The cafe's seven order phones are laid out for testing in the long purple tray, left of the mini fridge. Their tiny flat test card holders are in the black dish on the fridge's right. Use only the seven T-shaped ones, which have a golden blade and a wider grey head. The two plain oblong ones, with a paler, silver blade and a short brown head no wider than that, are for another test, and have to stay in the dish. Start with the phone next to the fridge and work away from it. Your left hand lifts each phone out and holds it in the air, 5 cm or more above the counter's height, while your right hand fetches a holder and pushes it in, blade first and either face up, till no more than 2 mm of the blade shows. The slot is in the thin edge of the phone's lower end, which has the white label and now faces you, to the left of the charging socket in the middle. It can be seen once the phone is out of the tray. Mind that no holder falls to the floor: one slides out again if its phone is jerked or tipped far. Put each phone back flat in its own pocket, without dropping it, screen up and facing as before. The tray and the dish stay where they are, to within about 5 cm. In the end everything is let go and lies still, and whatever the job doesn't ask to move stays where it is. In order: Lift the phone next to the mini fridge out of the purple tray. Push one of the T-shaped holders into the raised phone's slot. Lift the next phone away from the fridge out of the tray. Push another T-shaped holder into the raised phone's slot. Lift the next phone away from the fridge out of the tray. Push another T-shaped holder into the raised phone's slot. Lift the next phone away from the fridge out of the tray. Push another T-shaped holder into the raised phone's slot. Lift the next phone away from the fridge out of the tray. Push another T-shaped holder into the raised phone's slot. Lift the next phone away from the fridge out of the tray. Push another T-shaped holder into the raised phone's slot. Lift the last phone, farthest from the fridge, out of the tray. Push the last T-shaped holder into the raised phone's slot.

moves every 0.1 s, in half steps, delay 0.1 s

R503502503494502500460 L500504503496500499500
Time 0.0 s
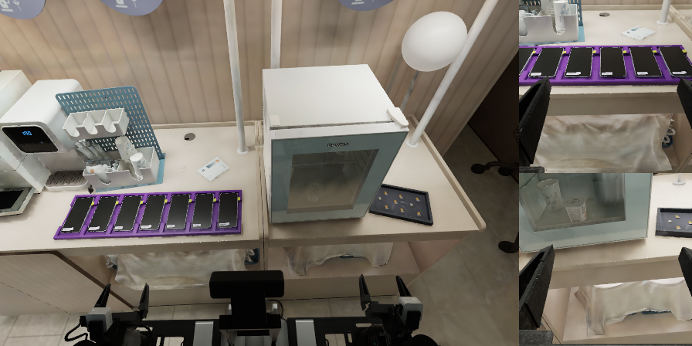C549 R577680316499502600599511500092 L411679312497504600600502503092

R508506506490506499460 L500506506488502498500
R514510512480510499460 L502510513477502496500
R520514517472514499460 L507514516470504493500
R531504529463520500472 L508506531462504492500
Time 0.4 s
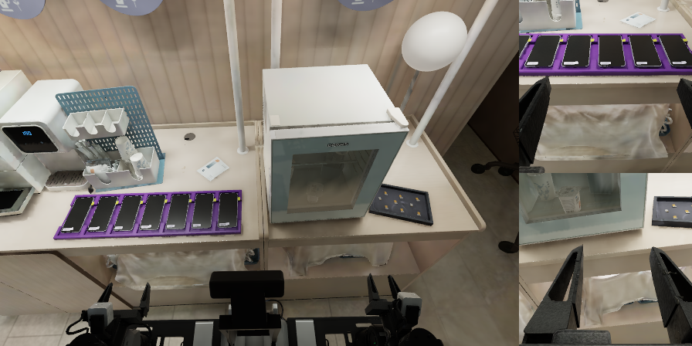C549 R578682317503511599599511496039 L412681313498514599600500502092

R540496537457524501488 L510500540454504492500
R551482557456526502500 L518492565450504494500
R560472572456524502500 L525484585451504495500
R577472592461526503500 L555490608454514498500
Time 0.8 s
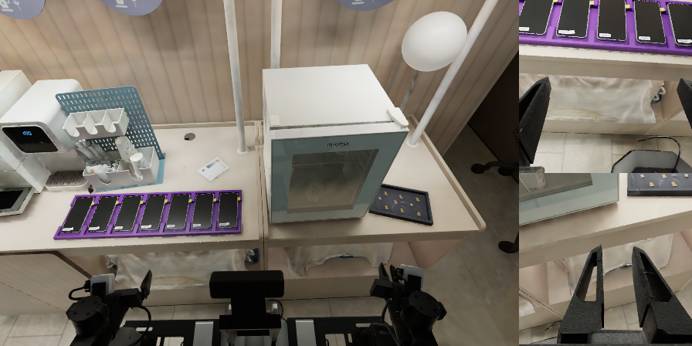C549 R586681325517537591597508478020 L413680322499542591600495504092

R578472606468522504500 L547494624459504499500
R583484613472518505500 L557510627466506503500
R583492615478514505500 L560520624473504504500
R584504614482512503500 L566534617478504505500
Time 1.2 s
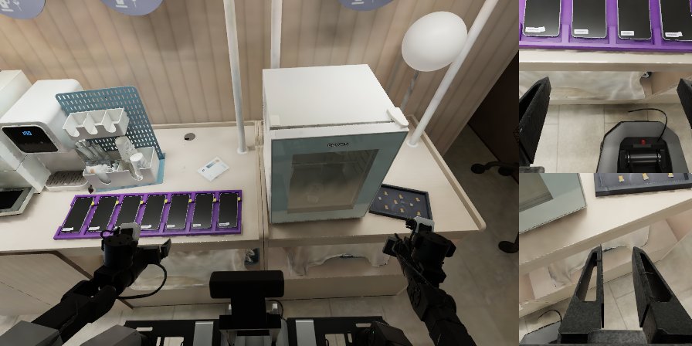C549 R600676345527556578593505464020 L422680345502562578600494502092

R584512614485510503500 L569540616480504504500
R584524611487510502500 L573552609483504504500
R584532611489508501500 L574560605486502504500
R580544610492506501500 L576570596489502504500
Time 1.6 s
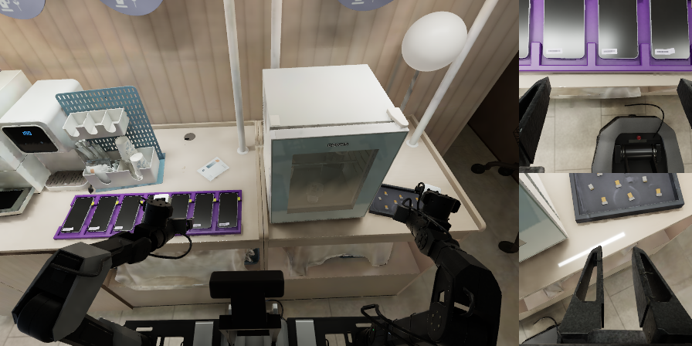C549 R615679367530564571591503458020 L434687366502571570600496502092

R581550608493506499500 L578576593492504504500
R575560603493504499500 L579584583492504504500
R573564602494504500500 L579588577493504505500
R561564589 L569582561495504503500
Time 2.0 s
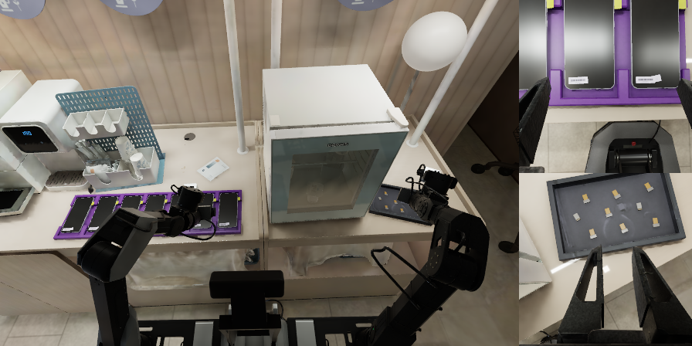C549 R628688387532567567589502455020 L447701384501575566600498501092

R550560577498500499500 L561576549
R536546554 L544556532
R529530537 L536538523499502502500
R518514516 L521520510
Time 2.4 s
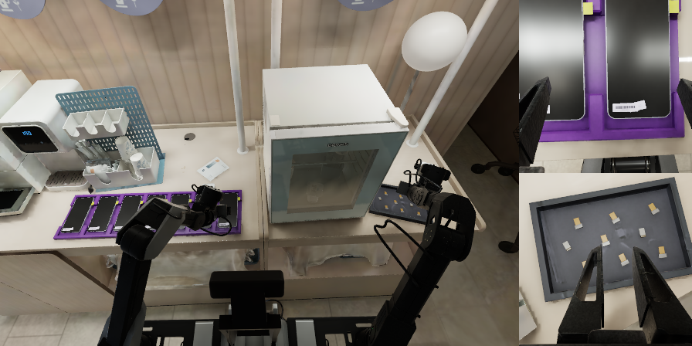C549 R636699400532569565589501455020 L457714392501577564600499500092

R510502506 L513506506
R507500501 L506504500
R507500501 L506502500
R506502500 L506502500
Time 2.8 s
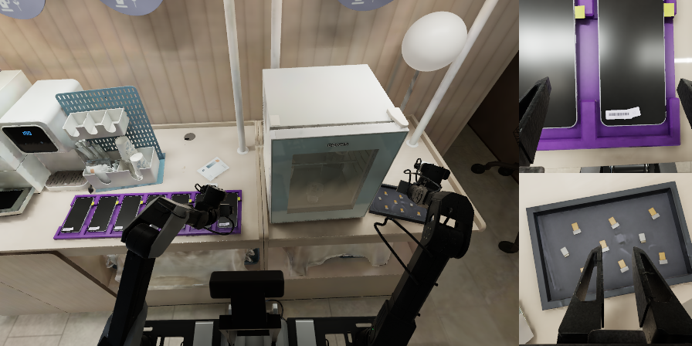C549 R637700402533568565589501455020 L458715394501576564600499500092

R506500500 L506502500
R504502498 L506502500
L501502498
hold
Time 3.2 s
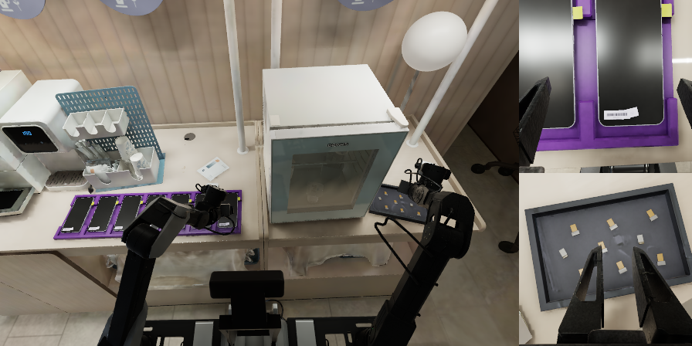C549 R638700402533568565589501455020 L459715394501576565600499500092

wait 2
R497518510500494500500 L505514510
R492534522501486498500 L512526520
R483566538501478498500 L519546537499498502500
R478586547504472498500 L524556546
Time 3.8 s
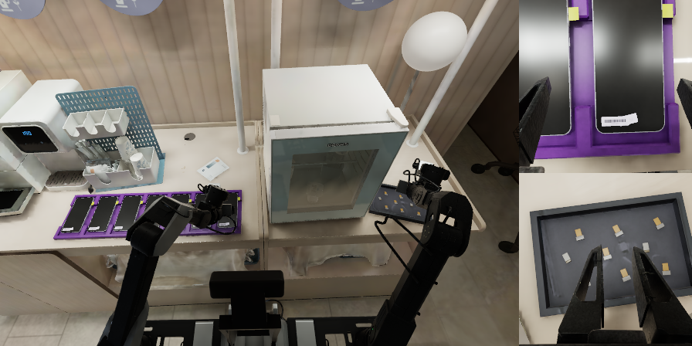C549 R637702406529566569592500461020 L460718396500577564600500500092

R473602553503466500500 L523560541
R472610555503464500500 L518562531500498500500
R484594544503476500500 L512548520
R494576532503488500500 L508536509
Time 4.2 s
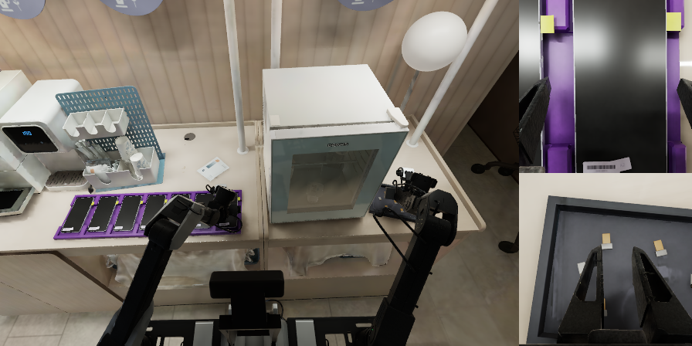C549 R631721415513564576599500483020 L463729403499577564600500501092

R497550519 L503516503
R500528513 L503502503
R500512506
R499502504
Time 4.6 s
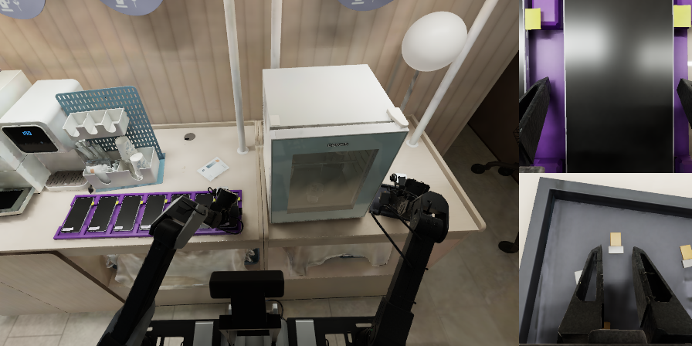C549 R631730419510564576599500487020 L464733404499577564600500501092

hold
L502496501
hold
R499500504 L502500501501500498460
R498504506 L502500501500500500460
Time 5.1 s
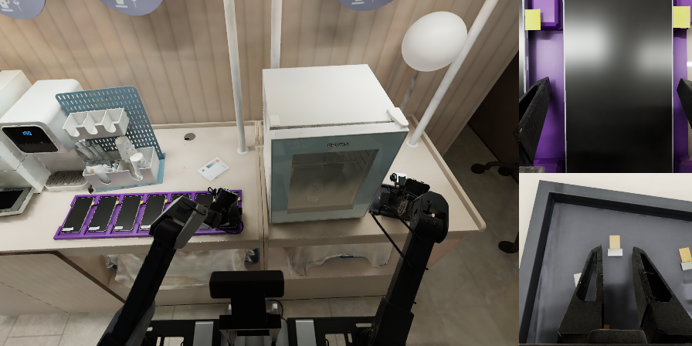C549 R631730419510563577599500487020 L464733404499577564600500501085

R499508504 L500500500500500500460
R497510503 L499500502500500500460
R499510502 L498490499500500500460
R497510500 L498478499500500500460
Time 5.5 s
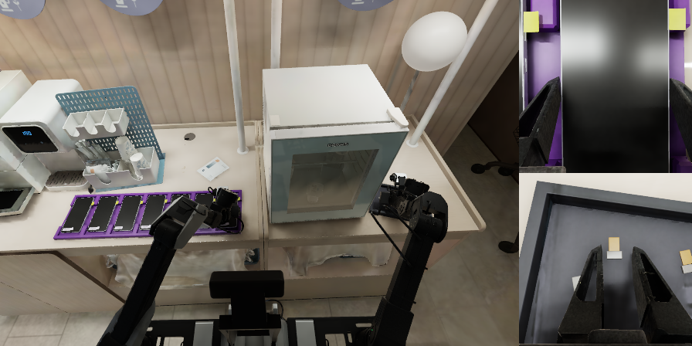C549 R631731420510563577599500487020 L464733404499577564600500501076

R497512500 L499452502
R498512499 L500432506
R498512499 L504420511
R498510499 L505420512505500497490
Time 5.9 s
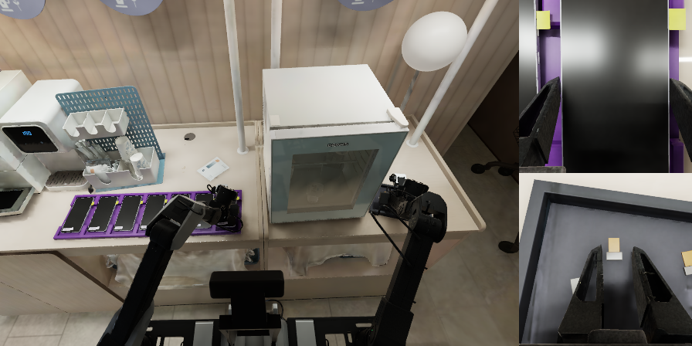C549 R632732420511563577599500487020 L464727402499578562600501501076

R498508499 L502450510
R498506499 L501474508
R498504499 L499490507
R498504499 L498492506
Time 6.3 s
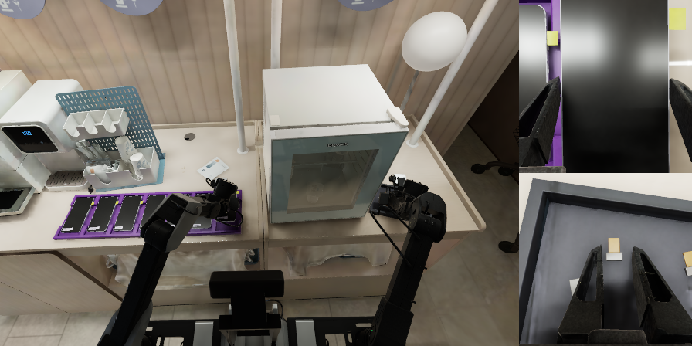C549 R632732420511562577599500487020 L464720403499578563600500501076

R498504499 L498492506
R498504499 L499492507
R498504499 L499492507
L499492504
R498504499 L500494503
R498504499 L500496500
hold
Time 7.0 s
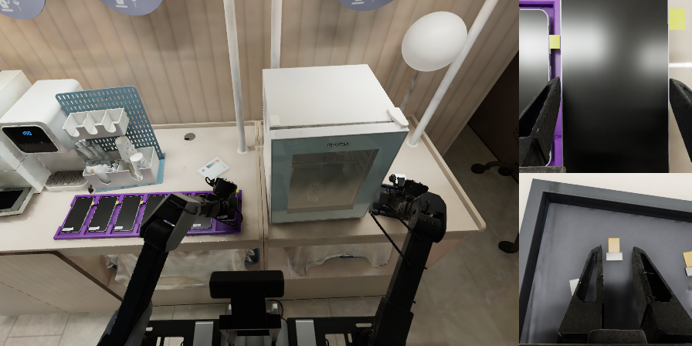C549 R632732420511562578599500487020 L464719404499577564600500502076

hold
hold
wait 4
R500500500500500500494
R500500500500500500494
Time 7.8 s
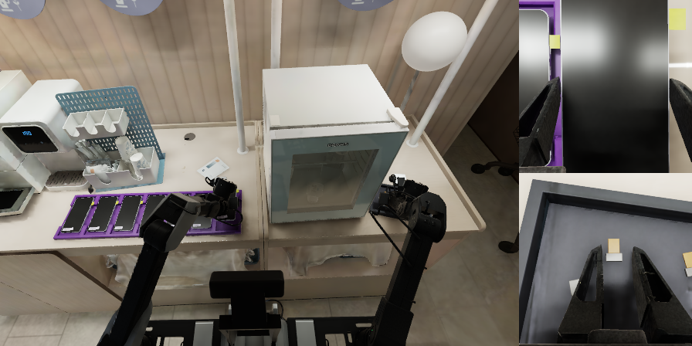C549 R632732420511562578599499487019 L464719404499577564600500502076

R498500499500500500491
R498500499500500500492
R500486500500500500494
R500470500500500500494
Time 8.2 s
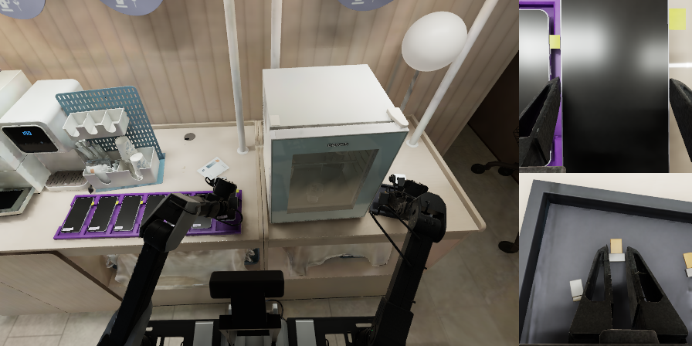C549 R632732420511562578599499487011 L464719404499577564600500502076

R500444500500500500495
R502426504503500500495
R505436510505500497504
R507458511505500497500
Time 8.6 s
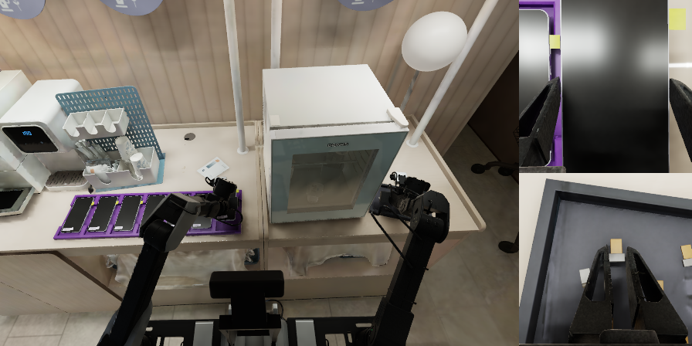C549 R630727419509565576599501487011 L464719404499577564600500502076

R505480507
R505490504
R505490504
R505488504
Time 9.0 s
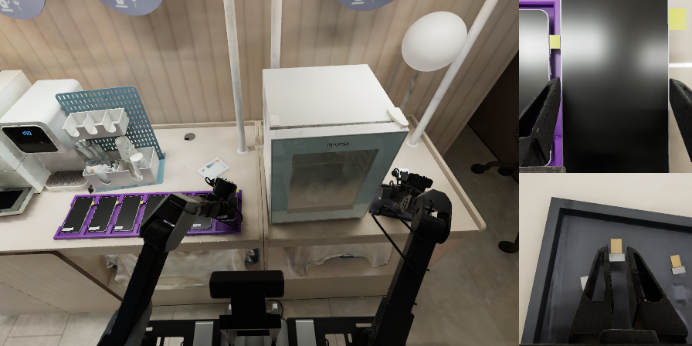C549 R631724419510564576599500487011 L464719404499577564600500502076

R505490504
R503492503
R503494503
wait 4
R495492478500500503500 L502486494501498496490
R492482457500500506500 L503470487501496490490
R485468422498500509500 L507450480501496483490
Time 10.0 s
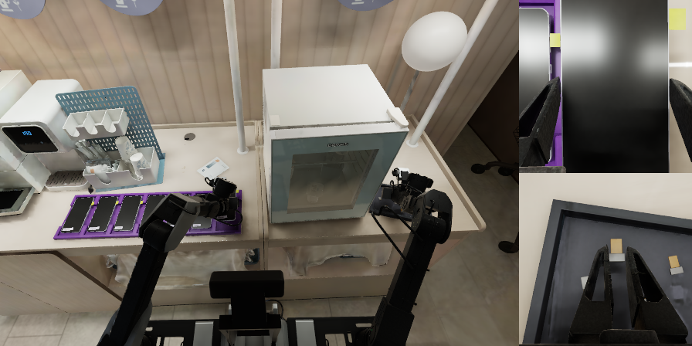C549 R630722418509563577599501488011 L464717403500577563600498502076

R487460397498500512500 L509438474501496477490
R482452377497500513500 L509434468501494472490
R478448368497502516500 L510432467502492467490
R461446370496500520500 L510436467501490464490
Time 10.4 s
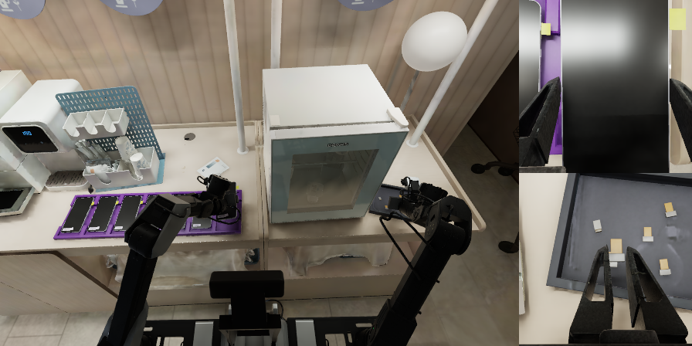C549 R627714399504564576599509488011 L467706397511576564598481506076

R449444375495500522500 L512440468501490462490
R424444388492498528500 L513450469500490460490
R408440401493498530500 L513458472500490460490
R393442422491498535500 L514466475500490463490
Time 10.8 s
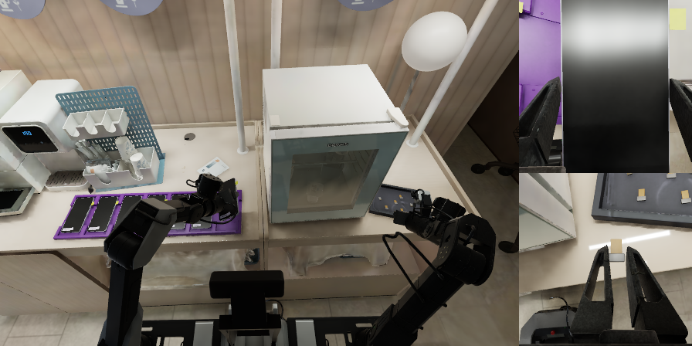C549 R616703377492567574596524488011 L470695391527571565588454513076

R380444437492498538500 L512472476500490463490
R369446454493496539500 L514474478501492462490
R366448460494496537500 L515474476501492462490
R365450461493494536500 L514474475500490460490
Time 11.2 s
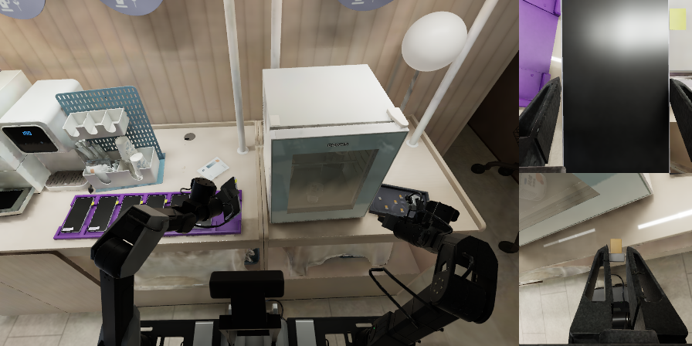C549 R594692366475566571586548485011 L473689387541561568571432518076

R362454459493494536500 L515474476500492460490
R362456459494494537500 L518474476501492462490
R362458459494492537500 L519476474500492463490
R362460459496492536500 L522476471500494463490
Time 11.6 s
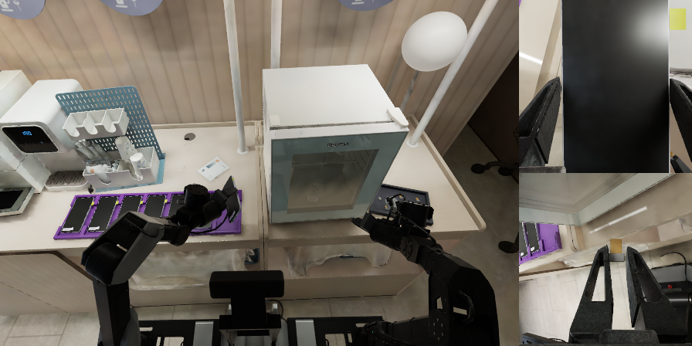C549 R567683358457560567570569482011 L475683383550548572548415523076

R362462459496492536500 L521474473501494462490
R360466455496492536500 L521474473501492462490
R360468455494492535500 L521476473500492463490
R358472450494490535500 L521480476500494466490
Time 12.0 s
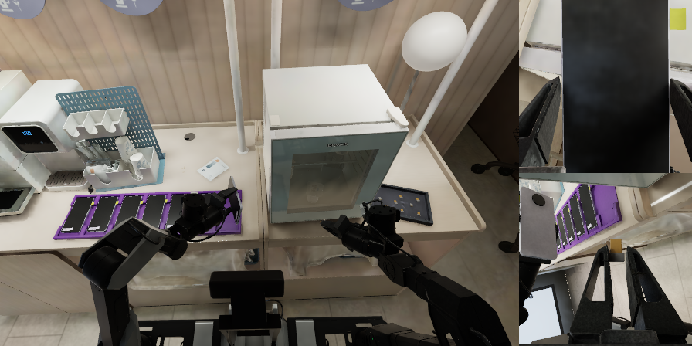C549 R541675352441549564549585479011 L478678379557533575521406526076

R358472450497490534500 L518482479502496470490
R358476450496492536500 L516486482502496476490
R358480450493492536500 L514492483498496480490
R367484453494490532500 L512496486499498486490
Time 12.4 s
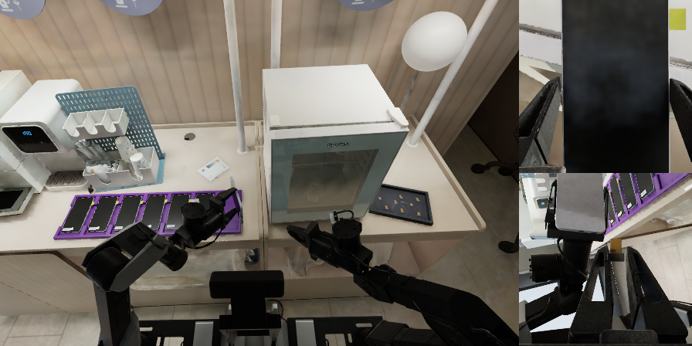C549 R515667344429533562524594477011 L480674375559521578501403525076

R374484456495492530500 L511496491501500490490
R404498484496494520500 L507500495500500494490
R427512509497494513500 L505502497
R460516529498500506500 L504502498
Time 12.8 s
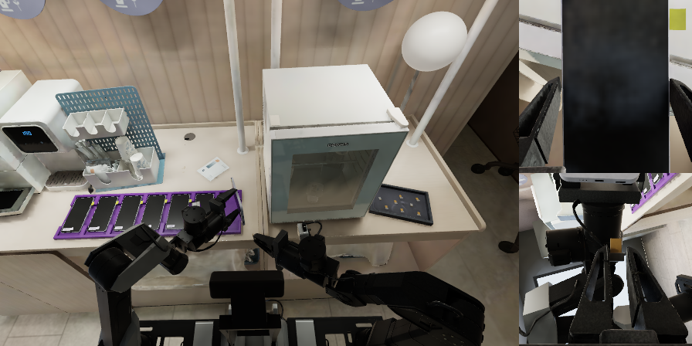C549 R493666338421522558508596475011 L481673374559517579495403525076

R477518530 L504502498
R489514528 L504502498
R492510525 L504502498
R495506515 L504502498
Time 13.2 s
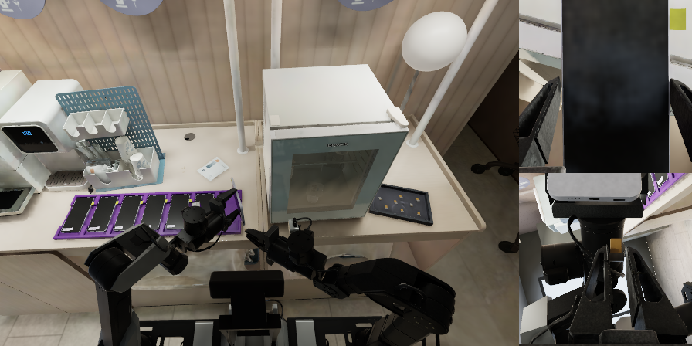C549 R489668343421521558506596474011 L481673374559517579494403525076

R499504507
hold
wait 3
R500502506
R501502511
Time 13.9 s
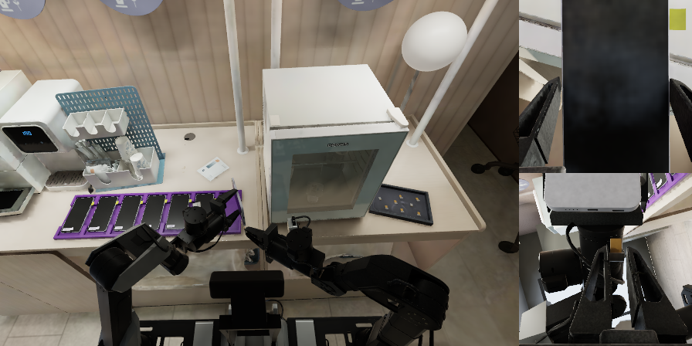C549 R489669345421522558507596473011 L482673374559517579494403525076

R500502516
R500504516
R499504510
R502502504
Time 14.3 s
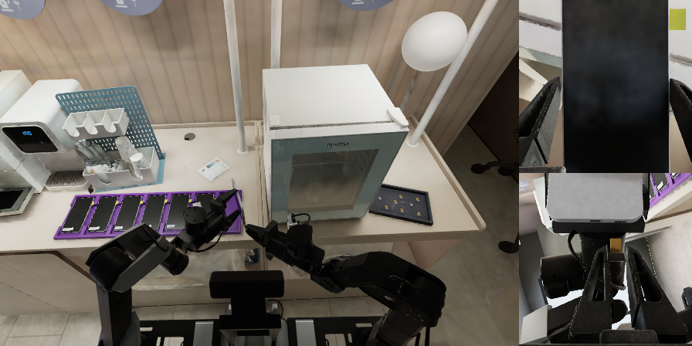C549 R489669347421521558507596473011 L482673374559517579494403525076

hold
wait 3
R498506506
R497510513
R498512512
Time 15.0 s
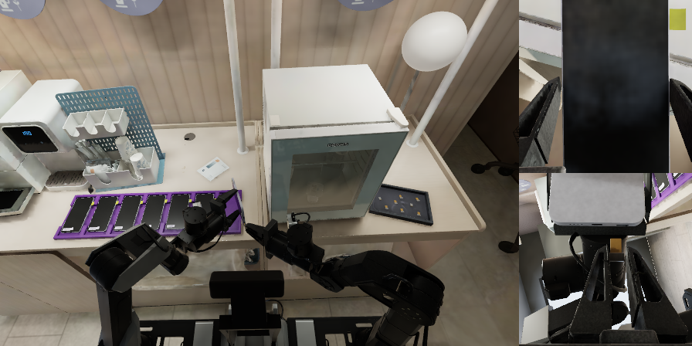C549 R488670348421521558506596474011 L482673374559517579494403525076

R498506506
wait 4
R499502502
R499502504
R499504504
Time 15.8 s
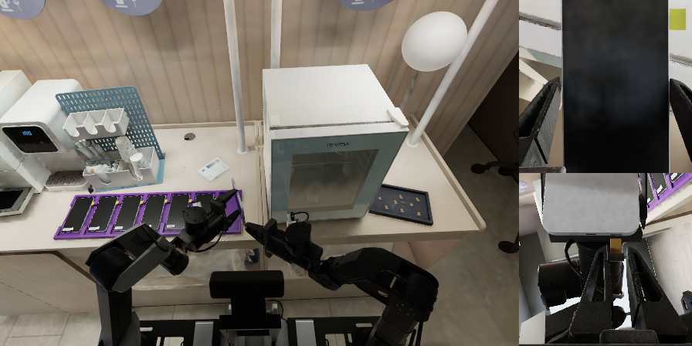C549 R488671349421521558506596473011 L482673374559517579494403525076

R499502504
R500502506
R500500506
R500502506
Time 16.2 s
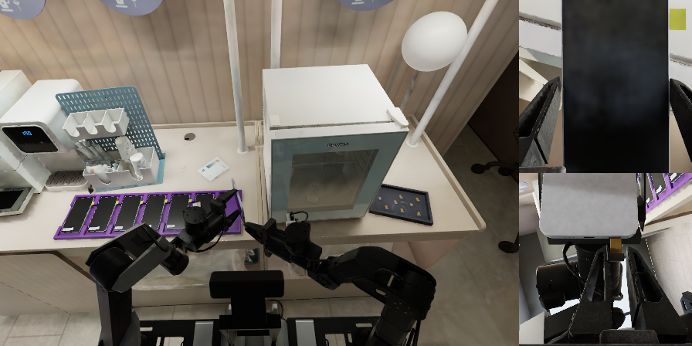C549 R488671350421521558507596473011 L482673374559517579494403525076

R499502507
R500502506
R500500506
R502500504
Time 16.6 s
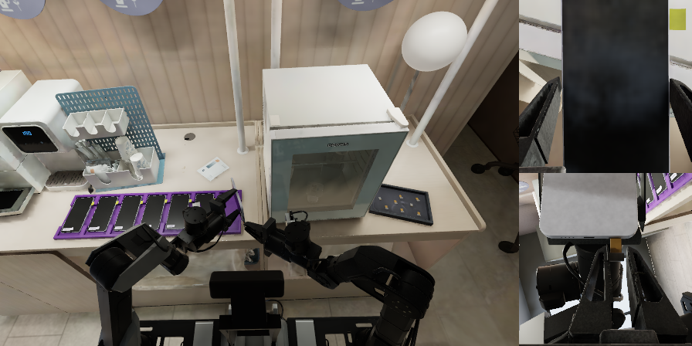C549 R488672350421521557507596473011 L481673374558517579494403525076

R502500504
R502500504
R502500504
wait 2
R501498496
R502496491
R506494481
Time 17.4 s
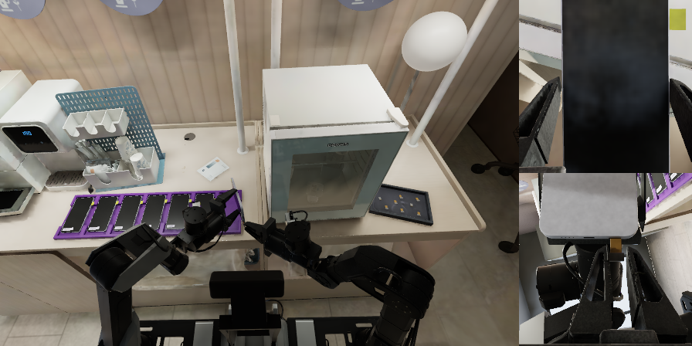C549 R488672350421521557507596473011 L481673374559517579494403525076

R506494474
R509484468
R508482462 L495500506
R506486471 L495500506
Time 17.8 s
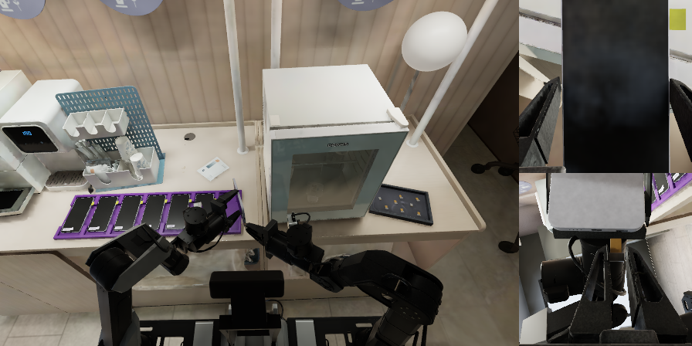C549 R489669347422520559506597475011 L482673373560517578495403525076

R503494481 L495502503
R500504494 L496502502
R499510502
R498510506
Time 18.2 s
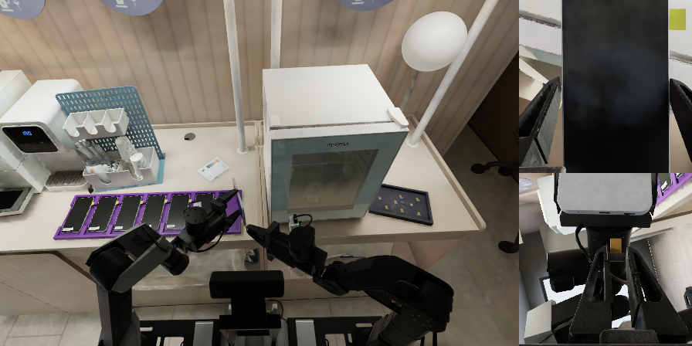C549 R489667345421520559506597475011 L482673373560517578494403525076

R496512507
R496508505
R497506503
hold
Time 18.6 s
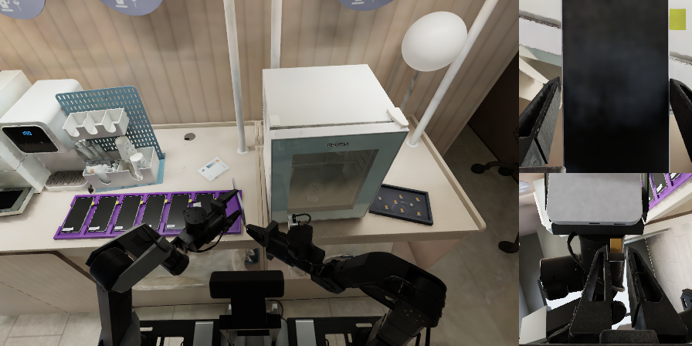C549 R489670347422521558507596474011 L482673373560517578494403525076

hold
R500500494
R500500494
R500500494
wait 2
R498506506
R497512513
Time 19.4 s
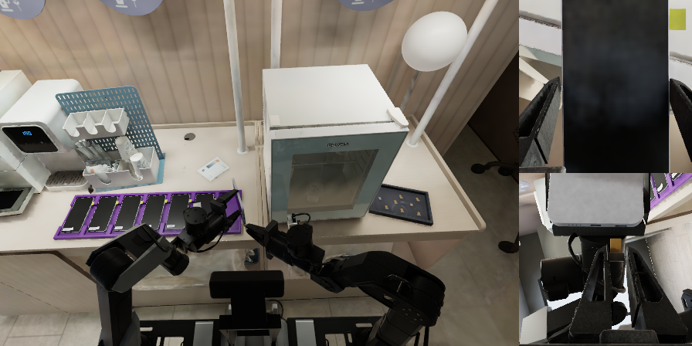C549 R489669347421521558506596474011 L482673373560517578494403525076

R497510510
R500508506
hold
hold
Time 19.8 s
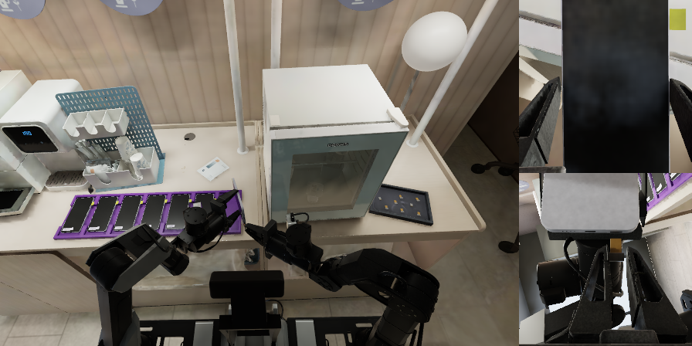C549 R488671348421521558507596474011 L482673373560517578494403525076

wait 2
R502502504
R502502507
R501504508
R499506507
R499506504
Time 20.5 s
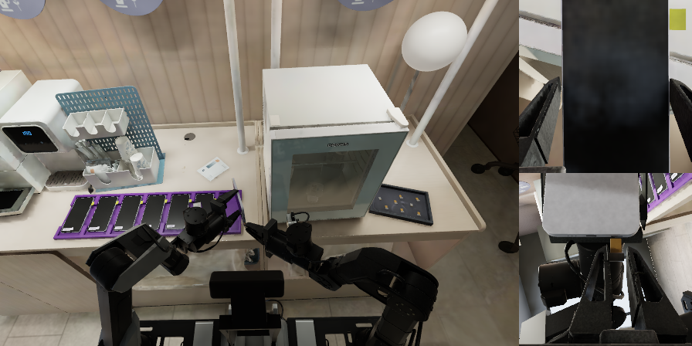C549 R488671349421521558506596474011 L482673373560517578494403525076

R499504504
R499502504
R498504506
R499504504
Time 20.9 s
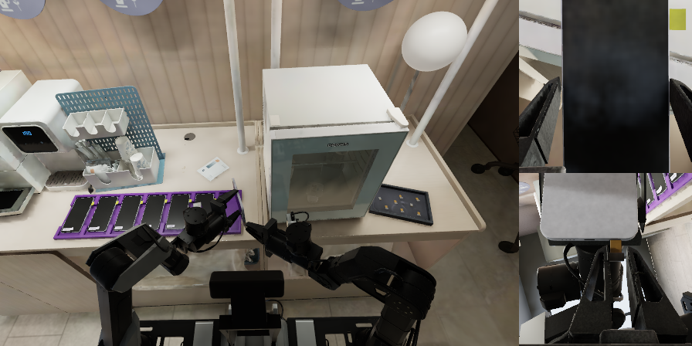C549 R488672350421521558506596473011 L482673373560517578494403525076

hold
hold
hold
R499502504
R498504509
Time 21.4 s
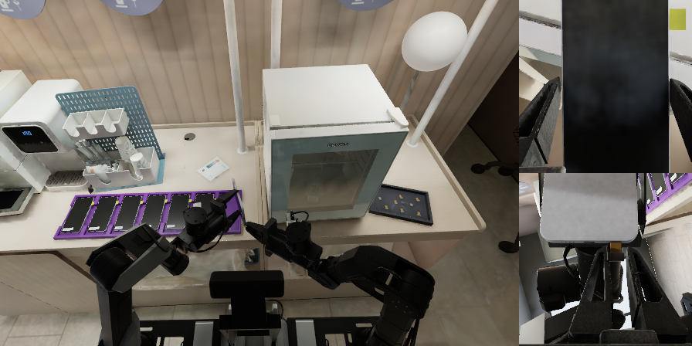C549 R488672350421521558506596474011 L482673373559517579494403525076

R497504510
R498502509
R498502509
R498502509
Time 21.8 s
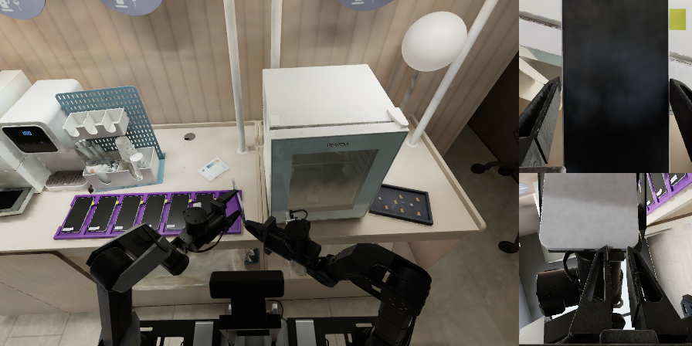C549 R488672352421521558506596474011 L482673373559517579495403525076

R498502506
R499502504
hold
hold
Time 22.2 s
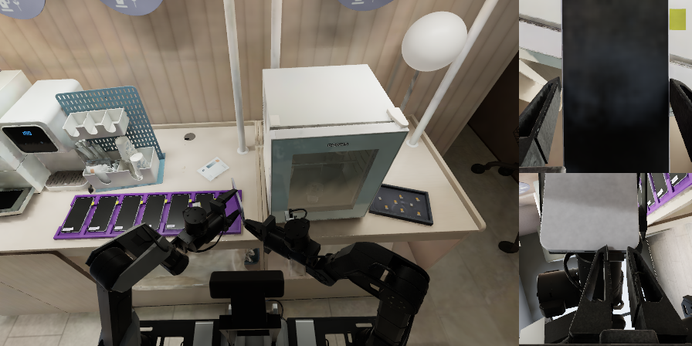C549 R487672352421521558506596474011 L481673374559517579494403525076

hold
R502502501500500500514
R500502500500500500509
R508500491500500500505
R513500479
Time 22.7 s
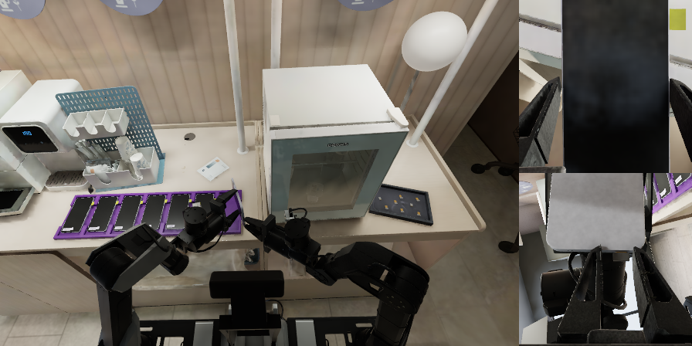C549 R487671353421520558505597475020 L481673374559518579494403526076

R540496471501498493500
R566490469505498488500
R601496486508500478500 L499504504500500506490
R624506506509500471500 L496508507499502510490
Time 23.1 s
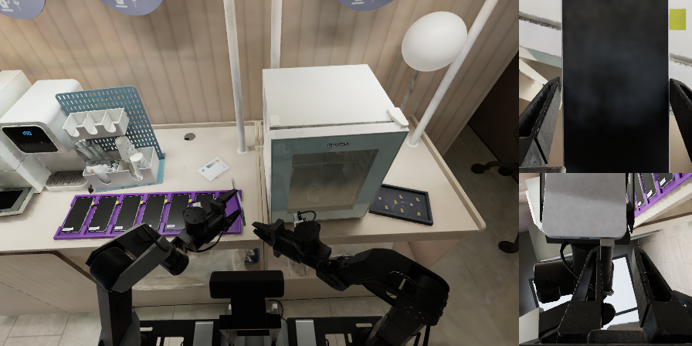C549 R496672349422525557514596476020 L482673374559517579495403525076

R639510516509502468500 L492514512500504516490
R640508517510502467500 L487518518500504521490
R640510517510502467500 L482526527499504528490
R641510520509504468500 L481528528501506533490
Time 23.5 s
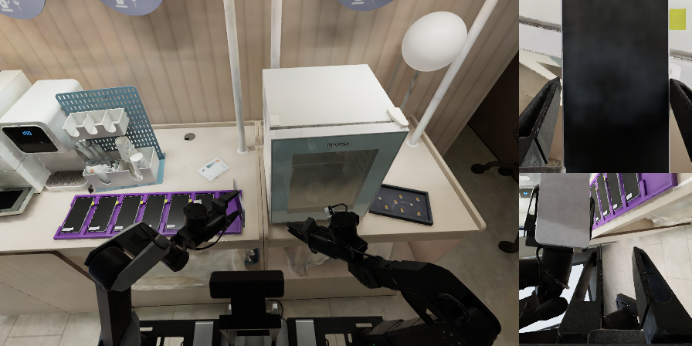C549 R522676351429540558538591484020 L481676375560525576508404525076

R640508524512504468500 L480534533502506538490
R640512524512504468500 L477542536499506544490
R637518524510504469500 L476544537498508546490
R635520526510504469500 L475542539498510546490
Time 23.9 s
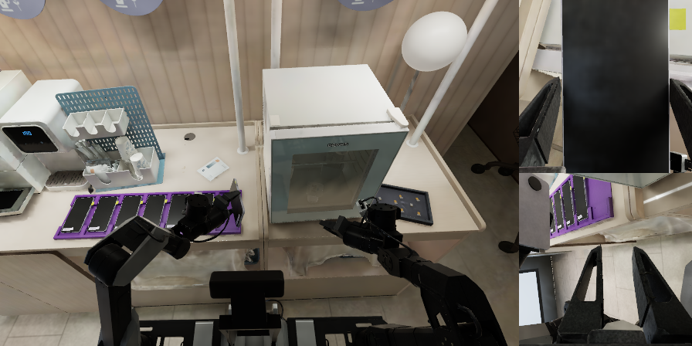C549 R548680355440551561560579493020 L478684380555541572537410523076

R634528528509504468500 L476542540500508547490
R634532528509504468500 L476544540498508548490
R633536529507504470500 L476546537498508548490
R632538531507504470500 L475546539500508547490
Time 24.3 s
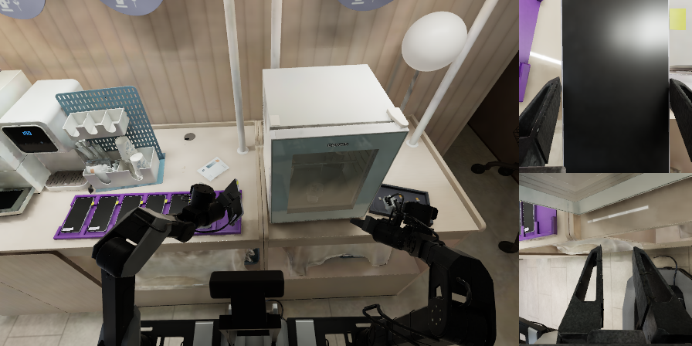C549 R574686360453560565578562499020 L475692386544558568567428518076

R630540532509504468500 L476546537500508547490
R629544531510502467500 L476546537498508548490
R626546537510502467500 L477550536497508547490
R626546544510502469500 L479552534498510546490
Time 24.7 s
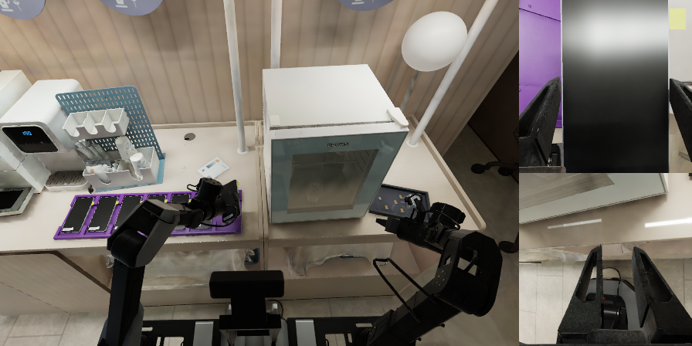C549 R598695366467565569590543503020 L471700393527570566588454512076

R620542557510502469500 L480562533498510543490
R615542569510502469500 L480572533498508543490
R601538586510500469500 L483580530497506537490
R591538596509500474500 L488586524497506531490
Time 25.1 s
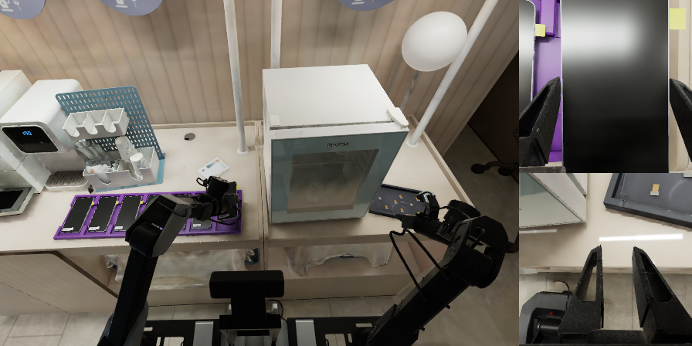C549 R621704377481566573597522505020 L466711400510575565598482506076

R577534610509498477500 L493578515498506524490
R566530620508498478500 L494566513499504517490
R549522618507496482500 L495548509498502512490
R540516610507496485500 L495536506498500509490
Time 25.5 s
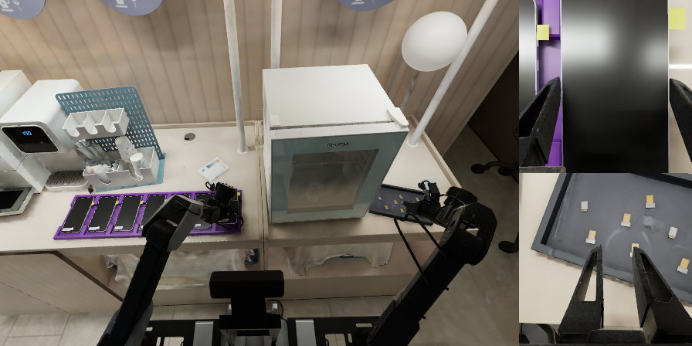C549 R637711397491565576600507505020 L465724403501577564600497502076

R529510583506498490500 L497520503
R521506562505500491500 L499508502
R508500533
R501492517 L496502499
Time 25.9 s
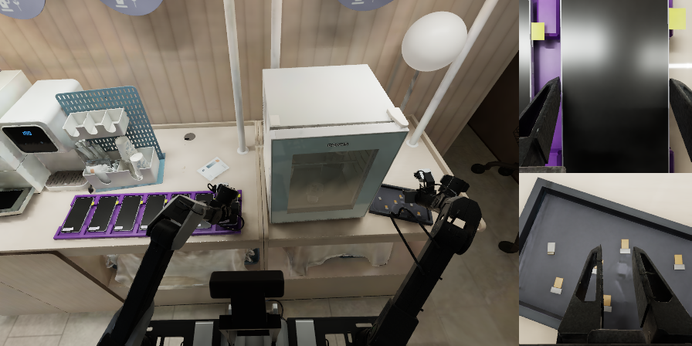C549 R642715411495563577600501506020 L465727404500577564600499502076

R498492506 L496504499
R497492503 L496504499
R497492503 L497504497
R497492503
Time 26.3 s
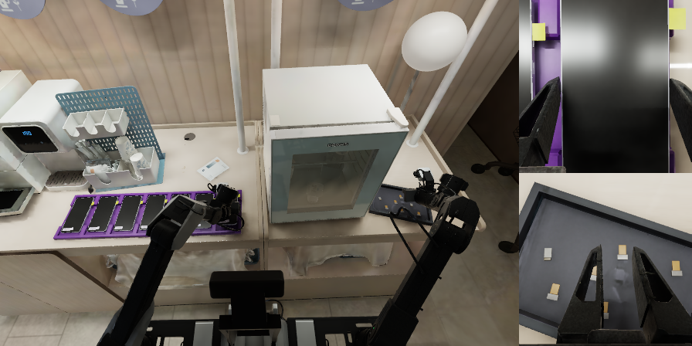C549 R643715412495563577600500506020 L465727404499577564600499502076

R497494503
R497494503
hold
hold
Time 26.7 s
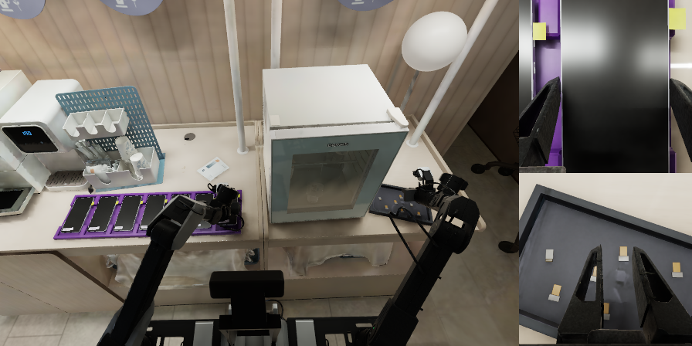C549 R642714412495563578600500506020 L465728404499577564600499502076

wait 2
R503522503 L500506497
R506546505 L500512494
R510572506 L501516496
R512592505 L503518497
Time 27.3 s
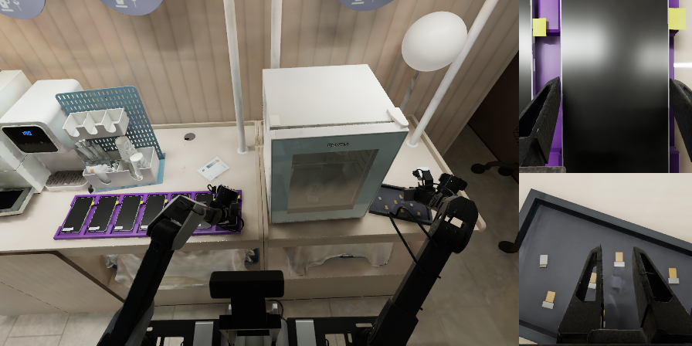C549 R643717414496561579600498506020 L464729403499577564600500502076

R510574503 L503516500
R510548501 L500514500
R507516501 L500510500
R506500502 L502508501
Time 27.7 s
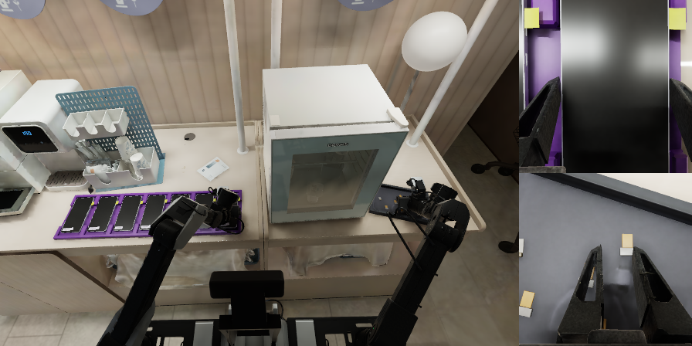C549 R643731414495564577600501506020 L465732403499577563600500502076

R504500501
hold
hold
hold
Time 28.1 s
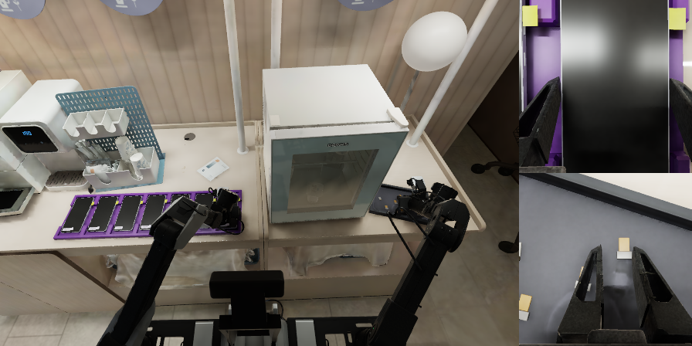C549 R644730415495563577600500506020 L464733403499577564600500502076

hold
hold
hold
hold
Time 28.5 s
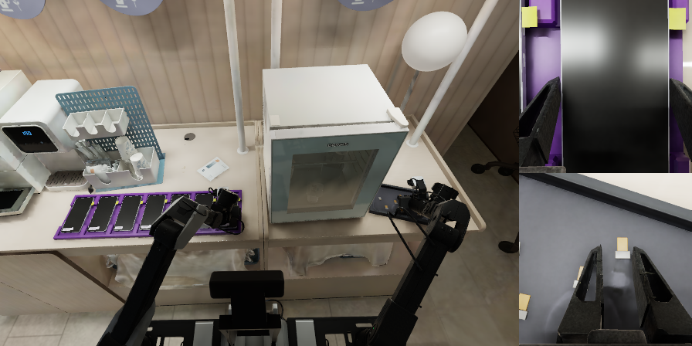C549 R644730415495563577600500506020 L465733403499577564600500502076

hold
R503502500 L500500500501500498517
R506504500 L500500500500500500517
R506506500 L500490497500500500515
R504510498 L498480496
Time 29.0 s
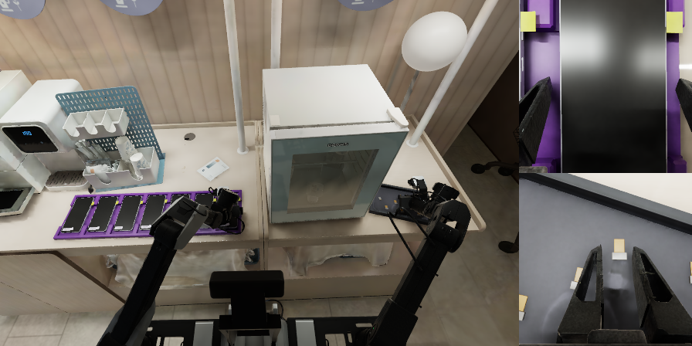C549 R645730415496563578600500506020 L465732404499576565600499502090

R498512499 L487458497
R498512499 L476444498
R498512499 L433456501
R498514499 L390478503
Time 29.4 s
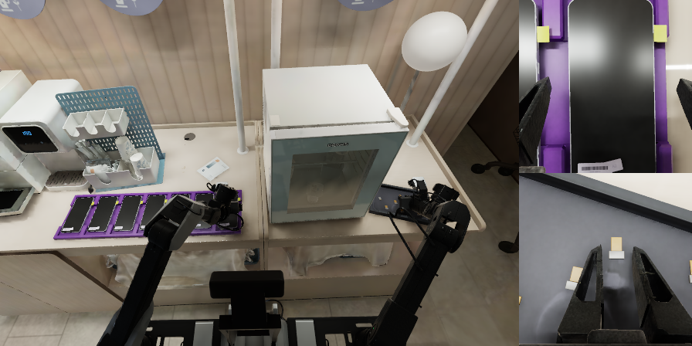C549 R645731415496562578600499506020 L464723404501575566600499500091

R498514499 L365508501496494502500
R498512499 L369522496496494502500
R498508499 L417540495
R498506499 L453556494
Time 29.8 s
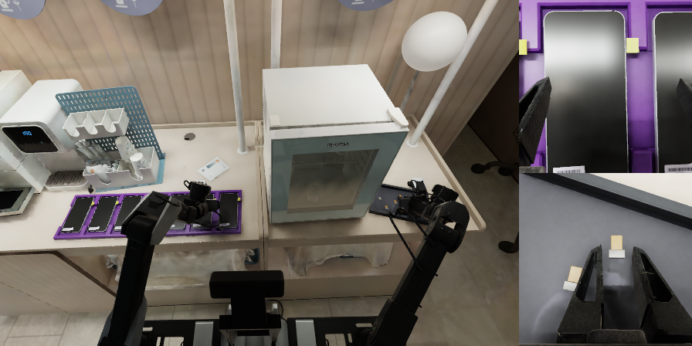C549 R646732415496562578600499506020 L443723405500575566600499501091

R498506499 L485554493
R497506497 L491548489493500502500
R497506497 L494524492
R498504499 L495510496
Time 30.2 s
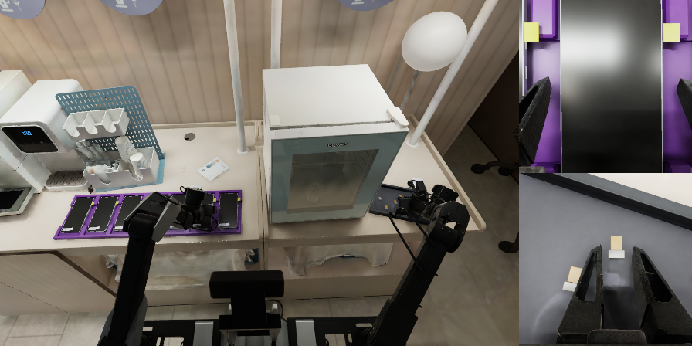C549 R646732415496562578600499506020 L439731405499576565600500502091

R498504499 L497504497
R498504499 L497504497
L495504496
L495504496
L497504497
L497502497
hold
L497502497
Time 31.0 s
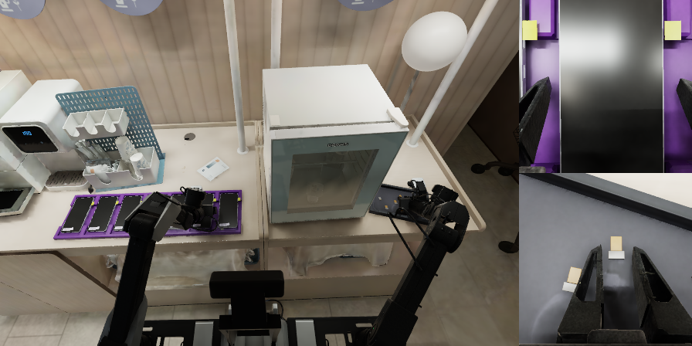C549 R646732415496562578600499506020 L439732404499576565600500502091

hold
hold
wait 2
R500500500500500500494 L500500500500500500460
R500500500500500500494 L500500500500500500460
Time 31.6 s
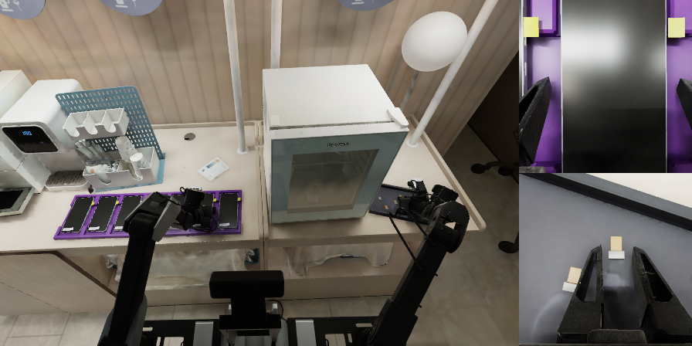C549 R646732415495562578600499506019 L439732404499576565600500502085

R500500500500500500491 L500500500500500500460
R500502500500500500492 L500500500500500500460
R501486498500500500494 L500488500500500500460
R501470498498500499494 L500476500500500500460
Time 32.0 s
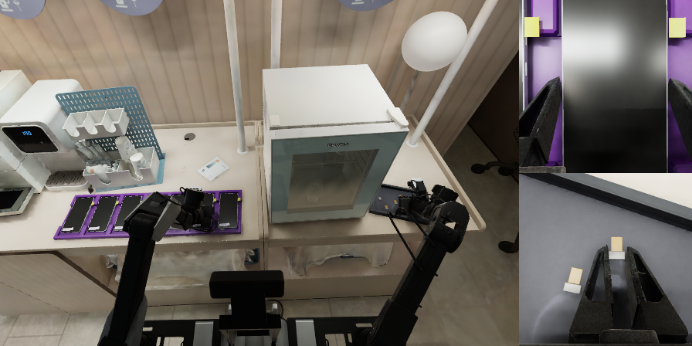C549 R645732415495562579600499507011 L439732404499576564600500502076

R500444500500500500495 L500452503
R502424504503500500495 L502432507
R506434508505500497504 L504420514507500498490
R508454509505500497500 L504418517510500498490
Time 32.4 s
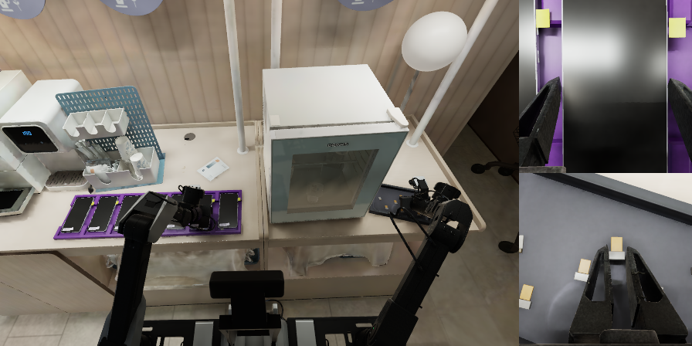C549 R645727413494564576600501507011 L438727402498579561600501502076

R505478507 L502448513507500498490
R502488504 L502472510
R503488505 L501486508
R503484505 L502488507
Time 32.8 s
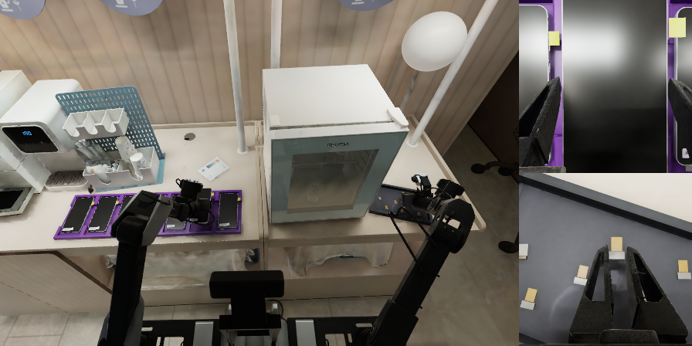C549 R645725414494564577600501506011 L439720402499578563600500502076

R503486505 L502488507
R502492504 L504488508
R500494503 L502488507
L502490507
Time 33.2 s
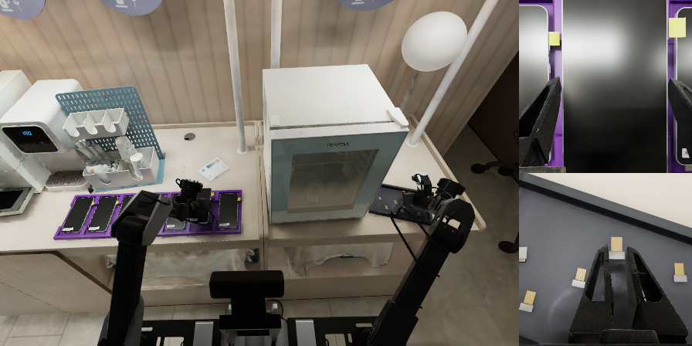C549 R646724414495563577600500506011 L439719403499578563600500502076

L502494504
hold
hold
hold
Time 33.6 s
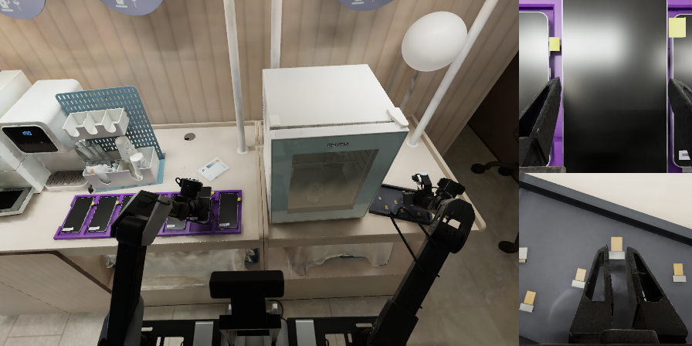C549 R646723414495563577600500506011 L439718403499577564600500502076

R493490481 L502486494500500494490
R486482461499500504500 L506474487501498490490
R475468431498500509500 L510456479500496484490
R470462412497502510500 L512450473500494482490
R464454391497502513500 L517444467499494476490
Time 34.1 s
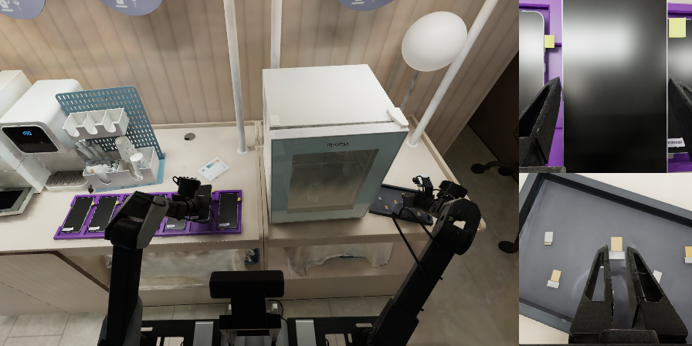C549 R641719407492564577600504507011 L441712401504576564600491503076

R455450383495502515500 L523442464498494472490
R441448384493502518500 L527444462498492469490
R430446391493502520500 L530446465500492466490
R414446403492502525500 L533454468499494465490
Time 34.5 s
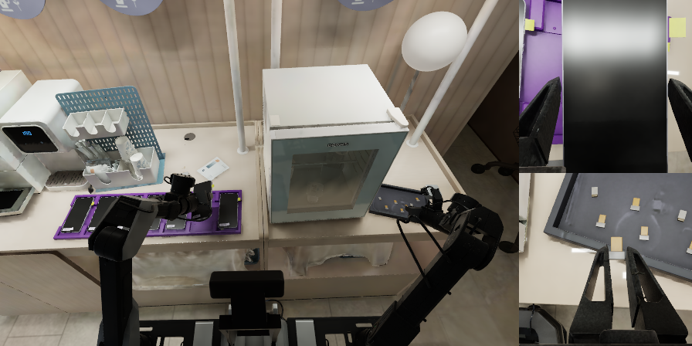C549 R632709386486564575599514506011 L445701396517574565595470510076

R405448414491502529500 L537462469499494465490
R391450431490500531500 L539468470500492466490
R383452443490500531500 L540474471500494466490
R373452455491498532500 L542478473499494465490
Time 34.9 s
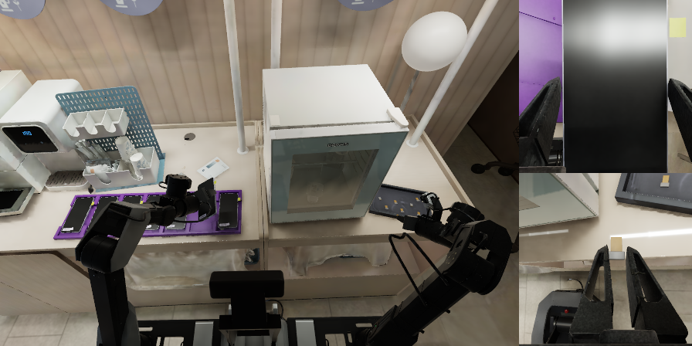C549 R613698371475565572594534502011 L452692391531568567583447515076

R372454462491498532500 L540480474499494465490
R369456465491498532500 L539480473499494465490
R369458465491498532500 L540480474500494463490
R368460464491498532500 L540480474501494464490
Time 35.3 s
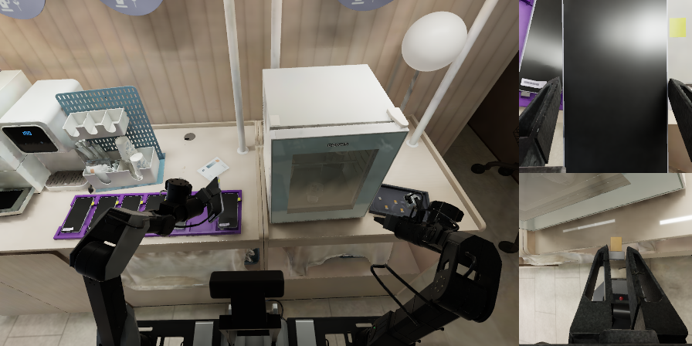C549 R589689364461562568583556498011 L459687387543558569565427520076

R368460464491498532500 L542480473500494466490
R368460464494496532500 L540480471499494465490
R368462464494496532500 L542480473499494465490
R368468464494496532500 L542482473500494466490
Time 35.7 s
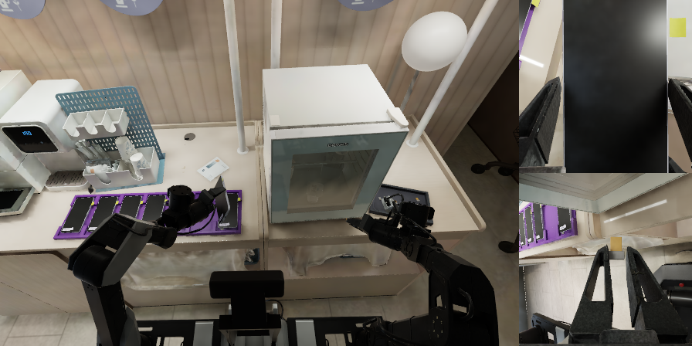C549 R563681357446555564566575492011 L466682383552545573543413524076

R366468463494496532500 L542482473500494466490
R366470460494496532500 L540482474500494466490
R366470457494494532500 L538482474500494466490
R366474457494494532500 L535488477499496470490
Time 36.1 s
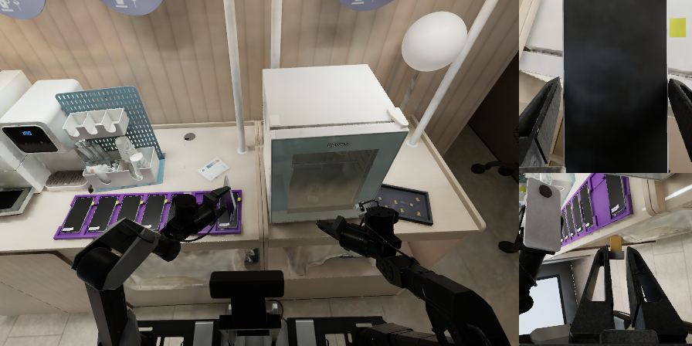C549 R538674351435544562546588485011 L473677379557530576517405525076

R366476457493494533500 L531492479499496476490
R363476457493494533500 L526496482498496480490
R365482458491496532500 L524496484499498483490
R373484461493496530500 L519500487499500489490
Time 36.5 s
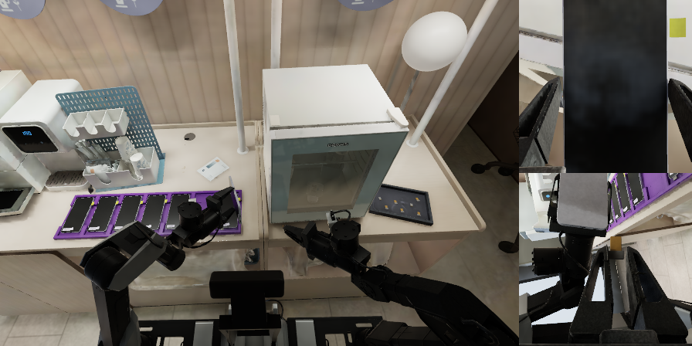C549 R513667344426530561522595480011 L478673376559520578499403525076

R382486465492496528500 L515500489499500492490
R413500494496496517500 L508504494
R438508518499496510500 L504506495
R469518534 L503508497
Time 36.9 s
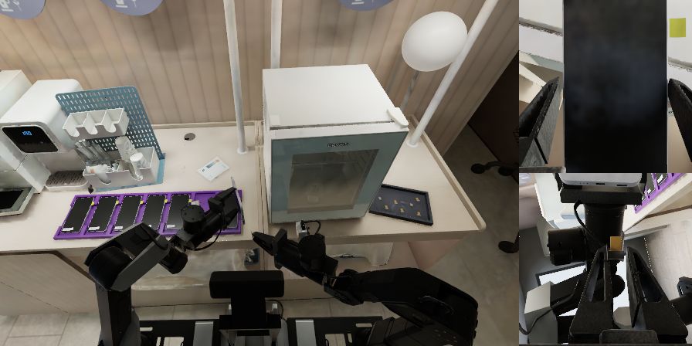C549 R493666339421520558507597476011 L480672375559516579494403525076

R481518534 L503506497
R491514532 L503506497
R494510526 L503504497
R497506516 L501504498
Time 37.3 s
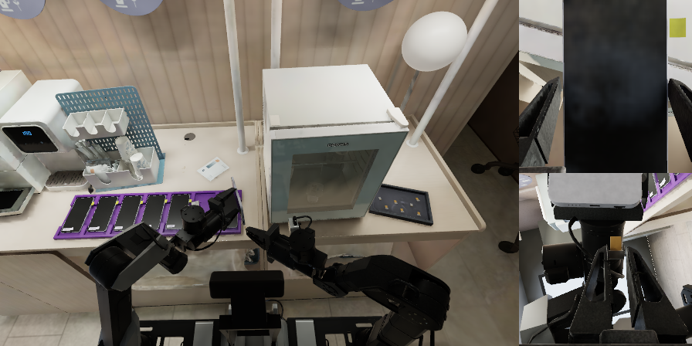C549 R489669345421519558506597476011 L480673375559517579494403525076

R498502509
R499500504
R500500506
R500500503
R502500504
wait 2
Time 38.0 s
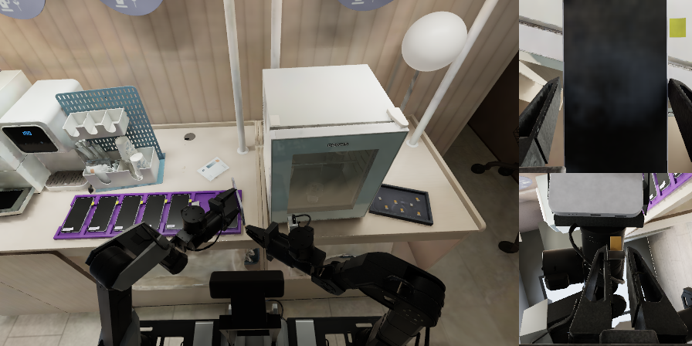C549 R489669346421519558506597476011 L481673375559517579494403525076

hold
hold
R498504506
R495508512
R494510513
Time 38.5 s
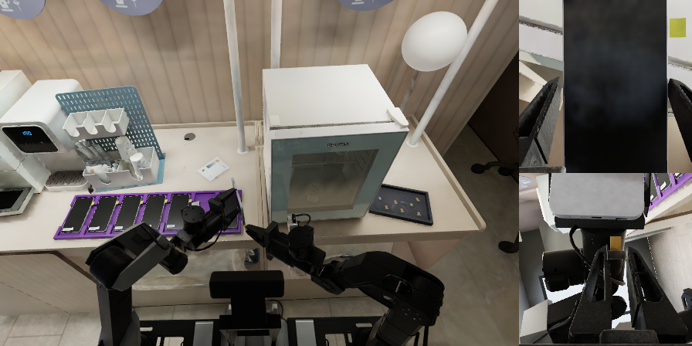C549 R489669347421519558506597476011 L481673375559517579494403525076

R495510515
R498504509
R499502504
hold
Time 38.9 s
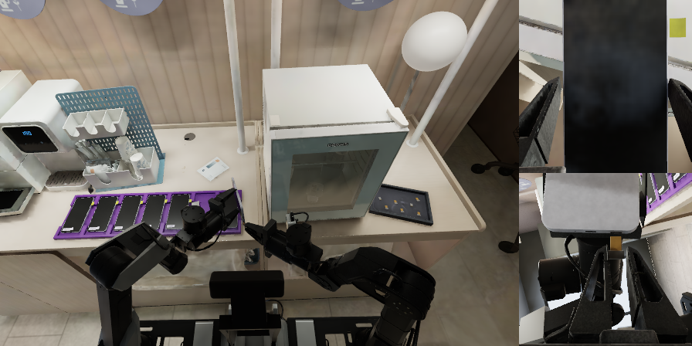C549 R488671349421519558506597476011 L481673375559517579494403525076

hold
R500502500
R500502503
R500504503
R500504503
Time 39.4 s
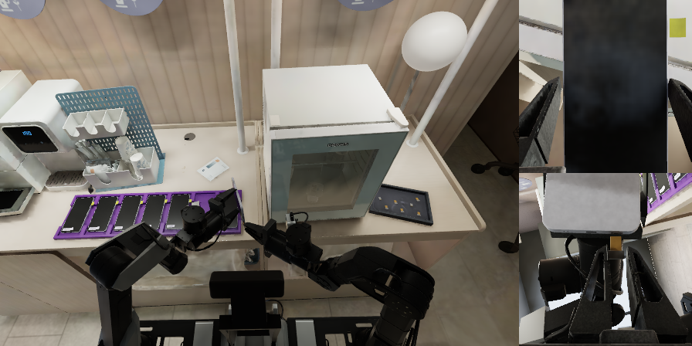C549 R488671349421519558506597476011 L481673375559517579494403525076

R500502503
R499502504
R500502506
R499502507
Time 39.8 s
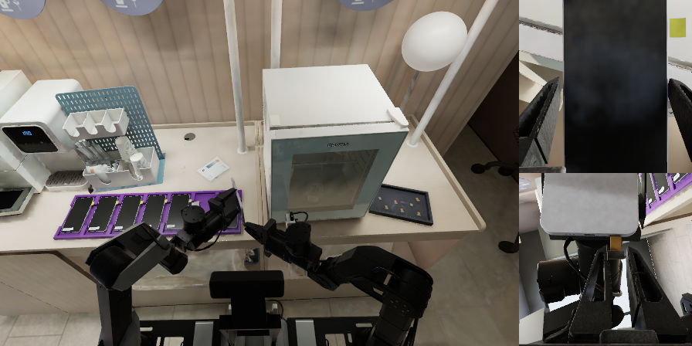C549 R488671350421519558506597476011 L480673375559517579494403525076

R500500506
R499500504
hold
hold
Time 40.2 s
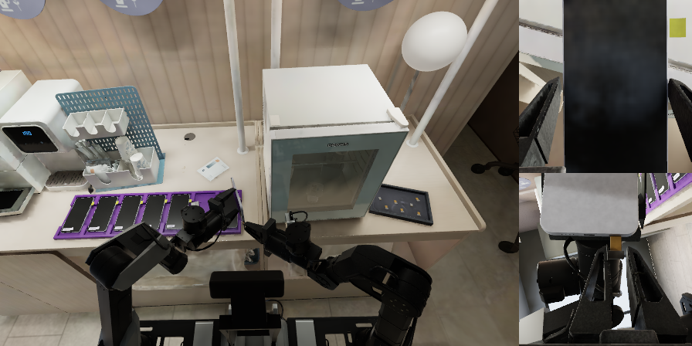C549 R487672350420519557506597476011 L480673375559517579494403525076

L503498497
hold
L503500497
L503498497
L504498498
L504498498
L504498498
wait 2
R502498494
R503496490
R507492480
R508492472
R510488469
R511482465 L491502508
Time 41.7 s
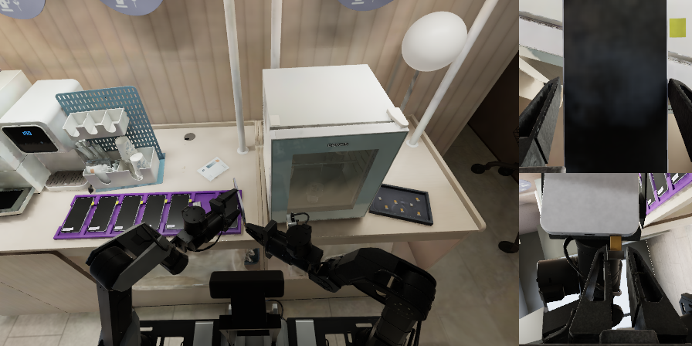C549 R488670348421519559506597476011 L482673374561517578494403525076

R507486470 L488502508
R505496478 L489502507
R501506493 L492502506
R500512500 L493502505
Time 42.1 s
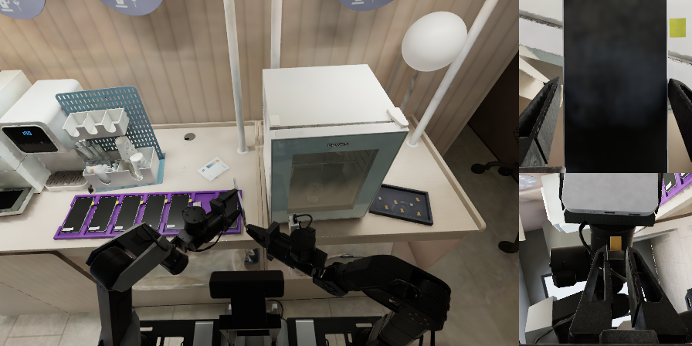C549 R489667345421517559505597478011 L482673374560517578494403525076

R499512504 L496502502
R498512506
R499510504
R499508502
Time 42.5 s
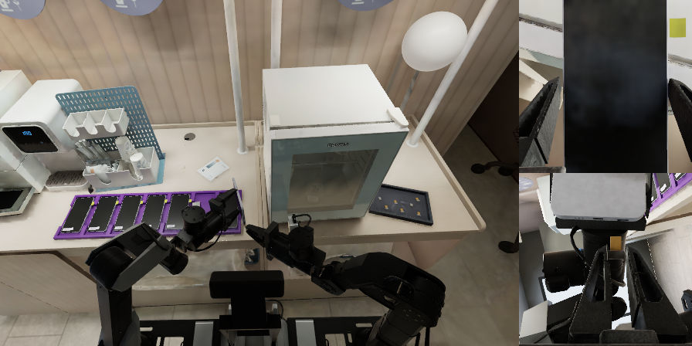C549 R489669347421519559506597476011 L481673374560517578494403525076

hold
R501502496
R501500496
R500500494
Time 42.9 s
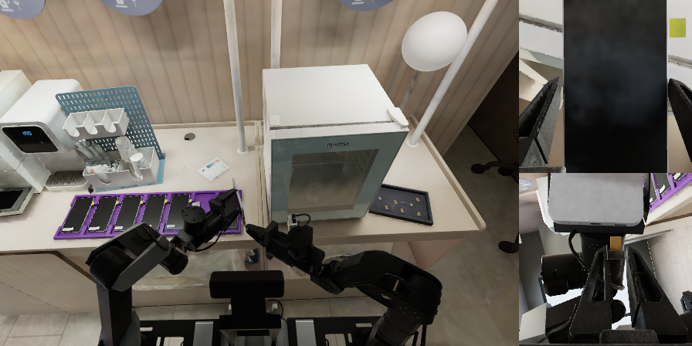C549 R489670347421519559506597476011 L481673374560517578494403525076

R501502496
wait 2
R499504504
R499510510
R501508508
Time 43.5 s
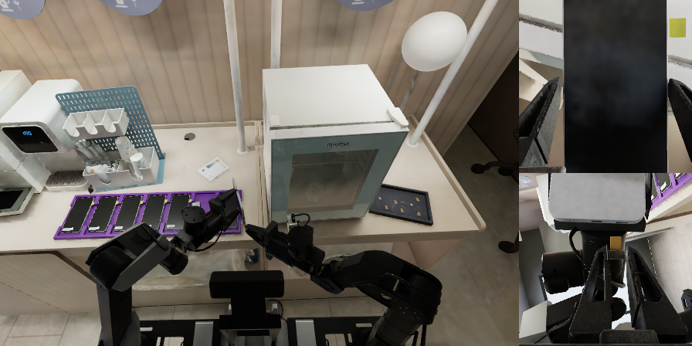C549 R488669347421518558506597477011 L481673374560517578494403525076

R502508504
R502504501
hold
hold
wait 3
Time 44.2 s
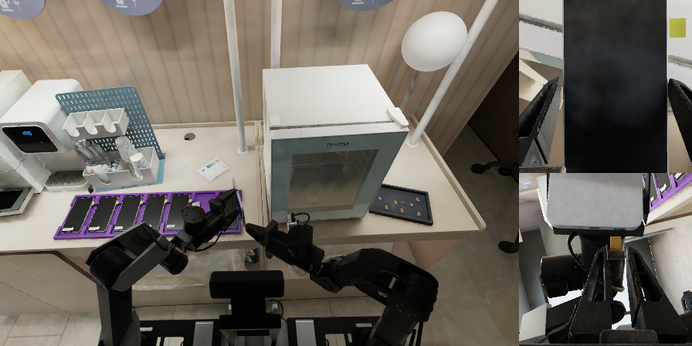C549 R489670348421519558505597476011 L481673374560517578494403525076

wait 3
R499502502
R498502506
R496502507
R498502509
R498500506
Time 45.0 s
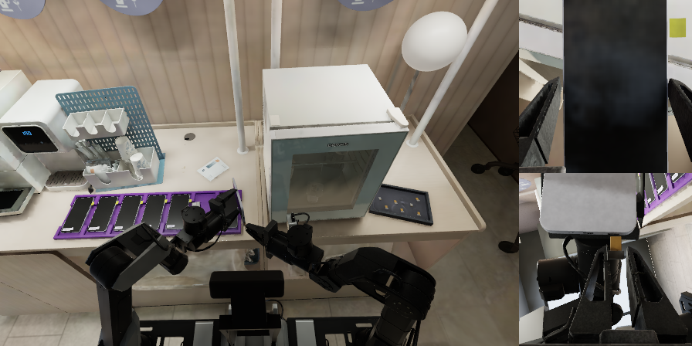C549 R489672349421520558506597475011 L481673374560517578494403525076

R498498506
R498496506
R496498507
R498498506
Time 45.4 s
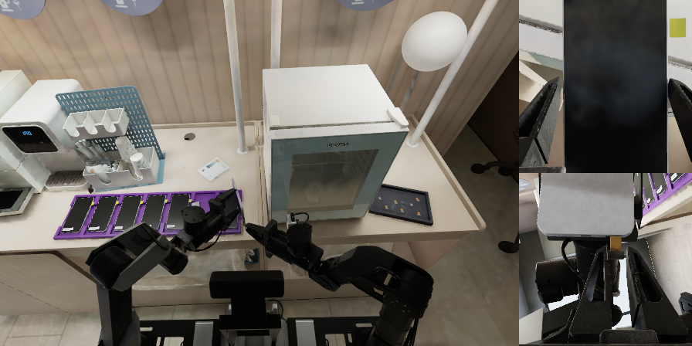C549 R488672349421520558506597475011 L481673374559517579494403525076

R499498504
R499496504
R499496504
R499496504
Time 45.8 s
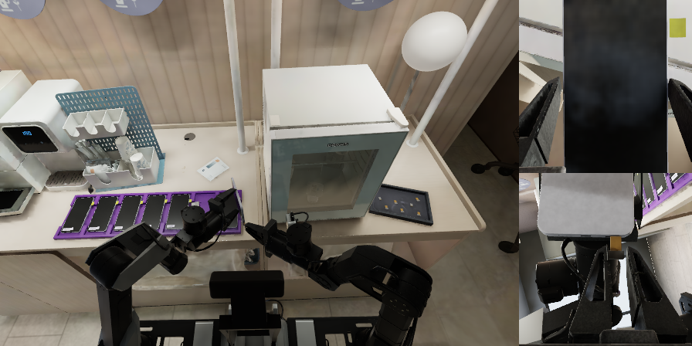C549 R488672350421520558506597475011 L480673375559517579494403525076

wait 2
R500496494
R502494488
R504492480
R508492475
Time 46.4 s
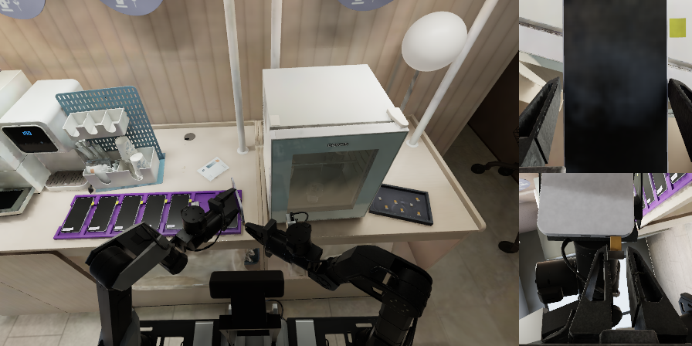C549 R488672350421520558506597476011 L480673375559517579494403525076

R507486467
R507484464 L497500503
R505488473 L497500503
R504496483
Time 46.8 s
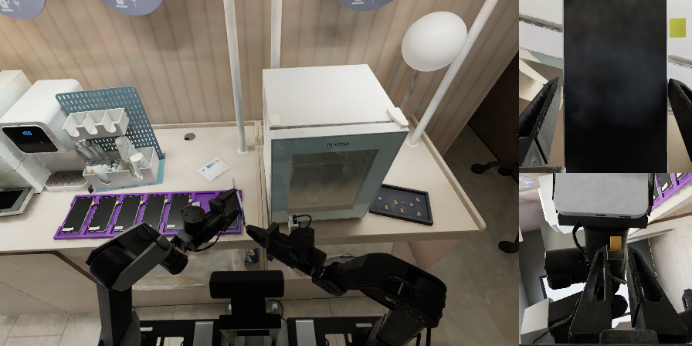C549 R489668345421518559505597477011 L481673374560517578494403525076

R501508496
R500514503
R499514507
R498512509
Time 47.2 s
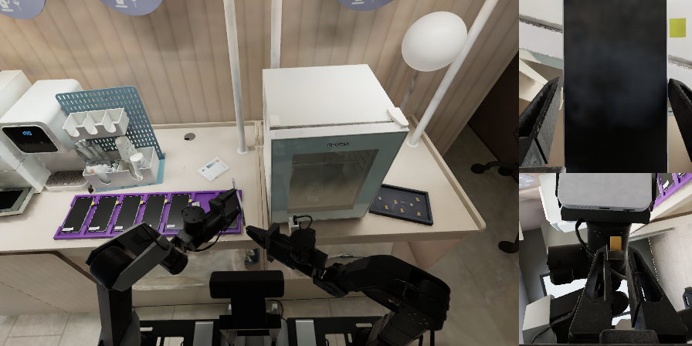C549 R489668345421518558505597477011 L481673374560517578494403526076

R498510506
R499508504
R499506502
hold
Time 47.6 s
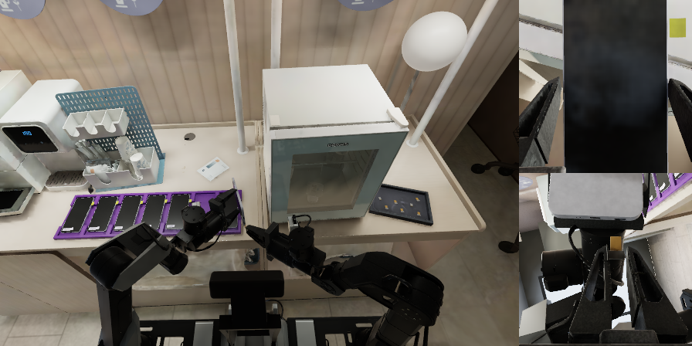C549 R489670346421519558506597476011 L481673374560517578494403525076

hold
hold
R500502497
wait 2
R499504502
R498506506
R497506510
R497506513
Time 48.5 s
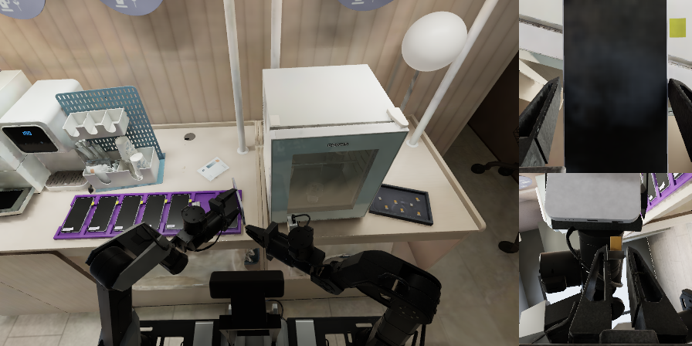C549 R489671347421519558506597476011 L481673374560517578494403525076

R498502509
R499500504
hold
hold
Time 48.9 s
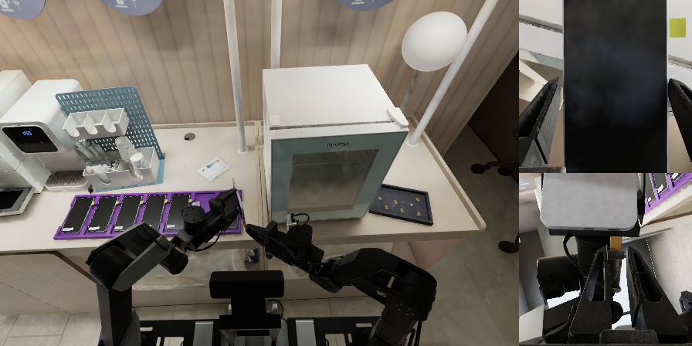C549 R488671348421520558506597476011 L481673374560517578494403525076

R499500504
R499500507
R498502509
R499502507
R498502506
R499502507
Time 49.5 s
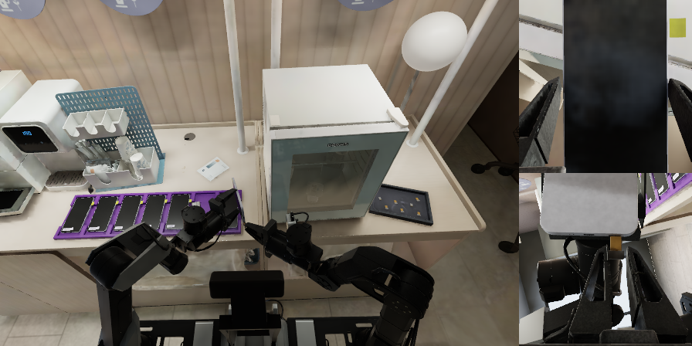C549 R488671349421519558506597476011 L481673374560517579494403525076

R499500507
R499500507
R500502506
R502502504
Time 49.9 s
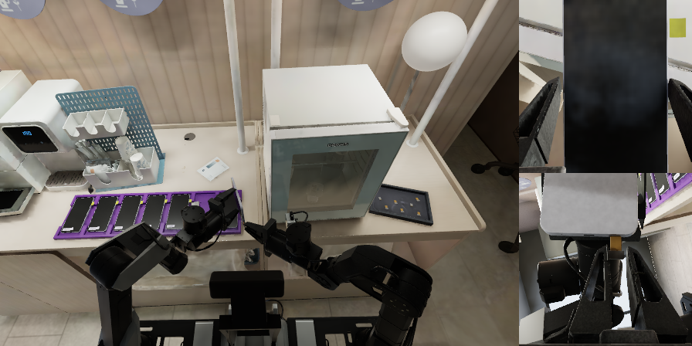C549 R488672350420519557506597476011 L480673375559517579494403525076

R500502503
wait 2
R503498497
R503496490
R506494481
R507490477
R509484468
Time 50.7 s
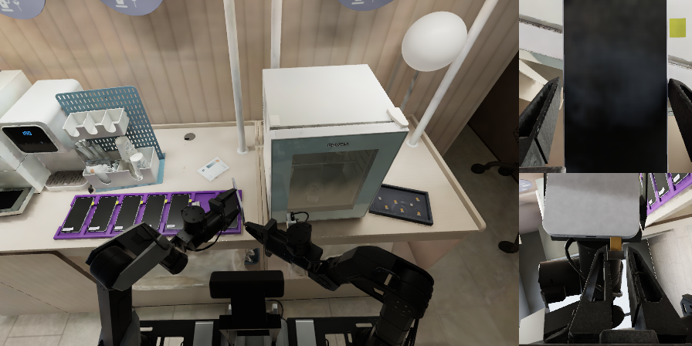C549 R488671349421519559506597476011 L481673374560517578494403525076

R507478464 L495500503
R505484473 L496500502
R503492481 L496500502
R501502496
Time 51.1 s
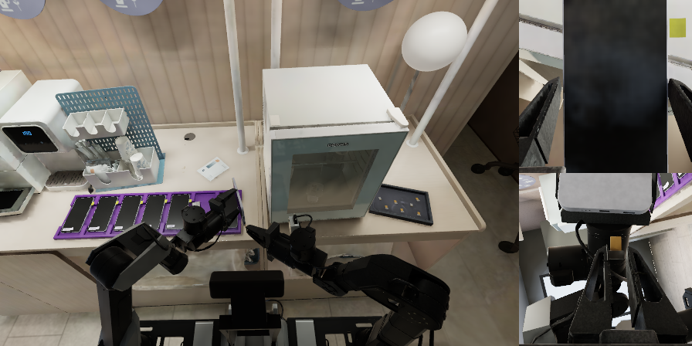C549 R490667345421518559505597477011 L481673374560517578494403525076

R497508503
R496508507
R496510507
R498506506
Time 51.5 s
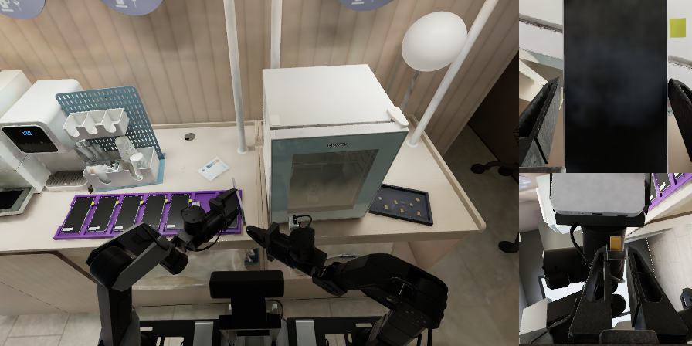C549 R489669346421519558506597476011 L481673374560517578494403525076

R498504506
hold
hold
R498496496
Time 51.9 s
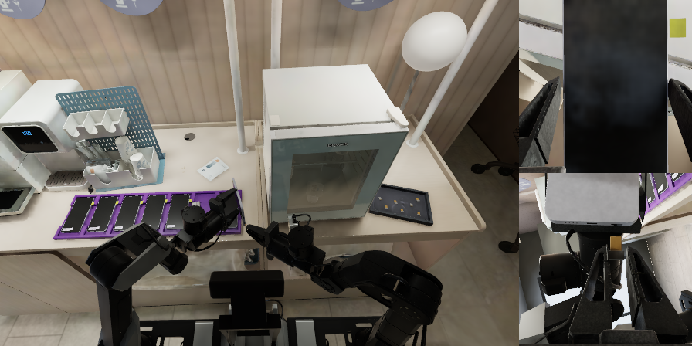C549 R489670347421520558506597476011 L481673374560517578494403525076

R498496496
R500496497
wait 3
R498502506
R495504512
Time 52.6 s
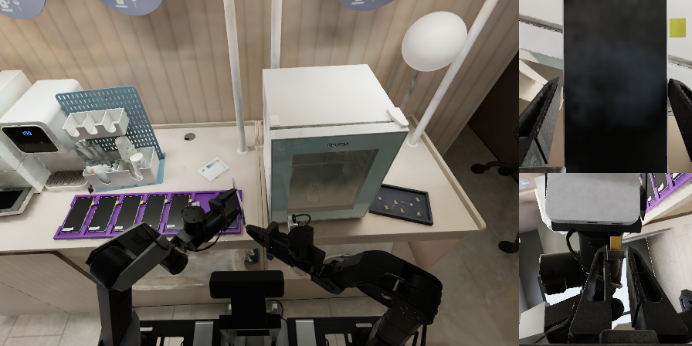C549 R489670347421520558506597476011 L481673374560517578494403525076

R497504510
R499506507
hold
hold
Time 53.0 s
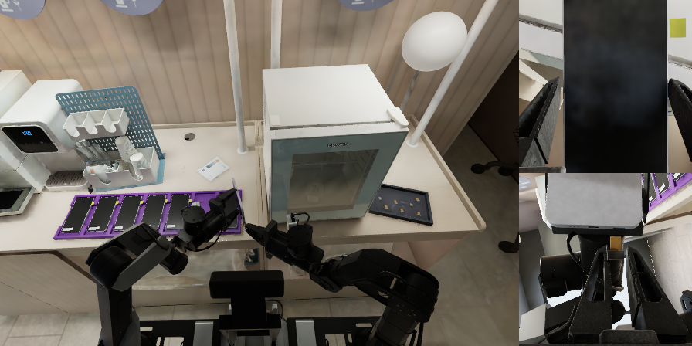C549 R488670348421519558506597476011 L481673374560517578494403525076

hold
hold
R500502503
R499504504
R497504503
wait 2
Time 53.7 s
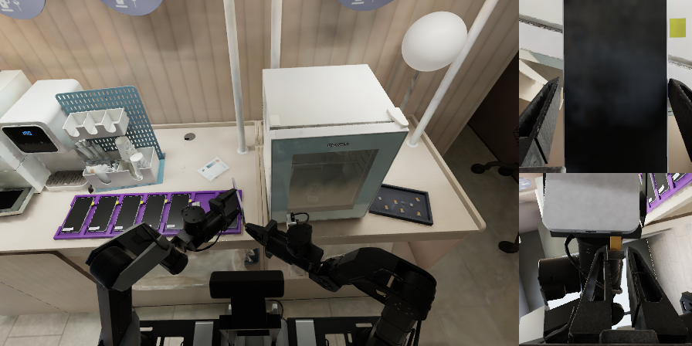C549 R488671349421520558506597476011 L481673374560517578494403525076

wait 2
R500500500
R500502503
R499502504
R499504504
R499502504
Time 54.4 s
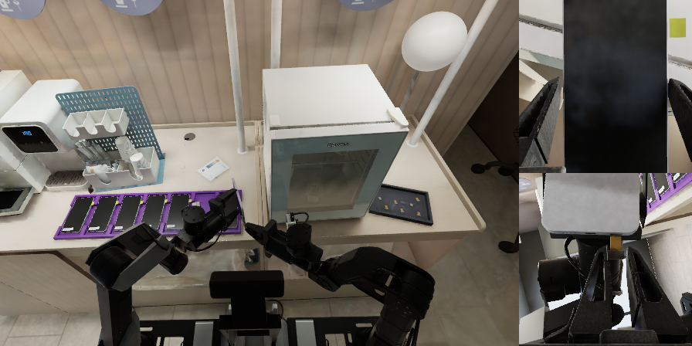C549 R488671349421519558506597476011 L481673374560517578494403525076

R500502506
R500502506
R500502506
R500502506
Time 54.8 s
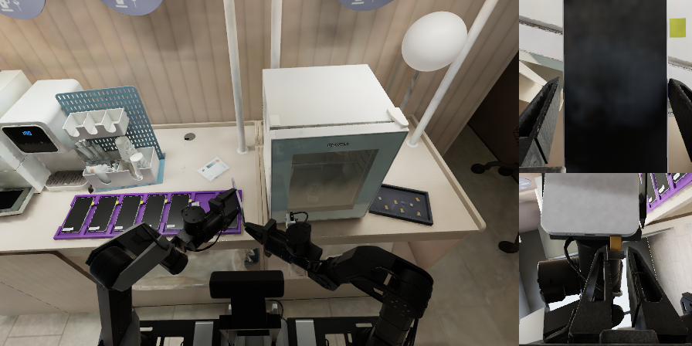C549 R488671350421519558506597476011 L481673375559517579494403525076

R502502504
R502502504
hold
hold
hold
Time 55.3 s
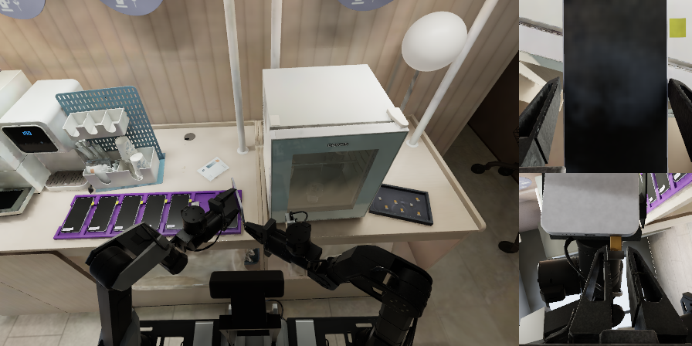C549 R488671350420519557506597476011 L480673375559517579494403525076

hold
R503500497
R503498490
R506494481
R506490474
R507484467
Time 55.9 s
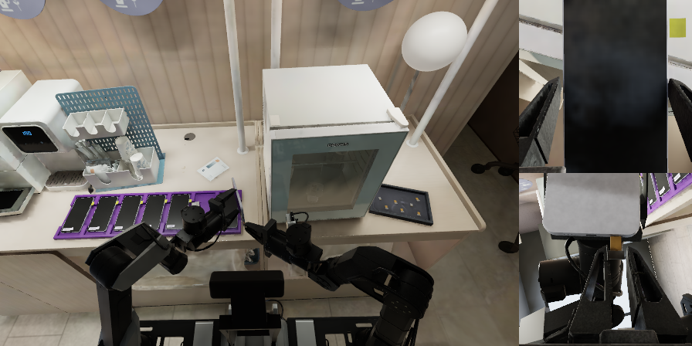C549 R488671349421519559506597476011 L481673374560517578494403526076

R507480461
R503484471
R503490481
R500502494
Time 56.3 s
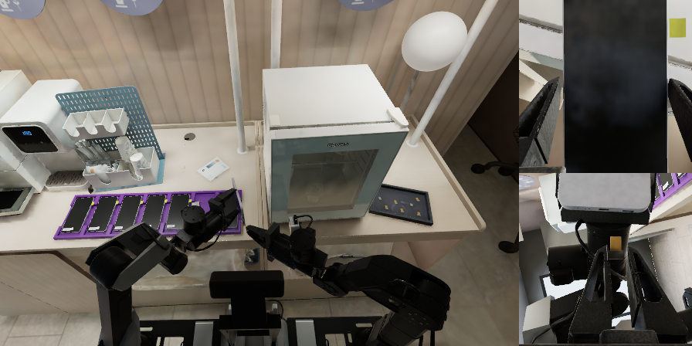C549 R490667345421518559505597477011 L481673374560517578494403525076

R497508503
R496508507
R496508507
R496504505
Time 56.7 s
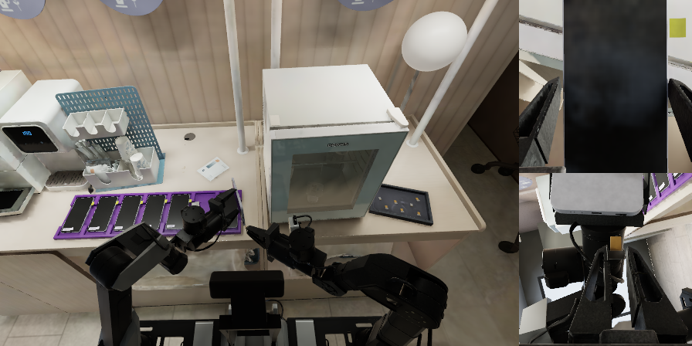C549 R489669346421520559506597476011 L481673374559517579494403525076

R497502503
hold
R498496499
R495496496
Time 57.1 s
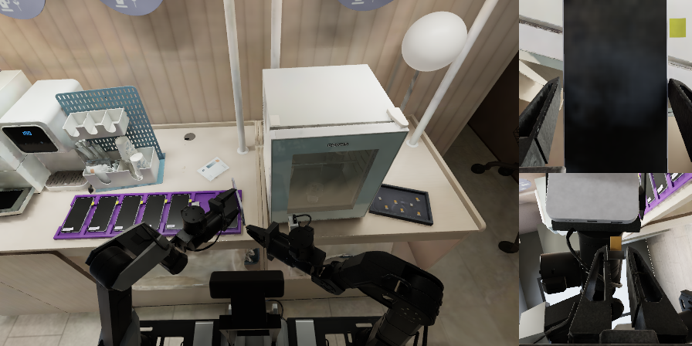C549 R489670347421520559507597476011 L481673374559517579494403525076

R497496497
R498498496
hold
hold
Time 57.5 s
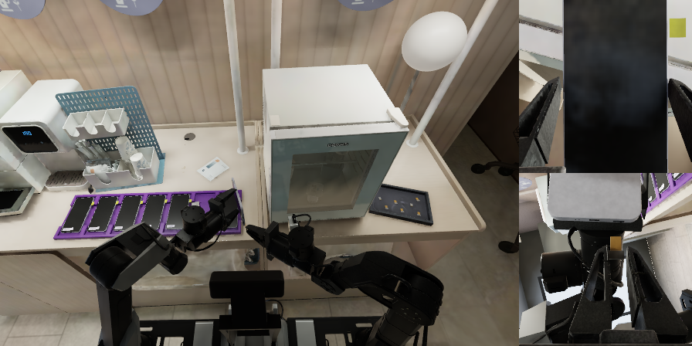C549 R489670347421519558506597476011 L481673374559517579494403525076

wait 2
R499502504
R495506509
R495508512
R495508515
R498502509
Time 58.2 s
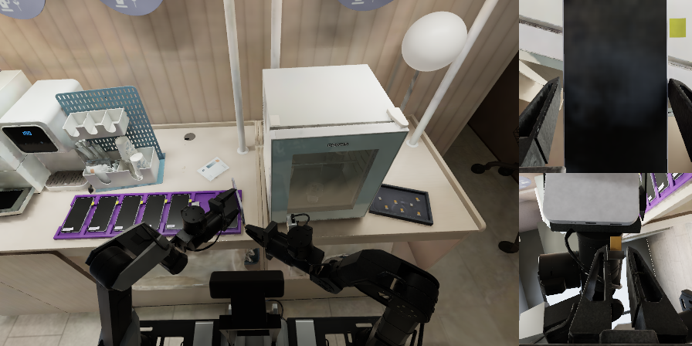C549 R488671348421520558506597476011 L481673375559517579494403525076

R499500504
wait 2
R499500504
R499500507
R500500506
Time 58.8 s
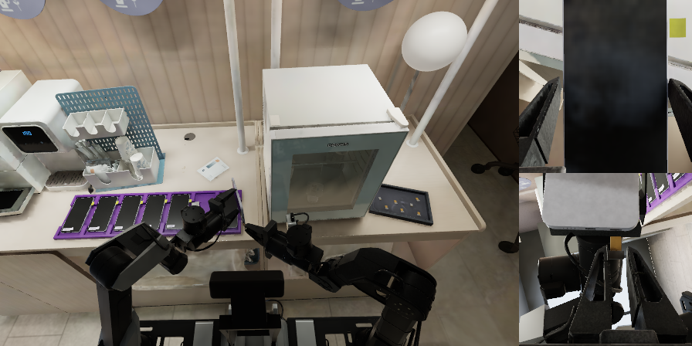C549 R488671349421519558506597476011 L481673375559517579494403525076

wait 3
R499500502
R499502504
R499504504
R499504504
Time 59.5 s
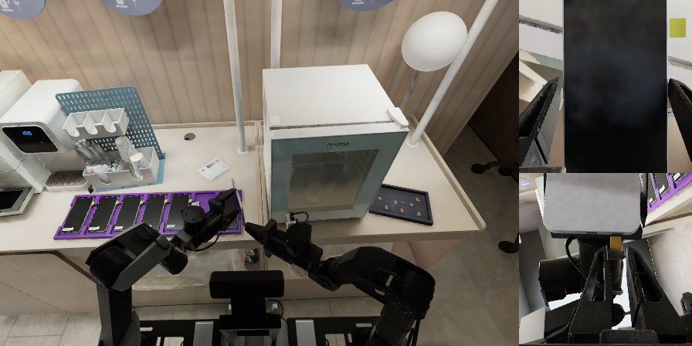C549 R488671349421519558506597476011 L481673375559517579494403525076

R499502504
R499500504
R499500504
R498500506
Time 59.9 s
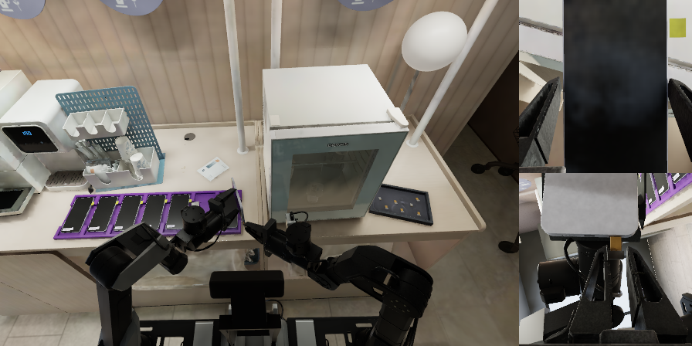C549 R488671350421519558506597476011 L480673375559517579494403525076

R499500504
hold
hold
hold
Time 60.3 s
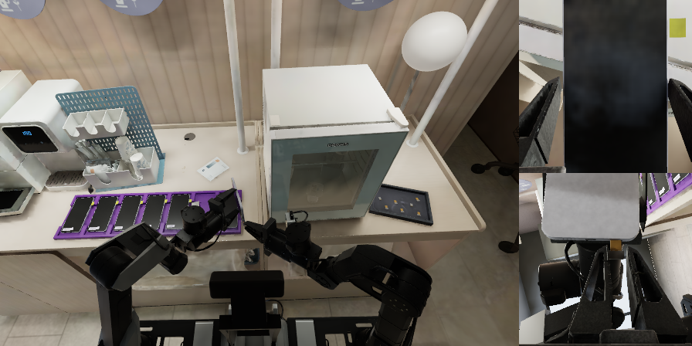C549 R488671351421519558506597476011 L480673375559517579494403525076

R499502504
R499504507
R497504510
R497502510
R498502509
R498502509
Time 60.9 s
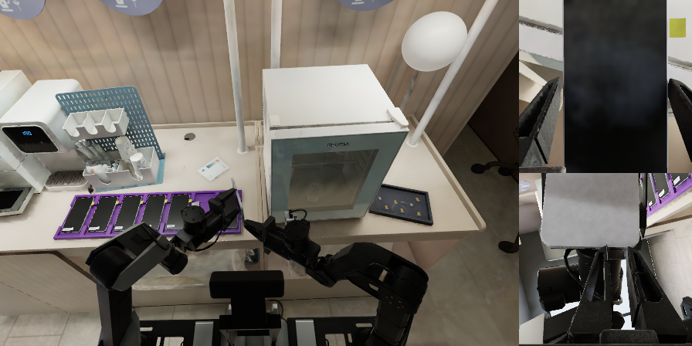C549 R487672352421519558506597476011 L480673375559517579494403525076

R499502504
hold
hold
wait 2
R499502502500500500514
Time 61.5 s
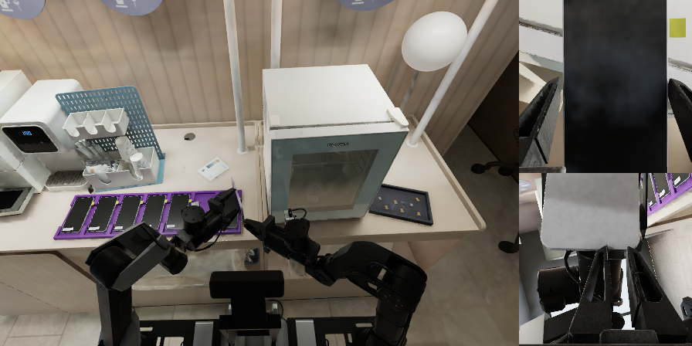C549 R487672353421519558506597476011 L480673375559517579494403525076

R500502503500500500509
R506500492498500499505
R514500480
R540496471501500493500
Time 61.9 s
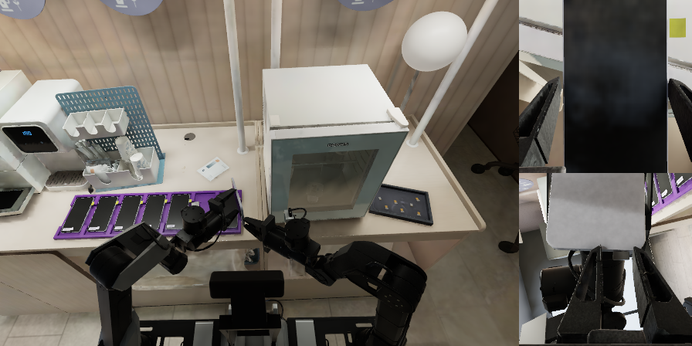C549 R487671353421519558506597476020 L481673374559517578495403525076

R566494469503500487500 L497500503
R600500485507498480500 L492504506499498504490
R624508503509498471500 L488508508501500508490
R639516516507502467500 L481514513501502514490
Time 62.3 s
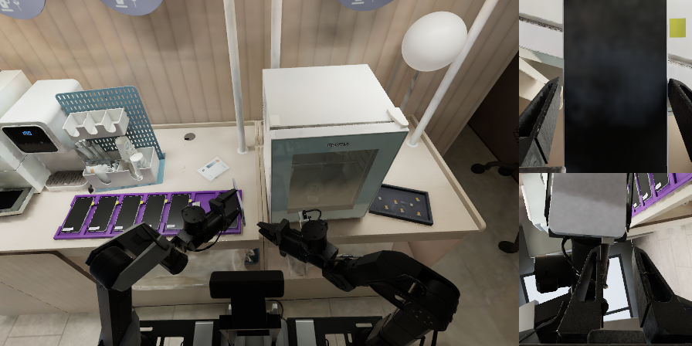C549 R501672349422526557518596481020 L481674374560518578496403526076

R639512516507502467500 L474516518500502518490
R640512517507502467500 L468522522499502526490
R640512517509502468500 L465522526501504530490
R638510520509504471500 L458528530500504534490
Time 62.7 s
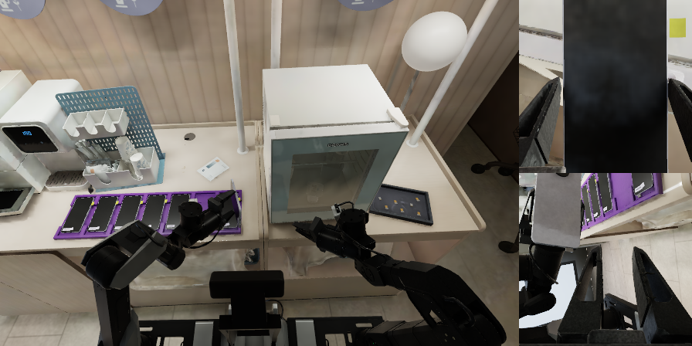C549 R527677352430542557543589487020 L477678376560527575512404525076

R639514521507504470500 L454532532499506538490
R638518520507504470500 L450534534499506541490
R638518523506504471500 L449534535501506543490
R635526523505504473500 L449538535501508543490
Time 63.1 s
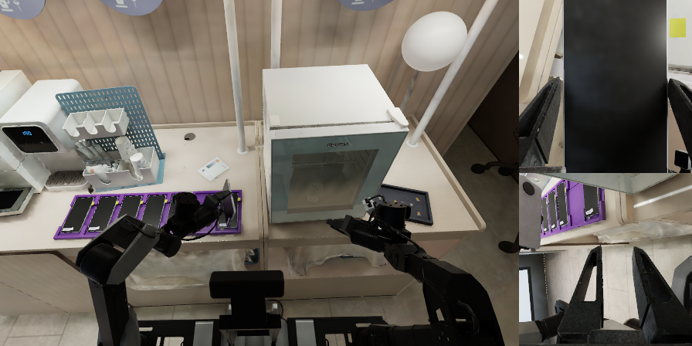C549 R553680356440552561563577496020 L470684381555543572540411523076

R634528525505504473500 L449542535498508543490
R634530525505504473500 L447542534496506544490
R634530525505502473500 L449540535499506544490
R631534525506502474500 L449540535499508544490
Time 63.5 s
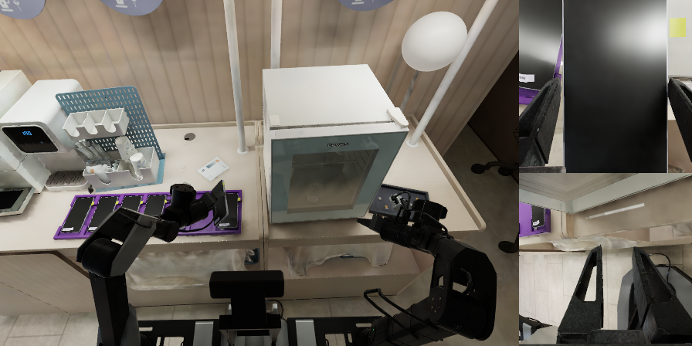C549 R579686361452561563579561500020 L461692387544558568567428518076

R630536526505502475500 L447544534498506543490
R628538525506502474500 L447544534498506543490
R630538526506502474500 L449544533499508544490
R629538528506502474500 L450548531498508543490
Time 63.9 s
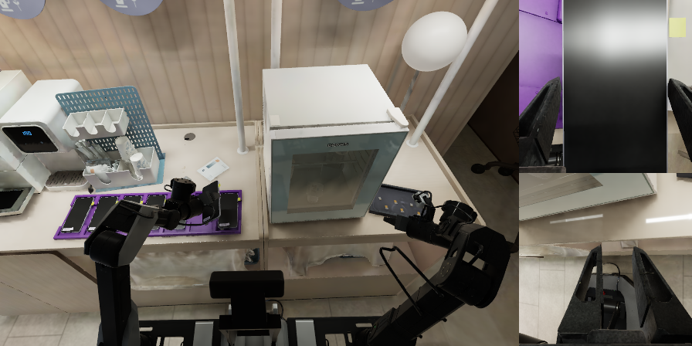C549 R604693366464566566589545504020 L452699393529569566587452511076

R630538532508502472500 L451554529498506543490
R624540545508500472500 L454564529498506540490
R618538556508500472500 L458572527497506537490
R608538574506500474500 L464576524497504531490
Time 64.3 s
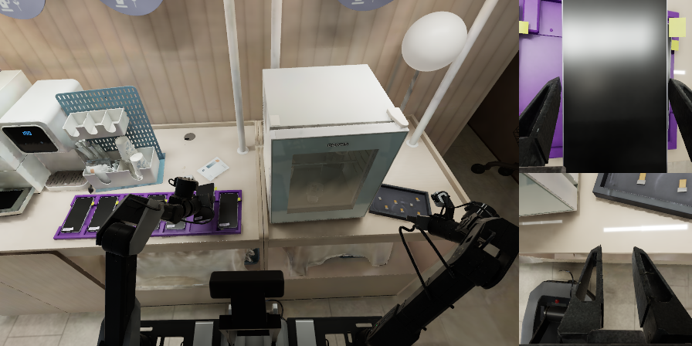C549 R628701373476568569596527506020 L444709399513574566598479505076

R602536584508500475500 L469576521498502527490
R588534601509498477500 L479568516497502519490
R577532610508498478500 L484560513497502513490
R557526609506496481500 L488544508497500510490
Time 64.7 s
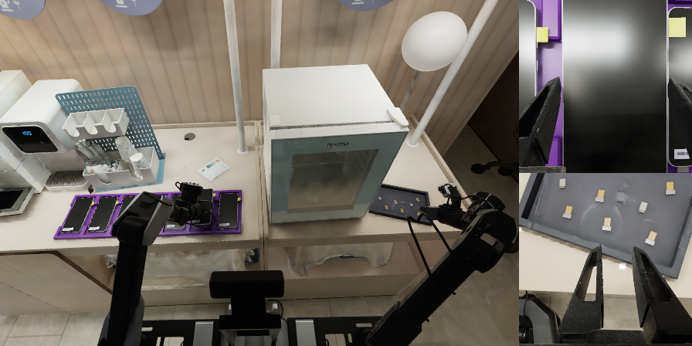C549 R648709389488568572599511506020 L440722402502576565600495502076

R544520603505496485500 L489532507499500507490
R529514580505498488500 L492518504
R522508561503500490500 L493510499
R508502531 L493506496
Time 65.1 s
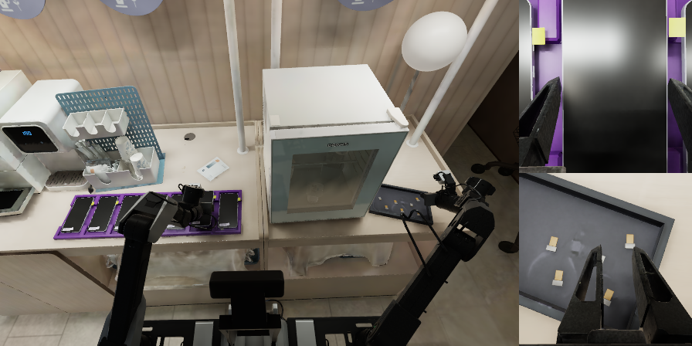C549 R657714406493567574600501508020 L440727404501576565600498501076

R503492515 L493506496
R497492503 L493506496
R497492503 L493506496
R497494503 L493506496
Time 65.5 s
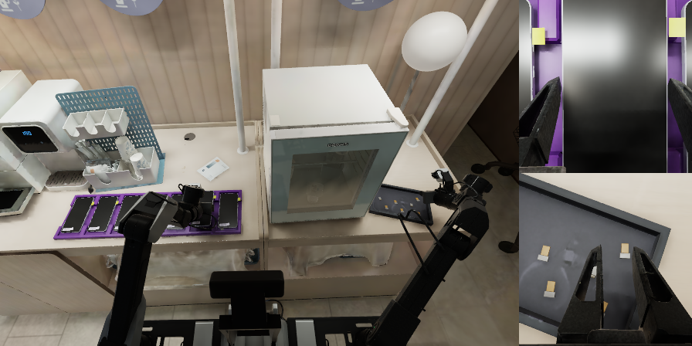C549 R658715409494567574600499508020 L440727404501576565600499501076

R497494503 L494504498
R497496500 L496504499
R497498500
R500496500
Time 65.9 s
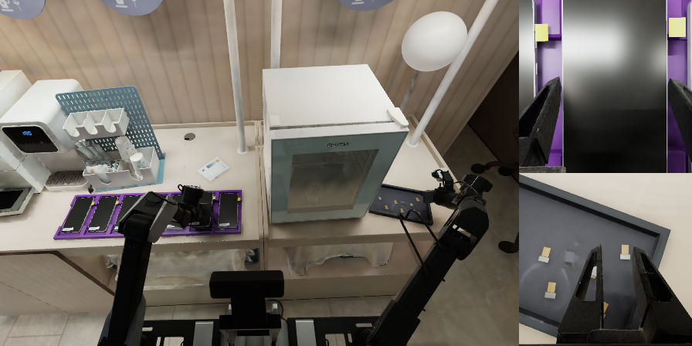C549 R658714409494567574600499508020 L439727403500576564600499501076

hold
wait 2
R503522503497500500500 L500504500
R506546505494502500500 L500508500
R510572506492504501500 L500514500
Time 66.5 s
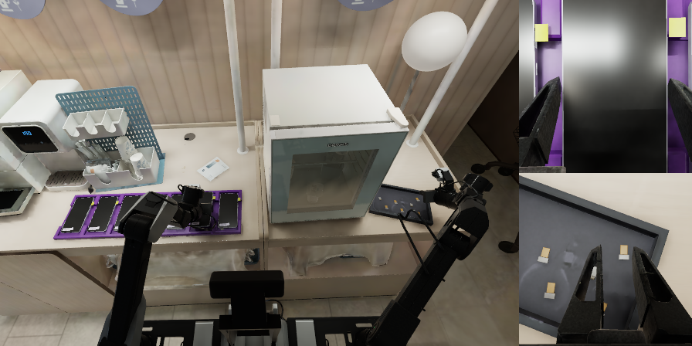C549 R658715409495567574600499508020 L439728404500576565600499501076

R512588508492504501500 L501518498
R509570508 L501518498
R508542506 L501516498
R505516504 L501510498
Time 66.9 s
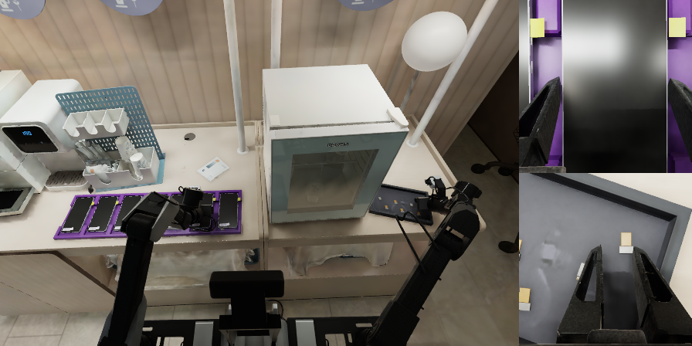C549 R659730410495571570600501506020 L439731404500576564600499502076

R507500504 L501508498
R504498501
hold
hold
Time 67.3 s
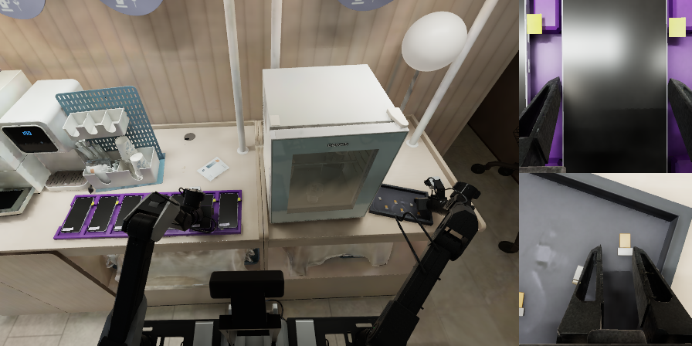C549 R660730411496571570600500506020 L439732403500576564600499502076

hold
R506502500 L503500500500500500517
R507504501 L503500500500500500517
R509504502 L500490500500500500515
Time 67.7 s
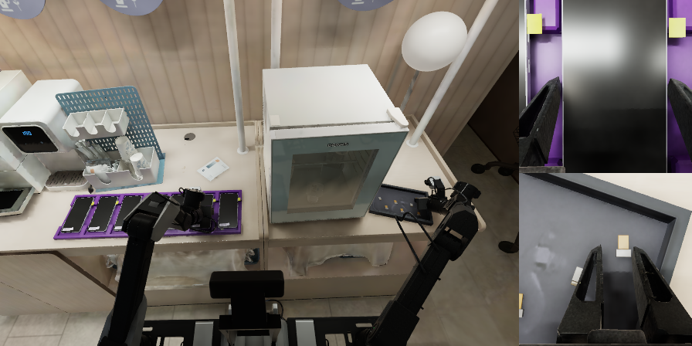C549 R660730411496570571600499506020 L439732404499576565600499502083

R504510501 L500482497
R504512498 L491460498
R503512497 L480444499
R503512497 L436458498
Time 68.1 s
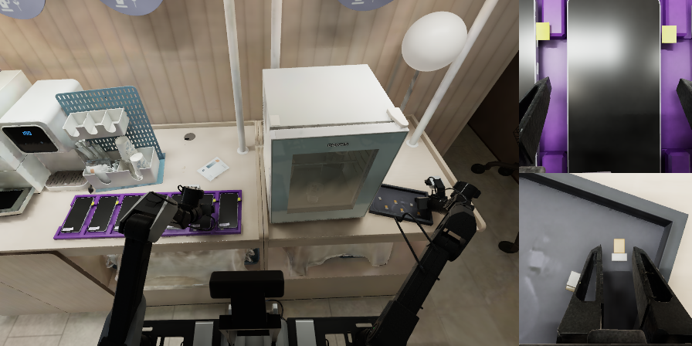C549 R661731412496570571600500506020 L438727403499576565600500501091

R500512497 L398482497
R500512497 L376512492
R500512497 L380532484494496500500
R503510497 L425548489494498500500
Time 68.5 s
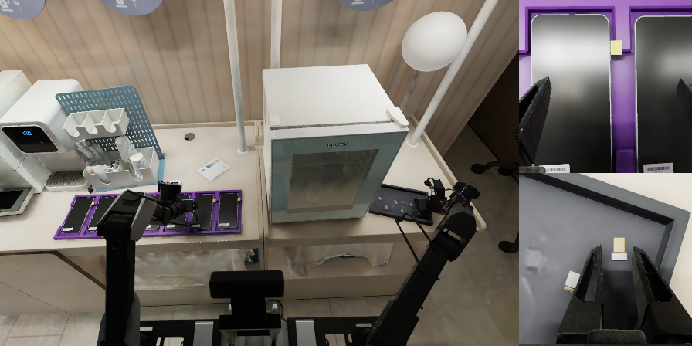C549 R661732412496570571600499506020 L421722404500574567600500500091

R500508497 L462564489494496500500
R503506497 L493558489
R503504497 L499546489493502499500
R500504497 L501524493
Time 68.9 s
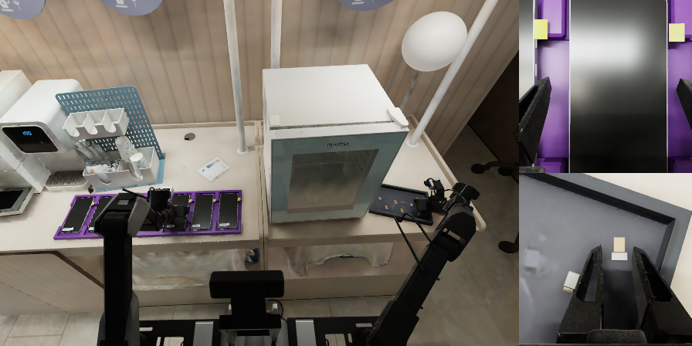C549 R661732412496570571600499506020 L413730403498576566600500502091

R500506497 L503510497
R500504497 L501506496
R500504497 L501506496
R500504497 L501506496
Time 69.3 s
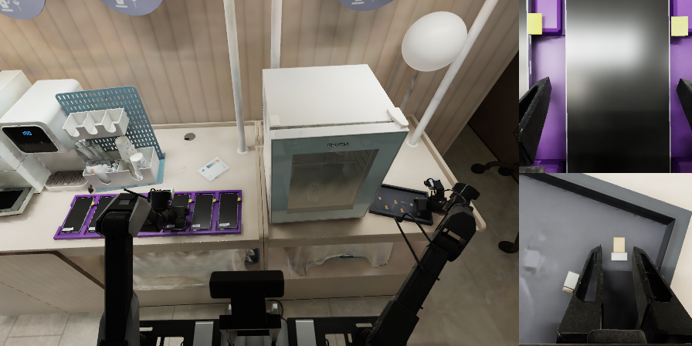C549 R661732412496570571600499506020 L413732403499576565600500502091

L501506496
L501506496
L501504498
L501504498
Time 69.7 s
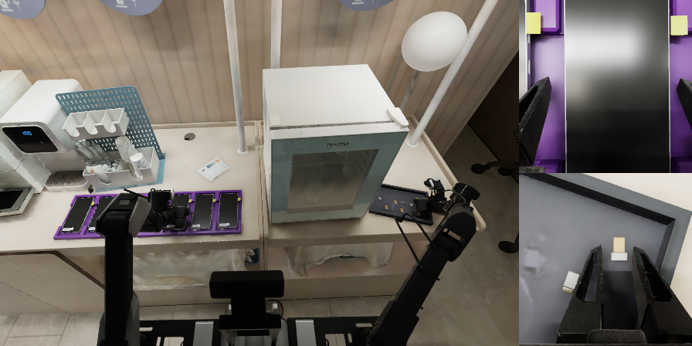C549 R661732412496570572600499506020 L413732403499576565600500501091

hold
hold
hold
hold
R501500498500500500494 L500500500501500498460
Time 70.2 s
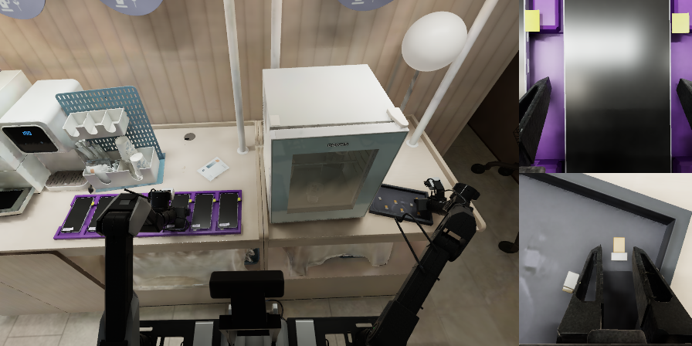C549 R661732412496570572600499506020 L413732403499576565600500501091

R501500498500500500494 L500500500500500500460
R503500500500500500490 L498500499500500500460
R503502500500500500492 L500500500502498501460
R503486500500500500494 L500488500502498501460
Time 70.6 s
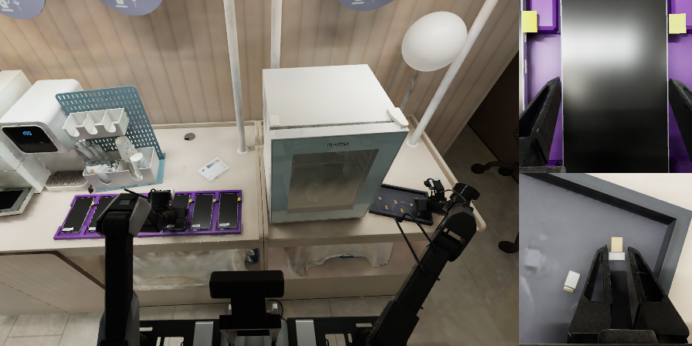C549 R661732412496570571600499506011 L413732403500576565600499501076

R502470501500500500494 L498478499500500500460
R500448500500500500495 L497454500
R500424506503500500495 L499432504
R501436508504498498504 L499420510506500500490
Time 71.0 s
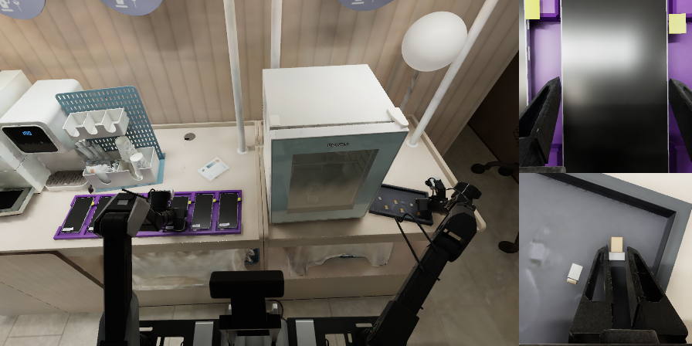C549 R661730410495572569600502506011 L413730400499579561600500502076

R501456511507498495500 L499418517508500499490
R498480509 L498446514507500501490
R493492505 L498470512507500501490
R495490506 L499486507
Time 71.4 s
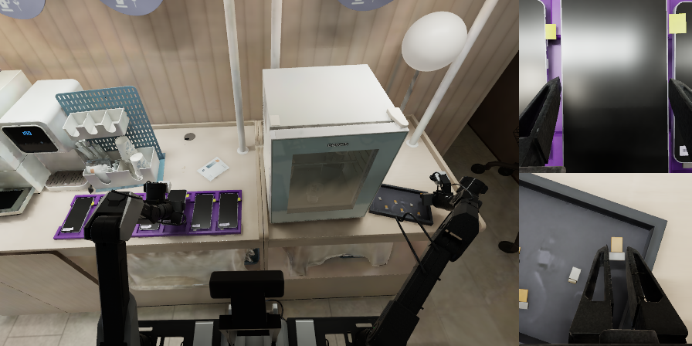C549 R662724411497571570600499505011 L413720401499578563600500501076

R495488506 L499490507
R498490506 L499488507
R499492504 L499488507
R500494503 L499490507
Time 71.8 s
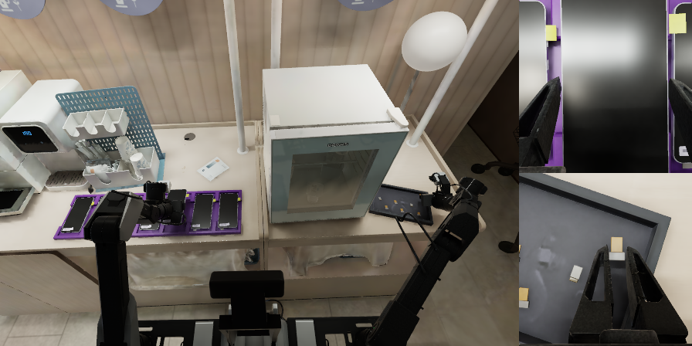C549 R662724410496571570600500506011 L413720401499578563600500501076

R499496502 L499492504
L499494504
L500496503
hold
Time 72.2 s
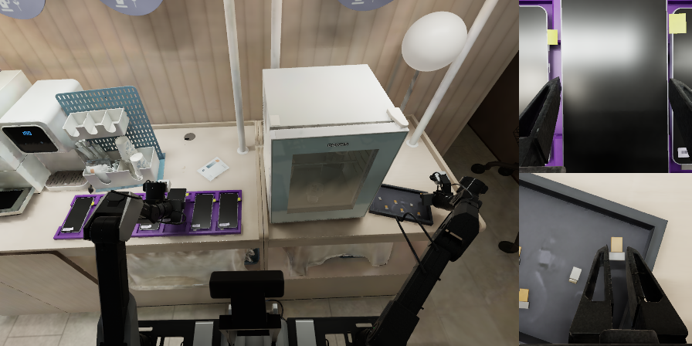C549 R662723411497571571600499506011 L413719402499577564600500501076

hold
hold
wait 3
R491488482499500504500 L505486494500498494490
R483478462498500506500 L509474489501498490490
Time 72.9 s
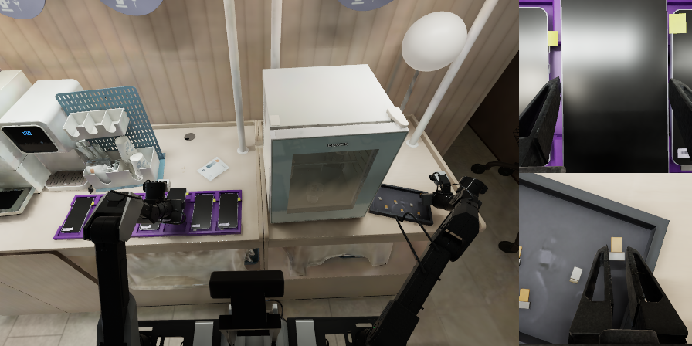C549 R661723410496571570600500506011 L413719402499577564600499501076

R472462429498502509500 L517456480500496484490
R465452405497502513500 L521452473498496480490
R454448385494502516500 L530446468497494476490
R444444381493502518500 L537442466499494473490
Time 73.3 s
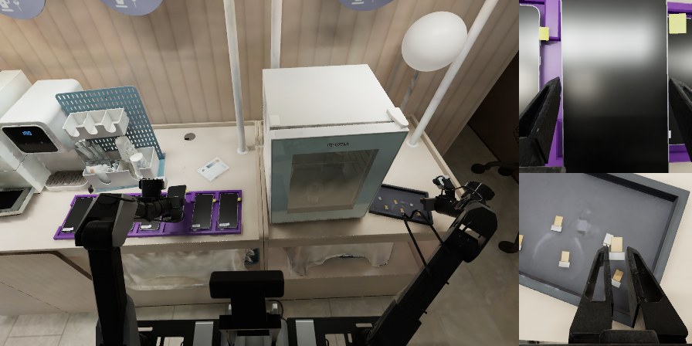C549 R654716398490571569600507506011 L417710399506576564599488505076

R423442390492502522500 L548442465500494469490
R411444398492502525500 L557446464499494465490
R394448412491502526500 L562454464497494463490
R385452426489502528500 L563460467499494465490
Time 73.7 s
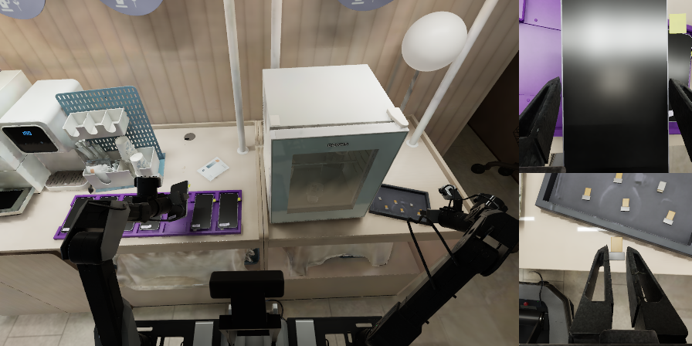C549 R640704378481572567598521505011 L425698393520573566593465511076

R375454443491502529500 L564470471499494465490
R363458457491500529500 L566474472499496465490
R360460464491498529500 L566478472499496465490
R360462467491498529500 L566478475500494463490
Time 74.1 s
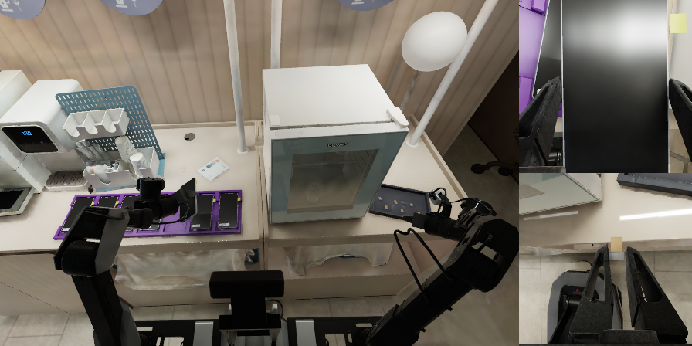C549 R616695368468570563591540501011 L436691389534566567580442517076

R361462469491500529500 L566480475500494463490
R360462467491498529500 L567482473499496465490
R361462469491498529500 L569482472500496466490
R363462467491498529500 L567482473500496466490
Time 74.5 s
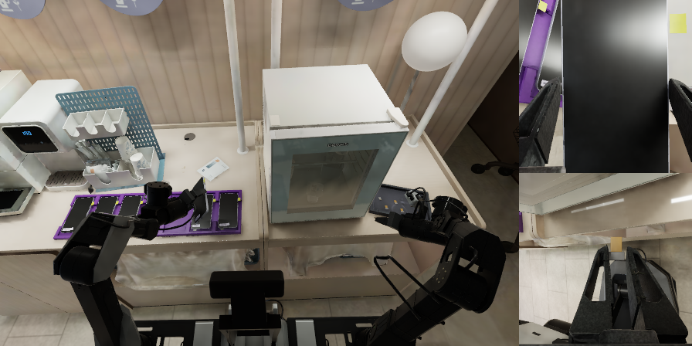C549 R588688362453566559580560497011 L448686385545555570560423521076

R363464467494498529500 L566482472499494465490
R361464466494498529500 L565482474499494465490
R360466464493496530500 L567482473500496466490
R361468463493496530500 L567482473500496466490
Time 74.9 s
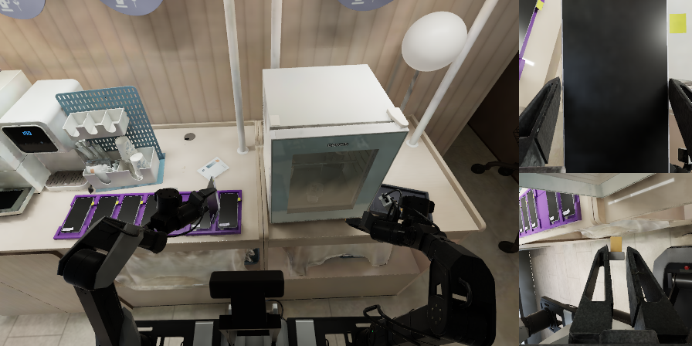C549 R562680357440557556564576490011 L460681381554541574537410524076

R362470461494496532500 L566484472500496466490
R361470460494496532500 L565488474499496467490
R359472459494496532500 L558490475498496472490
R360474457494496535500 L552492479498496475490
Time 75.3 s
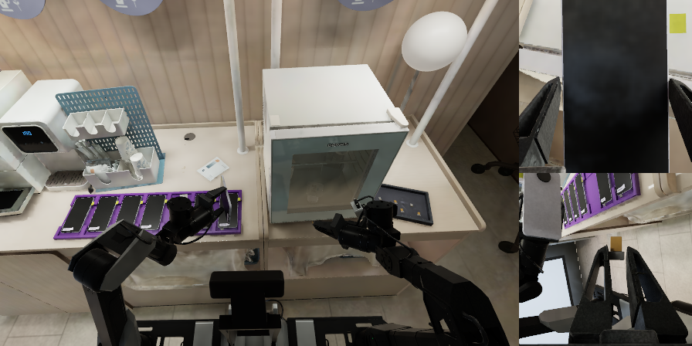C549 R535673350428545553544589484011 L472675378558527577512404525076

R359476456494496535500 L542494481500498479490
R359478456493496536500 L538498483499498483490
R365482458491494532500 L527502486498498487490
R375486462491494529500 L523502488499500492490
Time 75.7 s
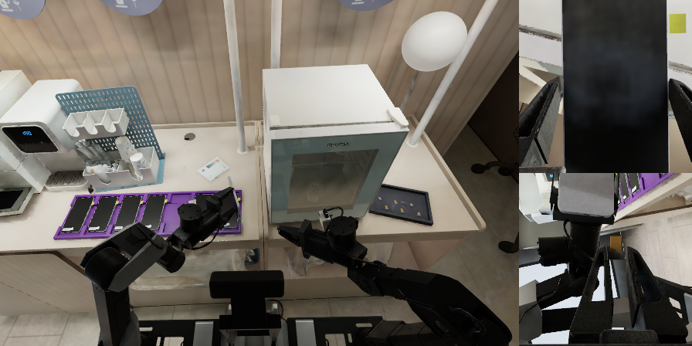C549 R508667343419527552519596480011 L479673375558518579497403525076

R404496489495498522500 L512504495
R429510513497498513500 L507508495
R460518532498500506500 L503508497
R477518536 L503506497
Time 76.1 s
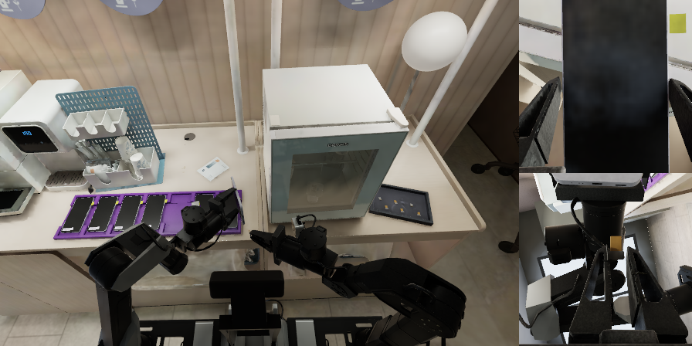C549 R491667341415518549507597476011 L481672375559516579494403524076

R488514532 L503506497
R493510530 L503506497
R496504520 L503506497
R498500512 L503504497
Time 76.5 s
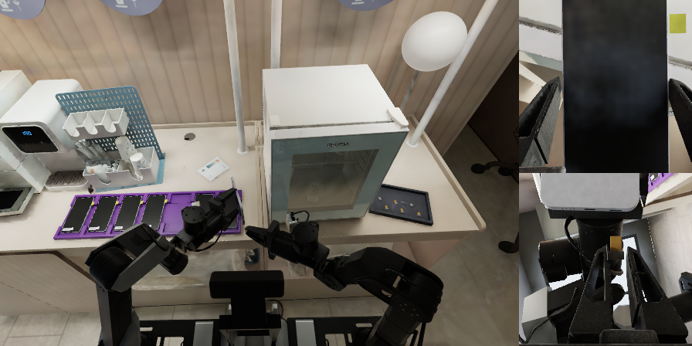C549 R488670346415518549506597475011 L481673374559517579494403525076

R500498506
R502500504
R502500504
R502500504
R502500504
hold
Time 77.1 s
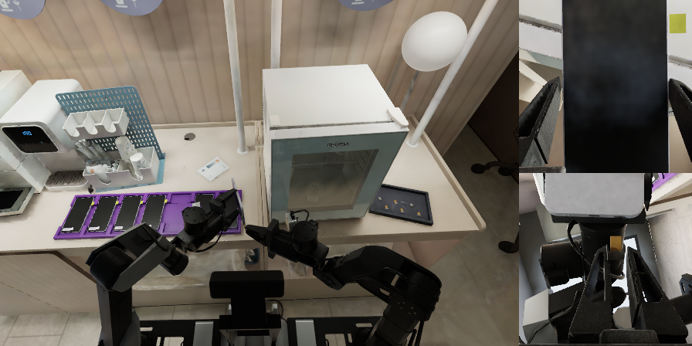C549 R488670346415518549506597475011 L481673374559517579494403525076

hold
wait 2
R499504504
R498506509
R497508513
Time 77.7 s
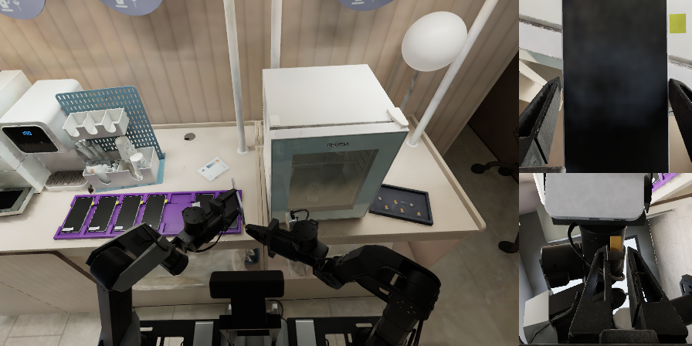C549 R488670347415518549506597475011 L481673374559517579494403525076

R495506512
R498504506
R500500503
hold
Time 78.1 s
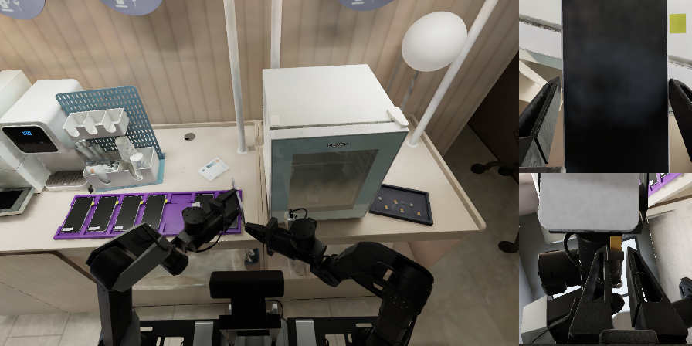C549 R488671349415518549506597475011 L481673374559517579494403525076

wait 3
R499500502
hold
R499502504
R499502504
R500502506
R499502504
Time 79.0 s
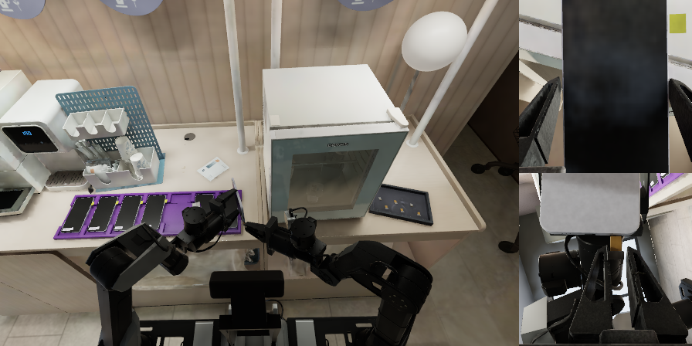C549 R488671350415518549506597475011 L481673374559517579494403525076

R498502506
R498502506
R499502504
hold
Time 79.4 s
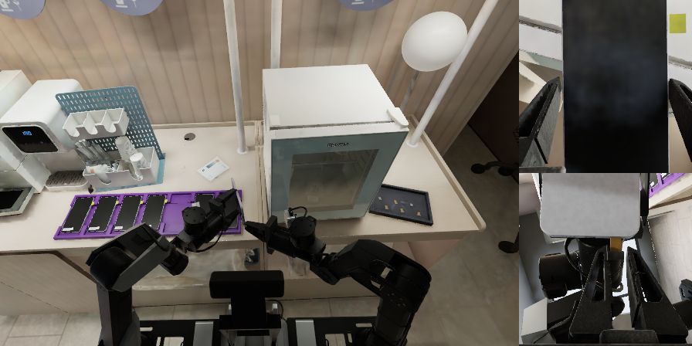C549 R488671350415518549506597475011 L481673374558517579494403525076

hold
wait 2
R499502504
R498502506
R498502509
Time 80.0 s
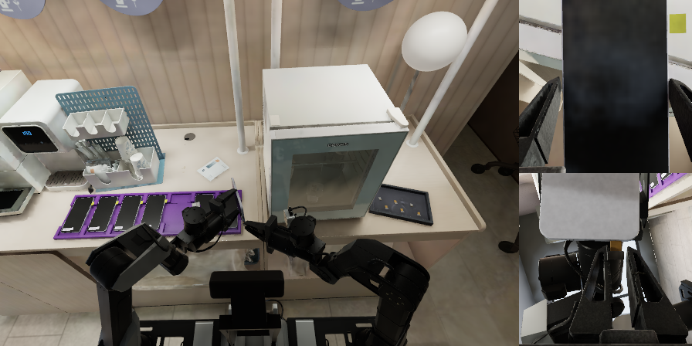C549 R488672351415518549506597475011 L481673374559517579494403525076

R498502509
R497504510
R498504509
R499502504
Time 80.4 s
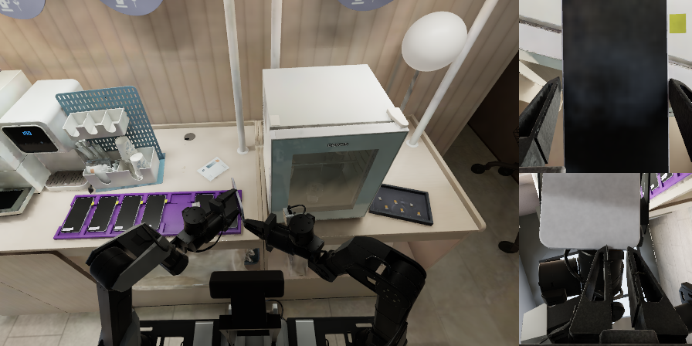C549 R487672352415518549506597475011 L481673374558517579494403525076

hold
hold
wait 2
R499502502500500500514
R499502502500500500509
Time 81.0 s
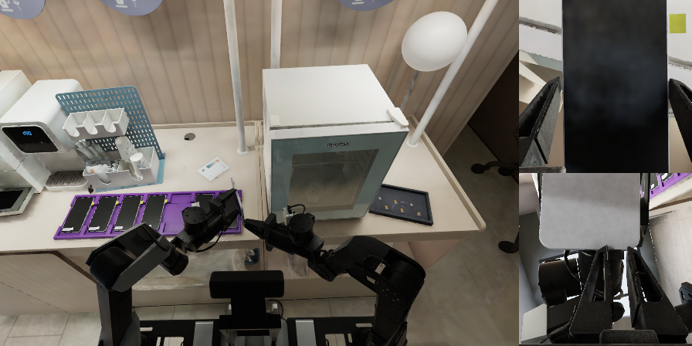C549 R487672353415518549506597475013 L481673374558517579494403525076

R505500491498502499505
R513500479
R543496474502502491500
R567496468505500485500 L497500503
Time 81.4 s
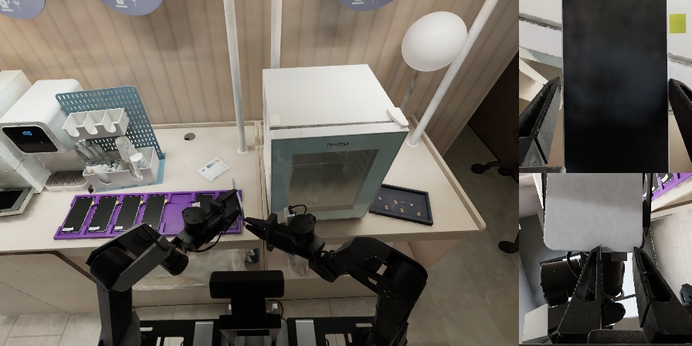C549 R489672352415519550507597476020 L481673374560517578494403525076

R604498486504504477500 L488504508499500504490
R628508504506506468500 L481508510499500510490
R642512516506508465500 L467516514500502518490
R642512516506508465500 L458518519500502521490
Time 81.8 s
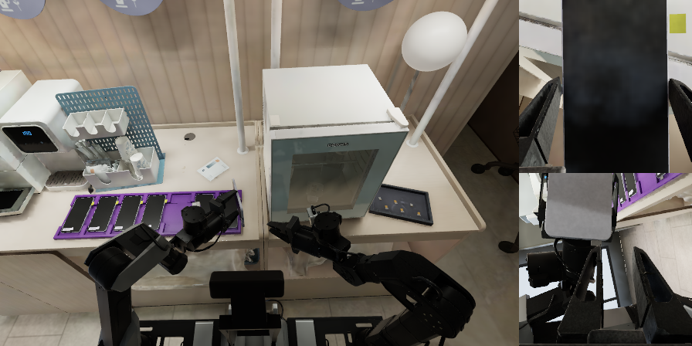C549 R508674350421532552526595480020 L480674374561520577499403526076

R642512518506510465500 L445526524499502528490
R641508520509510465500 L440528528500504534490
R641512520509510465500 L427534533499506538490
R639516521507510467500 L421536535501506543490
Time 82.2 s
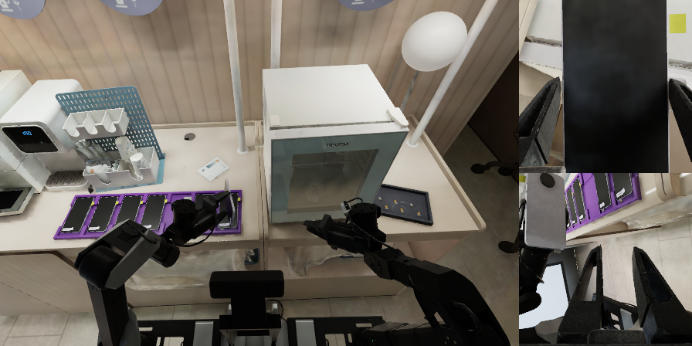C549 R535678353434549556550585484020 L472680377559533574522406524076

R638520523507510467500 L414540537501506545490
R637524524506510465500 L415542535498506546490
R635532526506510465500 L414542537498506546490
R635536526506510465500 L414546537497508547490
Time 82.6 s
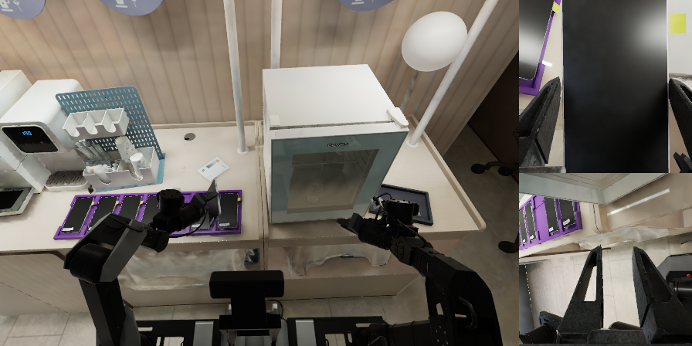C549 R562682358450560563570570488020 L457688383551550570553418520076

R633540526506510465500 L415546535497506547490
R631542528506510465500 L415546535498506546490
R629546531506510465500 L416546534498508546490
R629548534507510464500 L413548534497508547490
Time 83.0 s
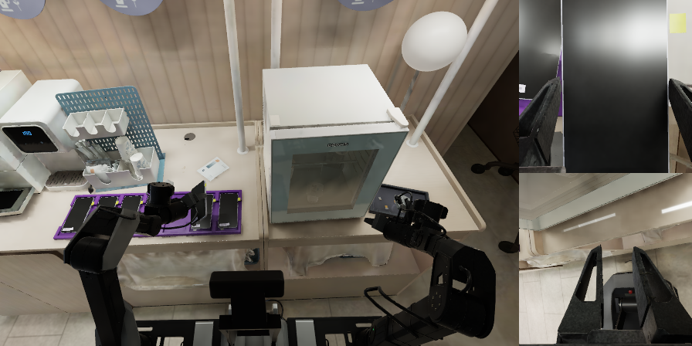C549 R587691363469567567585551488020 L442696389537564567579440514076

R625550541509508465500 L415552532497506547490
R622550548509508465500 L419554531498506546490
R610550565509508465500 L426566529496506541490
R601550578507506467500 L430574527496506541490
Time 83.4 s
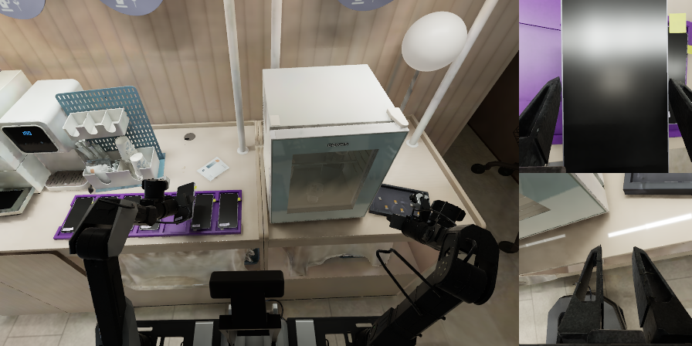C549 R611700372490569572595528486020 L427705395518573566595470507076

R584548595507504470500 L440582525496506536490
R575546606508504472500 L449584520497504529490
R555536608507502477500 L463574516497502521490
R536530606506500481500 L474566509497502516490
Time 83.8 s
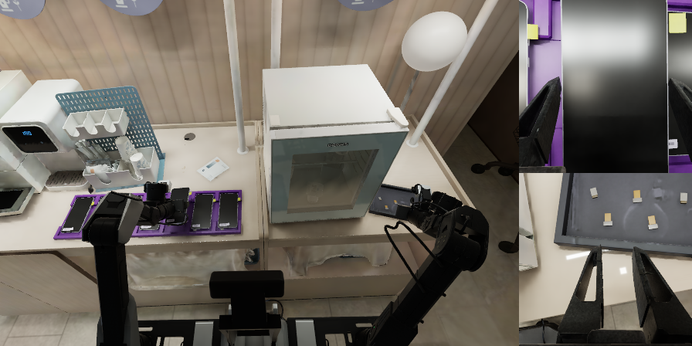C549 R629710390507566575598509483020 L417719401504576565600493502076

R522518585505500485500 L483550504497502510490
R514510564505500488500 L485540503496500507490
R506502534502500494500 L487524500
R500494516 L490512499
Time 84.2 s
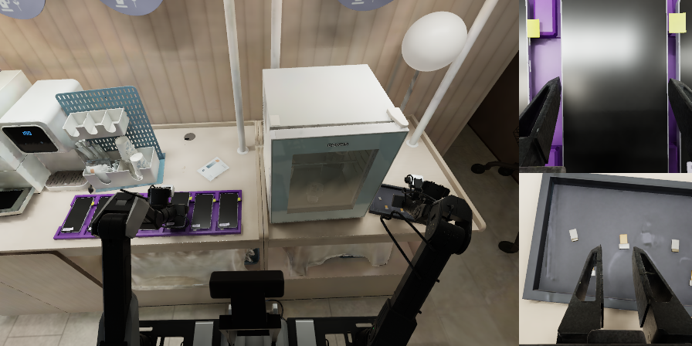C549 R633715404513564576598501482020 L415727402500576564600499501076

R499492504 L491504498
R499494502 L491504498
R497494500 L491504498
R497494500 L491504498
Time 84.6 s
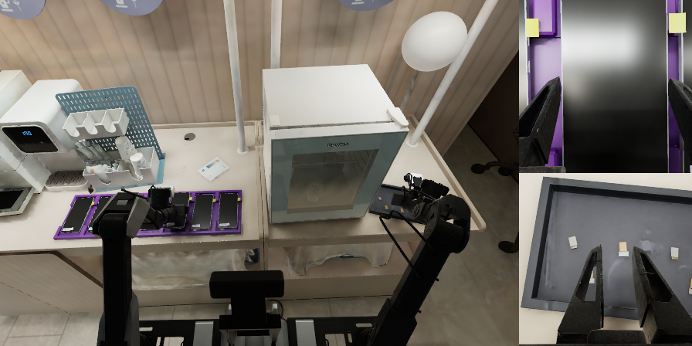C549 R634715405513563576598501482020 L415727402500576565600499501076

R497496500 L494504498
R499496502 L497504497
hold
hold
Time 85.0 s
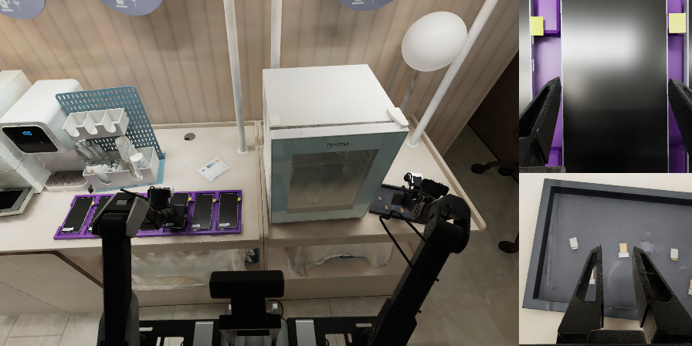C549 R634714405513563576598500482020 L414728402499577564600500501076

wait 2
R505524504500496500500 L499506502
R510548506500494500500 L499510502
R516572509500494500500 L500514503
R522586505 L500516503
R517566504 L500514503
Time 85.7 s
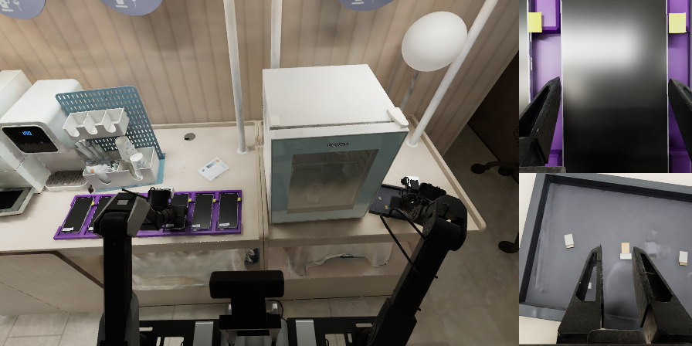C549 R635723407511563577599499486020 L414730402499577564600500501076

R512544505 L500514500
R507518504 L500510500
R507500504 L501508498
R504498501 L501506498
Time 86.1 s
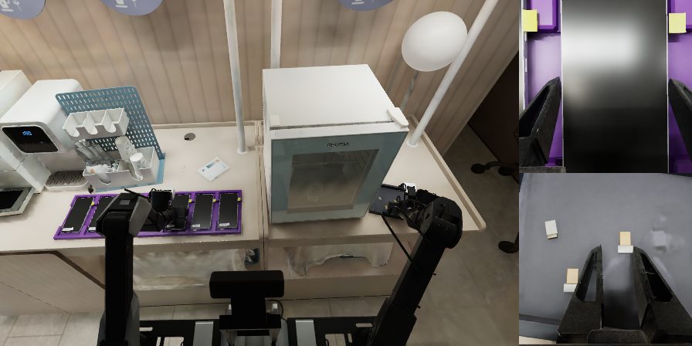C549 R636731407511564576599500486020 L413732403499577564600500501076

R504498501 L501504496
R504498501 L501504496
R504498501 L501504496
L500504497
L501504498
hold
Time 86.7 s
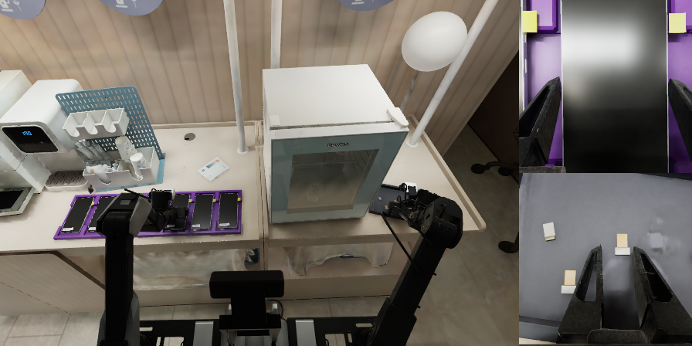C549 R636731408511563577599500486020 L413732403499576565600500501076

hold
R503502500 L501502498500500500517
R506504502 L501500498500500500517
R506506502 L500490500500500500515
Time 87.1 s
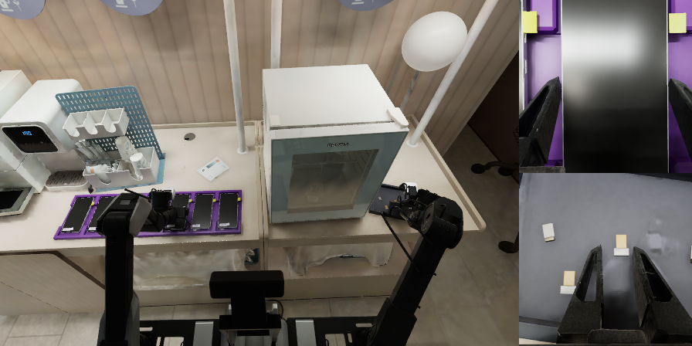C549 R637730408511563577599500486020 L413732403499576565600500501083

R504508501 L501482498
R501512498 L490458499
R500512500 L480442499
R500512500 L435452500
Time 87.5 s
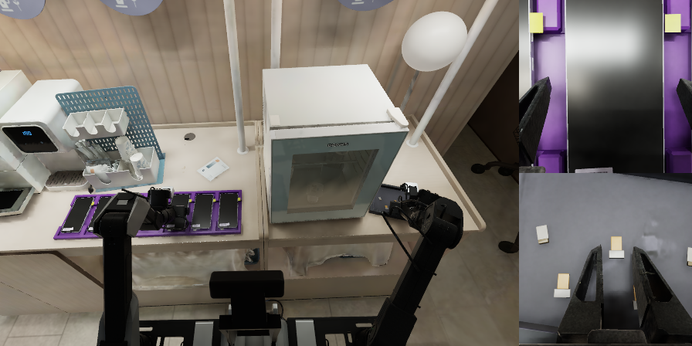C549 R638731408511563577599500486020 L413728402499577564600500501091

R498512499 L396476498
R498510499 L376506492
R498510499 L384520491497494497500
R498508499 L427540493
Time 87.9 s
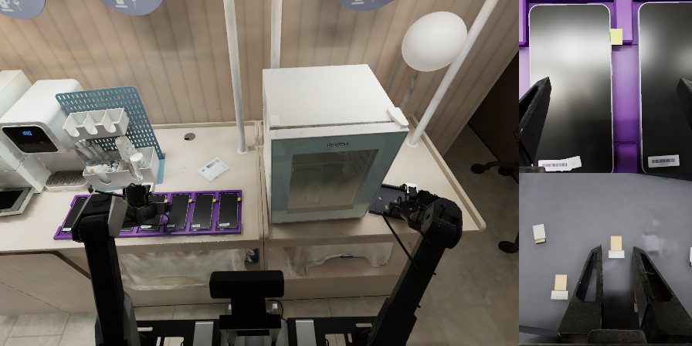C549 R638732408511562577599499486020 L395723402499576565600501500091

R498508499 L461556496
R497506497 L493552496
R497508497 L501538496
R497506497 L501520496
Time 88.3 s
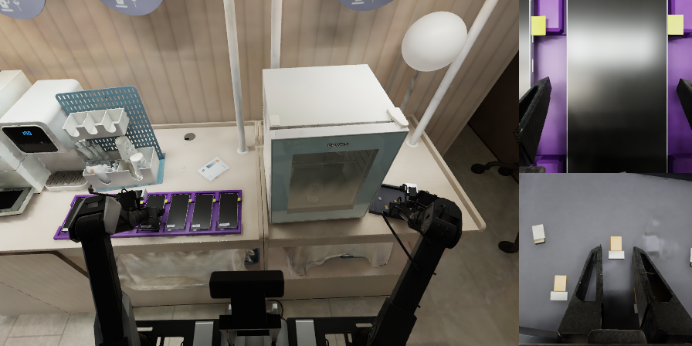C549 R638732409511562577599499486020 L387731402498576565600500503091

R498506499 L503506497
R498506499 L503502497
R498506499 L503502497
R498504499 L503504497
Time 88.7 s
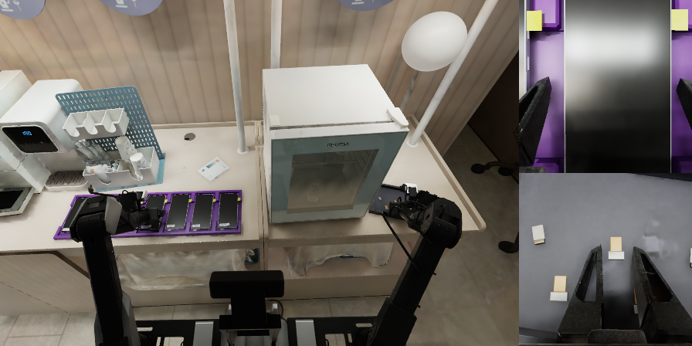C549 R638732409511562578599499486020 L387732402499576565600500502091

R498504499 L503504497
R498504499
hold
R498502499499498502494 L500500500500502500460
R498502499499498502494 L500500500500502500460
R500504497499500502491 L500500500500500500460
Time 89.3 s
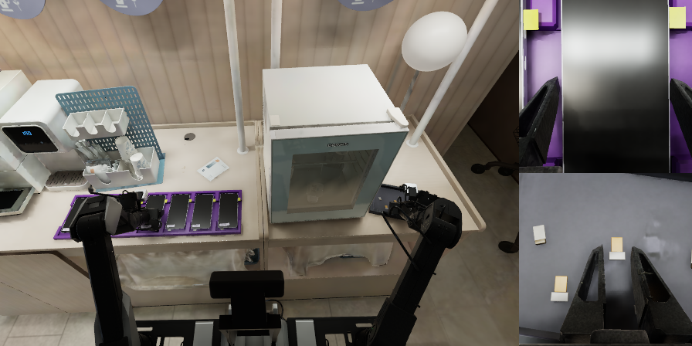C549 R638732409511562578599499487017 L388732402499576565600500501077

R501502498500500500492 L497500500500498500460
R500486500500500500494 L499488502500500500460
R498470499500500500494 L500478500500500500460
R500444500500500500495 L500456500
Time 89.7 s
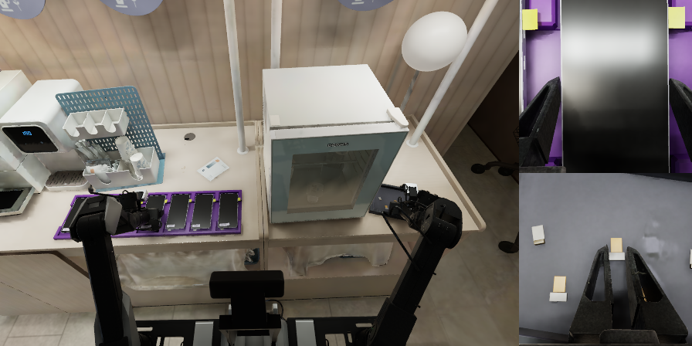C549 R638732408510563577599500487011 L388732401500577564600499501076

R502424504503500500495 L497436503
R505436507505500497504 L497422510506500502490
R505460510507500495500 L494420516509500502490
R503482505 L495448512507500501490
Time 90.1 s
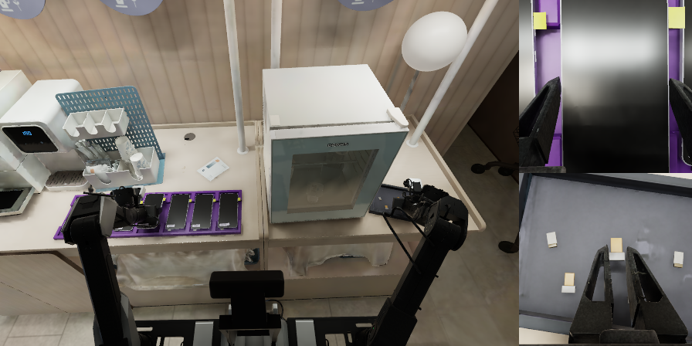C549 R638724408510563577599500487011 L389724400500579562600499501076

R502490504 L497472510
R502488504 L496488507
R502488504 L496490507
R502490504 L496488507
R500494503 L496488507
R500496500 L498490506
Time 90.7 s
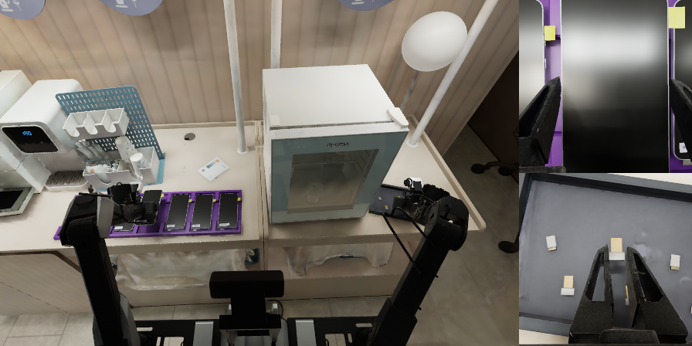C549 R638724408510563577599500487011 L388720400500578563600499501076

L499492504
R502496501 L499494504
L500496503
hold
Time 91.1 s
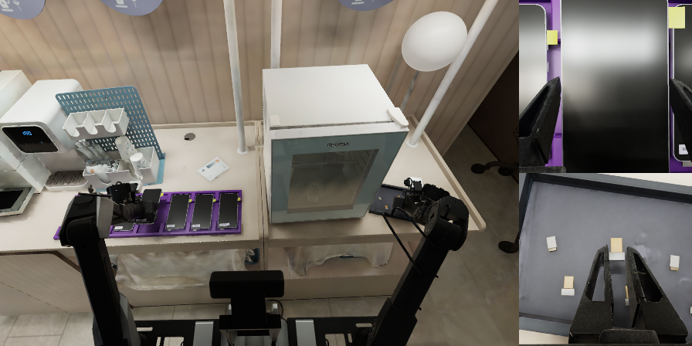C549 R638723408510563577599500487011 L388719401500577564600499501076

hold
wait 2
R491490482499500504500 L506488492498498496490
R484480463499500507500 L513474488499498492490
R473462433499498510500 L525456480500496484490
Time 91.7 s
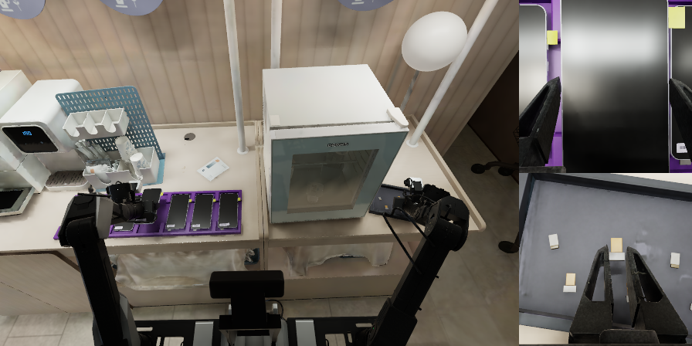C549 R637722406510563577599501487011 L389718400501577564600498502076

R467456412497500513500 L535446474500496482490
R458446396496502517500 L550440466499494473490
R443442391496500520500 L563434467499494467490
R426440395495498525500 L577436465499494465490
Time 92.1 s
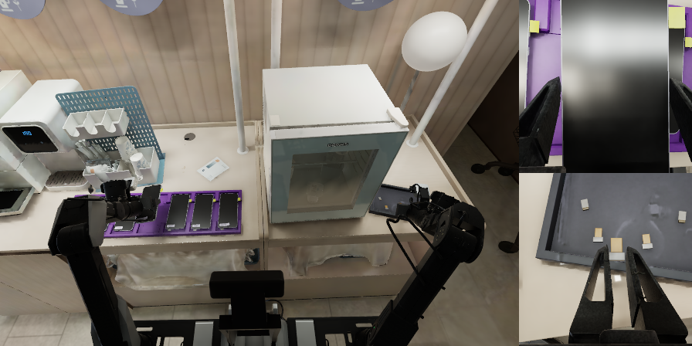C549 R629712391503564577599509488011 L395707396510576565598481507076

R417442400492500528500 L584440466500494463490
R404442416491498532500 L589452466500494463490
R393442428493498533500 L593460468498494462490
R383446443493498536500 L594468473498494462490
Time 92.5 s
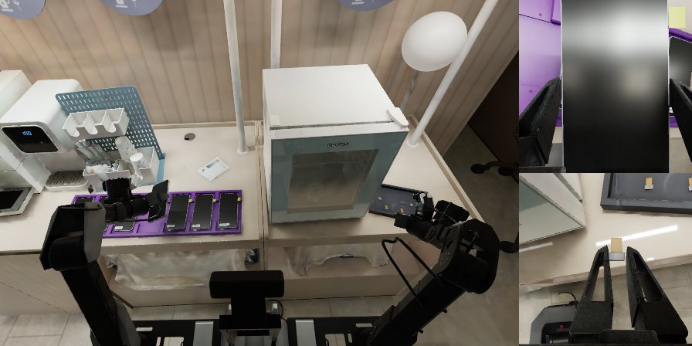C549 R613701373490567574595528487011 L410695390525571566588455514076

R373448452493496536500 L596474474500494463490
R370450458493494536500 L597476475501494462490
R369450462493494536500 L599478474500496460490
R371454464493494536500 L596478474500496463490
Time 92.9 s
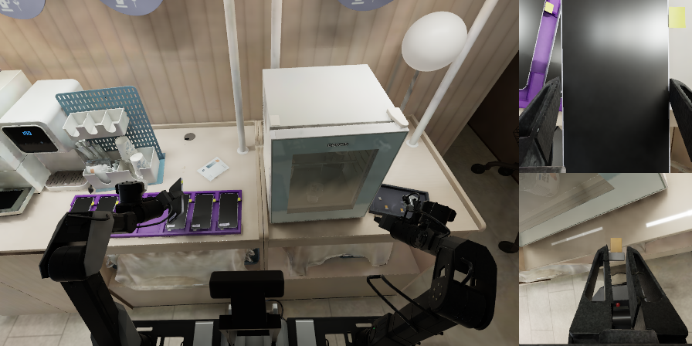C549 R590690364472565571585552486011 L428689386539561569571432520076

R368456464493494536500 L596478474500496463490
R366460463493494536500 L597478475500494463490
R365462461494492535500 L599478474500494463490
R365464461496492536500 L599478474500496463490
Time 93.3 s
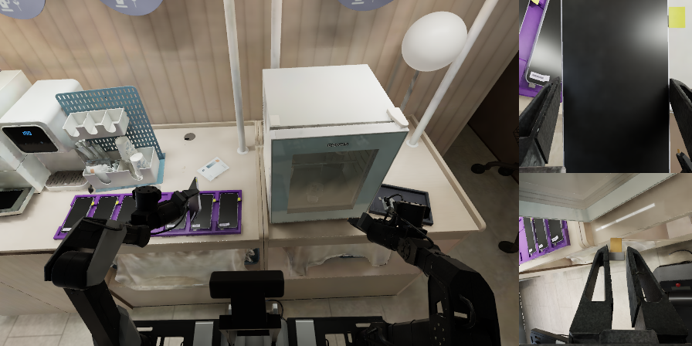C549 R564681358454559567568572483011 L445683382550548572548415524076

R366466460496492536500 L597478472501496462490
R366470460496492533500 L594478473501494464490
R365472458496492533500 L597484472500496466490
R363474457494492535500 L590486474499496467490
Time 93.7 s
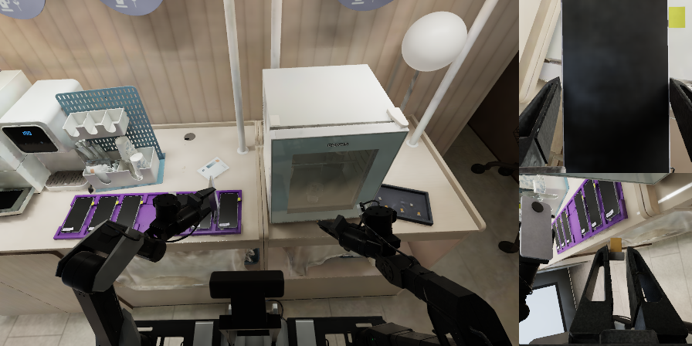C549 R539674352440547564547586481011 L463677379556533576521405525076

R362476456494492535500 L580488477499496470490
R362478456494492535500 L567492480499498476490
R362484456494490535500 L557492483501498480490
R372488462494492532500 L542496488499498486490
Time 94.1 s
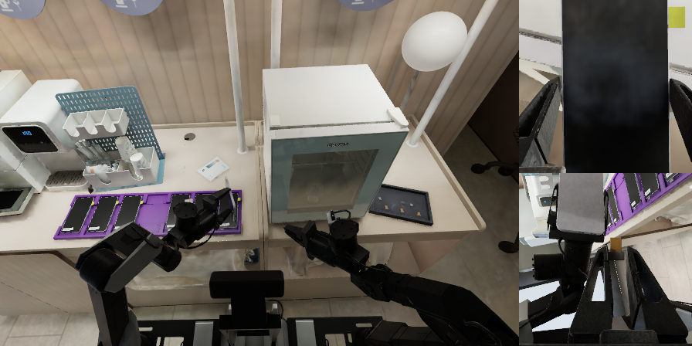C549 R513667344428531562523595478011 L476673375559520578500403525076

R382490465494494529500 L532498490501500490490
R413504491496496517500 L520500496
R436512516498496509500 L510502498
R466518534 L504502498
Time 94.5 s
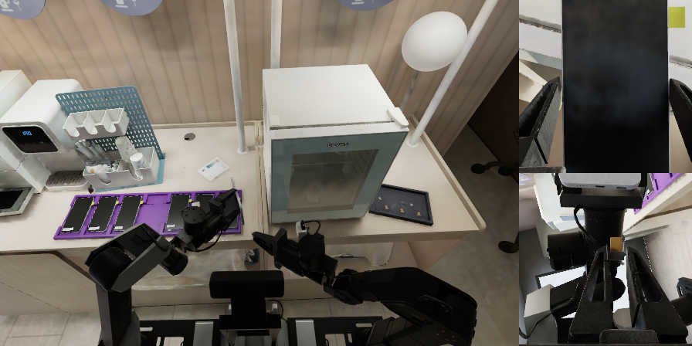C549 R493666340421521558508597476011 L481673374559517579494403525076

R480518533
R491514529
R492512525
R495508515
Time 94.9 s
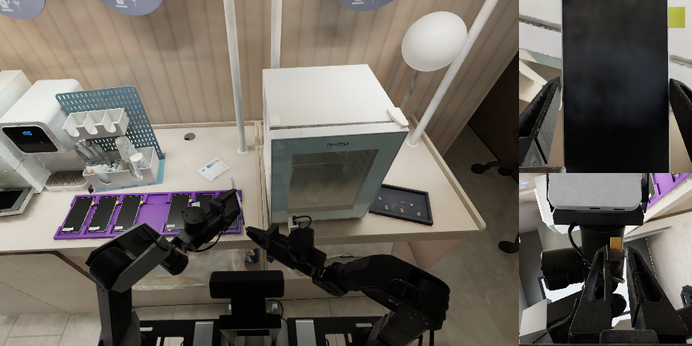C549 R489669345421520558506597475011 L481673374559517579494403525076

R498504509
hold
hold
hold
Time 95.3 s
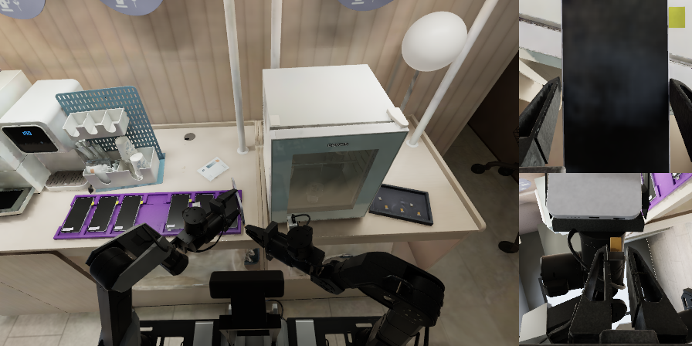C549 R489670347421520558506597475011 L481673374559517579494403525076

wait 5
R499502504
R498504509
R497506513
R497506513
R498502509
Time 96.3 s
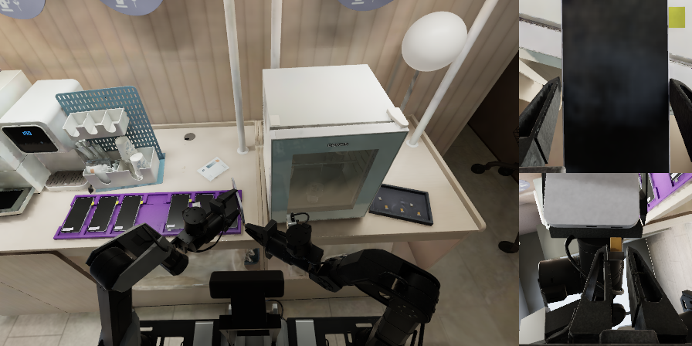C549 R488671348421521558507596474011 L481673374559517579494403525076

hold
hold
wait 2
R500500503
R500502503
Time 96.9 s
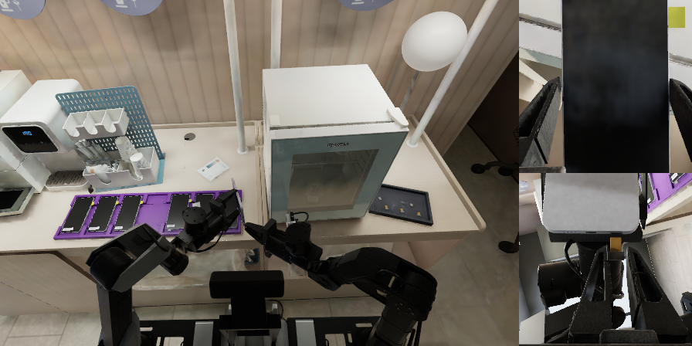C549 R488671349421521558506596474011 L481673374559517579494403525076

R499504504
R499504504
R499504504
R499502504
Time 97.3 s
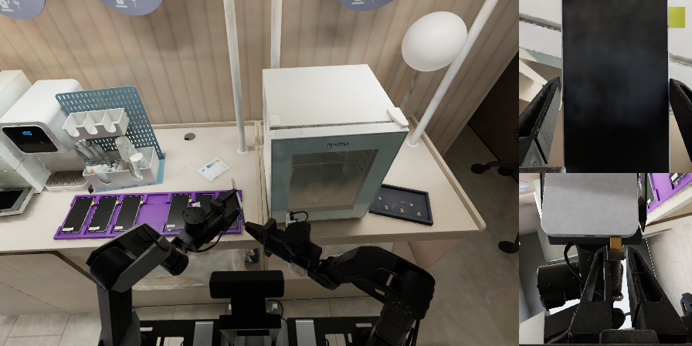C549 R488671350421521558506596474011 L481673374559517579494403525076

R499502504
R499502504
hold
hold
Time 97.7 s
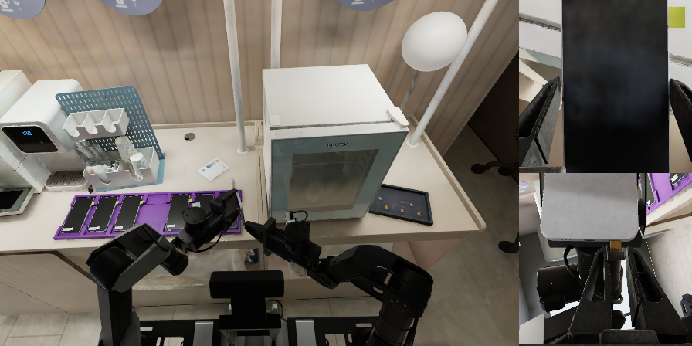C549 R488672351421521558506596474011 L481673374559517579494403525076

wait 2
R499500504
R498502509
R498504509
R498504509
R498502509
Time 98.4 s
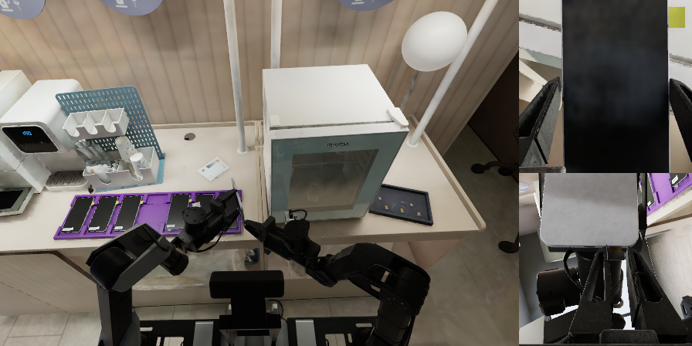C549 R487672352421521558506596475011 L481673374559517579494403525076

R498502509
R499502504
hold
hold
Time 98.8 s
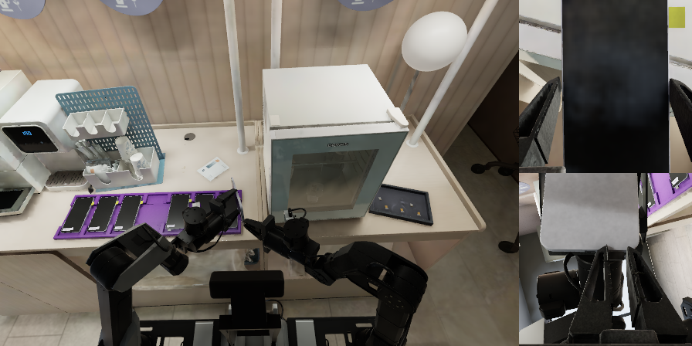C549 R487672353421521558506596475011 L481673374558517579494403525076

hold
R500500503500500500514
R500500503500500500509
R508500491500500500505
R514500478
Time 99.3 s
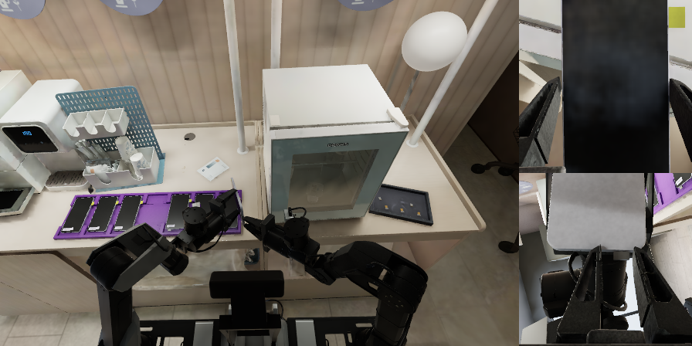C549 R487671353421519558505597475021 L481673374559517579494403525076

R543498471499500492500
R571494472502500486500 L497500503
R608500487502500476500 L488504505499500504490
R632510505502500467500 L477510509499500510490
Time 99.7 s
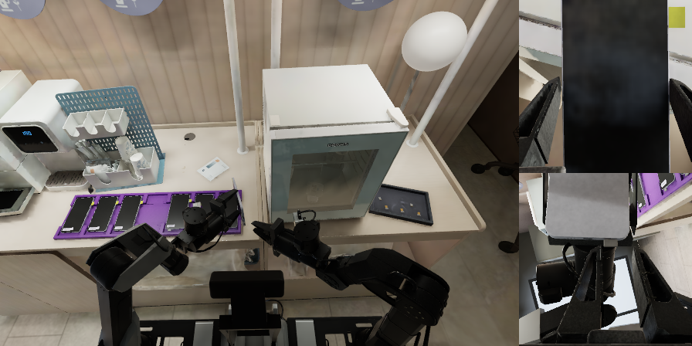C549 R496672349422525558514596477020 L482673373560517578495403525076

R646514517501504464500 L457516513500502518490
R648512518503506466500 L443522517499502523490
R646512517503506466500 L425530523498502530490
R646510519503506466500 L415534525497504534490
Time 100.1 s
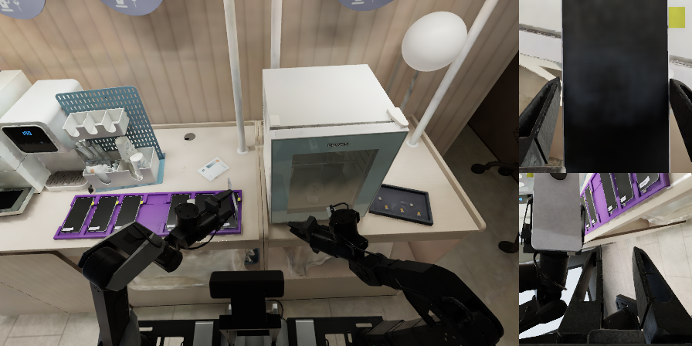C549 R523676352431544558539589479020 L475676375561524576509403524076

R645514521500506466500 L399540532498504540490
R644518522500506466500 L391538536501504543490
R642522524502506467500 L382540536499504544490
R641528526502506467500 L382542534498506546490
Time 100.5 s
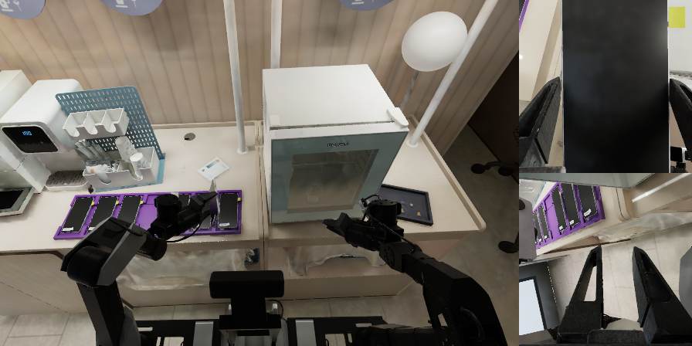C549 R551680356445558560562577482020 L458684380556542572538410522076

R640536527500506466500 L381542535498506546490
R637538527500506466500 L382544536498506546490
R634542530501506464500 L384548535497506547490
R634546530501506464500 L385548533498506546490
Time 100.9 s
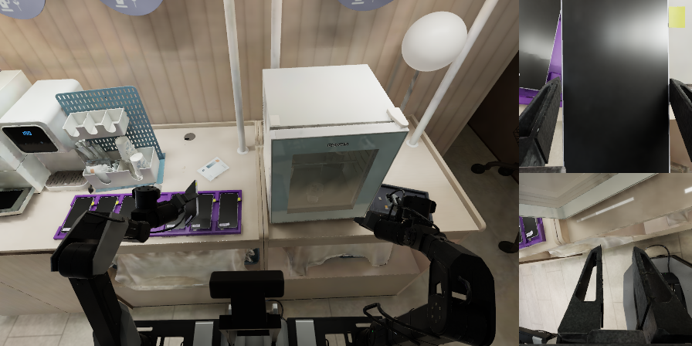C549 R577687361462569562580558484020 L436692386544558568568429517076

R630550532501504464500 L383546532498506546490
R629552534501504464500 L383548529495506546490
R622554548503504463500 L386552529496506544490
R616556562503504463500 L392556529496506544490
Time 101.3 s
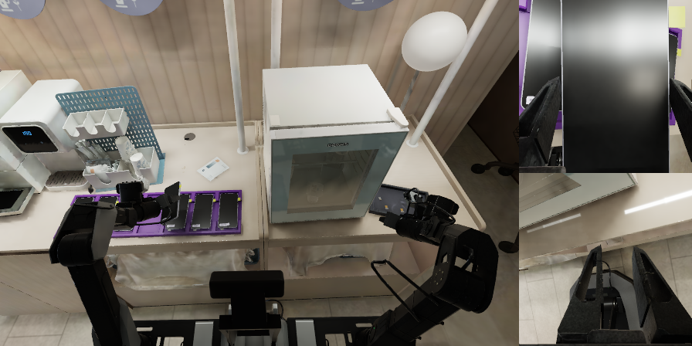C549 R603697368482575563592536483020 L415700392527570566589456510076

R593558585503502463500 L399570527496506541490
R575558600503502463500 L406576525496506539490
R541550606505498470500 L422582520496504533490
R514542604504496477500 L436582519498502527490
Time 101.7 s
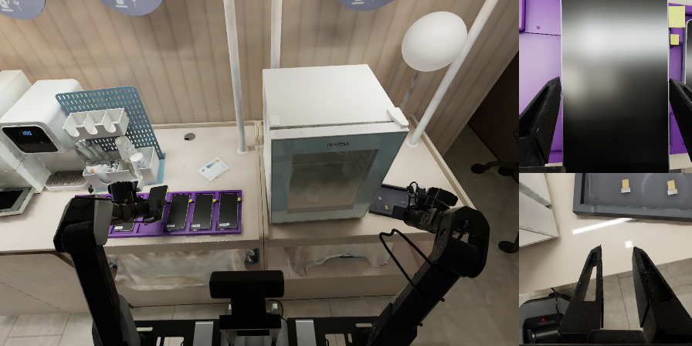C549 R621708384504576565598511481020 L397712398509575565599484504076

R501528582501498483500 L459572515497502519490
R495518564503498487500 L469566508497502513490
R494506532502498494500 L479548503498502509490
R497496513 L483538501498500506490
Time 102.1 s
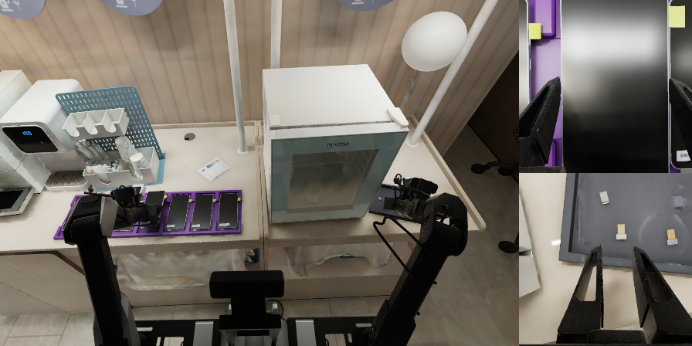C549 R622715398511575565598500483020 L390724401501576565600497501076

R497494503 L488522498
R499494502 L493512496
R499496502 L494504498
R499496502 L493504496
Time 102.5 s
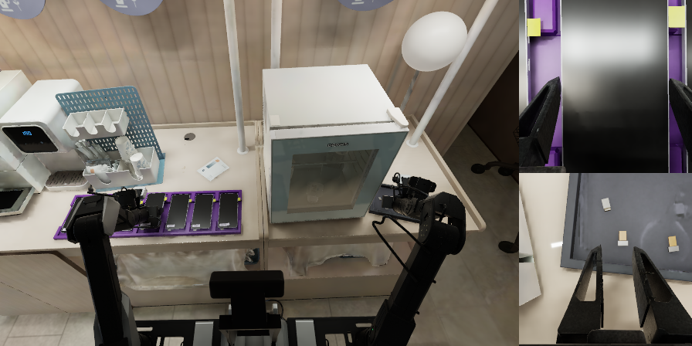C549 R622715399511575566599500483020 L389728401500576565600499501076

R499496502 L494504498
R500496500 L497504497
hold
hold
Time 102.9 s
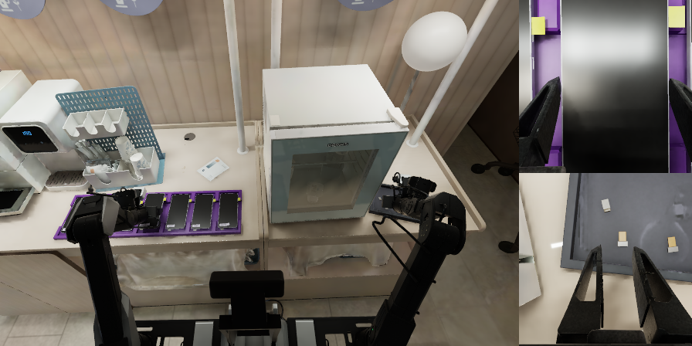C549 R622714399512574566599500483020 L388728401500577564600499501076

hold
hold
R503524503503500500500 L499506502
R509546508507498498500 L499510502
R512576508506496500500 L499516502
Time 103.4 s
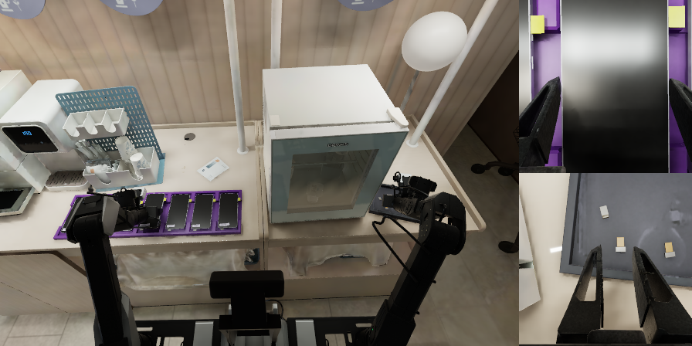C549 R623714401513572569599499483020 L388729401500577564600499501076

R512596502502496501500 L497516500
R511574499 L498516499
R507548498 L498514499
R503520500 L500512497
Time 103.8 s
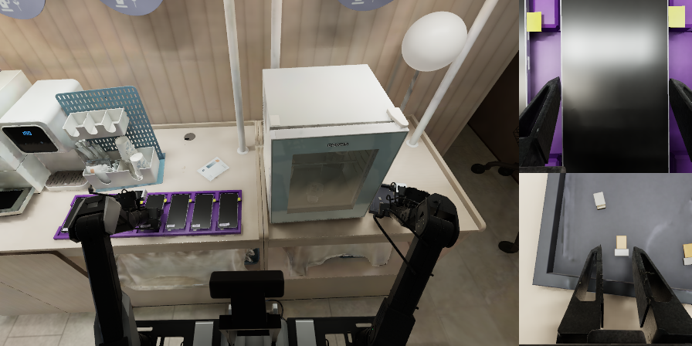C549 R625729402511571570599500484020 L388731402500577564600499501076

R504506501 L500510497
L500506497
L500504497
L501504496
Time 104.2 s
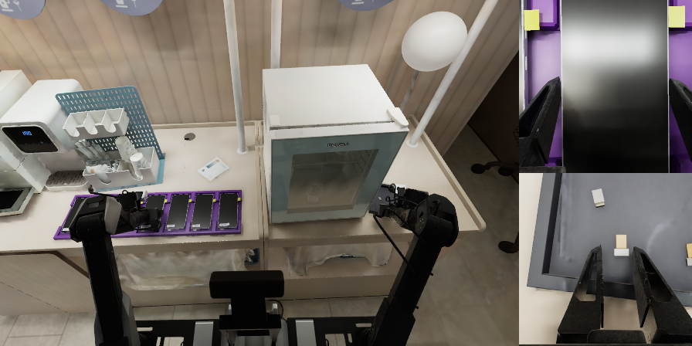C549 R625730402511571570599500484020 L388732402500576565600499501076

L501504496
L500504497
hold
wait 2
R500502500 L501502498500500500517
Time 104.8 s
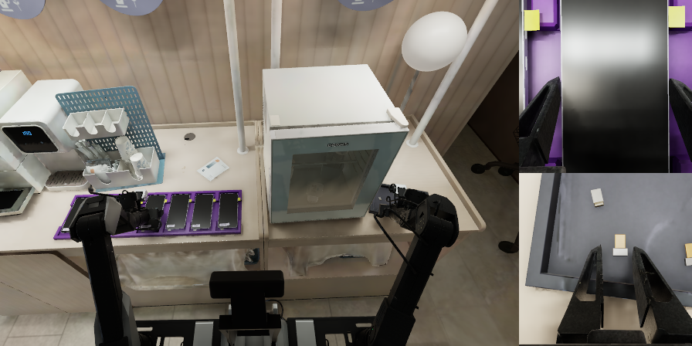C549 R625730402511571570599500485020 L388732402500576565600499501076

R503506500 L500500500500500500517
R503508500 L500490500500500500515
R503510500 L501482498
R500508500 L491458498
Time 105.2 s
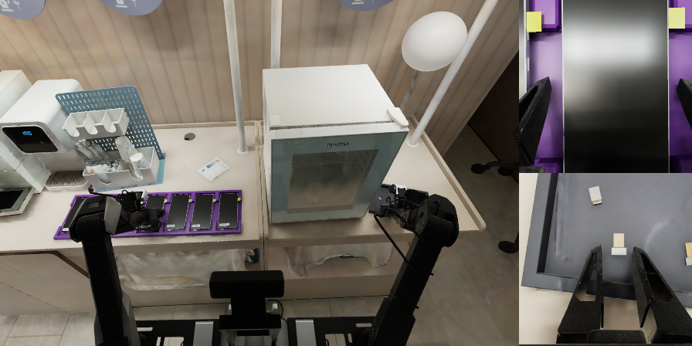C549 R626731402511571570599500485020 L388732402499576565600499501091

R500510500 L483442499
R500510500 L438452502
R500512500 L401472502
R500510500 L380504495
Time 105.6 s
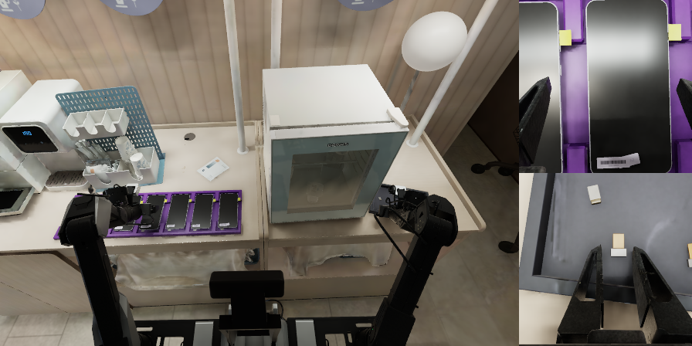C549 R626732402511570570599500485020 L381723402500576565600500500091

R498510499 L387520493
R500508497 L433540495
R498508496 L467554498
R498508496 L497548500
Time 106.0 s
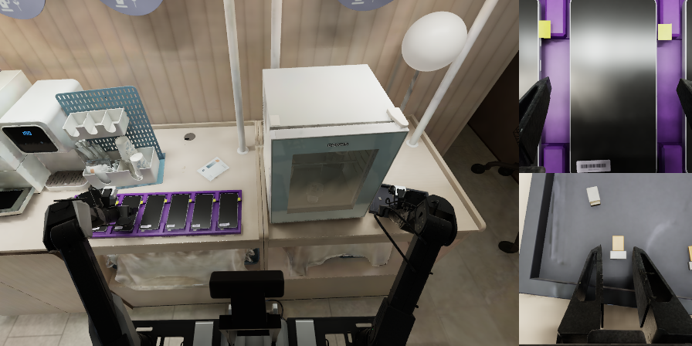C549 R626733403511570571599499485020 L362727401498576565600500502091

R498508496 L504536498
R498508496 L506516500
R498508496 L506506500
R498506496 L506504500
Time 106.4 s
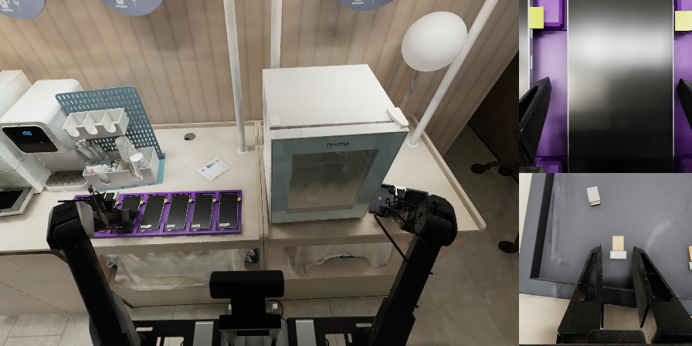C549 R626733403511569571599499485020 L361732401498576565600500502091

R500506497 L506504500
R500506497 L506504500
R500504497 L506502500
R498504499 L506504500
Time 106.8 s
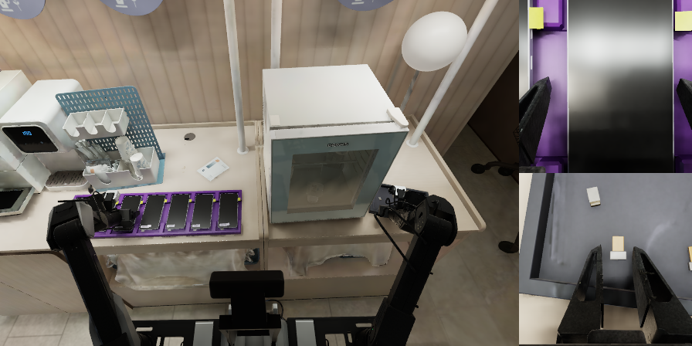C549 R626733403511569571599499485020 L362732401499576565600500502091

R498504499 L503502500
R498504499
R498504499
R498504499
R498504499
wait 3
R498502499499500502494 L502500501500500500460
R498502499499500502494 L502500501500500500460
R498502499500500500490 L500500500499500502460
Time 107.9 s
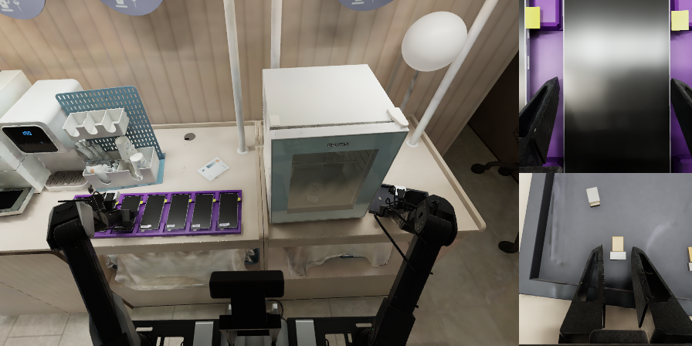C549 R626733403511569571599499485017 L362732401500576565600499501077

R497504497500500500492 L498500499499500502460
R498488496499500502493 L499488502499500502460
R498472496499500502494 L498478499500498500460
R498446499500500500495 L500458497
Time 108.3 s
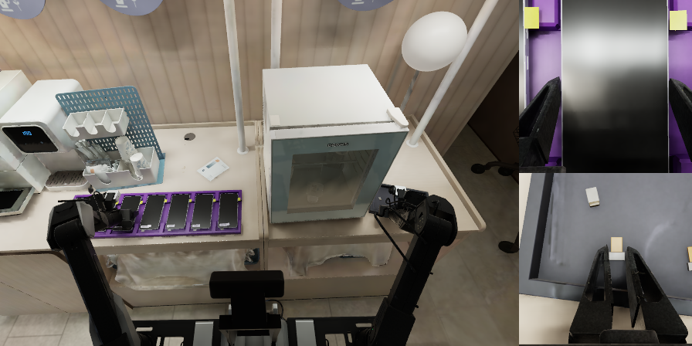C549 R626732402511570570599500485011 L362732401499576565600500502076

R503422505504500498495 L500434503
R508432512508500496504 L496422507
R513444519512500495500 L493416515507502504490
R510464516510500495500 L495444512506502502490
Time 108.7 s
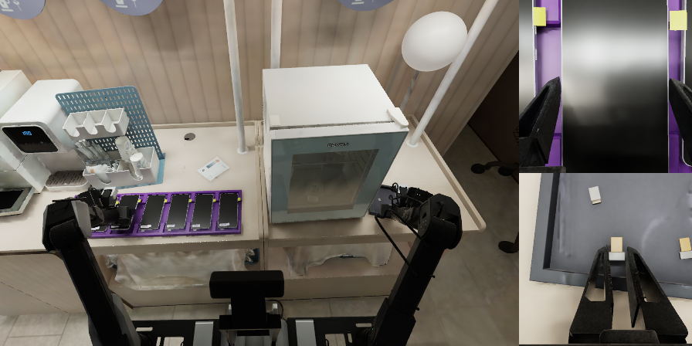C549 R625727400509573567599501485011 L363724399500579562600499502076

R507472514507502495500 L497468510506500502490
R508470515510502495500 L499484507
R507470516510500495500 L500488506
R504478511507500498500 L499488507
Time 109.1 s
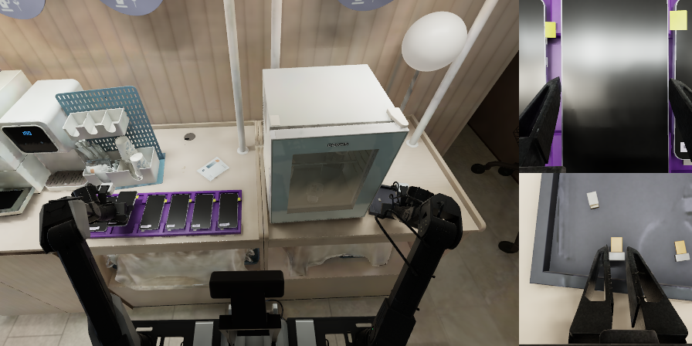C549 R626726400510573568599501485011 L362720400499578563600499502076

R502484507 L499486507
R502490504 L498488506
R502494504 L499490504
L499494504
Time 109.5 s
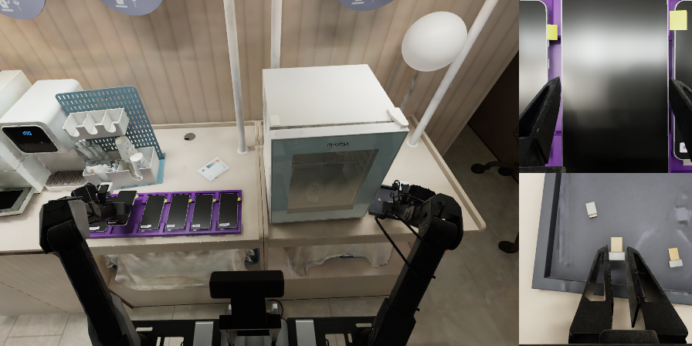C549 R626724401511571569599500484011 L362719400499577563600500502076

hold
hold
hold
hold
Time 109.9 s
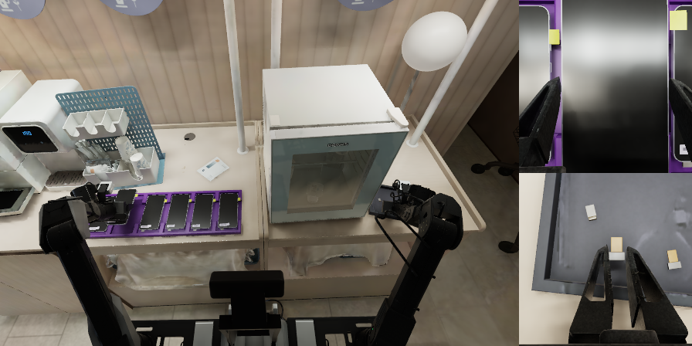C549 R626724401511571569599500484011 L362719400499577564600500502076

R498488480500500503500 L511486493500500494490
R497474461499500507500 L520472486499498489490
R490454431497500513500 L534450479501496483490
R490444410496500517500 L545438472500494479490
R472434397495500522500 L568432466501494472490
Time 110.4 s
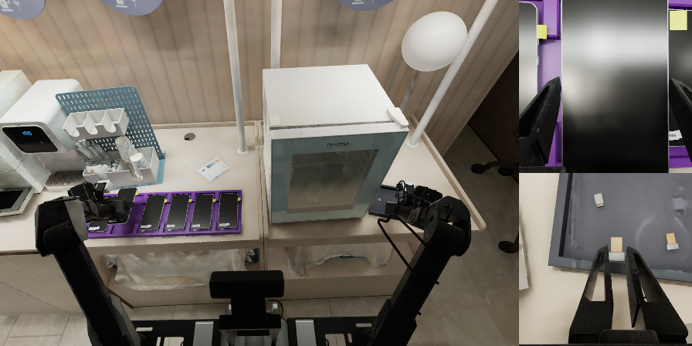C549 R624717394506571570599506486011 L367713398505577564599491504076

R457426393494500526500 L584428463500492466490
R431426402494498532500 L599434464500492463490
R418428412493498536500 L609440464500492460490
R398438429492498538500 L619452468499492457490
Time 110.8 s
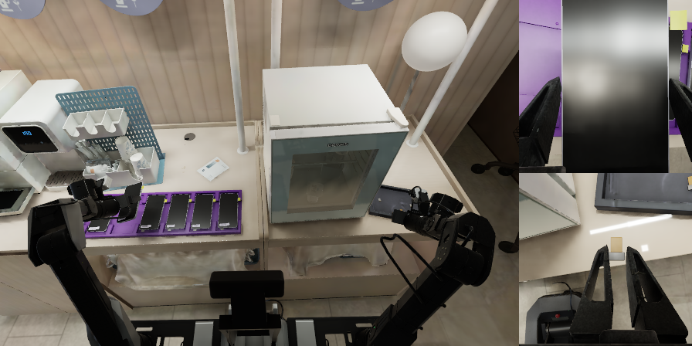C549 R614703375490573567596525486011 L383699392519573566593466511076

R385444444492498538500 L622458470499492457490
R372448456493494536500 L624468472500494460490
R369450459493494536500 L626472473500494460490
R369454462494494537500 L628474473501494459490
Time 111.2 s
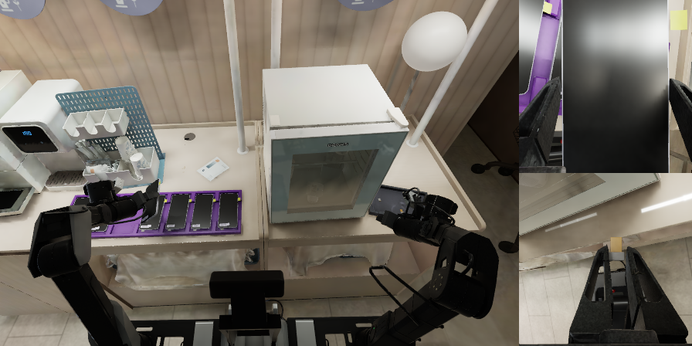C549 R592691365470571564586549485011 L406691387535565568577439518076

R368456461494494537500 L628474473501494459490
R368460461493494536500 L630474471501494459490
R365460461493492536500 L628476473500494460490
R365464461496492536500 L628476473501494462490
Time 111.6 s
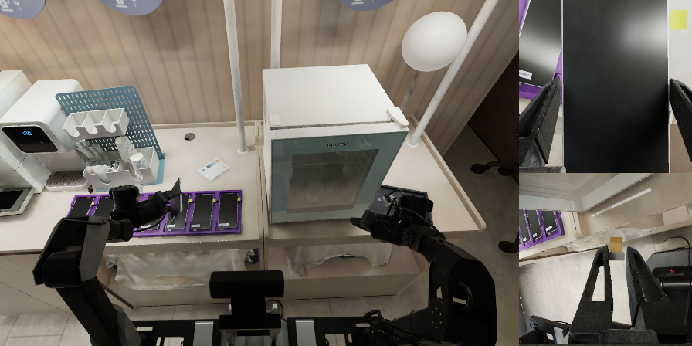C549 R566682358451564560569570482011 L431685383548552571553419523076

R365466461496492536500 L628474473502494460490
R365470458497492534500 L630474471502494460490
R365472458497492534500 L628476470502494460490
R363476457497490534500 L620480473500496463490
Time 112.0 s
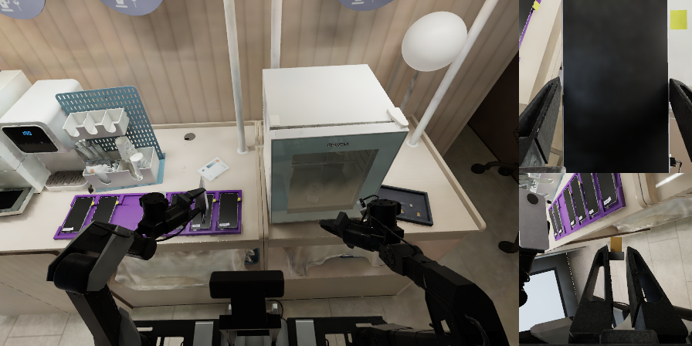C549 R540674352434550556548586480011 L455678379555535576525406525076

R363478457497492534500 L611484474500496466490
R363480457496492536500 L591486480501496472490
R362484456494490535500 L579490481501498477490
R372488459495492530500 L554494489500498484490
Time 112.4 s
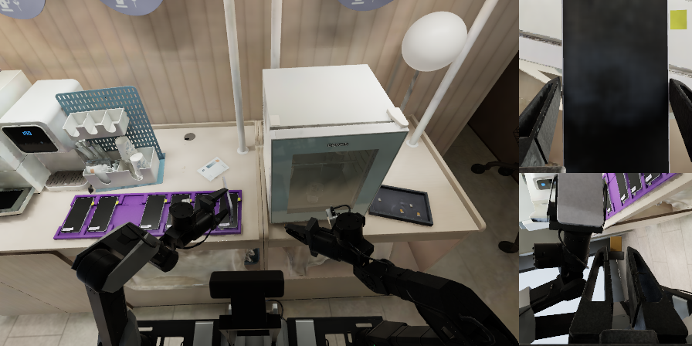C549 R513668345422531554523595478011 L474674375559522578502403526076

R379488463495492527500 L543490492502498486490
R407502489496494520500 L521492500502498491490
R435516515498496512500 L510496501
R464520533
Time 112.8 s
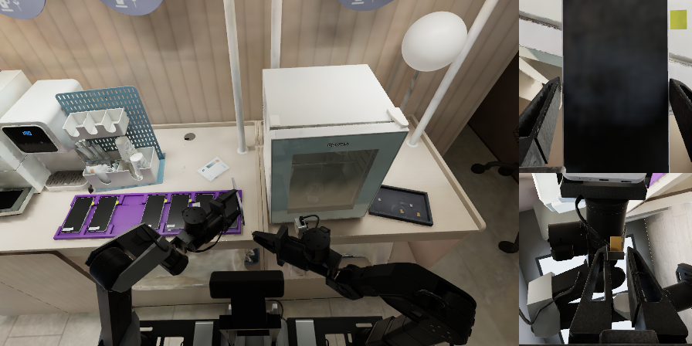C549 R493666340415519549508597476011 L481673374560517578494404526076

R481520534 L497498503
R490516531
R494512529
R497510516
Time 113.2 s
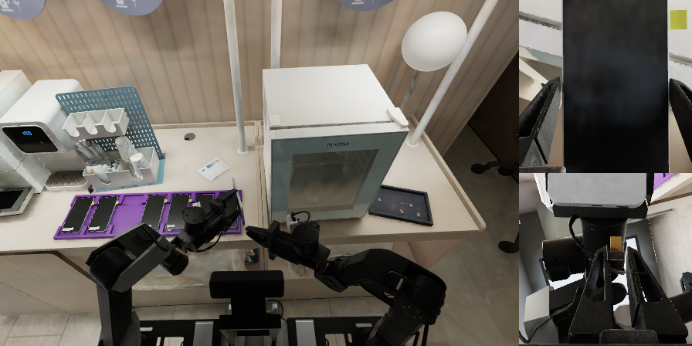C549 R489669345415518549506597475011 L482673374560517578494403525076

R501504508
R502502504
R502502504
hold
R502502504
hold
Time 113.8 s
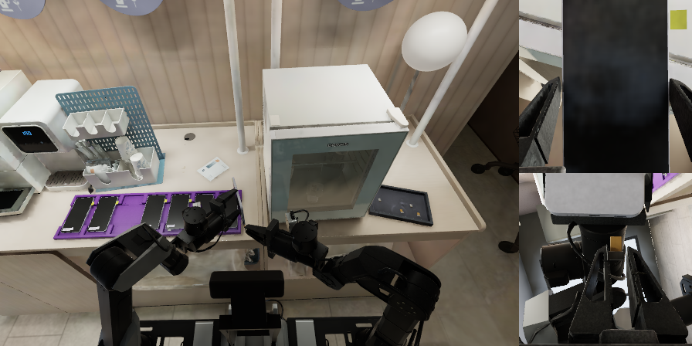C549 R488670347415518549506597475011 L482673374560517578494403525076

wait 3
R499502504
R497504510
R497506513
R497506513
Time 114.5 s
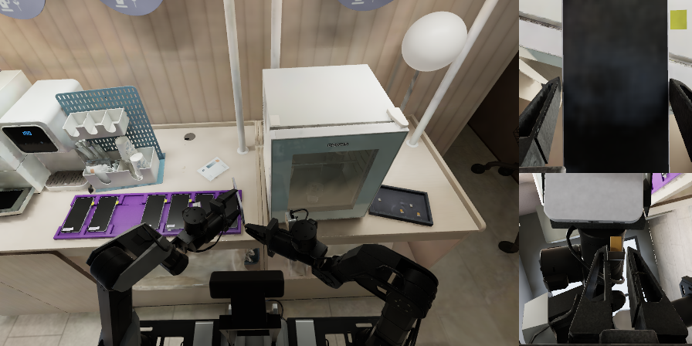C549 R488670348415518549506597475011 L482673374560517578494403525076

R498502509
hold
hold
hold
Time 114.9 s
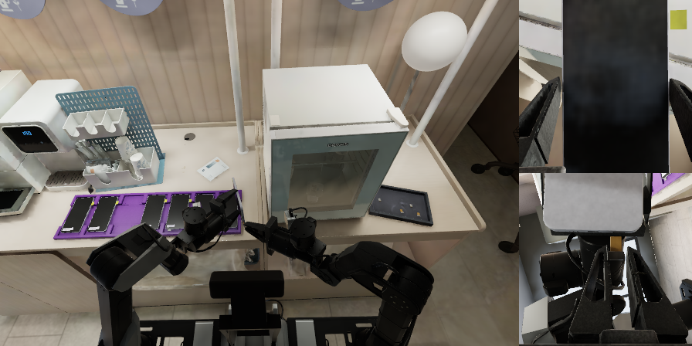C549 R488671349415518550506597475011 L482673374560517578494403525076

hold
R500502500
R499504502
R499504504
R499504504
R499502504
R499500504
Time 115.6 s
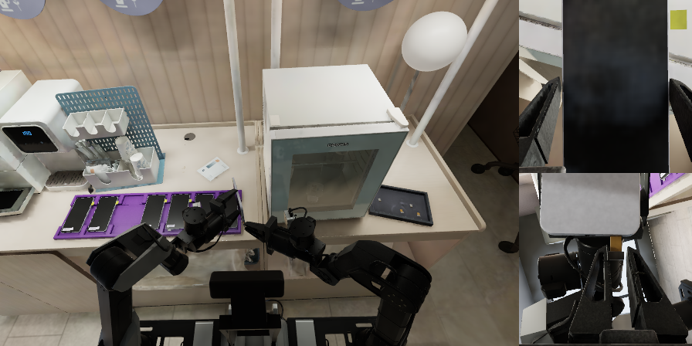C549 R488671350415518550506597475011 L482673374560517578494403525076

R499500504
R499500507
R499500504
R499500504
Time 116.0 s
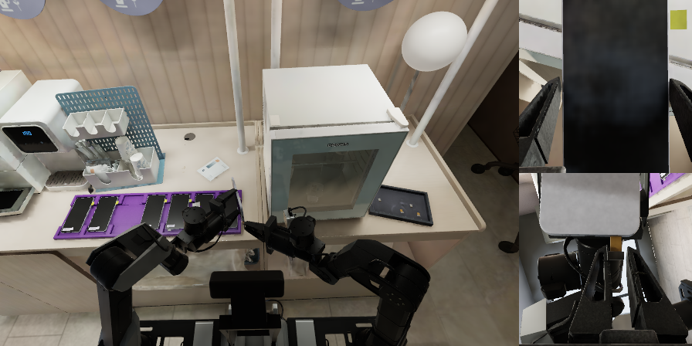C549 R487672350415518549506597475011 L481673374559517579494403525076

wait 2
R501498496
R502498488
R506496481
R507492477
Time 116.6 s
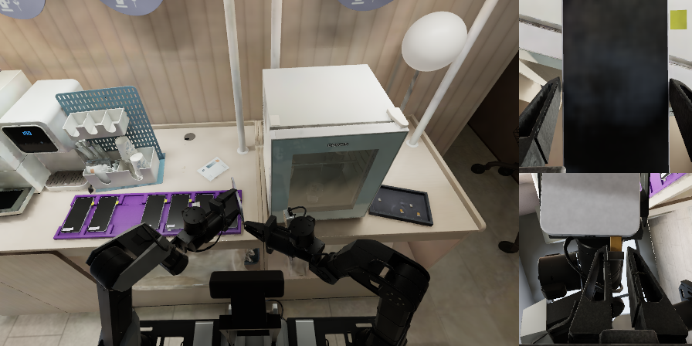C549 R487671350415518549506597475011 L481673374559517579494403525076

R506486468
R507482467
R505486475
R503494484
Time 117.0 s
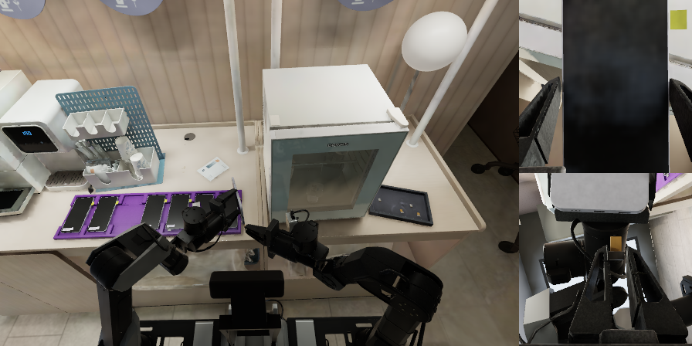C549 R489668346415517550506597477011 L481673374560517579494403525076

R501504498
R500510506
R499510510
R498510512
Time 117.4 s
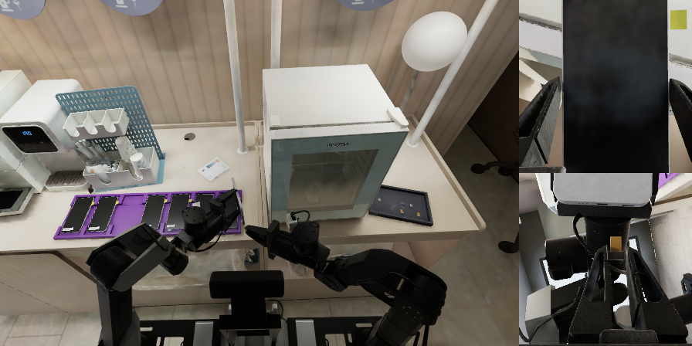C549 R489668345415517550506597476011 L481673374560517579494403525076

R499506510
R499504507
R499500504
hold
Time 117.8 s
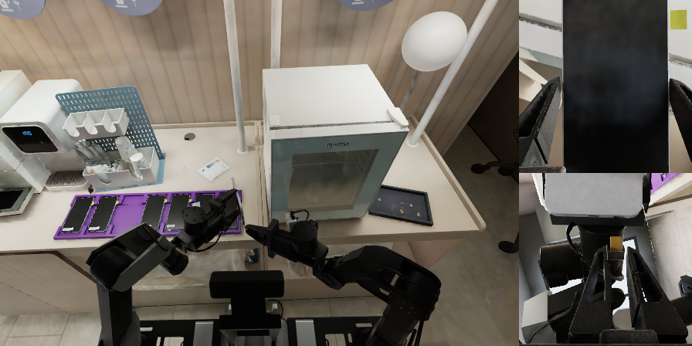C549 R488670347415518550507597476011 L481673374560517579494403525076

hold
hold
R498502506
R497504510
R497508513
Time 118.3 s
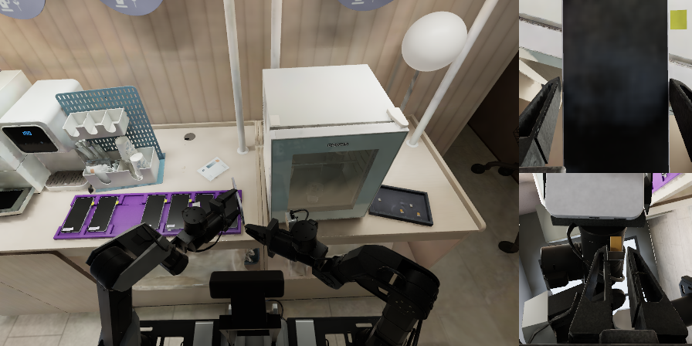C549 R488670347415518549506597476011 L481673374560517579494403525076

R495506512
R496504507
R499502504
hold
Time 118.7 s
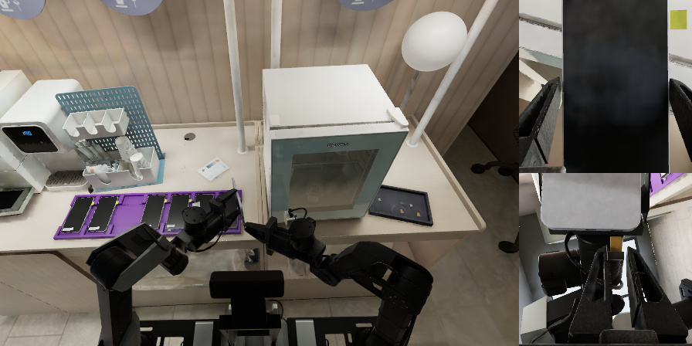C549 R488671349415518550506597475011 L481673374560517579494403525076

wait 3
R499500502
R497502503
R499504504
R499504504
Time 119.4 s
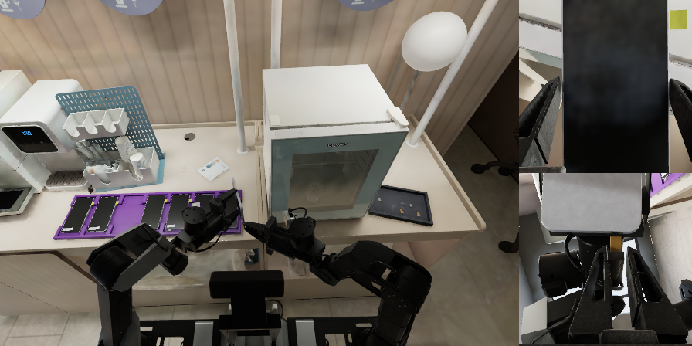C549 R487671350415518550506597475011 L481673374560517579494403525076

R499502504
R499500504
R498500506
R499500507
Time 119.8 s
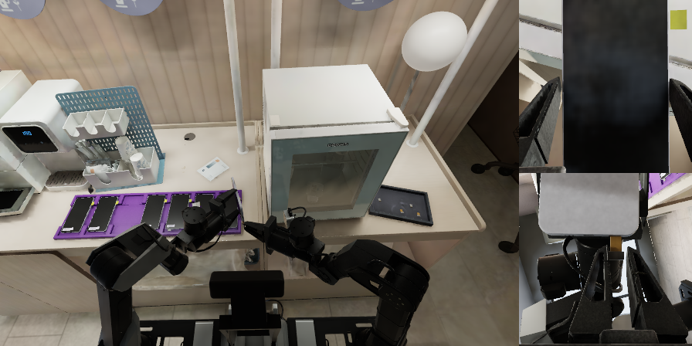C549 R487672350415518549506597475011 L481673374559517579494403525076

R499500504
R499500504
hold
hold
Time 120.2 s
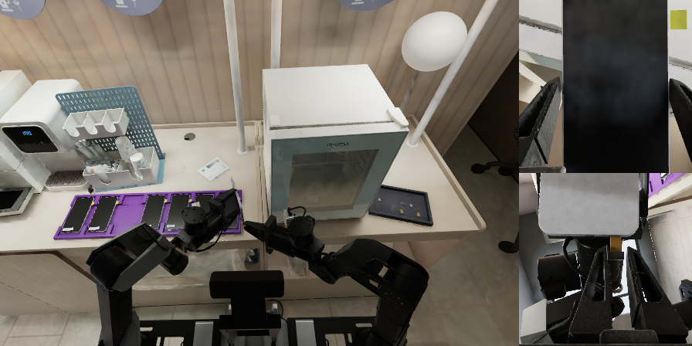C549 R487672351415518549506597475011 L481673374559517579494403525076

L504500498
L504500498
L504500498
L504500498
L504498498
L504498498
L503498497
L503498497
L503498497
R502498494
R503496490
R506494481
R506492474
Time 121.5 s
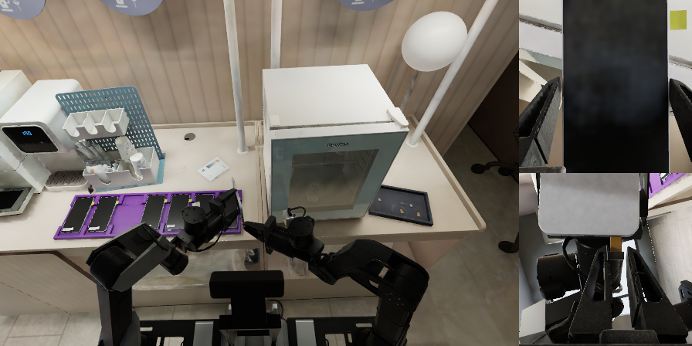C549 R487672350415518550506597475011 L481673374559517579494403525076

R509488468 L497502503
R510482464 L492502506
R507486470 L487502510499494502490
R505498478 L488502508
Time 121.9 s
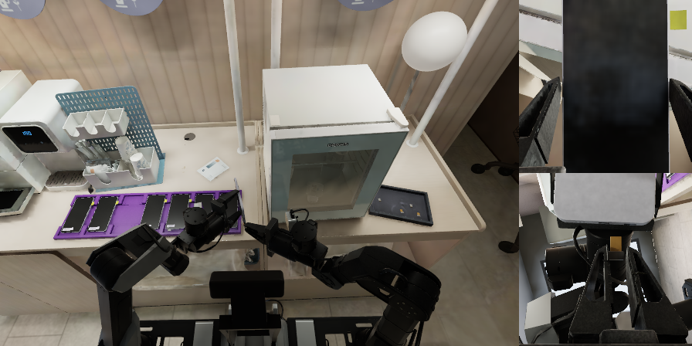C549 R488668347415516551505597477011 L483673373561517577494403525076

R502508491 L492500506
R500514500 L495498506
R499514504 L496498505
R499514504
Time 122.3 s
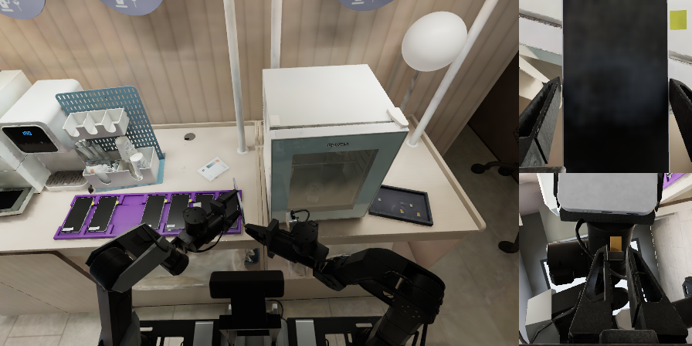C549 R488668346415517551506597477011 L482673373560517578494404526076

R500510503
R500506503
R500504500
R501504496
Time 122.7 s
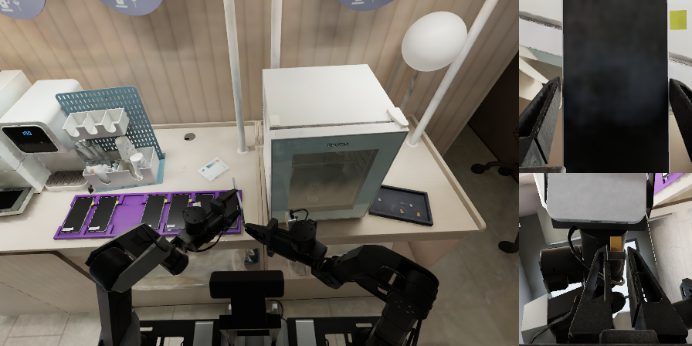C549 R488670348416518551506597476011 L482673374560517578494404526076

R502502494
R501504493
R501504493
R501504493
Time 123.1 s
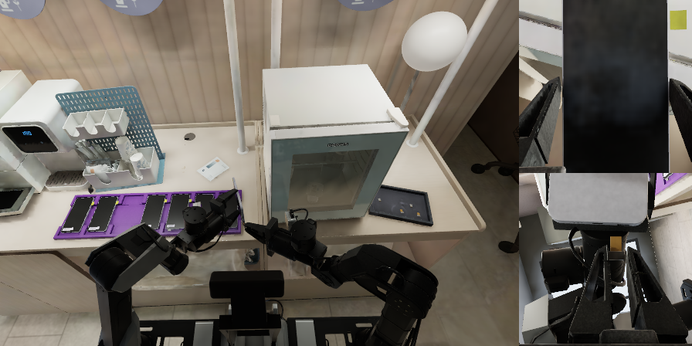C549 R488669348415517551506597476011 L482673374560517578494404526076

R502502494
hold
hold
hold
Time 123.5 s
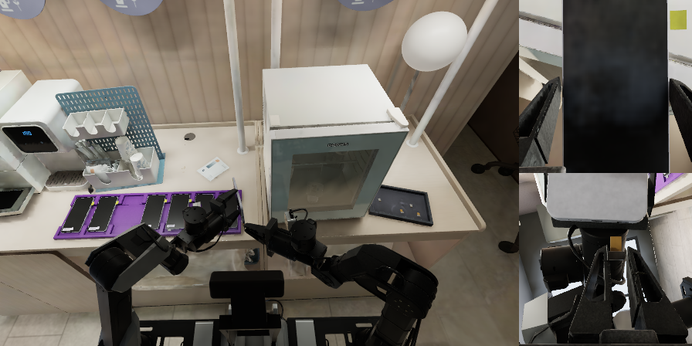C549 R488669348415517550506597476011 L482673374560517578494404526076

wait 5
R499506507
R498510514
R498510512
R498508506
hold
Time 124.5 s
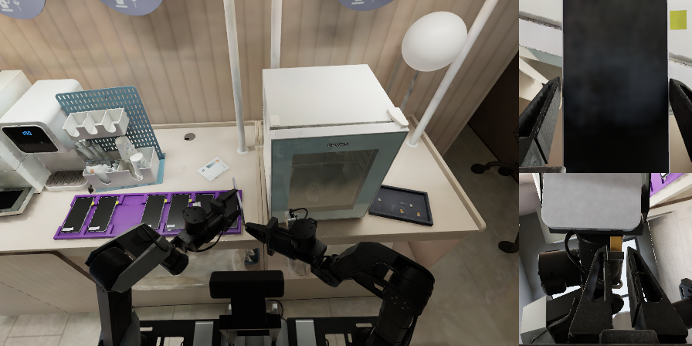C549 R488671349415518550506597476011 L482673374560517578494404526076

hold
R497500503
R498502506
R499504507
R499504507
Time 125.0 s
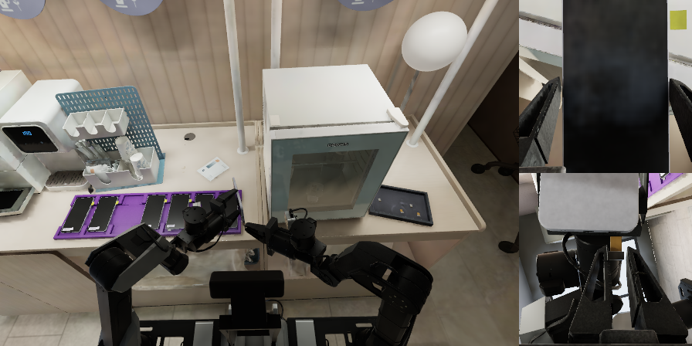C549 R488672349415518549506597475011 L482673374560517578494404526076

R498502506
R498500506
R498500506
R498500506
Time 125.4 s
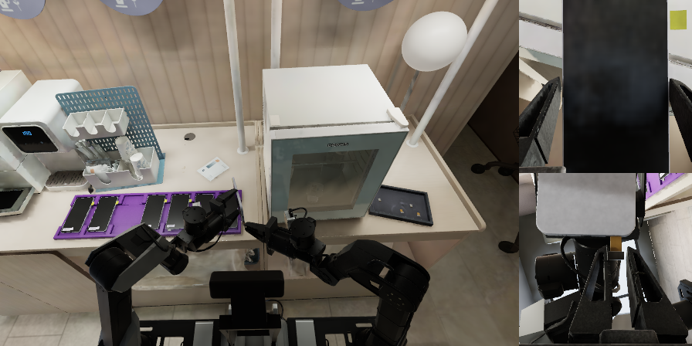C549 R488672350415518549506597475011 L481673374559517579494404526076

R498500506
R499500504
hold
hold
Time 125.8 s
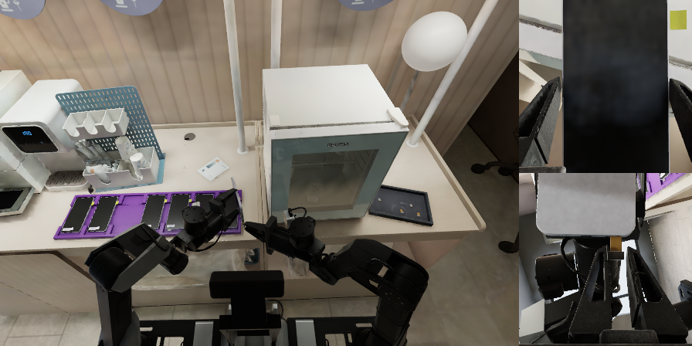C549 R487672350415518549506597475011 L481673374559517579494404526076

hold
R501498496
R501496490
R503494481
R507492477
R509484468
R509480465
R506484474
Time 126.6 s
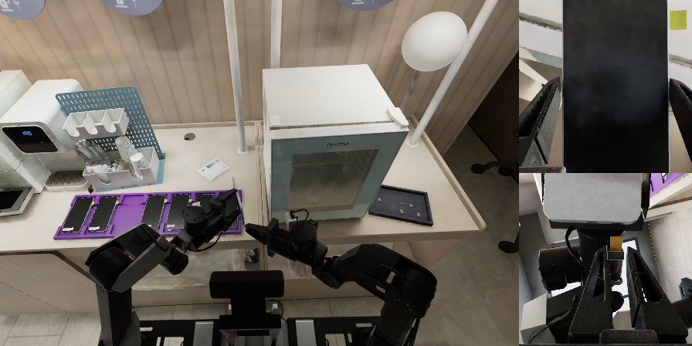C549 R489670347415517550506597476011 L481673374559517579494404526076

R503494484
R500504497
R499510504
R498510509
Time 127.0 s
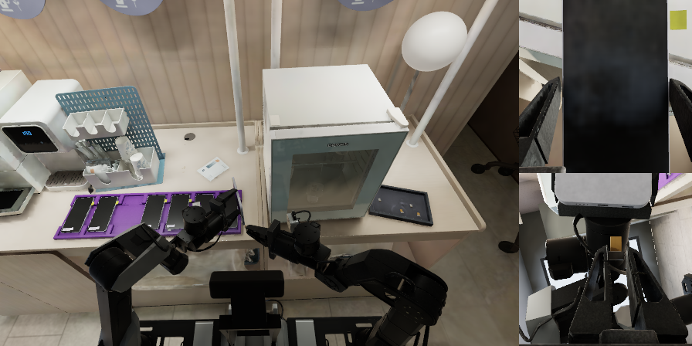C549 R489668345415517550506597477011 L481673374559517578494404526076

R498510509
R498506509
R498504506
hold
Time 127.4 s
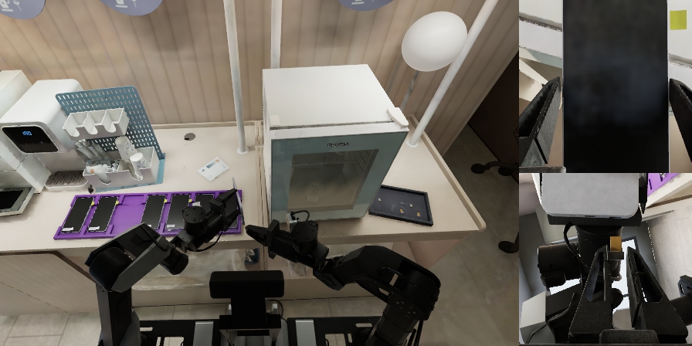C549 R489670347415518550507597475011 L481673374559517579494404526076

hold
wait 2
R497500503
R495500509
R495502512
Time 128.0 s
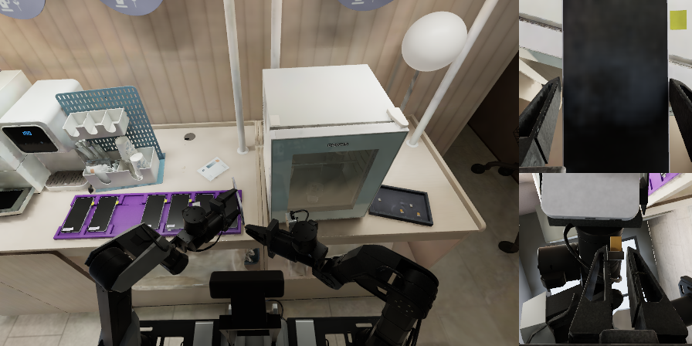C549 R488670347415518549506597476011 L481673374559517579494404526076

R497504513
R498504509
R499502504
hold
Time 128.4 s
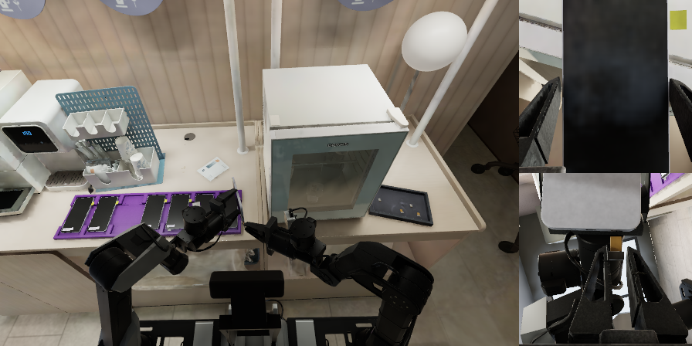C549 R488671349415518550506597475011 L481673374559517579494404526076

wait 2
R499502502
R499502504
R498504506
R498504506
R499502504
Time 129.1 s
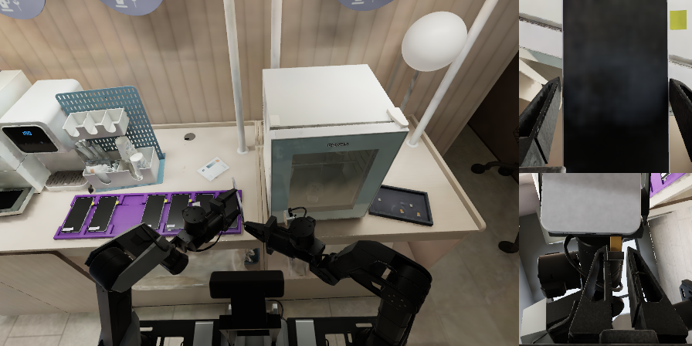C549 R487671350415518550506597475011 L481673374559517579494404526076

R499500504
R500500506
R499500507
R500500506
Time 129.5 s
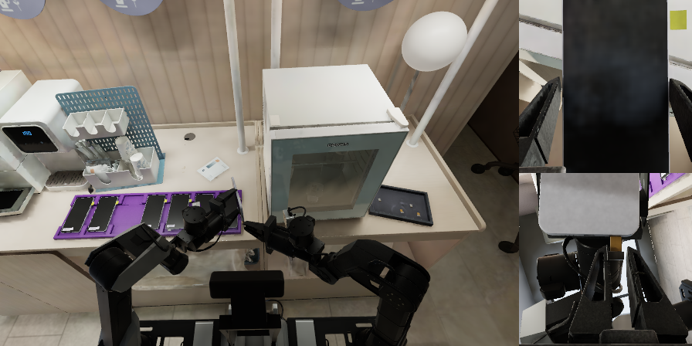C549 R487671350415518549506597475011 L481673374559517579494404526076

R499500504
hold
hold
hold
hold
hold
L503502497
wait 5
R501498496
R503496490
R506494481
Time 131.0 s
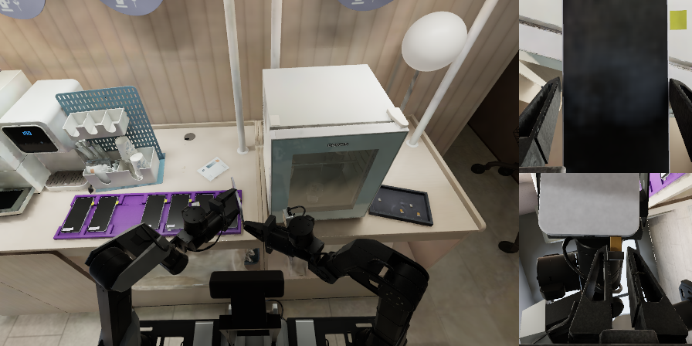C549 R487672350415518549506597475011 L481673374559517579494404526076

R506492474
R507486467
R510478464 L492500506
R506484468 L491500508
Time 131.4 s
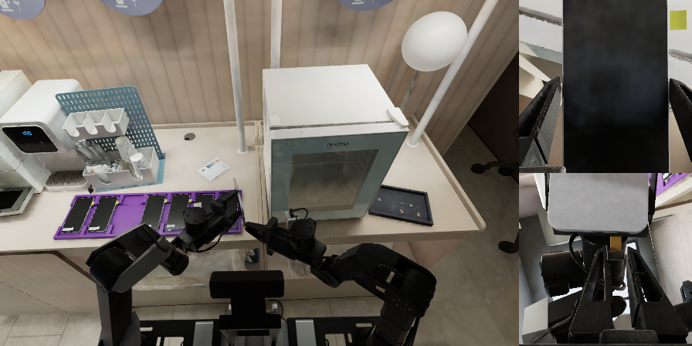C549 R488669348416517551506597477011 L482673373561517578494404526076

R504496477 L492500506
R501506490 L495498506
R498512499 L496498505
R497512503 L496498505
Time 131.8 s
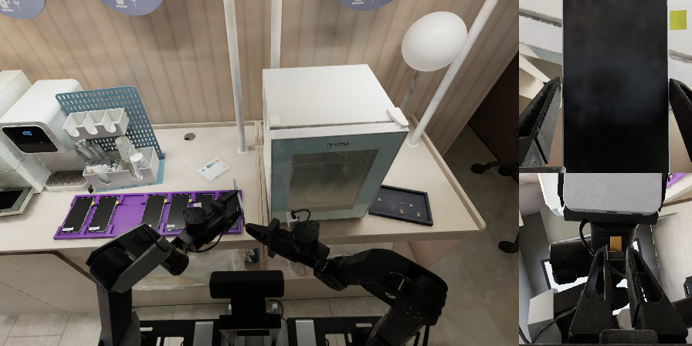C549 R489667346416517551505597477011 L482673373560518578495404526076

R496512505 L497496503
R497508503 L499496502
R499504502
hold
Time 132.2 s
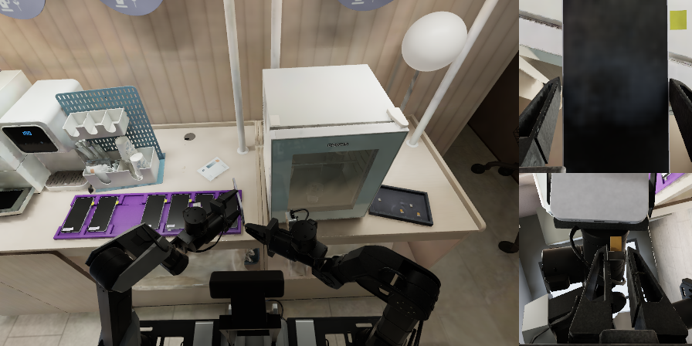C549 R488669348416518551506597476011 L482673374560518578494404526076

R500500494
R498500493
R498500493
R500500494
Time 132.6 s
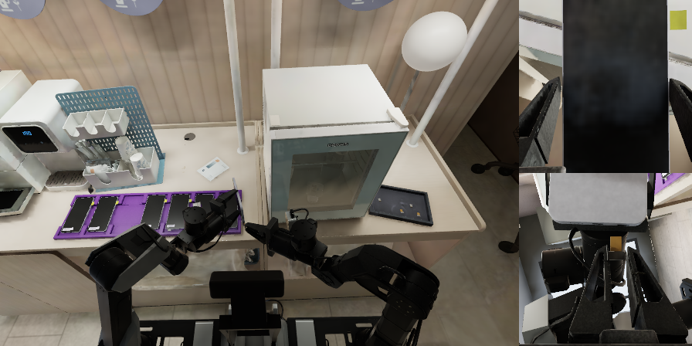C549 R488669348415518550506597476011 L482673374560517578494404526076

R501502496
hold
hold
hold
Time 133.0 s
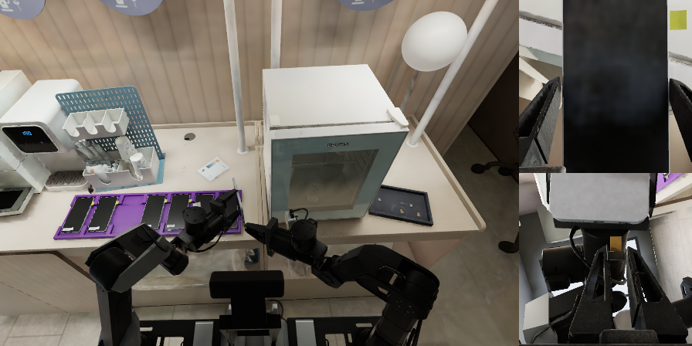C549 R488669348415518550506597476011 L482673374560517578494404526076

hold
R499508504
R499516510
R502514510
R503510505
hold
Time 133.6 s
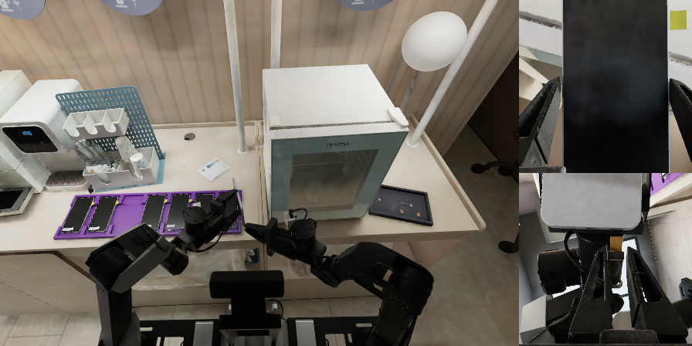C549 R488671349415518549506597476011 L482673374560517578494404526076

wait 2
R500502506
R499502507
R499500507
R499502507
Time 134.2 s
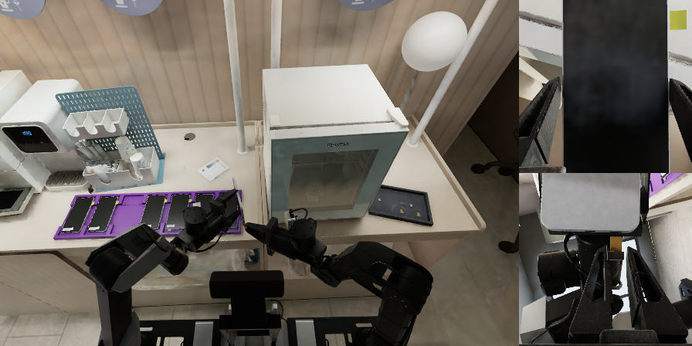C549 R488671349415518550506597476011 L482673374560517578494404526076

R499502507
R498502509
R496500507
R498500509
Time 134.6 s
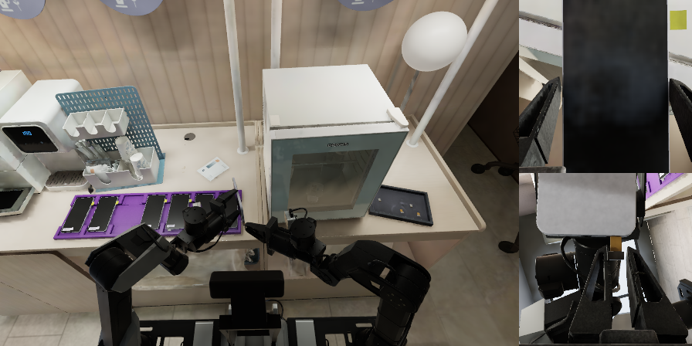C549 R488672350415518549506597475011 L482673374559517578494404526076

R499500507
R499498504
hold
hold
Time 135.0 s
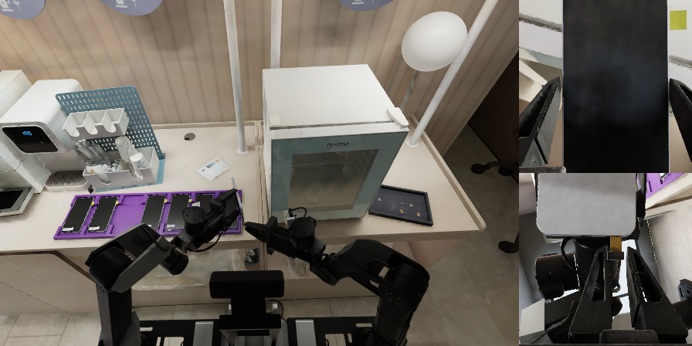C549 R488672350415518549506597475011 L481673374559517579494404526076

R500496497
R501496490
R503494481
R507492477
R506486468
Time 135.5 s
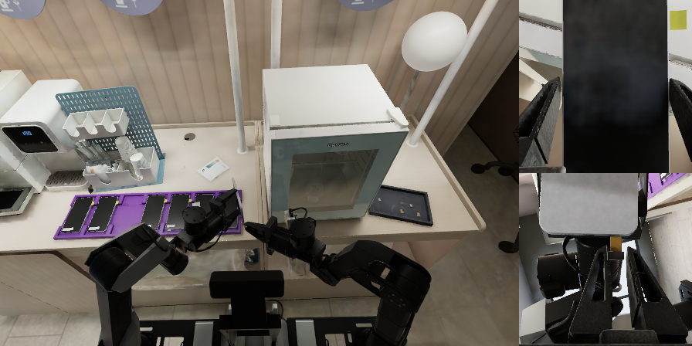C549 R488671349415518550506597476011 L481673374559517579494404526076

R506482465
R504486474
R501492483
R501504498
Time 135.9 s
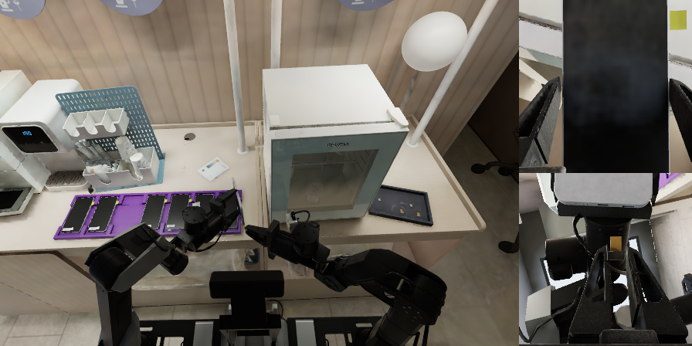C549 R489667345415516550505597477011 L481673374559517579494404526076

R500510506
R499510510
R498510512
R498508509
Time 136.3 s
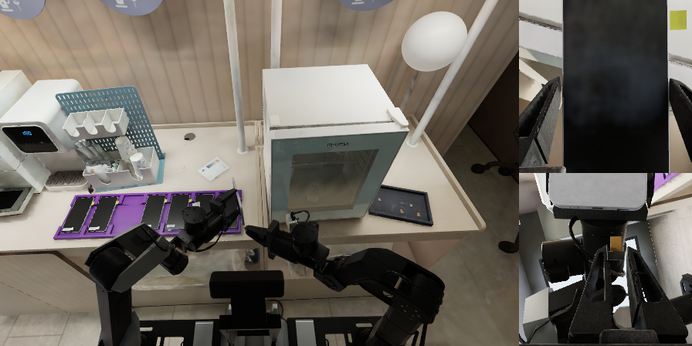C549 R489669346415518550506597476011 L481673374559517579494404526076

R499506507
hold
hold
hold
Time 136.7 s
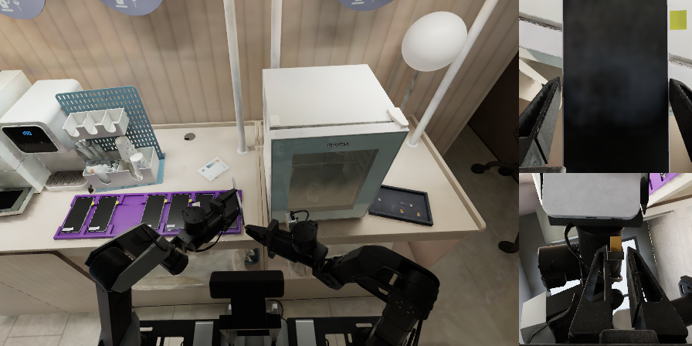C549 R488670347415518550506597475011 L481673374559517579494404526076

hold
R496500505
R495502509
R494504513
R494506513
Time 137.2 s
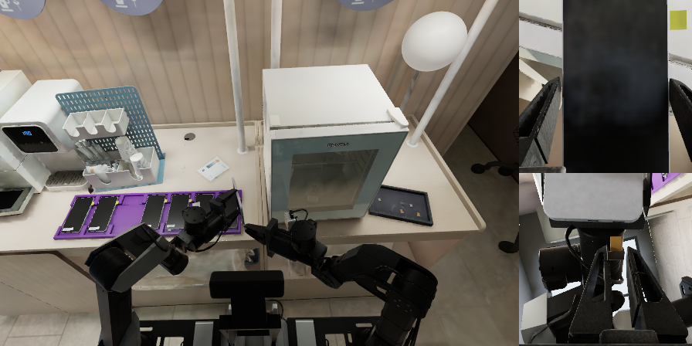C549 R488670348415518550506597475011 L481673374559517579494404526076

R496504507
hold
hold
hold
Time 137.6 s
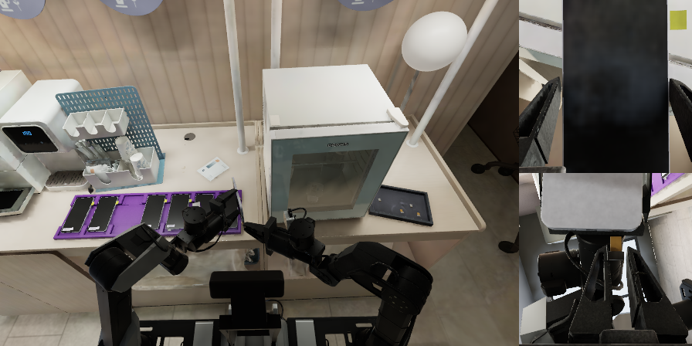C549 R487671349415518550506597475011 L481673374559517579494404526076

R500502503
R499504504
R500504506
R499502504
R499500504
R498500506
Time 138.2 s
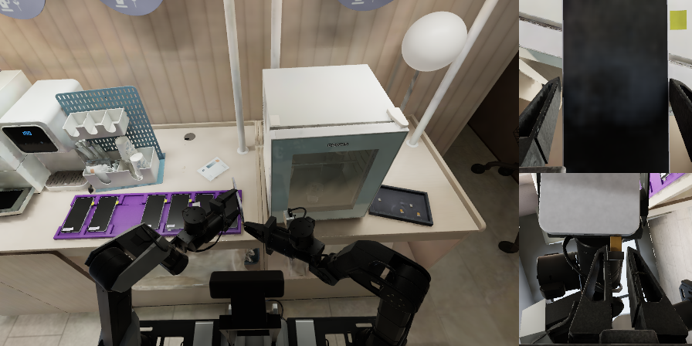C549 R487671350415518550506597475011 L481673374559517579494404526076

R498502506
R499502507
R499502504
R499502504
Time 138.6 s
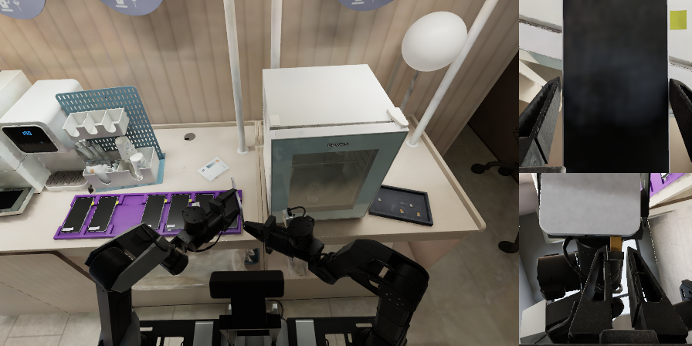C549 R487671350415518549506597475011 L481673374558517579494404526076

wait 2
R501498496
R501498490
R504494483
R508494478
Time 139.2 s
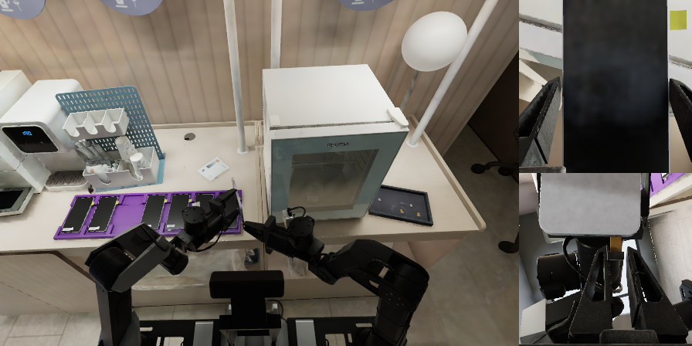C549 R487671350415518549506597475011 L481673374559517579494404526076

R510484469
R511482465 L496500505
R509484474 L496500505
R506494484 L496500505
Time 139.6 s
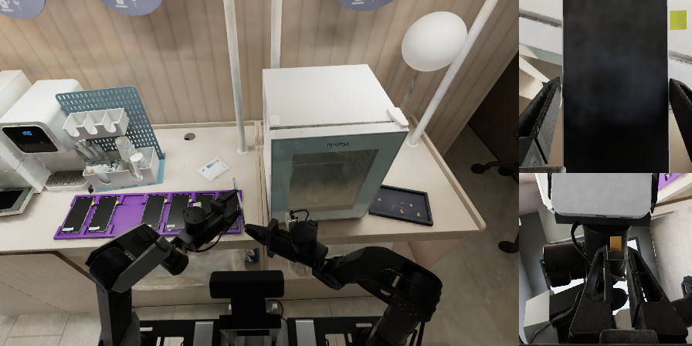C549 R488668346415517550506597477011 L482673373560517578494404526076

R503504497 L496500505
R500510506
R499510510
R499510510
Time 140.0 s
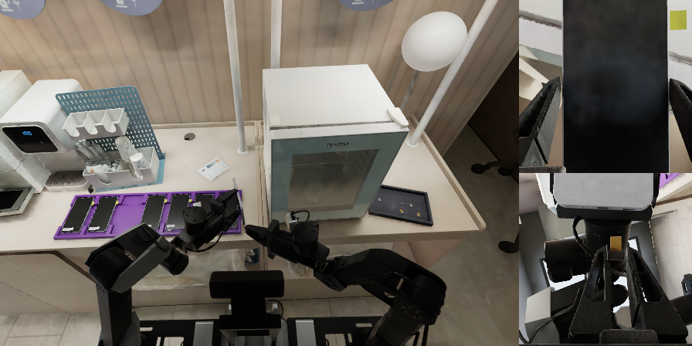C549 R488668346415517550506597476011 L482673374560517578494404526076

R499506507
R498504506
hold
hold
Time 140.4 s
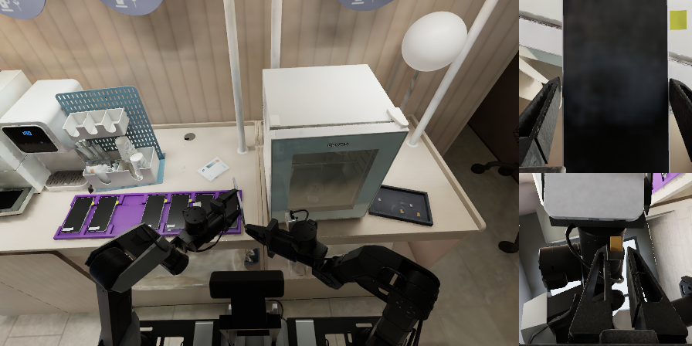C549 R488670347415518550506597476011 L482673374560517578494404526076

hold
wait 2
R502502507
R501506514
R500506513
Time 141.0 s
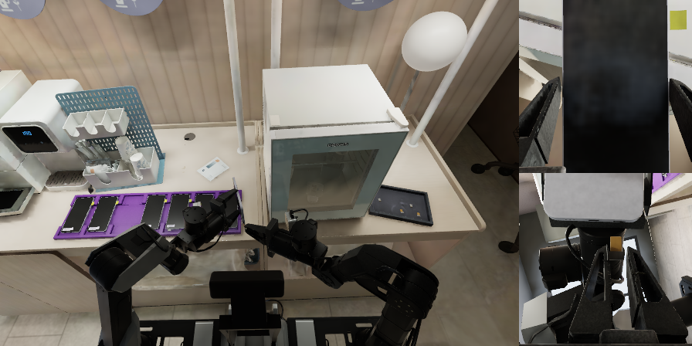C549 R488670348415518549506597476011 L482673374560517578494404526076

R498504506
hold
hold
hold
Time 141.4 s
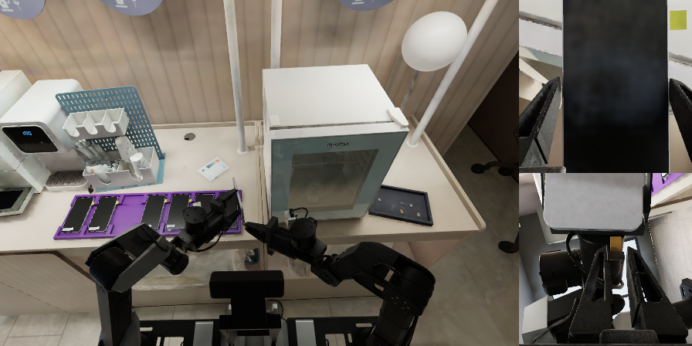C549 R488670349415518550506597475011 L482673374560517578494404526076

hold
R499502502
R499504504
R498506506
R499504507
R500502506
R500500506
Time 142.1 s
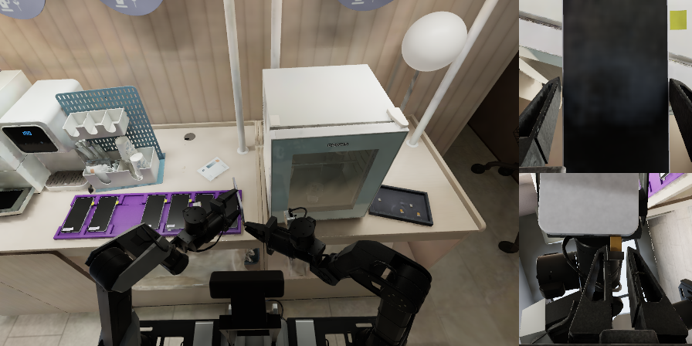C549 R488671350415518549506597475011 L482673374560517578494404526076

R500500506
R499500507
R499500504
hold
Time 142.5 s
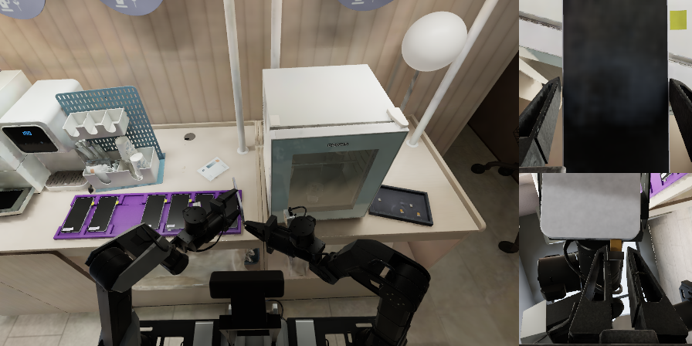C549 R487671351415518549506597475011 L482673374560517578494404526076

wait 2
R499502504
R499502507
R499502510
R499502510
R498502509
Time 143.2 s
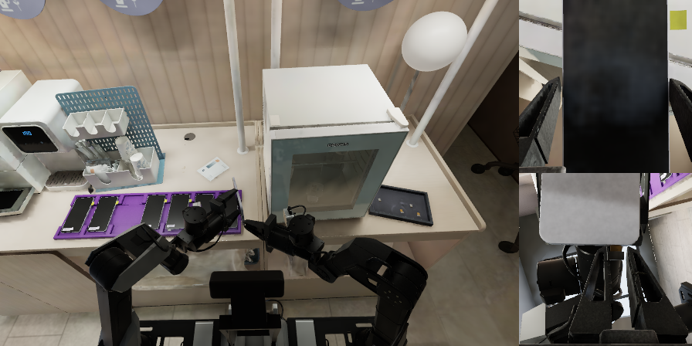C549 R487672352415518549506597475011 L482673374560517578494404526076

R498502509
R499500507
R500500503
hold
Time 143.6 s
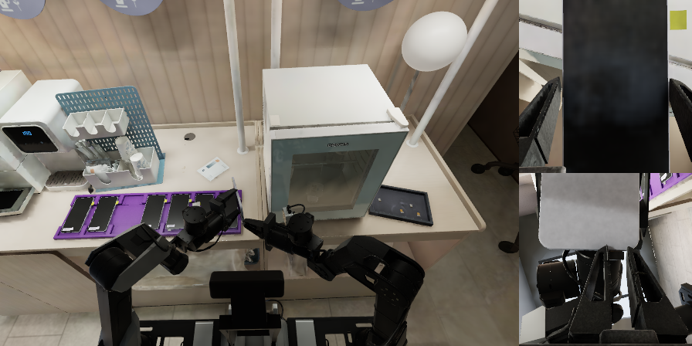C549 R487672353415518549506597475011 L481673374559517579494404526076

hold
R502500501500500500514
R502500501500500500509
R508498491500500500505
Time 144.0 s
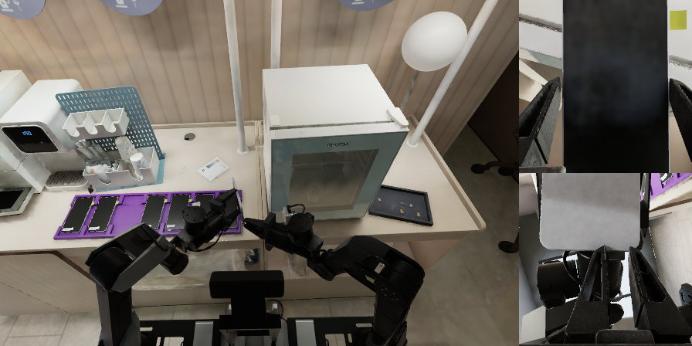C549 R487672353415518549506597475018 L481673374559517579494404526076

R513496479
R545496472499502492500
R571494472502502486500
R607502489504504474500 L487504502502500504490
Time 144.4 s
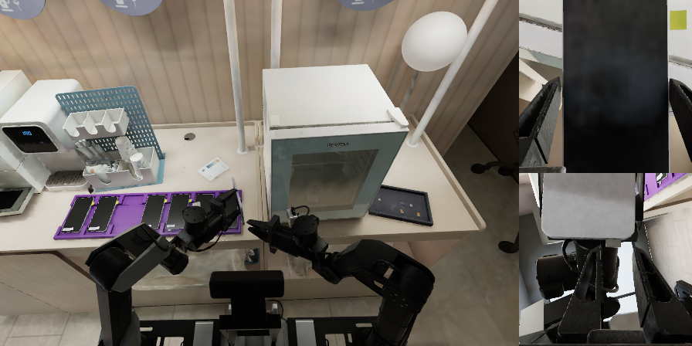C549 R492672350416520550509597476020 L481673374559517579494404526076

R631512506503506466500 L475508505501502508490
R646516517500510463500 L454516508500502516490
R646512517501510464500 L439520513499502520490
R642510518501510464500 L419526518498502527490
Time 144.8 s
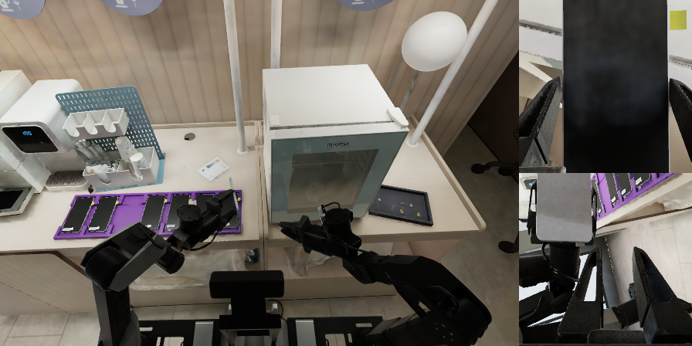C549 R517675351424539552533592478020 L477675375561521577502403525076

R643512520501512464500 L407530520500504531490
R642516521501510464500 L388534523499504536490
R642518521502510467500 L377538527498504540490
R642522524502512467500 L366538531499504541490
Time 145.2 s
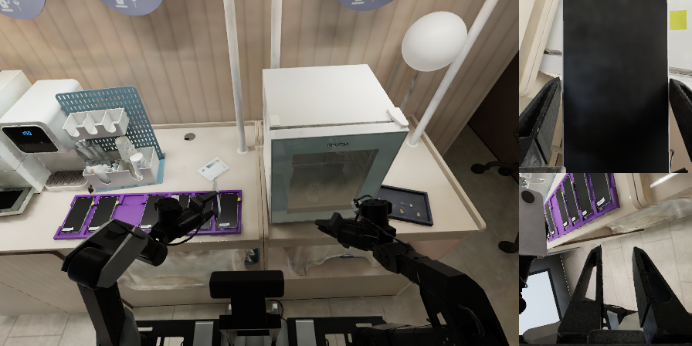C549 R544679354440556557556581480020 L460681378559535573527407523076

R642526524502512467500 L365534532501504543490
R640532524499510467500 L362538532498504543490
R638534526499510467500 L366540531498506543490
R637538527500510469500 L366542531499506541490
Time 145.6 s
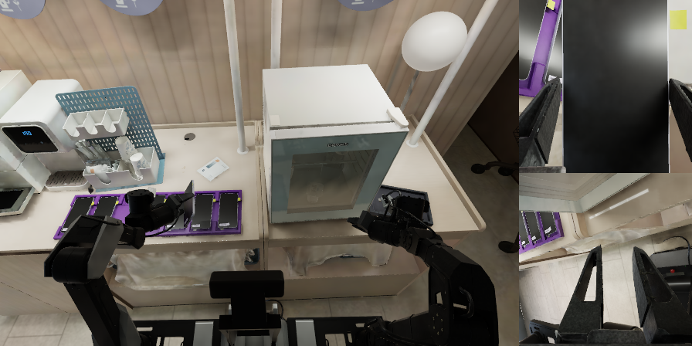C549 R571684359458567561573565480020 L435689383549552570557420519076

R637540527502510467500 L368542529498506540490
R637544527502510467500 L366542528496504541490
R634544528502510467500 L366542528498506543490
R634546530503510469500 L369544528498506543490
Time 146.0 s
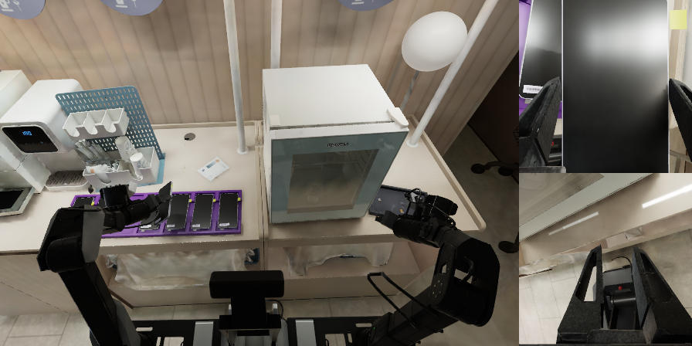C549 R597692365478574564586546477020 L410697389535565567580442514076

R632546533503508469500 L370546526498506540490
R631548541502508470500 L379550525498506540490
R627548548503508469500 L383556524499506538490
R621550561503506469500 L397564522497506534490
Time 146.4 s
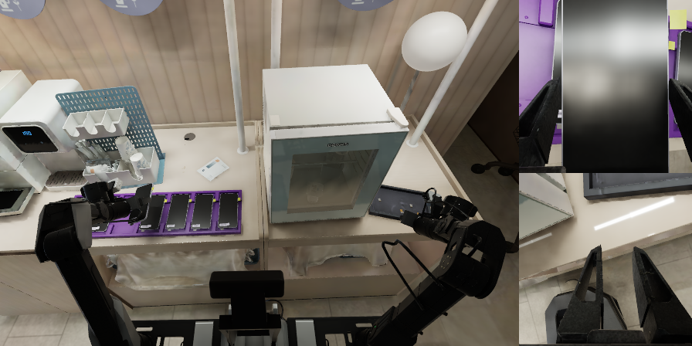C549 R623701372498575566593526473020 L386705394518573566595470507076

R615550569503506469500 L405572519497504531490
R599546571502504473500 L428572517496504526490
R584540568503504479500 L443572515497504521490
R560528556503504484500 L463562510498504514490
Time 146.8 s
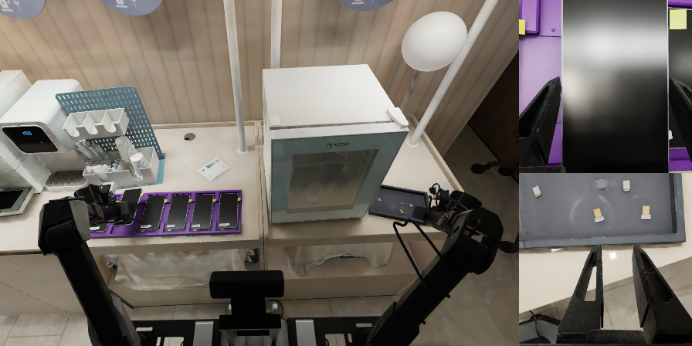C549 R644710384516573567595507470020 L369717399504576565600492503076

R542520543503502487500 L472554508499502510490
R519510524501500493500 L483540504499500507490
R507500511 L487532502
R499496504 L493518499
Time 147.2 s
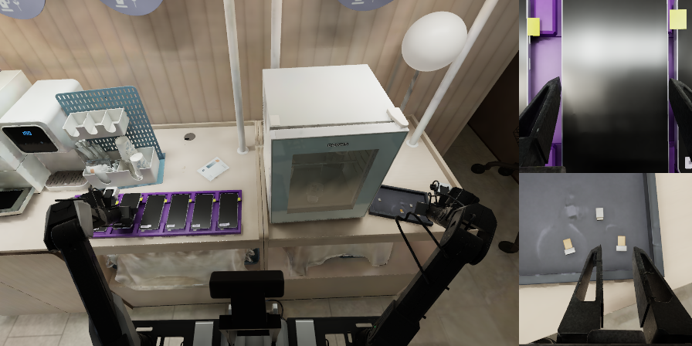C549 R652715391522571567595501469020 L364726401500576566600499502076

L497508497
R497498503
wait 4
R504522501497500500500 L496506499
R509544502493500502500 L491512498
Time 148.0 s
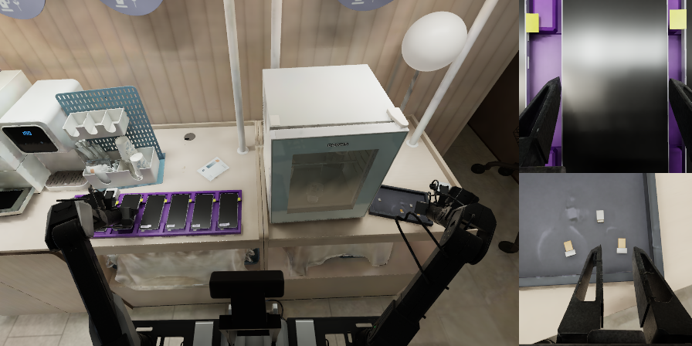C549 R652715391522571567595500469020 L364728401499576565600499502076

R513572503492502504500 L493518499
R514588502492502504500 L496522499
R510570501495500503500 L500520500
R508544499 L500516500
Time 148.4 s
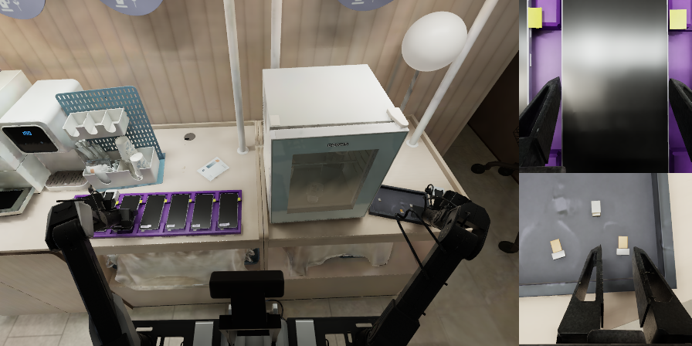C549 R653726393521574564595500469020 L362731401499576565600499502076

R508518499 L500514500
R507504501 L501512498
R506502500 L501510498
R504500498 L501506498
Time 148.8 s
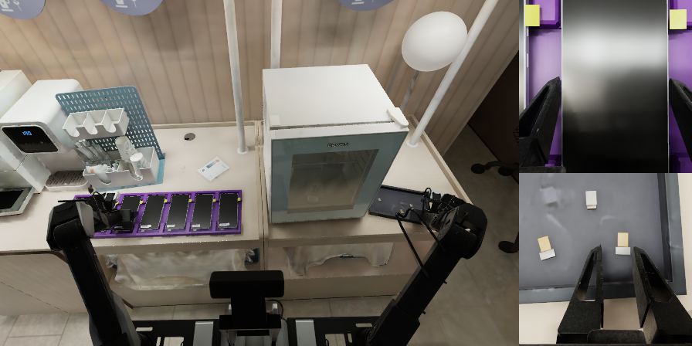C549 R654730393521575563595500469020 L362732401499576565600499502076

R504500498 L503506497
R503502497 L503506497
L503506497
L503506497
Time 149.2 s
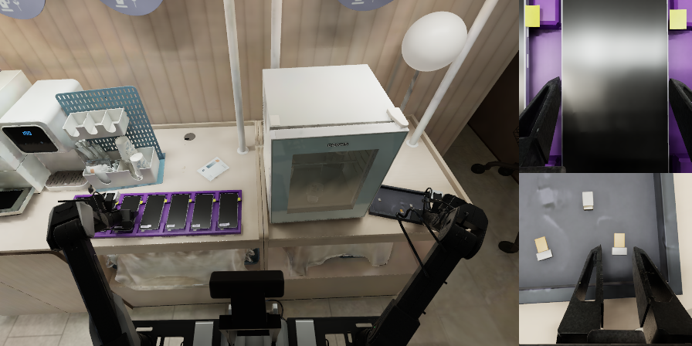C549 R654730393521574563595500469020 L362732401499575566600499502076

L503506497
L501506498
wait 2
R501502498 L501502498499500502517
R503504500 L501502498499500502517
R503506500 L500490500500502500515
R500510500 L500480500
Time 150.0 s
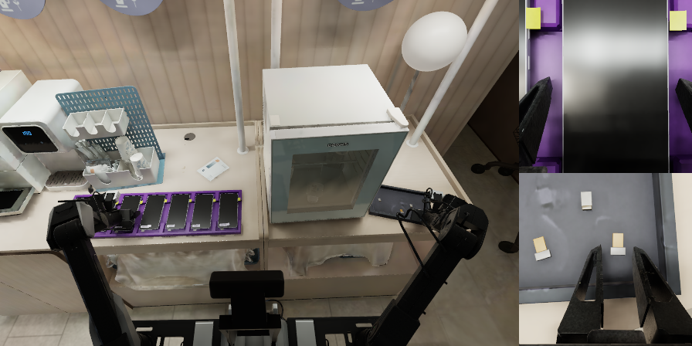C549 R655730393521574563595500469020 L362732401499575566600500502090

R500510500 L491460498
R500512500 L479438500
R500512500 L435450500
R498512499 L398472500500498503500
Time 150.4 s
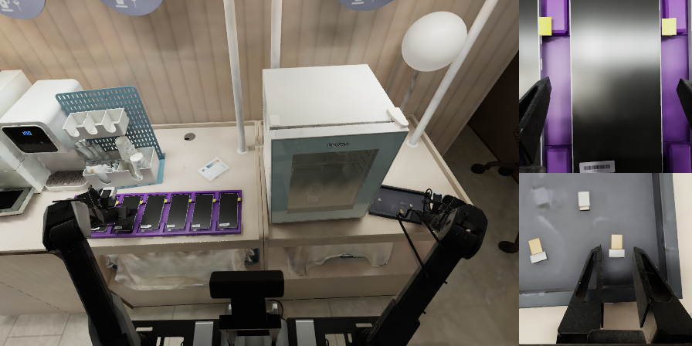C549 R655732393521574564595500469020 L360725401501576565600499500091

R498510499 L379504494497494500500
R498510499 L387522493
R498506499 L430540496
R498506499 L464552499
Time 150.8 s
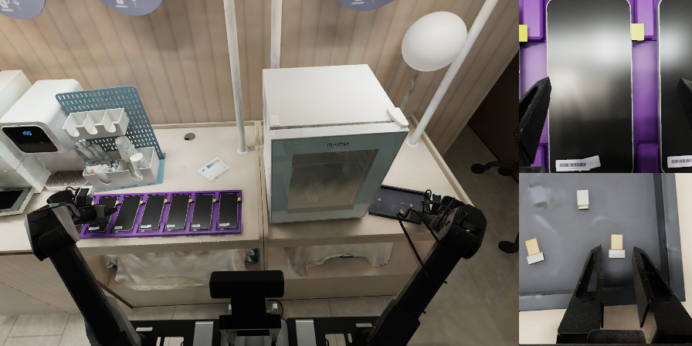C549 R655732393522574564595500469020 L340725401499576565600500501091

R497506497 L493546499
R497506497 L504538498
R497506497 L503518497
R498506499 L500502500
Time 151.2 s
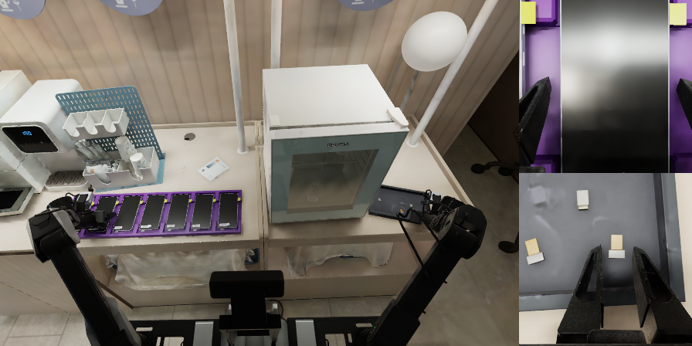C549 R655732393522573564595499469020 L337732400499576565600500502091

R498506499
R498504499
R498504499
R498504499
R498504499
hold
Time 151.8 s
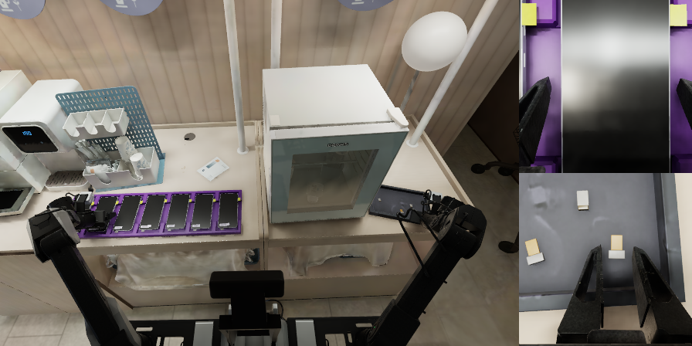C549 R655732393522573564595499469020 L337733400499576565600500502091

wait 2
R500502500500500500494 L501500498500500500460
R500502500500500500494 L500500500500500500460
R498502499499500502490 L500500500500500500460
R498502499499500502492 L500500500500500500460
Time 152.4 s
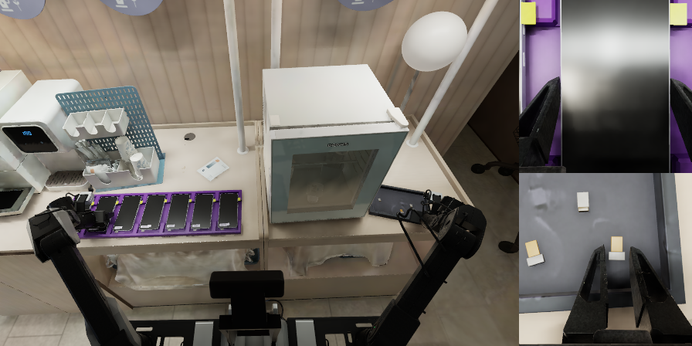C549 R655732394522573565595499469014 L337733400499576565600500502076

R497486497499500502494 L502490501500500500460
R497470497499500502494 L500478500500500500460
R498446499500500500495 L500454500
R503422505503502497495 L499434502
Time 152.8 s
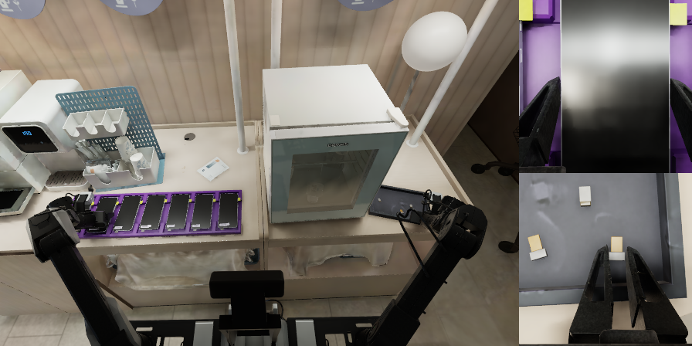C549 R654732392520575563595501469011 L338732399500577563600499502076

R508434509505502497504 L495420509
R511452512508500494500 L494416513506502505490
R508474509505500497500 L494446510505500504490
R505482507 L498472509
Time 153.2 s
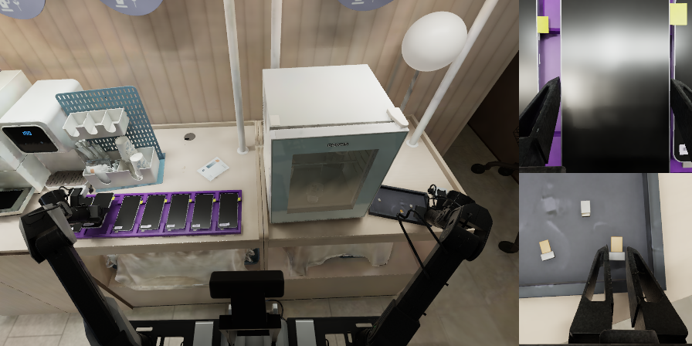C549 R655725392521575563595500468011 L338721399500578563600499502076

R505482507 L500488506
R505480507504500495500 L500492506
R505482507 L500492506
R502488504 L500490506
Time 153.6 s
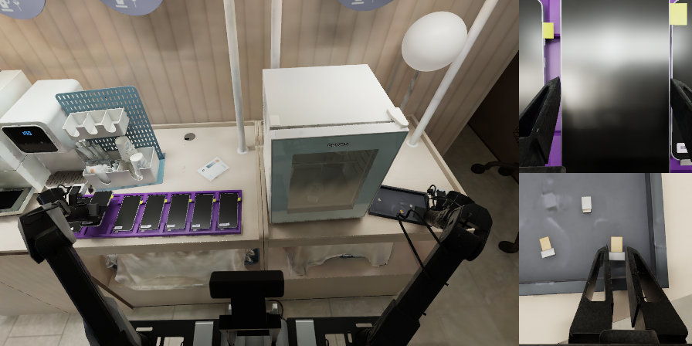C549 R655725392520576562595500468011 L338720399500578563600499502076

R502492504 L499490504
R500496503 L499492504
L497494503
L499496502
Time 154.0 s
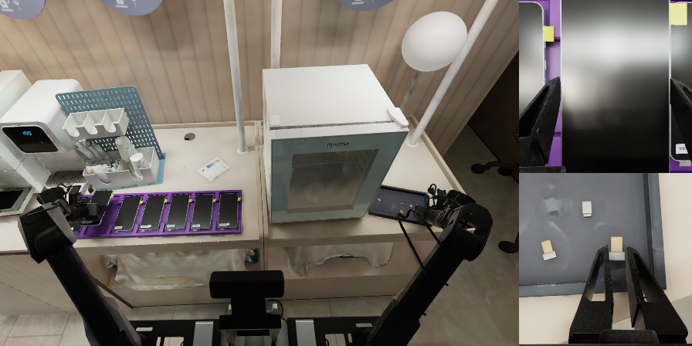C549 R655724392521575563595500469011 L338719399499577564600500502076

hold
hold
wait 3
R489486485500500506500 L511486493500500494490
R476472472501500508500 L523470485501498490490
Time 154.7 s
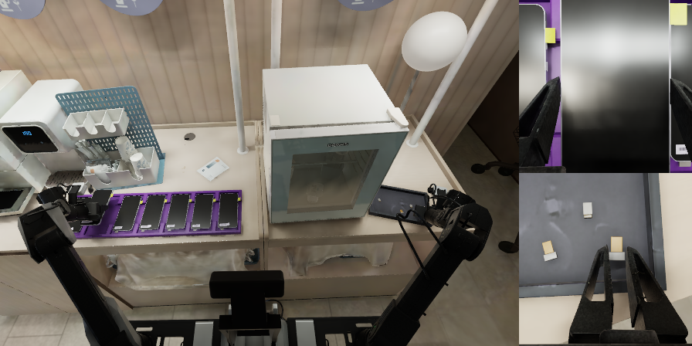C549 R655724392521575563595500469011 L338719399499577564600499502076

R455452451500498513500 L542448478501496483490
R437446436497498519500 L557438473501496477490
R419436426495498525500 L581434467499496470490
R407430424495498527500 L598432462500494466490
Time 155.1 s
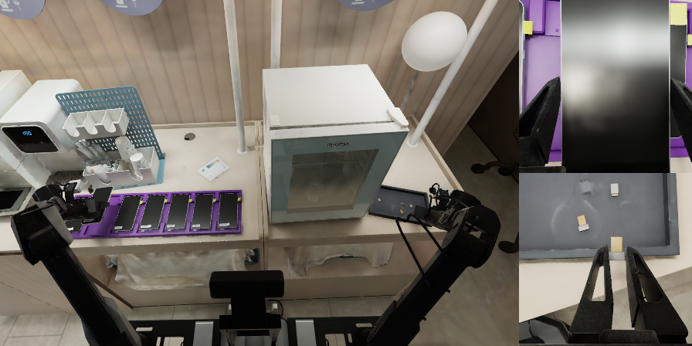C549 R645714384513576564595509471011 L346709396507576565599486506076

R394434431495496530500 L615436464500494463490
R386440437497496531500 L624444466498494462490
R375448449496494533500 L632458471498494462490
R369452454496494533500 L635464473500494460490
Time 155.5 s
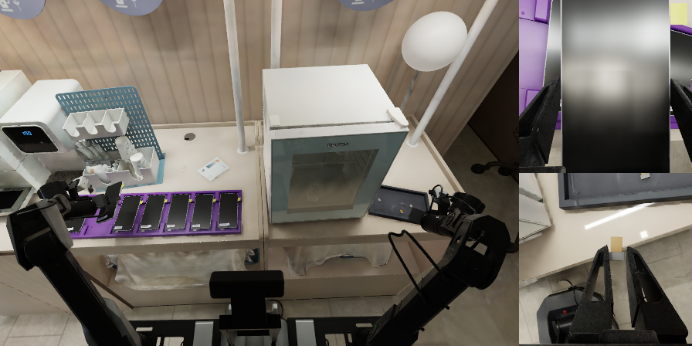C549 R625701372496578563592528472011 L367696390522572566591461512076

R366456463496494533500 L640474475498494462490
R362460464494494532500 L638478473500494463490
R363462467494492532500 L641480473500496463490
R361462466496492533500 L641480473500496463490
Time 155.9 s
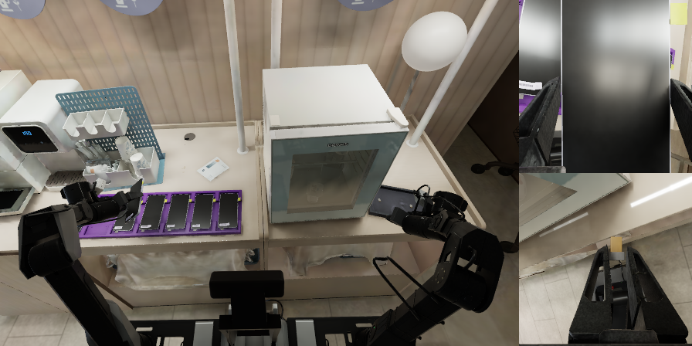C549 R599691365476576561584547474011 L393689386536563569576437518076

R365464464497492534500 L640480475500496463490
R364464463497492534500 L640478475500496463490
R364466463496492533500 L638480473500496463490
R362466464496490533500 L638482473501496464490
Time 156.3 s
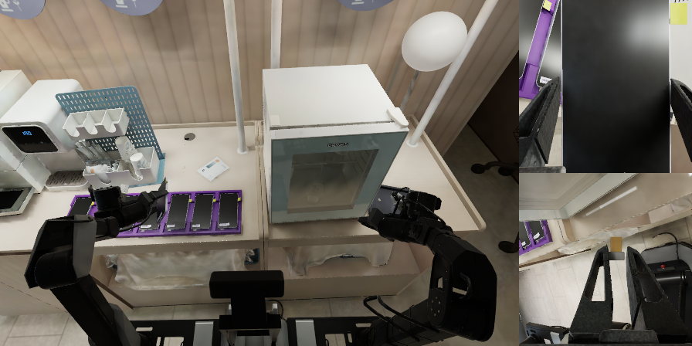C549 R573684359456569558571566474011 L420684383547552571554419523076

R364468463497490534500 L638482473500496466490
R364470463497490534500 L640482472500496466490
R362472459500490534500 L641478473501496464490
R362474459500488534500 L641480473501498464490
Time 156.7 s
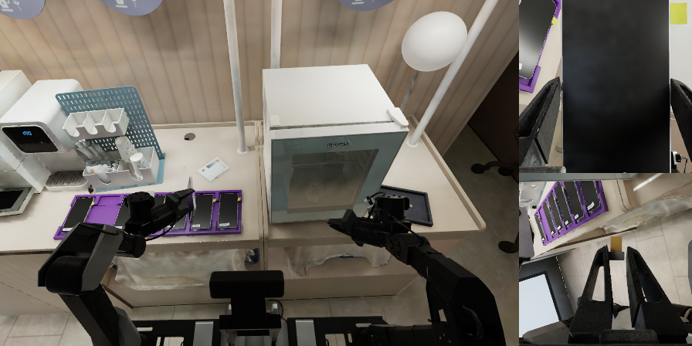C549 R546676353438557554552581474011 L446679379554538575529408526076

R363476457499488536500 L633484474502498467490
R365478458497490534500 L626488476500498469490
R363480457497490534500 L606492480499498473490
R362484456497488534500 L591492483500500479490
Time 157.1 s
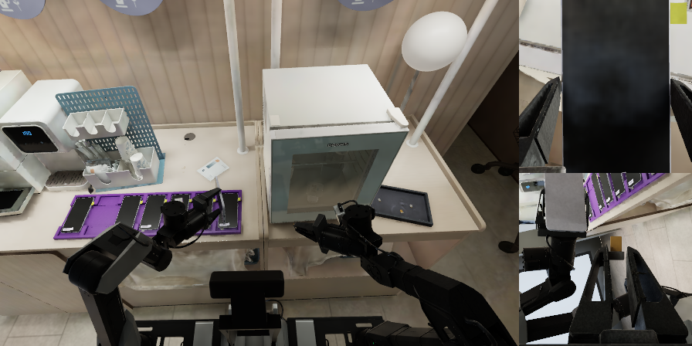C549 R520669347423538551530592476011 L470674375558524578505403526076

R370490458496488533500 L563492491502498486490
R379492463495490530500 L548492493502500488490
R410506492497494519500 L523498498501500493490
R436518514498494512500 L510500501
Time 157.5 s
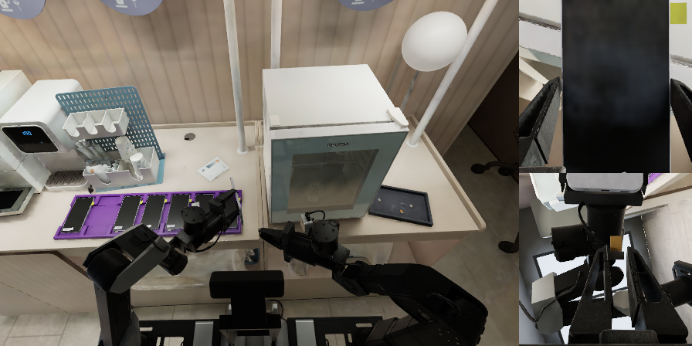C549 R496664340413520546509597476011 L481673373560518578494404526076

R466524531
R480520533
R490518531
R494512529
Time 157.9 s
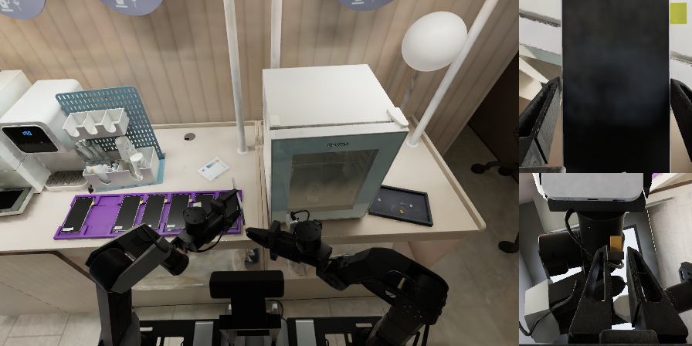C549 R489669344412518544506596474011 L482673373560517578494404526076

R497510516
R499506507
R500502503
R500502503
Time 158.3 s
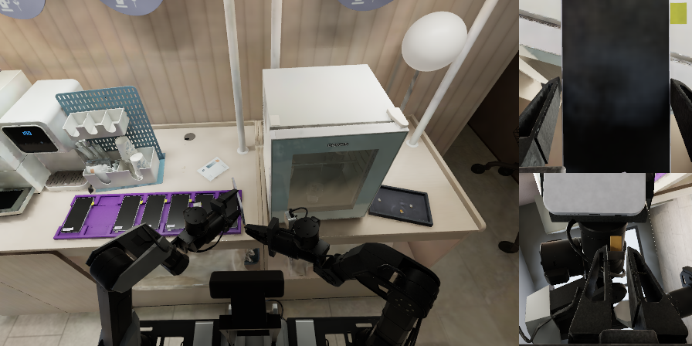C549 R488669347412517544506596474011 L482673374560517578494404526076

R500504503
R500504503
R500504503
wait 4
R500502506
R499504510
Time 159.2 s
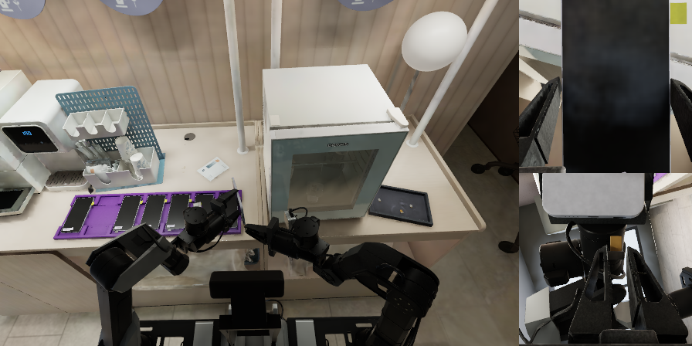C549 R488670347412518544506596474011 L482673374560517579494404525076

R500506513
R498504512
R499502507
hold
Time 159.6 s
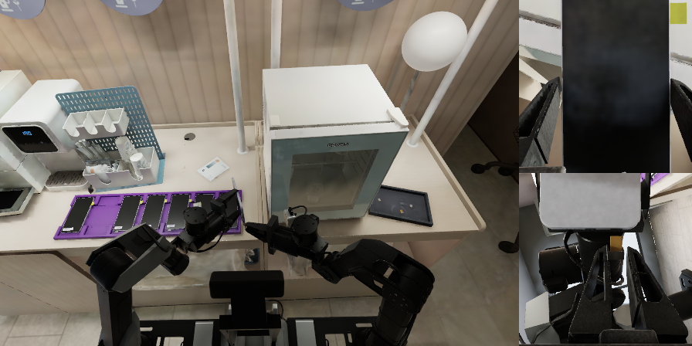C549 R488671349412518544506596473011 L482673374560517579494404525076

hold
hold
R499500502
R499502504
R498504506
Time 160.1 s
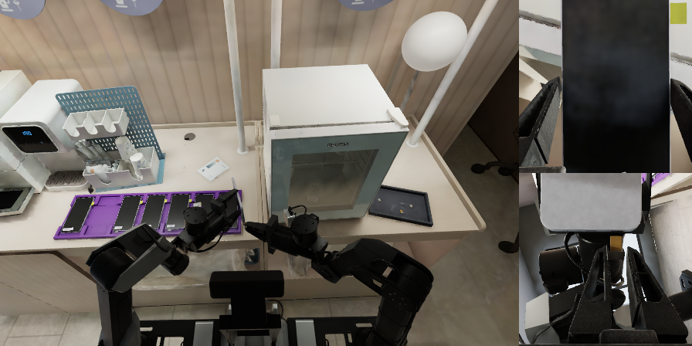C549 R488671349412518544506596474011 L482673374560517579494404525076

R499504507
R499502504
R499500504
R500500506
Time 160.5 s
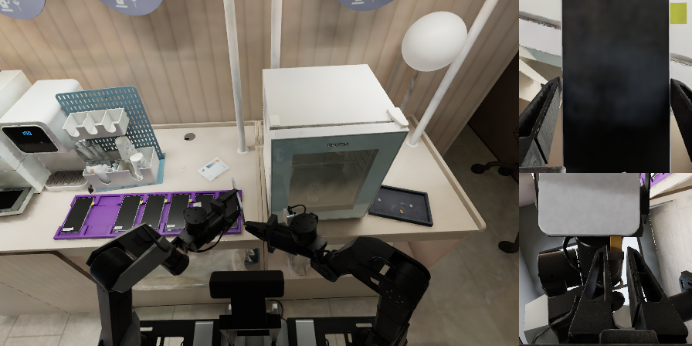C549 R488671350412518544506596474011 L482673374559517579494403525076

R499502507
R500502506
R499502504
hold
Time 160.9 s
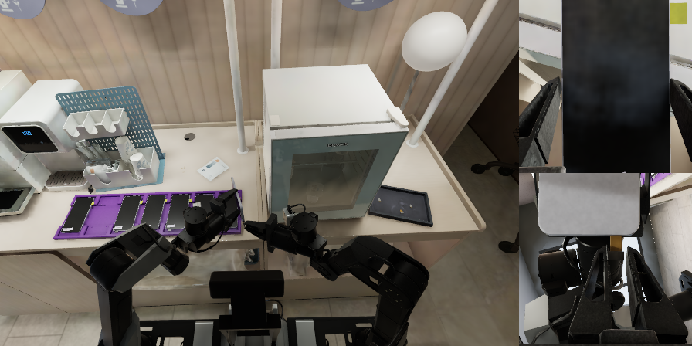C549 R487671350412518544506596474011 L482673374559517579494403525076

hold
R500498497
R502498491
R504494483
R508494478
R507486470
R509482465 L495500503
R505486473 L495500503
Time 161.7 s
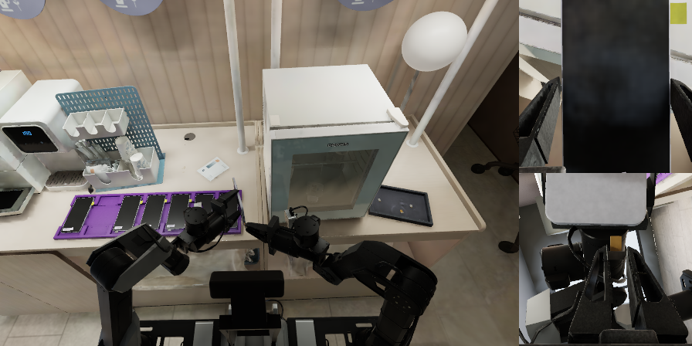C549 R489669347412517545506597475011 L483673373560517578494404525076

R503492484 L496500502
R500504497
R500510506
R498510509
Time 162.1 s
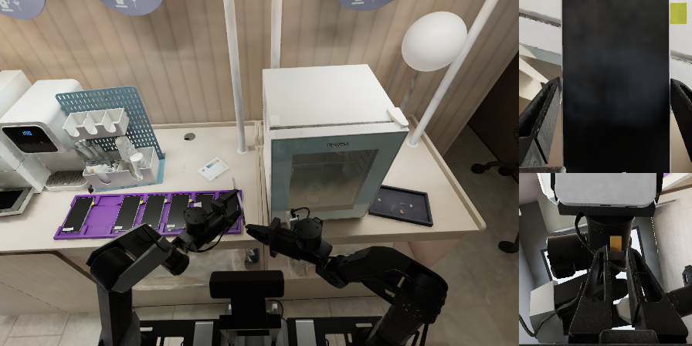C549 R489667345412517545506597475011 L482673373560517578494403525076

R497510510
R498506509
R499504507
hold
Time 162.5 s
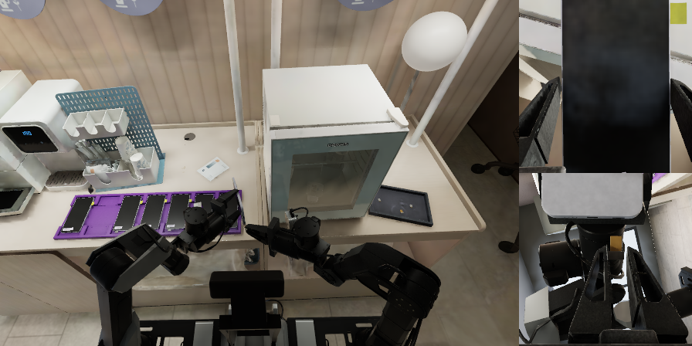C549 R489670347412518545507596474011 L482673373560517578494403525076

hold
hold
hold
R498502506
R497506513
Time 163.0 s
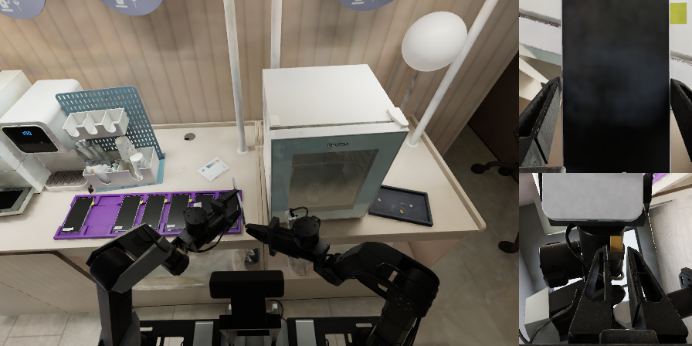C549 R489670347412518544506596474011 L482673373560517578494403525076

R500508513
R500504506
hold
hold
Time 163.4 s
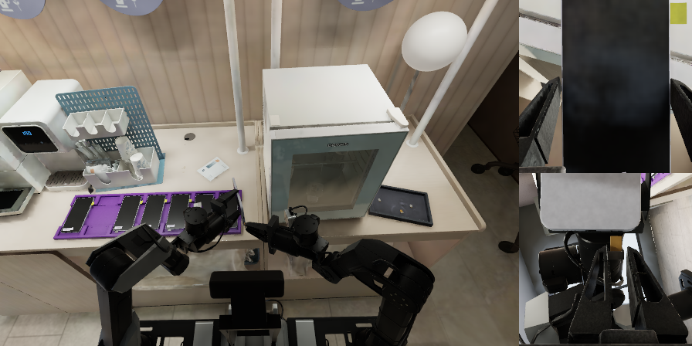C549 R488671349412518545506596474011 L482673373560517578494403525076

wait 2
R499502502
R499502504
R498504506
R499504507
R499504504
R499502504
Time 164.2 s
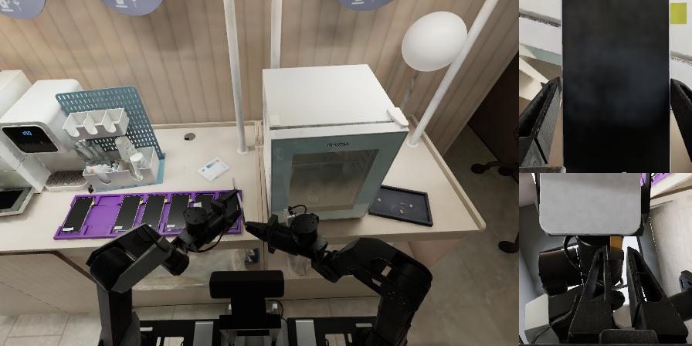C549 R488671350412518544506596474011 L482673373560517578494403525076

R499502504
R499502507
R499502504
R499502504
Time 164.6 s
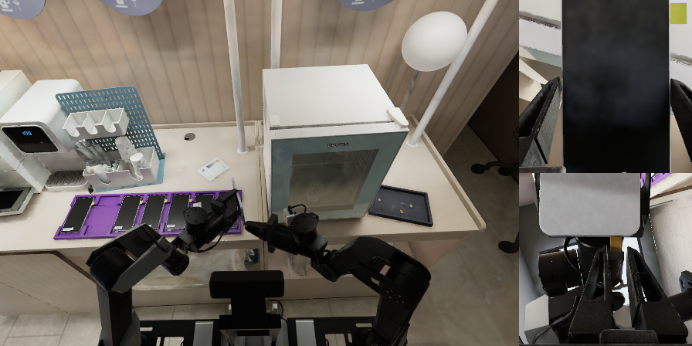C549 R488671350412518544506596474011 L482673374559517579494403525076

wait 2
R501500496
R502498488
R506494481
R505492475
R507486470
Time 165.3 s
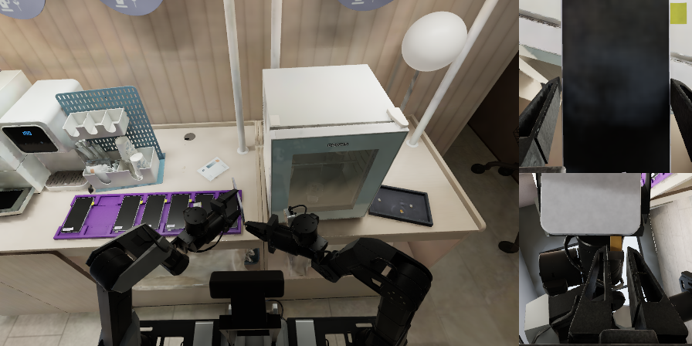C549 R488670349412517545506596474011 L482673373560517578494404526076

R507484467
R505488475
R503494484
R501504498
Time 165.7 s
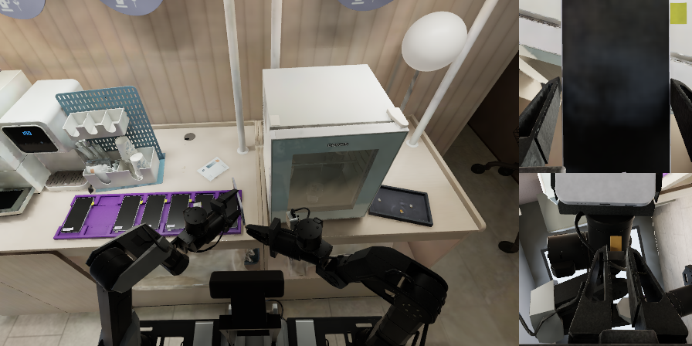C549 R489667345412516545505597476011 L482673373560517578494404526076

R499512507
R498512512
R498512512
R498508509
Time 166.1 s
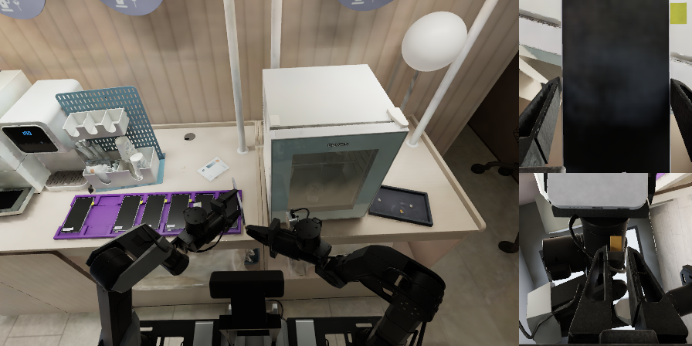C549 R489669346412518544506596474011 L482673373560517578494404526076

R499504507
R499502504
hold
hold
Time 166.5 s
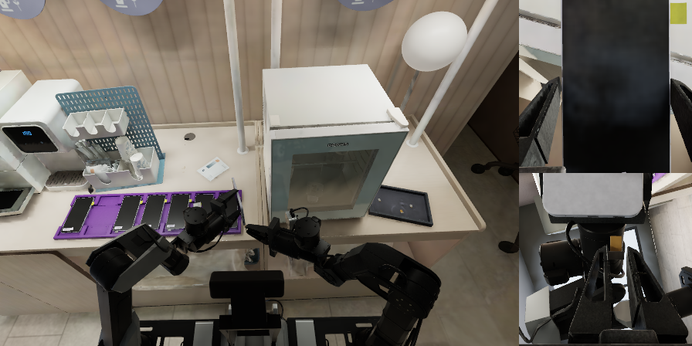C549 R489670347412518545506596474011 L482673373560517578494404526076

hold
R498502506
R497504510
R497506513
R497506513
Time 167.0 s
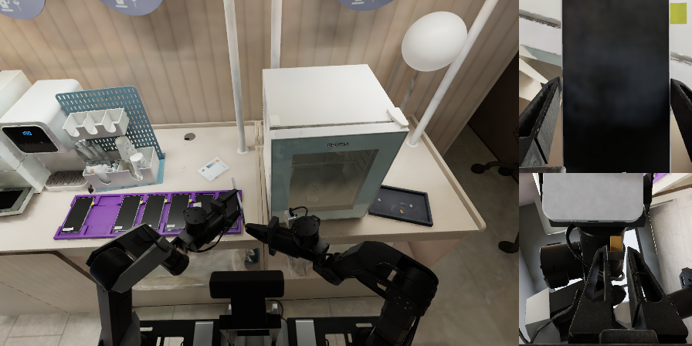C549 R488670348412518544506596474011 L482673373560517578494404526076

R498504509
R499502504
hold
hold
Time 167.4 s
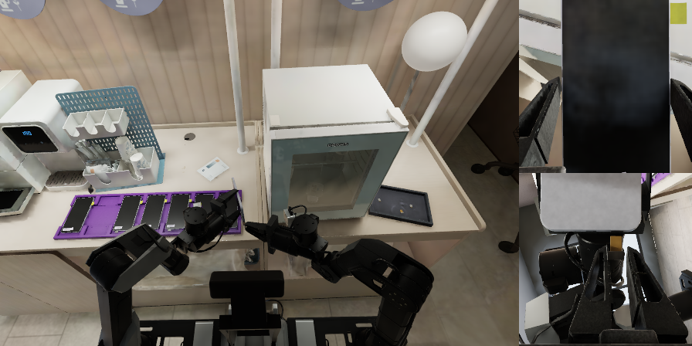C549 R488671349412518544506596474011 L482673373560517578494404526076

R500502503
R499502504
R499504504
R499502504
R499502504
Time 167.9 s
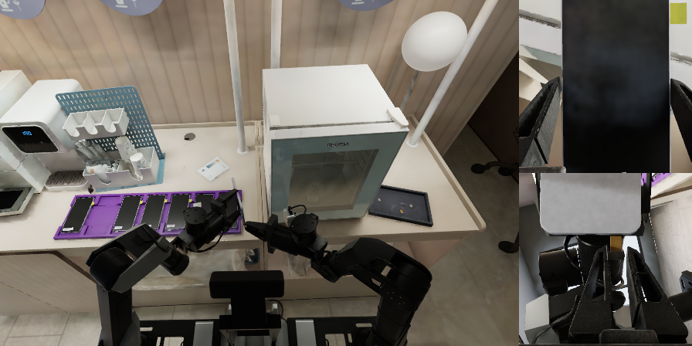C549 R488671350412518544506596474011 L482673373560517578494404526076

R499502504
R500502506
R500504506
R500502506
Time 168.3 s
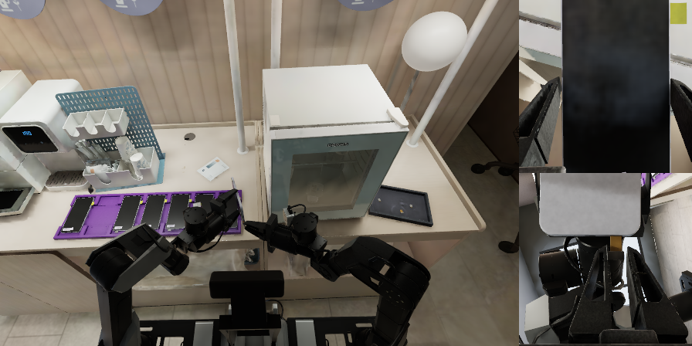C549 R487671350412517544506596474011 L482673374559517579494403525076

R500502503
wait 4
R500498497
R502498491
R504494483
R505494475
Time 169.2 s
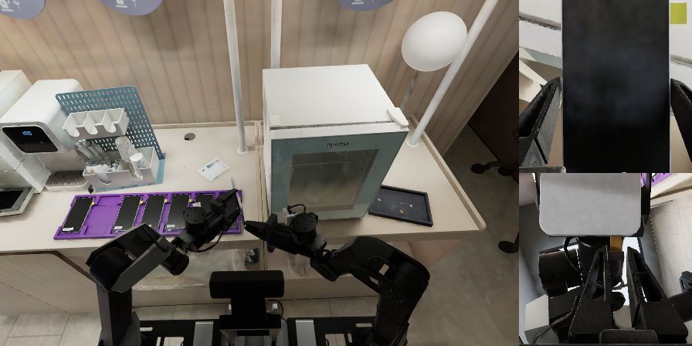C549 R488671350412517544506596474011 L482673374559517579494404525076

R507486467
R508480462 L495500503
R506484471 L496500502
R503492481 L497500503
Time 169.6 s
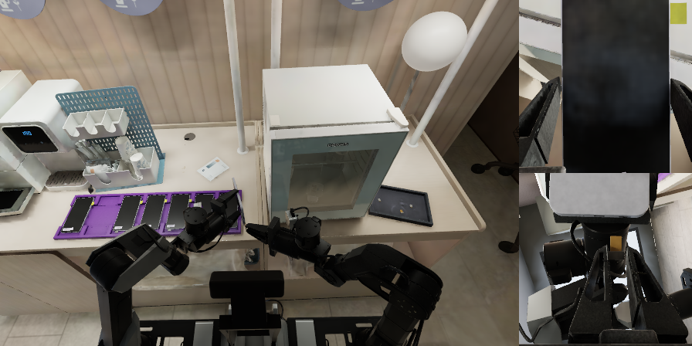C549 R489668346412517545506597475011 L482673373560517578494404526076

R500504494
R497510503
R498512509
R496510507
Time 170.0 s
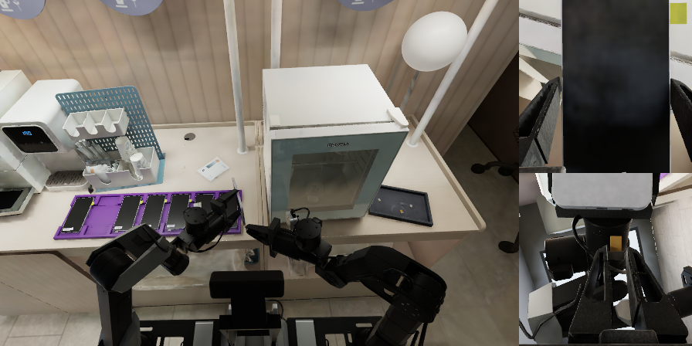C549 R489668346412517545506597475011 L482673373560517578494404526076

R498506506
R497502503
hold
hold
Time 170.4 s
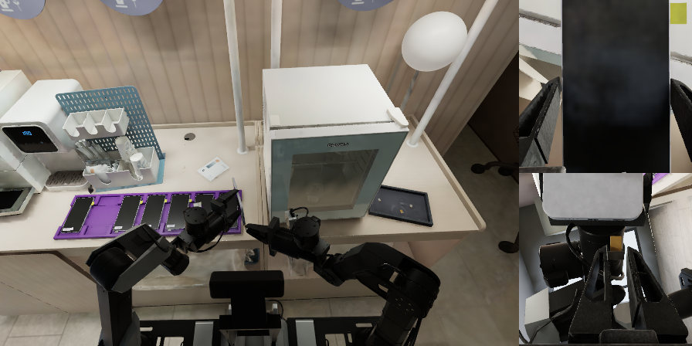C549 R489670347413518545507596474011 L482673373560517578494404526076

hold
hold
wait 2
R500502503
R499504507
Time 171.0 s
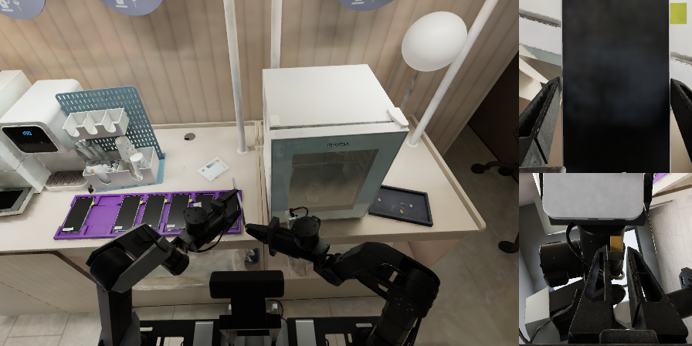C549 R489670347412518544506596474011 L482673373560517578494404526076

R498508512
R497508513
R498504509
R499502504
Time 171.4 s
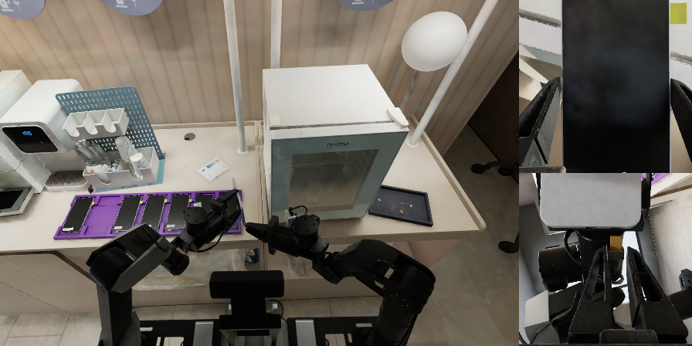C549 R488671349412518544506596474011 L482673373560517578494404526076

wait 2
R500502503
R499502504
R499504507
R498502506
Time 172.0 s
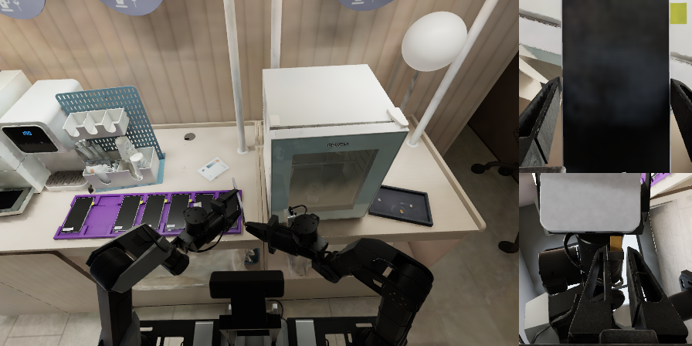C549 R488671349412518544506596474011 L482673373560517578494404526076

R498502506
R499500504
R499502504
R500502506
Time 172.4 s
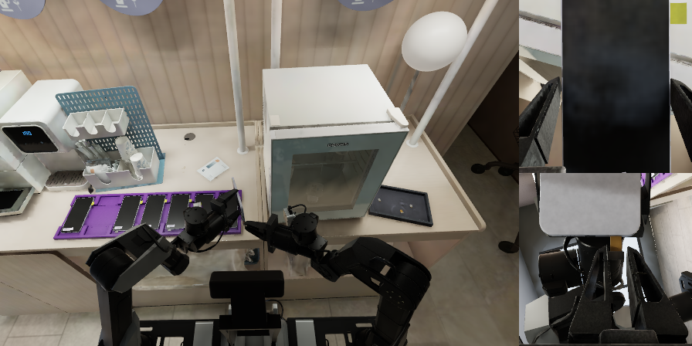C549 R488671350412518544506596474011 L482673374559517579494404525076

R500502506
R499502504
hold
hold
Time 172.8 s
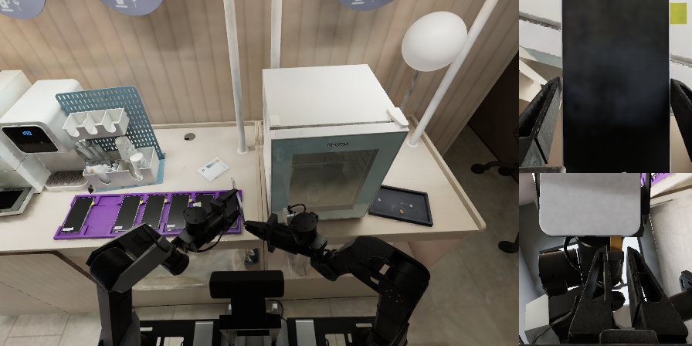C549 R488671351412517544506596474011 L482673374559517579494404526076

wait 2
R501500496
R503498490
R506494481
R507492477
R507484467
R507480464
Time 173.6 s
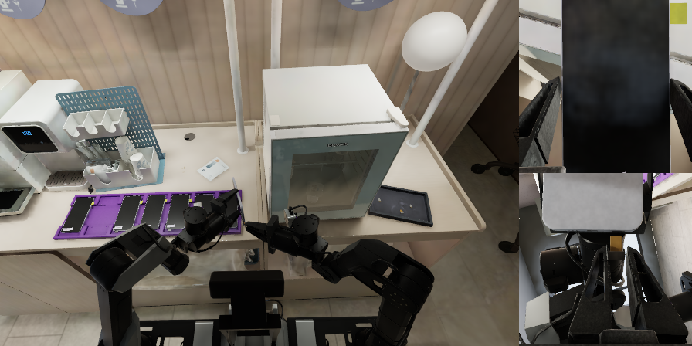C549 R488670349412517545506597475011 L482673374560517578494404526076

R505484473
R501492483
R501502496
R499508504
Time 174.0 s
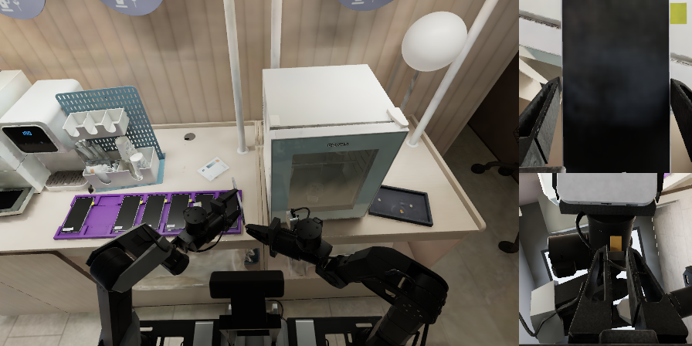C549 R489667345412516545505597476011 L482673374560517578494404526076

R498510509
R498510509
R499504507
R499502507
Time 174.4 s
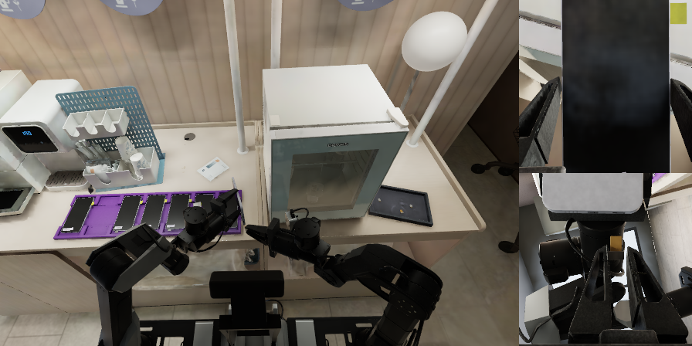C549 R489670346412518545507596474011 L482673374560517579494404526076

hold
hold
R500496497
R500496497
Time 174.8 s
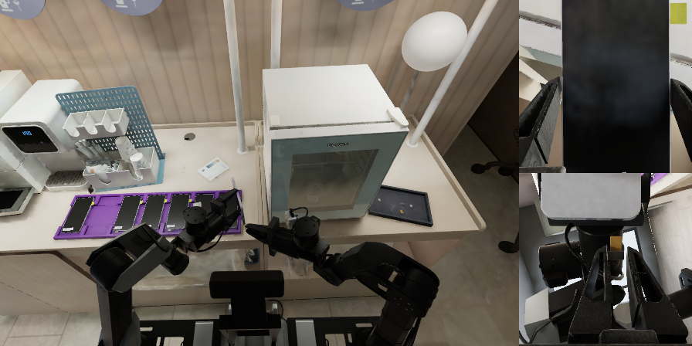C549 R489670347412518545507596474011 L482673374560517579494404525076

hold
hold
R499500504
R498504509
R498504512
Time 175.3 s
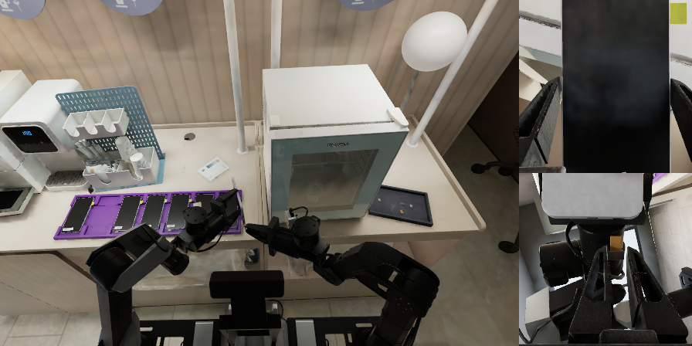C549 R488670347412518544506596474011 L482673374560517579494404526076

R497506513
R498502509
R499500504
hold
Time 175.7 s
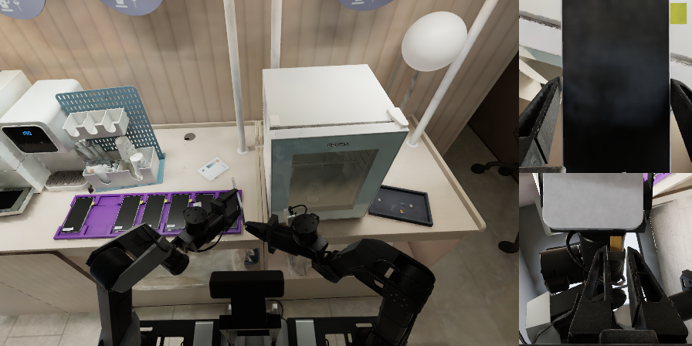C549 R488670349412518545506596474011 L482673374560517579494404526076

hold
R499502502
R499506504
R498506506
R498506506
R498502506
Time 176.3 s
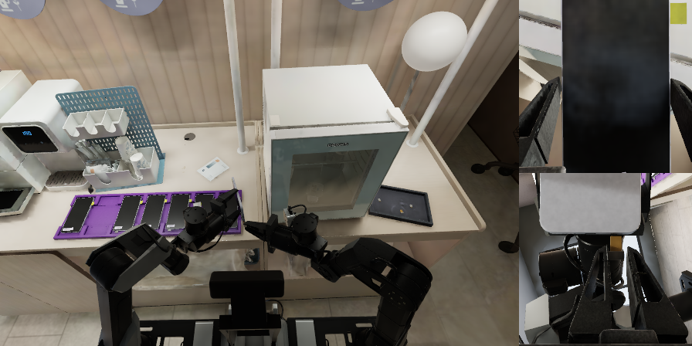C549 R488671350412518544506596474011 L482673374560517579494404526076

R499500504
R500500506
R499502507
R499502507
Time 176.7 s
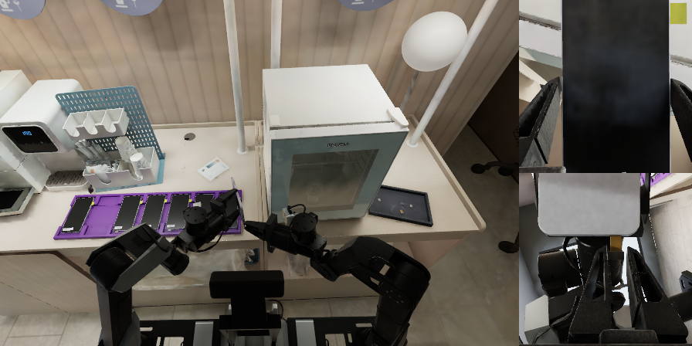C549 R487671350412518544506596473011 L482673374559517579493404525076

R499500504
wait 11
R501498496
R503496490
R506494481
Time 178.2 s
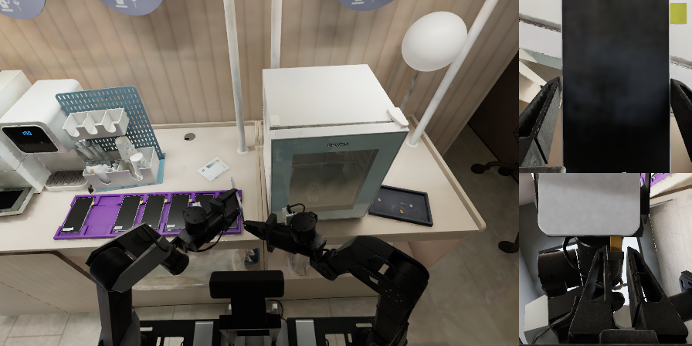C549 R487671350412518544506596474011 L482673374559517579493404525076

R506492474
R507488467 L496502502
R508482460 L492502506
R504486464 L489502507502494501490
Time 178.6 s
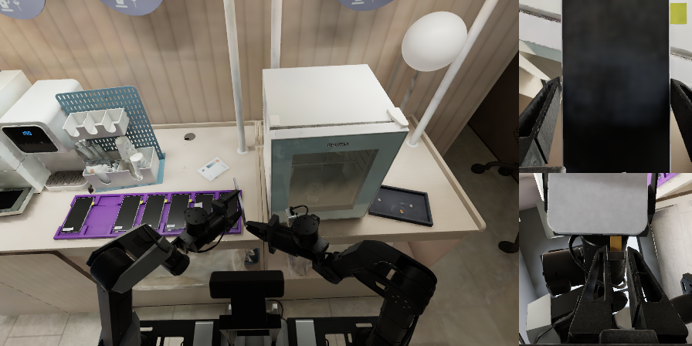C549 R489669349413517547505597475011 L483673373561517577494404526076

R502498473 L489502507
R499506489 L493502505
R497512495 L497502503
R496514499 L497502503
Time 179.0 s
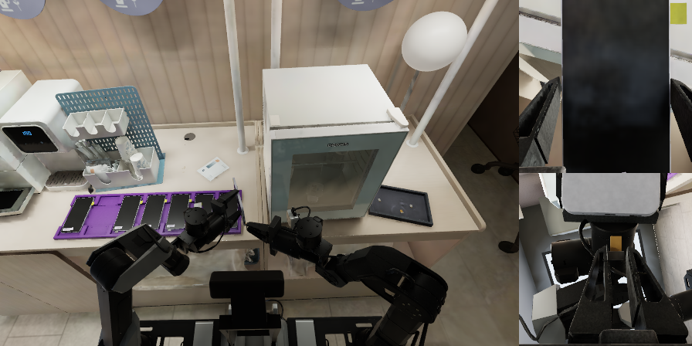C549 R489667347413516546505597476011 L483672373560516578493403525076

R496514499 L497502503
R496510499
R495506496
R497504495
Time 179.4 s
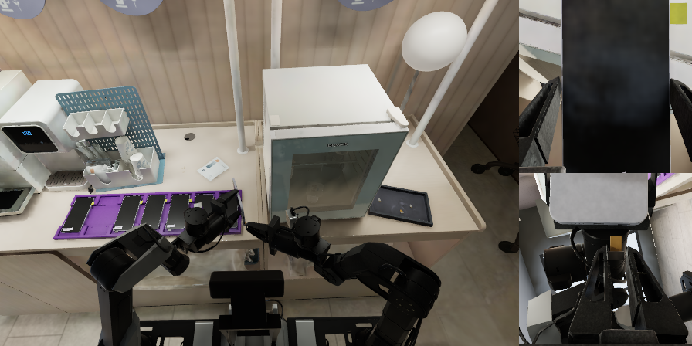C549 R489669348413518546506597475011 L482673373560517578494403525076

R498502490
R498502490
R498502487
R498502487
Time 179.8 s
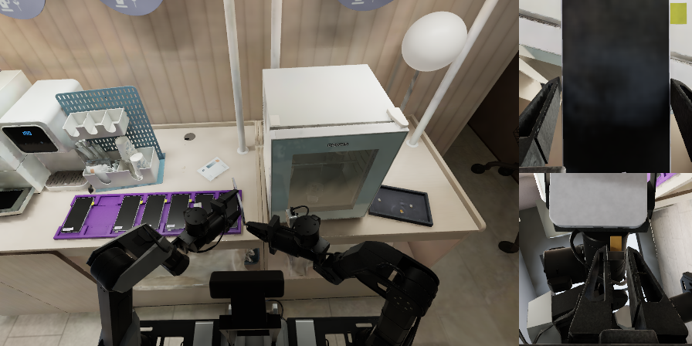C549 R489669349413517546506597475011 L482673373560517579494403525076

R498500490
R500500494
hold
hold
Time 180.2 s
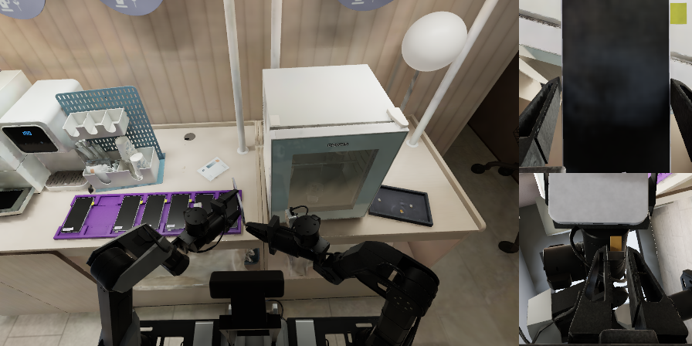C549 R489669348412517545506597475011 L482673373560517579494403525076

hold
R499508502
R499514507
R499510507
R499510504
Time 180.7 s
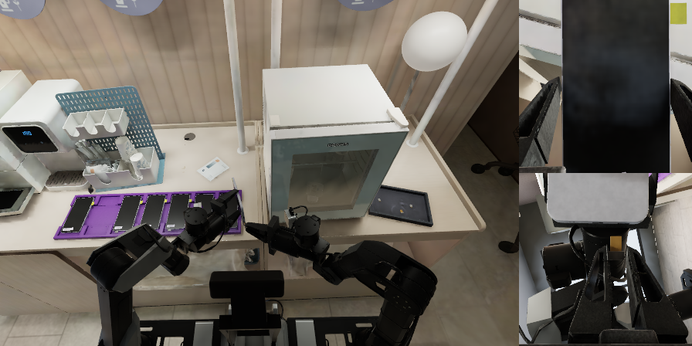C549 R488670348412517544506597475011 L482673373560517579494403525076

hold
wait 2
R500502506
R501502508
R501502508
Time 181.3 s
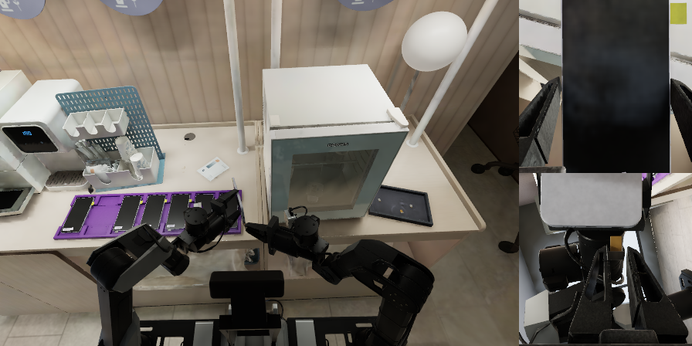C549 R488671349412517544506596474011 L482673373560517579494403525076

R502500504
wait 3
R497500503
R499502504
R498502506
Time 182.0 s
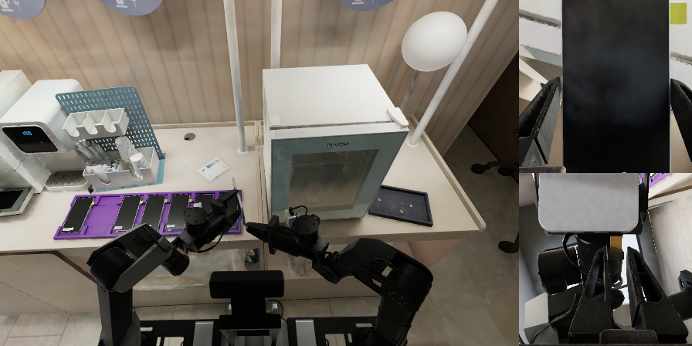C549 R488671349412518544506596474011 L482673373560517579494403525076

R498502506
R498498506
R498498506
R499498507
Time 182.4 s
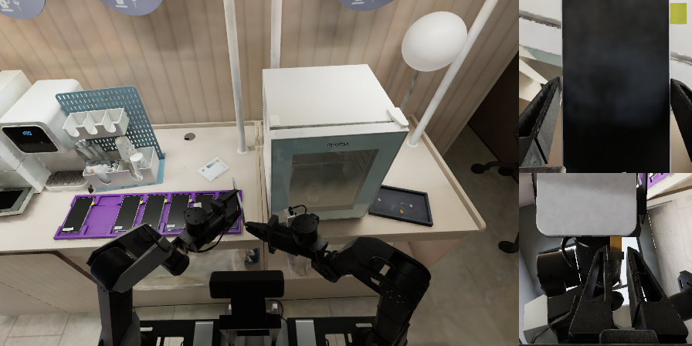C549 R488672350412518544506596474011 L482673374559517579494403525076

R499500507
R499500507
R499500504
hold
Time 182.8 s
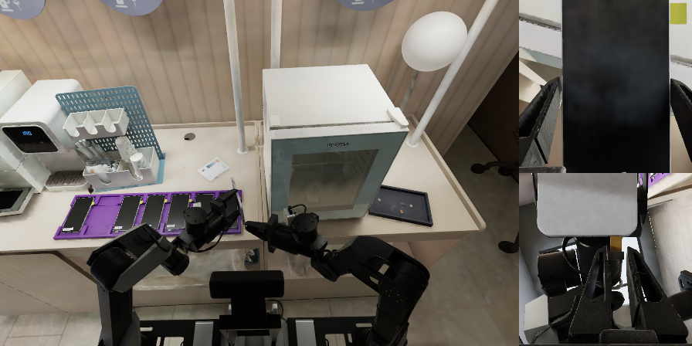C549 R488672350412518544506596474011 L482673374559517579493403525076

hold
R500498497
R501496490
R504492483
R507492477
R506484468
R506480465
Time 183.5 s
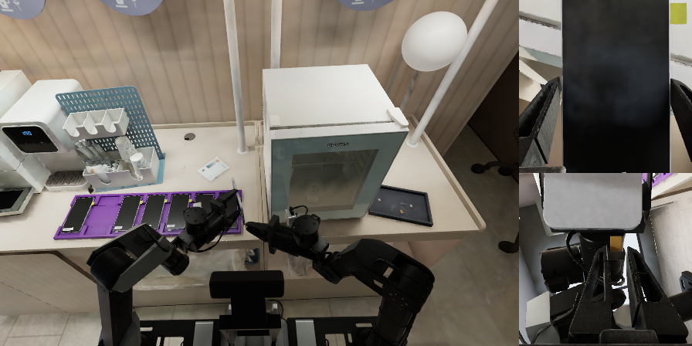C549 R489670349412517545506597475011 L482673374559517579494403525076

R504484474
R503492484
R500504497
R499510504
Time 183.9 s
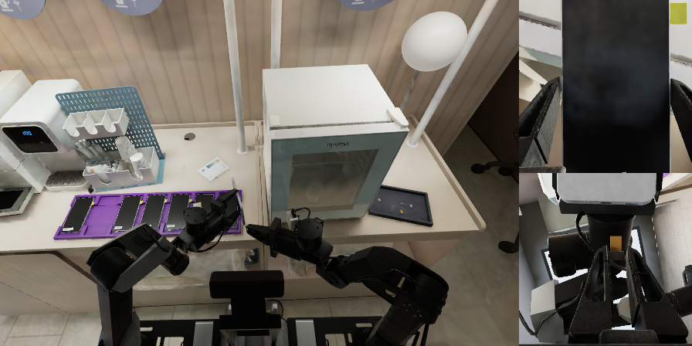C549 R489667345412516545505597476011 L482673374559517579494403525076

R498510509
R497508510
R498506509
R498502509
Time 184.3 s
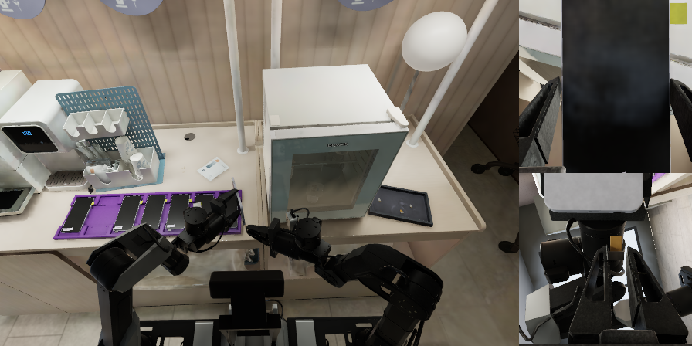C549 R489670346412518545507596474011 L482673374559517579494403525076

R499500504
hold
hold
hold
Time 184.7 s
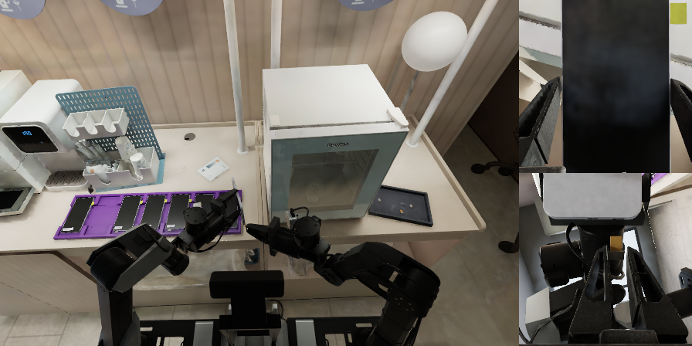C549 R489670347412518545506596474011 L482673374559517579494403525076

R497500503
R496504507
R495506512
R495506512
R496502507
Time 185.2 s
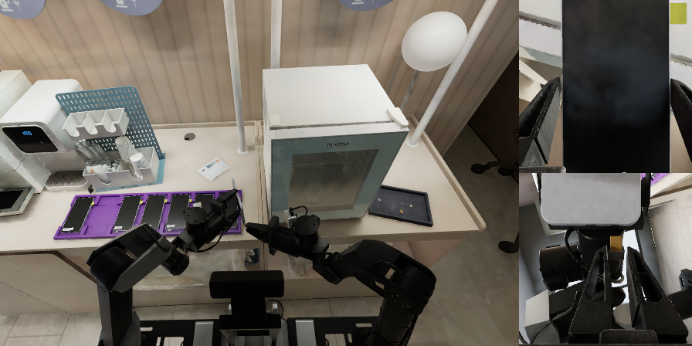C549 R488671349412518544506596474011 L482673374559517579494403525076

hold
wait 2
R499500502
R499502504
R498504506
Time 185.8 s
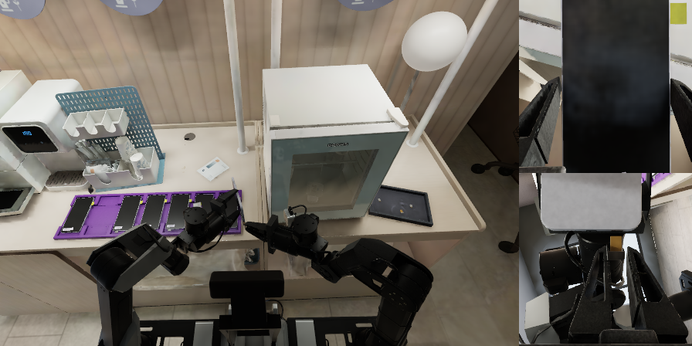C549 R488671349412518544506596474011 L482673374559517579494403525076

R499504507
R499502504
R499502504
R499502504
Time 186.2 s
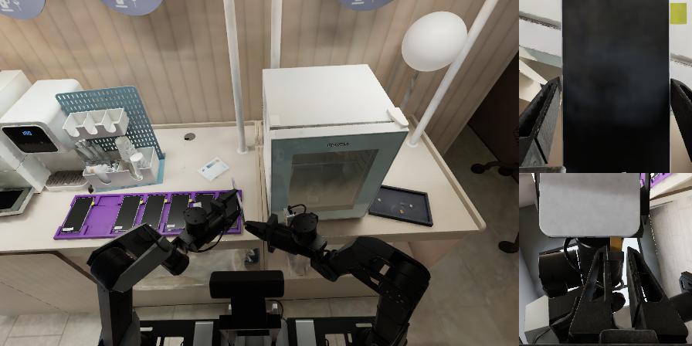C549 R488671350412518544506596474011 L482673374559517579494403525076

R499502504
hold
hold
hold
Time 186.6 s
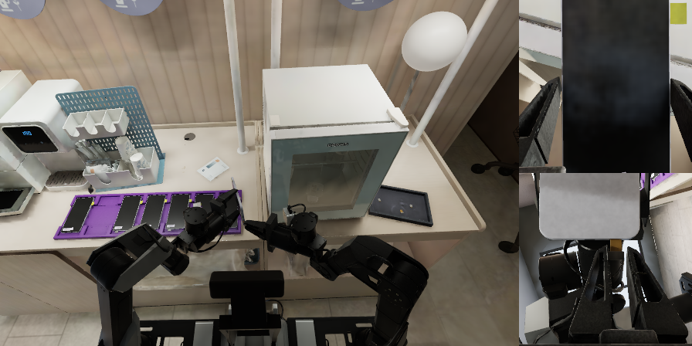C549 R487672351412518544506596474011 L482673374559517579493403525076

hold
R499502504
R499502507
R498502509
R498502509
R498504509
R498504509
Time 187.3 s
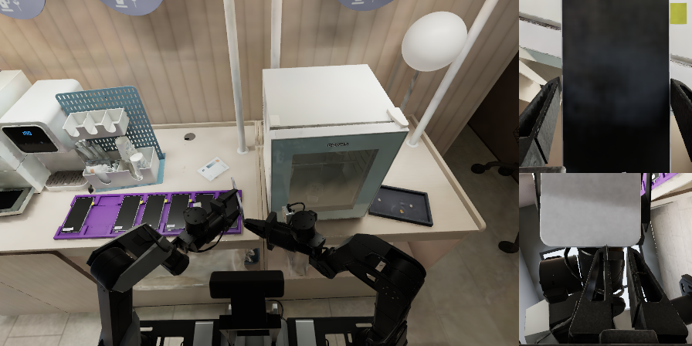C549 R487672353412518544506596474011 L482673374559516579493403525076

R498502506
R499502504
hold
hold
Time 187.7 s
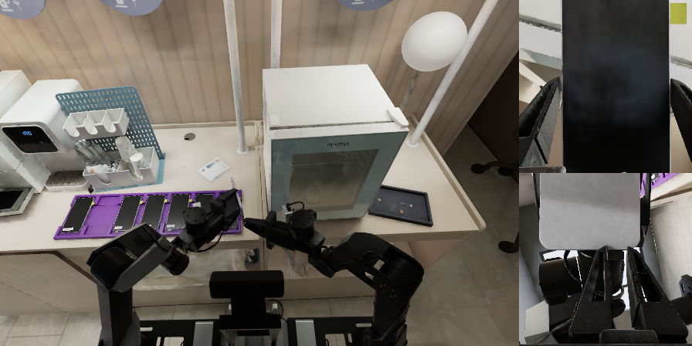C549 R487672353412517544506596474011 L481673374558517579493403525076

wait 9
R500500500500502500514
R500500500500502500509
R506498490501502498505
R513498479 L501496498
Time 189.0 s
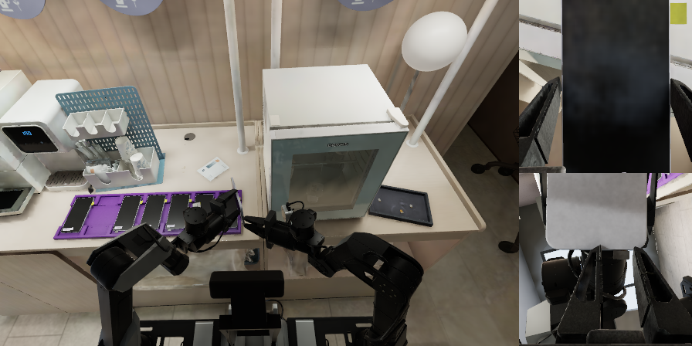C549 R487671353412517545505597475021 L481673374559517579494403525076

R540496471501500493500
R564496468502498488500 L495498503
R601498483505498478500 L475506511499496504490
R622506499507500470500 L464510511498496509490
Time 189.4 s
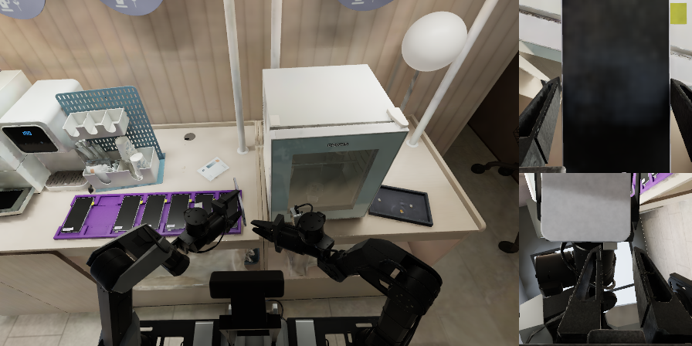C549 R495672350414523545513596477020 L483672373561516577494403525076

R637510512506504468500 L443516515498498514490
R636508510506502468500 L430518517500500518490
R637508512507502467500 L408526522499500526490
R636506513509504468500 L394530523499500528490
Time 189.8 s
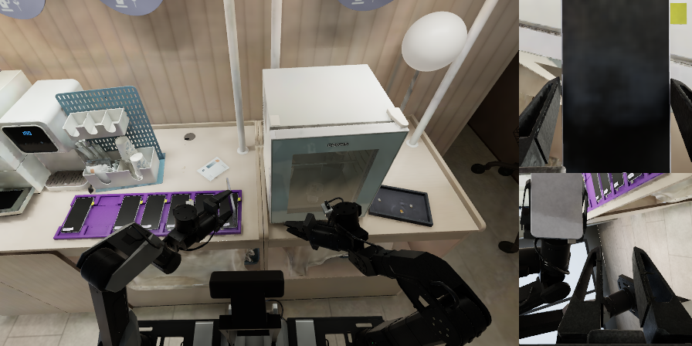C549 R521676352421541546538591482020 L474675374561522576505403524076

R636510516507504470500 L374532527498500533490
R633512516506504468500 L363536528499502536490
R633516519506506468500 L352534532499500536490
R631520519506504468500 L351532533500500537490
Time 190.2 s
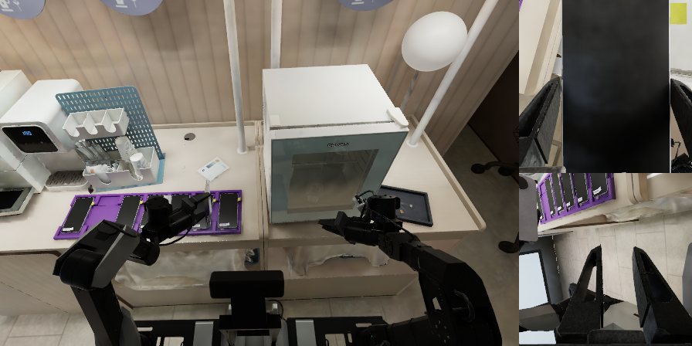C549 R547680355434556550560580489020 L453682377559537572530407523076

R629528521505504470500 L349534532499500538490
R630530524506506468500 L351534530497500537490
R628536525507506467500 L351536530496500536490
R625538525507504467500 L352538529497502534490
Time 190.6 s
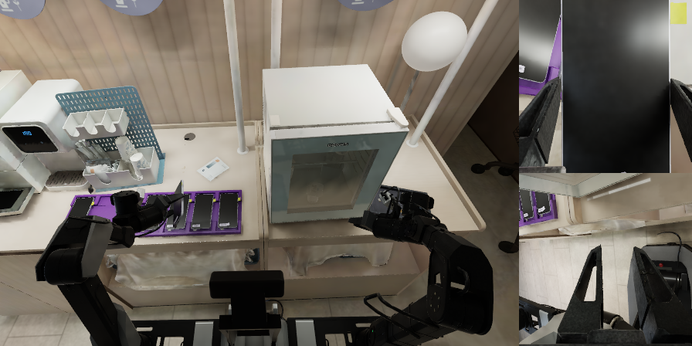C549 R572686360450568554578563493020 L427688382550551570556419519076

R623542528506502468500 L353538527499504536490
R622544530507502470500 L355540526497504537490
R621546534509504468500 L355538526496502536490
R619546539510504467500 L353538525497502534490
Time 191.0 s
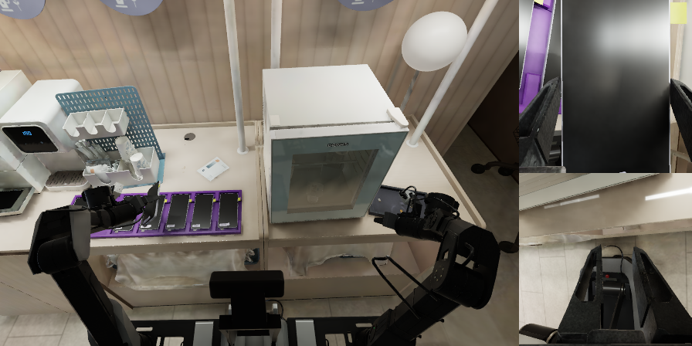C549 R597695366467575558590543496020 L400695387539563567577438514076

R613546549510502467500 L354540523499504536490
R608548558510502467500 L354542520497504537490
R599548571510500469500 L360544520496502536490
R593546579509500471500 L363546520497504534490
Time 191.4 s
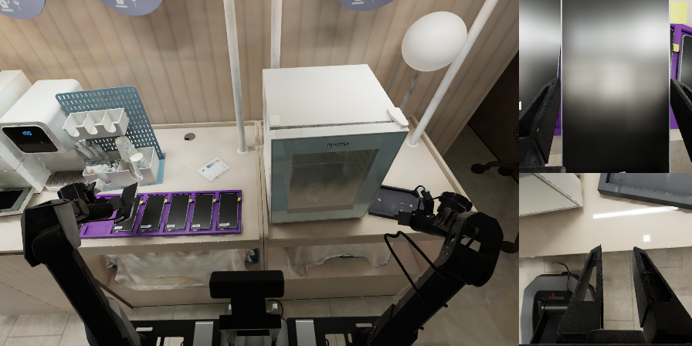C549 R619704376487577563598520497020 L374702392524572566592461509076

R576540580508500475500 L374556519498504533490
R560534577507500480500 L381564517498504530490
R539522562507498485500 L400572515498504527490
R524512549506498490500 L415576514498502524490
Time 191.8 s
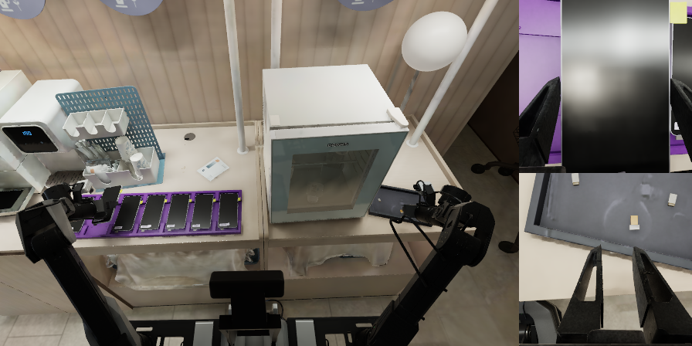C549 R635713390500576565600504496020 L351712397510575565599484504076

R506502526502498494500 L437572509497502519490
R498494514 L451568508498502514490
R495490506 L466554503498500509490
R495492503 L476542501498498506490
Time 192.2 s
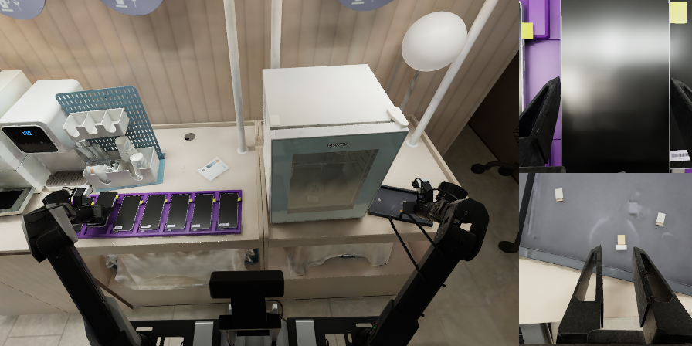C549 R637715394502575566600500496020 L340724400501576565600497501076

R493492502 L484524497
R493492502 L488510495
R494494500 L491502495
R497496500 L492502494
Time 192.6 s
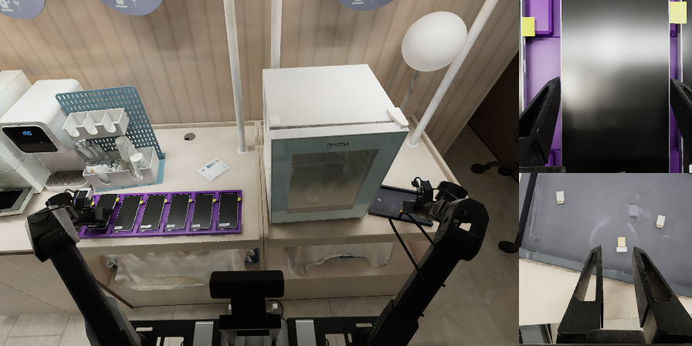C549 R637715395502575566600500496020 L339728401500576565600499501076

L492504494
L492504494
L495504493
L497504495
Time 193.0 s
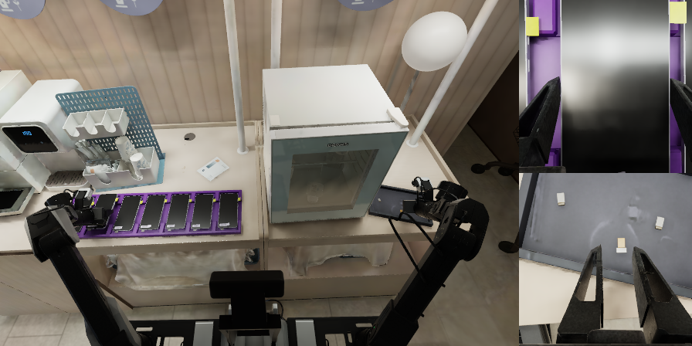C549 R637714395503574567600500496020 L338728400499576565600499502076

hold
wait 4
R502522501 L498506499
R506546502500498500500 L497512500
R509572502 L497518500
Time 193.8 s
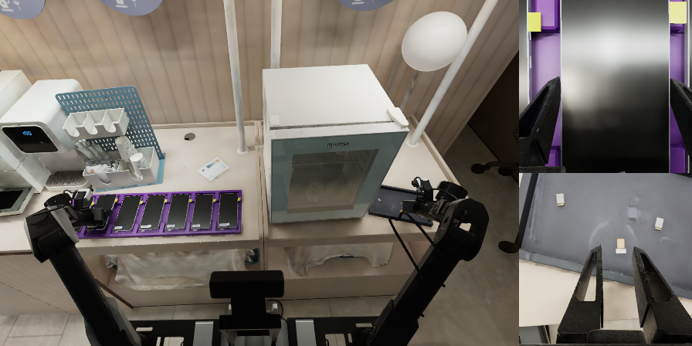C549 R637715395503574567600499497020 L338729400499577564600499502076

R509590502497498503500 L496518502
R510572501 L497514503
R508546499 L499512502
R504518501 L500508503
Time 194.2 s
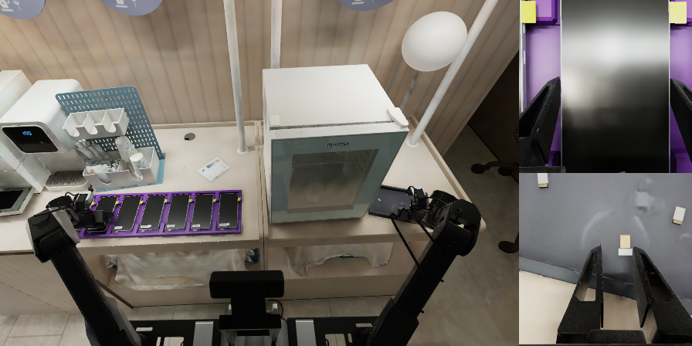C549 R638729396501575566600500499020 L337732400499577564600499502076

R506504502 L502506501
L500506500
L500504500
L500504500
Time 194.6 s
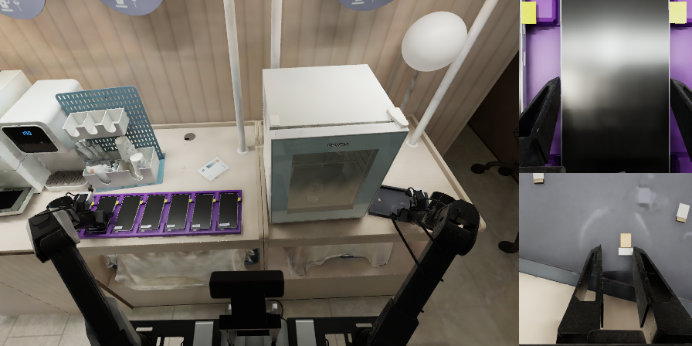C549 R638730396501575566600500499020 L337732400499577564600500502076

L503504500
L501504498
L501504498
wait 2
R503502500 L502500501500500500517
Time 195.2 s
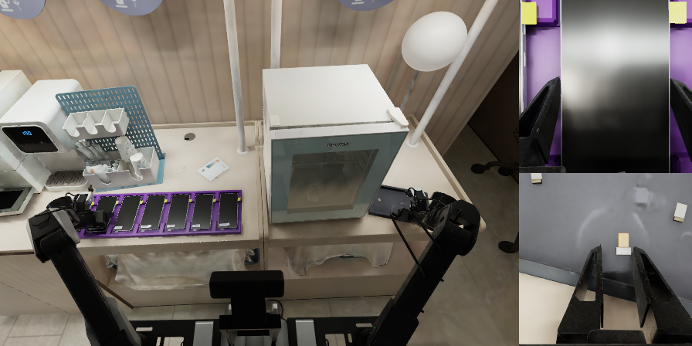C549 R638730396501575567600500499020 L337733400499576565600500502076

R504506501 L500500500500500500517
R507508501 L500490500500500500515
R507508501 L501482498
R504508501 L492458501
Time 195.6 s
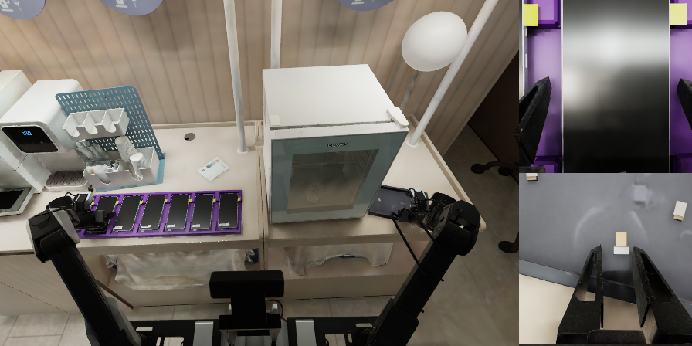C549 R639731396501575566600500499020 L337732400499576565600500502091

R502508501 L482440500
R499508502 L435448502
R497510500 L397470501
R498510499 L389500500
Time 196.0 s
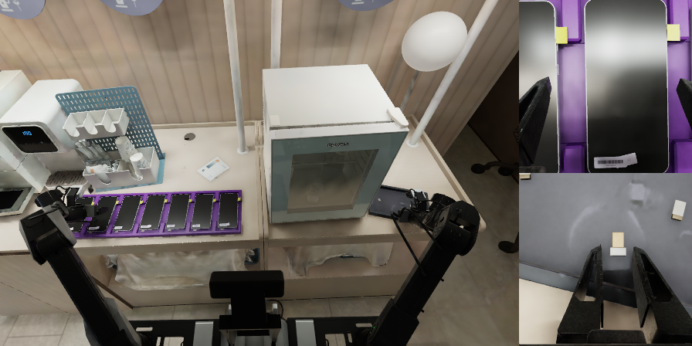C549 R640732396501574567600500498020 L330722401500576565600500500091

R498506499 L424516496
R498508499 L424518493508494506500
R498508499 L446512493509496508500
R498508499 L469510490
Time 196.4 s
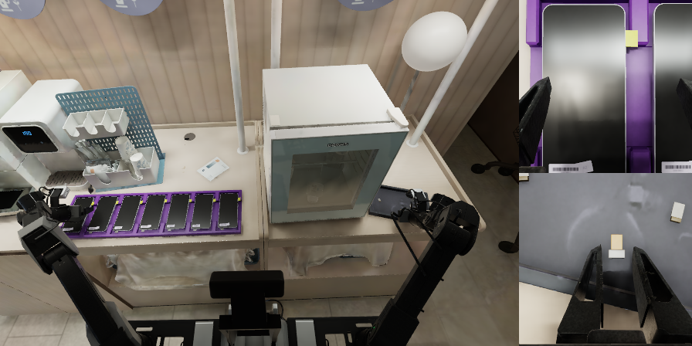C549 R640733397501574567600499499020 L316724401496575567600502503091

R497508497 L495500496
R497508497 L505498504
R497508497 L506500502
R497506497 L506500502
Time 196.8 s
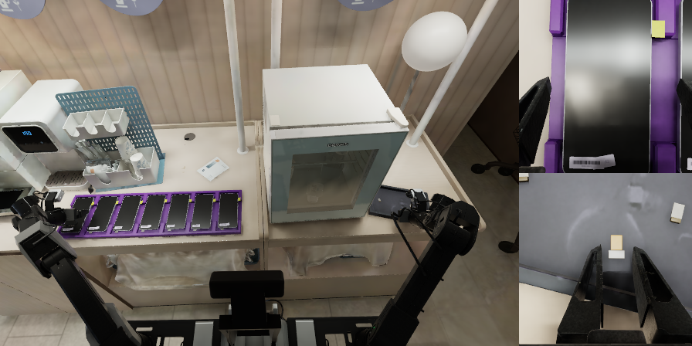C549 R640733397501574568600499499020 L313725399494574567600503505091

R497506497 L506502502
R497506497 L504500501
R498506499
R498504499
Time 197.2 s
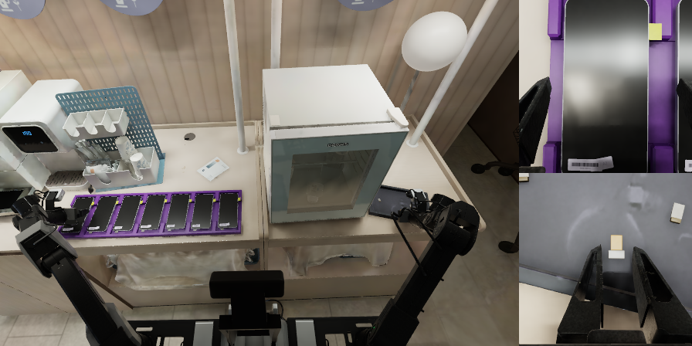C549 R640733397501573568600499499020 L313725399495574568600503504091

R498504499
hold
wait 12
L496504502507500498500
L493506502513502498500
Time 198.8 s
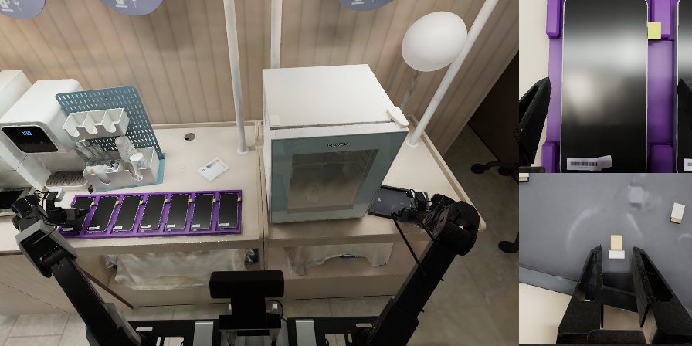C549 R640733397501573568600499499020 L314725400495573568600503504091

L490512499517502496500
L484516494520502496500
L485526493514500496500
L489534491507498498500
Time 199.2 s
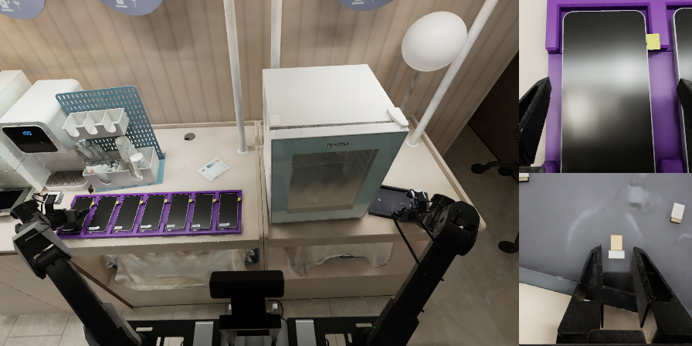C549 R640733397501573568600499499020 L313726401499564577600501500091

L495530496
L498530496
L498518496
L495508496
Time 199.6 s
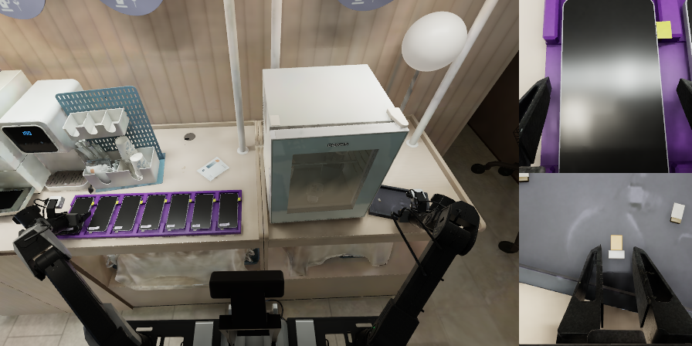C549 R640733397501573568600499499020 L312731401499562578600501500091

L495504496
L495502496
L495502496
L495500496
L496500499
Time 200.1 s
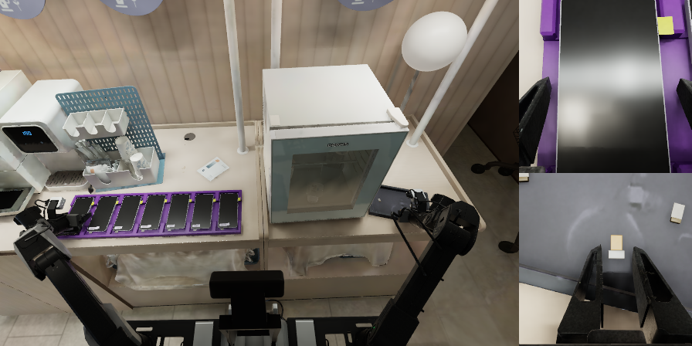C549 R640733397501573568600499499020 L312731400499563578600501501091

hold
hold
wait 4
R500504500500500500494 L500500500500500500460
R500504500500500500494 L500500500498500499460
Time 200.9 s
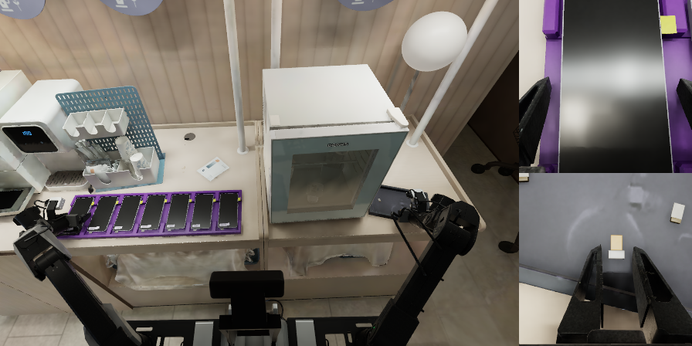C549 R640733397501573568600499499019 L312731400499563578600501501085

R500504497500500500490 L500500500498500499460
R500504497497500500492 L501500498500500500460
R498488496497500500493 L501490498500500500460
R498472496497500500494 L501478498500500500460
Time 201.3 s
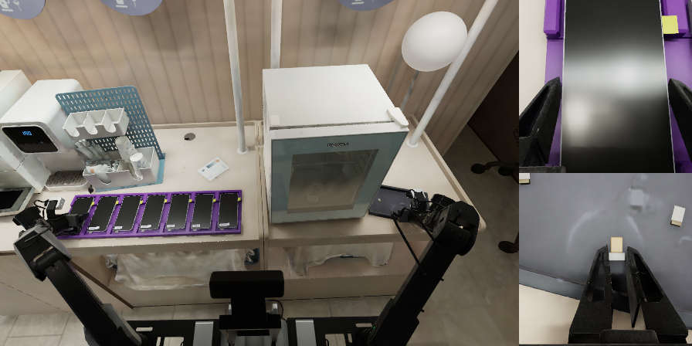C549 R640733397501573568600499499011 L312731400499563578600500501076

R500446497499500502495 L500454500
R503422503503500500495 L497432503
R506434508505500497504 L496418507
R510448513510500495500 L497412510506502505490
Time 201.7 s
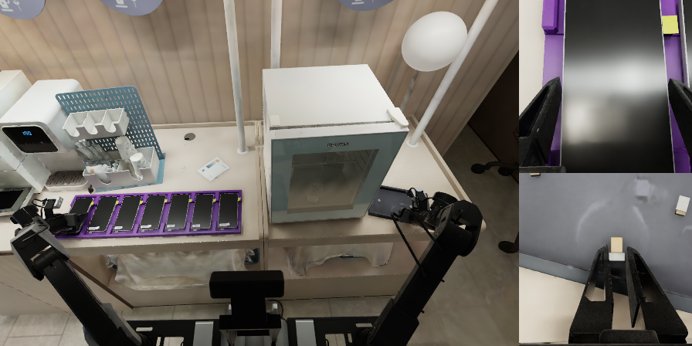C549 R639729395499577564600502499011 L313727399500565576600498502076

R507468511508500496500 L495438509505502504490
R504476508507500498500 L496466507
R505476510507500498500 L498484506
R505476507505500497500 L502492504
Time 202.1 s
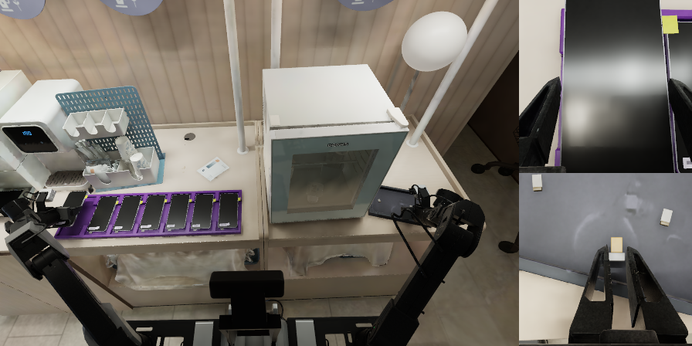C549 R639726395500576565600501499011 L312719399500564577600499502076

R505480507 L502488504
R503484505 L500486506
R502492504 L499486504
L497490503
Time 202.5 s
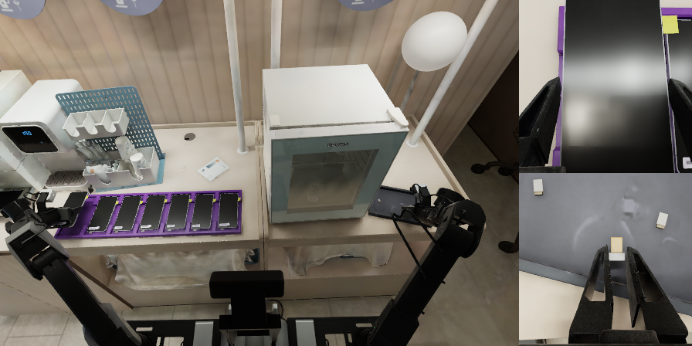C549 R640724396501575566600500499011 L312719399500564577600498501076

L499494502
hold
hold
hold
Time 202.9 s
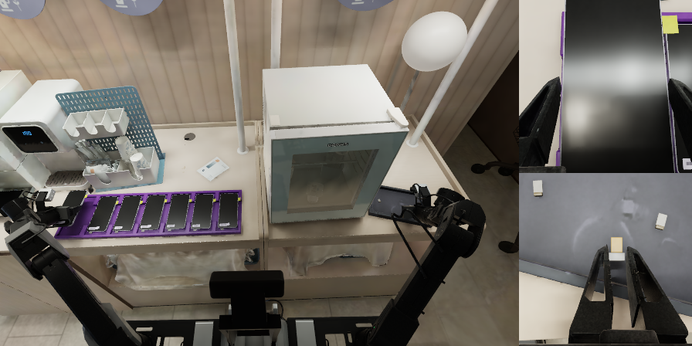C549 R640724396501575566600500499011 L312718400500563577600499501076

L514486493501498496490
L529470485501496490490
R487486484499500504500 L552446476500496482490
R476474466498500509500 L567436473500496479490
R459450444497500513500 L593430471501494472490
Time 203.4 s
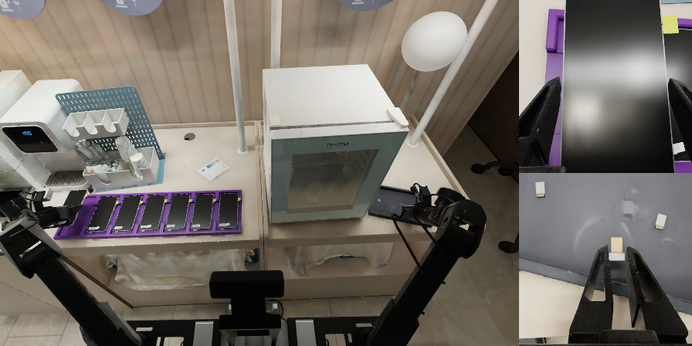C549 R639722395500574567600501499011 L318712396503563578599490504076

R444444426496500517500 L611428468499494467490
R427434417493500523500 L629436468499494465490
R416430413492502528500 L638448470499494465490
R401430421493500530500 L644460476500494466490
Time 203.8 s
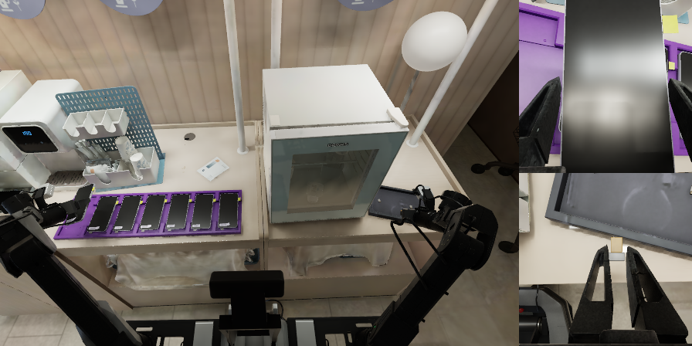C549 R627711382490576565599514499011 L338698391512561579594468511076

R392432429491500532500 L647470478499494465490
R380438440489498535500 L650478478497496466490
R375442449490498536500 L652482479499496467490
R372446456490498536500 L650482481500496466490
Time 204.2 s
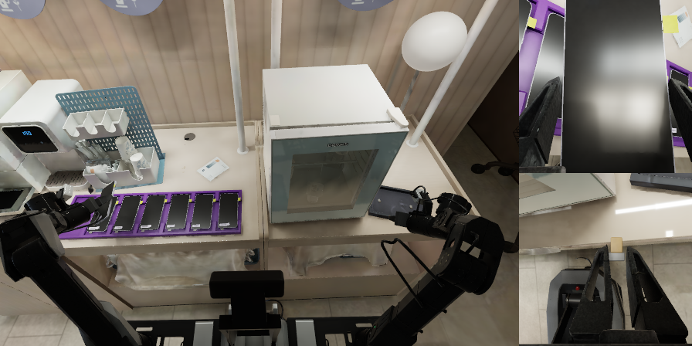C549 R606697369473575561593536496011 L366691387522557580582445516076

R369448459490498536500 L650482481499496467490
R365450461490496536500 L647482481499496467490
R365454461490496536500 L649480480500496469490
R365458461490496536500 L647482478500496469490
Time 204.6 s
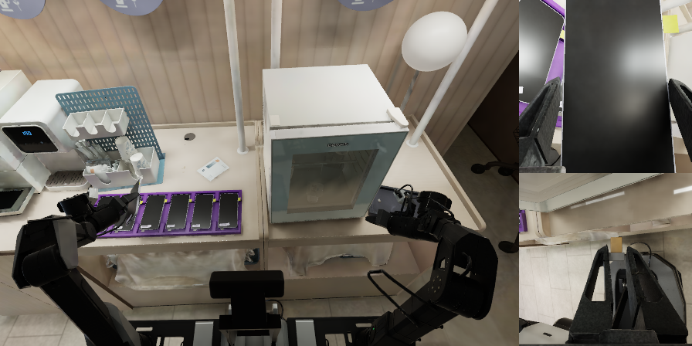C549 R581687362454569556580560492011 L393687384531550581564426521076

R365460461492496538500 L650482478500496469490
R365460461493496536500 L649484480500496469490
R363464460493496536500 L650482478500498469490
R362466459494494535500 L650482478500498469490
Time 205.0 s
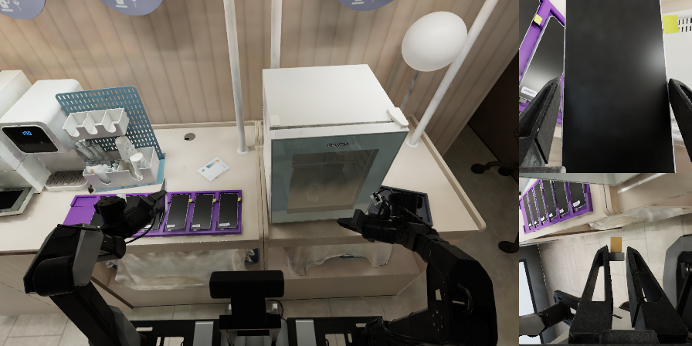C549 R554678356437558552560578486011 L421682381536541584543413524076

R360470457494494535500 L650480478502498470490
R360472457494494535500 L652480479502498470490
R362476456496494536500 L653480478500498469490
R362478456494494535500 L647482478500498469490
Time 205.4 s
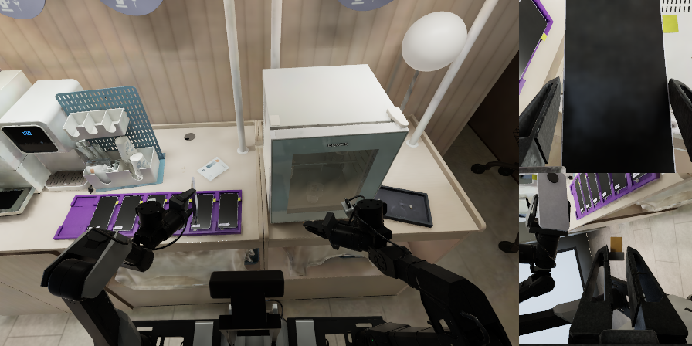C549 R527671349423542549537591481011 L448678378540532586520406526076

R360478455493494536500 L642480481502498470490
R366484460493494533500 L619482486502498476490
R375488462493494530500 L603486487503498479490
R405502488494496519500 L573490491503498484490
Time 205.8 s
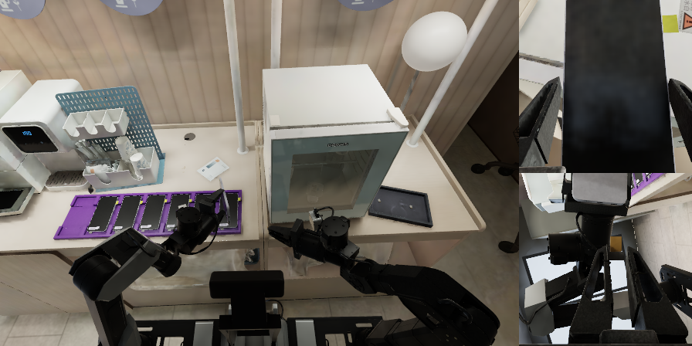C549 R502665342415522547513597477011 L472674375542524587501404526076

R430514511497496510500 L556492493502500488490
R463522531 L527496499
R479518534 L512498502
R490516531
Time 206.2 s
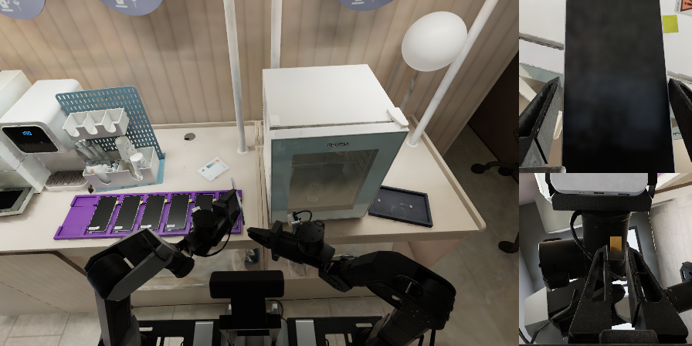C549 R490667343412518545507597475011 L481673374544521588494404526076

R492510528
R496508517
R498504509
R500500506
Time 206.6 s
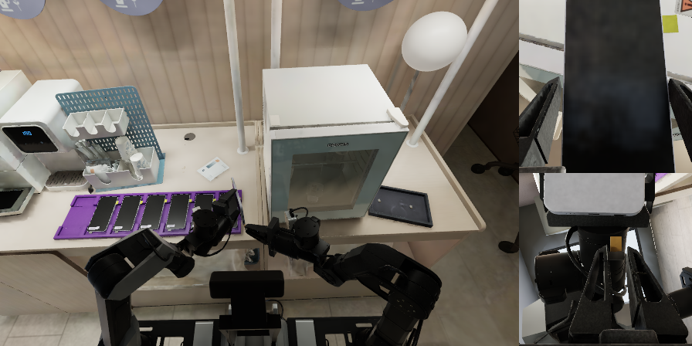C549 R488669347412518545506596474011 L481673374543521588494404526076

R502500504
R502502504
hold
hold
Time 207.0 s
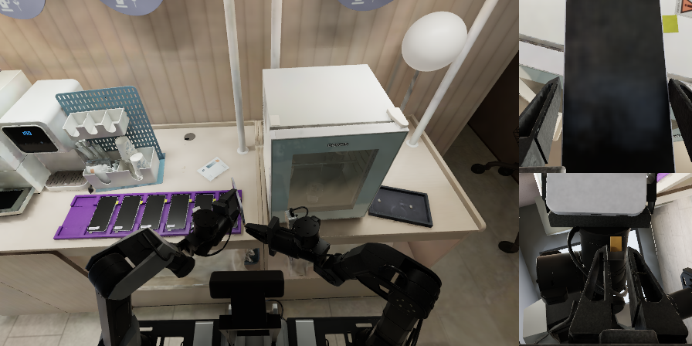C549 R488669347412518545506596474011 L481673374543521588494404526076

hold
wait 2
R499502504
R497506510
R498508514
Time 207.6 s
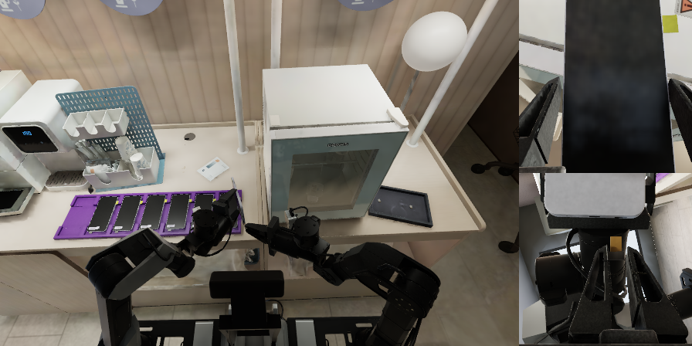C549 R488669348412518545506596474011 L481673374543521588494404526076

R498508514
R498504509
R499500504
hold
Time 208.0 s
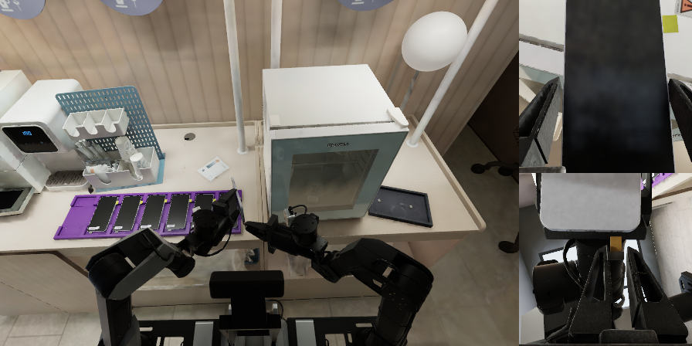C549 R488671350412518545506596474011 L481673374543521588494404526076

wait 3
R499502502
hold
R499504504
R499502504
R498502506
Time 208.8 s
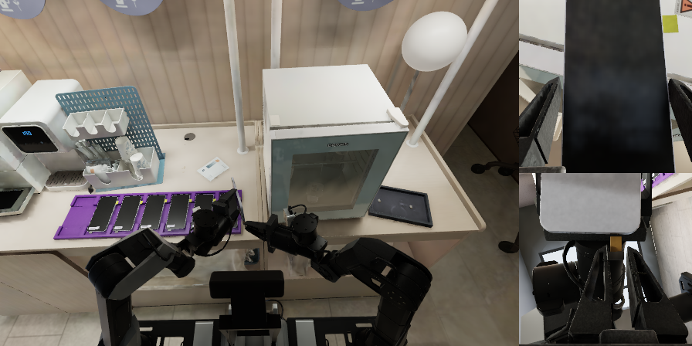C549 R488671350412518545506596474011 L481673374543521588494404526076

R499502504
R499502504
R500502506
R499502504
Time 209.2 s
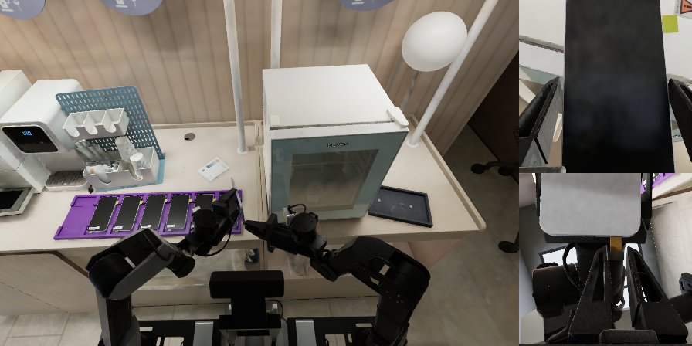C549 R487671351412518545506596474011 L480673374542520588494403525076

R499502504
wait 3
R501500496
R501498490
R504494483
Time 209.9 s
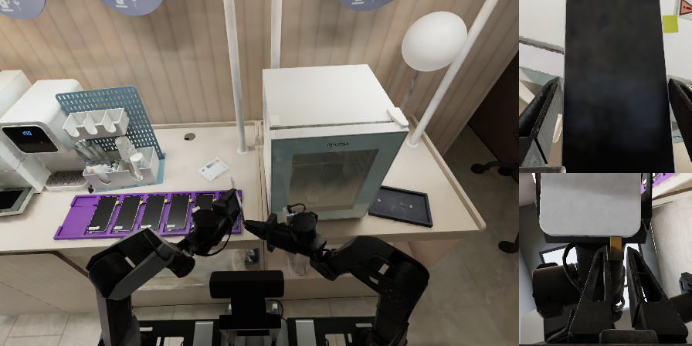C549 R487671351412517544506596474011 L480673374542521588494403525076

R507492477
R509484468
R510482464 L496500502
R506486474 L496498502
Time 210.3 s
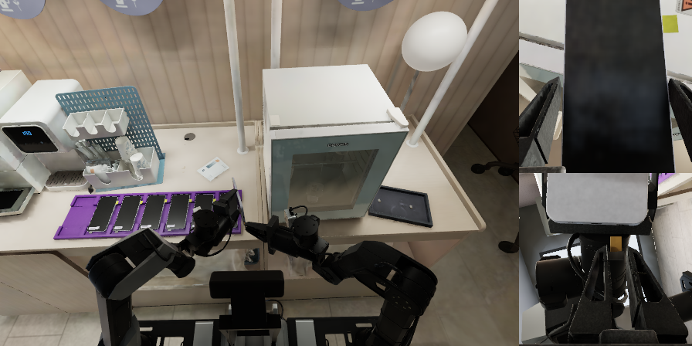C549 R488669348413517546506597476011 L481673374543521588494404526076

R504494483
R503502497
R500510506
R498510509
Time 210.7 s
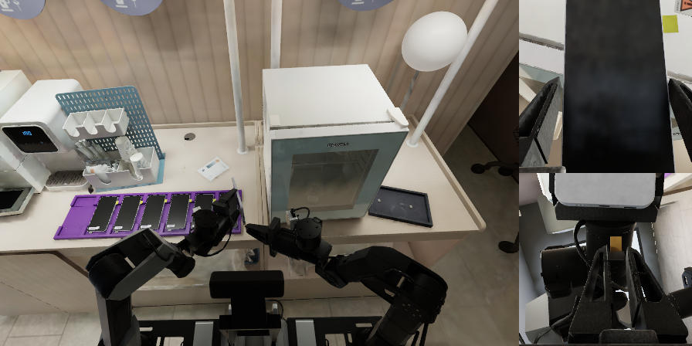C549 R489667346412517545506597476011 L481673374543520588494403525076

R498510509
R499504507
R499502507
hold
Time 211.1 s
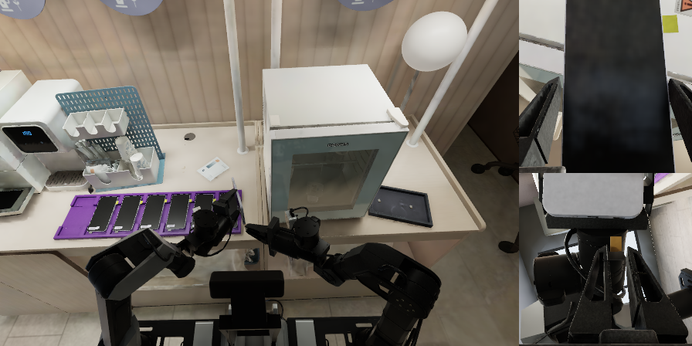C549 R489669347413518545507597475011 L481673374543520588494404526076

hold
hold
hold
R500502506
R497504513
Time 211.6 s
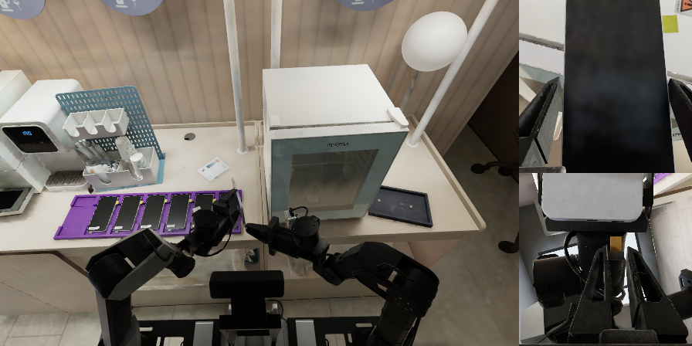C549 R488670348412518545506597475011 L481673374543521588494404526076

R498506512
R499504504
hold
hold
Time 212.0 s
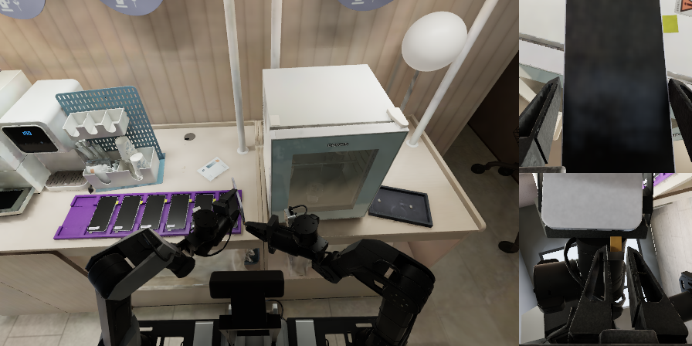C549 R488670349413518545506597475011 L481673374543521588494404526076

hold
R500502503
R499504504
R499504507
R498504506
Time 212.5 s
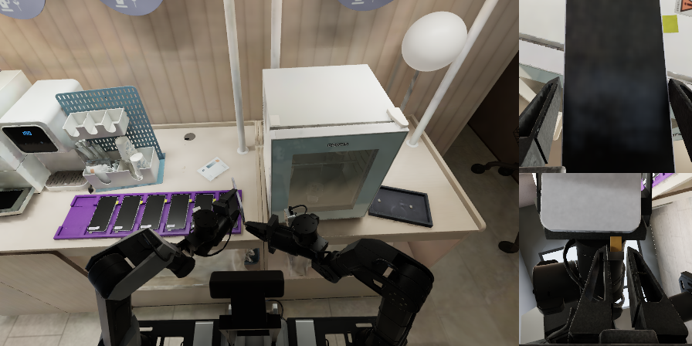C549 R488671350412518545506596474011 L481673374543521588494404526076

R498502506
R498502506
R498500506
R499500507
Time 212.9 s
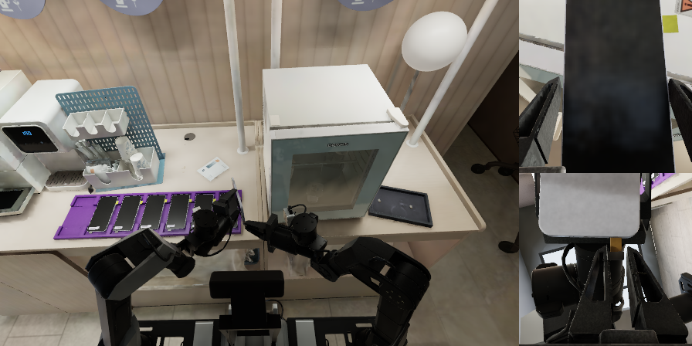C549 R488671351412518545506596474011 L481673374543521588494404526076

R500500503
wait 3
R499502504
R498502506
R498504509
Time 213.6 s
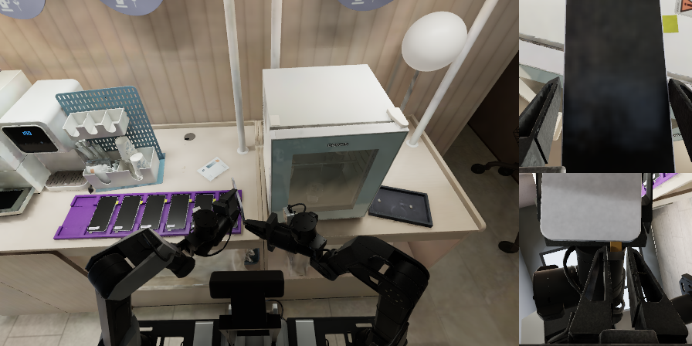C549 R488671351412517545506596474011 L481673374543521588494404526076

R498504509
R498504509
R498502509
R499502507
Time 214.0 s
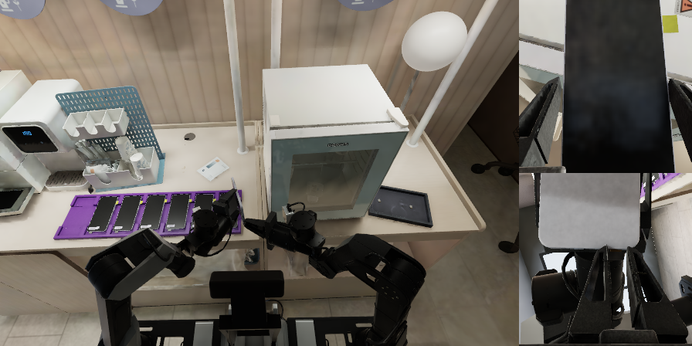C549 R487672353412517545506596474011 L481673374543521588494404526076

R500500506
hold
hold
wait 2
R500500503502500501514
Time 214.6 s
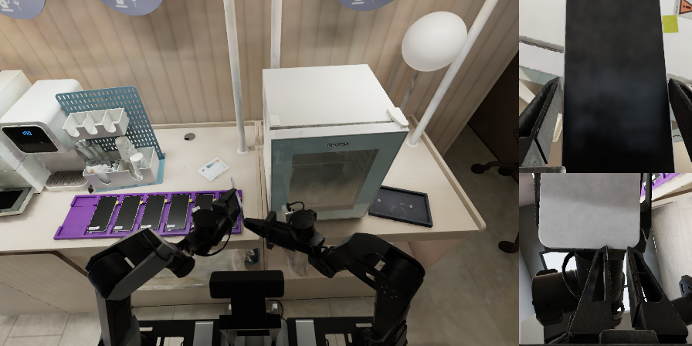C549 R487672353412517544506596474011 L480673374542520588494403525076

R500500503502500501509
R501502496500500500505
R503506490
R503502490
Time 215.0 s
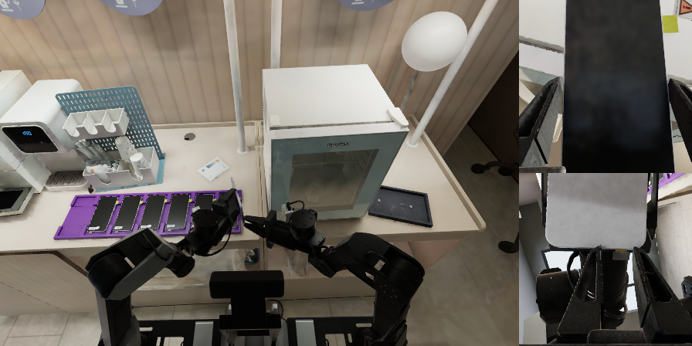C549 R487671353412516545505597476020 L480673374542521588494403525076

R502500491
R500500494
R498502496
R498502496
R500498497
R498498496
R498498496
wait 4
R505498491
R510496482
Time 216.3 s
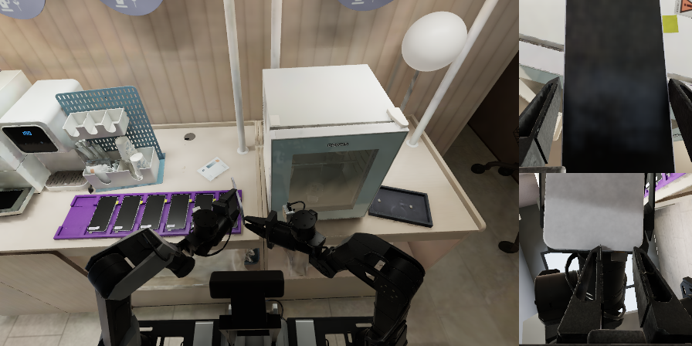C549 R487671353412516545505597475020 L481673374543520588494404526076

R529492472500506500500
R546490468500512500500
R574494481500522500500 L487504502499500504490
R593498495500530500500 L473508504499502507490
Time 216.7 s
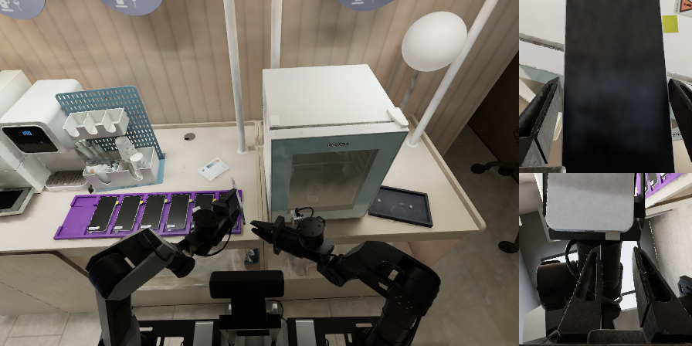C549 R494671349415517550505597475020 L481673374543520588494404526076

R607504507499536502500 L449514507500502513490
R614504511499538502500 L431516513500500516490
R600506509500534500500 L413518515499500520490
R586504507500528500500 L402520516499502523490
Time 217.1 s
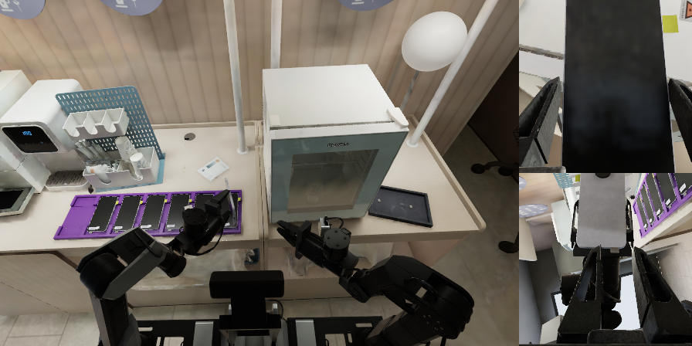C549 R514671350429517568499597474020 L473675375545524586503403525076

R559502505499520502500 L379526518499502526490
R546500505499516502500 L367532521498502530490
R524500502500508500500 L354534523498500533490
R512500502 L353532522498500533490
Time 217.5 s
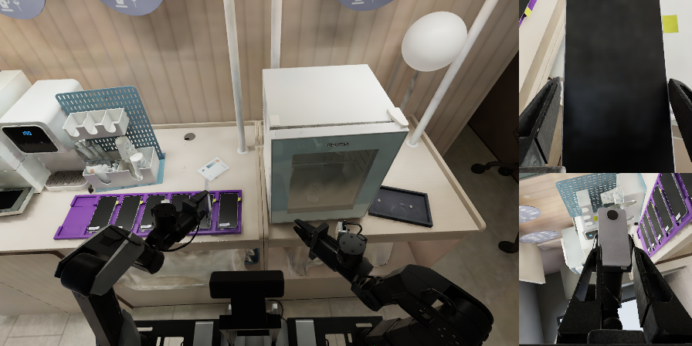C549 R524671351438517577495597475020 L452679378544532584524406523076

L351532520498500530490
L353532522498502530490
L353530525500502531490
L353532525498500530490
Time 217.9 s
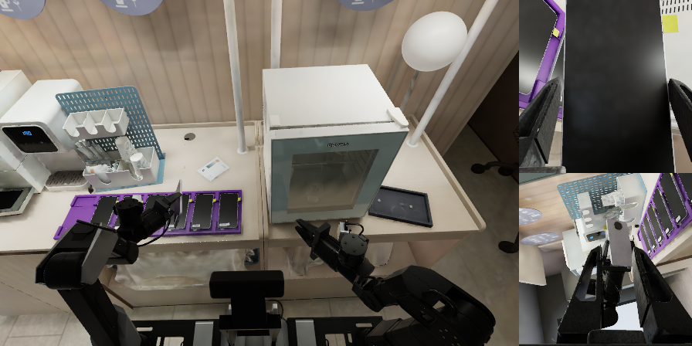C549 R525671351439517577495597475020 L426685381540541582547414520076

L354532523498500530490
L356532522498502530490
L357532520498502530490
L355532519498502530490
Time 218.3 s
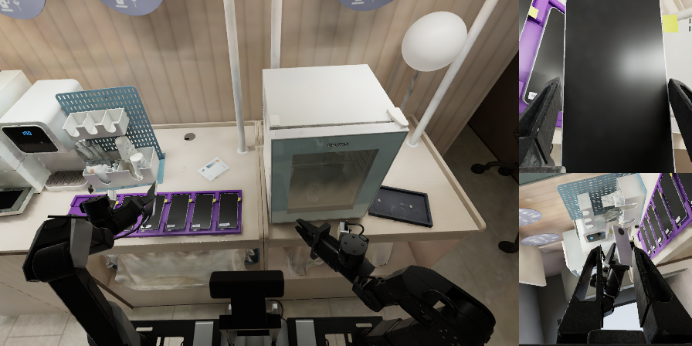C549 R525671351439517577495597475020 L400691385532550581567428517076

L358532519497504529490
L357532520498504527490
L357530520499504528490
L358532519498504530490
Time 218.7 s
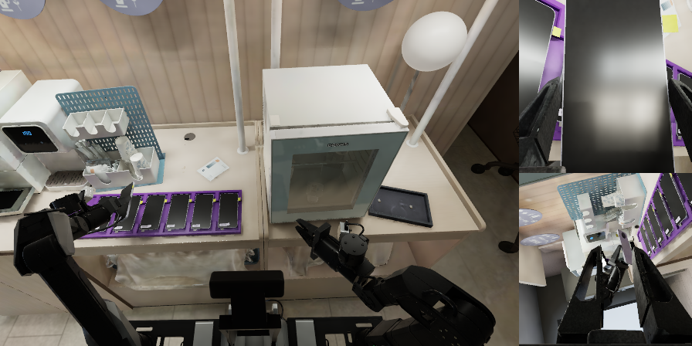C549 R525671351439517577495597475020 L373697389524556579583445514076

L359532517499504528490
L359534517501504530490
L364538515499504528490
L369542515498504527490
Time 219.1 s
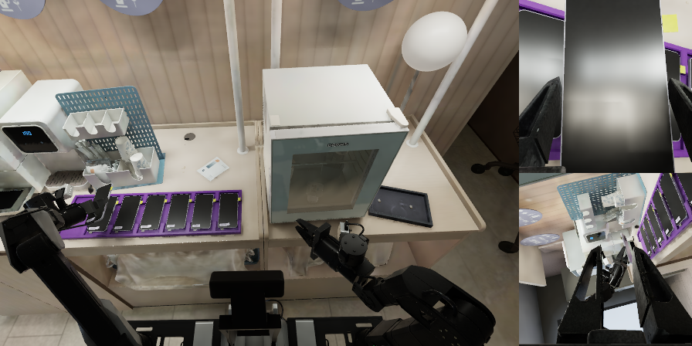C549 R525671351439517577495597475020 L347702393515560578594466509076

L379550515498506527490
L386558516501504527490
L403568515499504523490
L419572512499504520490
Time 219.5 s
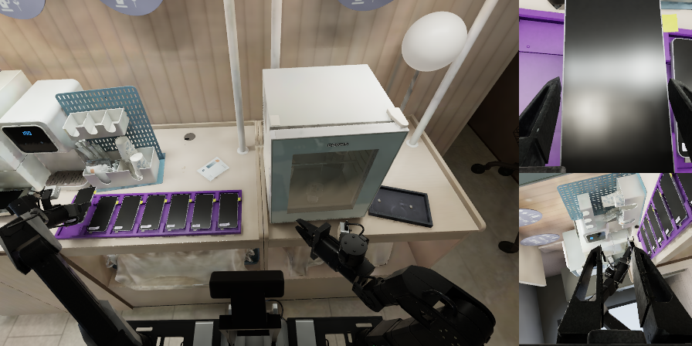C549 R525671351439517577495597475020 L325711397505563578599486504076

L440568509500502516490
L454562508500502513490
L469548505499502507490
L479536503500502506490
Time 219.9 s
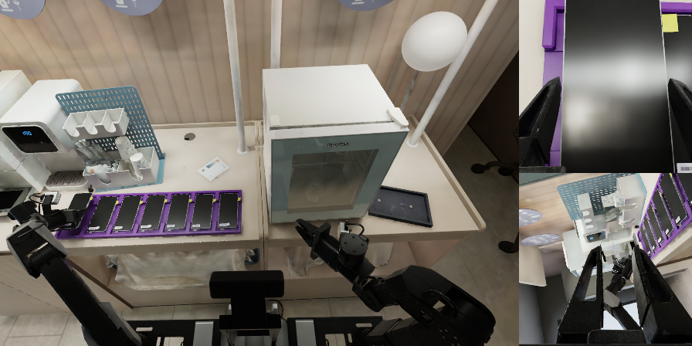C549 R525671351439517577495597475020 L314723400500563577600498502076

L488520498
L493508496
L494500495
L494500495
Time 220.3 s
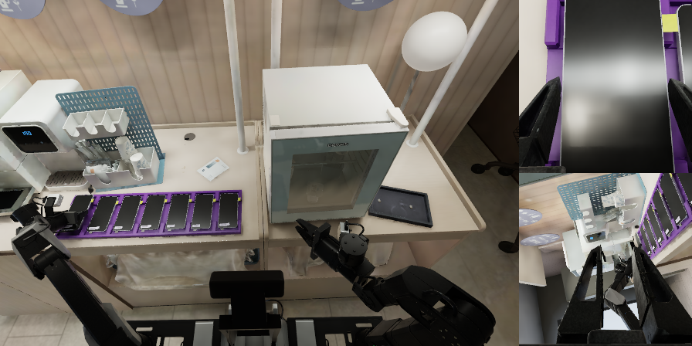C549 R525671351439517577495597475020 L313727401499563578600500501076

L495502493
L497502495
L500502494
hold
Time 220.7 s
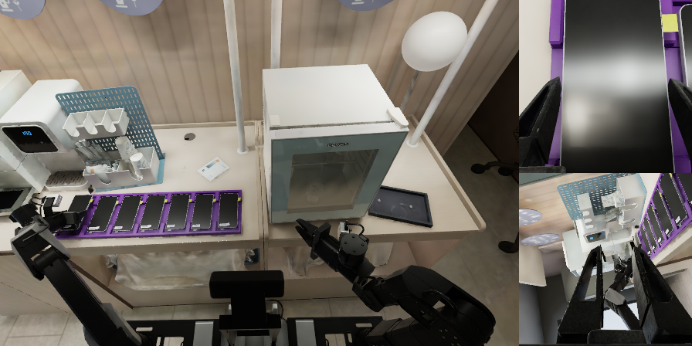C549 R525671351439517577495597475020 L312727400499563578600500501076

hold
hold
hold
L500504500
L500510500
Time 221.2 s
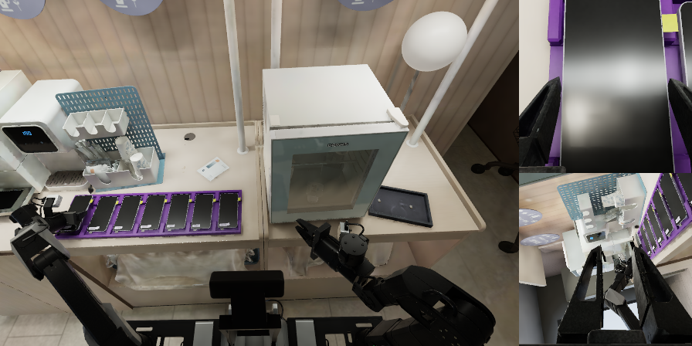C549 R525671351439517577495597475020 L312727400499563578600499501076

L502516501
L503522500
L503522500
L503520500
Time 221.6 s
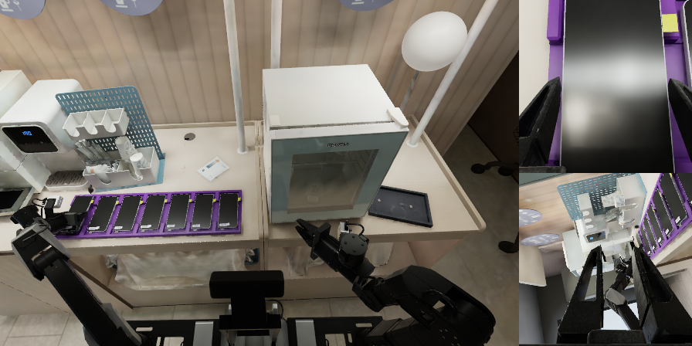C549 R525671351439517577495597475020 L312729400499563578600500501076

L501514498
L501512498
L501510498
L500508500
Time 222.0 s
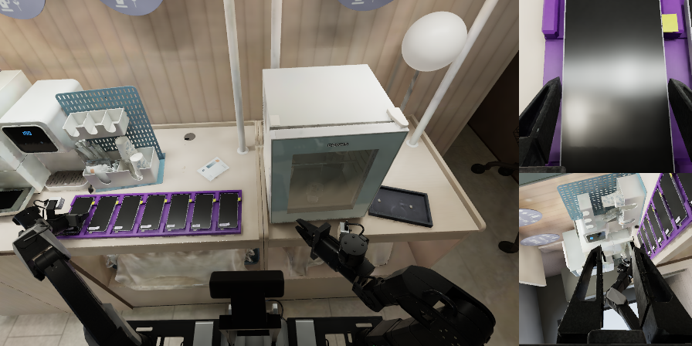C549 R525671351439517577495597475020 L312731400499563578600500501076

L500506500
hold
hold
hold
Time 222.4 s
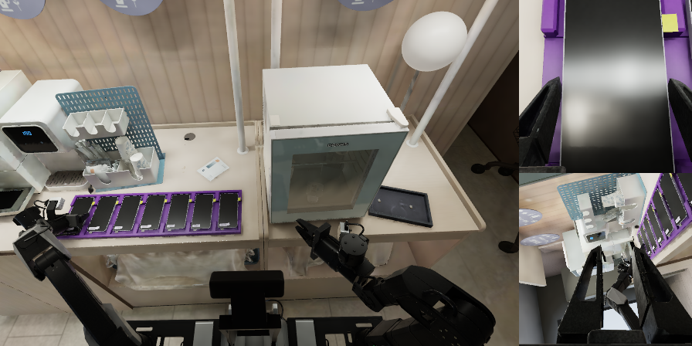C549 R525671351439517577495597475020 L312731400499563578600500501076

R500500500500500500540 L501502498498500499517
R500500500500500500540 L501502498498500499517
R500500500500500500540 L500502500500500500515
R500500500500500500539 L501506498
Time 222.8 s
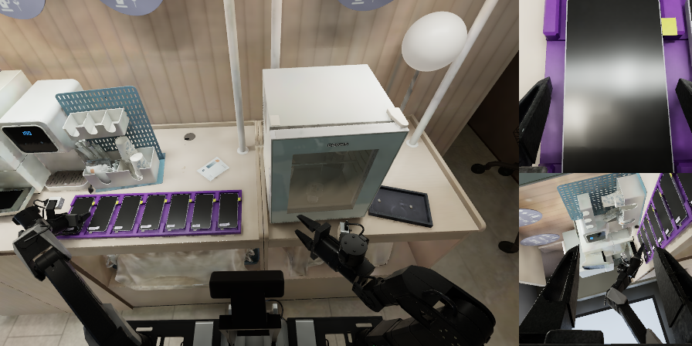C549 R525671351439517577495597475059 L312731400499562578600500501090

R500500500500500500527 L504508498
R500500500500500500511 L501506498
L501504498
hold
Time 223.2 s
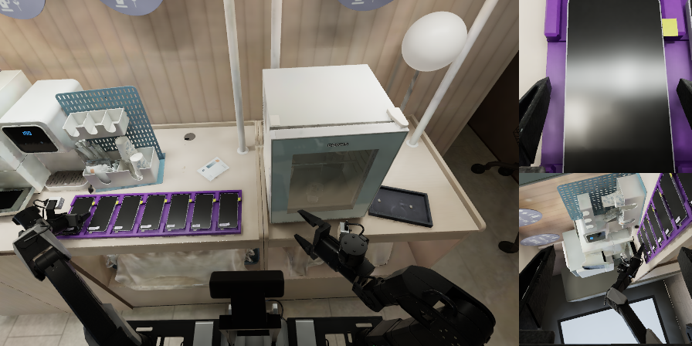C549 R525671351439517577495597475091 L312731400499562578600500501091

hold
L500492500
L500484500
L503460497
L504440493
L515416470
L525414445
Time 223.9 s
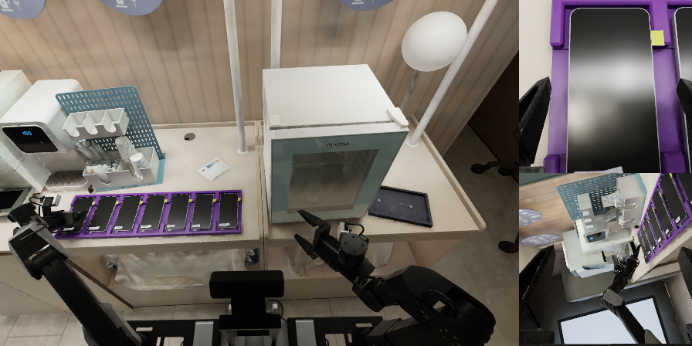C549 R525671351439517577495597475091 L313723399499562578600500501091

L531424432
L530436434
L526458448
L520474462
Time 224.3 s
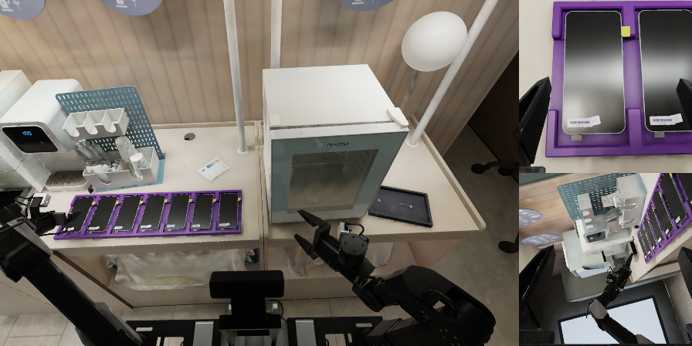C549 R525671351439517577495597475091 L318709388499562578600501501091

L511488481
L504496493
hold
hold
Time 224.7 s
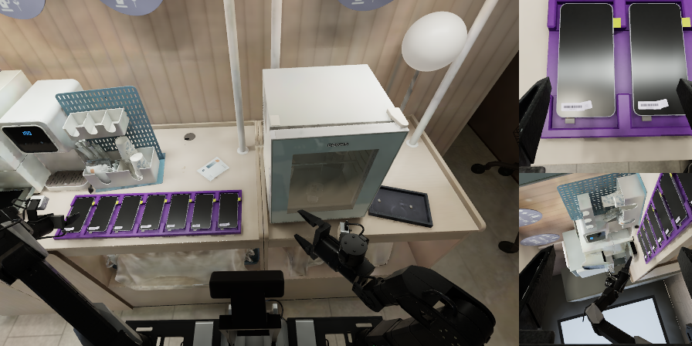C549 R525671351439517577495597475091 L320707384499563578600500501091

hold
hold
hold
hold
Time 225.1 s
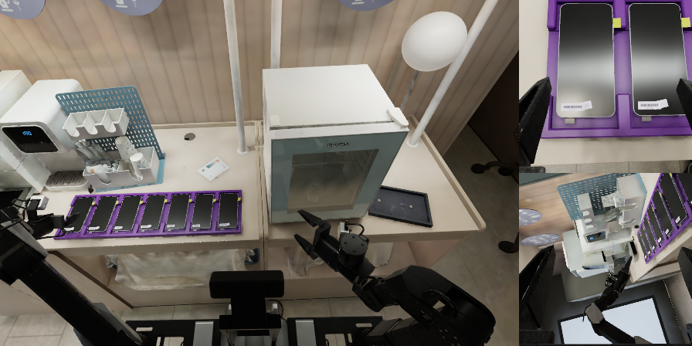C549 R525671351439517577495597475091 L320707384499563578600500501091

hold
hold
hold
hold
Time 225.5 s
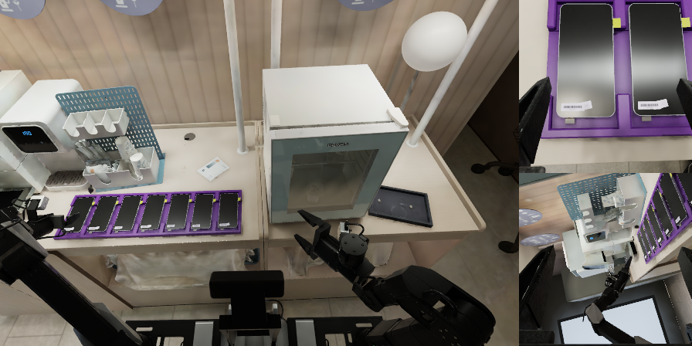C549 R525671351439517577495597475091 L320707384499563578600500501091

hold
hold
hold
hold
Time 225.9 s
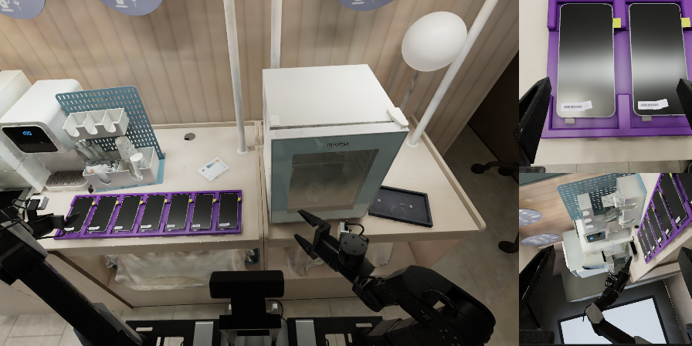C549 R525671351439517577495597475091 L320707384499563578600500501091

done
